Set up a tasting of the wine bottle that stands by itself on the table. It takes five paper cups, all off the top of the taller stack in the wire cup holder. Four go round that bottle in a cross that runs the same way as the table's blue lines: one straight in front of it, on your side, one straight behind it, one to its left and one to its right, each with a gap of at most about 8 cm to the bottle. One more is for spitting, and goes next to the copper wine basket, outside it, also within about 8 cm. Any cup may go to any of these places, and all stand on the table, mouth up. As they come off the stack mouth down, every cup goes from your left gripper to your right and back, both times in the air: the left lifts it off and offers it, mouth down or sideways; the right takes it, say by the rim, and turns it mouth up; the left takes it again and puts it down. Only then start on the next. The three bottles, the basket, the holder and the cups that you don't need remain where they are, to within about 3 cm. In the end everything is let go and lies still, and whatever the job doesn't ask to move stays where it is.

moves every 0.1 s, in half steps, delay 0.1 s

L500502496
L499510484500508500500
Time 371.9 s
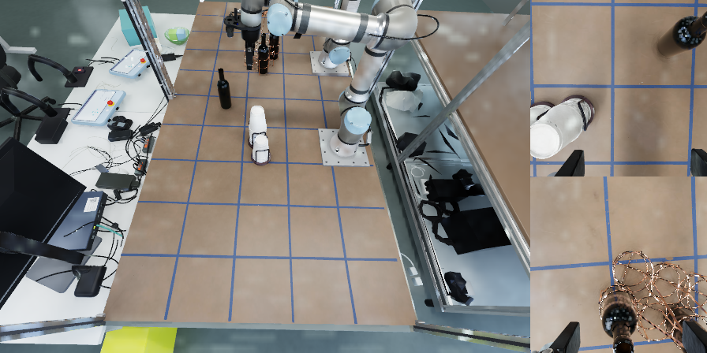C561 R481671595496600507508494600088 L482660478494600501499499600089

L501522468498516498500
L502534448498524498500
L506548428498534498500
L511560412496542498500
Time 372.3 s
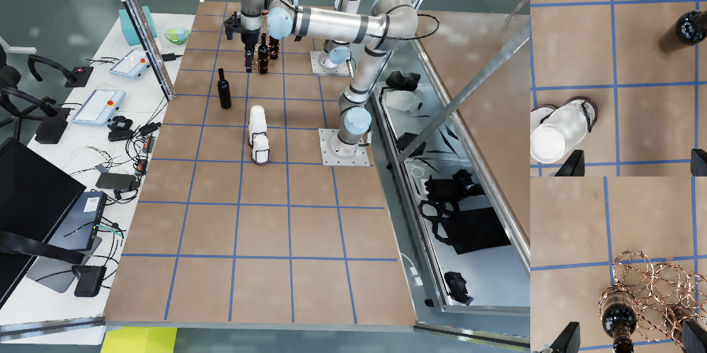C561 R481671595496600507508494600088 L482662475495600501505500600089

L517570397496550496500
L522578389498554496500
L528582385498556496500
L532582387498558496500
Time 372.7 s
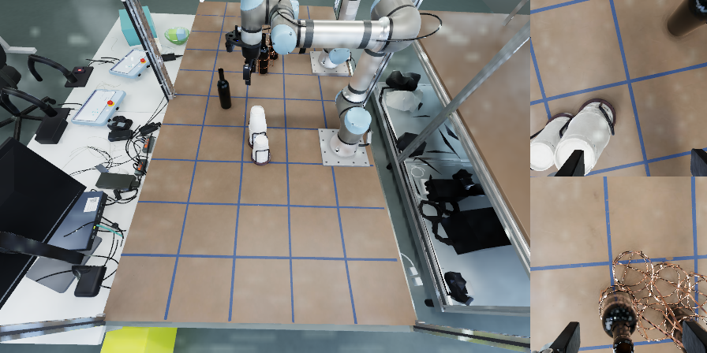C561 R481671595496600507508494600088 L483671463497600500524501597089

L536580393498556496500
L537576403500552496500
L537568415500546496500
L532556431500538496500
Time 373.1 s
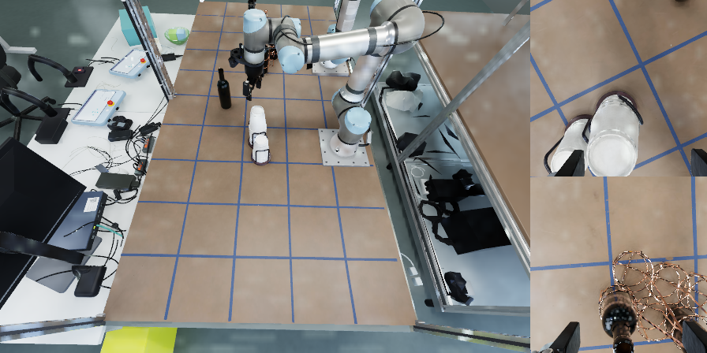C561 R481671595496600507508494600088 L487680450499600500546501589089

L524540449500528498500
L517526467500518498500
L509514480500510500500
L506506490
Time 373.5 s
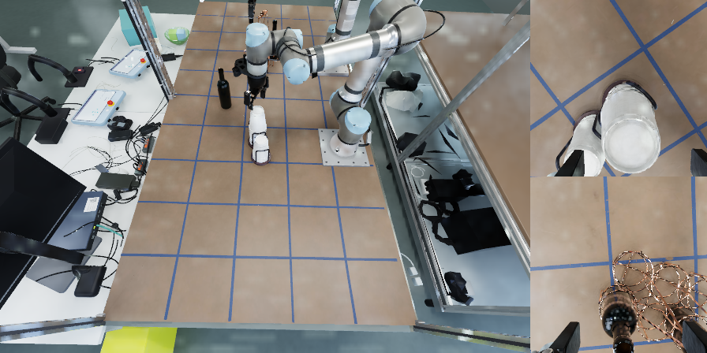C561 R481671595496600507508494600088 L491686444500600500557500582089

L502502494
hold
hold
hold
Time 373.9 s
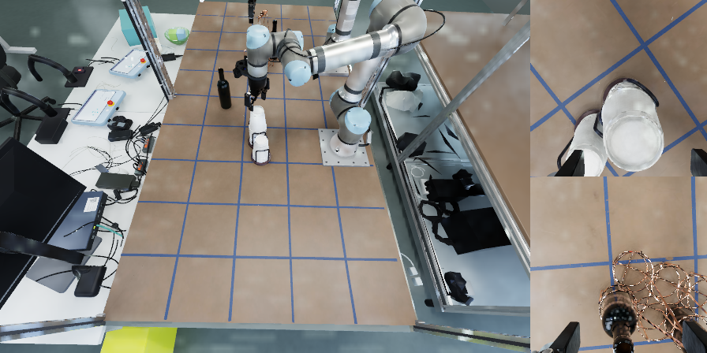C561 R481671595496600507508494600088 L491687443500600500559500581089

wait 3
L500512500
L500524500
L500536502
L500544502
L500550502
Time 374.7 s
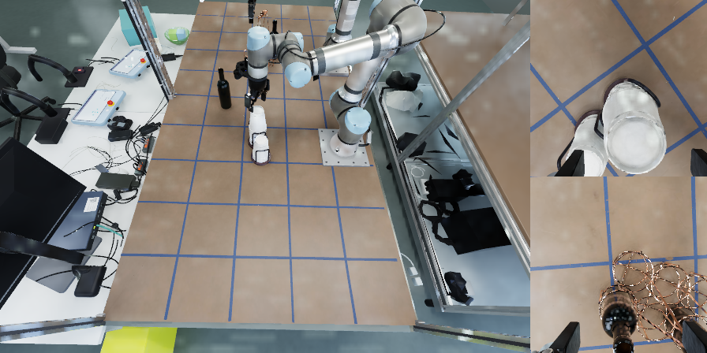C561 R481671595496600507508494600088 L491688442500600500559500581089

L500552502
L500550502
L500544502500500498488
L500536502500500498488
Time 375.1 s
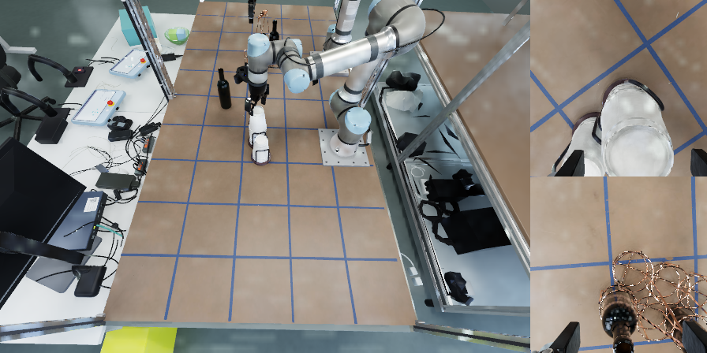C561 R481671595496600507508494600088 L491694443500600500558500581089

L500528502500500498460
L500522502500502500460
L500516502500502500467
L500510502500502500468
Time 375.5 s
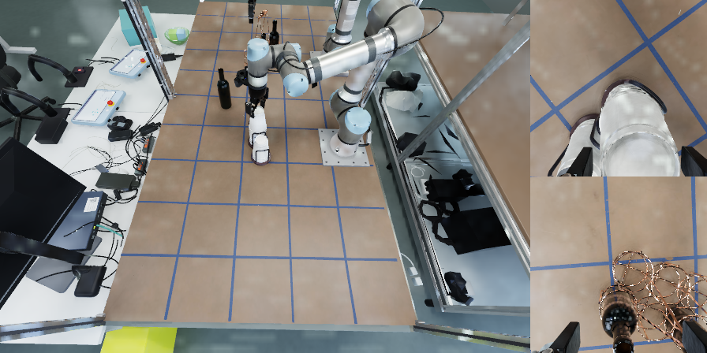C561 R481671595496600507508494600088 L491698443500600500558500581070

L500496502500500500482
L502482502500500498482
L502470502500500498482
L500458502
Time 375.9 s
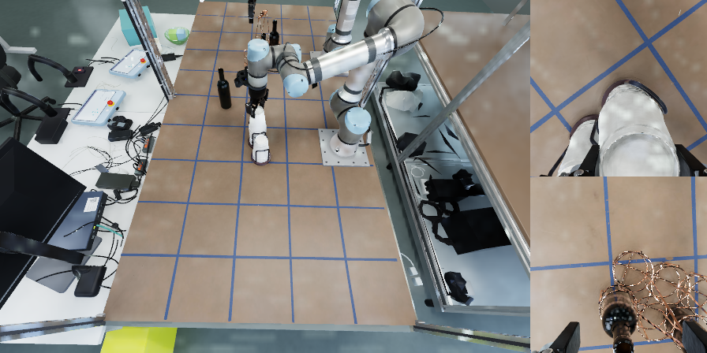C561 R481671595496600507508494600088 L491698443500600500559500581063

L500452500
L500450502
L500448502
L500458502
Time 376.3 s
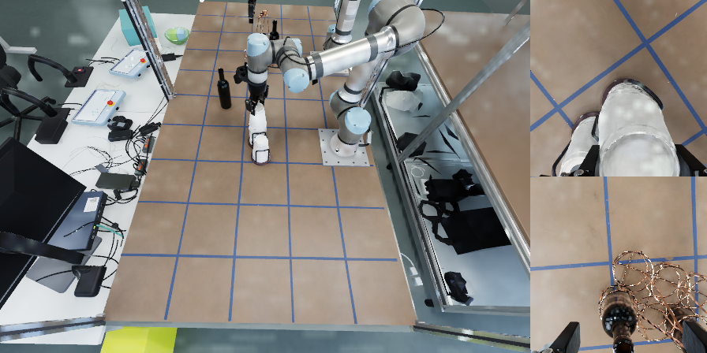C561 R481671595496600507508494600088 L491692443500600500559500581063

L500458502
L500458502
L500454502
L500452502
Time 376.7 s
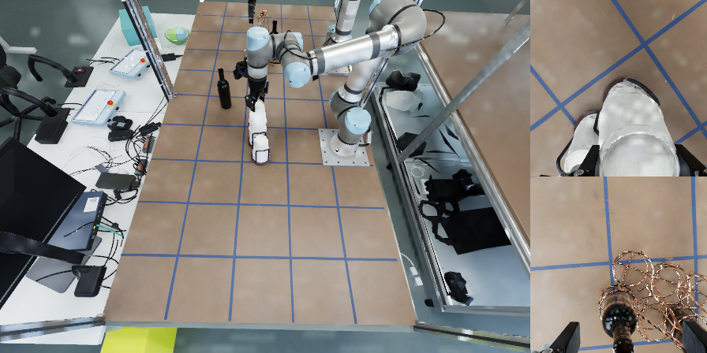C561 R481671595496600507508494600088 L491687443500600500559500581063

L500450500
L500448500
L500448500
L500458502
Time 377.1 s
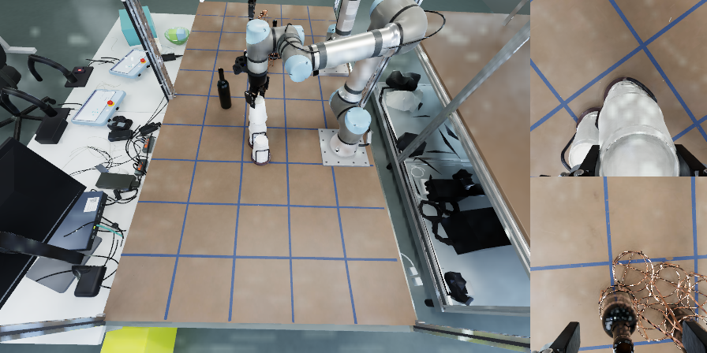C561 R481671595496600507508494600088 L491682443500600500559500581063

L500458502
L500458502
L500454502
L500452502
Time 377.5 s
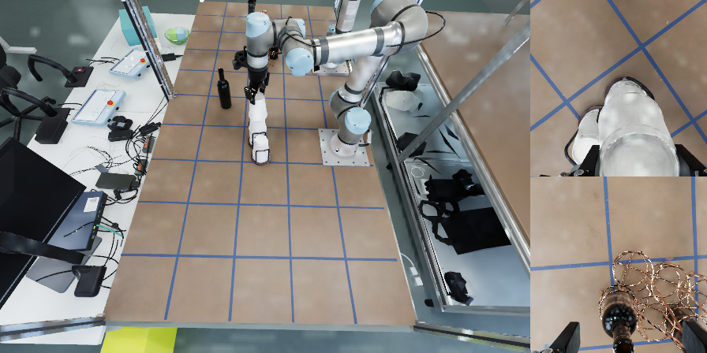C561 R481671595496600507508494600088 L491677443500600500559500581063

L500450502
L500448502
L500448500
L500458500
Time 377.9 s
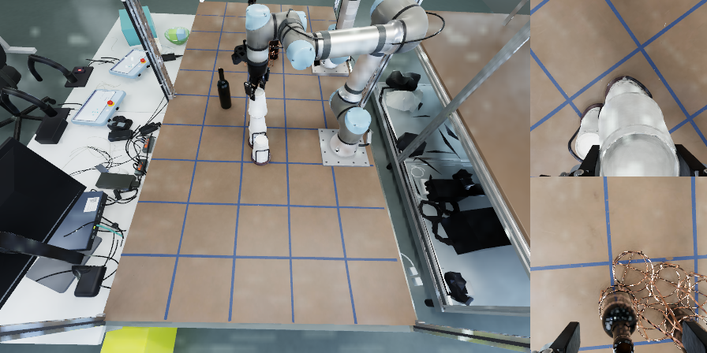C561 R481671595496600507508494600088 L491671443500600500559500581063

L500470500
L500482502
L500490502
L500494502
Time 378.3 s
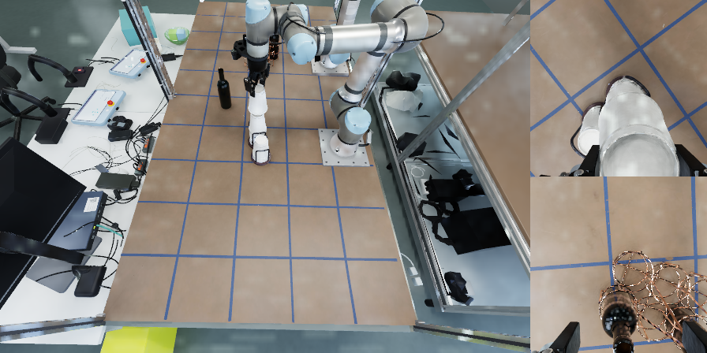C561 R481671595496600507508494600088 L491667443500600500559500581063

hold
hold
hold
hold
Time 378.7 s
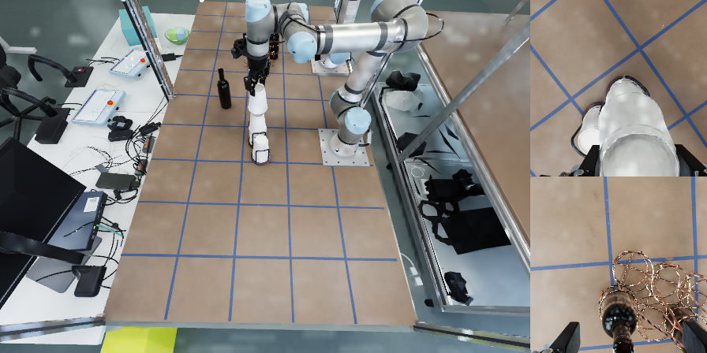C561 R481671595496600507508494600088 L491666443500600500559500581063

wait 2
R514488492498502498500
R549458472494506496500
R600418447486510490500
R653376423480516487500
R695354409477520483500
R662382426482516487500
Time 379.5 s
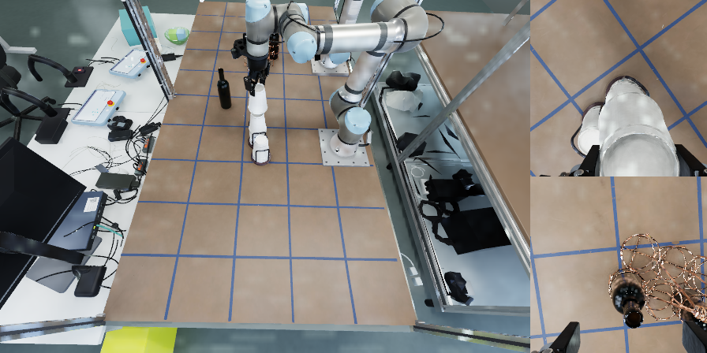C561 R491663590500600502511498599088 L491666443500600500559500581063

R662388432484516487500
R630414448488512490500
R595438463490510492500
R561460476494506496500
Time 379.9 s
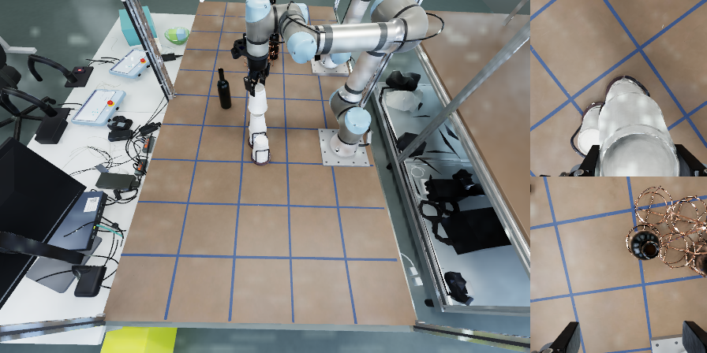C561 R510650581506600495518504598088 L491666443500600500559500581063

R534478487
R518488493
R508494496
R504496498
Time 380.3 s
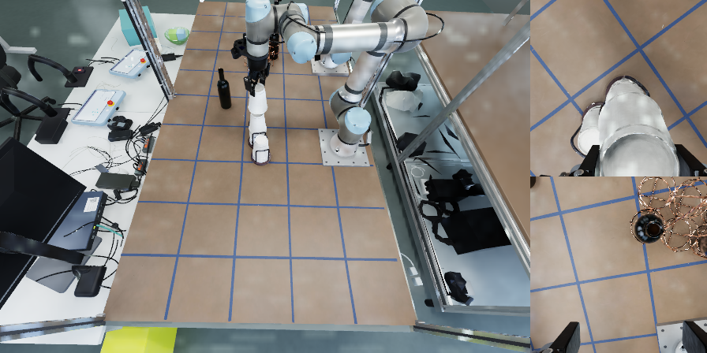C561 R515646579507599492520506598088 L491666443500600500559500581063

hold
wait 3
R506510500498500496500
R522534493489504484500
R549570484477510467500
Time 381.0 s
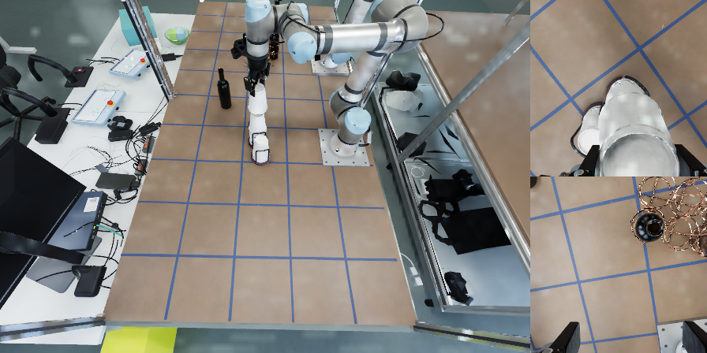C561 R516646579507599492520506598088 L491666443500600500559500581063

R581604471460518447500
R609628454444528430500
R628636434427542416500
R633626415413558409500
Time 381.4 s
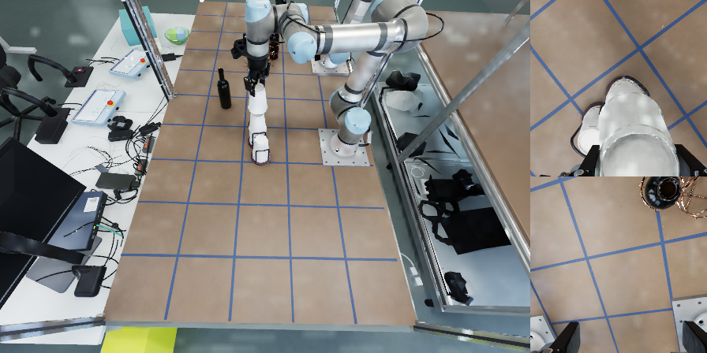C561 R525657576524594477528516595088 L491666443500600500559500581063

R621602400403574403500
R592574393399590403500
R553548398399604405500
R509532412403614409500
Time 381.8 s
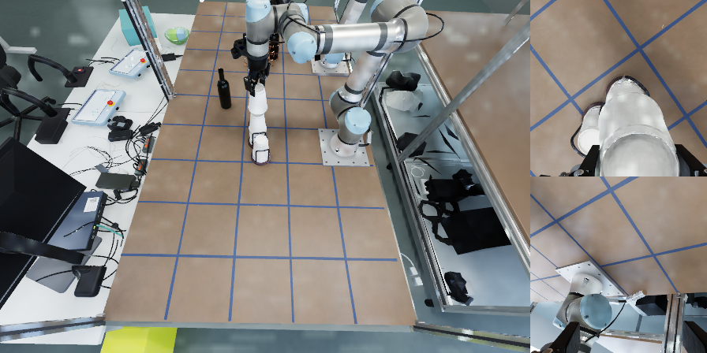C561 R540671564544563436561531573088 L491666443500600500559500581063

R470524433413618415500
R445524458425614422500
R431528480438604432500
R432530498452588444500
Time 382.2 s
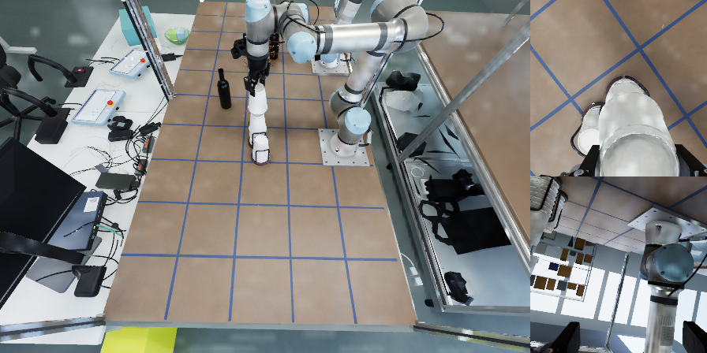C561 R540674555520519404595521524088 L491666443500600500559500581063

R446528506467566459500
R462522507479544473500
R478516507489526484500
R488510504494514490500
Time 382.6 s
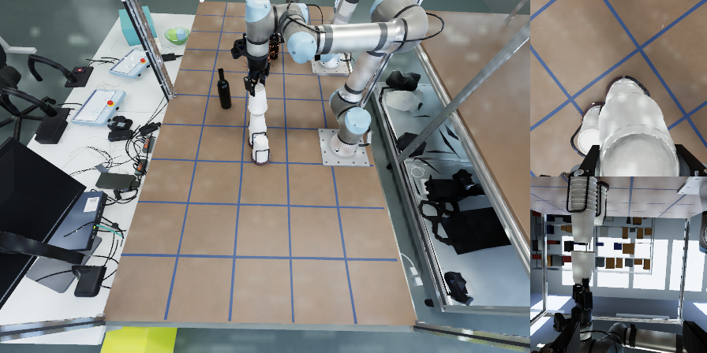C561 R533677555492502400600503492088 L491666443500600500559500581063

R494506502498506494500
hold
hold
hold
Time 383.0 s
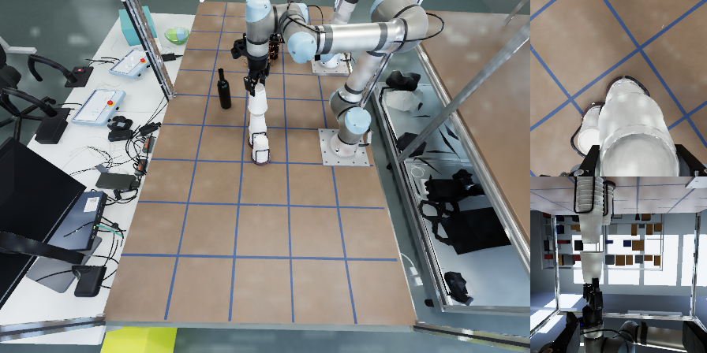C561 R532677555488500401599500488088 L491666443500600500559500581063

hold
L498500510
L495502540
L493502588
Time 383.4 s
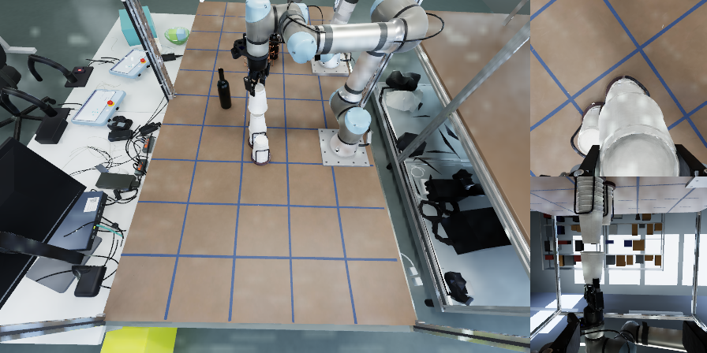C561 R532678555488500401599499488088 L491666443500600500559500581063

L495504646
L503506704
L521508755
L521506711
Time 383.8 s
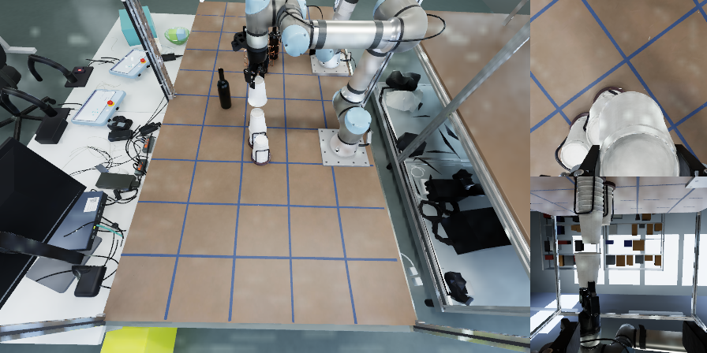C561 R532678555488500401599499488088 L491666458500600500559500581063

L542508739
L569510762
L561508712
L590510737
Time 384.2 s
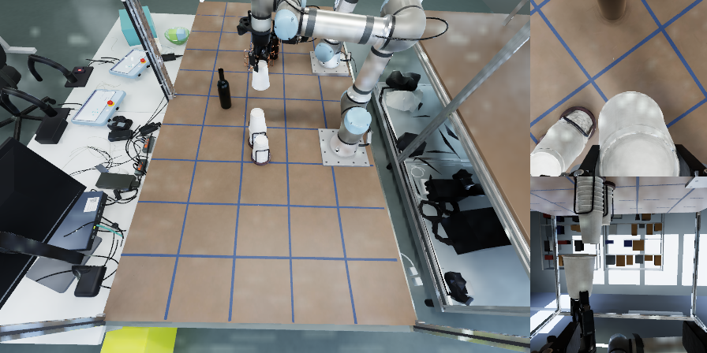C561 R532678555488500401599500488088 L495667487500600500559500581063

L617510750
L599508699
L621510710
L637510701
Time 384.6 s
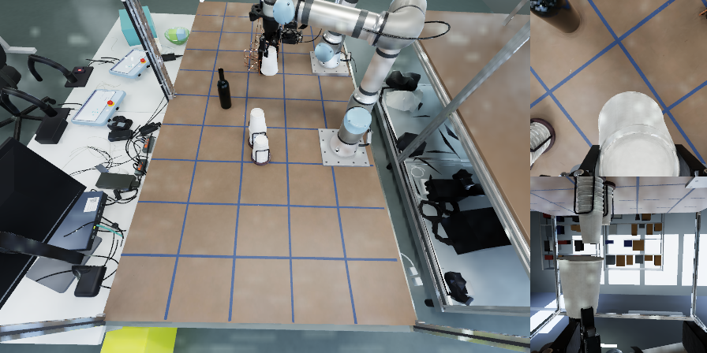C561 R532678555488500401599500488088 L506668515500600500559500581063

L649512697
L644512675
L617510634
L581506587
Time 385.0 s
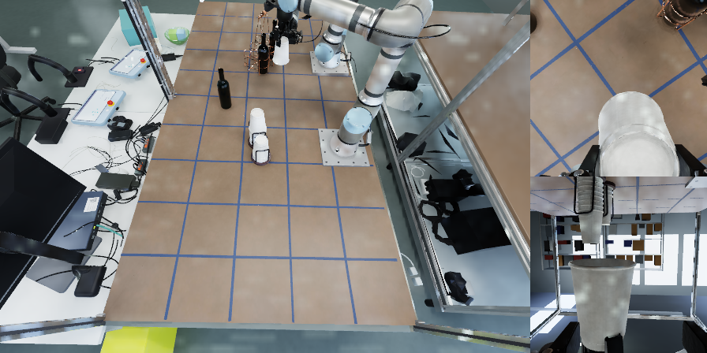C561 R532678555488500401599500488088 L523669538500600500559500581063

L548504550
L525502527
L512502514
L506502506
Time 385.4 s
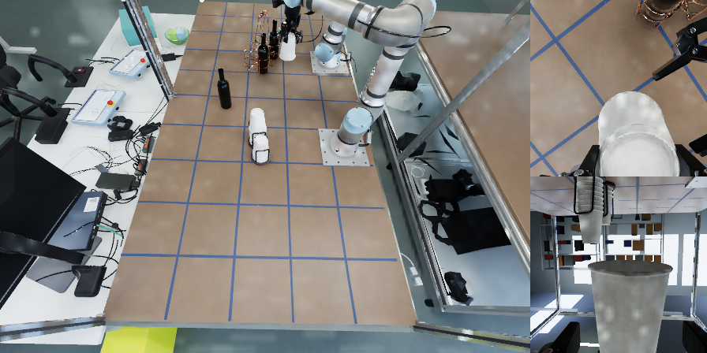C561 R532678555488500401599500488088 L530670546500600500559500581063

hold
hold
hold
hold
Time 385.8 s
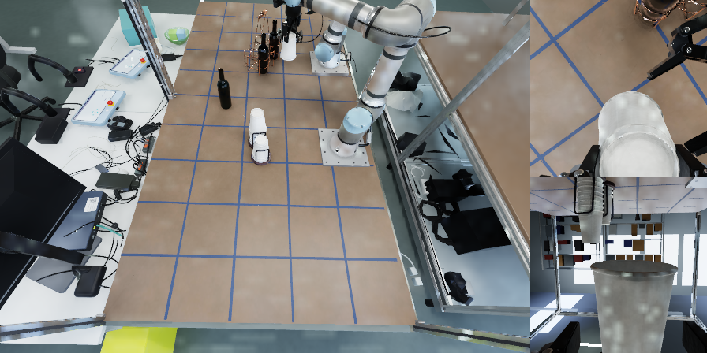C561 R532678555488500401599500488088 L531670547500600500559500581063

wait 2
R500500498 L496500510
R500500496 L497500522
R500500492 L497498534
R500500490 L499496542
R500500490 L502496546
R500500490 L504498548
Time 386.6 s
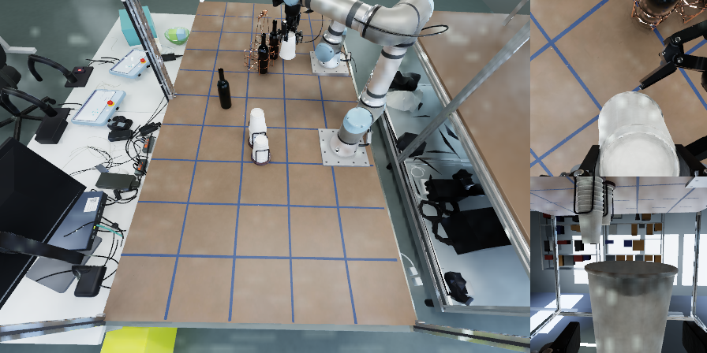C561 R531678554488500401599500488088 L530670550500600500559500581063

R500500490 L503498542
R500500490 L503498534
R500500490500500502469 L503498526
R500500490500500502469 L503498518
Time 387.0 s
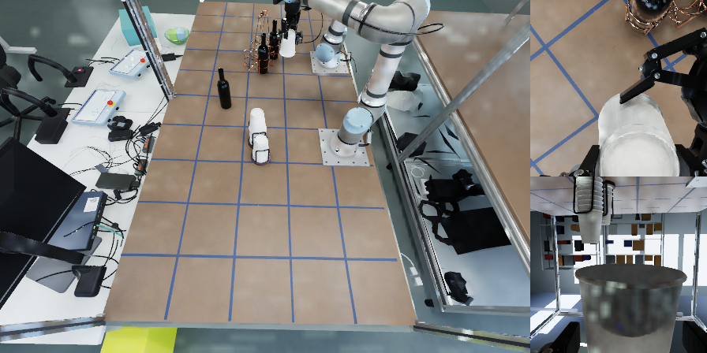C561 R531678553488500401599500488088 L530670555500600500559500581063

R500500492500500502469 L502498512
R500500494 L502498508
R500500496500500500480 L502496506500500500519
R500500498500500500481 L502494506502500500519
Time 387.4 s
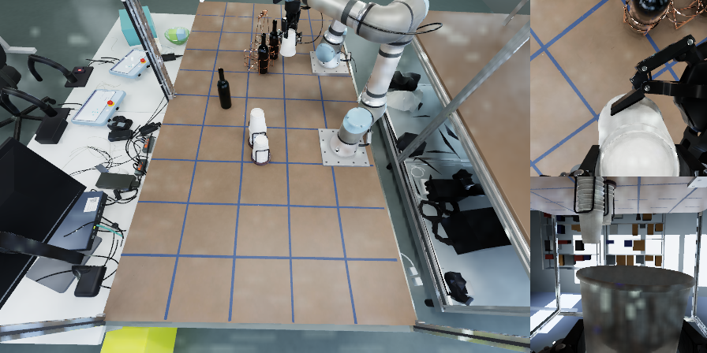C561 R531678552488500401599500488076 L531670556500600499559500581063

R502500498500500500481 L502482506502500500519
R502500500500500500481 L502470506502500500519
L502462502500500500510
L502458500
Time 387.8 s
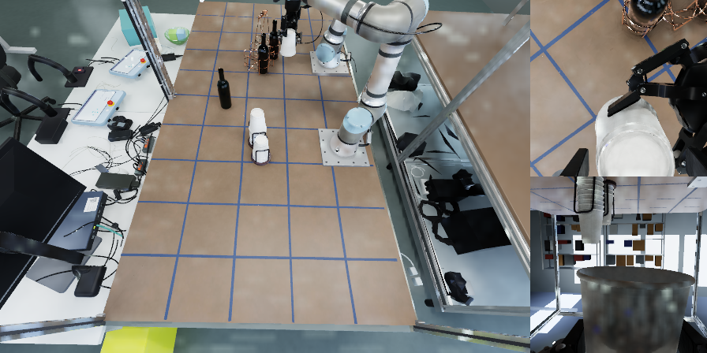C561 R531678552488500401599500488076 L531668557500600500559500581082

L502458500
L502460500
L502462500
L502466500
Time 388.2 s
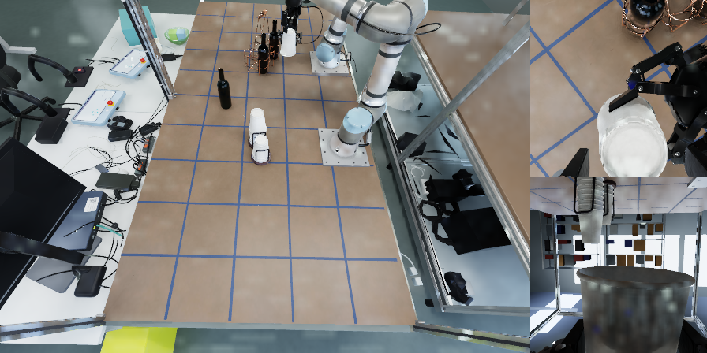C561 R531678552488500401599500488076 L531663557500600500559500581081

L502470500
R500500498495500470490 L500476498502500500500
R500500498492500442490 L498484496504500498500
R500500498487500398490 L498488494
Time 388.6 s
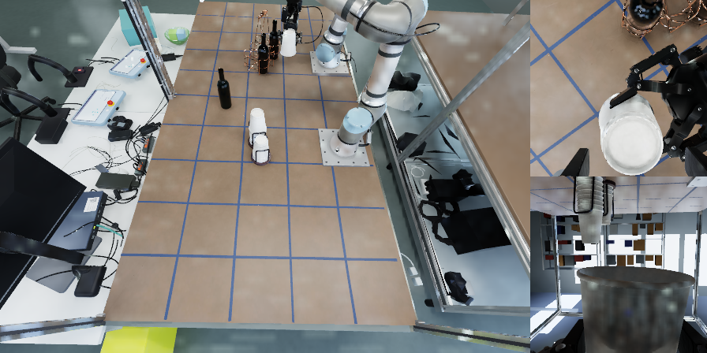C561 R531677552488500401599497488076 L531660557500600500559500581081

R498500500483500362490 L496490492506500496500
R498500500480500337490 L496490490506500496500
R498500500478500321490 L496490490508500496500
R498500500478500313490 L496492490508500496500
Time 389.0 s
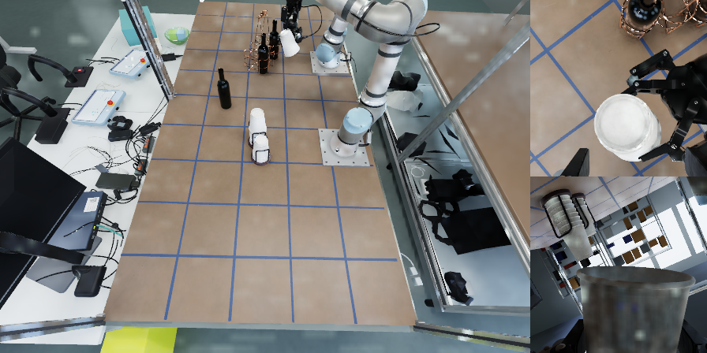C561 R531678552488500401585449489076 L530659556502600502559497581081

R498500500475500305490 L496492490508500496500
R498500500475500299490 L496492490506500496500
R500500500473500291490 L496492490506500496500
R498500500473500285490 L496494490506500496500
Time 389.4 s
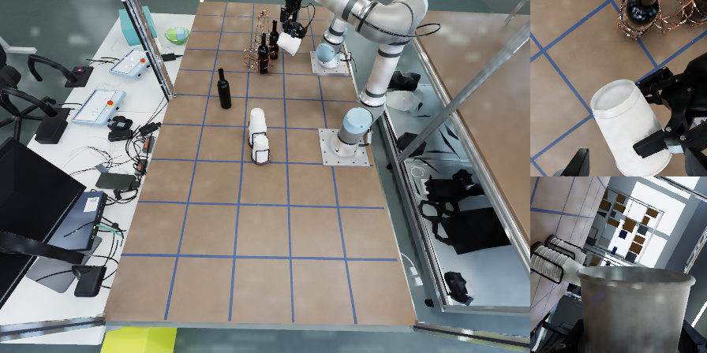C561 R531678552488500401532406496076 L529658555504600505559494581081

R500500500473500283490 L496494490506500496500
R500500500478500319490 L498496490506500496500
R500500500478500323490 L498494492506500496500
R500500500478500329490 L498494492
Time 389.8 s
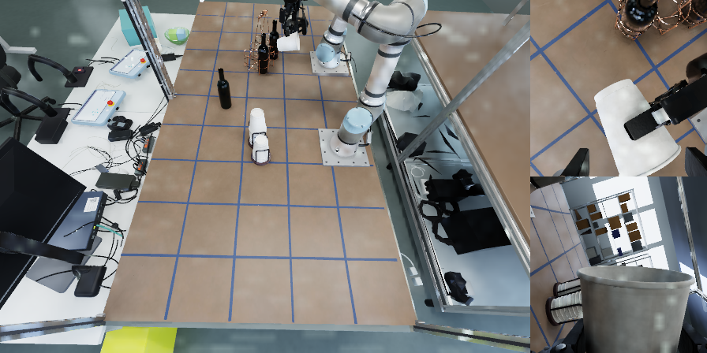C561 R531677552487500401463407505076 L529658554505600507559491580081

R500500500481500347490 L498494492
R500500498483500364490 L498496492504500498472
R500500498486500382490 L498496492504500498472
R498500498487500400490 L498496492504500496472
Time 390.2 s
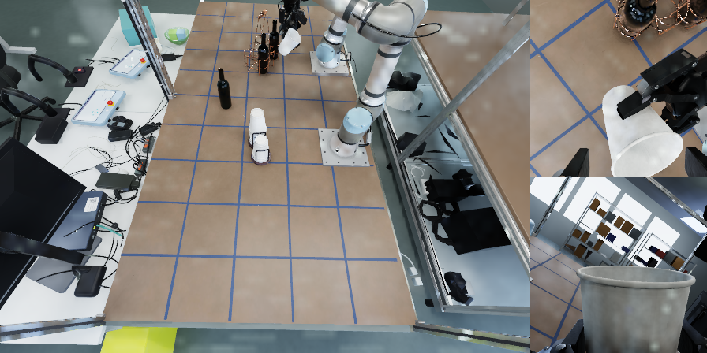C561 R531677552487500401415449511076 L528657554507599509559489580081

R500500500489500418490 L498494492
R500500500492500434490 L498494492504500498488
R500500500494500448490 L498494492
R498500500495500460490 L498494492
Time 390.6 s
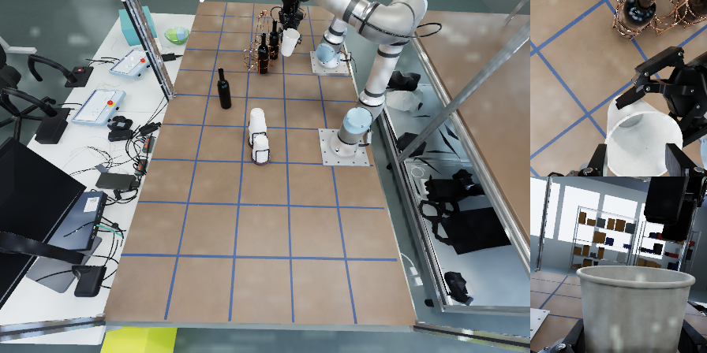C561 R531677552487500401402483512076 L528657553508599510559487580053

R498500500497500472490 L498494492
R500500500497500480490 L498494492
R500500500498500486490 L498496494
R500500500500500492490 L500496496
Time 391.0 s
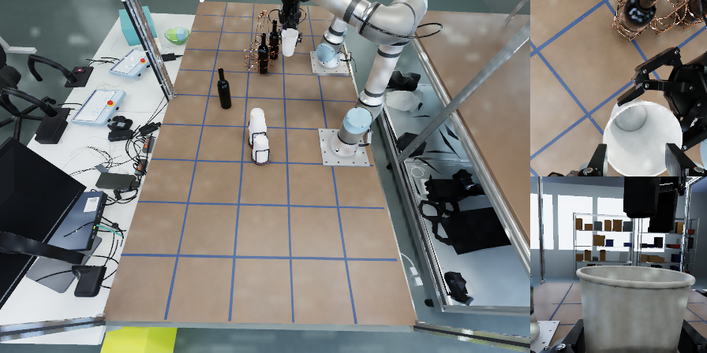C561 R531677552487500401401497513076 L527657552508599511559487580053

L500496496
L502498498
L502498498
hold
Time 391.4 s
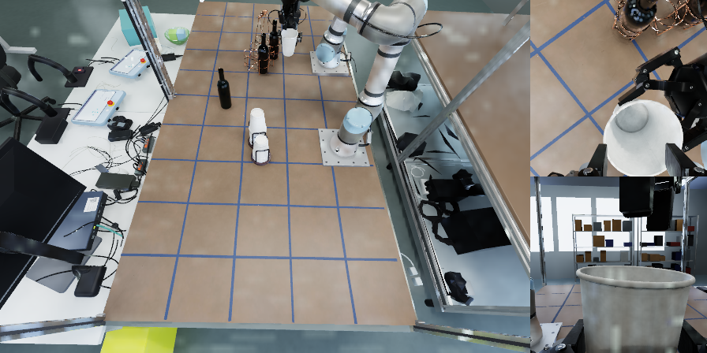C561 R531677552487500401401500513076 L527656552508599511559487580053

hold
hold
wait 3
L496510494500500500491
L492518486500500500491
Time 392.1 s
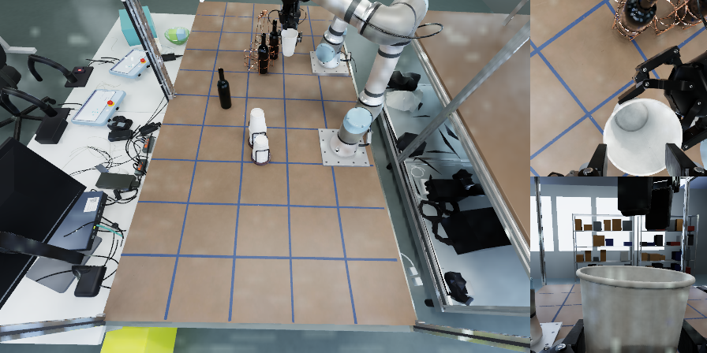C561 R531677552487500401401500513076 L528656552508599511558487580053

L487526480500500498491
L483532477
L483534475502500498500
L483536475
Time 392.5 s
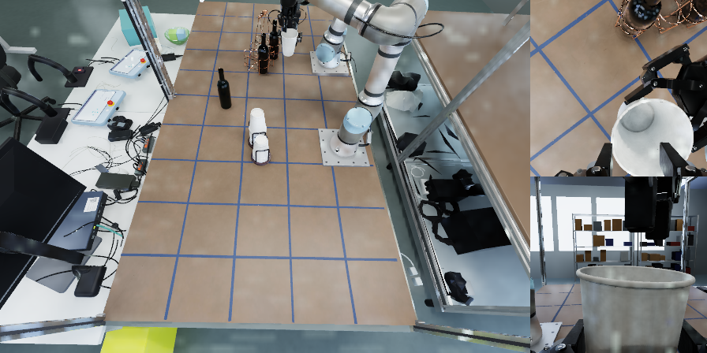C561 R531677552487500401401500513076 L526659550509599511558486580044

L483534477
L487536482504500498491
L492536490504500498491
L496536496504500498491
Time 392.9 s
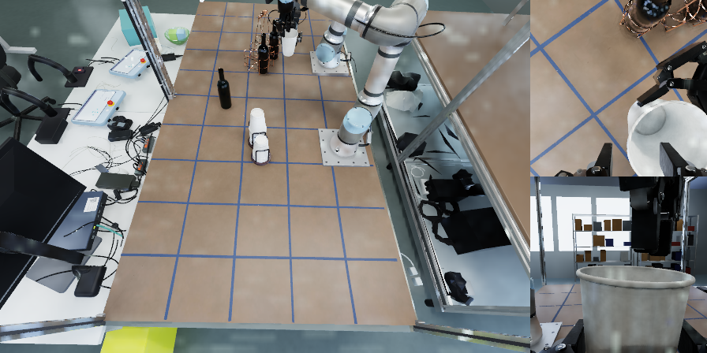C561 R531677552487500401401500513076 L525663547509599512558485580044

L500534500
L500532500
L500526502
L500524502502500498490
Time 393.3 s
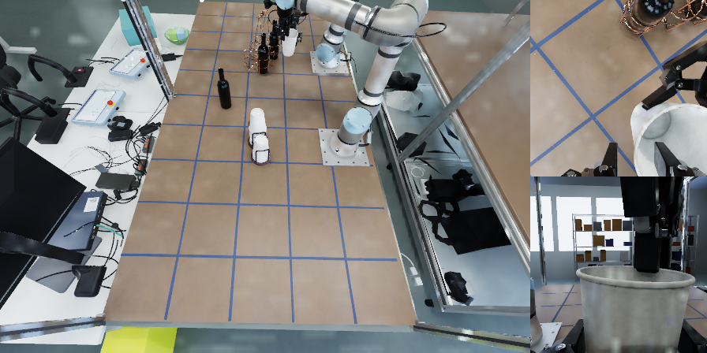C561 R531677552487500401401500513076 L524667547510599513558484580035

L500522502502500498490
L500520502502500500490
L500518502
L500516502500500500487
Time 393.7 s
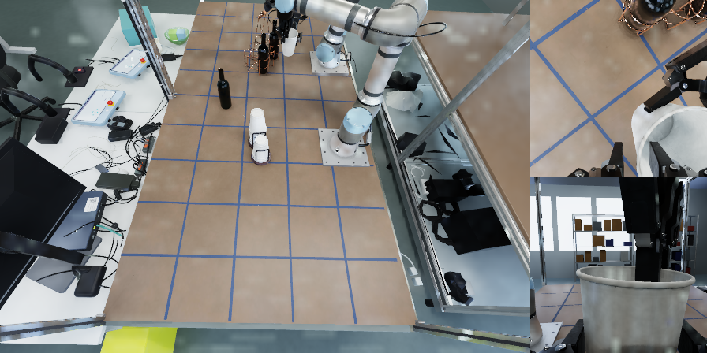C561 R531677552487500401401500513076 L525670547511598513558483580026

L500512502500500500487
L500512504500500500475
L502512504500500500476
L500510504500500500486
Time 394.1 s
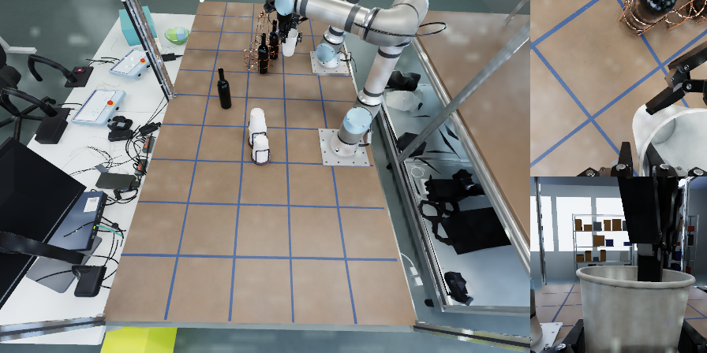C561 R531677552487500401401500513076 L525672547511598514558483580013

L502508504500500500488
R500500502498500500514 L500504500
R500498504498500500512 L500502502
R500498506498500500512 L500502500
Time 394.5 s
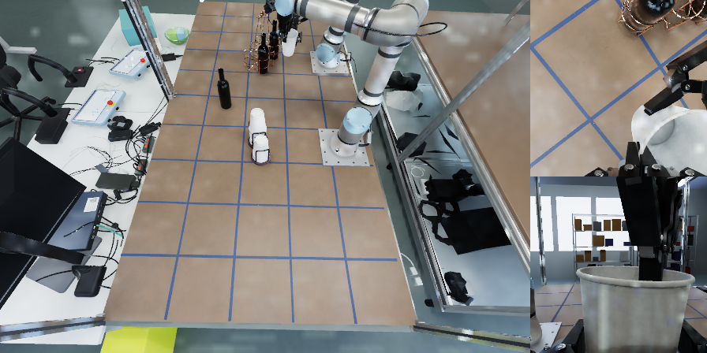C561 R531678552487500401401500513076 L525672547511598514558482579004

R500498506500498500512 L500502496
R500498508500500500511 L498502494
R500500508 L498500494
R500500508 L498500492
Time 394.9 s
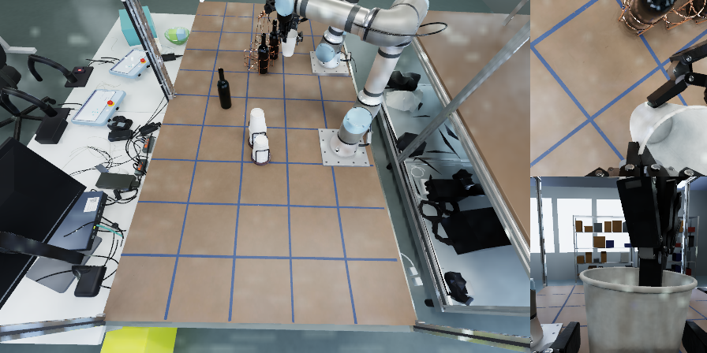C561 R531677553488500401401500512088 L525672547511598514558483580003

R500500508 L498500492
R500500508 L498500492
R500500508 L498500492
R500500508 L498500492
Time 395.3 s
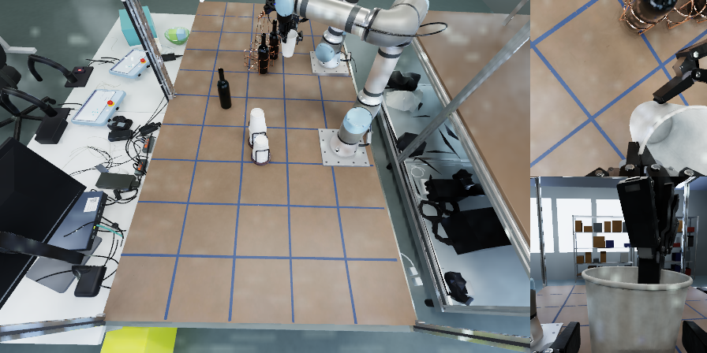C561 R531677554487500401401500513088 L525672546511598514558483580003

R500502508 L500500490
R500502508 L500500490
R500502506 L500500492
R500502506 L500500494
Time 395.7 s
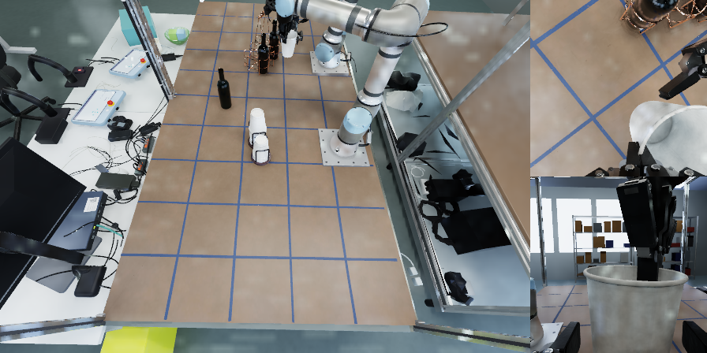C561 R532677555487500401401500513088 L525672545511598514558483580003

hold
hold
hold
hold
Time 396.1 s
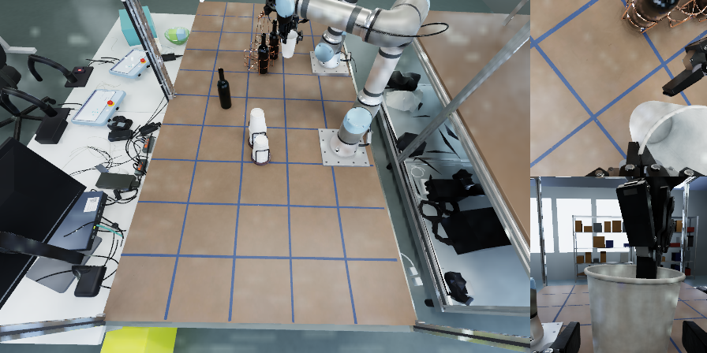C561 R532677555487500401401500513088 L525672545511598514558483580003

hold
L497490470498500502498
L493470416494500504498
L494462388492500506498
L497466402494500506498
L498476430496500504498
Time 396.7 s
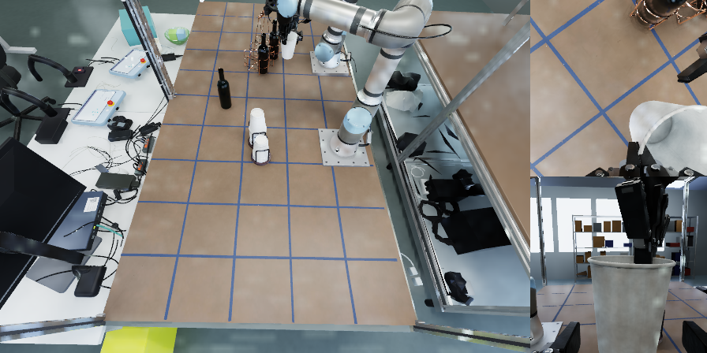C561 R532678555487500401401500513088 L524670537509599512558485580003

L501486460
L499494480
L500498492
hold
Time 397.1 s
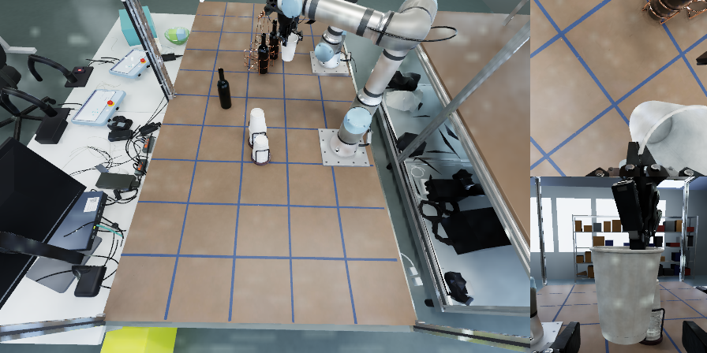C561 R532678555487500401401500513088 L524667531508599511558487580003

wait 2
L490500504
L458504509500496500498
L409510519500492500498
L349522529500488500498
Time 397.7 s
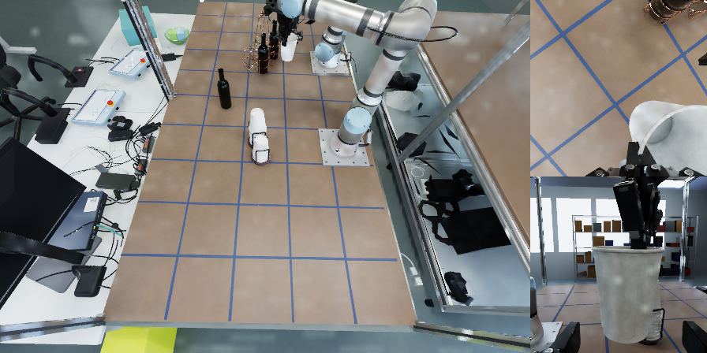C561 R532678555487500401401500513088 L522667531508599511558487580003

L289540535500484500498
L237562533500482500498
L283556525500484500498
L254580516500482500498
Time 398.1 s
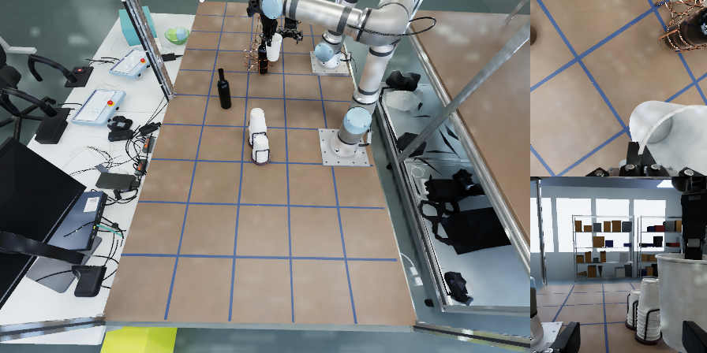C561 R532678555487500401401500513088 L500671534507599511553487584003

L234606507500480500498
L284590501500484500498
L262616490500482500498
L251640478500482500498
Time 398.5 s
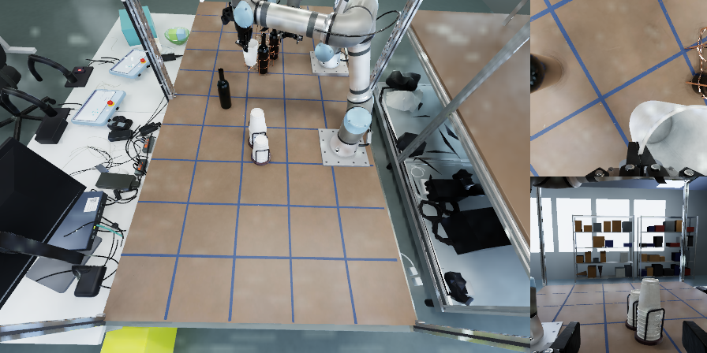C561 R532678555487500401401500513088 L471681536507599511547487587003

L301618479500484500498
L293638467500484500498
L300648459500484500498
L308656453500484500498
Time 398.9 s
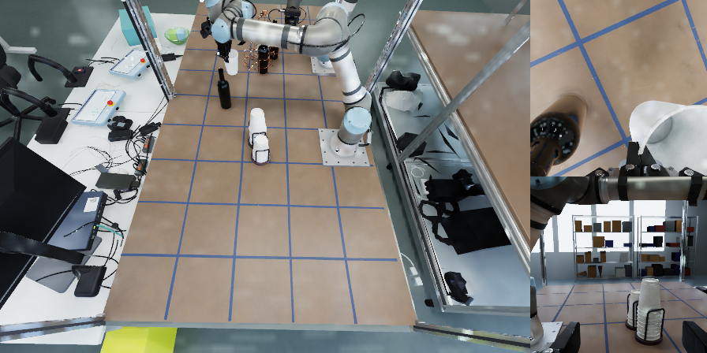C561 R532678555487500401401500513088 L445696533506599512541487590003

L330648452500484500498
L371622458500488500498
L415584471500492500498
L449552484
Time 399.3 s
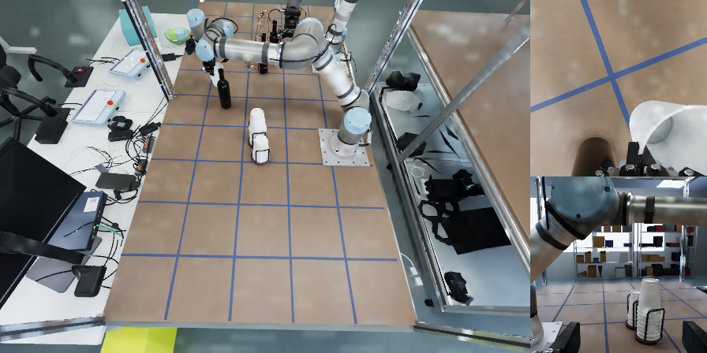C561 R532678555487500401401500513088 L425713527505599512535487593003

L474528493
L486516496
L494508500
L496506500
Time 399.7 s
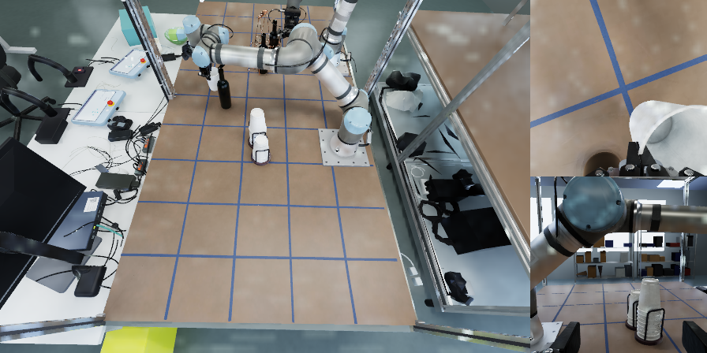C561 R532678555487500401401500513088 L421717526505599512534487593003

L498504500
hold
hold
hold
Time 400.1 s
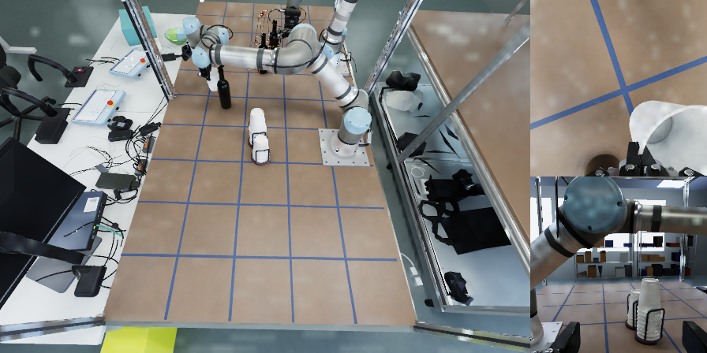C561 R532678555487500401401500513088 L420718526505599512534487593003

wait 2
L472518453500496500498
L423552363500488500498
L400570313500484500498
L412562335500486500498
L438544380500490500498
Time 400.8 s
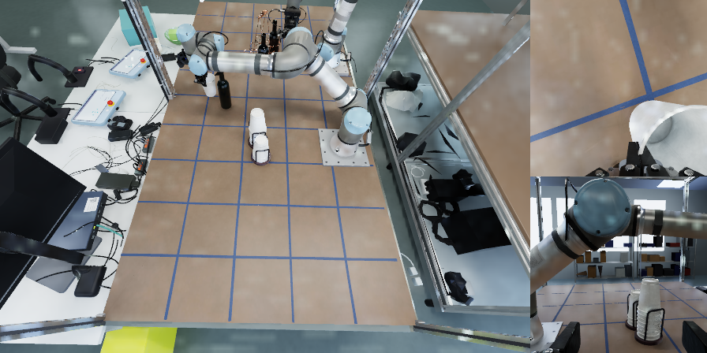C561 R532678555487500401401500513088 L413722514505599512530487594003

L466526431
L483512465
L491506484
L496502492
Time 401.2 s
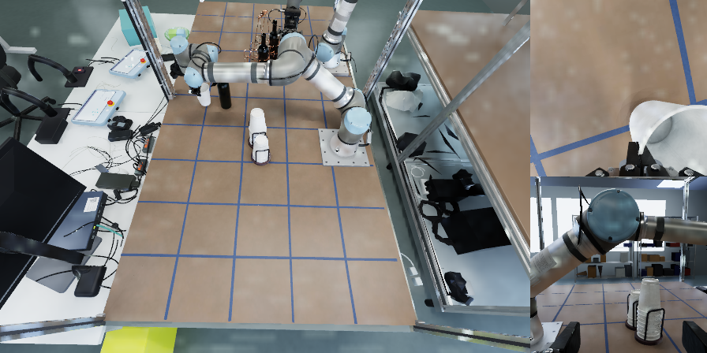C561 R532678555487500401401500513088 L408726503504599513527487595003

hold
hold
hold
hold
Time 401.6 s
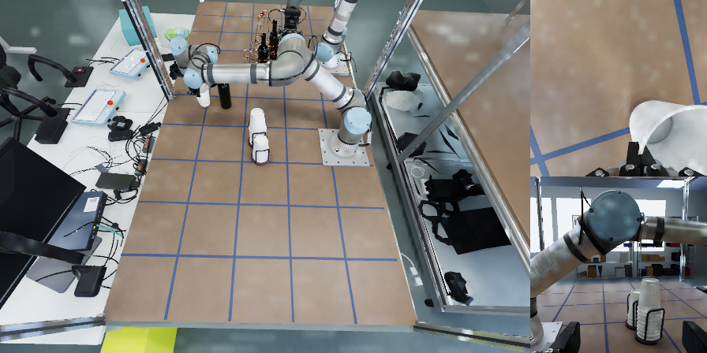C561 R532678555487500401401500513088 L407727502504599513527487595003

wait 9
L502504500500500504498
L504508498498500506498
L502510498
L502512498
L500512500
L500512500
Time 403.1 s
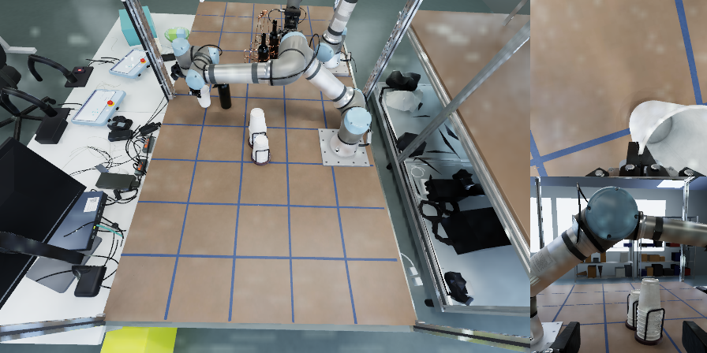C561 R532678555487500401401500513088 L408728502502599512527488595003

L498506500500500500533
L498498500500500500533
L498494498500500500540
L498492498500500500540
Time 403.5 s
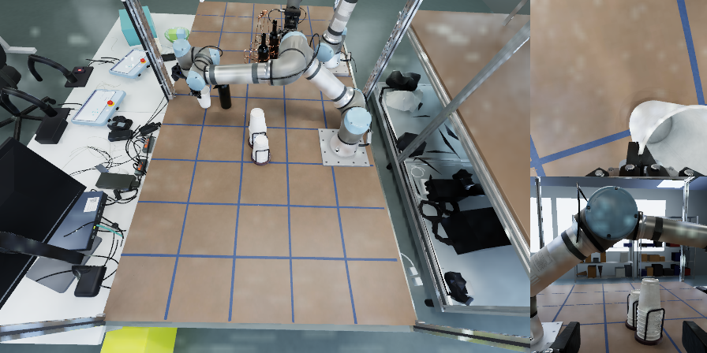C561 R532678555487500401401500513088 L408729502502599512528488595010

L498482496500500500540
L498472496500500500540
L498462494500500500540
L498454492500500502540
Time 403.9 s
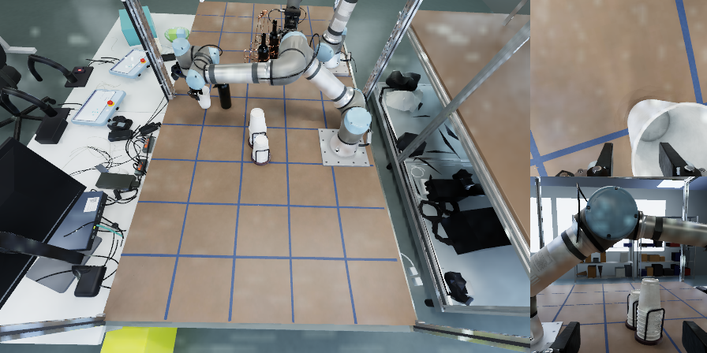C561 R532678555487500401401500513088 L408728502502599512527488595050

L498448492500500502531
L496446490500500502516
L496446490500500502507
L496458492500500500505
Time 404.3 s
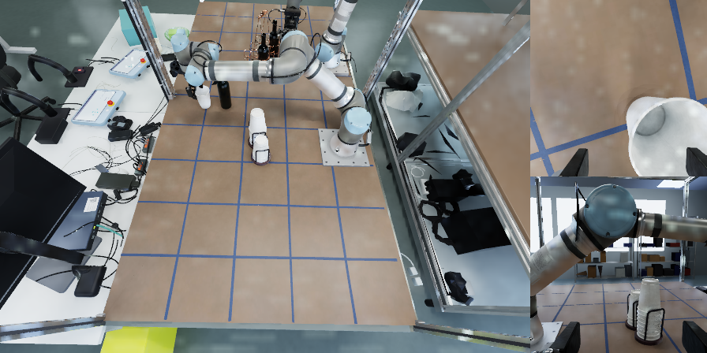C561 R532678555487500401401500513088 L408723502502599512528488595085

L498470494
L498482494
L498490496
L498494496
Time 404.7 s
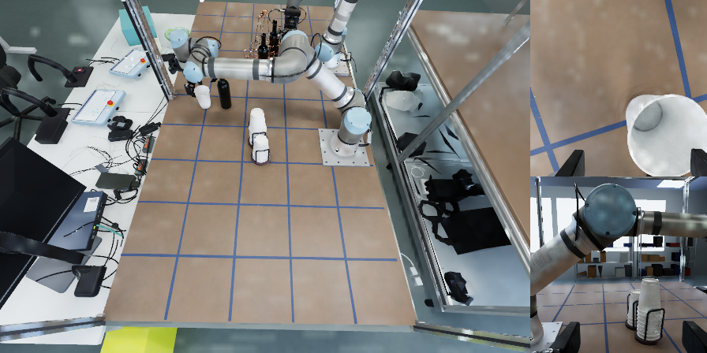C561 R532678555487500401401500513088 L408719501502599512528488595088

L498496496
L498496496
L498498496
hold
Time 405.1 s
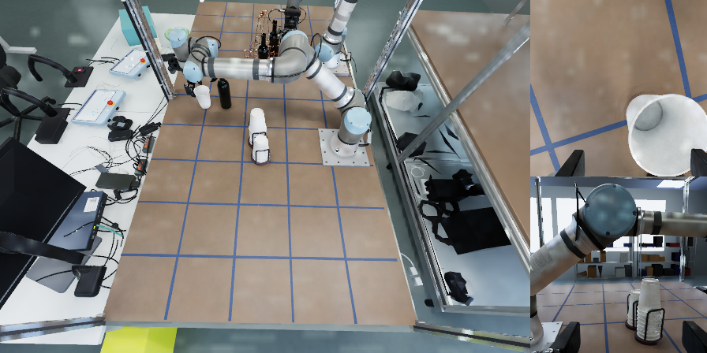C561 R532678555487500401401500513088 L408718501502599512528488595088

hold
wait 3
L502494496
L511480480500502502500
L526460453498506502500
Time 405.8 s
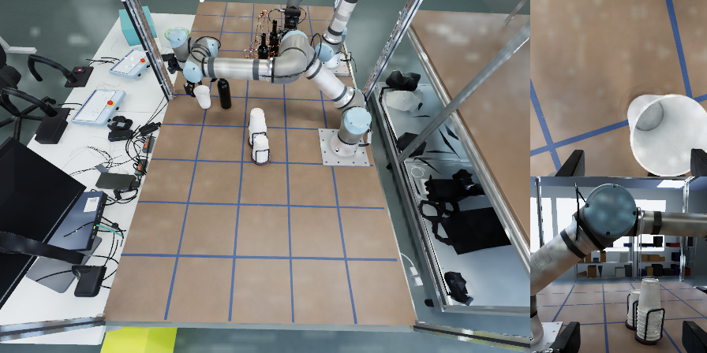C561 R532678555487500401401500513088 L408718500502599512528488595088

L547438420498510502500
L572416389496514504500
L601400362494518504500
L633390343492520504500
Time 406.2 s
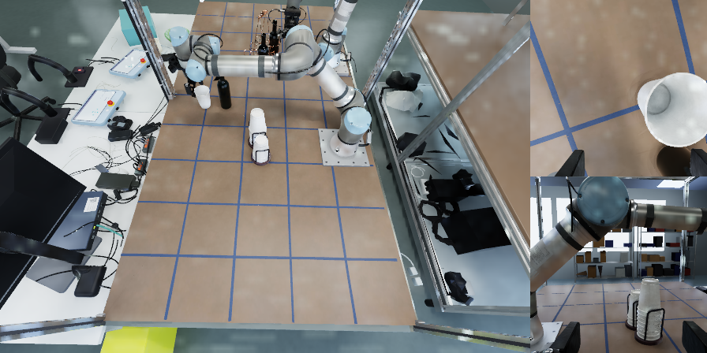C561 R532678555487500401401500513088 L412711492501599511531489594088

L662388332492522504500
L636416369494518502500
L656422369494520502500
L678432370492520502500
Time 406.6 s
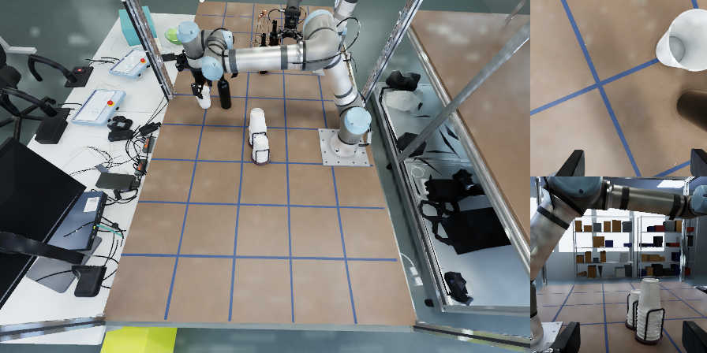C561 R532678555487500401401500513088 L429698473500600508539493592088

L708438365492522502500
L671456396492518502500
L685468402492520500500
L691482411492520500500
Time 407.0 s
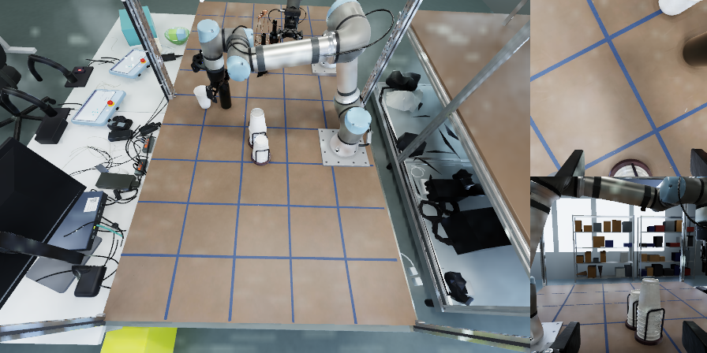C561 R532678555487500401401500513088 L450690458500600505547496588088

L705492415494520500500
L705502423494520500500
L690512435494518500500
L660518453494516498500
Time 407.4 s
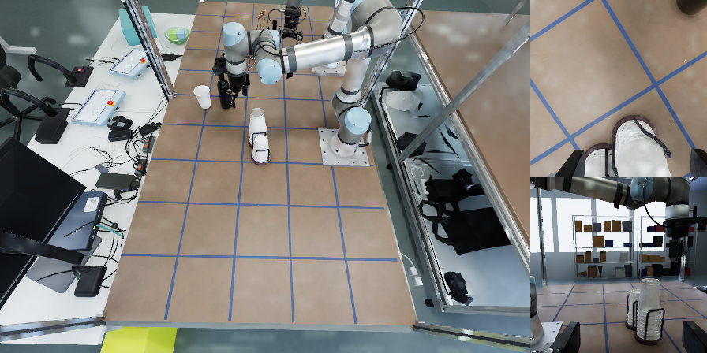C561 R532678555487500401401500513088 L473688448500600502554499584088

L619518468496512498500
L577516479498508498500
L546510488
L524508495
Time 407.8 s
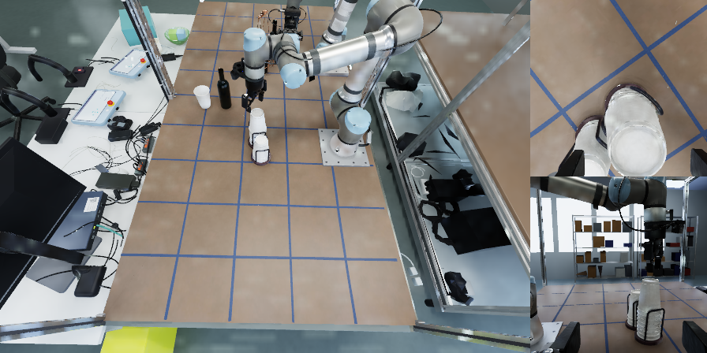C561 R532678555487500401401500513088 L489689443500600500559500581088

L512504498
L506504500
L504504500
hold
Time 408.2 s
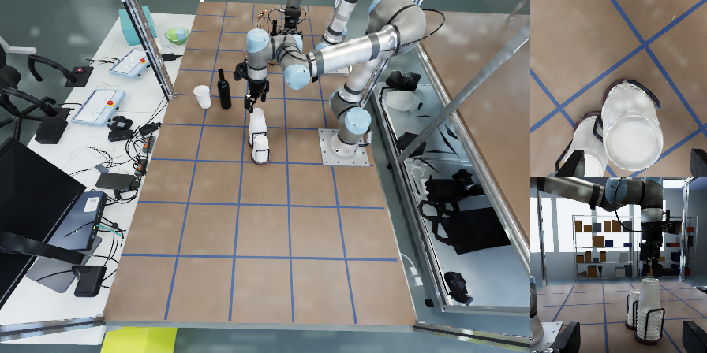C561 R532678555487500401401500513088 L491690443500600500559500581088

hold
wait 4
L498510500
L498522500
L498534500
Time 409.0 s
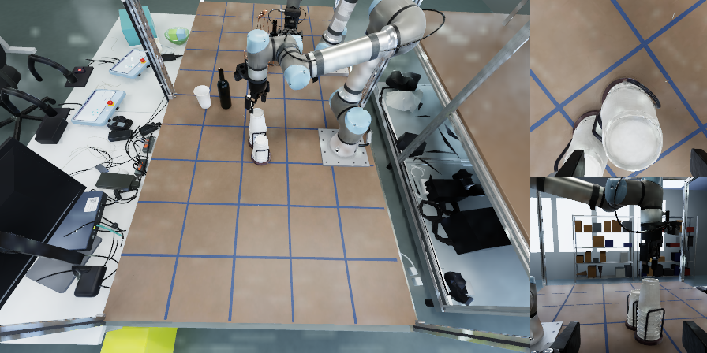C561 R532678555487500401401500513088 L491690443500600500559500581088

L500544500
L500548498
L500550498
L500550498
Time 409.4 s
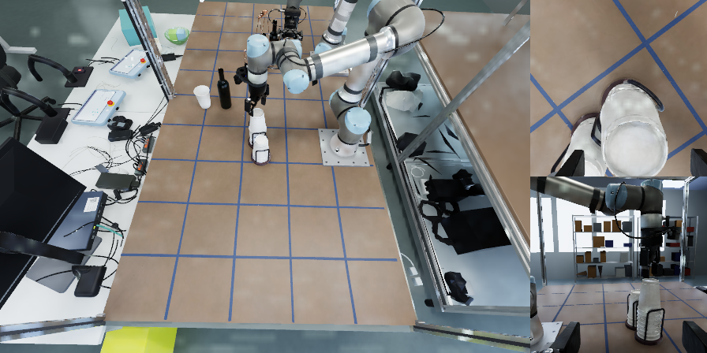C561 R532678555487500401401500513088 L491695443500600500559500581088

L500544498500500500488
L500536500500500500488
L500528500500500500460
L500522500500500500460
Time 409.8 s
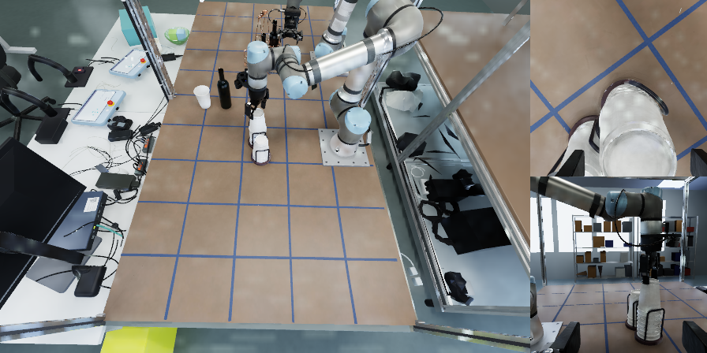C561 R532678555487500401401500513088 L491700443500600500559500581083

L500514500500500500468
L500510500500500500469
L500494500500500500481
L500482500500500500481
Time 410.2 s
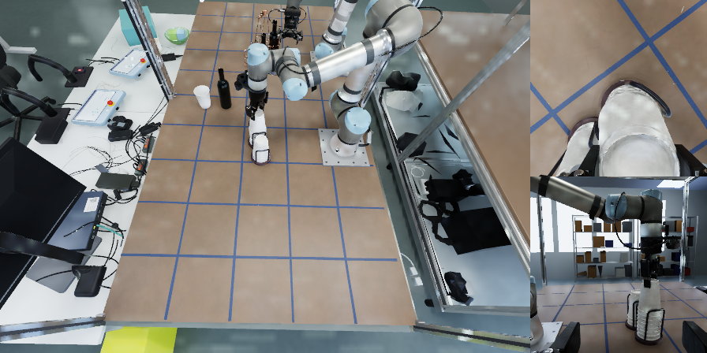C561 R532678555487500401401500513088 L491702442500600500559500581063

L502470500500500498481
L500458500
L500450500
L500448500
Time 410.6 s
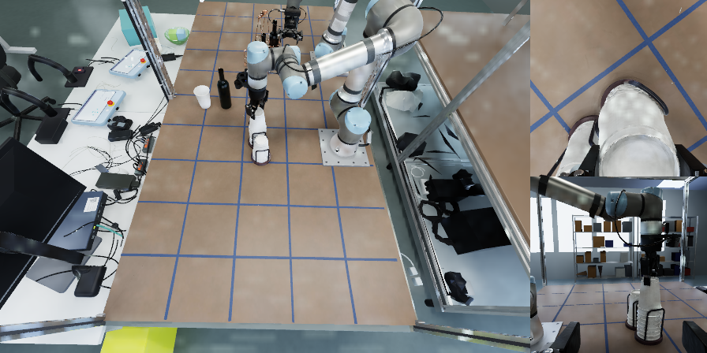C561 R532678555487500401401500513088 L491699442500600500559500581063

L500448502
L500456502
L500456502
L500456502
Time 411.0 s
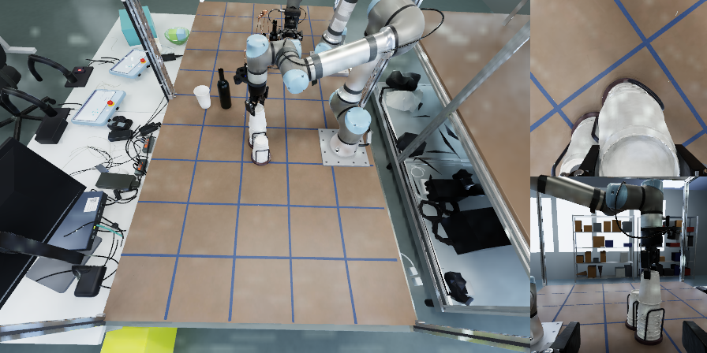C561 R532678555487500401401500513088 L491693442501600500559500581063

L500454502
L500450502
L500450502
L500448502
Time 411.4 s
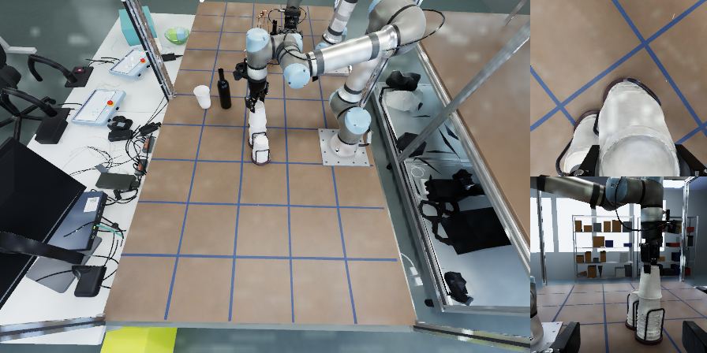C561 R532678555487500401401500513088 L491688442501600500559500581063

L500448502
L500456502
L500456502
L500456502
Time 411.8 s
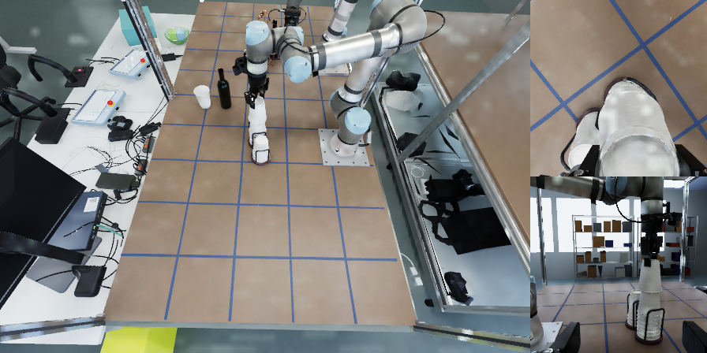C561 R532678555487500401401500513088 L491683442501600500559500581063

L500454502
L500450502
L500450502
L500448502
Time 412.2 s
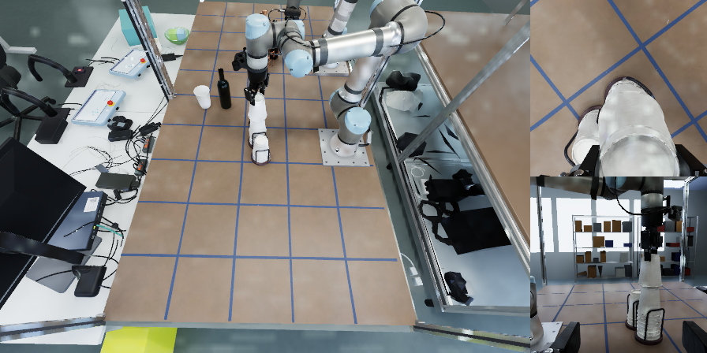C561 R532678555487500401401500513088 L491678442501600500559500581063

L500448502
L500456502
L500468502
L500480502
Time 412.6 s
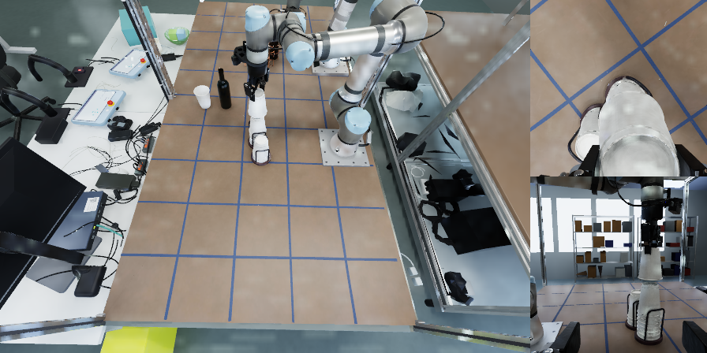C561 R532678555487500401401500513088 L491672442501600500559500581063

L500488500
L500494500
L500496500
hold
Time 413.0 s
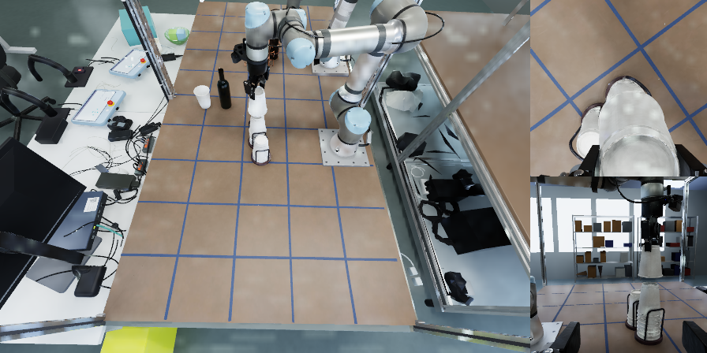C561 R532678555487500401401500513088 L491670442501600500559500581063

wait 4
L498502512
L495502542
L495500588
L495500646
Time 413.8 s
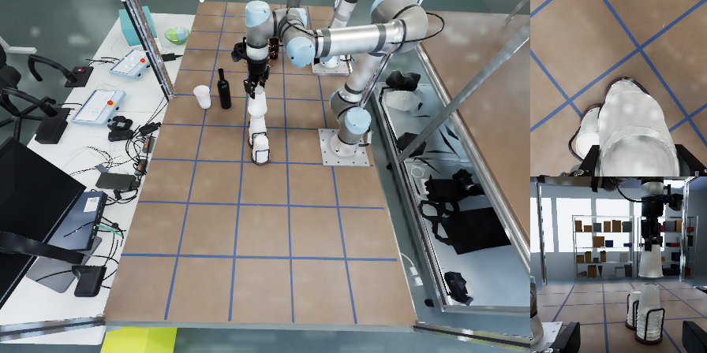C561 R532678555487500401401500513088 L491670444500600500559500581063

L503498702
L519498756
L519500709
L540500739
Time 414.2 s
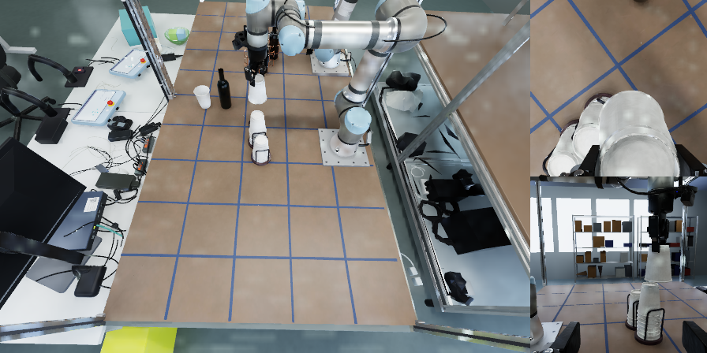C561 R532678555487500401401500513088 L491669466500600500559500581063

L567502762
L559502712
L586502737
L613502748
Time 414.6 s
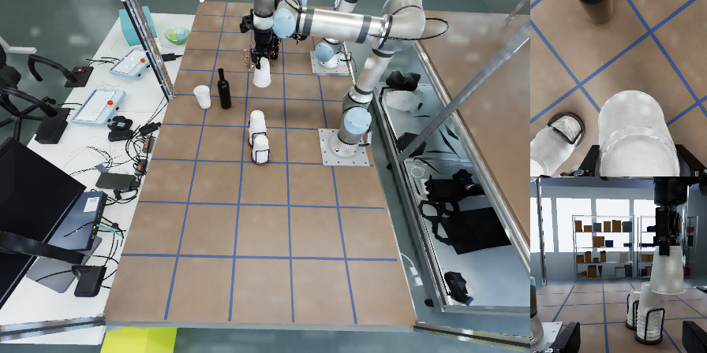C561 R532678555487500401401500513088 L497669494500600500559500581063

L597502699
L619502710
L635504704
L647504699
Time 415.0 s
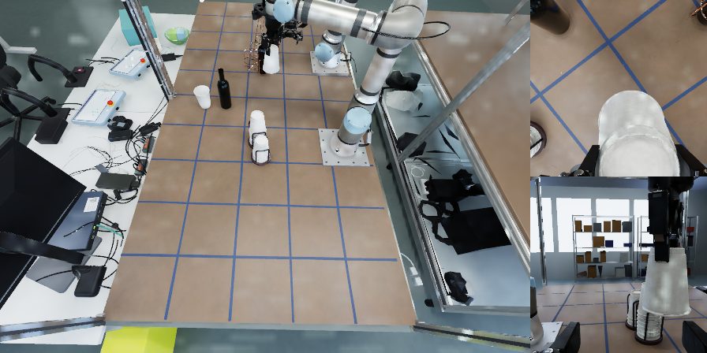C561 R532678555487500401401500513088 L509669521500600500559500581063

L642504675
L617504634
L579502587
L546502550
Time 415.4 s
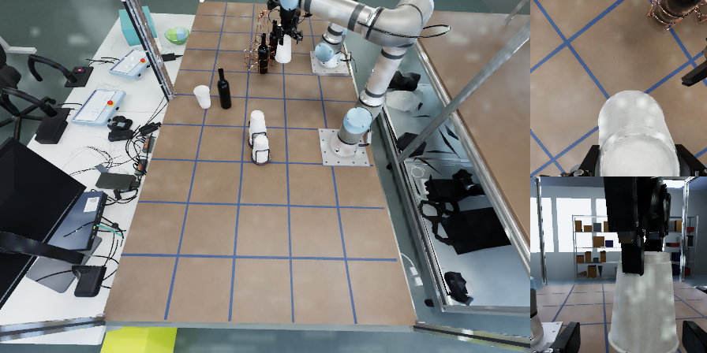C561 R532678555487500401401500513088 L526670542500600500559500581063

L523502527
L510502514
L504502506
hold
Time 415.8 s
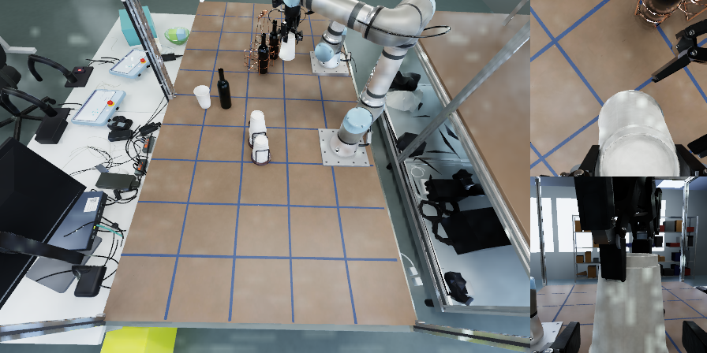C561 R532678555487500401401500513088 L530670546500600500559500581063

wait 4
R500500496 L498498510
R500500494 L501498522
R500500492 L503498534
R500500490 L505498542
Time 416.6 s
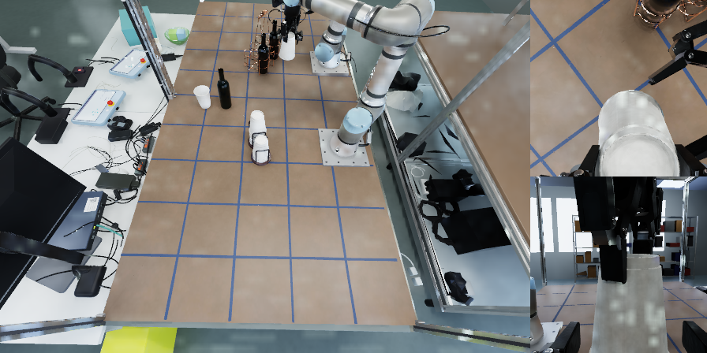C561 R531678555487500401401500513088 L530670548500600500559500581063

R500500490 L508498546
R500500490 L508498546
R500500490 L507498540
R498500490 L507500532
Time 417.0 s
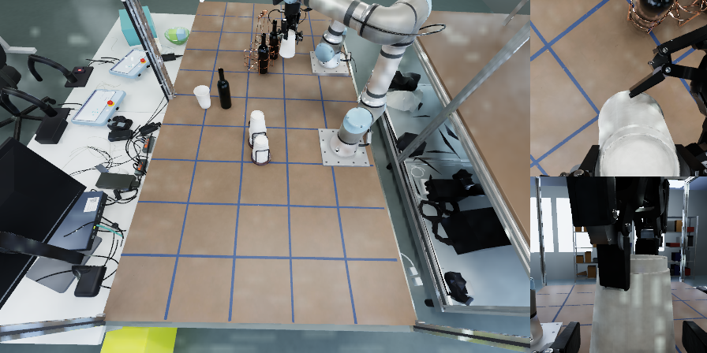C561 R531678554487500401401500513088 L530670553500600500559500581063

R498500488500498500469 L505500524
R498500488500498500469 L505500518
R498498492500500500469 L504500512
R500498494 L504500508
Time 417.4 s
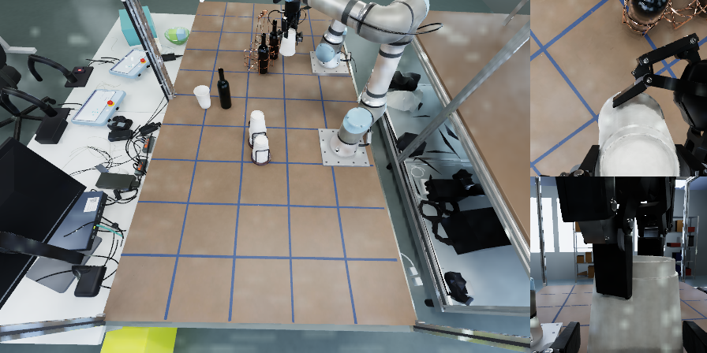C561 R531678553488500401401500512082 L531669556500600500559500581063

R500498496500500500480 L502498504500500500518
R502498498500500500481 L502496506500500500518
R502500498500500500481 L504484504500500500519
L504472506500500500519
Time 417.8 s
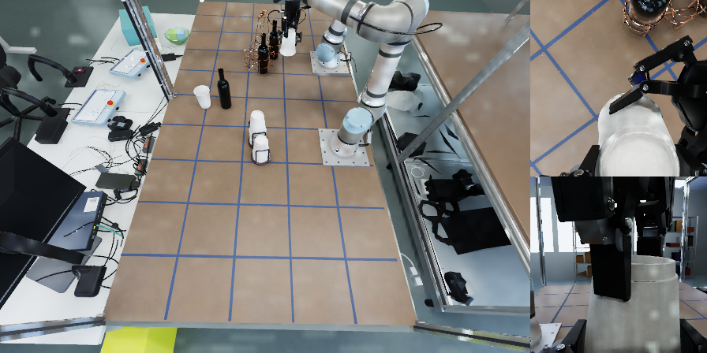C561 R531678552487500401401500513077 L531669556500600500559500581067

L502462502500500500510
L502458500
L502458500
L502460500
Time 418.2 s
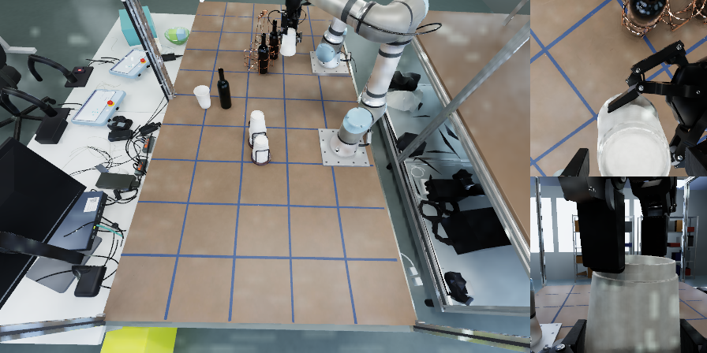C561 R531678552487500401401500513077 L531665557500600500559500581082

L502464500
L502468500
L502472500
R500500500503500528490 L502478498502500498500
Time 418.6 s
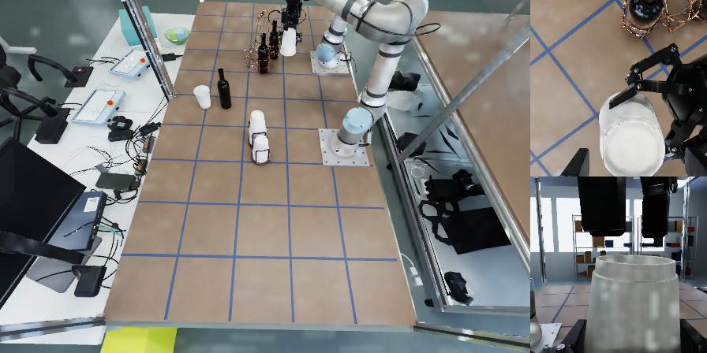C561 R531678552487500401401500513077 L531661557500600500559500581082

R500500500508500556490 L500484496
R500500500513500602490 L498490494504500496500
R500500500517500638490 L496492492506500496500
R500500500522500663490 L496492492506500496500
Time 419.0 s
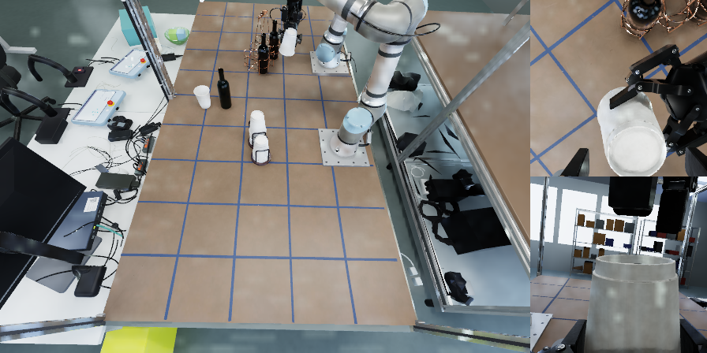C561 R531678552487500401403479512077 L531659557501600500559499581082

R500500500522500679490 L498492492508500496500
R500498500524500687490 L498494490508500496500
R500498500525500693490 L498494490508500496500
R500498500525500699490 L496494490506500496500
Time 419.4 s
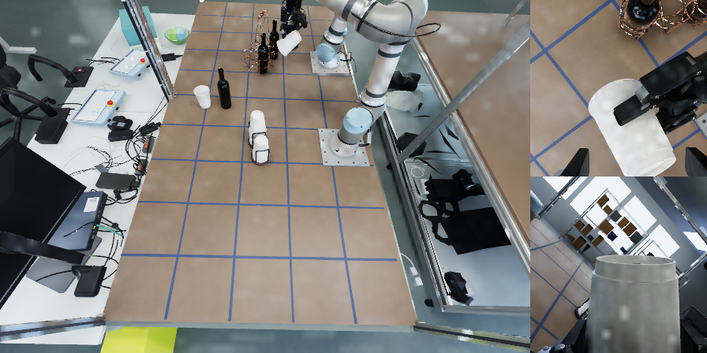C561 R531678552487500401438422508077 L530658556503600503559496581082

R498500500525500705490 L496494492506500496500
R498500500527500711490 L496494492506500496500
R498500500527500713490 L498494492506500496500
R498500500522500677490 L500496492506500496500
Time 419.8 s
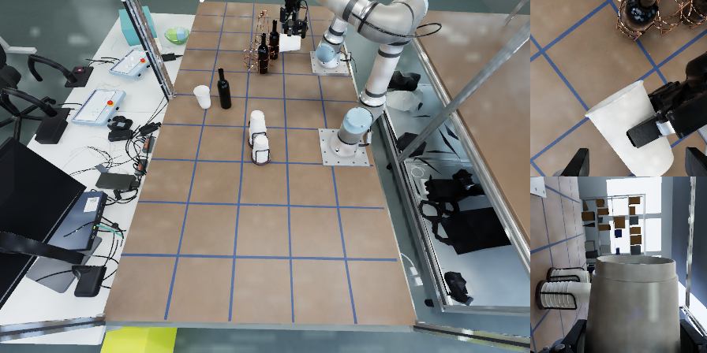C561 R531678552488500401504400500077 L529658555504600506559493580082

R498500500522500675490 L500496492506500496500
R500498500522500667490 L500496492504500496500
R500498500519500649490 L498496494
R500498502516500632490 L498496494504500496472
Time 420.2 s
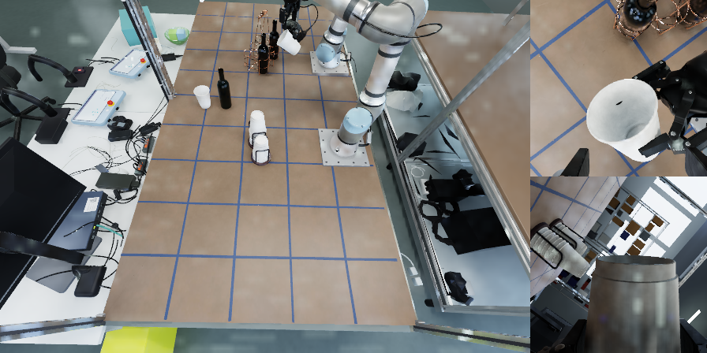C561 R531678552488500401567426492077 L529657554506600508559490580082

R498498502514500616490 L498496492504500496472
R498500502511500600490 L498494494504500498472
R498500502511500580490 L500494492
R498500502508500566490 L500494492502500498488
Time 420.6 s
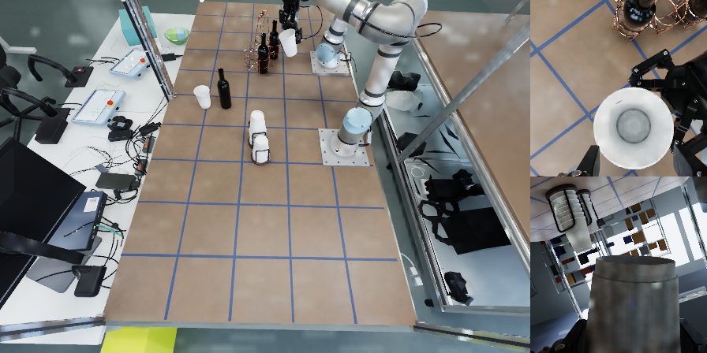C561 R531677552488500401594469488077 L528657553507599509559488580059

R498500502506500552490 L500496492
R498500502505500538490 L500496492
R498500500503500528490 L498496492
R498500502503500520490 L498494494
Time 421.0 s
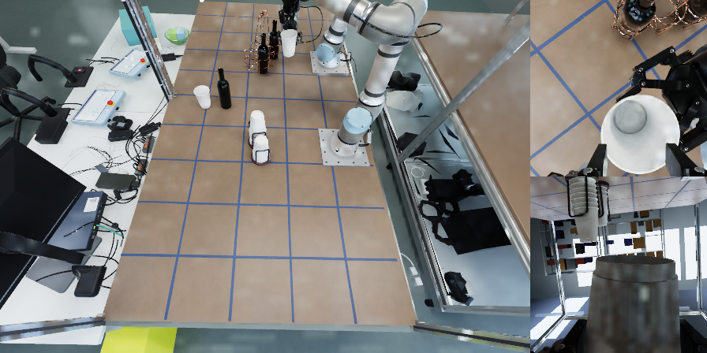C561 R531678552488500401599492488077 L528657553508599510559487580053

R498500502502500514490 L500496496
R500498502500500508490 L500496496
R500498500 L502496498
R500498500 L502496498
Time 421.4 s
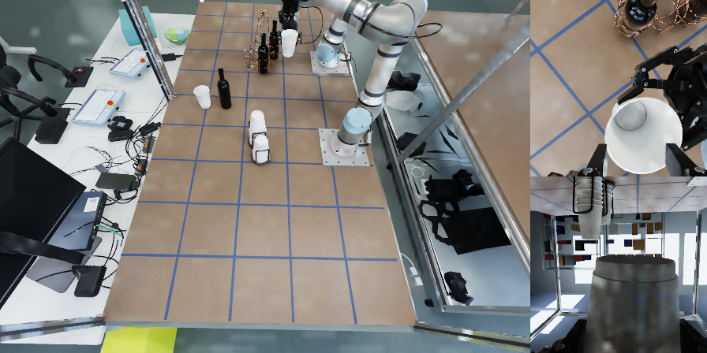C561 R531678552488500401599499488077 L528656552508599510559487580053

L502496498
hold
hold
hold
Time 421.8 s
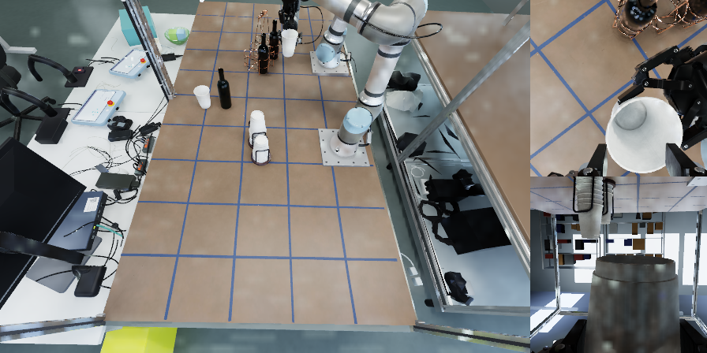C561 R532677552488500401599500488077 L528656552508599510559487580053

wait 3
L496512496500500500491
L492522490502500500491
L489532484502500500491
L487538480
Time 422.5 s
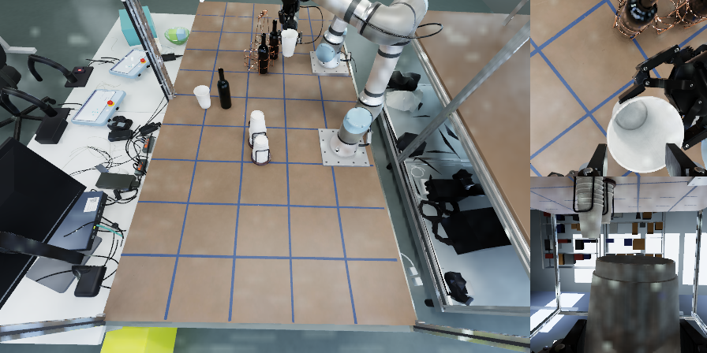C561 R531677552488500401599500488077 L527657551508599510559487580049

L485540476502500498500
L485542476
L485542476
L489532482
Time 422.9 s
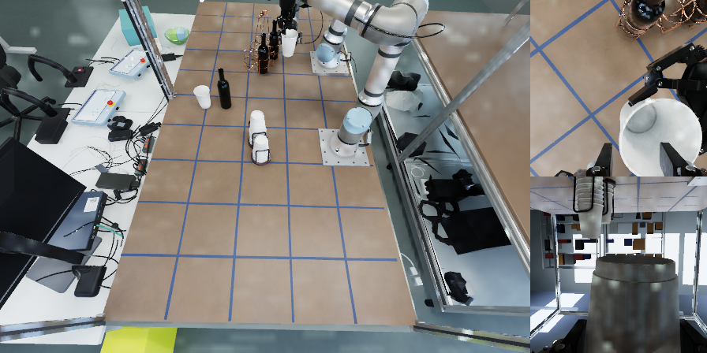C561 R531677552488500401599500488077 L526661549508599511559486580044

L494532488500500498491
L498532494500500498491
L500534498500500496491
L500534500
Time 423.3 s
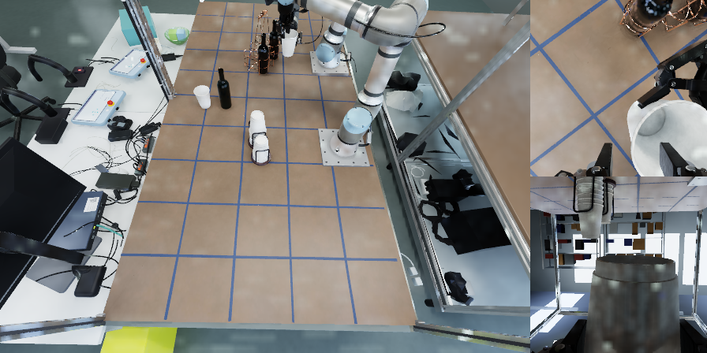C561 R531677552488500401599500488077 L525665547509599511558485580040

L502534500
L500530500
L502530500500500498490
L502528502500500498490
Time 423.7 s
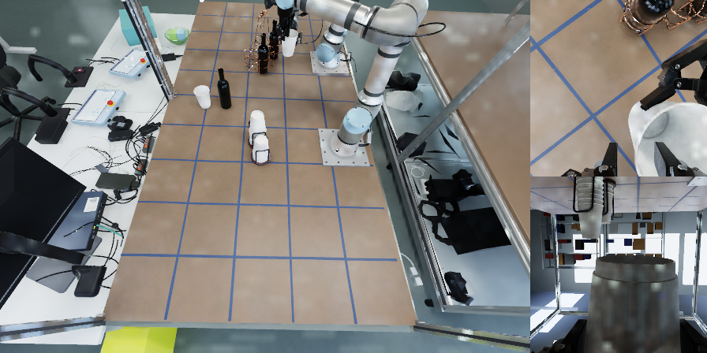C561 R531677552488500401599500488077 L525668547510599511558485580035

L502526502500500498490
L502522502
L500520502500500500487
L500518502500500500487
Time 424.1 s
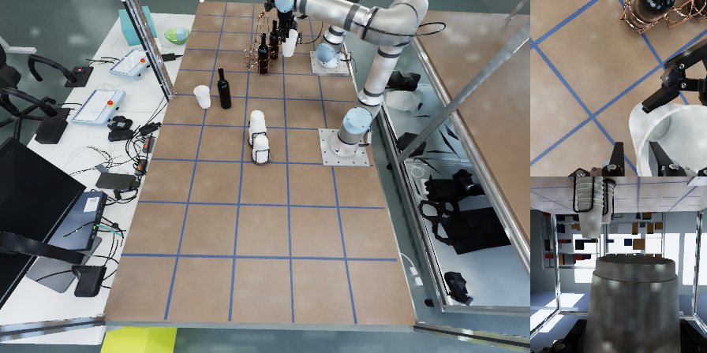C561 R531677552488500401599500488077 L525671547511599512558484580025

L500518502500500500475
L502518502500500500476
L502514502500500500486
L502510502500500500488
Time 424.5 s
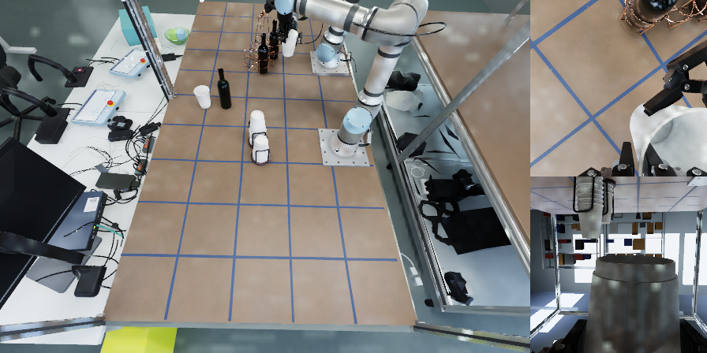C561 R531677552488500401599500488077 L525672548510599512558484580008

R500500502500500500514 L502506500
R500498504500500500512 L502504502
R500498506500500500512 L502504500
R500498508500500500512 L500504496
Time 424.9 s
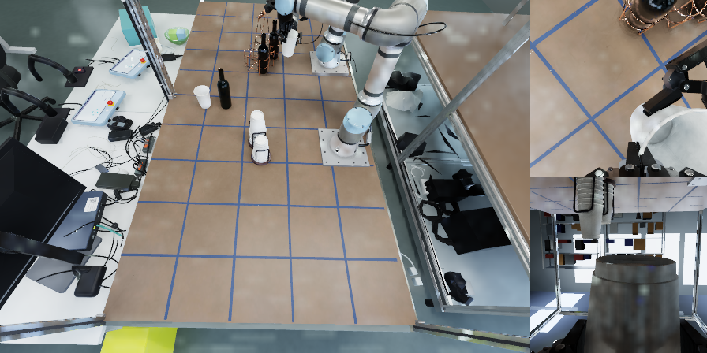C561 R531677552488500401599500488077 L525672548510599512558484580003

R500498510500500500510 L500504494
R500500510 L500504492
R500500510 L500504492
R500500508 L500502490
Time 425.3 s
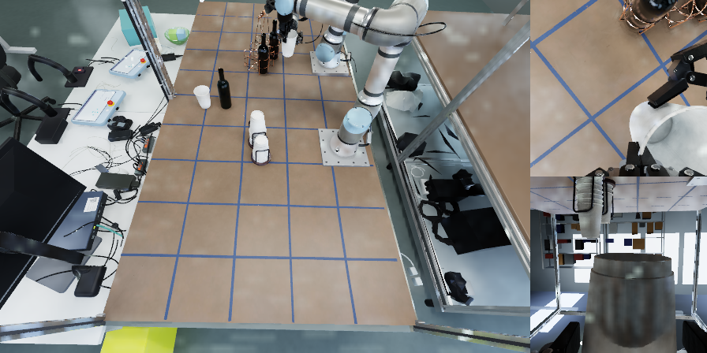C561 R532677553488500401599499488088 L525673547510599512558484580003

R498500508 L500502490
R498502508 L500502490
R500502508 L500502490
R500502508 L500502490
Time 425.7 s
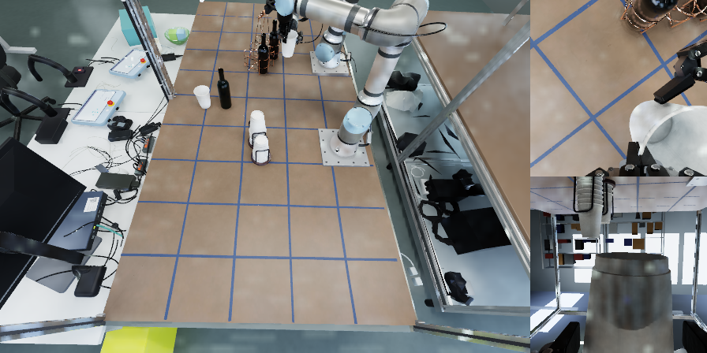C561 R532677554488500401599500488088 L525673546510599512558484580003

R500502508 L500504490
R500502506 L500504492
R498502506 L500504494
R498500504 L500502496
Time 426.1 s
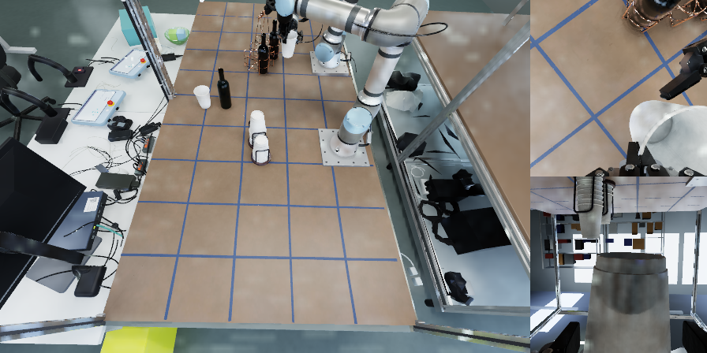C561 R532677555488500401599500488088 L525673545510599512558484580003

hold
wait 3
L487510476500498500498
L457534419500492502498
L425564346498486502498
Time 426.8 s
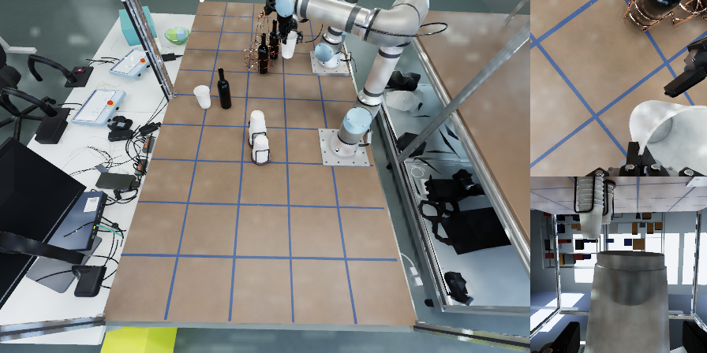C561 R532677555488500401599500488088 L524673544510599512558484580003

L406590281498480504498
L424578310498482504498
L435582302498482504498
L456568337498486504498
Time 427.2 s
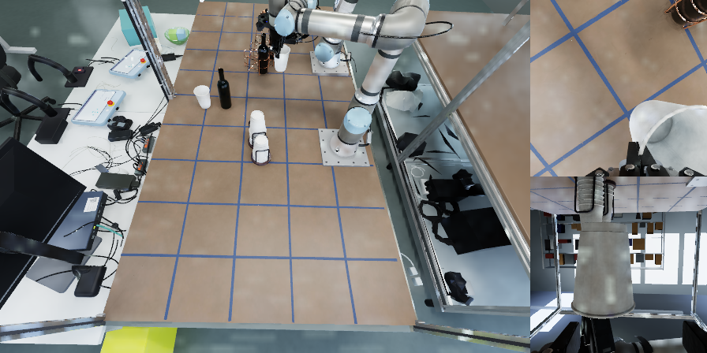C561 R532677555488500401599500488088 L515682523508599512553486584003

L472550381498490502498
L483532425498494502498
L493518458
L495508480
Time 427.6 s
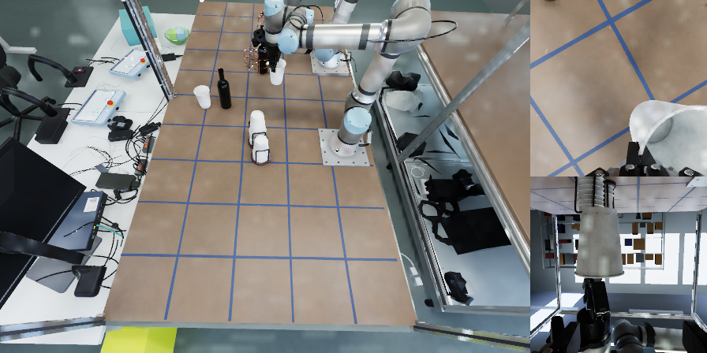C561 R532677555488500401599500488088 L511689508507599511549487586003

L498504492
hold
hold
hold
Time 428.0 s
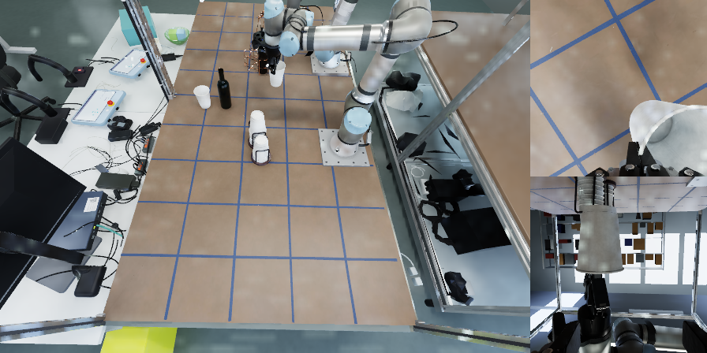C561 R532677555488500401599500488088 L510689506506599511548487587003

hold
L482504499500498500498
L433516486500494500498
L365538467500488500498
L288568439500482500498
L312562444500484500498
L269590416500480500498
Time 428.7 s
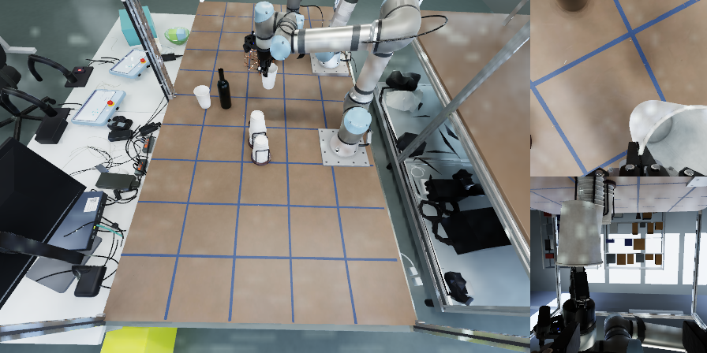C561 R532677555488500401599500488088 L497693502506599511545487589003

L242620385500478500498
L290602399500482500498
L276630374500480500498
L339600401500484500498
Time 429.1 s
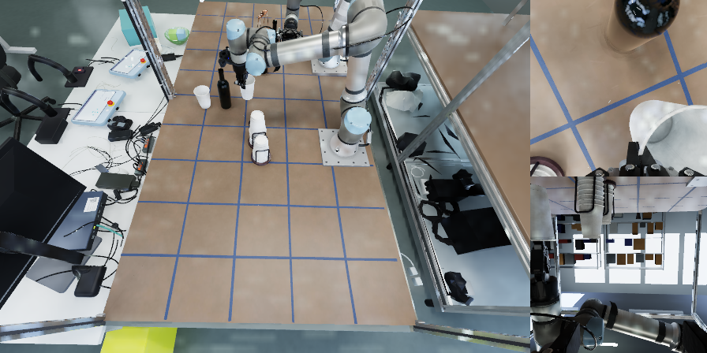C561 R532677555488500401599500488088 L469705491505599512537487592003

L332618384500484500498
L344622379502484500498
L366610392502486500498
L405582419500490500498
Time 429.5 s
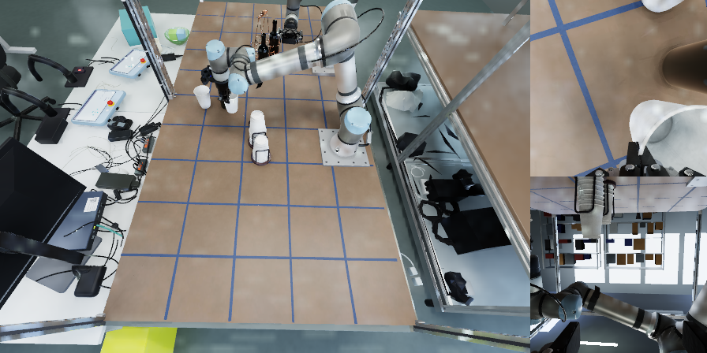C561 R532677555488500401599500488088 L449718478504599512531487594003

L442552450500494500498
L469530473
L484516487
L492508494
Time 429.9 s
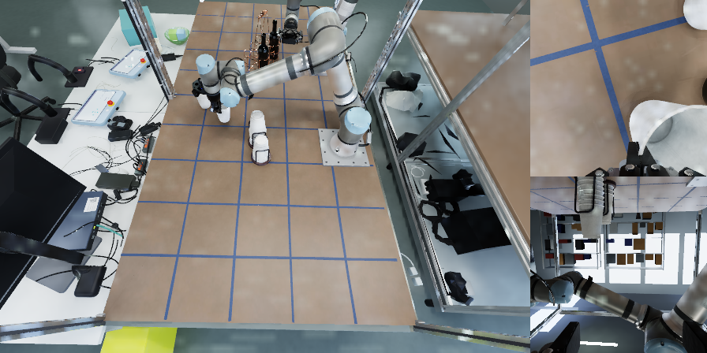C561 R532677555488500401599500488088 L440726470503599512528487595003

L496504498
hold
hold
hold
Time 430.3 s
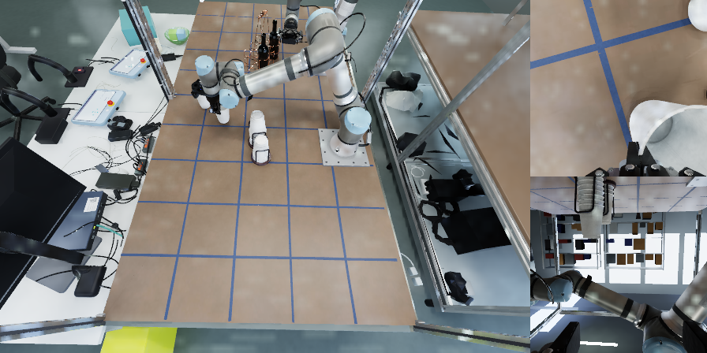C561 R532677555488500401599500488088 L439727470503599512528487595003

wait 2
L504504500
L504508500500500502498
L504512500
L504518500
L502516500
L502514500
L502508500500500502533
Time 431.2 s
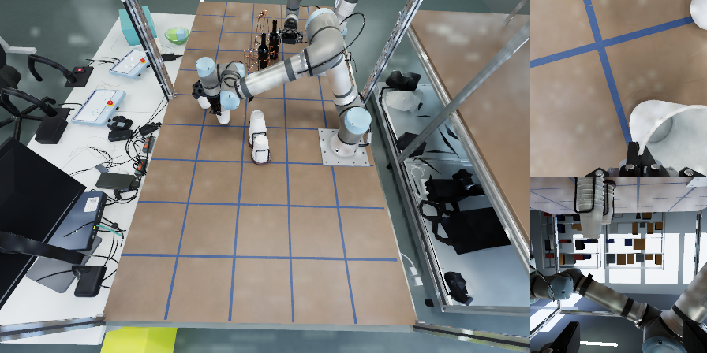C561 R532677555488500401599500488088 L439728470503599512528488595003

L502502500500500500533
L502498498500500500540
L500494498500500500540
L500482498500500500540
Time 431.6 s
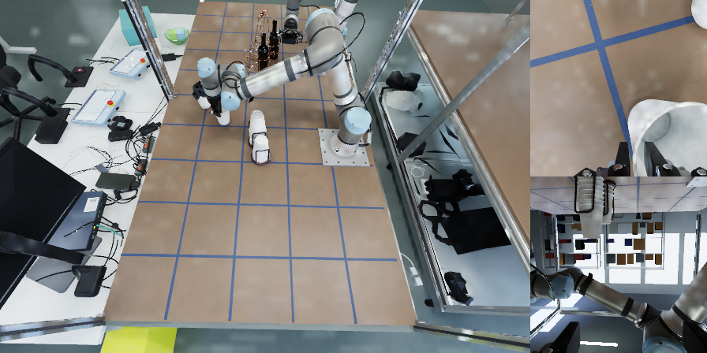C561 R532677555488500401599500488088 L440729470502599512528488595026

L500470496500500500540
L498458494500500502540
L498450494500500502540
L498448494500500502531
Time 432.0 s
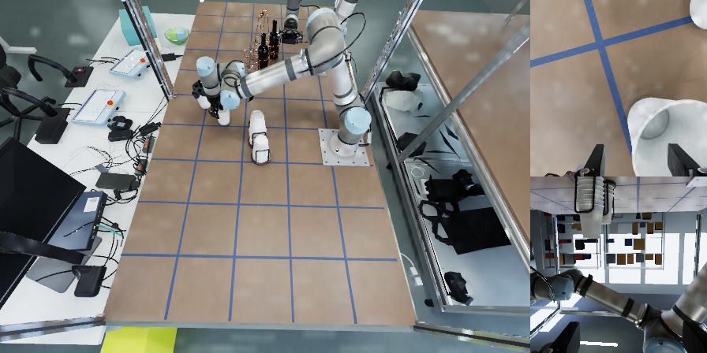C561 R532677555488500401599500488088 L440727469503599512528488595065

L498446494500500500516
L500448494500500500507
L500460494500500500505
L500470496
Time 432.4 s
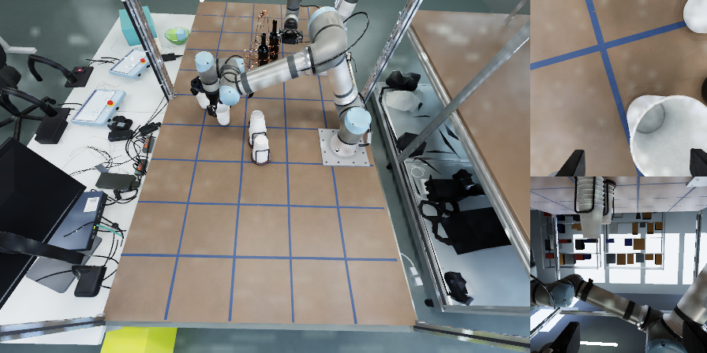C561 R532677555488500401599500488088 L439721469503599512528488595088

L500482498
L500488498
L500492500
L500494500
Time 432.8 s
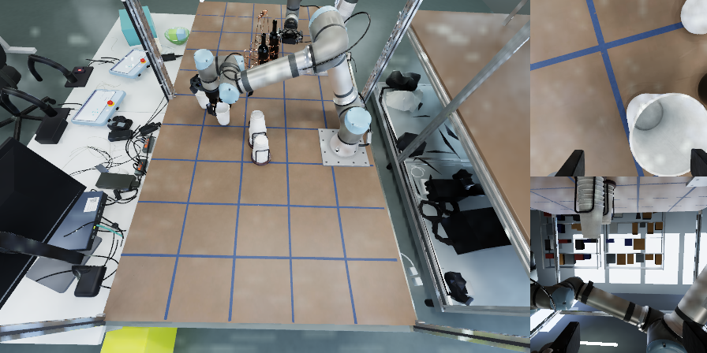C561 R532677555488500401599500488088 L439719468503599512528488595088

L498494500
L498496500
hold
hold
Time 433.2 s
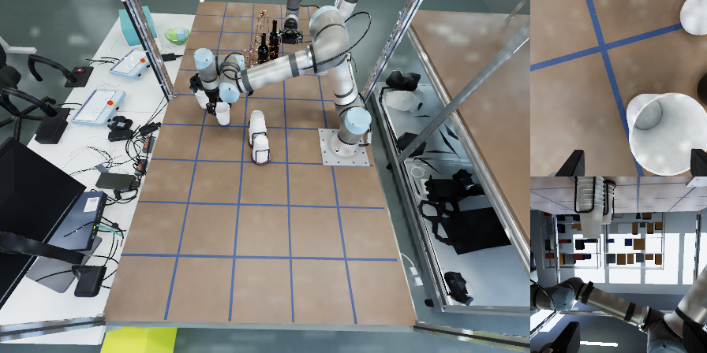C561 R532677555488500401599500488088 L439718468502599512528488595088

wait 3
L514490490498502500500
L547462464496510502500
L596426431492520504500
L655396399490532506500
L708378379486540506500
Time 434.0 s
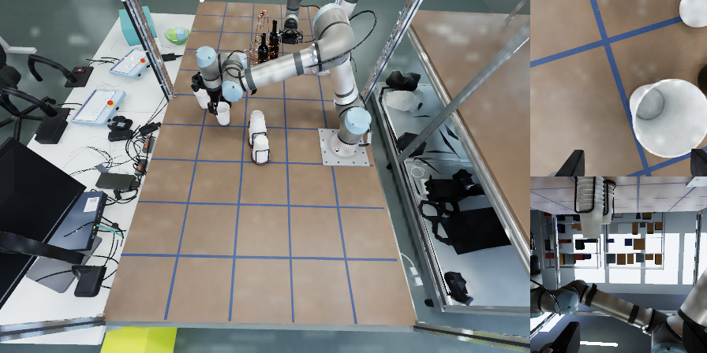C561 R532677555488500401599500488088 L444714465502599511531489594088

L677402402488534504500
L701410403488538504500
L707428413486538502500
L705442421488536502500
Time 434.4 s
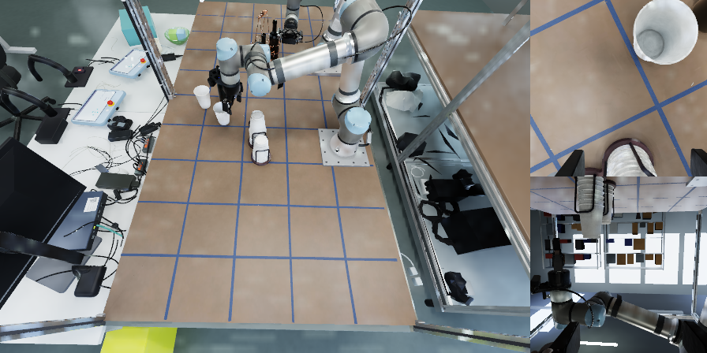C561 R532677555488500401599500488088 L466700452500600505546495589088

L676460438490530500500
L623476460492522500500
L575490477496514500500
L542496489498508500500
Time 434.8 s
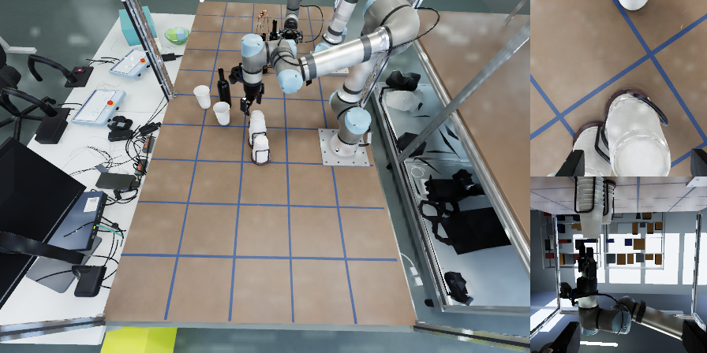C561 R532677555488500401599500488088 L487694444500600501557499582088

L520500495
L510502498
L506502500
L504502500
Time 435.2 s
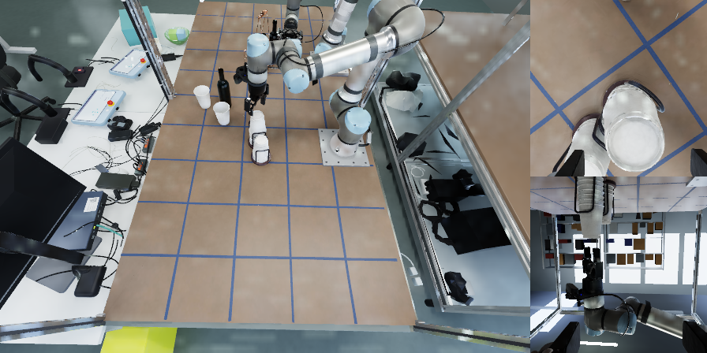C561 R532677555488500401599500488088 L491693443500600500559500581088

hold
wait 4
L498512500
L498524500
L498536500
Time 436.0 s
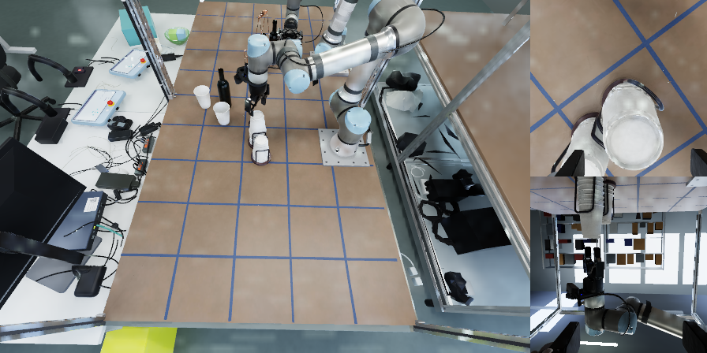C561 R532677555488500401599500488088 L491694442500600500559500581088

L498544500
L498548500
L500550500
L500548500
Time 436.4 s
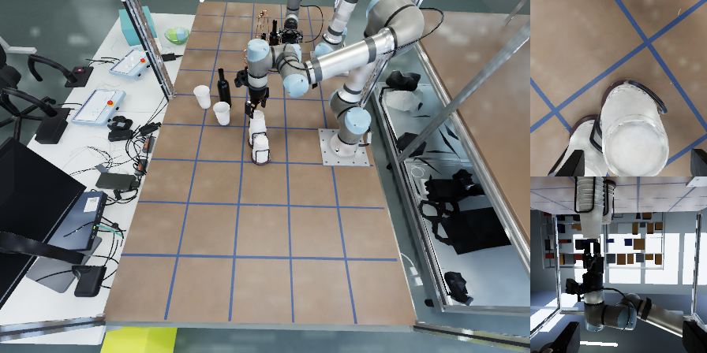C561 R532677555488500401599500488088 L491699442500600500559500581088

L500542500500500500488
L500536500500500500488
L500528500500500500460
L500522500500500500460
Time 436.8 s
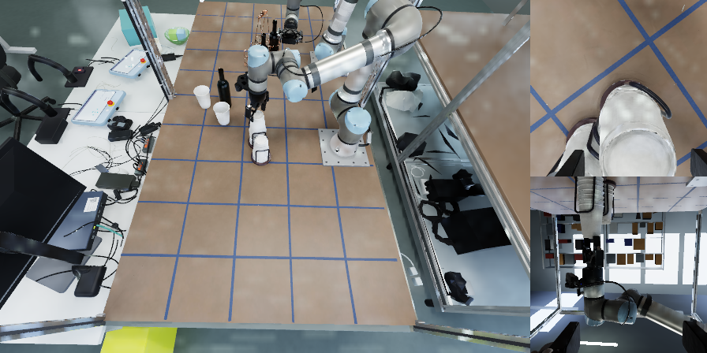C561 R532677555488500401599500488088 L491704443500600500559500581083

L500514500500500500467
L498510500500500500469
L500494500500500500482
L500482500500500498482
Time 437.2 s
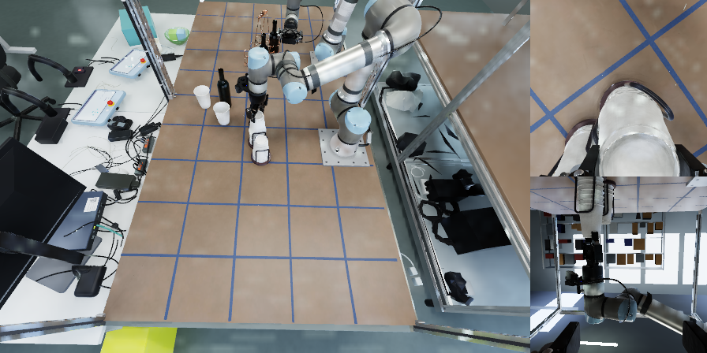C561 R532677555488500401599500488088 L491705442500600500559500581063

L500470500500500498482
L500458500
L498452500
L498448500
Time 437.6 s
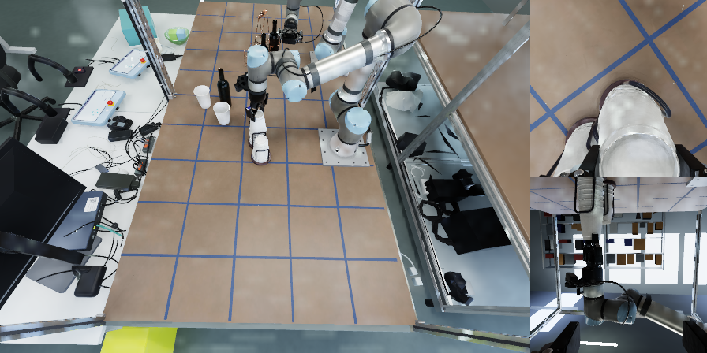C561 R532677555488500401599500488088 L491703442501600500559499581063

L498452500
L498452502
L498452502
L500450502
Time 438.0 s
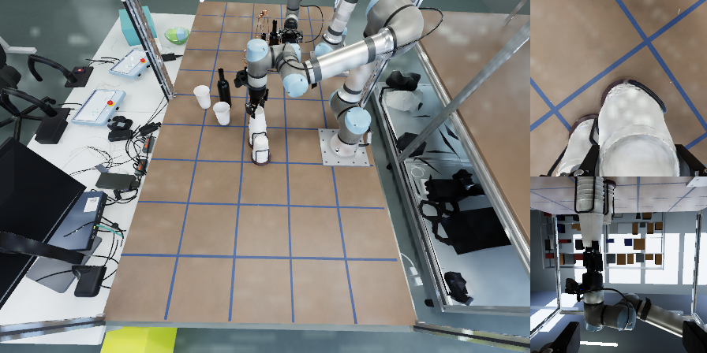C561 R532677555488500401599500488088 L491697442501600500559499581063

L500450502
L500448502
L498448502
L498452502
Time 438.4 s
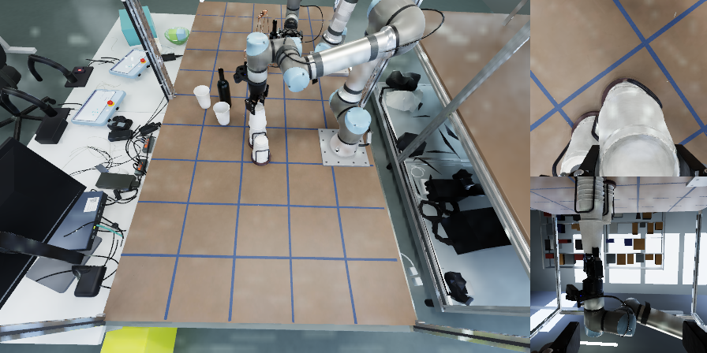C561 R532677555488500401599500488088 L491691442501600500559499581063

L498452500
L500452500
L500450500
L500450500
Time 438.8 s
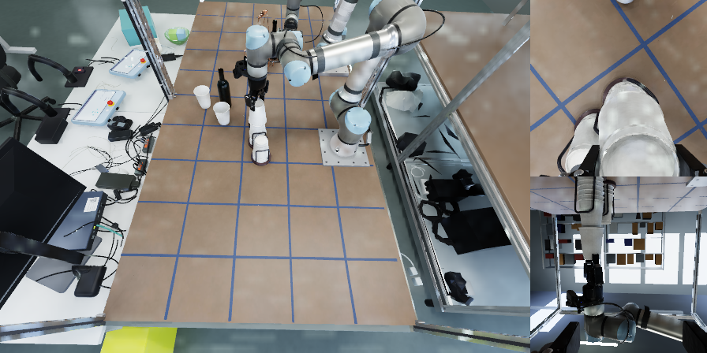C561 R532677555488500401599500488088 L491686442501600500559499581063

L500448500
L498448500
L498452500
L498464500
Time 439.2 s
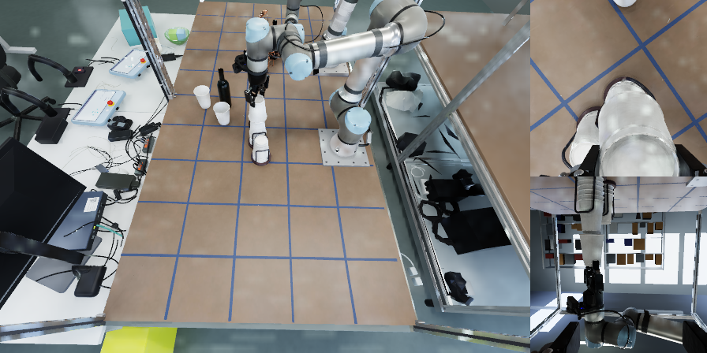C561 R532677555488500401599500488088 L491680442501600500559499581063

L500476502
L500486502
L500492502
L500496502
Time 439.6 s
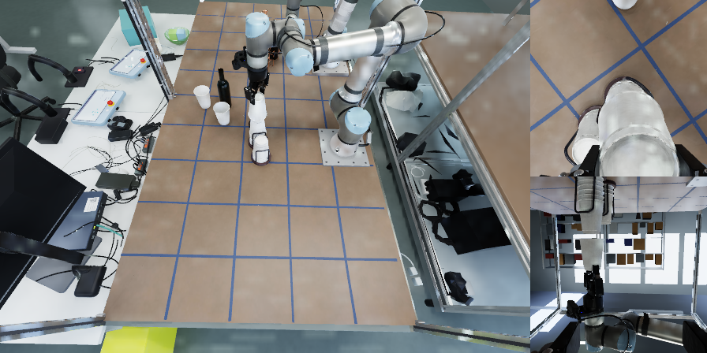C561 R532677555488500401599500488088 L491677442501600500559499581063

L498496502
L498498500
L500498500
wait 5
L498500510
L495498542
L493494588
L495490646
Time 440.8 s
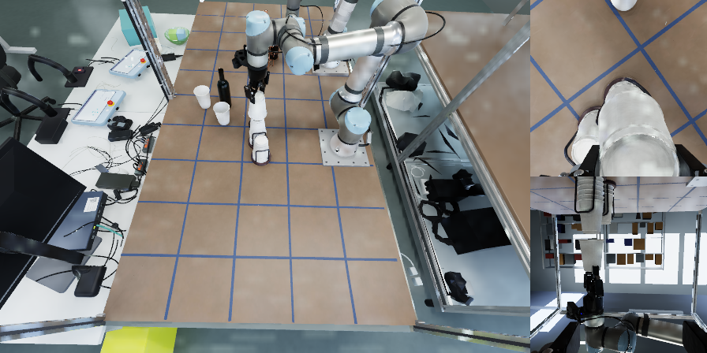C561 R532677555488500401599500488088 L491676444500600500559500581063

L503488704
L519484756
L521488711
L542486739
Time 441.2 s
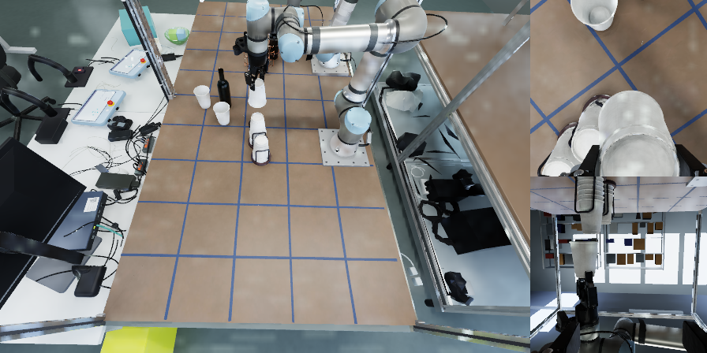C561 R532677555488500401599500488088 L491675466500600500559500581063

L567484762
L561488712
L588486737
L615486750
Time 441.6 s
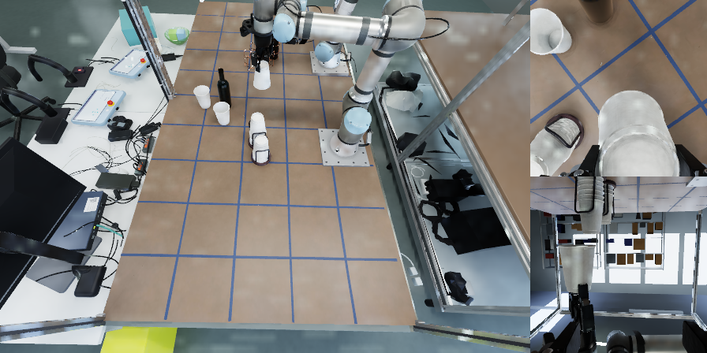C561 R532677555488500401599500488088 L497673494500600500559500581063

L597490699
L621490710
L637490703
L649490697
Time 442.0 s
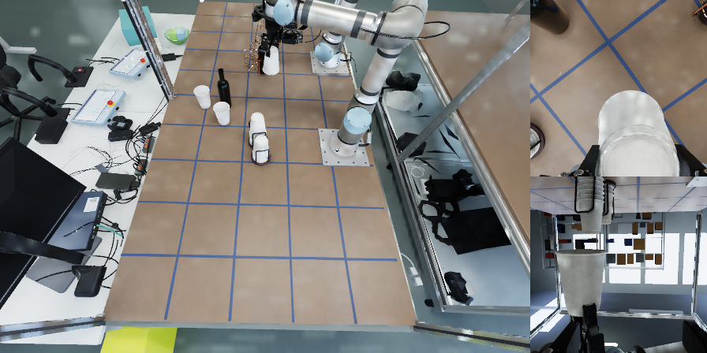C561 R532677555488500401599500488088 L509671521500600500559500581063

L644492675
L617494634
L581496587
L548498552
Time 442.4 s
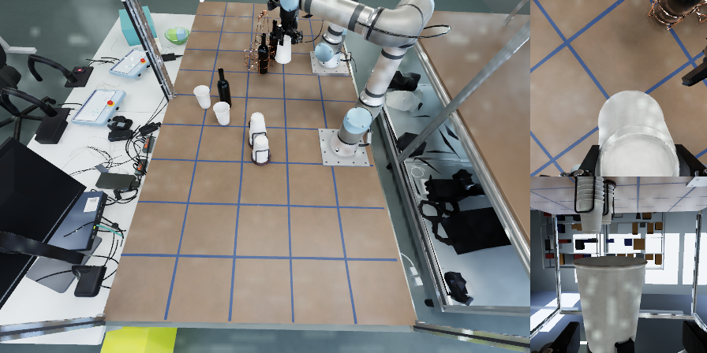C561 R532677555488500401599500488088 L526670542500600500559500581063

L525500527
L512502514
L504502506
L502502504
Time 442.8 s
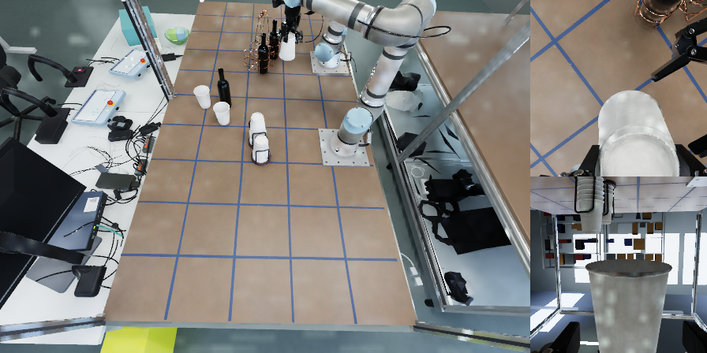C561 R532677555488500401599500488088 L530670546500600500559500581063

hold
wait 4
R500500498 L500498510
R500500494 L501498522
R500500492 L503496534
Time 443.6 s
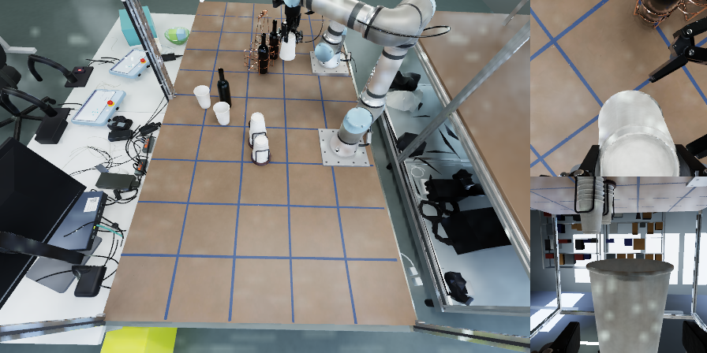C561 R532677555488500401599500488088 L530670547500600500559500581063

R500500490 L503496542
R500500492 L503498534
R500500492 L503498536
R500500492 L503500538
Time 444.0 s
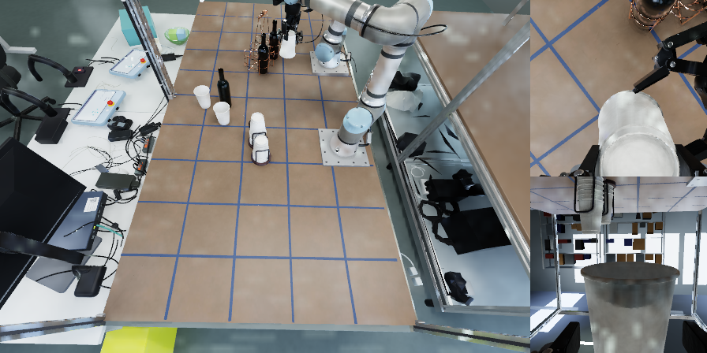C561 R532677554488500401599500488088 L531670551500600500559500581063

R500500492 L503500534
R498500490 L503500530
R498500490500500500469 L503500522
R498500490500500500469 L503500518
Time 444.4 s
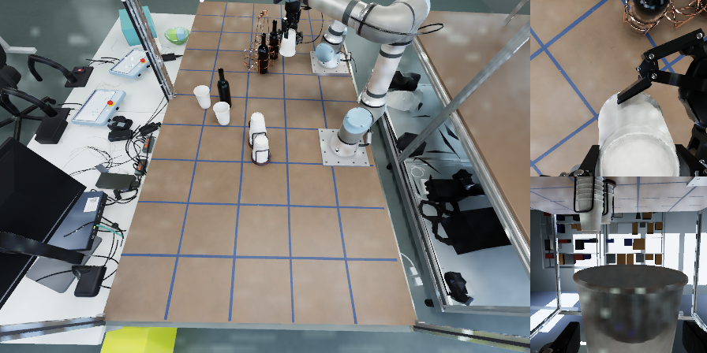C561 R532677553488500401599500488088 L531670555500600500559500581063

R498500492500500500469 L502500512
R498502496 L502500506
R500500498500500500480 L500496504500500500519
R500500498500500500481 L502494504500500500519
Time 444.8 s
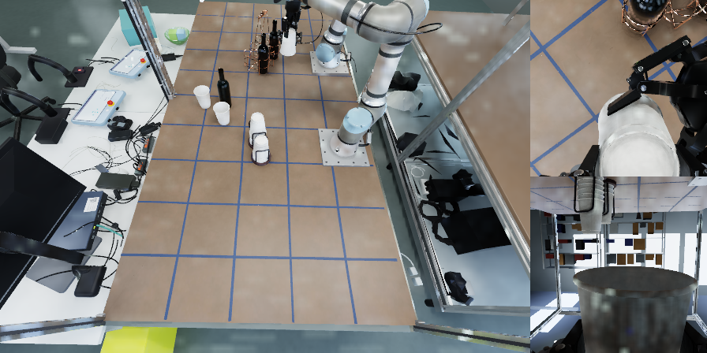C561 R531677552487500401599500487076 L531670556500600500559500581063

R500500498500500500481 L502482504500500500519
L502470504500500500519
L502462502500500500510
L500458500
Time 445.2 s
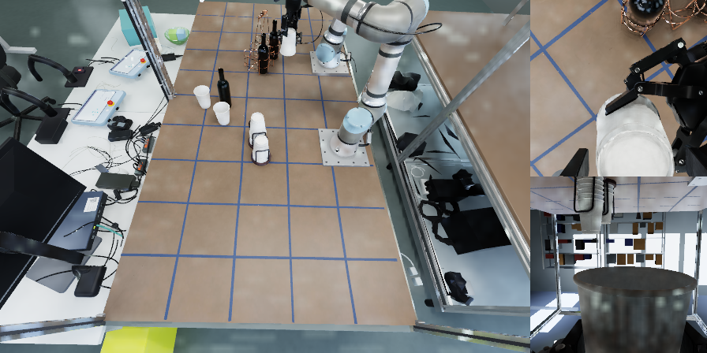C561 R531677552488500401599500488076 L531668557500600500559500581082

L500458500
L500460500
L500464500
L500468500
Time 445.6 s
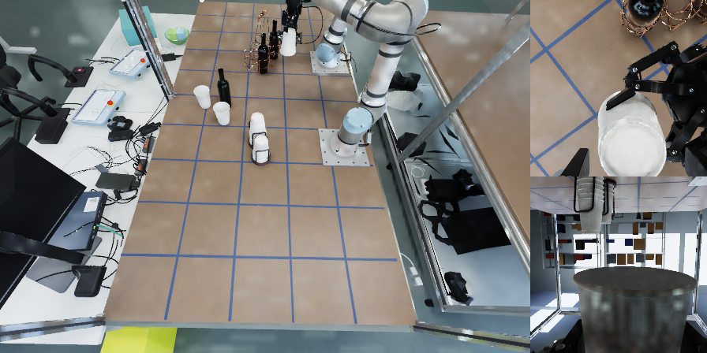C561 R531677552487500401599500487076 L531663557500600500559500581081

L500472500
R500500500497500472490 L502478502500500502500
R500500500494500444490 L504484504498500502500
R500500500489500398490 L504490506496500504500
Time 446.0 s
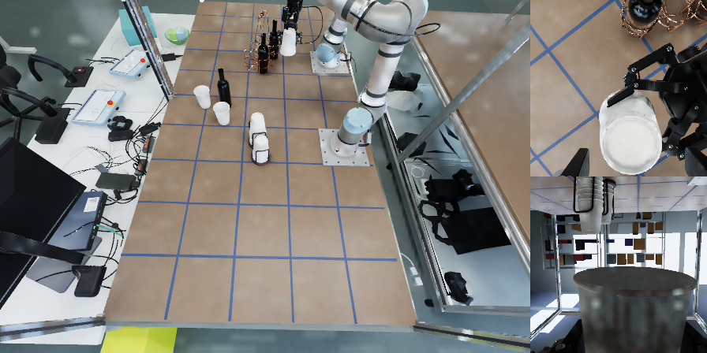C561 R531677552487500401599497488076 L531659557500600500559500581081

R502500500483500362490 L506492508494500504500
R502500500480500337490 L506494508494500504500
R502500500478500321490 L506494508494500504500
R500500500476500313490 L506496508494500504500
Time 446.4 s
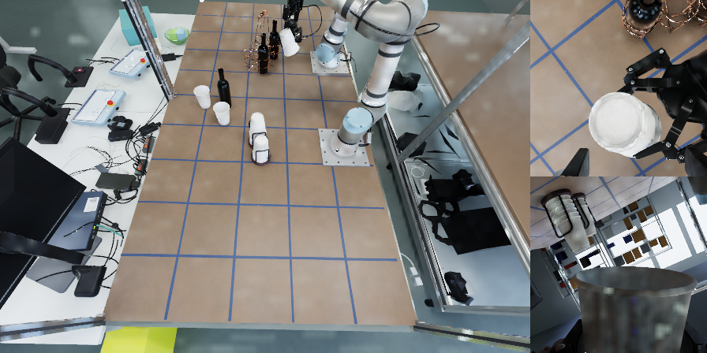C561 R531677552488500401585449489076 L532658558499600498559503581081

R500500500475500305490 L506496508494500504500
R500500500475500299490 L506496508494500504500
R500500500473500291490 L506496508494500504500
R500500500473500285490 L506494508494500504500
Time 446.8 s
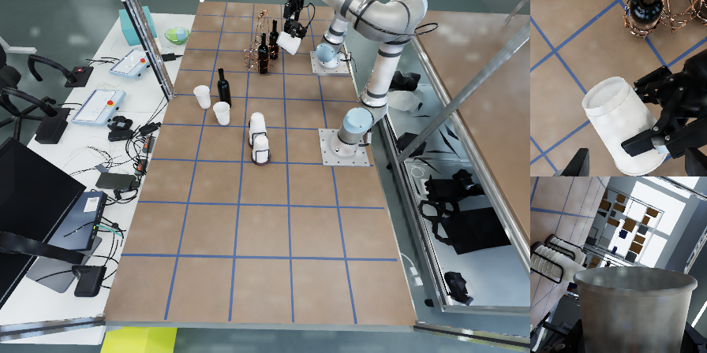C561 R531677552487500401532405496076 L533658559497600495559506581081

R500500500473500283490 L506494508494500504500
R500500500478500319490 L504496506494500504500
R500500500478500323490 L504496506494500504500
R500500500478500329490 L504498506496500504500
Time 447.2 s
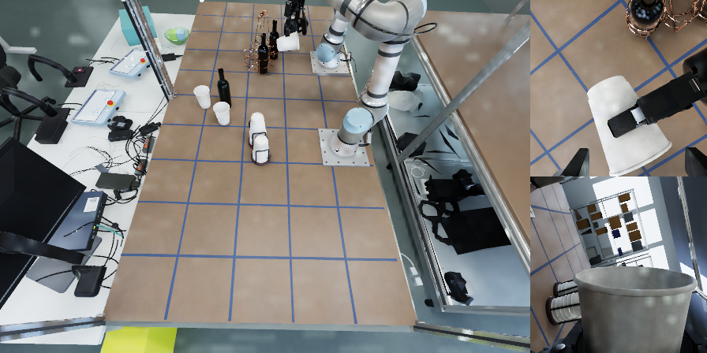C561 R531677552487500401463407505076 L533657560495600493559509581081

R500500500481500347490 L504498506
R500500500483500364490 L504498506496500504472
R500500500484500382490 L504496506496500504472
R500500500487500400490 L504496504496500502472
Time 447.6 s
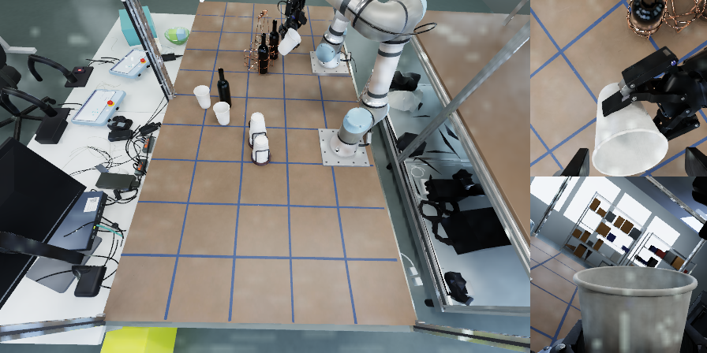C561 R531677552487500401415449511076 L534657560493599491558511580081

R500500500489500418490 L504496504
R500500500492500434490 L504496504498500500488
R500500500494500448490 L504498506
R500502500495500460490 L504498506
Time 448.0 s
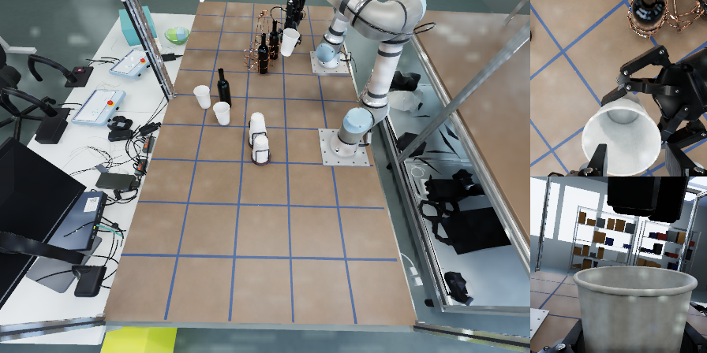C561 R531677552487500401402483513076 L534656561493599490558513580053

R500502500497500470490 L504498506
R502500500497500478490 L504498506
R502500500498500486490 L504498504
R502500500498500492490 L502498504
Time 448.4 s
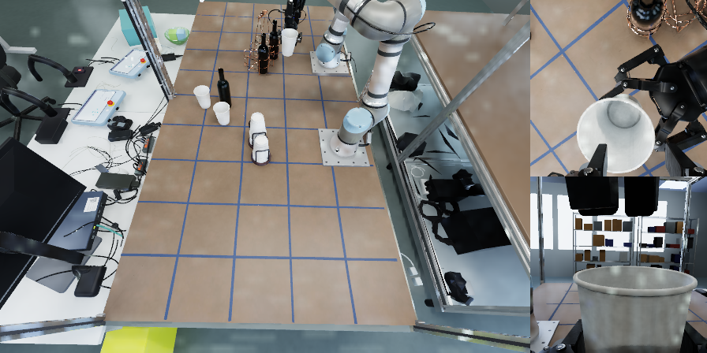C561 R531677552487500401401497513076 L535656562493599490558513580053

hold
hold
hold
hold
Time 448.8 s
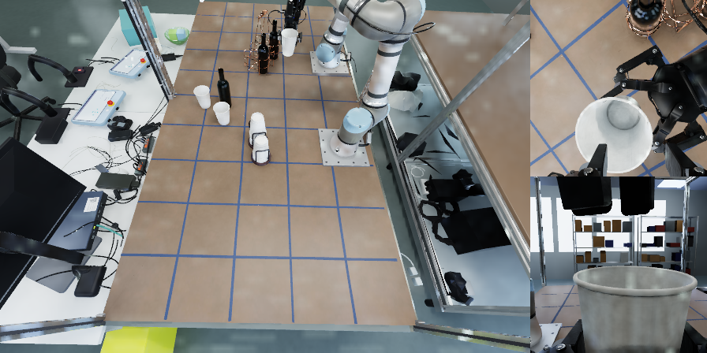C561 R531677552487500401401500513076 L535656562493599490558513580053

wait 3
L504512502500500500491
L506522508500500500491
L508532512498500500491
L510540514
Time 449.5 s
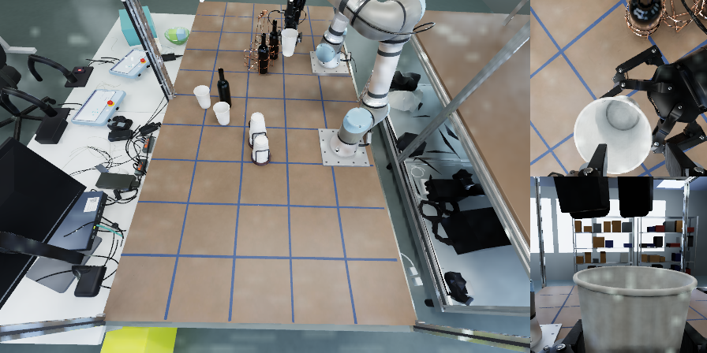C561 R531677552487500401401500513076 L535657562493599490558513580049

L511544516
L511544516
L508544512500500498491
L506542506500500498491
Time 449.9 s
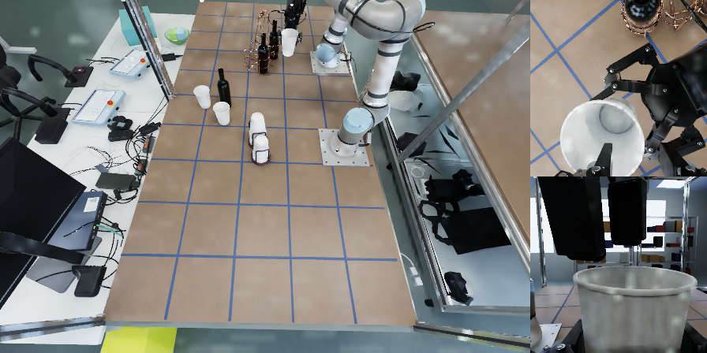C561 R531677552487500401401500513076 L536662564493599489558513580044

L504540504500500496491
L504538502
L502534500
L500530500
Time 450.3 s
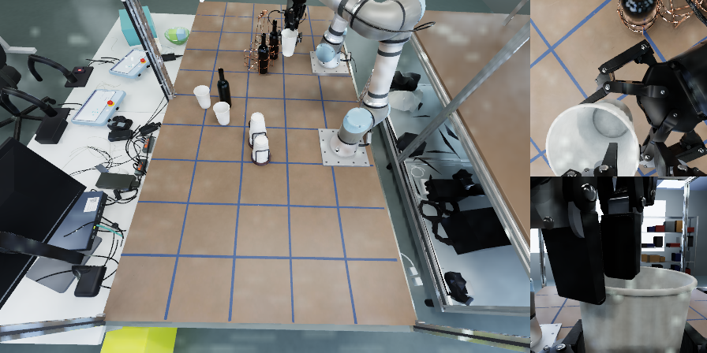C561 R531677552487500401401500513076 L537666565494599489559513580035

L500526498500500498490
L498524498500500500490
L498522496500500500490
L498520496
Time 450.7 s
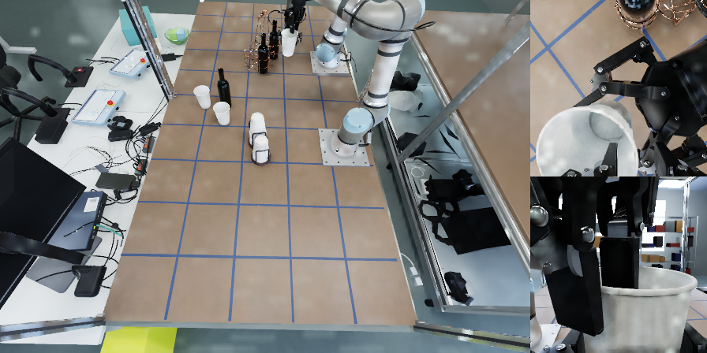C561 R531677552487500401401500513076 L537669565494599489559512580031

L498516496500500500487
L498512496500500500487
L498510496500500500475
L498510496500500500476
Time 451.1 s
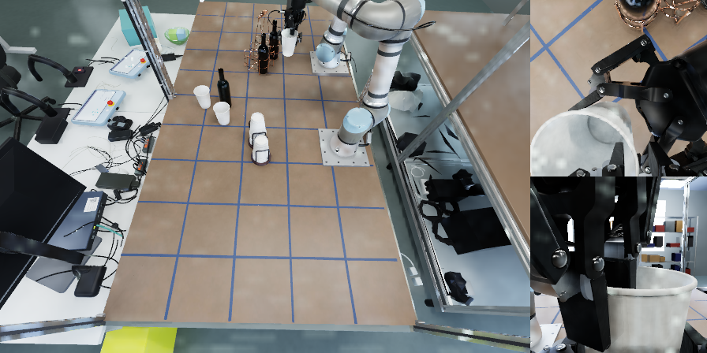C561 R531677552487500401401500513076 L537672565495599488559513580019

L498506498500500500486
L498504498500500500488
R500498502500498500514 L500500502
R500498504500498500512 L500498502
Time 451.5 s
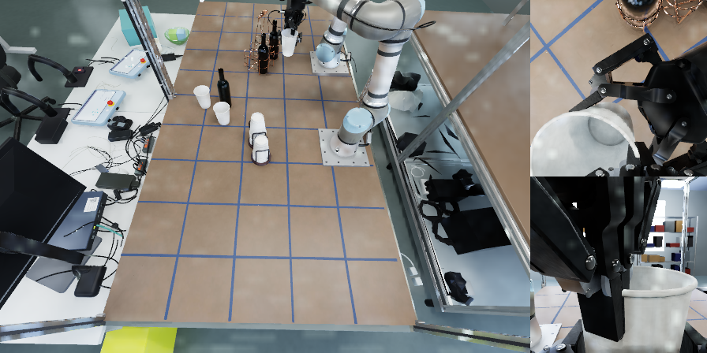C561 R531677552487500401401500513076 L537673564494599488559513580002

R500498506500498500512 L500498500
R500498508500500500512 L500498498
R500500510500500500511 L500500494
R500500510 L498498492
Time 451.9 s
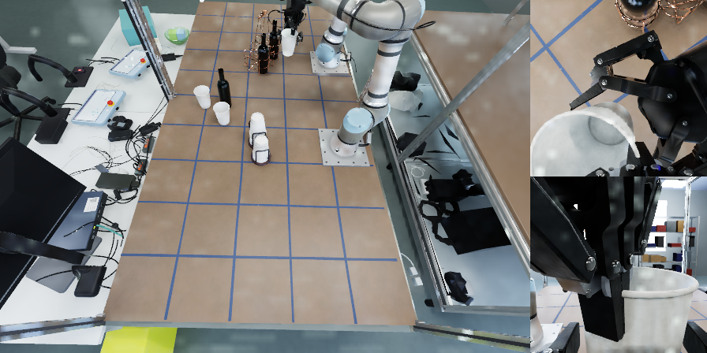C561 R531677552488500401401500512088 L537672564495599488559513580002

R500500510 L498498490
R502502508 L498498490
R502502508 L498498490
R502502508 L500498490
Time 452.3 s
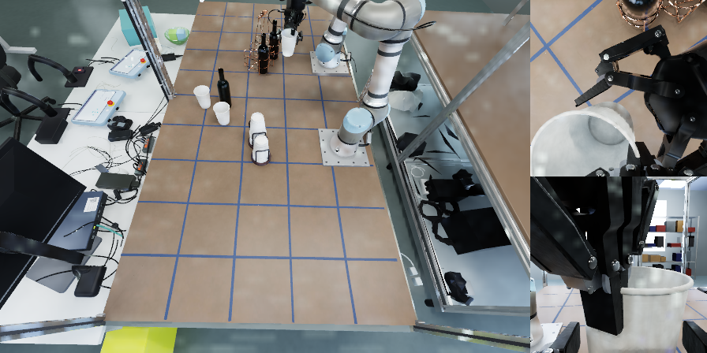C561 R531677553488500401401500512088 L537673564495599488559513580002

R500502508 L500498490
R500502508 L498498490
R500502508 L498498490
R500502506 L498498490
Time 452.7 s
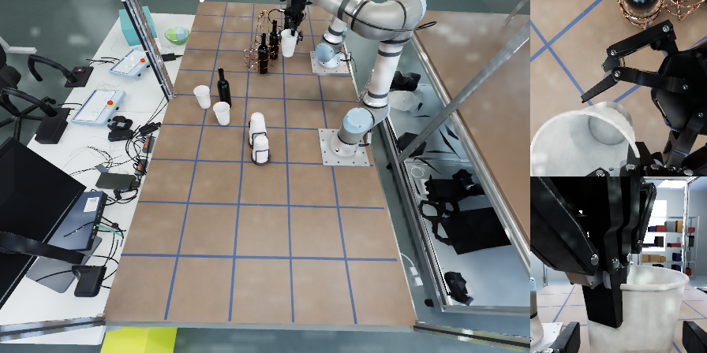C561 R531677554488500401401500512088 L537673563495599488559513580002

R500502506 L498498492
L498498494
hold
hold
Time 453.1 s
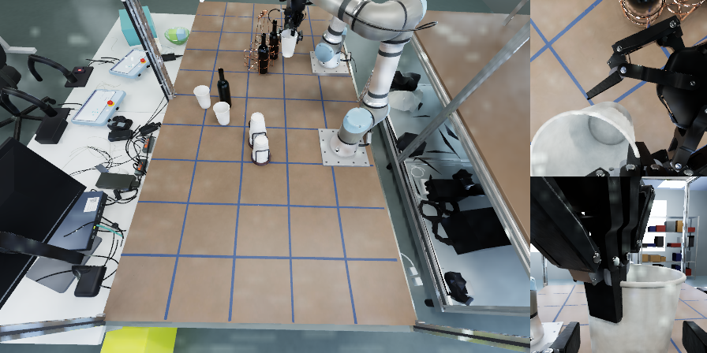C561 R532677555488500401401500512088 L536672562495599488559513580002

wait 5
L485508474500502500498
L451528414502510502498
L425546350502518504498
L422552335502520506498
L439544364500518504498
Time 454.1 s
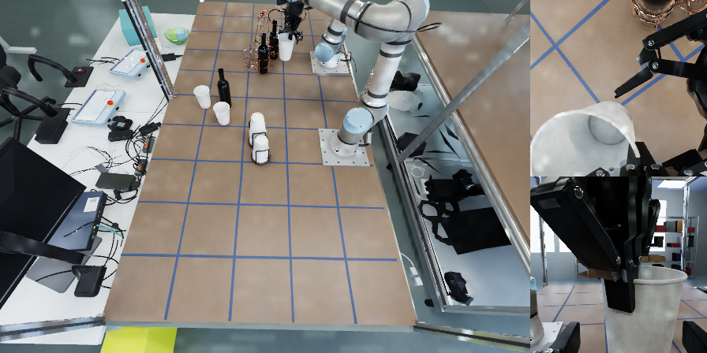C561 R532678555488500401401500512088 L532675553494599489561512578002

L463530409500512504498
L480518449500506502498
L491510474
L496504488
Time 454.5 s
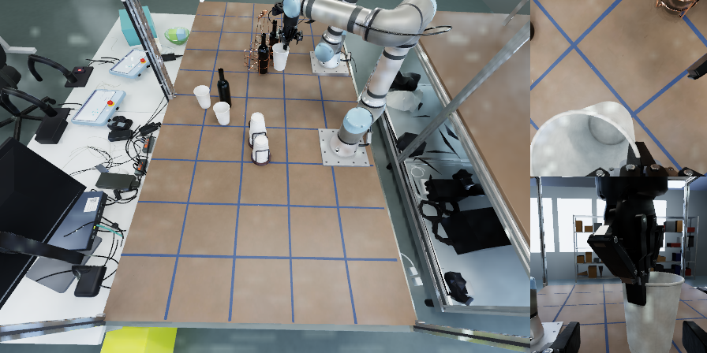C561 R532678555488500401401500512088 L526679540492599490566513574002

L498502494
hold
hold
hold
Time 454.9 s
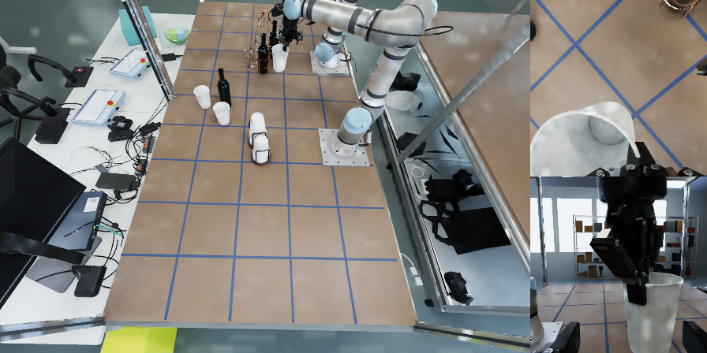C561 R531678555488500401401500512088 L525679539491599490566513574002

hold
L486512500500502500498
L448546494500508500498
L395596480500516498498
L342652455500524498498
L303698427500530498498
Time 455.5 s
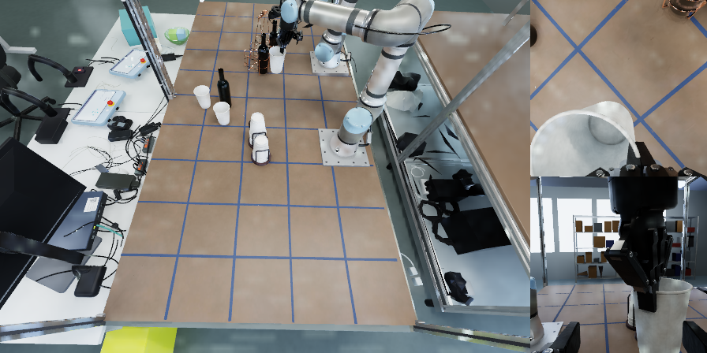C561 R532678555488500401401500512088 L520684538491599491568513572002

L340666435500524498498
L337682412500526500498
L348682397500526500498
L383644416500522500498
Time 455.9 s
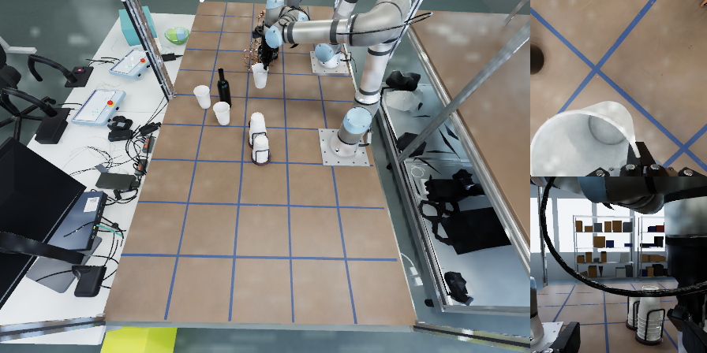C561 R532677555488500401401500512088 L499705530490599492576513564002

L395638412500520500498
L424608429500516500498
L448578448500512500498
L469550467500508500498
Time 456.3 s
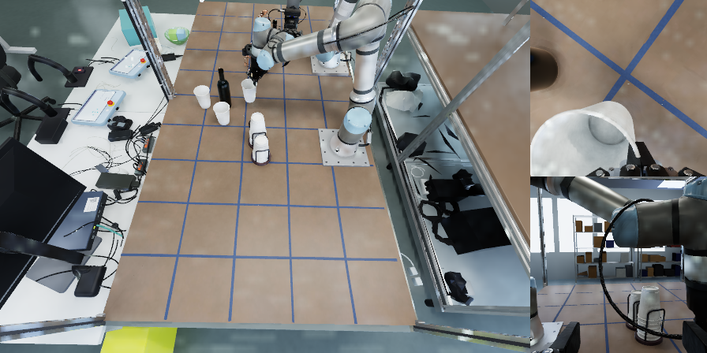C561 R531677555488500401401500512088 L485721520489599492581513558002

L483528483
L494516490
L498510496
L500506498
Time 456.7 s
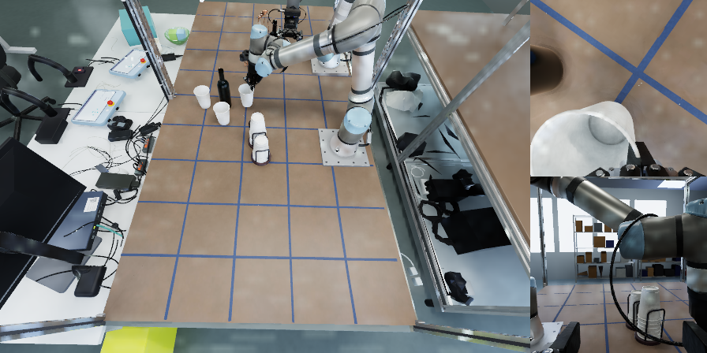C561 R532677555488500401401500512088 L482726516489599493582513555002

hold
hold
hold
hold
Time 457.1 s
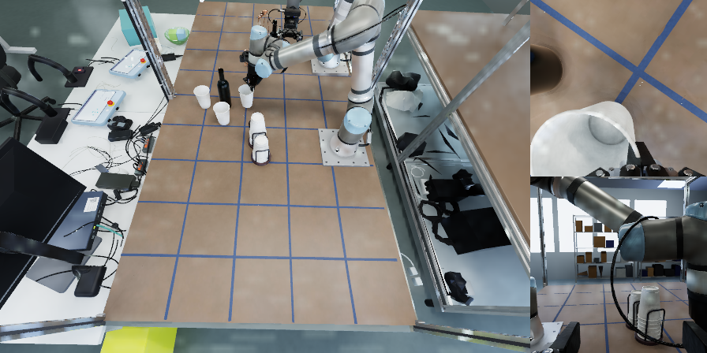C561 R531677555488500401401500512088 L482727516489599493582513555002

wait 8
L500504500
L500512498
L500516498
L500522498
L502524498
L502524498
L502516498500500500534
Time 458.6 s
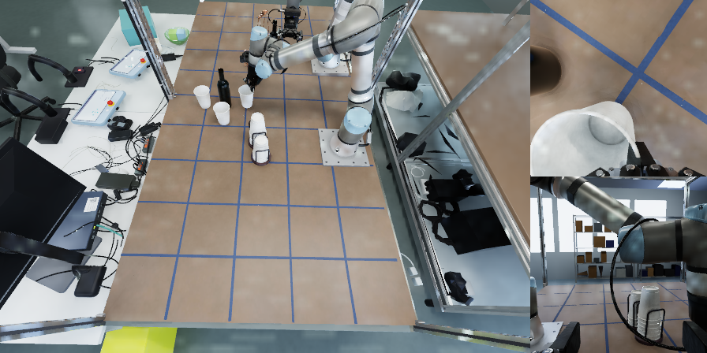C561 R531677555488500401401500512088 L482728516489599493582513555002

L502510498500500500534
L502504498500500500540
L502500498500500500540
L504488500500500500540
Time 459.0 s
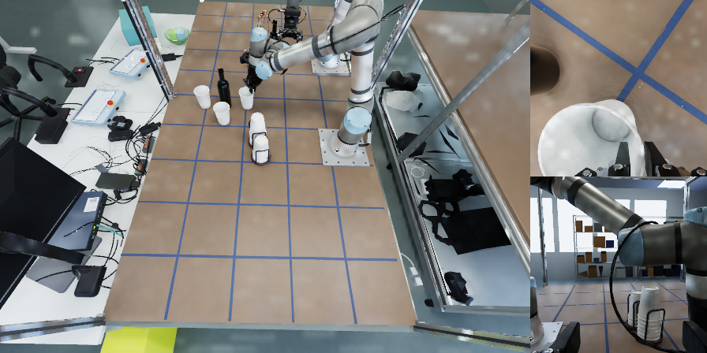C561 R531677555488500401401500512088 L482729516488599493582513555025

L506476500500500500540
L506466502500500500540
L506458502500500500540
L506454502500500500532
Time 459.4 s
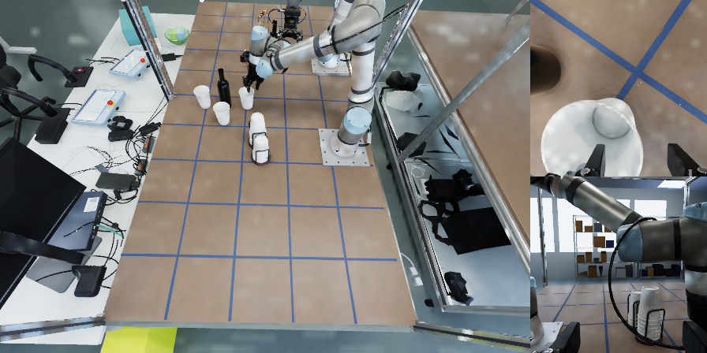C561 R531677555488500401401500512088 L483726516488599493582514555064

L506452502500500500517
L506454502500500500508
L504466502500500500506
L504478502
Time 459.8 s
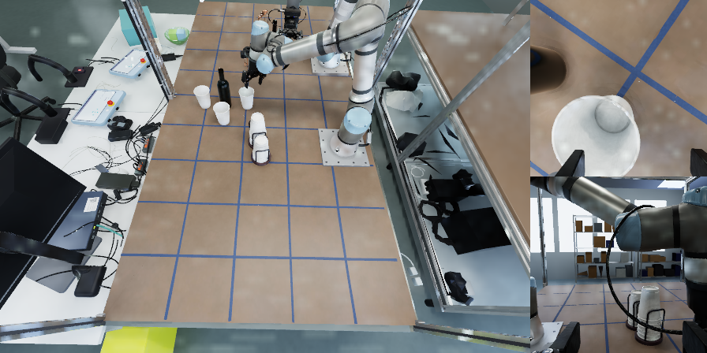C561 R531677555488500401401500512088 L483721517488599493582514555088

L502488502
L502494500
hold
hold
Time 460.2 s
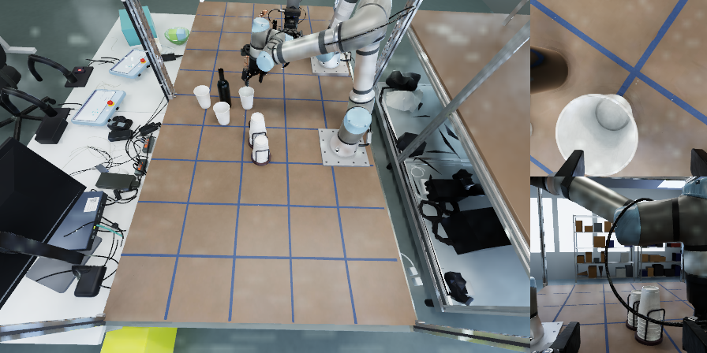C561 R531677555488500401401500512088 L484718517488599493582514555089

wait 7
L495498480500496498500
L486482430500490496500
L477460357502482492500
L476434279504474490500
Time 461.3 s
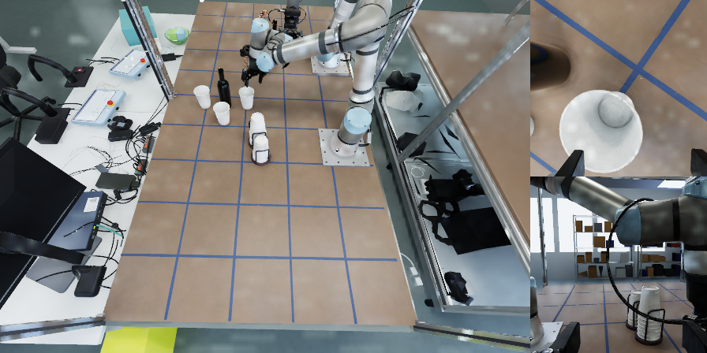C561 R531677555488500401401500512088 L483718514489599493581513556089

L481440305504476492500
L496428260508470490500
L519422233510466490500
L523436283508472492500
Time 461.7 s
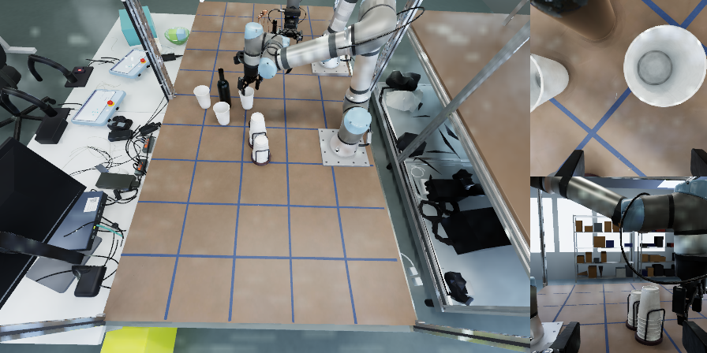C561 R531677555488500401401500512088 L480711489494600494575509565089

L542432268510468492500
L558436276510468492500
L567440290510468494500
L562450330508474494500
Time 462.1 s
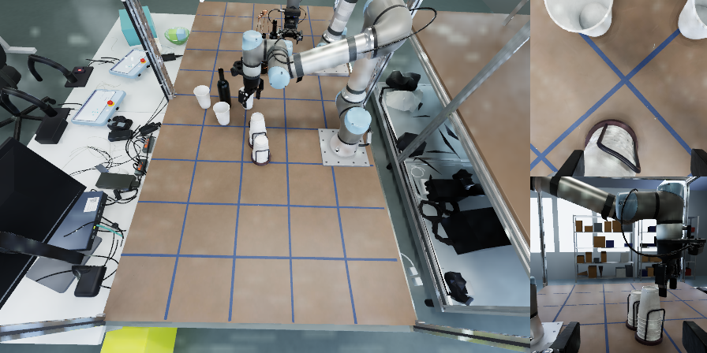C561 R531677555488500401401500512088 L484703460498600497566504575089

L548466386506482496500
L532478433504490498500
L517488467502494500500
L510494486
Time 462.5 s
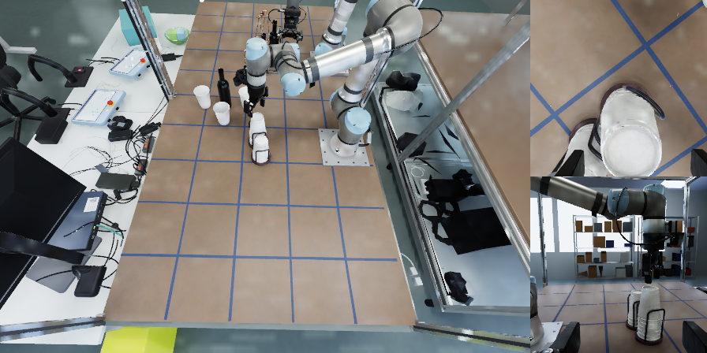C561 R531677555488500401401500512088 L490698444500600499560500580089

L504496494
L502498498
hold
hold
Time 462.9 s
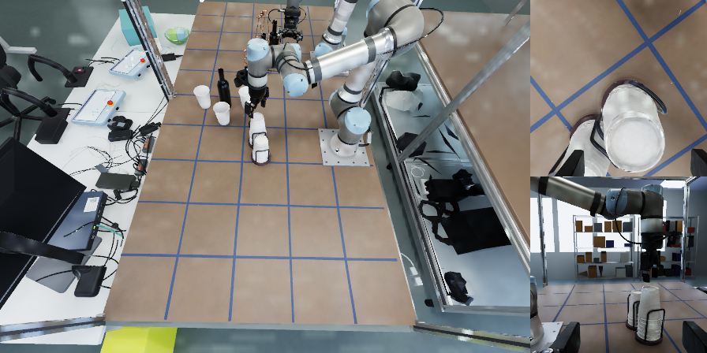C561 R531677555488500401401500512088 L491698442500600500559500581089

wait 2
L500512500
L500524500
L500536500
L500544500
L500548500
L500550500
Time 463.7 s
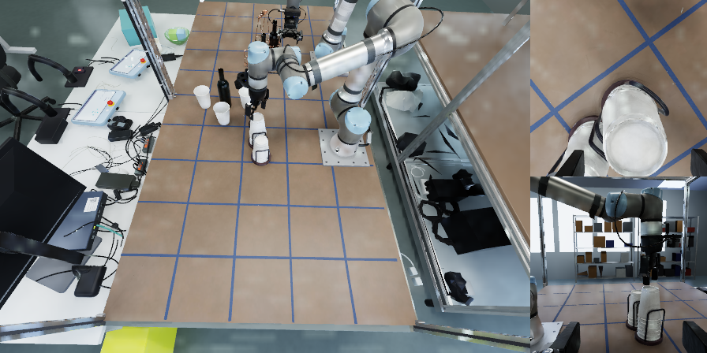C561 R531677555488500401401500512088 L491701442500600500559500581089

L500550500
L500544500500500498488
L500538500500500498488
L500528500500500498460
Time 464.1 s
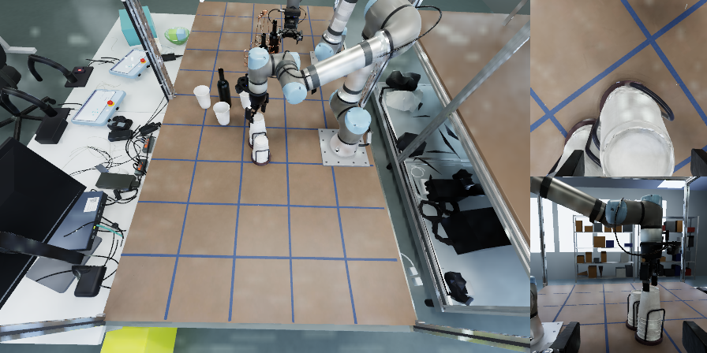C561 R531677555488500401401500512088 L491706443500600500559500581088

L500522500500500500460
L500516500500500500467
L500510500500500500468
L500494500500500500482
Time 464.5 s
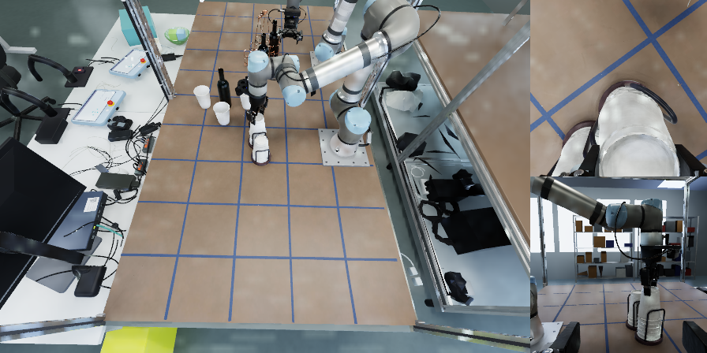C561 R531677555488500401401500512088 L491709443500600500559500581063

L502482500500500500482
L502470500500500500482
L500458500
L498452500
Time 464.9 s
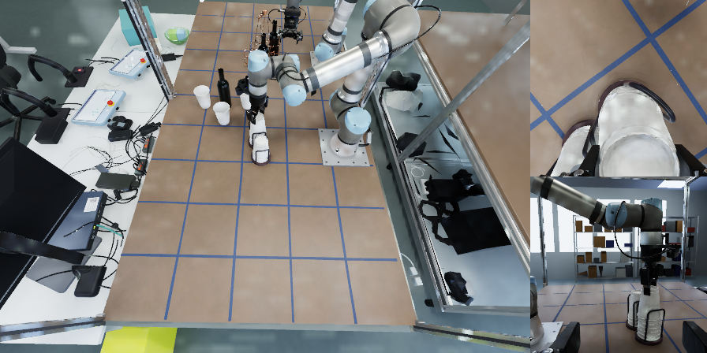C561 R531677555488500401401500512088 L492708443500600500559500581063

L498450500
L498454500
L498454500
L498454500
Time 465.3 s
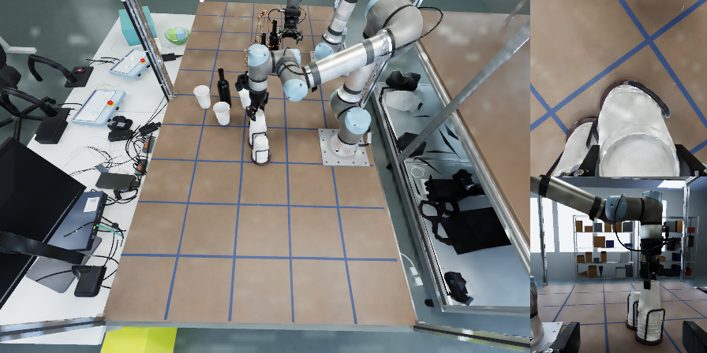C561 R531677555488500401401500512088 L492702443500600500559500581063

L498452500
L498450500
L498448498
L500448498
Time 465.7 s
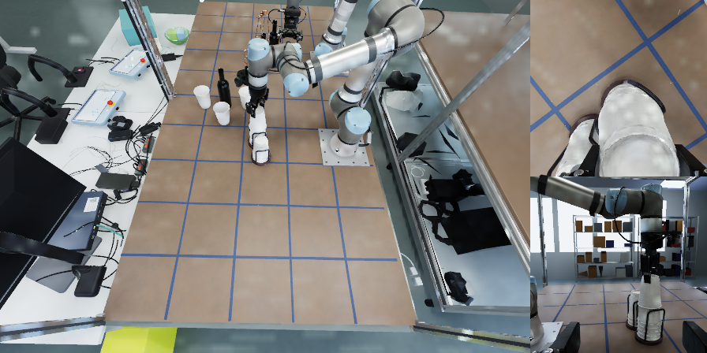C561 R531677555488500401401500512088 L491697443500600500559500581063

L500454500
L500454500
L498454500
L498452500
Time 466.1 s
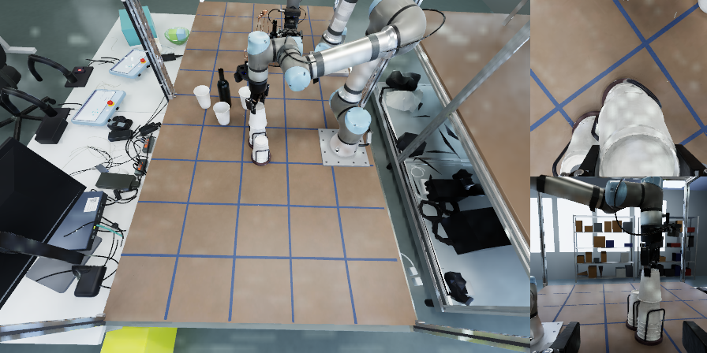C561 R531677555488500401401500512088 L492691443500600500559500581063

L498450500
L498448500
L498448500
L500454500
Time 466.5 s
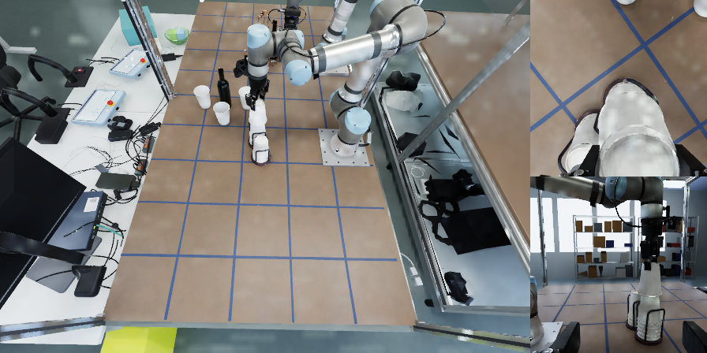C561 R531677555488500401401500512088 L491685443500600500559500581063

L500466500
L500478500
L498486500
L498492500
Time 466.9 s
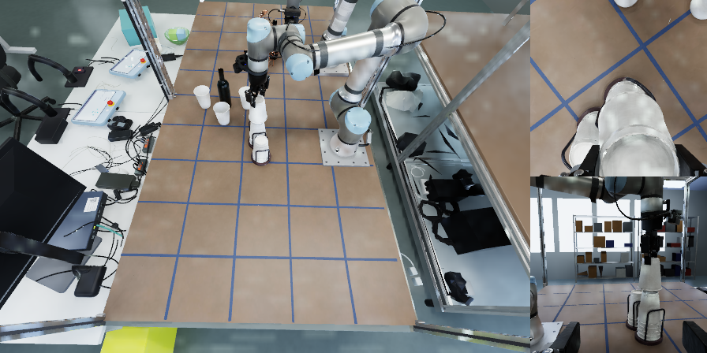C561 R531677555488500401401500512088 L491681443500600500559500581063

L498496500
hold
hold
hold
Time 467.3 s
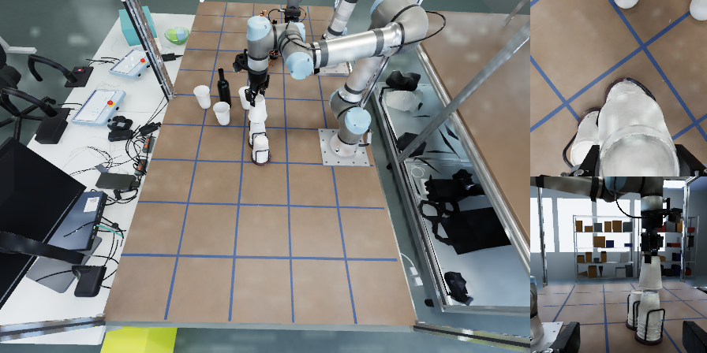C561 R531677555488500401401500512088 L491680443500600500559500581063

hold
L498502510
L495498540
L495492588
L495486644
L503480702
L519474754
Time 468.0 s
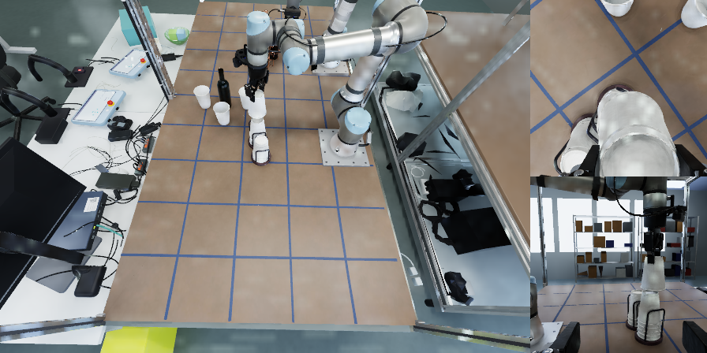C561 R531677555488500401401500512088 L491679452499600500559501581063

L521480709
L542476739
L569476762
L561480712
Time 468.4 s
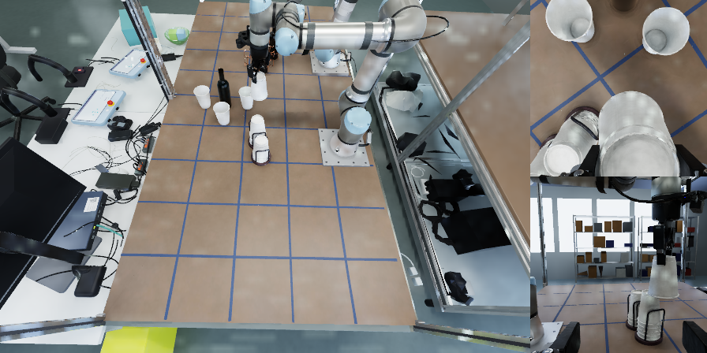C561 R531677555488500401401500512088 L493676479499600500559501581063

L588478737
L615476750
L599482699
L623480710
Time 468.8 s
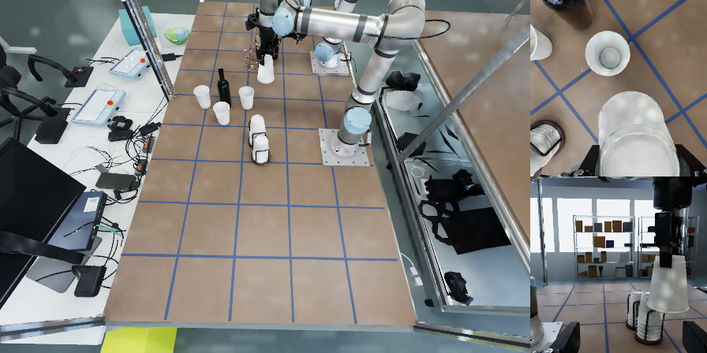C561 R531677555488500401401500512088 L502674508499600500559501581063

L637482701
L649482697
L644484675
L619488632
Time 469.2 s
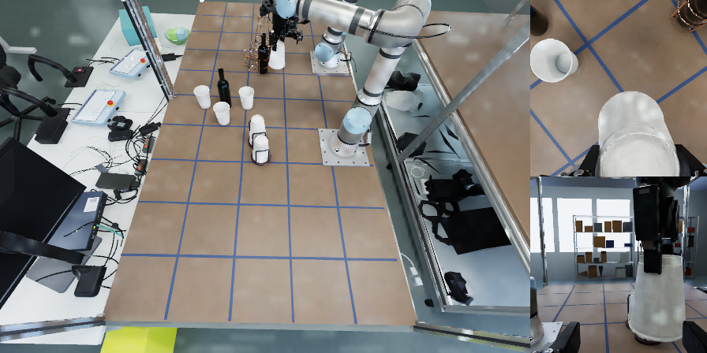C561 R531677555488500401401500512088 L518671533499600500559500581063

L581492587
L548496548
L525498525
L512500512
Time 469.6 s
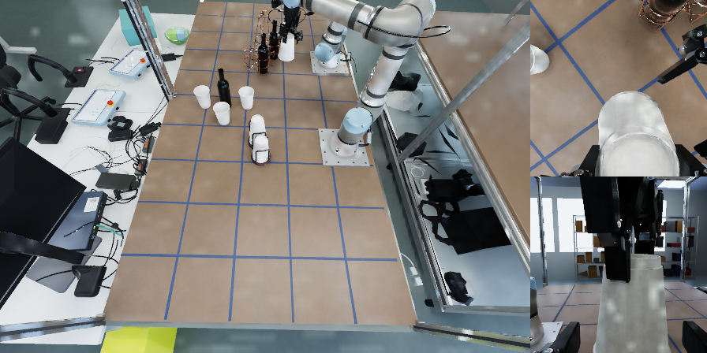C561 R531677555488500401401500512088 L529670546499600500559500581063

L506500504
hold
hold
hold
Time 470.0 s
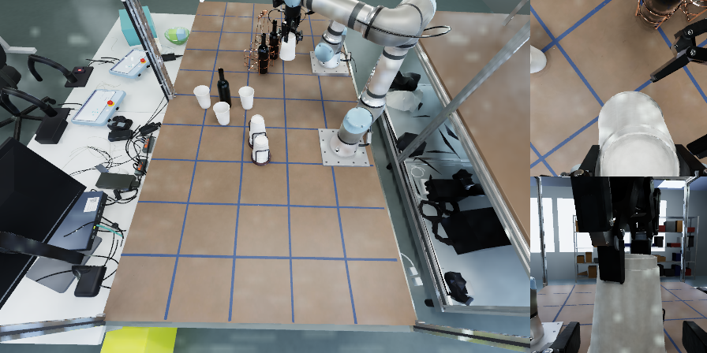C561 R531677555488500401401500512088 L530670547500600500559500581063

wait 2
R500500496 L500500512
R500500494 L501498524
R500500492 L503498536
R500500490 L503496542
R500500492 L503498536
R500500492 L503498536
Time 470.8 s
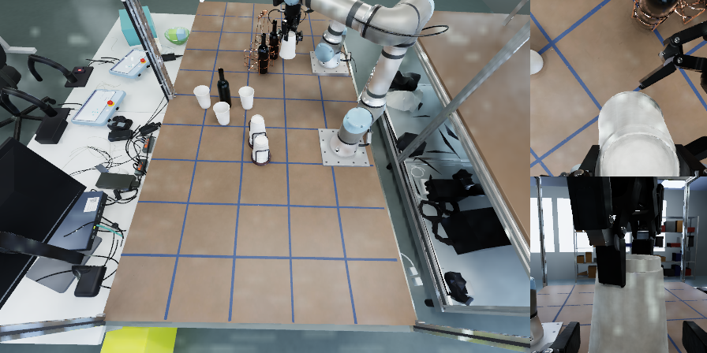C561 R531677554488500401401500512088 L531670550500600500559500581063

R500500492 L503498538
R500500490 L503500534
R500500490 L503500530
R498500490500500500469 L503500522
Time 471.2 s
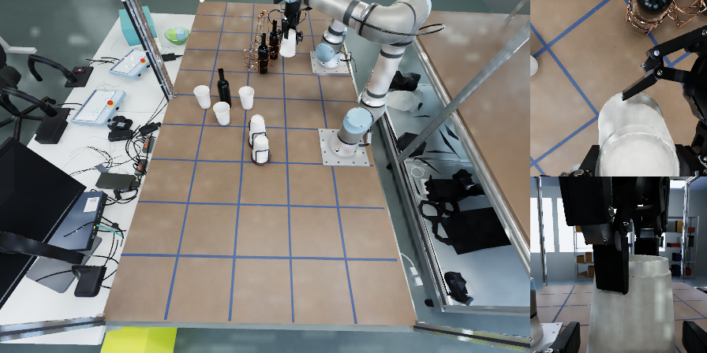C561 R531677553488500401401500512088 L531669554500600500559500581063

R498500490500500500469 L503500518
R498500492500500500469 L502500512
R498500494 L502500508
R500500496500500500480 L500498504500500500519
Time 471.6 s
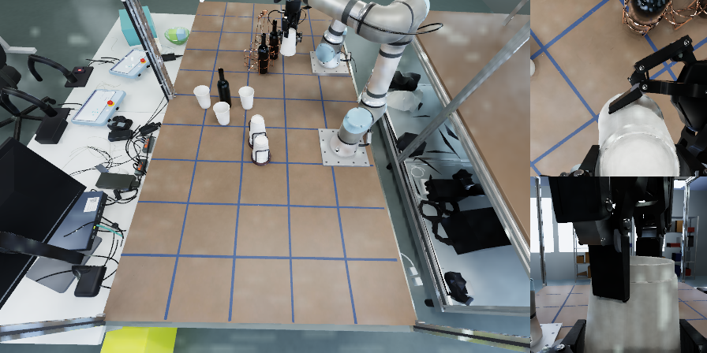C561 R531677552487500401401500513077 L531669556500600499559501581063

R500500498500500500481 L502496506502500498519
R500500498500500500481 L502484506502500498519
L502472506502500498519
L500462502500500500510
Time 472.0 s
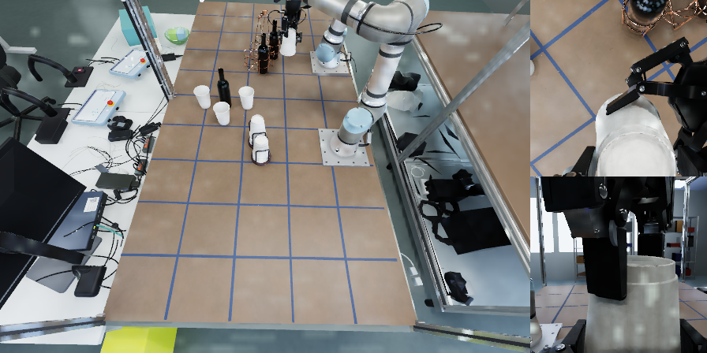C561 R531677552487500401401500513077 L531669557500600500559500581077

L500458500
L500458500
L500460500
L500464500
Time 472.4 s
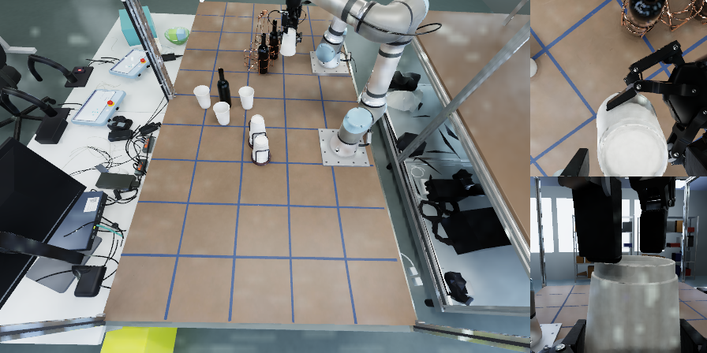C561 R531677552487500401401500513077 L531664557500600500559500581082

L500468500
L500472500
R500500500505500528490 L500478498502500498500
R500500500508500556490 L498484496
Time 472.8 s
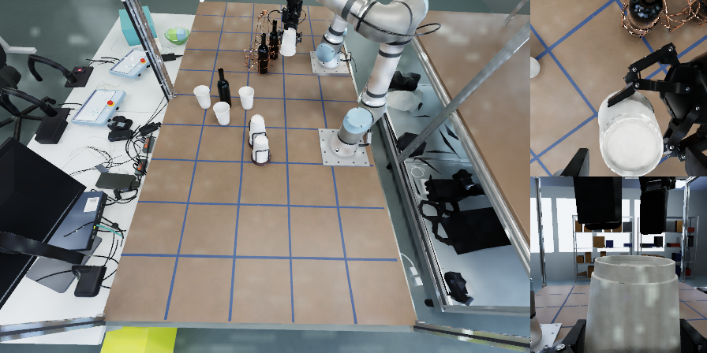C561 R531677552487500401401500513077 L531660557500600500559500581082

R500500500513500602490 L496490494506500496500
R502500500517500638490 L494492492506500496500
R502500500520500663490 L494492492508500496500
R500500500522500679490 L494494492508500496500
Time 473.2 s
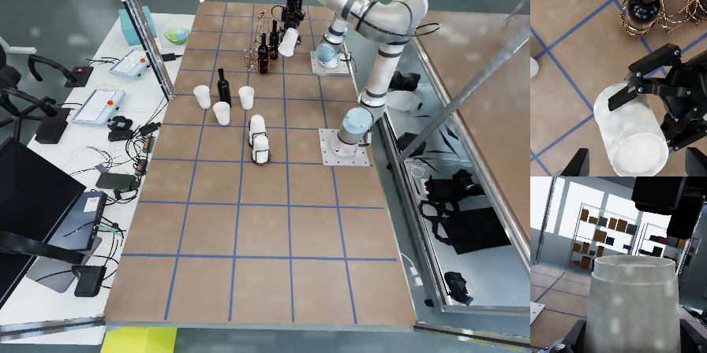C561 R531677552488500401407464512077 L531659557501600501559498581082

R500500500524500687490 L494494490506500496500
R500500500525500695490 L494494492506500496500
R500500500525500701490 L494494490506500496500
R500500500527500707490 L494494490506500496500
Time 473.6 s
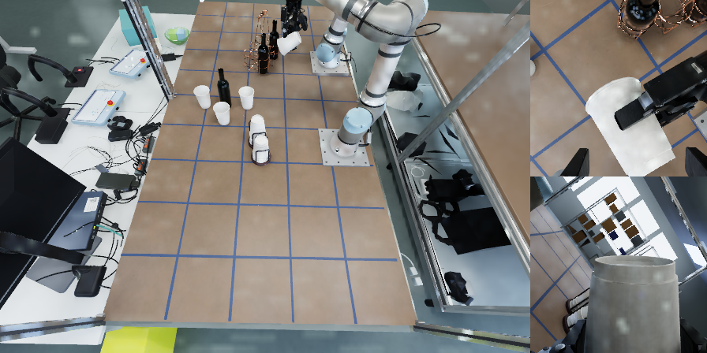C561 R531678552488500401452412506077 L530658556503600504559495581082

R500500500527500713490 L496494490508500496500
R500500500527500715490 L496494490508500496500
R500500500522500677490 L496496492506500498500
R500500500522500675490 L496496494506500498500
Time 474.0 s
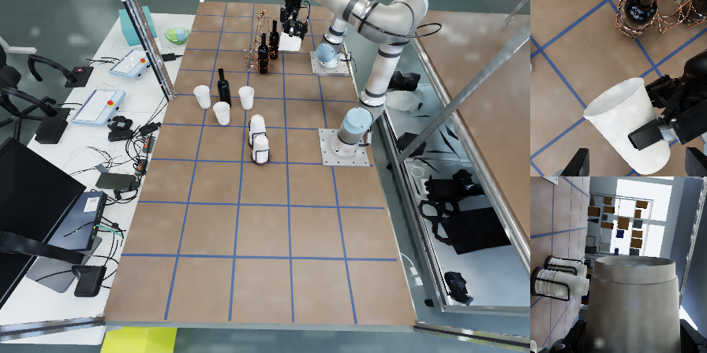C561 R531678552488500401521402497077 L530657555505600506559492581082

R500500500520500667490 L496496494
R500498502519500649490 L496496494504500498500
R500498502517500634490 L496496494504500498472
R500500502514500618490 L496496494504500496472
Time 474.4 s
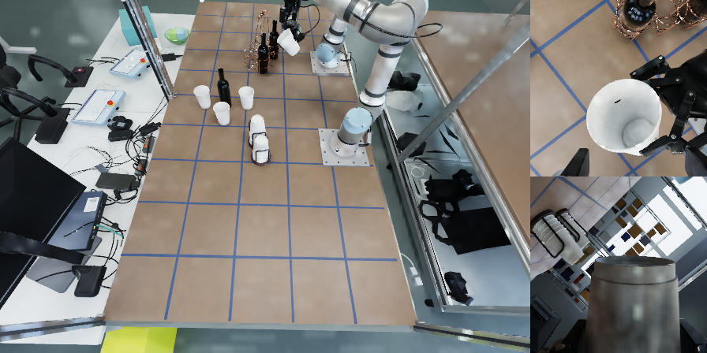C561 R531678552488500401578438491077 L529657554506599508559490580082

R500500500511500600490 L496496492504500496472
R500500500509500580490 L496496492
R500500500508500564490 L496496492502500498488
R500500500506500552490 L496494492
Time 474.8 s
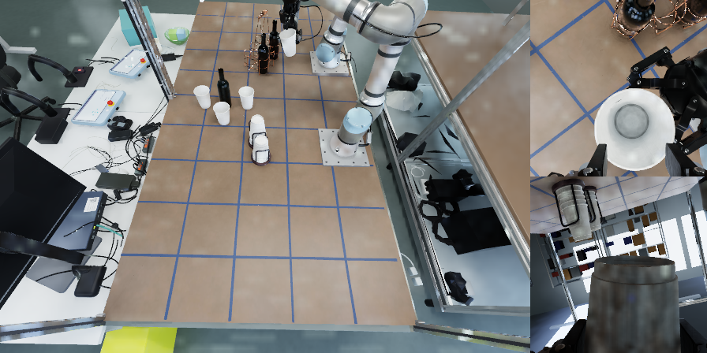C561 R531677552488500401597477488077 L529657553508599510558488580053

R500500500505500538490 L496494494
R500500500503500530490 L496494494
R500500500503500522490 L496494494
R500500500502500514490 L498494494
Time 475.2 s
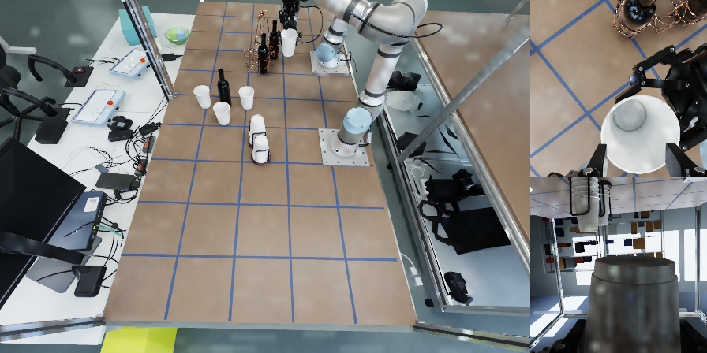C561 R531677552488500401599495488077 L528657553508599510558487580053

R500500500500500508490 L498496496
L498496496
L498496498
hold
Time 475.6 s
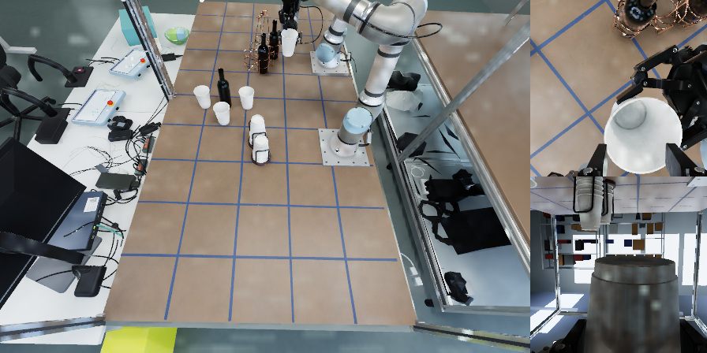C561 R531677552488500401599500488077 L528656552508599510558487580053

hold
hold
hold
hold
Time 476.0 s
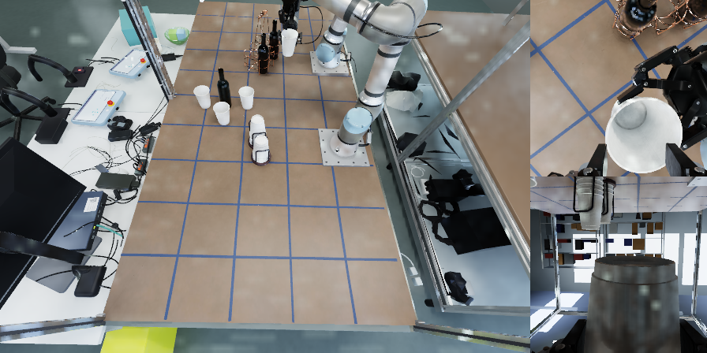C561 R531677552488500401599500488077 L528656552508599510558487580053

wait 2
L498510494502500500491
L494520488502500500491
L489530482502500500491
L487538480
L485542478
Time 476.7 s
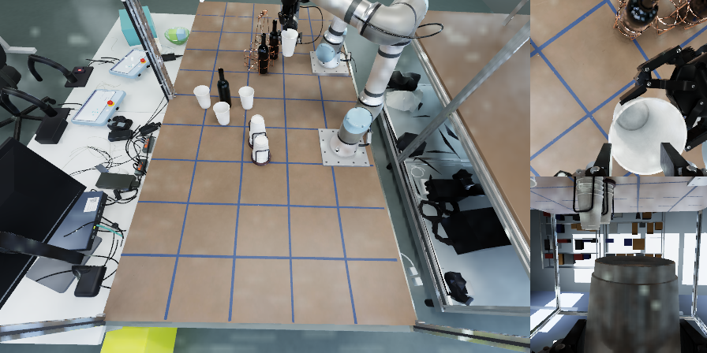C561 R531677552488500401599500488077 L527657551508599511558487580045

L485542476
L485542476502500498500
L489532482
L494534488502500498491
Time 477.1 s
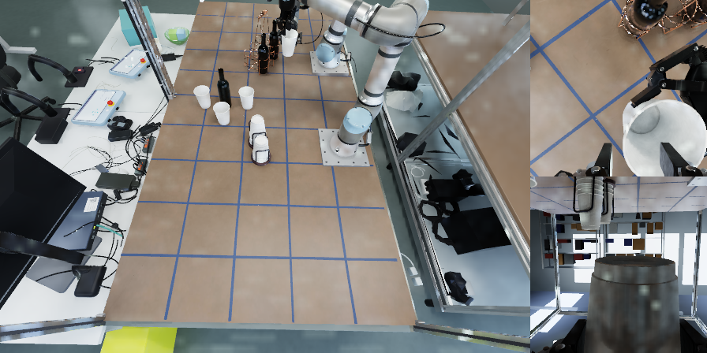C561 R531677552488500401599500488077 L525662548508599511558486580044

L496534494502500498491
L498534498500500498491
L500534500
L500534500
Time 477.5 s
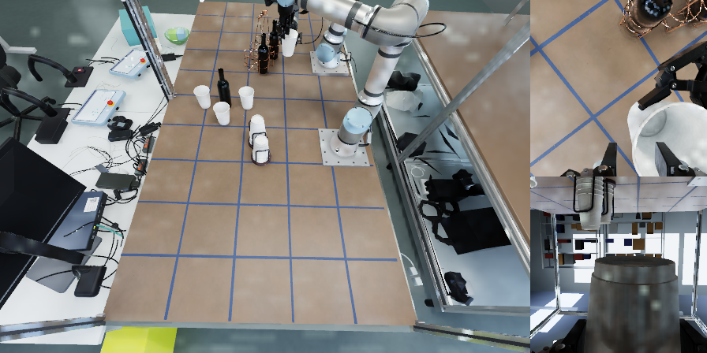C561 R531677552488500401599500488077 L525666547509599512558485580036

L502530500
L502530502500500498489
L502528502500500498489
L502526502502500498489
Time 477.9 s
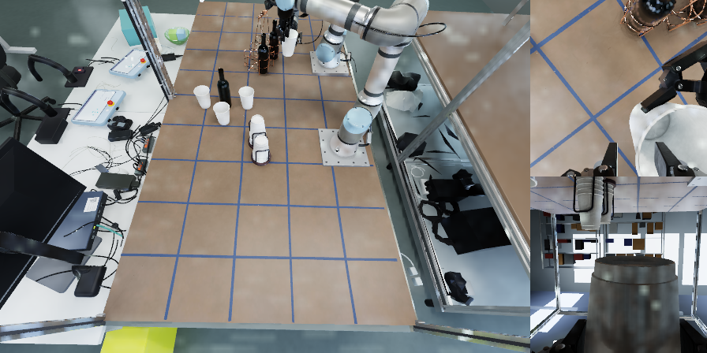C561 R531677552488500401599500488077 L525669547509599512558485580035

L502522502
L500520502500500498487
L500518502500500500488
L500516502500500500476
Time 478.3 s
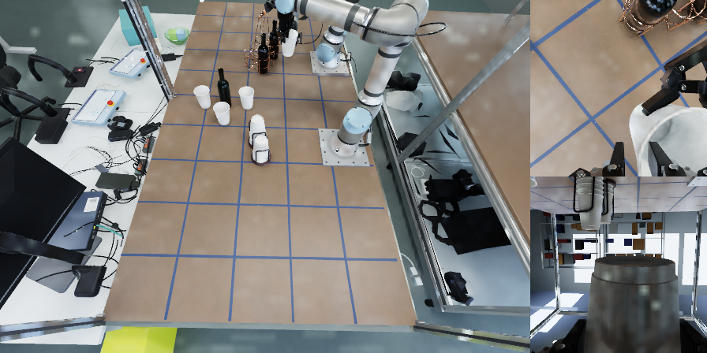C561 R531677552488500401599500488077 L525671548510599513558484580025

L502516502500500500476
L502514502500500500487
L502510502500500500488
R500498502500500500514 L500506500
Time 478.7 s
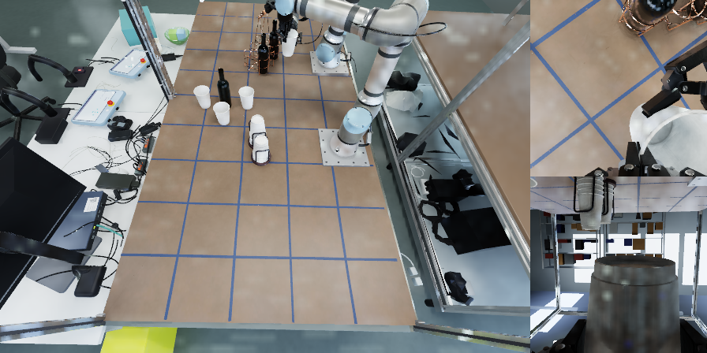C561 R531677552488500401599500488077 L525672548510599513558484580004

R500496504500500500512 L502504500
R500498506500500500512 L500504498
R502498508500500500512 L500504496
R500498508500500500510 L500504494
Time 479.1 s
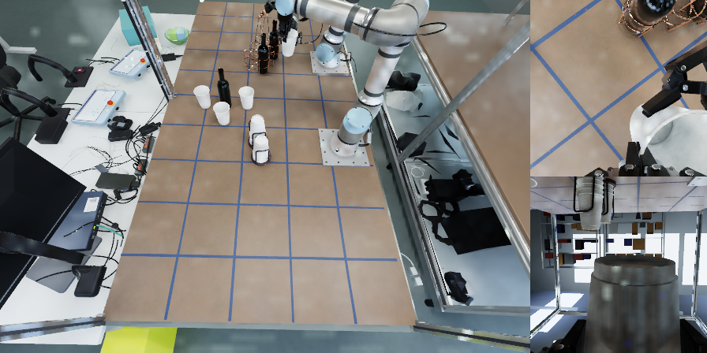C561 R531677552488500401599500488083 L525672548509599513558484580003

R500500510 L500504492
R500500508 L500504492
R500502508 L500502490
R500502508 L500502490
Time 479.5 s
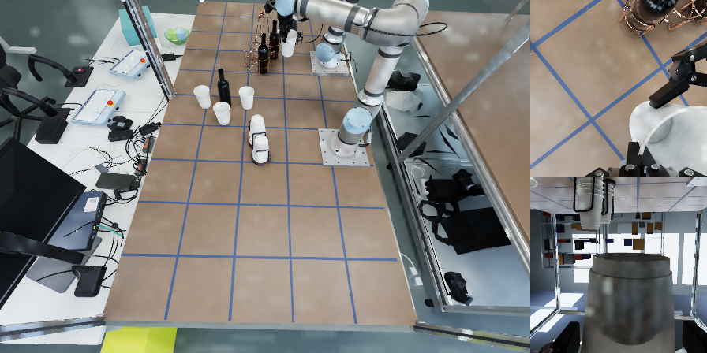C561 R532677553488500401599500488088 L525673547509599513558484580003

R500502508 L500502490
R500502508 L500504490
R500502508 L500504490
R500502508 L500504490
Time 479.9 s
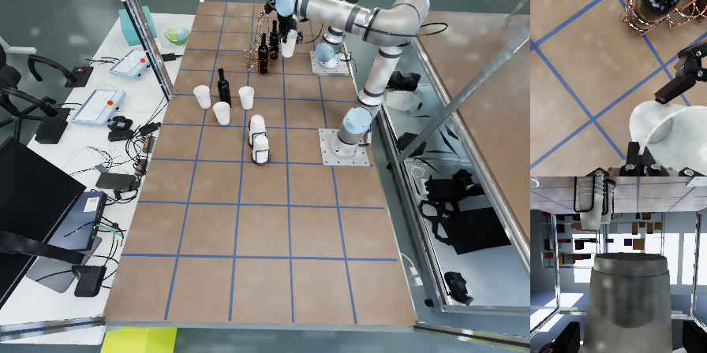C561 R532677554488500401599500488088 L525672546509599513558484580003

R500502506 L500502492
R500502506 L500502494
L500502496
L502502498
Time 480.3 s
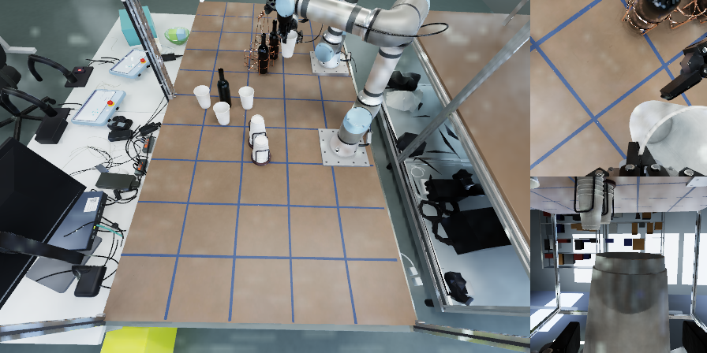C561 R532677555488500401599500488088 L525673546509599513558484580003

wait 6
L477514467498500500498
L439540402496500502498
L421552369496500504498
L430544384
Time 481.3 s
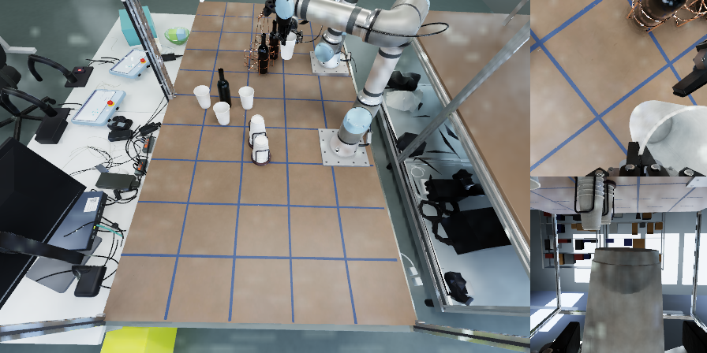C561 R532677555488500401599500488088 L522675541510599512558485580003

L451532416
L472518451
L485508474
L492504488
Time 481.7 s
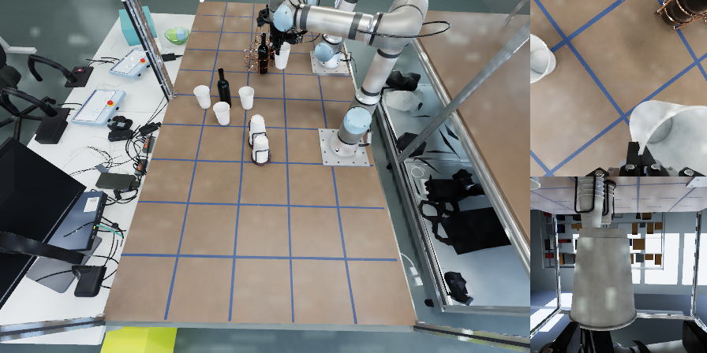C561 R532677555488500401599500488088 L516679530508599511558486580003

L496502494
hold
hold
hold
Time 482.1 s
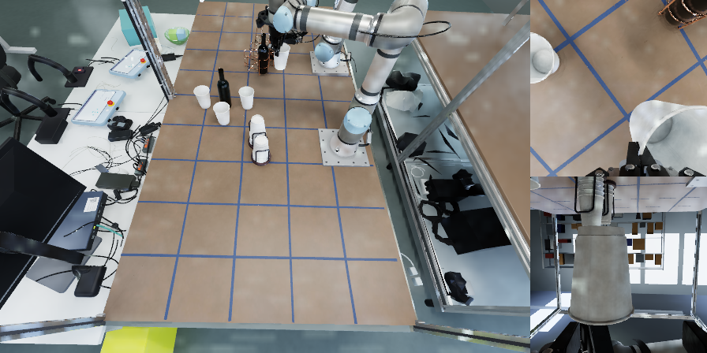C561 R532677555488500401599500488088 L515680528508599511558487580003

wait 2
L490516514
L466566547
L437636590
L420708631
L434684612
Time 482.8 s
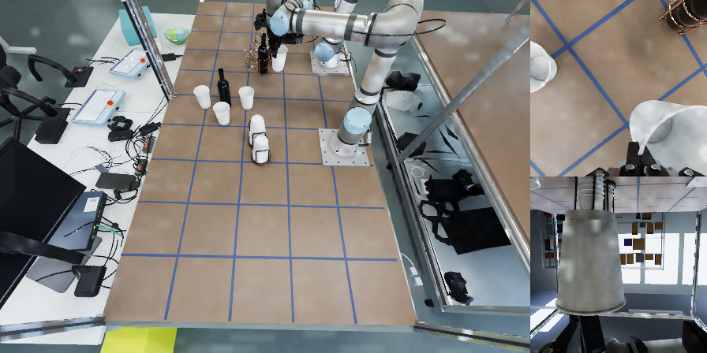C561 R532677555488500401599500488088 L511686533508599511558487580003

L440718624
L456722618
L471678591
L483650575
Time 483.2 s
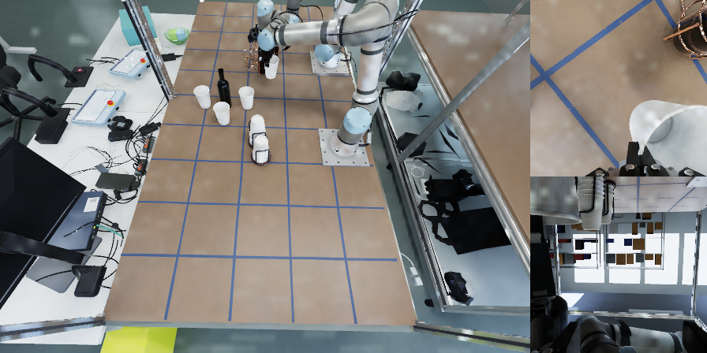C561 R532677555488500401599500488088 L503711548507599511558487580003

L494598546
L499562528
L501536516
L502520508
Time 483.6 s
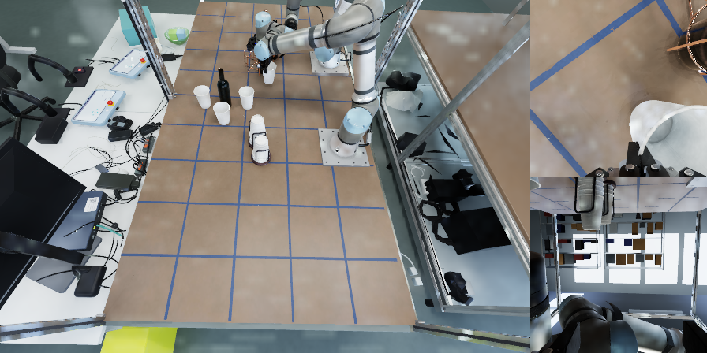C561 R532677555488500401599500488088 L501725554507599511558487580003

L502510506
L502506504
L502504502
hold
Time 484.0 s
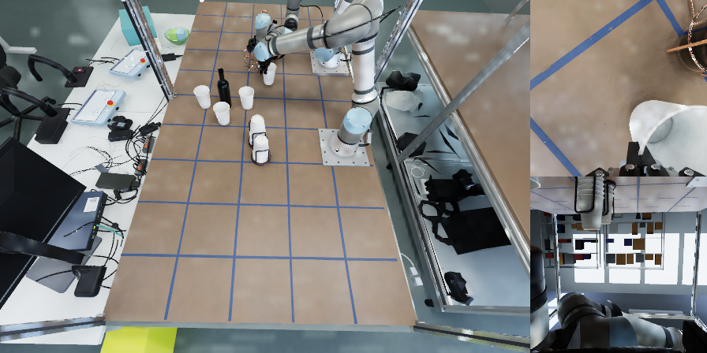C561 R532677555488500401599500488088 L501726555508599511558487580003

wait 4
L500502498500500502498
L502506498498500504498
L502512498
L502516498
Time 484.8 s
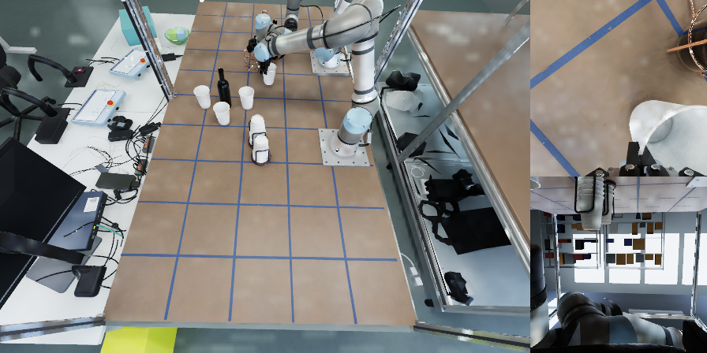C561 R532677555488500401599500488088 L501727555507599511558487580003

L502516498
L502516498
L502512498500500500533
L500504498500500500533
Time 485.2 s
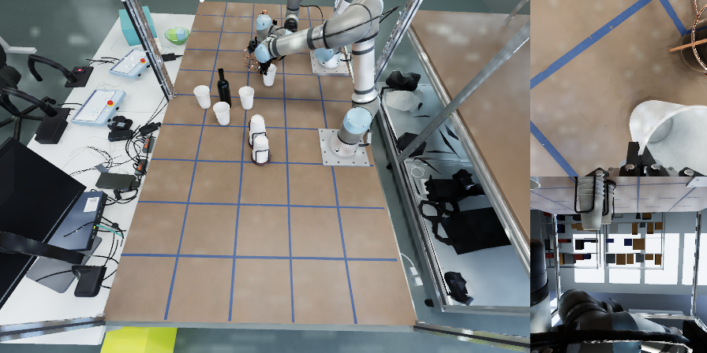C561 R532677555488500401599500488088 L502728555506599510559488580003

L500500498500500500540
L500496498500500500540
L500484496500500500540
L498472494500500500540
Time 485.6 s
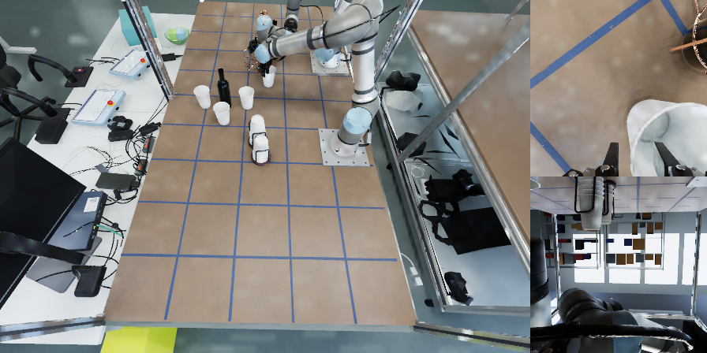C561 R532677555488500401599500488088 L502729555506599510559488580038

L498460494500500500540
L496452494500500502540
L496448494500500500532
L496448492500500500516
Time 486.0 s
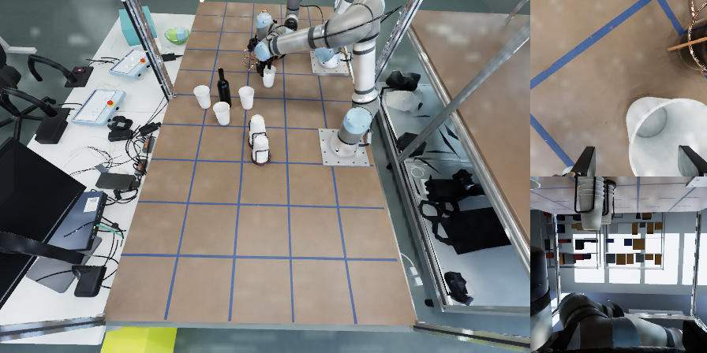C561 R532677555488500401599500488088 L502725555506599510559488580077

L494448492500500500507
L496460494500500500505
L496472496
L498484496
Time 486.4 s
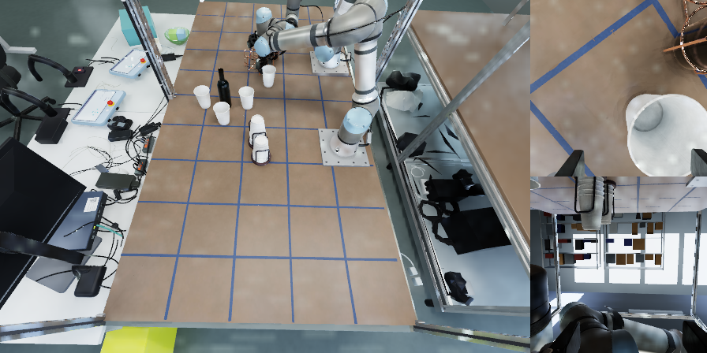C561 R532677555488500401599500488088 L501720554507599510559488580089

L498490498
L498494498
L498496498
hold
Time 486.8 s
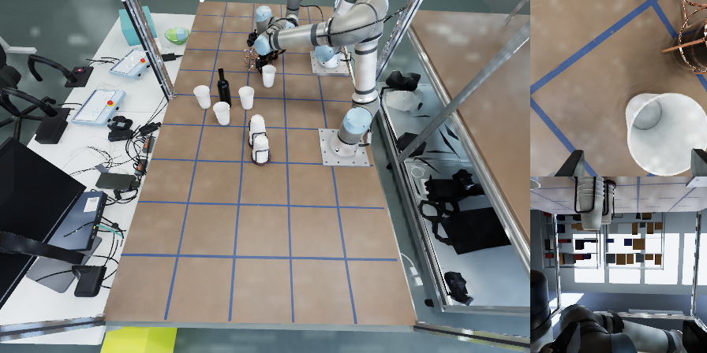C561 R532677555488500401599500488088 L501718554507599510559488580089

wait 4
L489498482
L464486431500500504500
L431470356498500506500
L402454267496500508500
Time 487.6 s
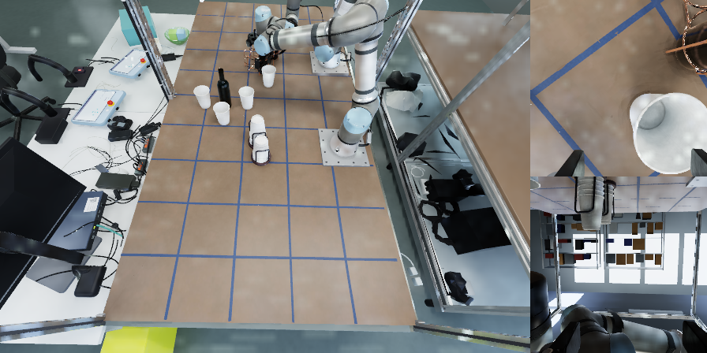C561 R532677555488500401599500488088 L499717551506599510559488580089

L417460293496498506500
L415452229494498506500
L443466294494500504500
L449458232492500504500
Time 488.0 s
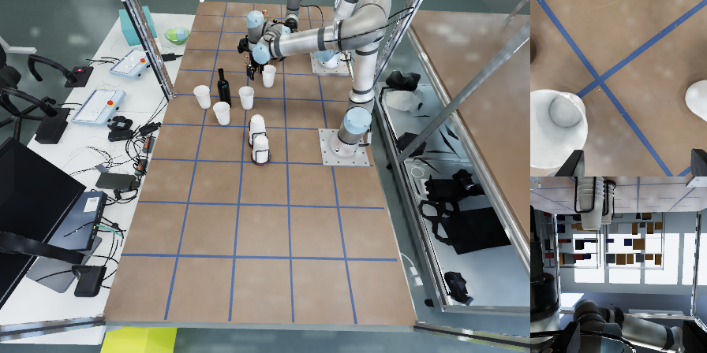C561 R532677555488500401599500488088 L488712525503600509559491580089

L467468293494500504500
L479462233492500504500
L491472294494500502500
L507468244492500502500
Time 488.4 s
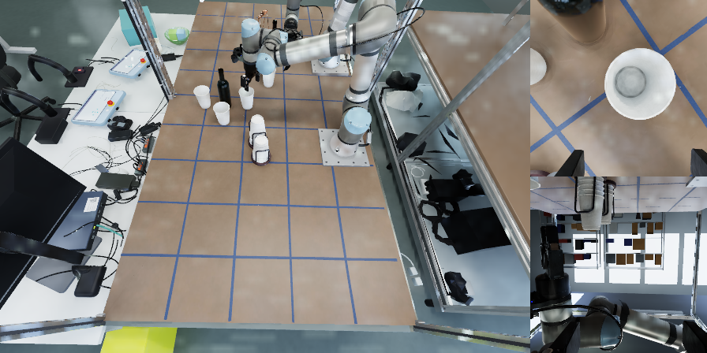C561 R532677555488500401599500488088 L483707496501600506559494581089

L531466221490500502500
L530474271492500500500
L548476270492500500500
L555482300492500498500
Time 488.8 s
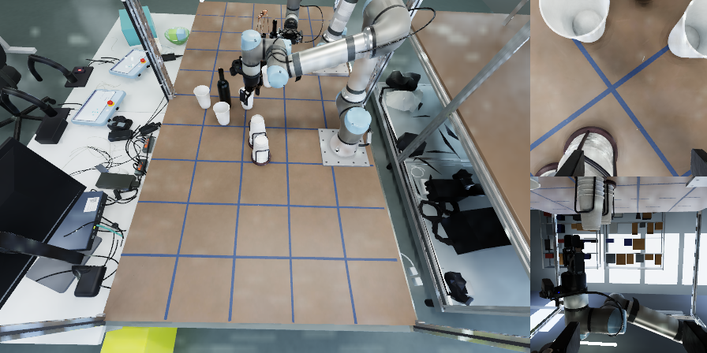C561 R532677555488500401599500488088 L484703466499600503559498581089

L552486336494500498500
L540490387
L528496431
L517498465
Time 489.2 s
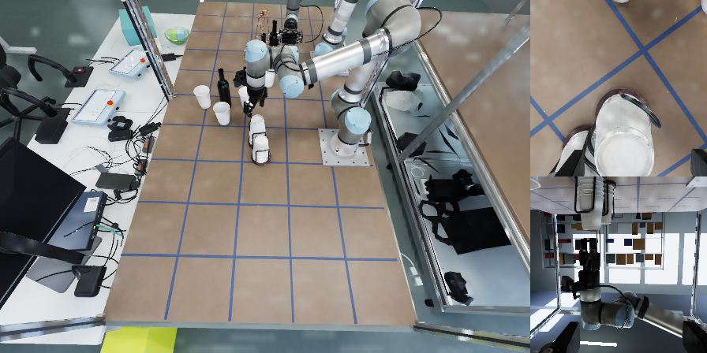C561 R532677555488500401599500488088 L490701446500600500559500581089

L509500484
L506502492
L504502496
hold
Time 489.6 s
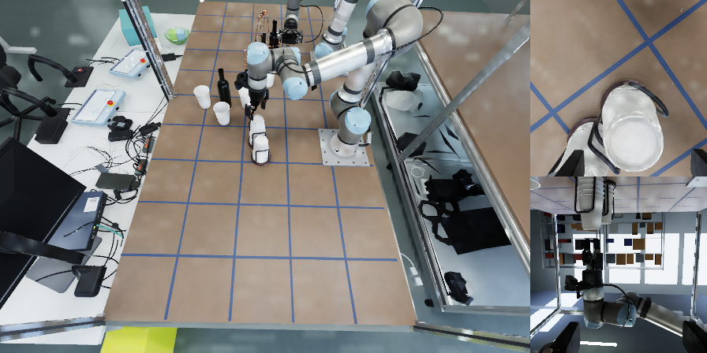C561 R532677555488500401599500488088 L491701443500600500559500581089

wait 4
L498512502
L498524502
L498536502
L498544502
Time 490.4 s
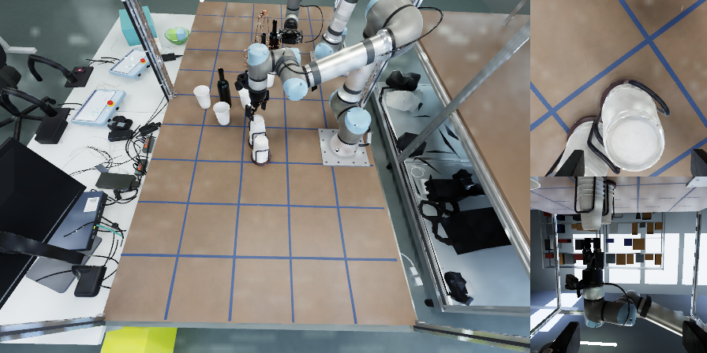C561 R532677555488500401599500488088 L491702442500600500559500581089

L500548502
L500550500
L500548500
L500542500500500500488
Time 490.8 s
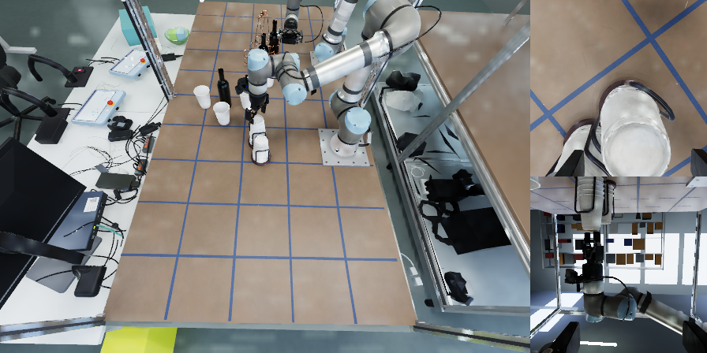C561 R532677555488500401599500488088 L491707442500600500559500581089

L498536500500500500488
L498528500500500500460
L498520500500500500460
L498514500500500500467
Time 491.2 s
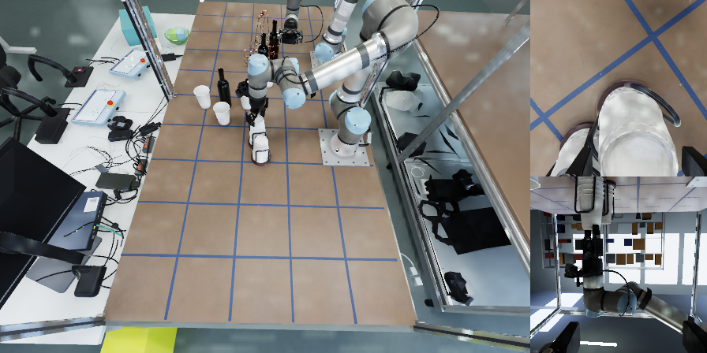C561 R532677555488500401599500488088 L491712442500600500559500581077

L500508500500500500468
L500494500500500500481
L500482500500500500481
L500468500500500500481
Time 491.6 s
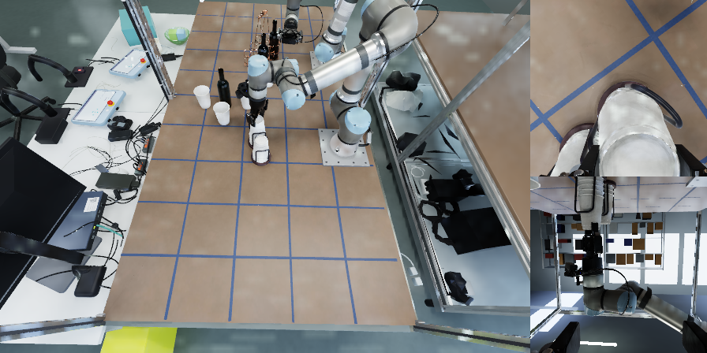C561 R532677555488500401599500488088 L491713442500600500559500581063

L500458500
L498450500
L498448500
L498452500
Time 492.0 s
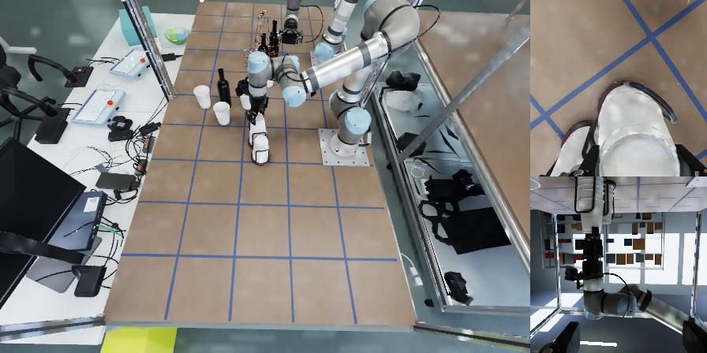C561 R532677555488500401599500488088 L492709442500600500559500581063

L498452500
L498452500
L498450500
L498450500
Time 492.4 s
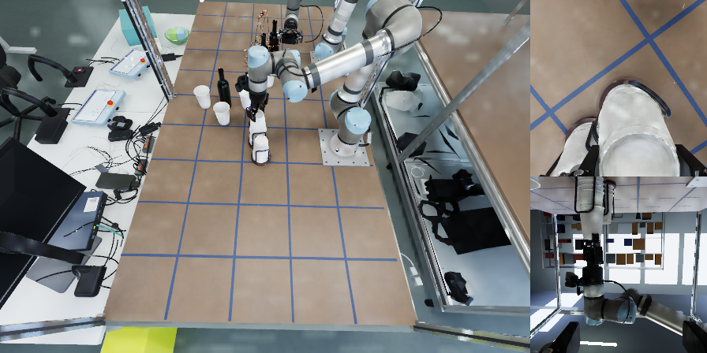C561 R532677555488500401599500488088 L492703442500600500559500581063

L498448500
L498448500
L498452500
L498452500
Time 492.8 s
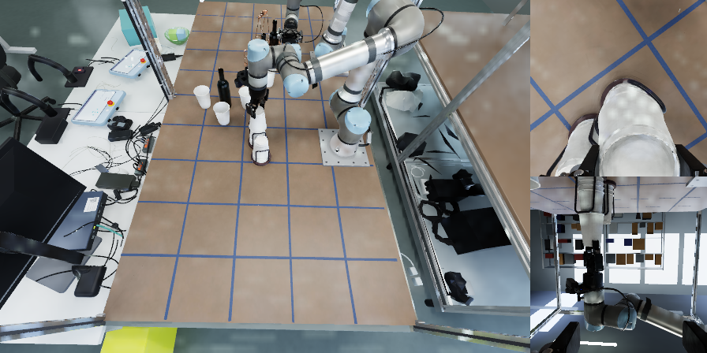C561 R532677555488500401599500488088 L492697442500600500559500581063

L498452500
L498450500
L498450500
L498448500
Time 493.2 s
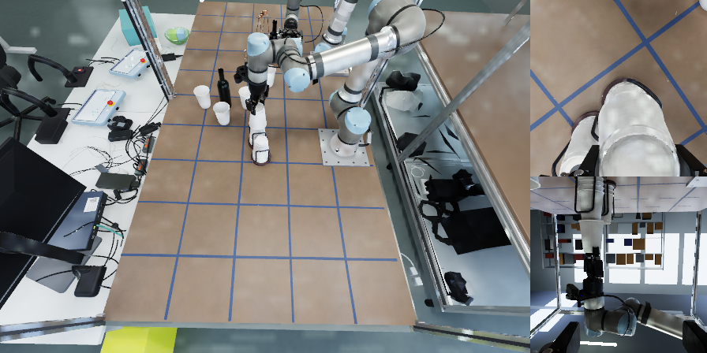C561 R532677555488500401599500488088 L492692442500600500559500581063

L498448500
L498452500
L498464502
L498476502
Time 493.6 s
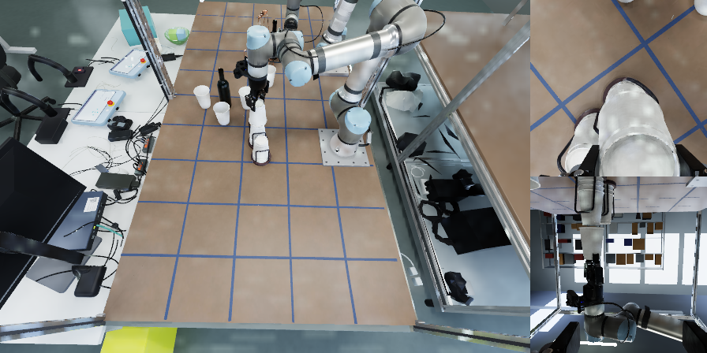C561 R532677555488500401599500488088 L491686442500600500559500581063

L498486502
L498492502
L498494500
L498496500
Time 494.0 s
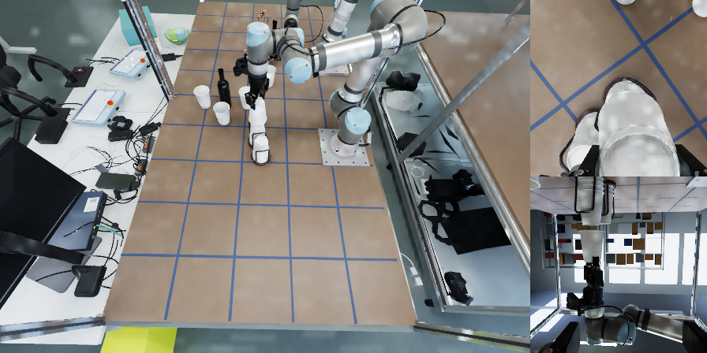C561 R532677555488500401599500488088 L491684442500600500559500581063

hold
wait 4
L500500510
L497496542
L495490588
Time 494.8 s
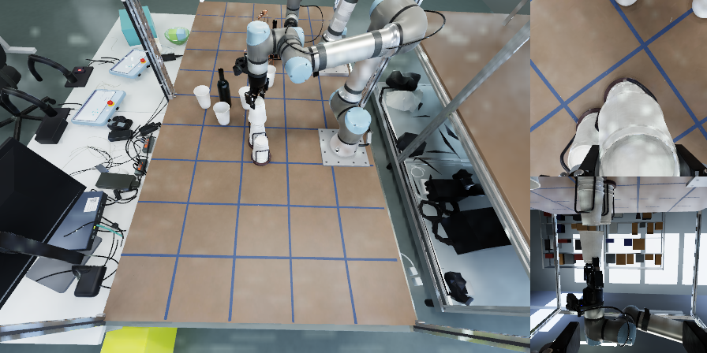C561 R532677555488500401599500488088 L491684443500600500559500581063

L495480646
L503474702
L517468756
L519474709
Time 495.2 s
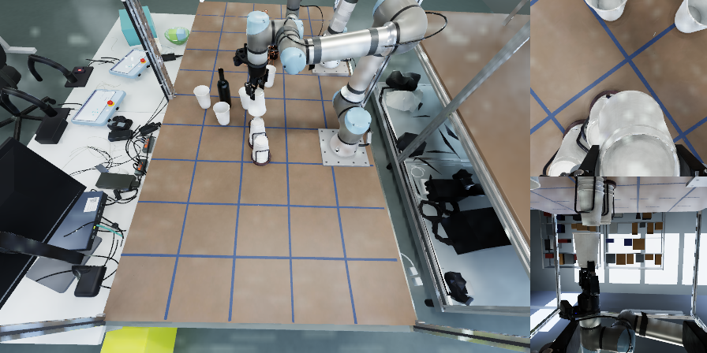C561 R532677555488500401599500488088 L491681458500600500559500581063

L540472739
L567468762
L561474712
L588472739
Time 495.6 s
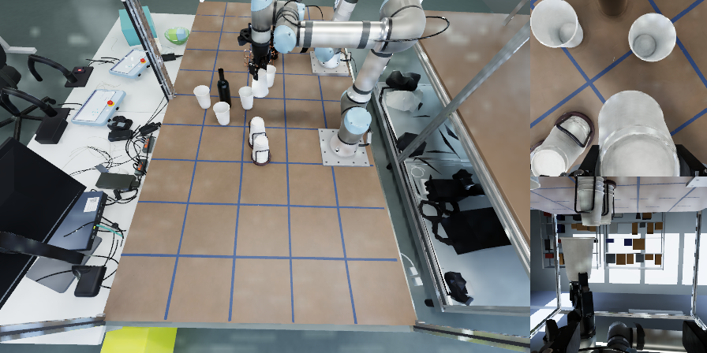C561 R532677555488500401599500488088 L495677487500600500559500581063

L615470750
L599476699
L621476710
L637476701
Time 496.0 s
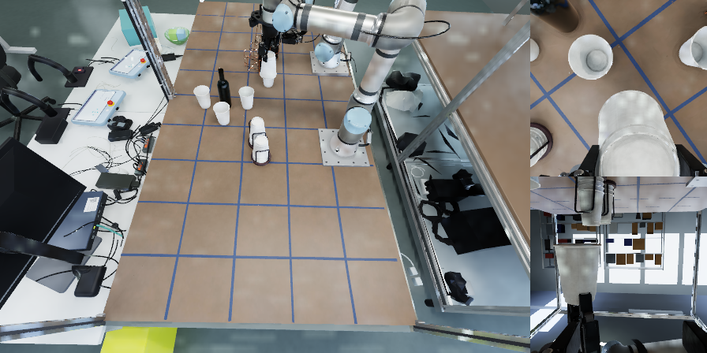C561 R532677555488500401599500488088 L506674515500600500559500581063

L649476697
L644478675
L619484634
L581490587
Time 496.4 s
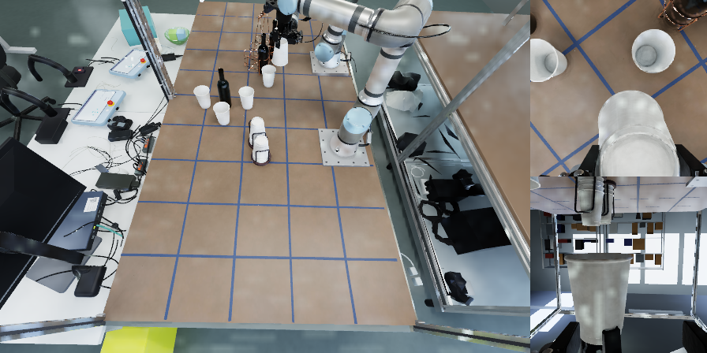C561 R532677555488500401599500488088 L522671538500600500559500581063

L550496550
L525500525
L512502512
L504502506
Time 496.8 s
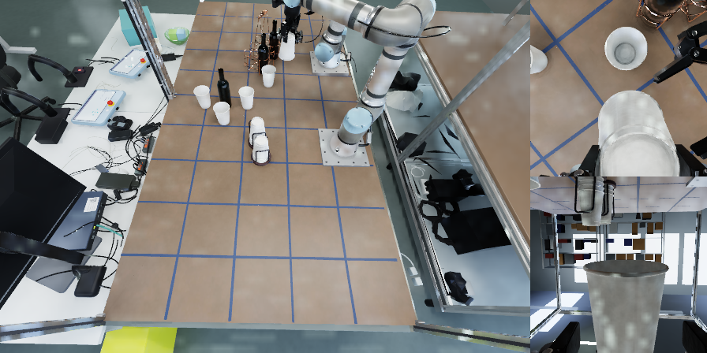C561 R532677555488500401599500488088 L530670546500600500559500581063

hold
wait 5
R500500496 L500498510
R500500494 L503498522
R500500492 L505498534
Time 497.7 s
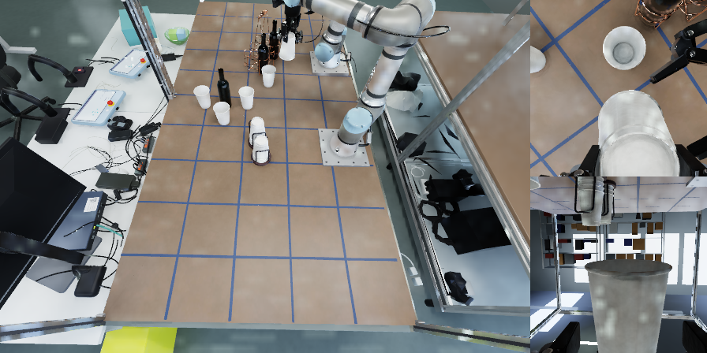C561 R532677555488500401599500488088 L530670547500600500559500581063

R500500490 L507498542
R500500492 L505498534
R500500492 L505498536
R500500492 L505498538
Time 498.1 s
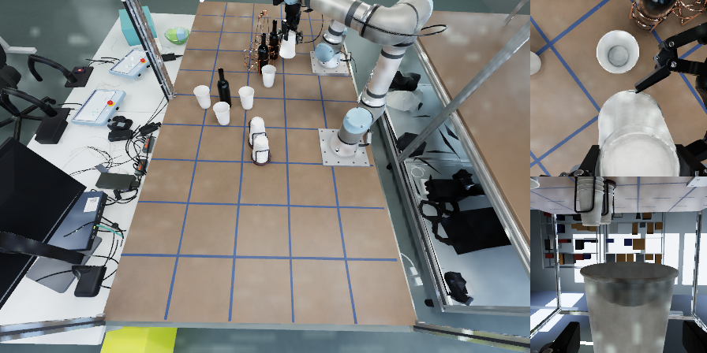C561 R532677554488500401599500488088 L531670551500600500559500581063

R498500490 L505500534
R498500490 L505500530
R498500490500500500469 L503500522
R498500490500500500469 L503500518
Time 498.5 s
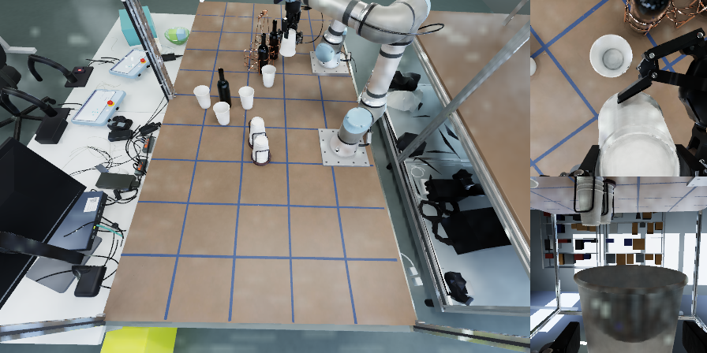C561 R531677553488500401599500488088 L531670555500600500559500581063

R498500492500500500469 L502500512
R500500494 L502500508
R500500496500500500480 L500496504500500500519
R500500498500500500481 L502494506502500500519
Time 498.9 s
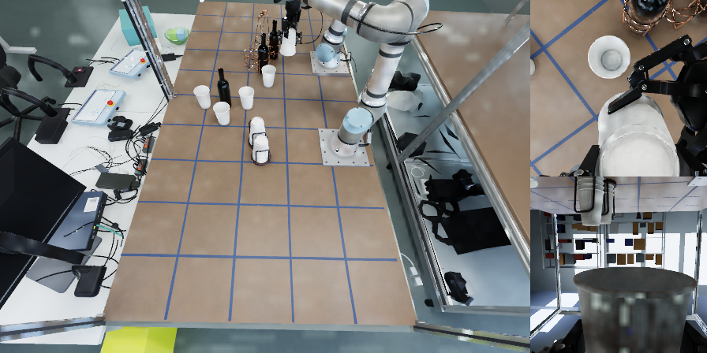C561 R531678552487500401599500487077 L531670556500600499559501581063

R502500498500500500481 L502482506502500500519
L502470506502500500519
L500462502500500500510
L502458500
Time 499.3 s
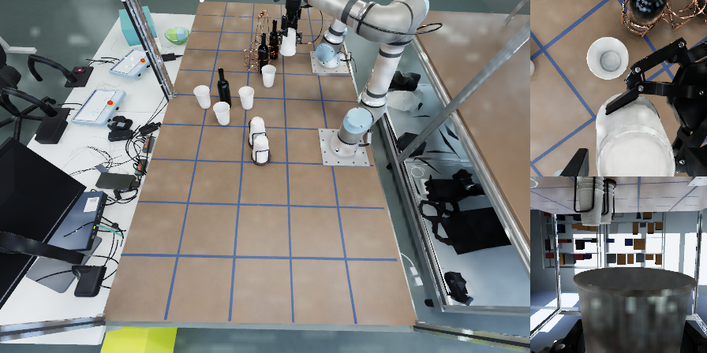C561 R531678552488500401599500488076 L531668557500600500559500581082

L502458500
L502460500
L500464500
L500466500
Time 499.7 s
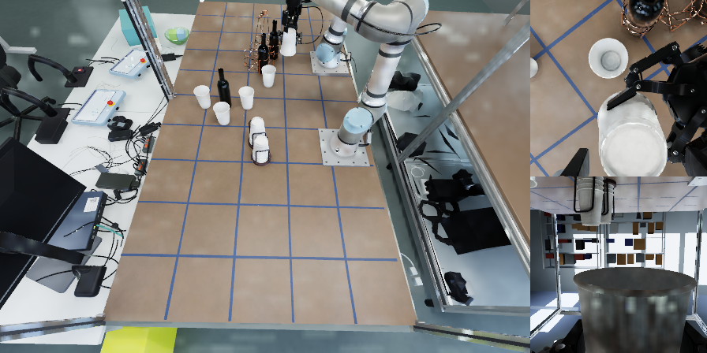C561 R531678552487500401599500487076 L531663557500600500559500581082

L500472500
R498500500497500472490 L502478502
R498500500494500444490 L504484504498500502500
R498500500489500398490 L504490506496500504500
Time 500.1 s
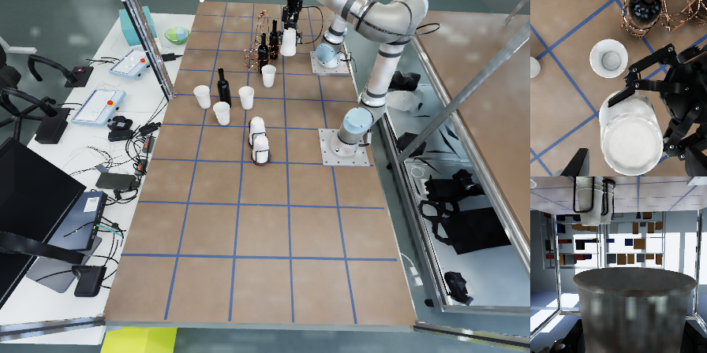C561 R531678552487500401599497487076 L531659557500600499559500581082

R500500500483500362490 L506492508494500504500
R500500500480500337490 L506494508494500504500
R500500500478500321490 L506494508494500504500
R500500500476500313490 L506496508494500504500
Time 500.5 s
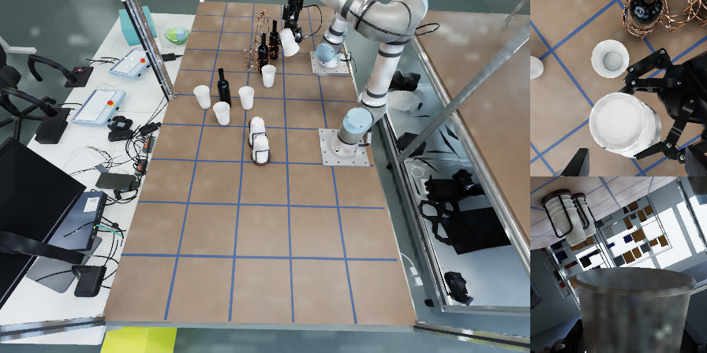C561 R531678552487500401585449489076 L532658558499600498559503581082

R500500500475500305490 L506496508494500504500
R500500500475500299490 L506496508494500504500
R498500500473500293490 L506496508494500504500
R498500500473500285490 L506494510494500504500
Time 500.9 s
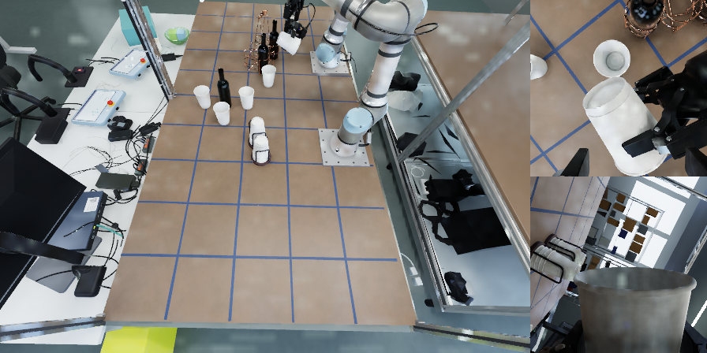C561 R531677552487500401532405496076 L532658559497600495559506581082

R498500500473500283490 L506494508494500504500
R498500502478500319490 L506496508494500504500
R498500502478500323490 L504496506496500504500
R500500502478498329490 L504498506496500504500
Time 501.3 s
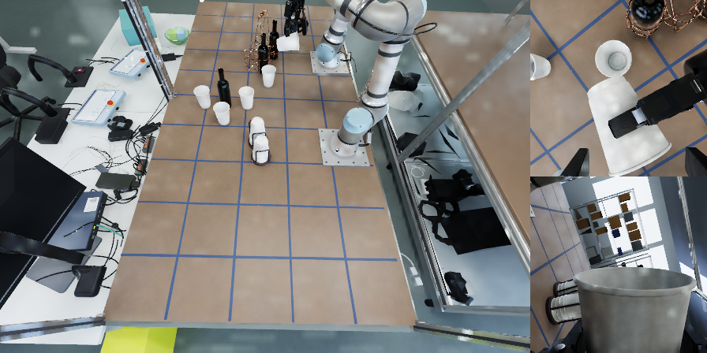C561 R531677552487500401464407505076 L533657560495600493558509581082

R500500502481500347490 L504498506
R498500502483500362490 L504498506496500504472
R498500500486500380490 L504496506496500502472
R498500500487500398490 L504496506496500502472
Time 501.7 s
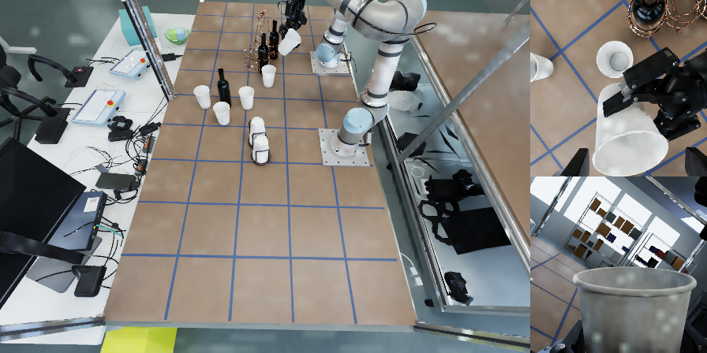C561 R531677552488500401415449511076 L534657560494599491558511581081

R498500500489500420490 L504496506
R498500500492500436490 L506496506498500502488
R498500500494500448490 L506496506
R498500502495500462490 L506496506
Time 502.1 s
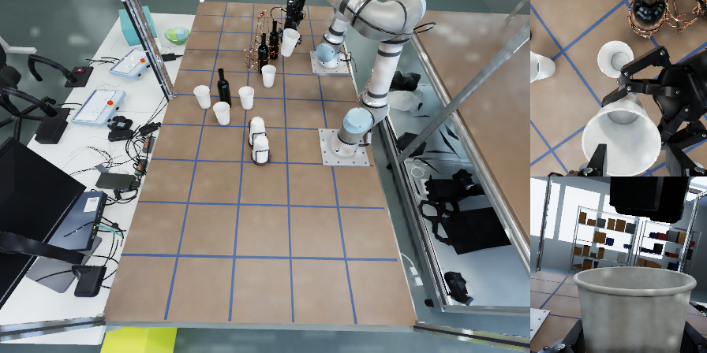C561 R531678552487500401402483512076 L534657561493599490558513580053

R498500502497500470490 L504498506
R500500502497500478490 L504498506
R500500502498500486490 L504498504
R500500502500500492490 L502498504
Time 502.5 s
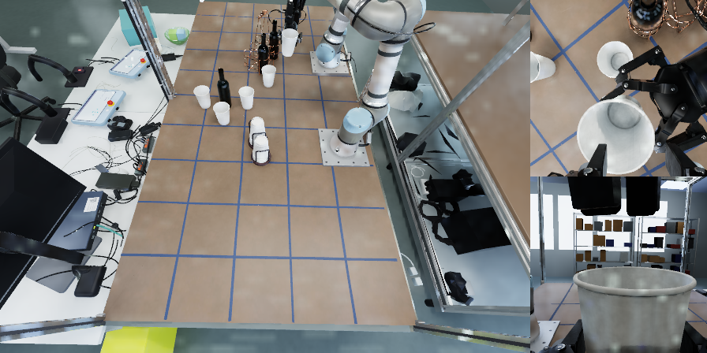C561 R531678552488500401401497512076 L535656562492599490558513580053

hold
hold
hold
hold
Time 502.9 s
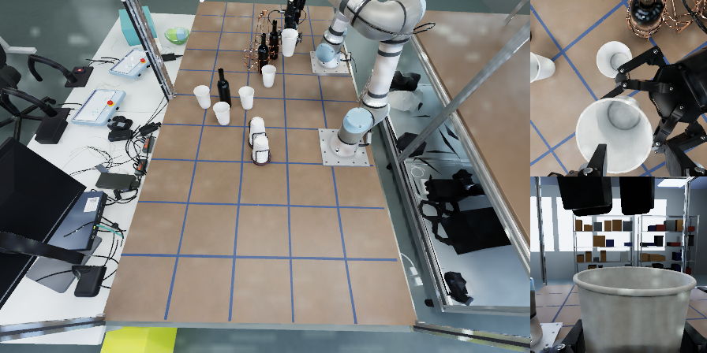C561 R531678552488500401401500512076 L535656562492599490558513580053

hold
hold
L504512502500500500491
L506522506500500498491
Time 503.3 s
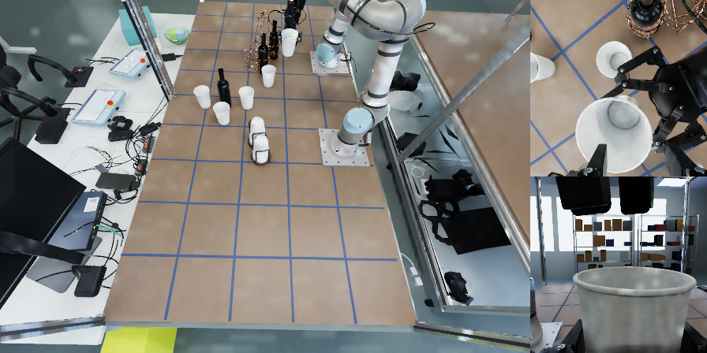C561 R531678552488500401401500512076 L535656562492599490558513580053

L508534510500500498491
L510540514
L513544516
L513544516
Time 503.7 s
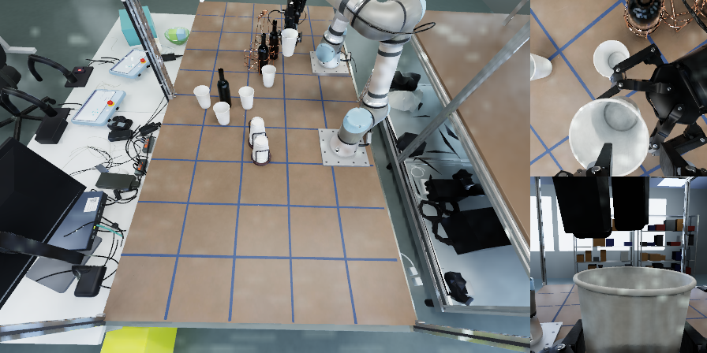C561 R531678552488500401401500512076 L536659563493599490558513580044

L510544512500500498491
L506542508500500498491
L504540504502500496491
L502538502
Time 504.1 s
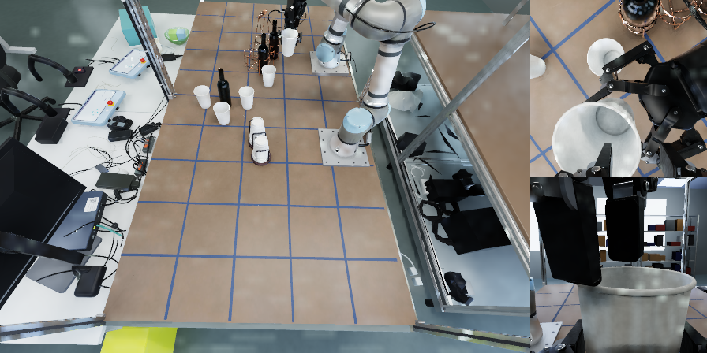C561 R531678552488500401401500512076 L537664564493599490558512580040

L502534500
L500528498
L498524498500500500490
L498522496500500500490
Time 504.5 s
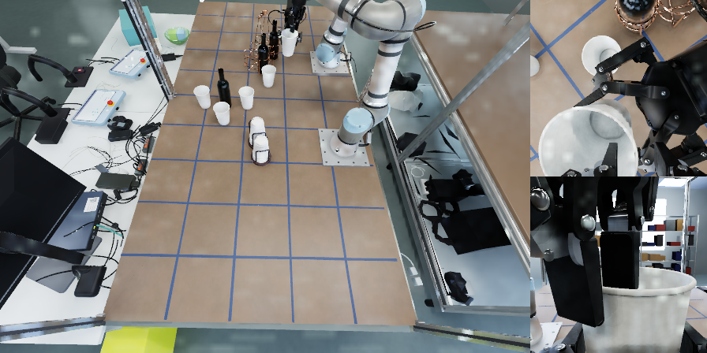C561 R531678552488500401401500512076 L537668565495599490558511580035

L498520496500500500490
L498516496
L498514496500500500487
L498510496500500500487
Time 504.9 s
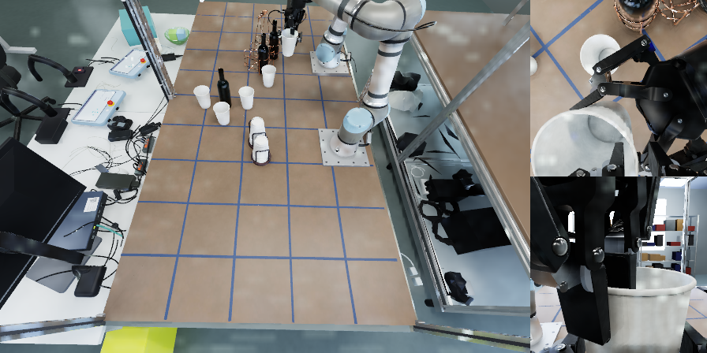C561 R531678552488500401401500512076 L537671565495599490559511580025

L498510496500500500475
L498510496500500500476
L498506498500500500486
L498504498502500500488
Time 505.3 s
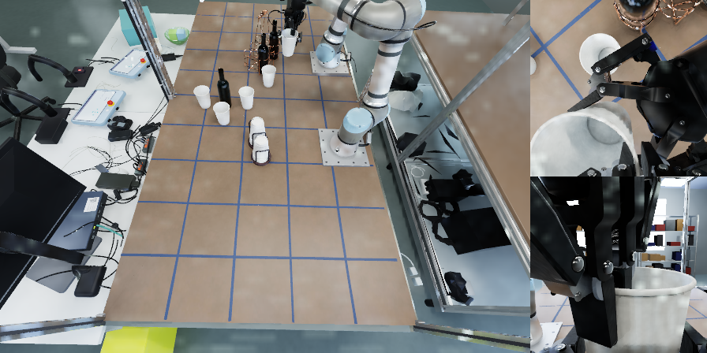C561 R531678552487500401401500513076 L537673564495599489559512580008

R500498502500500500514 L500500502
R500496504500500500512 L500498502
R500496506500500500512 L500498500
R500496506500500500512 L500498498
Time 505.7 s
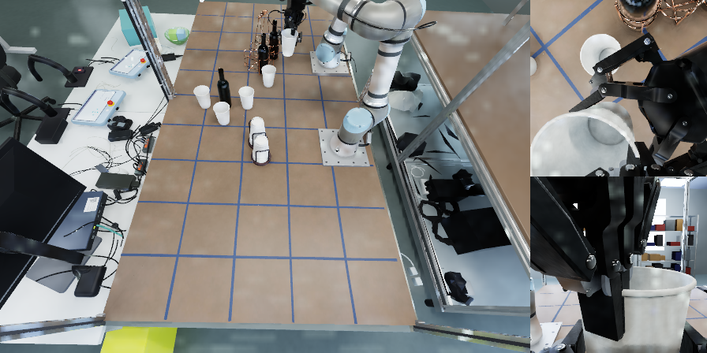C561 R531678552487500401401500513077 L537673564495599490559511580002

R500498508500500500511 L500498494
R500498508 L498498492
R500500508 L498498490
R500500508 L498498490
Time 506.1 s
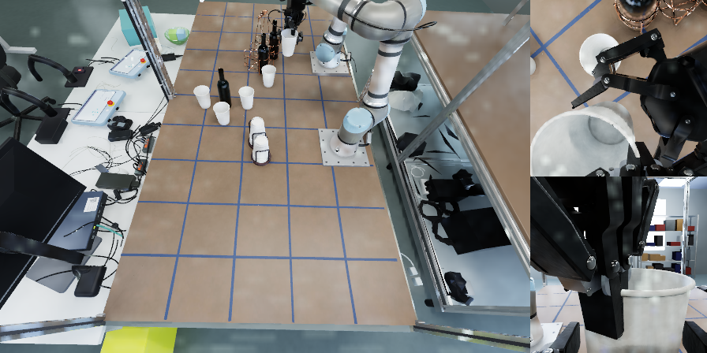C561 R531677553488500401401500512088 L537673564495599490559511580002

R500500508 L498498490
R500500508 L498498490
R500500508 L500498490
R500500508 L500498490
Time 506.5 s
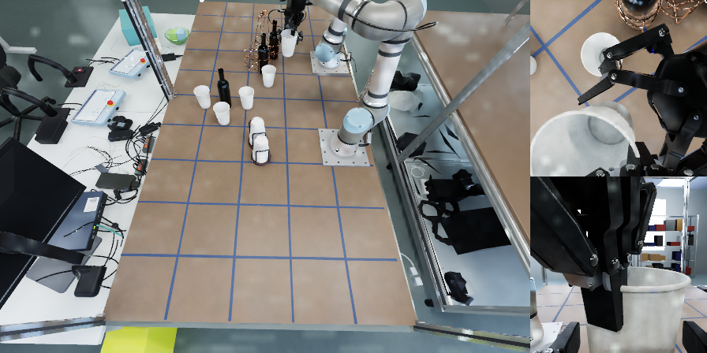C561 R531677554488500401401500512088 L537673563495599490559511580002

R500500508 L498498490
R500500508 L498498490
R500500506 L498498492
R500500504 L498498494
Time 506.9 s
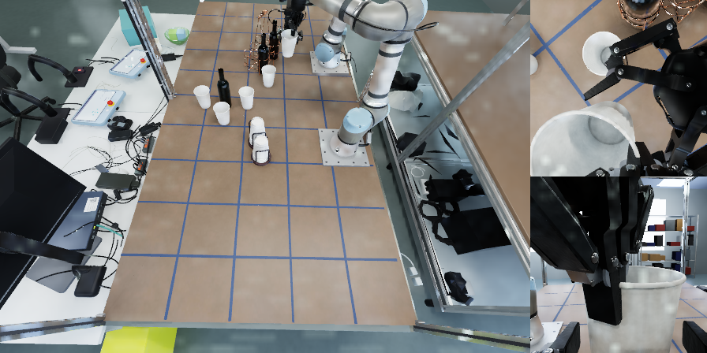C561 R531677555488500401401500512088 L537673562495599490559511580002

L500498496
hold
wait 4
L475492457498500502498
L436482374498500504498
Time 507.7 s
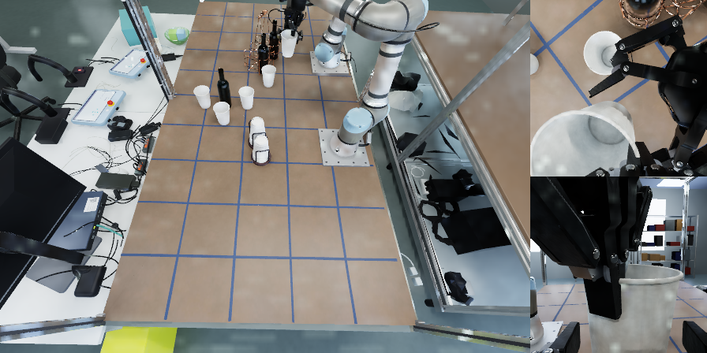C561 R531677555487500401401500513088 L537672561495599491559511580002

L418478333498500506498
L431480352
L452488394
L474494439
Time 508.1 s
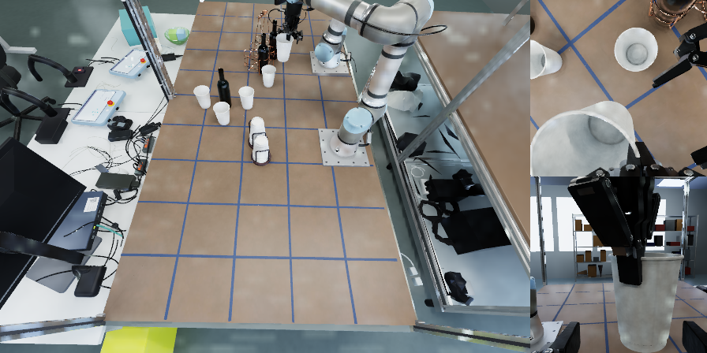C561 R531677555487500401401500513088 L529670546493599490558512580002

L487498470
L494498486
L498500494
hold
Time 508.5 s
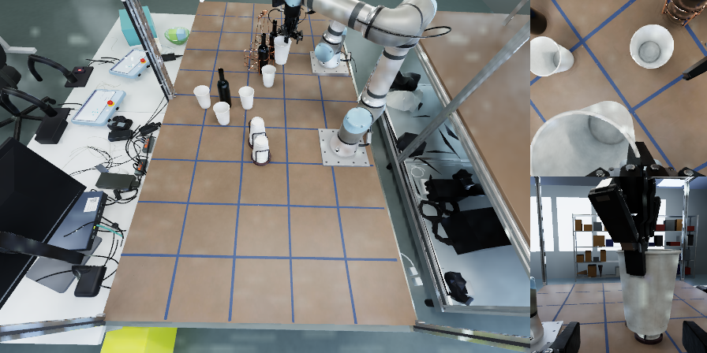C561 R531677555487500401401500513088 L526669540492599490558513580002

hold
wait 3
L488506506
L453520520
L399546539
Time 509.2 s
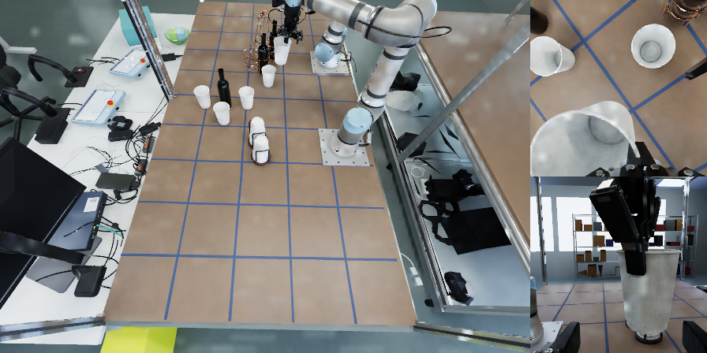C561 R531677555487500401401500513088 L526670540492599490558513580002

L336578556
L276616566
L312602552
L280632550
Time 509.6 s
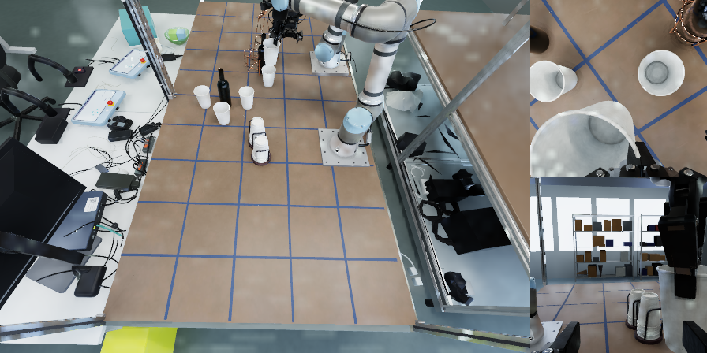C561 R531677555487500401401500513088 L510677546492599490558513580002

L259664542
L305636531
L285666521
L344626511
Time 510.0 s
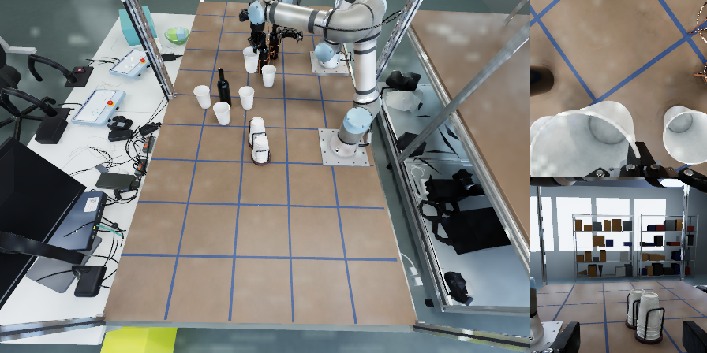C561 R531677555487500401401500513088 L484694552492599490558513580002

L328650502
L328664494
L331666488
L361644487
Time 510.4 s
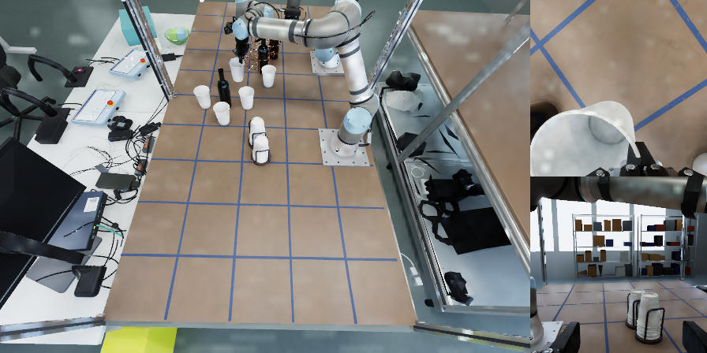C561 R531677555487500401401500513088 L463711553492599490558513580002

L406602487
L444564492
L470534495
L486518496
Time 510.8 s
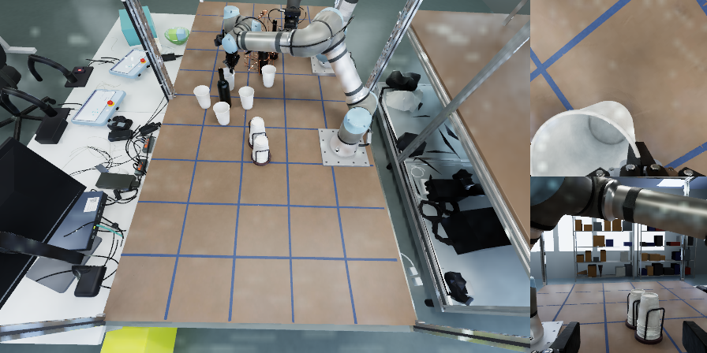C561 R531677555487500401401500513088 L450725551492599490558513580002

L492508498
L496506498
L498504498
L498502500
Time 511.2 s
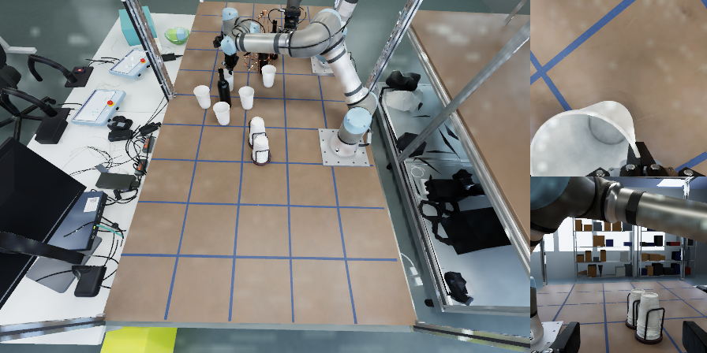C561 R531677555487500401401500513088 L448726551492599490558513580002

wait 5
L502504498
L502510498
L502516498
L502520498
L502520498
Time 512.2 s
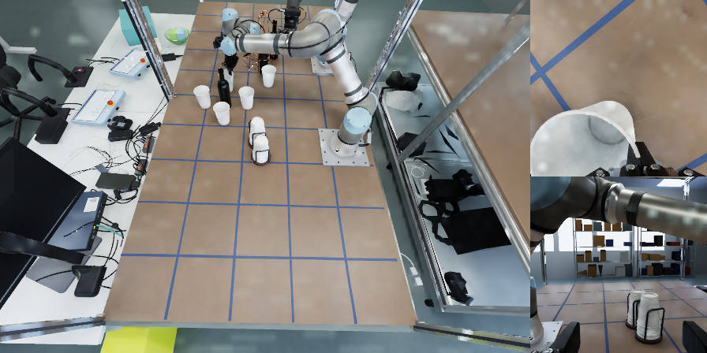C561 R531677555487500401401500513088 L448727551492599490558513580002

L502518498
L502512500498500502534
L500506500498500502534
L500500500498500502540
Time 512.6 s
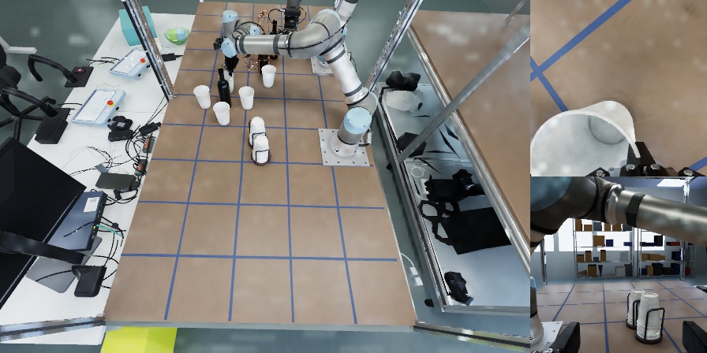C561 R531677555487500401401500513088 L448729551492599490558513580002

L502496502500500500540
L504484504500500500540
L504472504500500500540
L504460506500500500540
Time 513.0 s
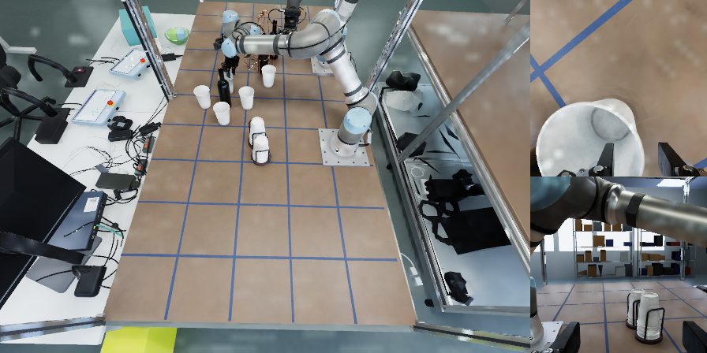C561 R531677555487500401401500513088 L448729551492599489558514580042

L504450508500500500540
L504446508500500502532
L504446508500500502517
L504446508500500502508
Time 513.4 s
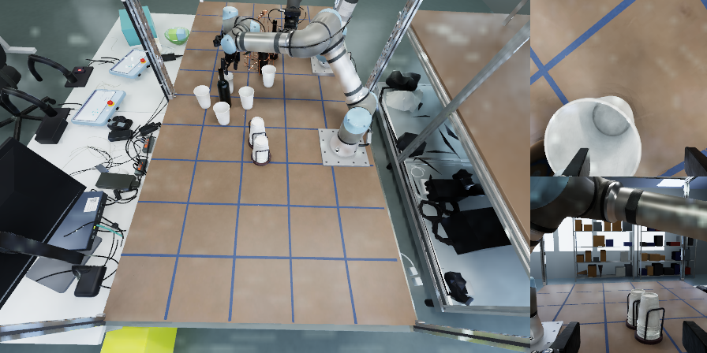C561 R531677555487500401401500513088 L449725551492599489558513580082

L504458506500500502506
L502470504
L502480502
L502486502
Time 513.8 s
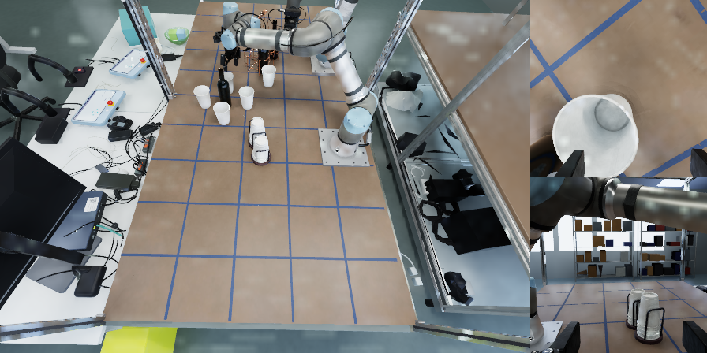C561 R531677555487500401401500513088 L449720552492599489558514580088

L502490502
L500492502
L500494502
hold
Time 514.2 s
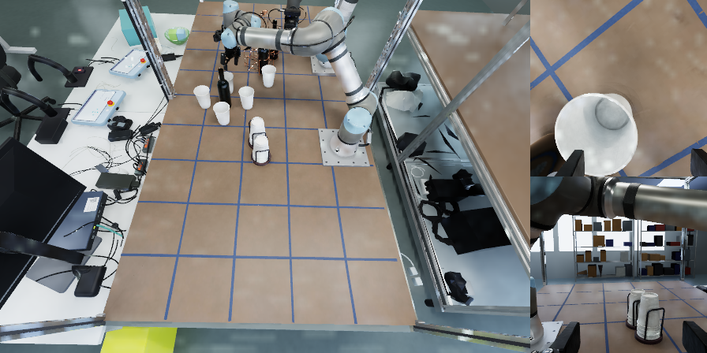C561 R531677555487500401401500513088 L449719552491599489558514580088

hold
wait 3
L500472498
L502416498
L504386496
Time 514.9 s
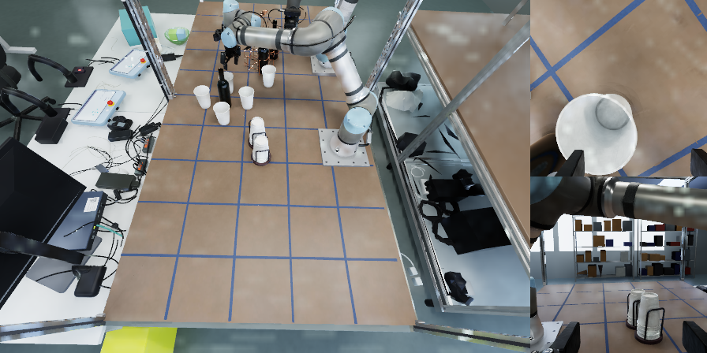C561 R531677555487500401401500513088 L449717552491599489558514580088

L504396496
L502426496
L502456498
L500478498
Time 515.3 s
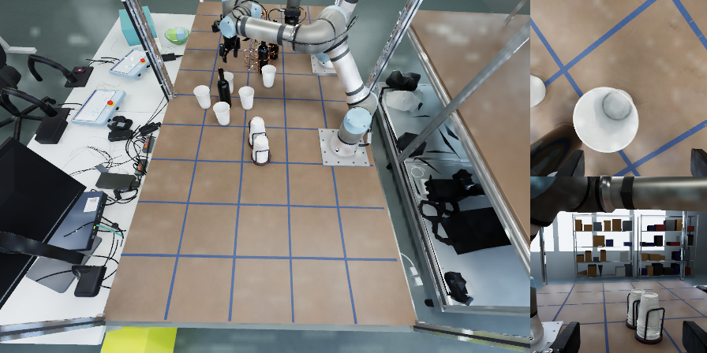C561 R531677555487500401401500513088 L450706552491599489558514580088

L500490498
L500496498
hold
hold
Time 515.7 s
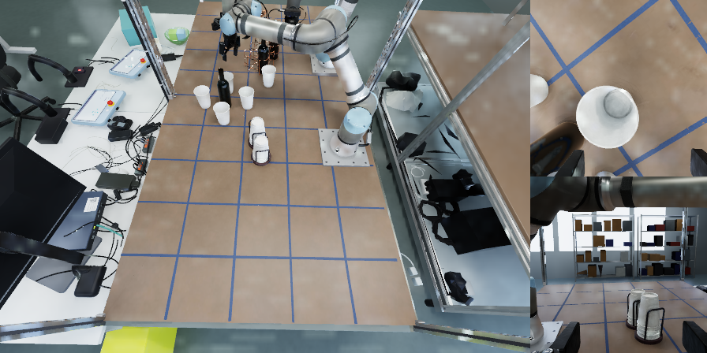C561 R531677555487500401401500513088 L450704552491599489558514580088

hold
hold
hold
hold
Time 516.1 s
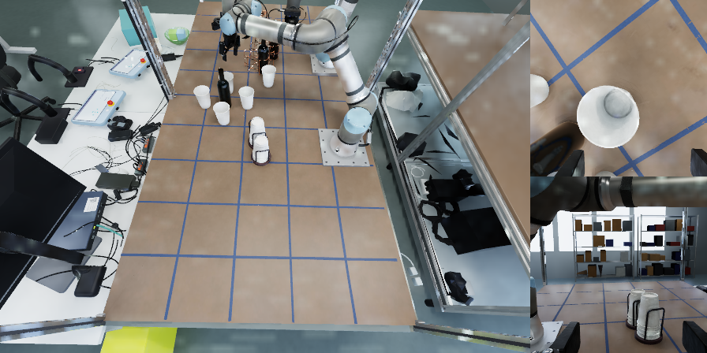C561 R531677555487500401401500513088 L450704552491599489558514580088

hold
hold
hold
hold
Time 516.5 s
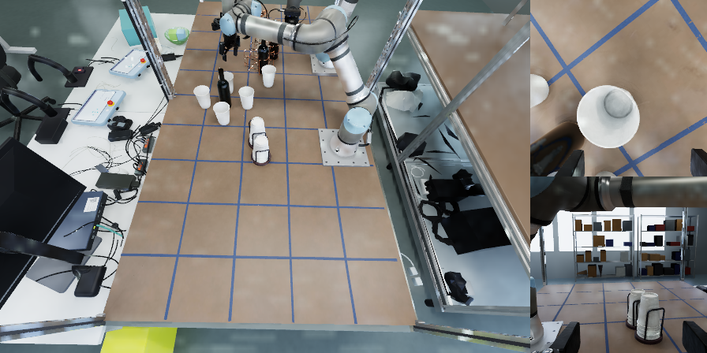C561 R531677555487500401401500513088 L450704552491599489558514580088

hold
hold
hold
hold
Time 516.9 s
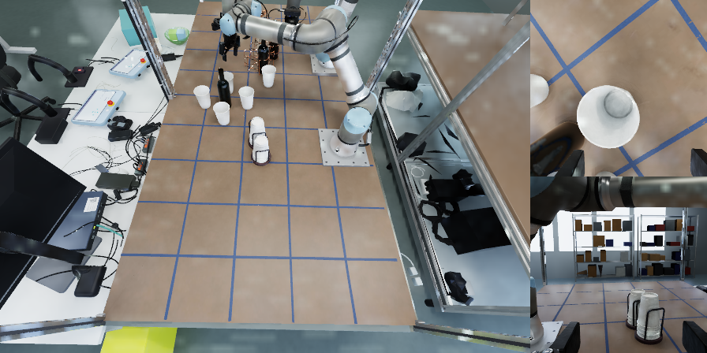C561 R531677555487500401401500513088 L450704552491599489558514580088

done
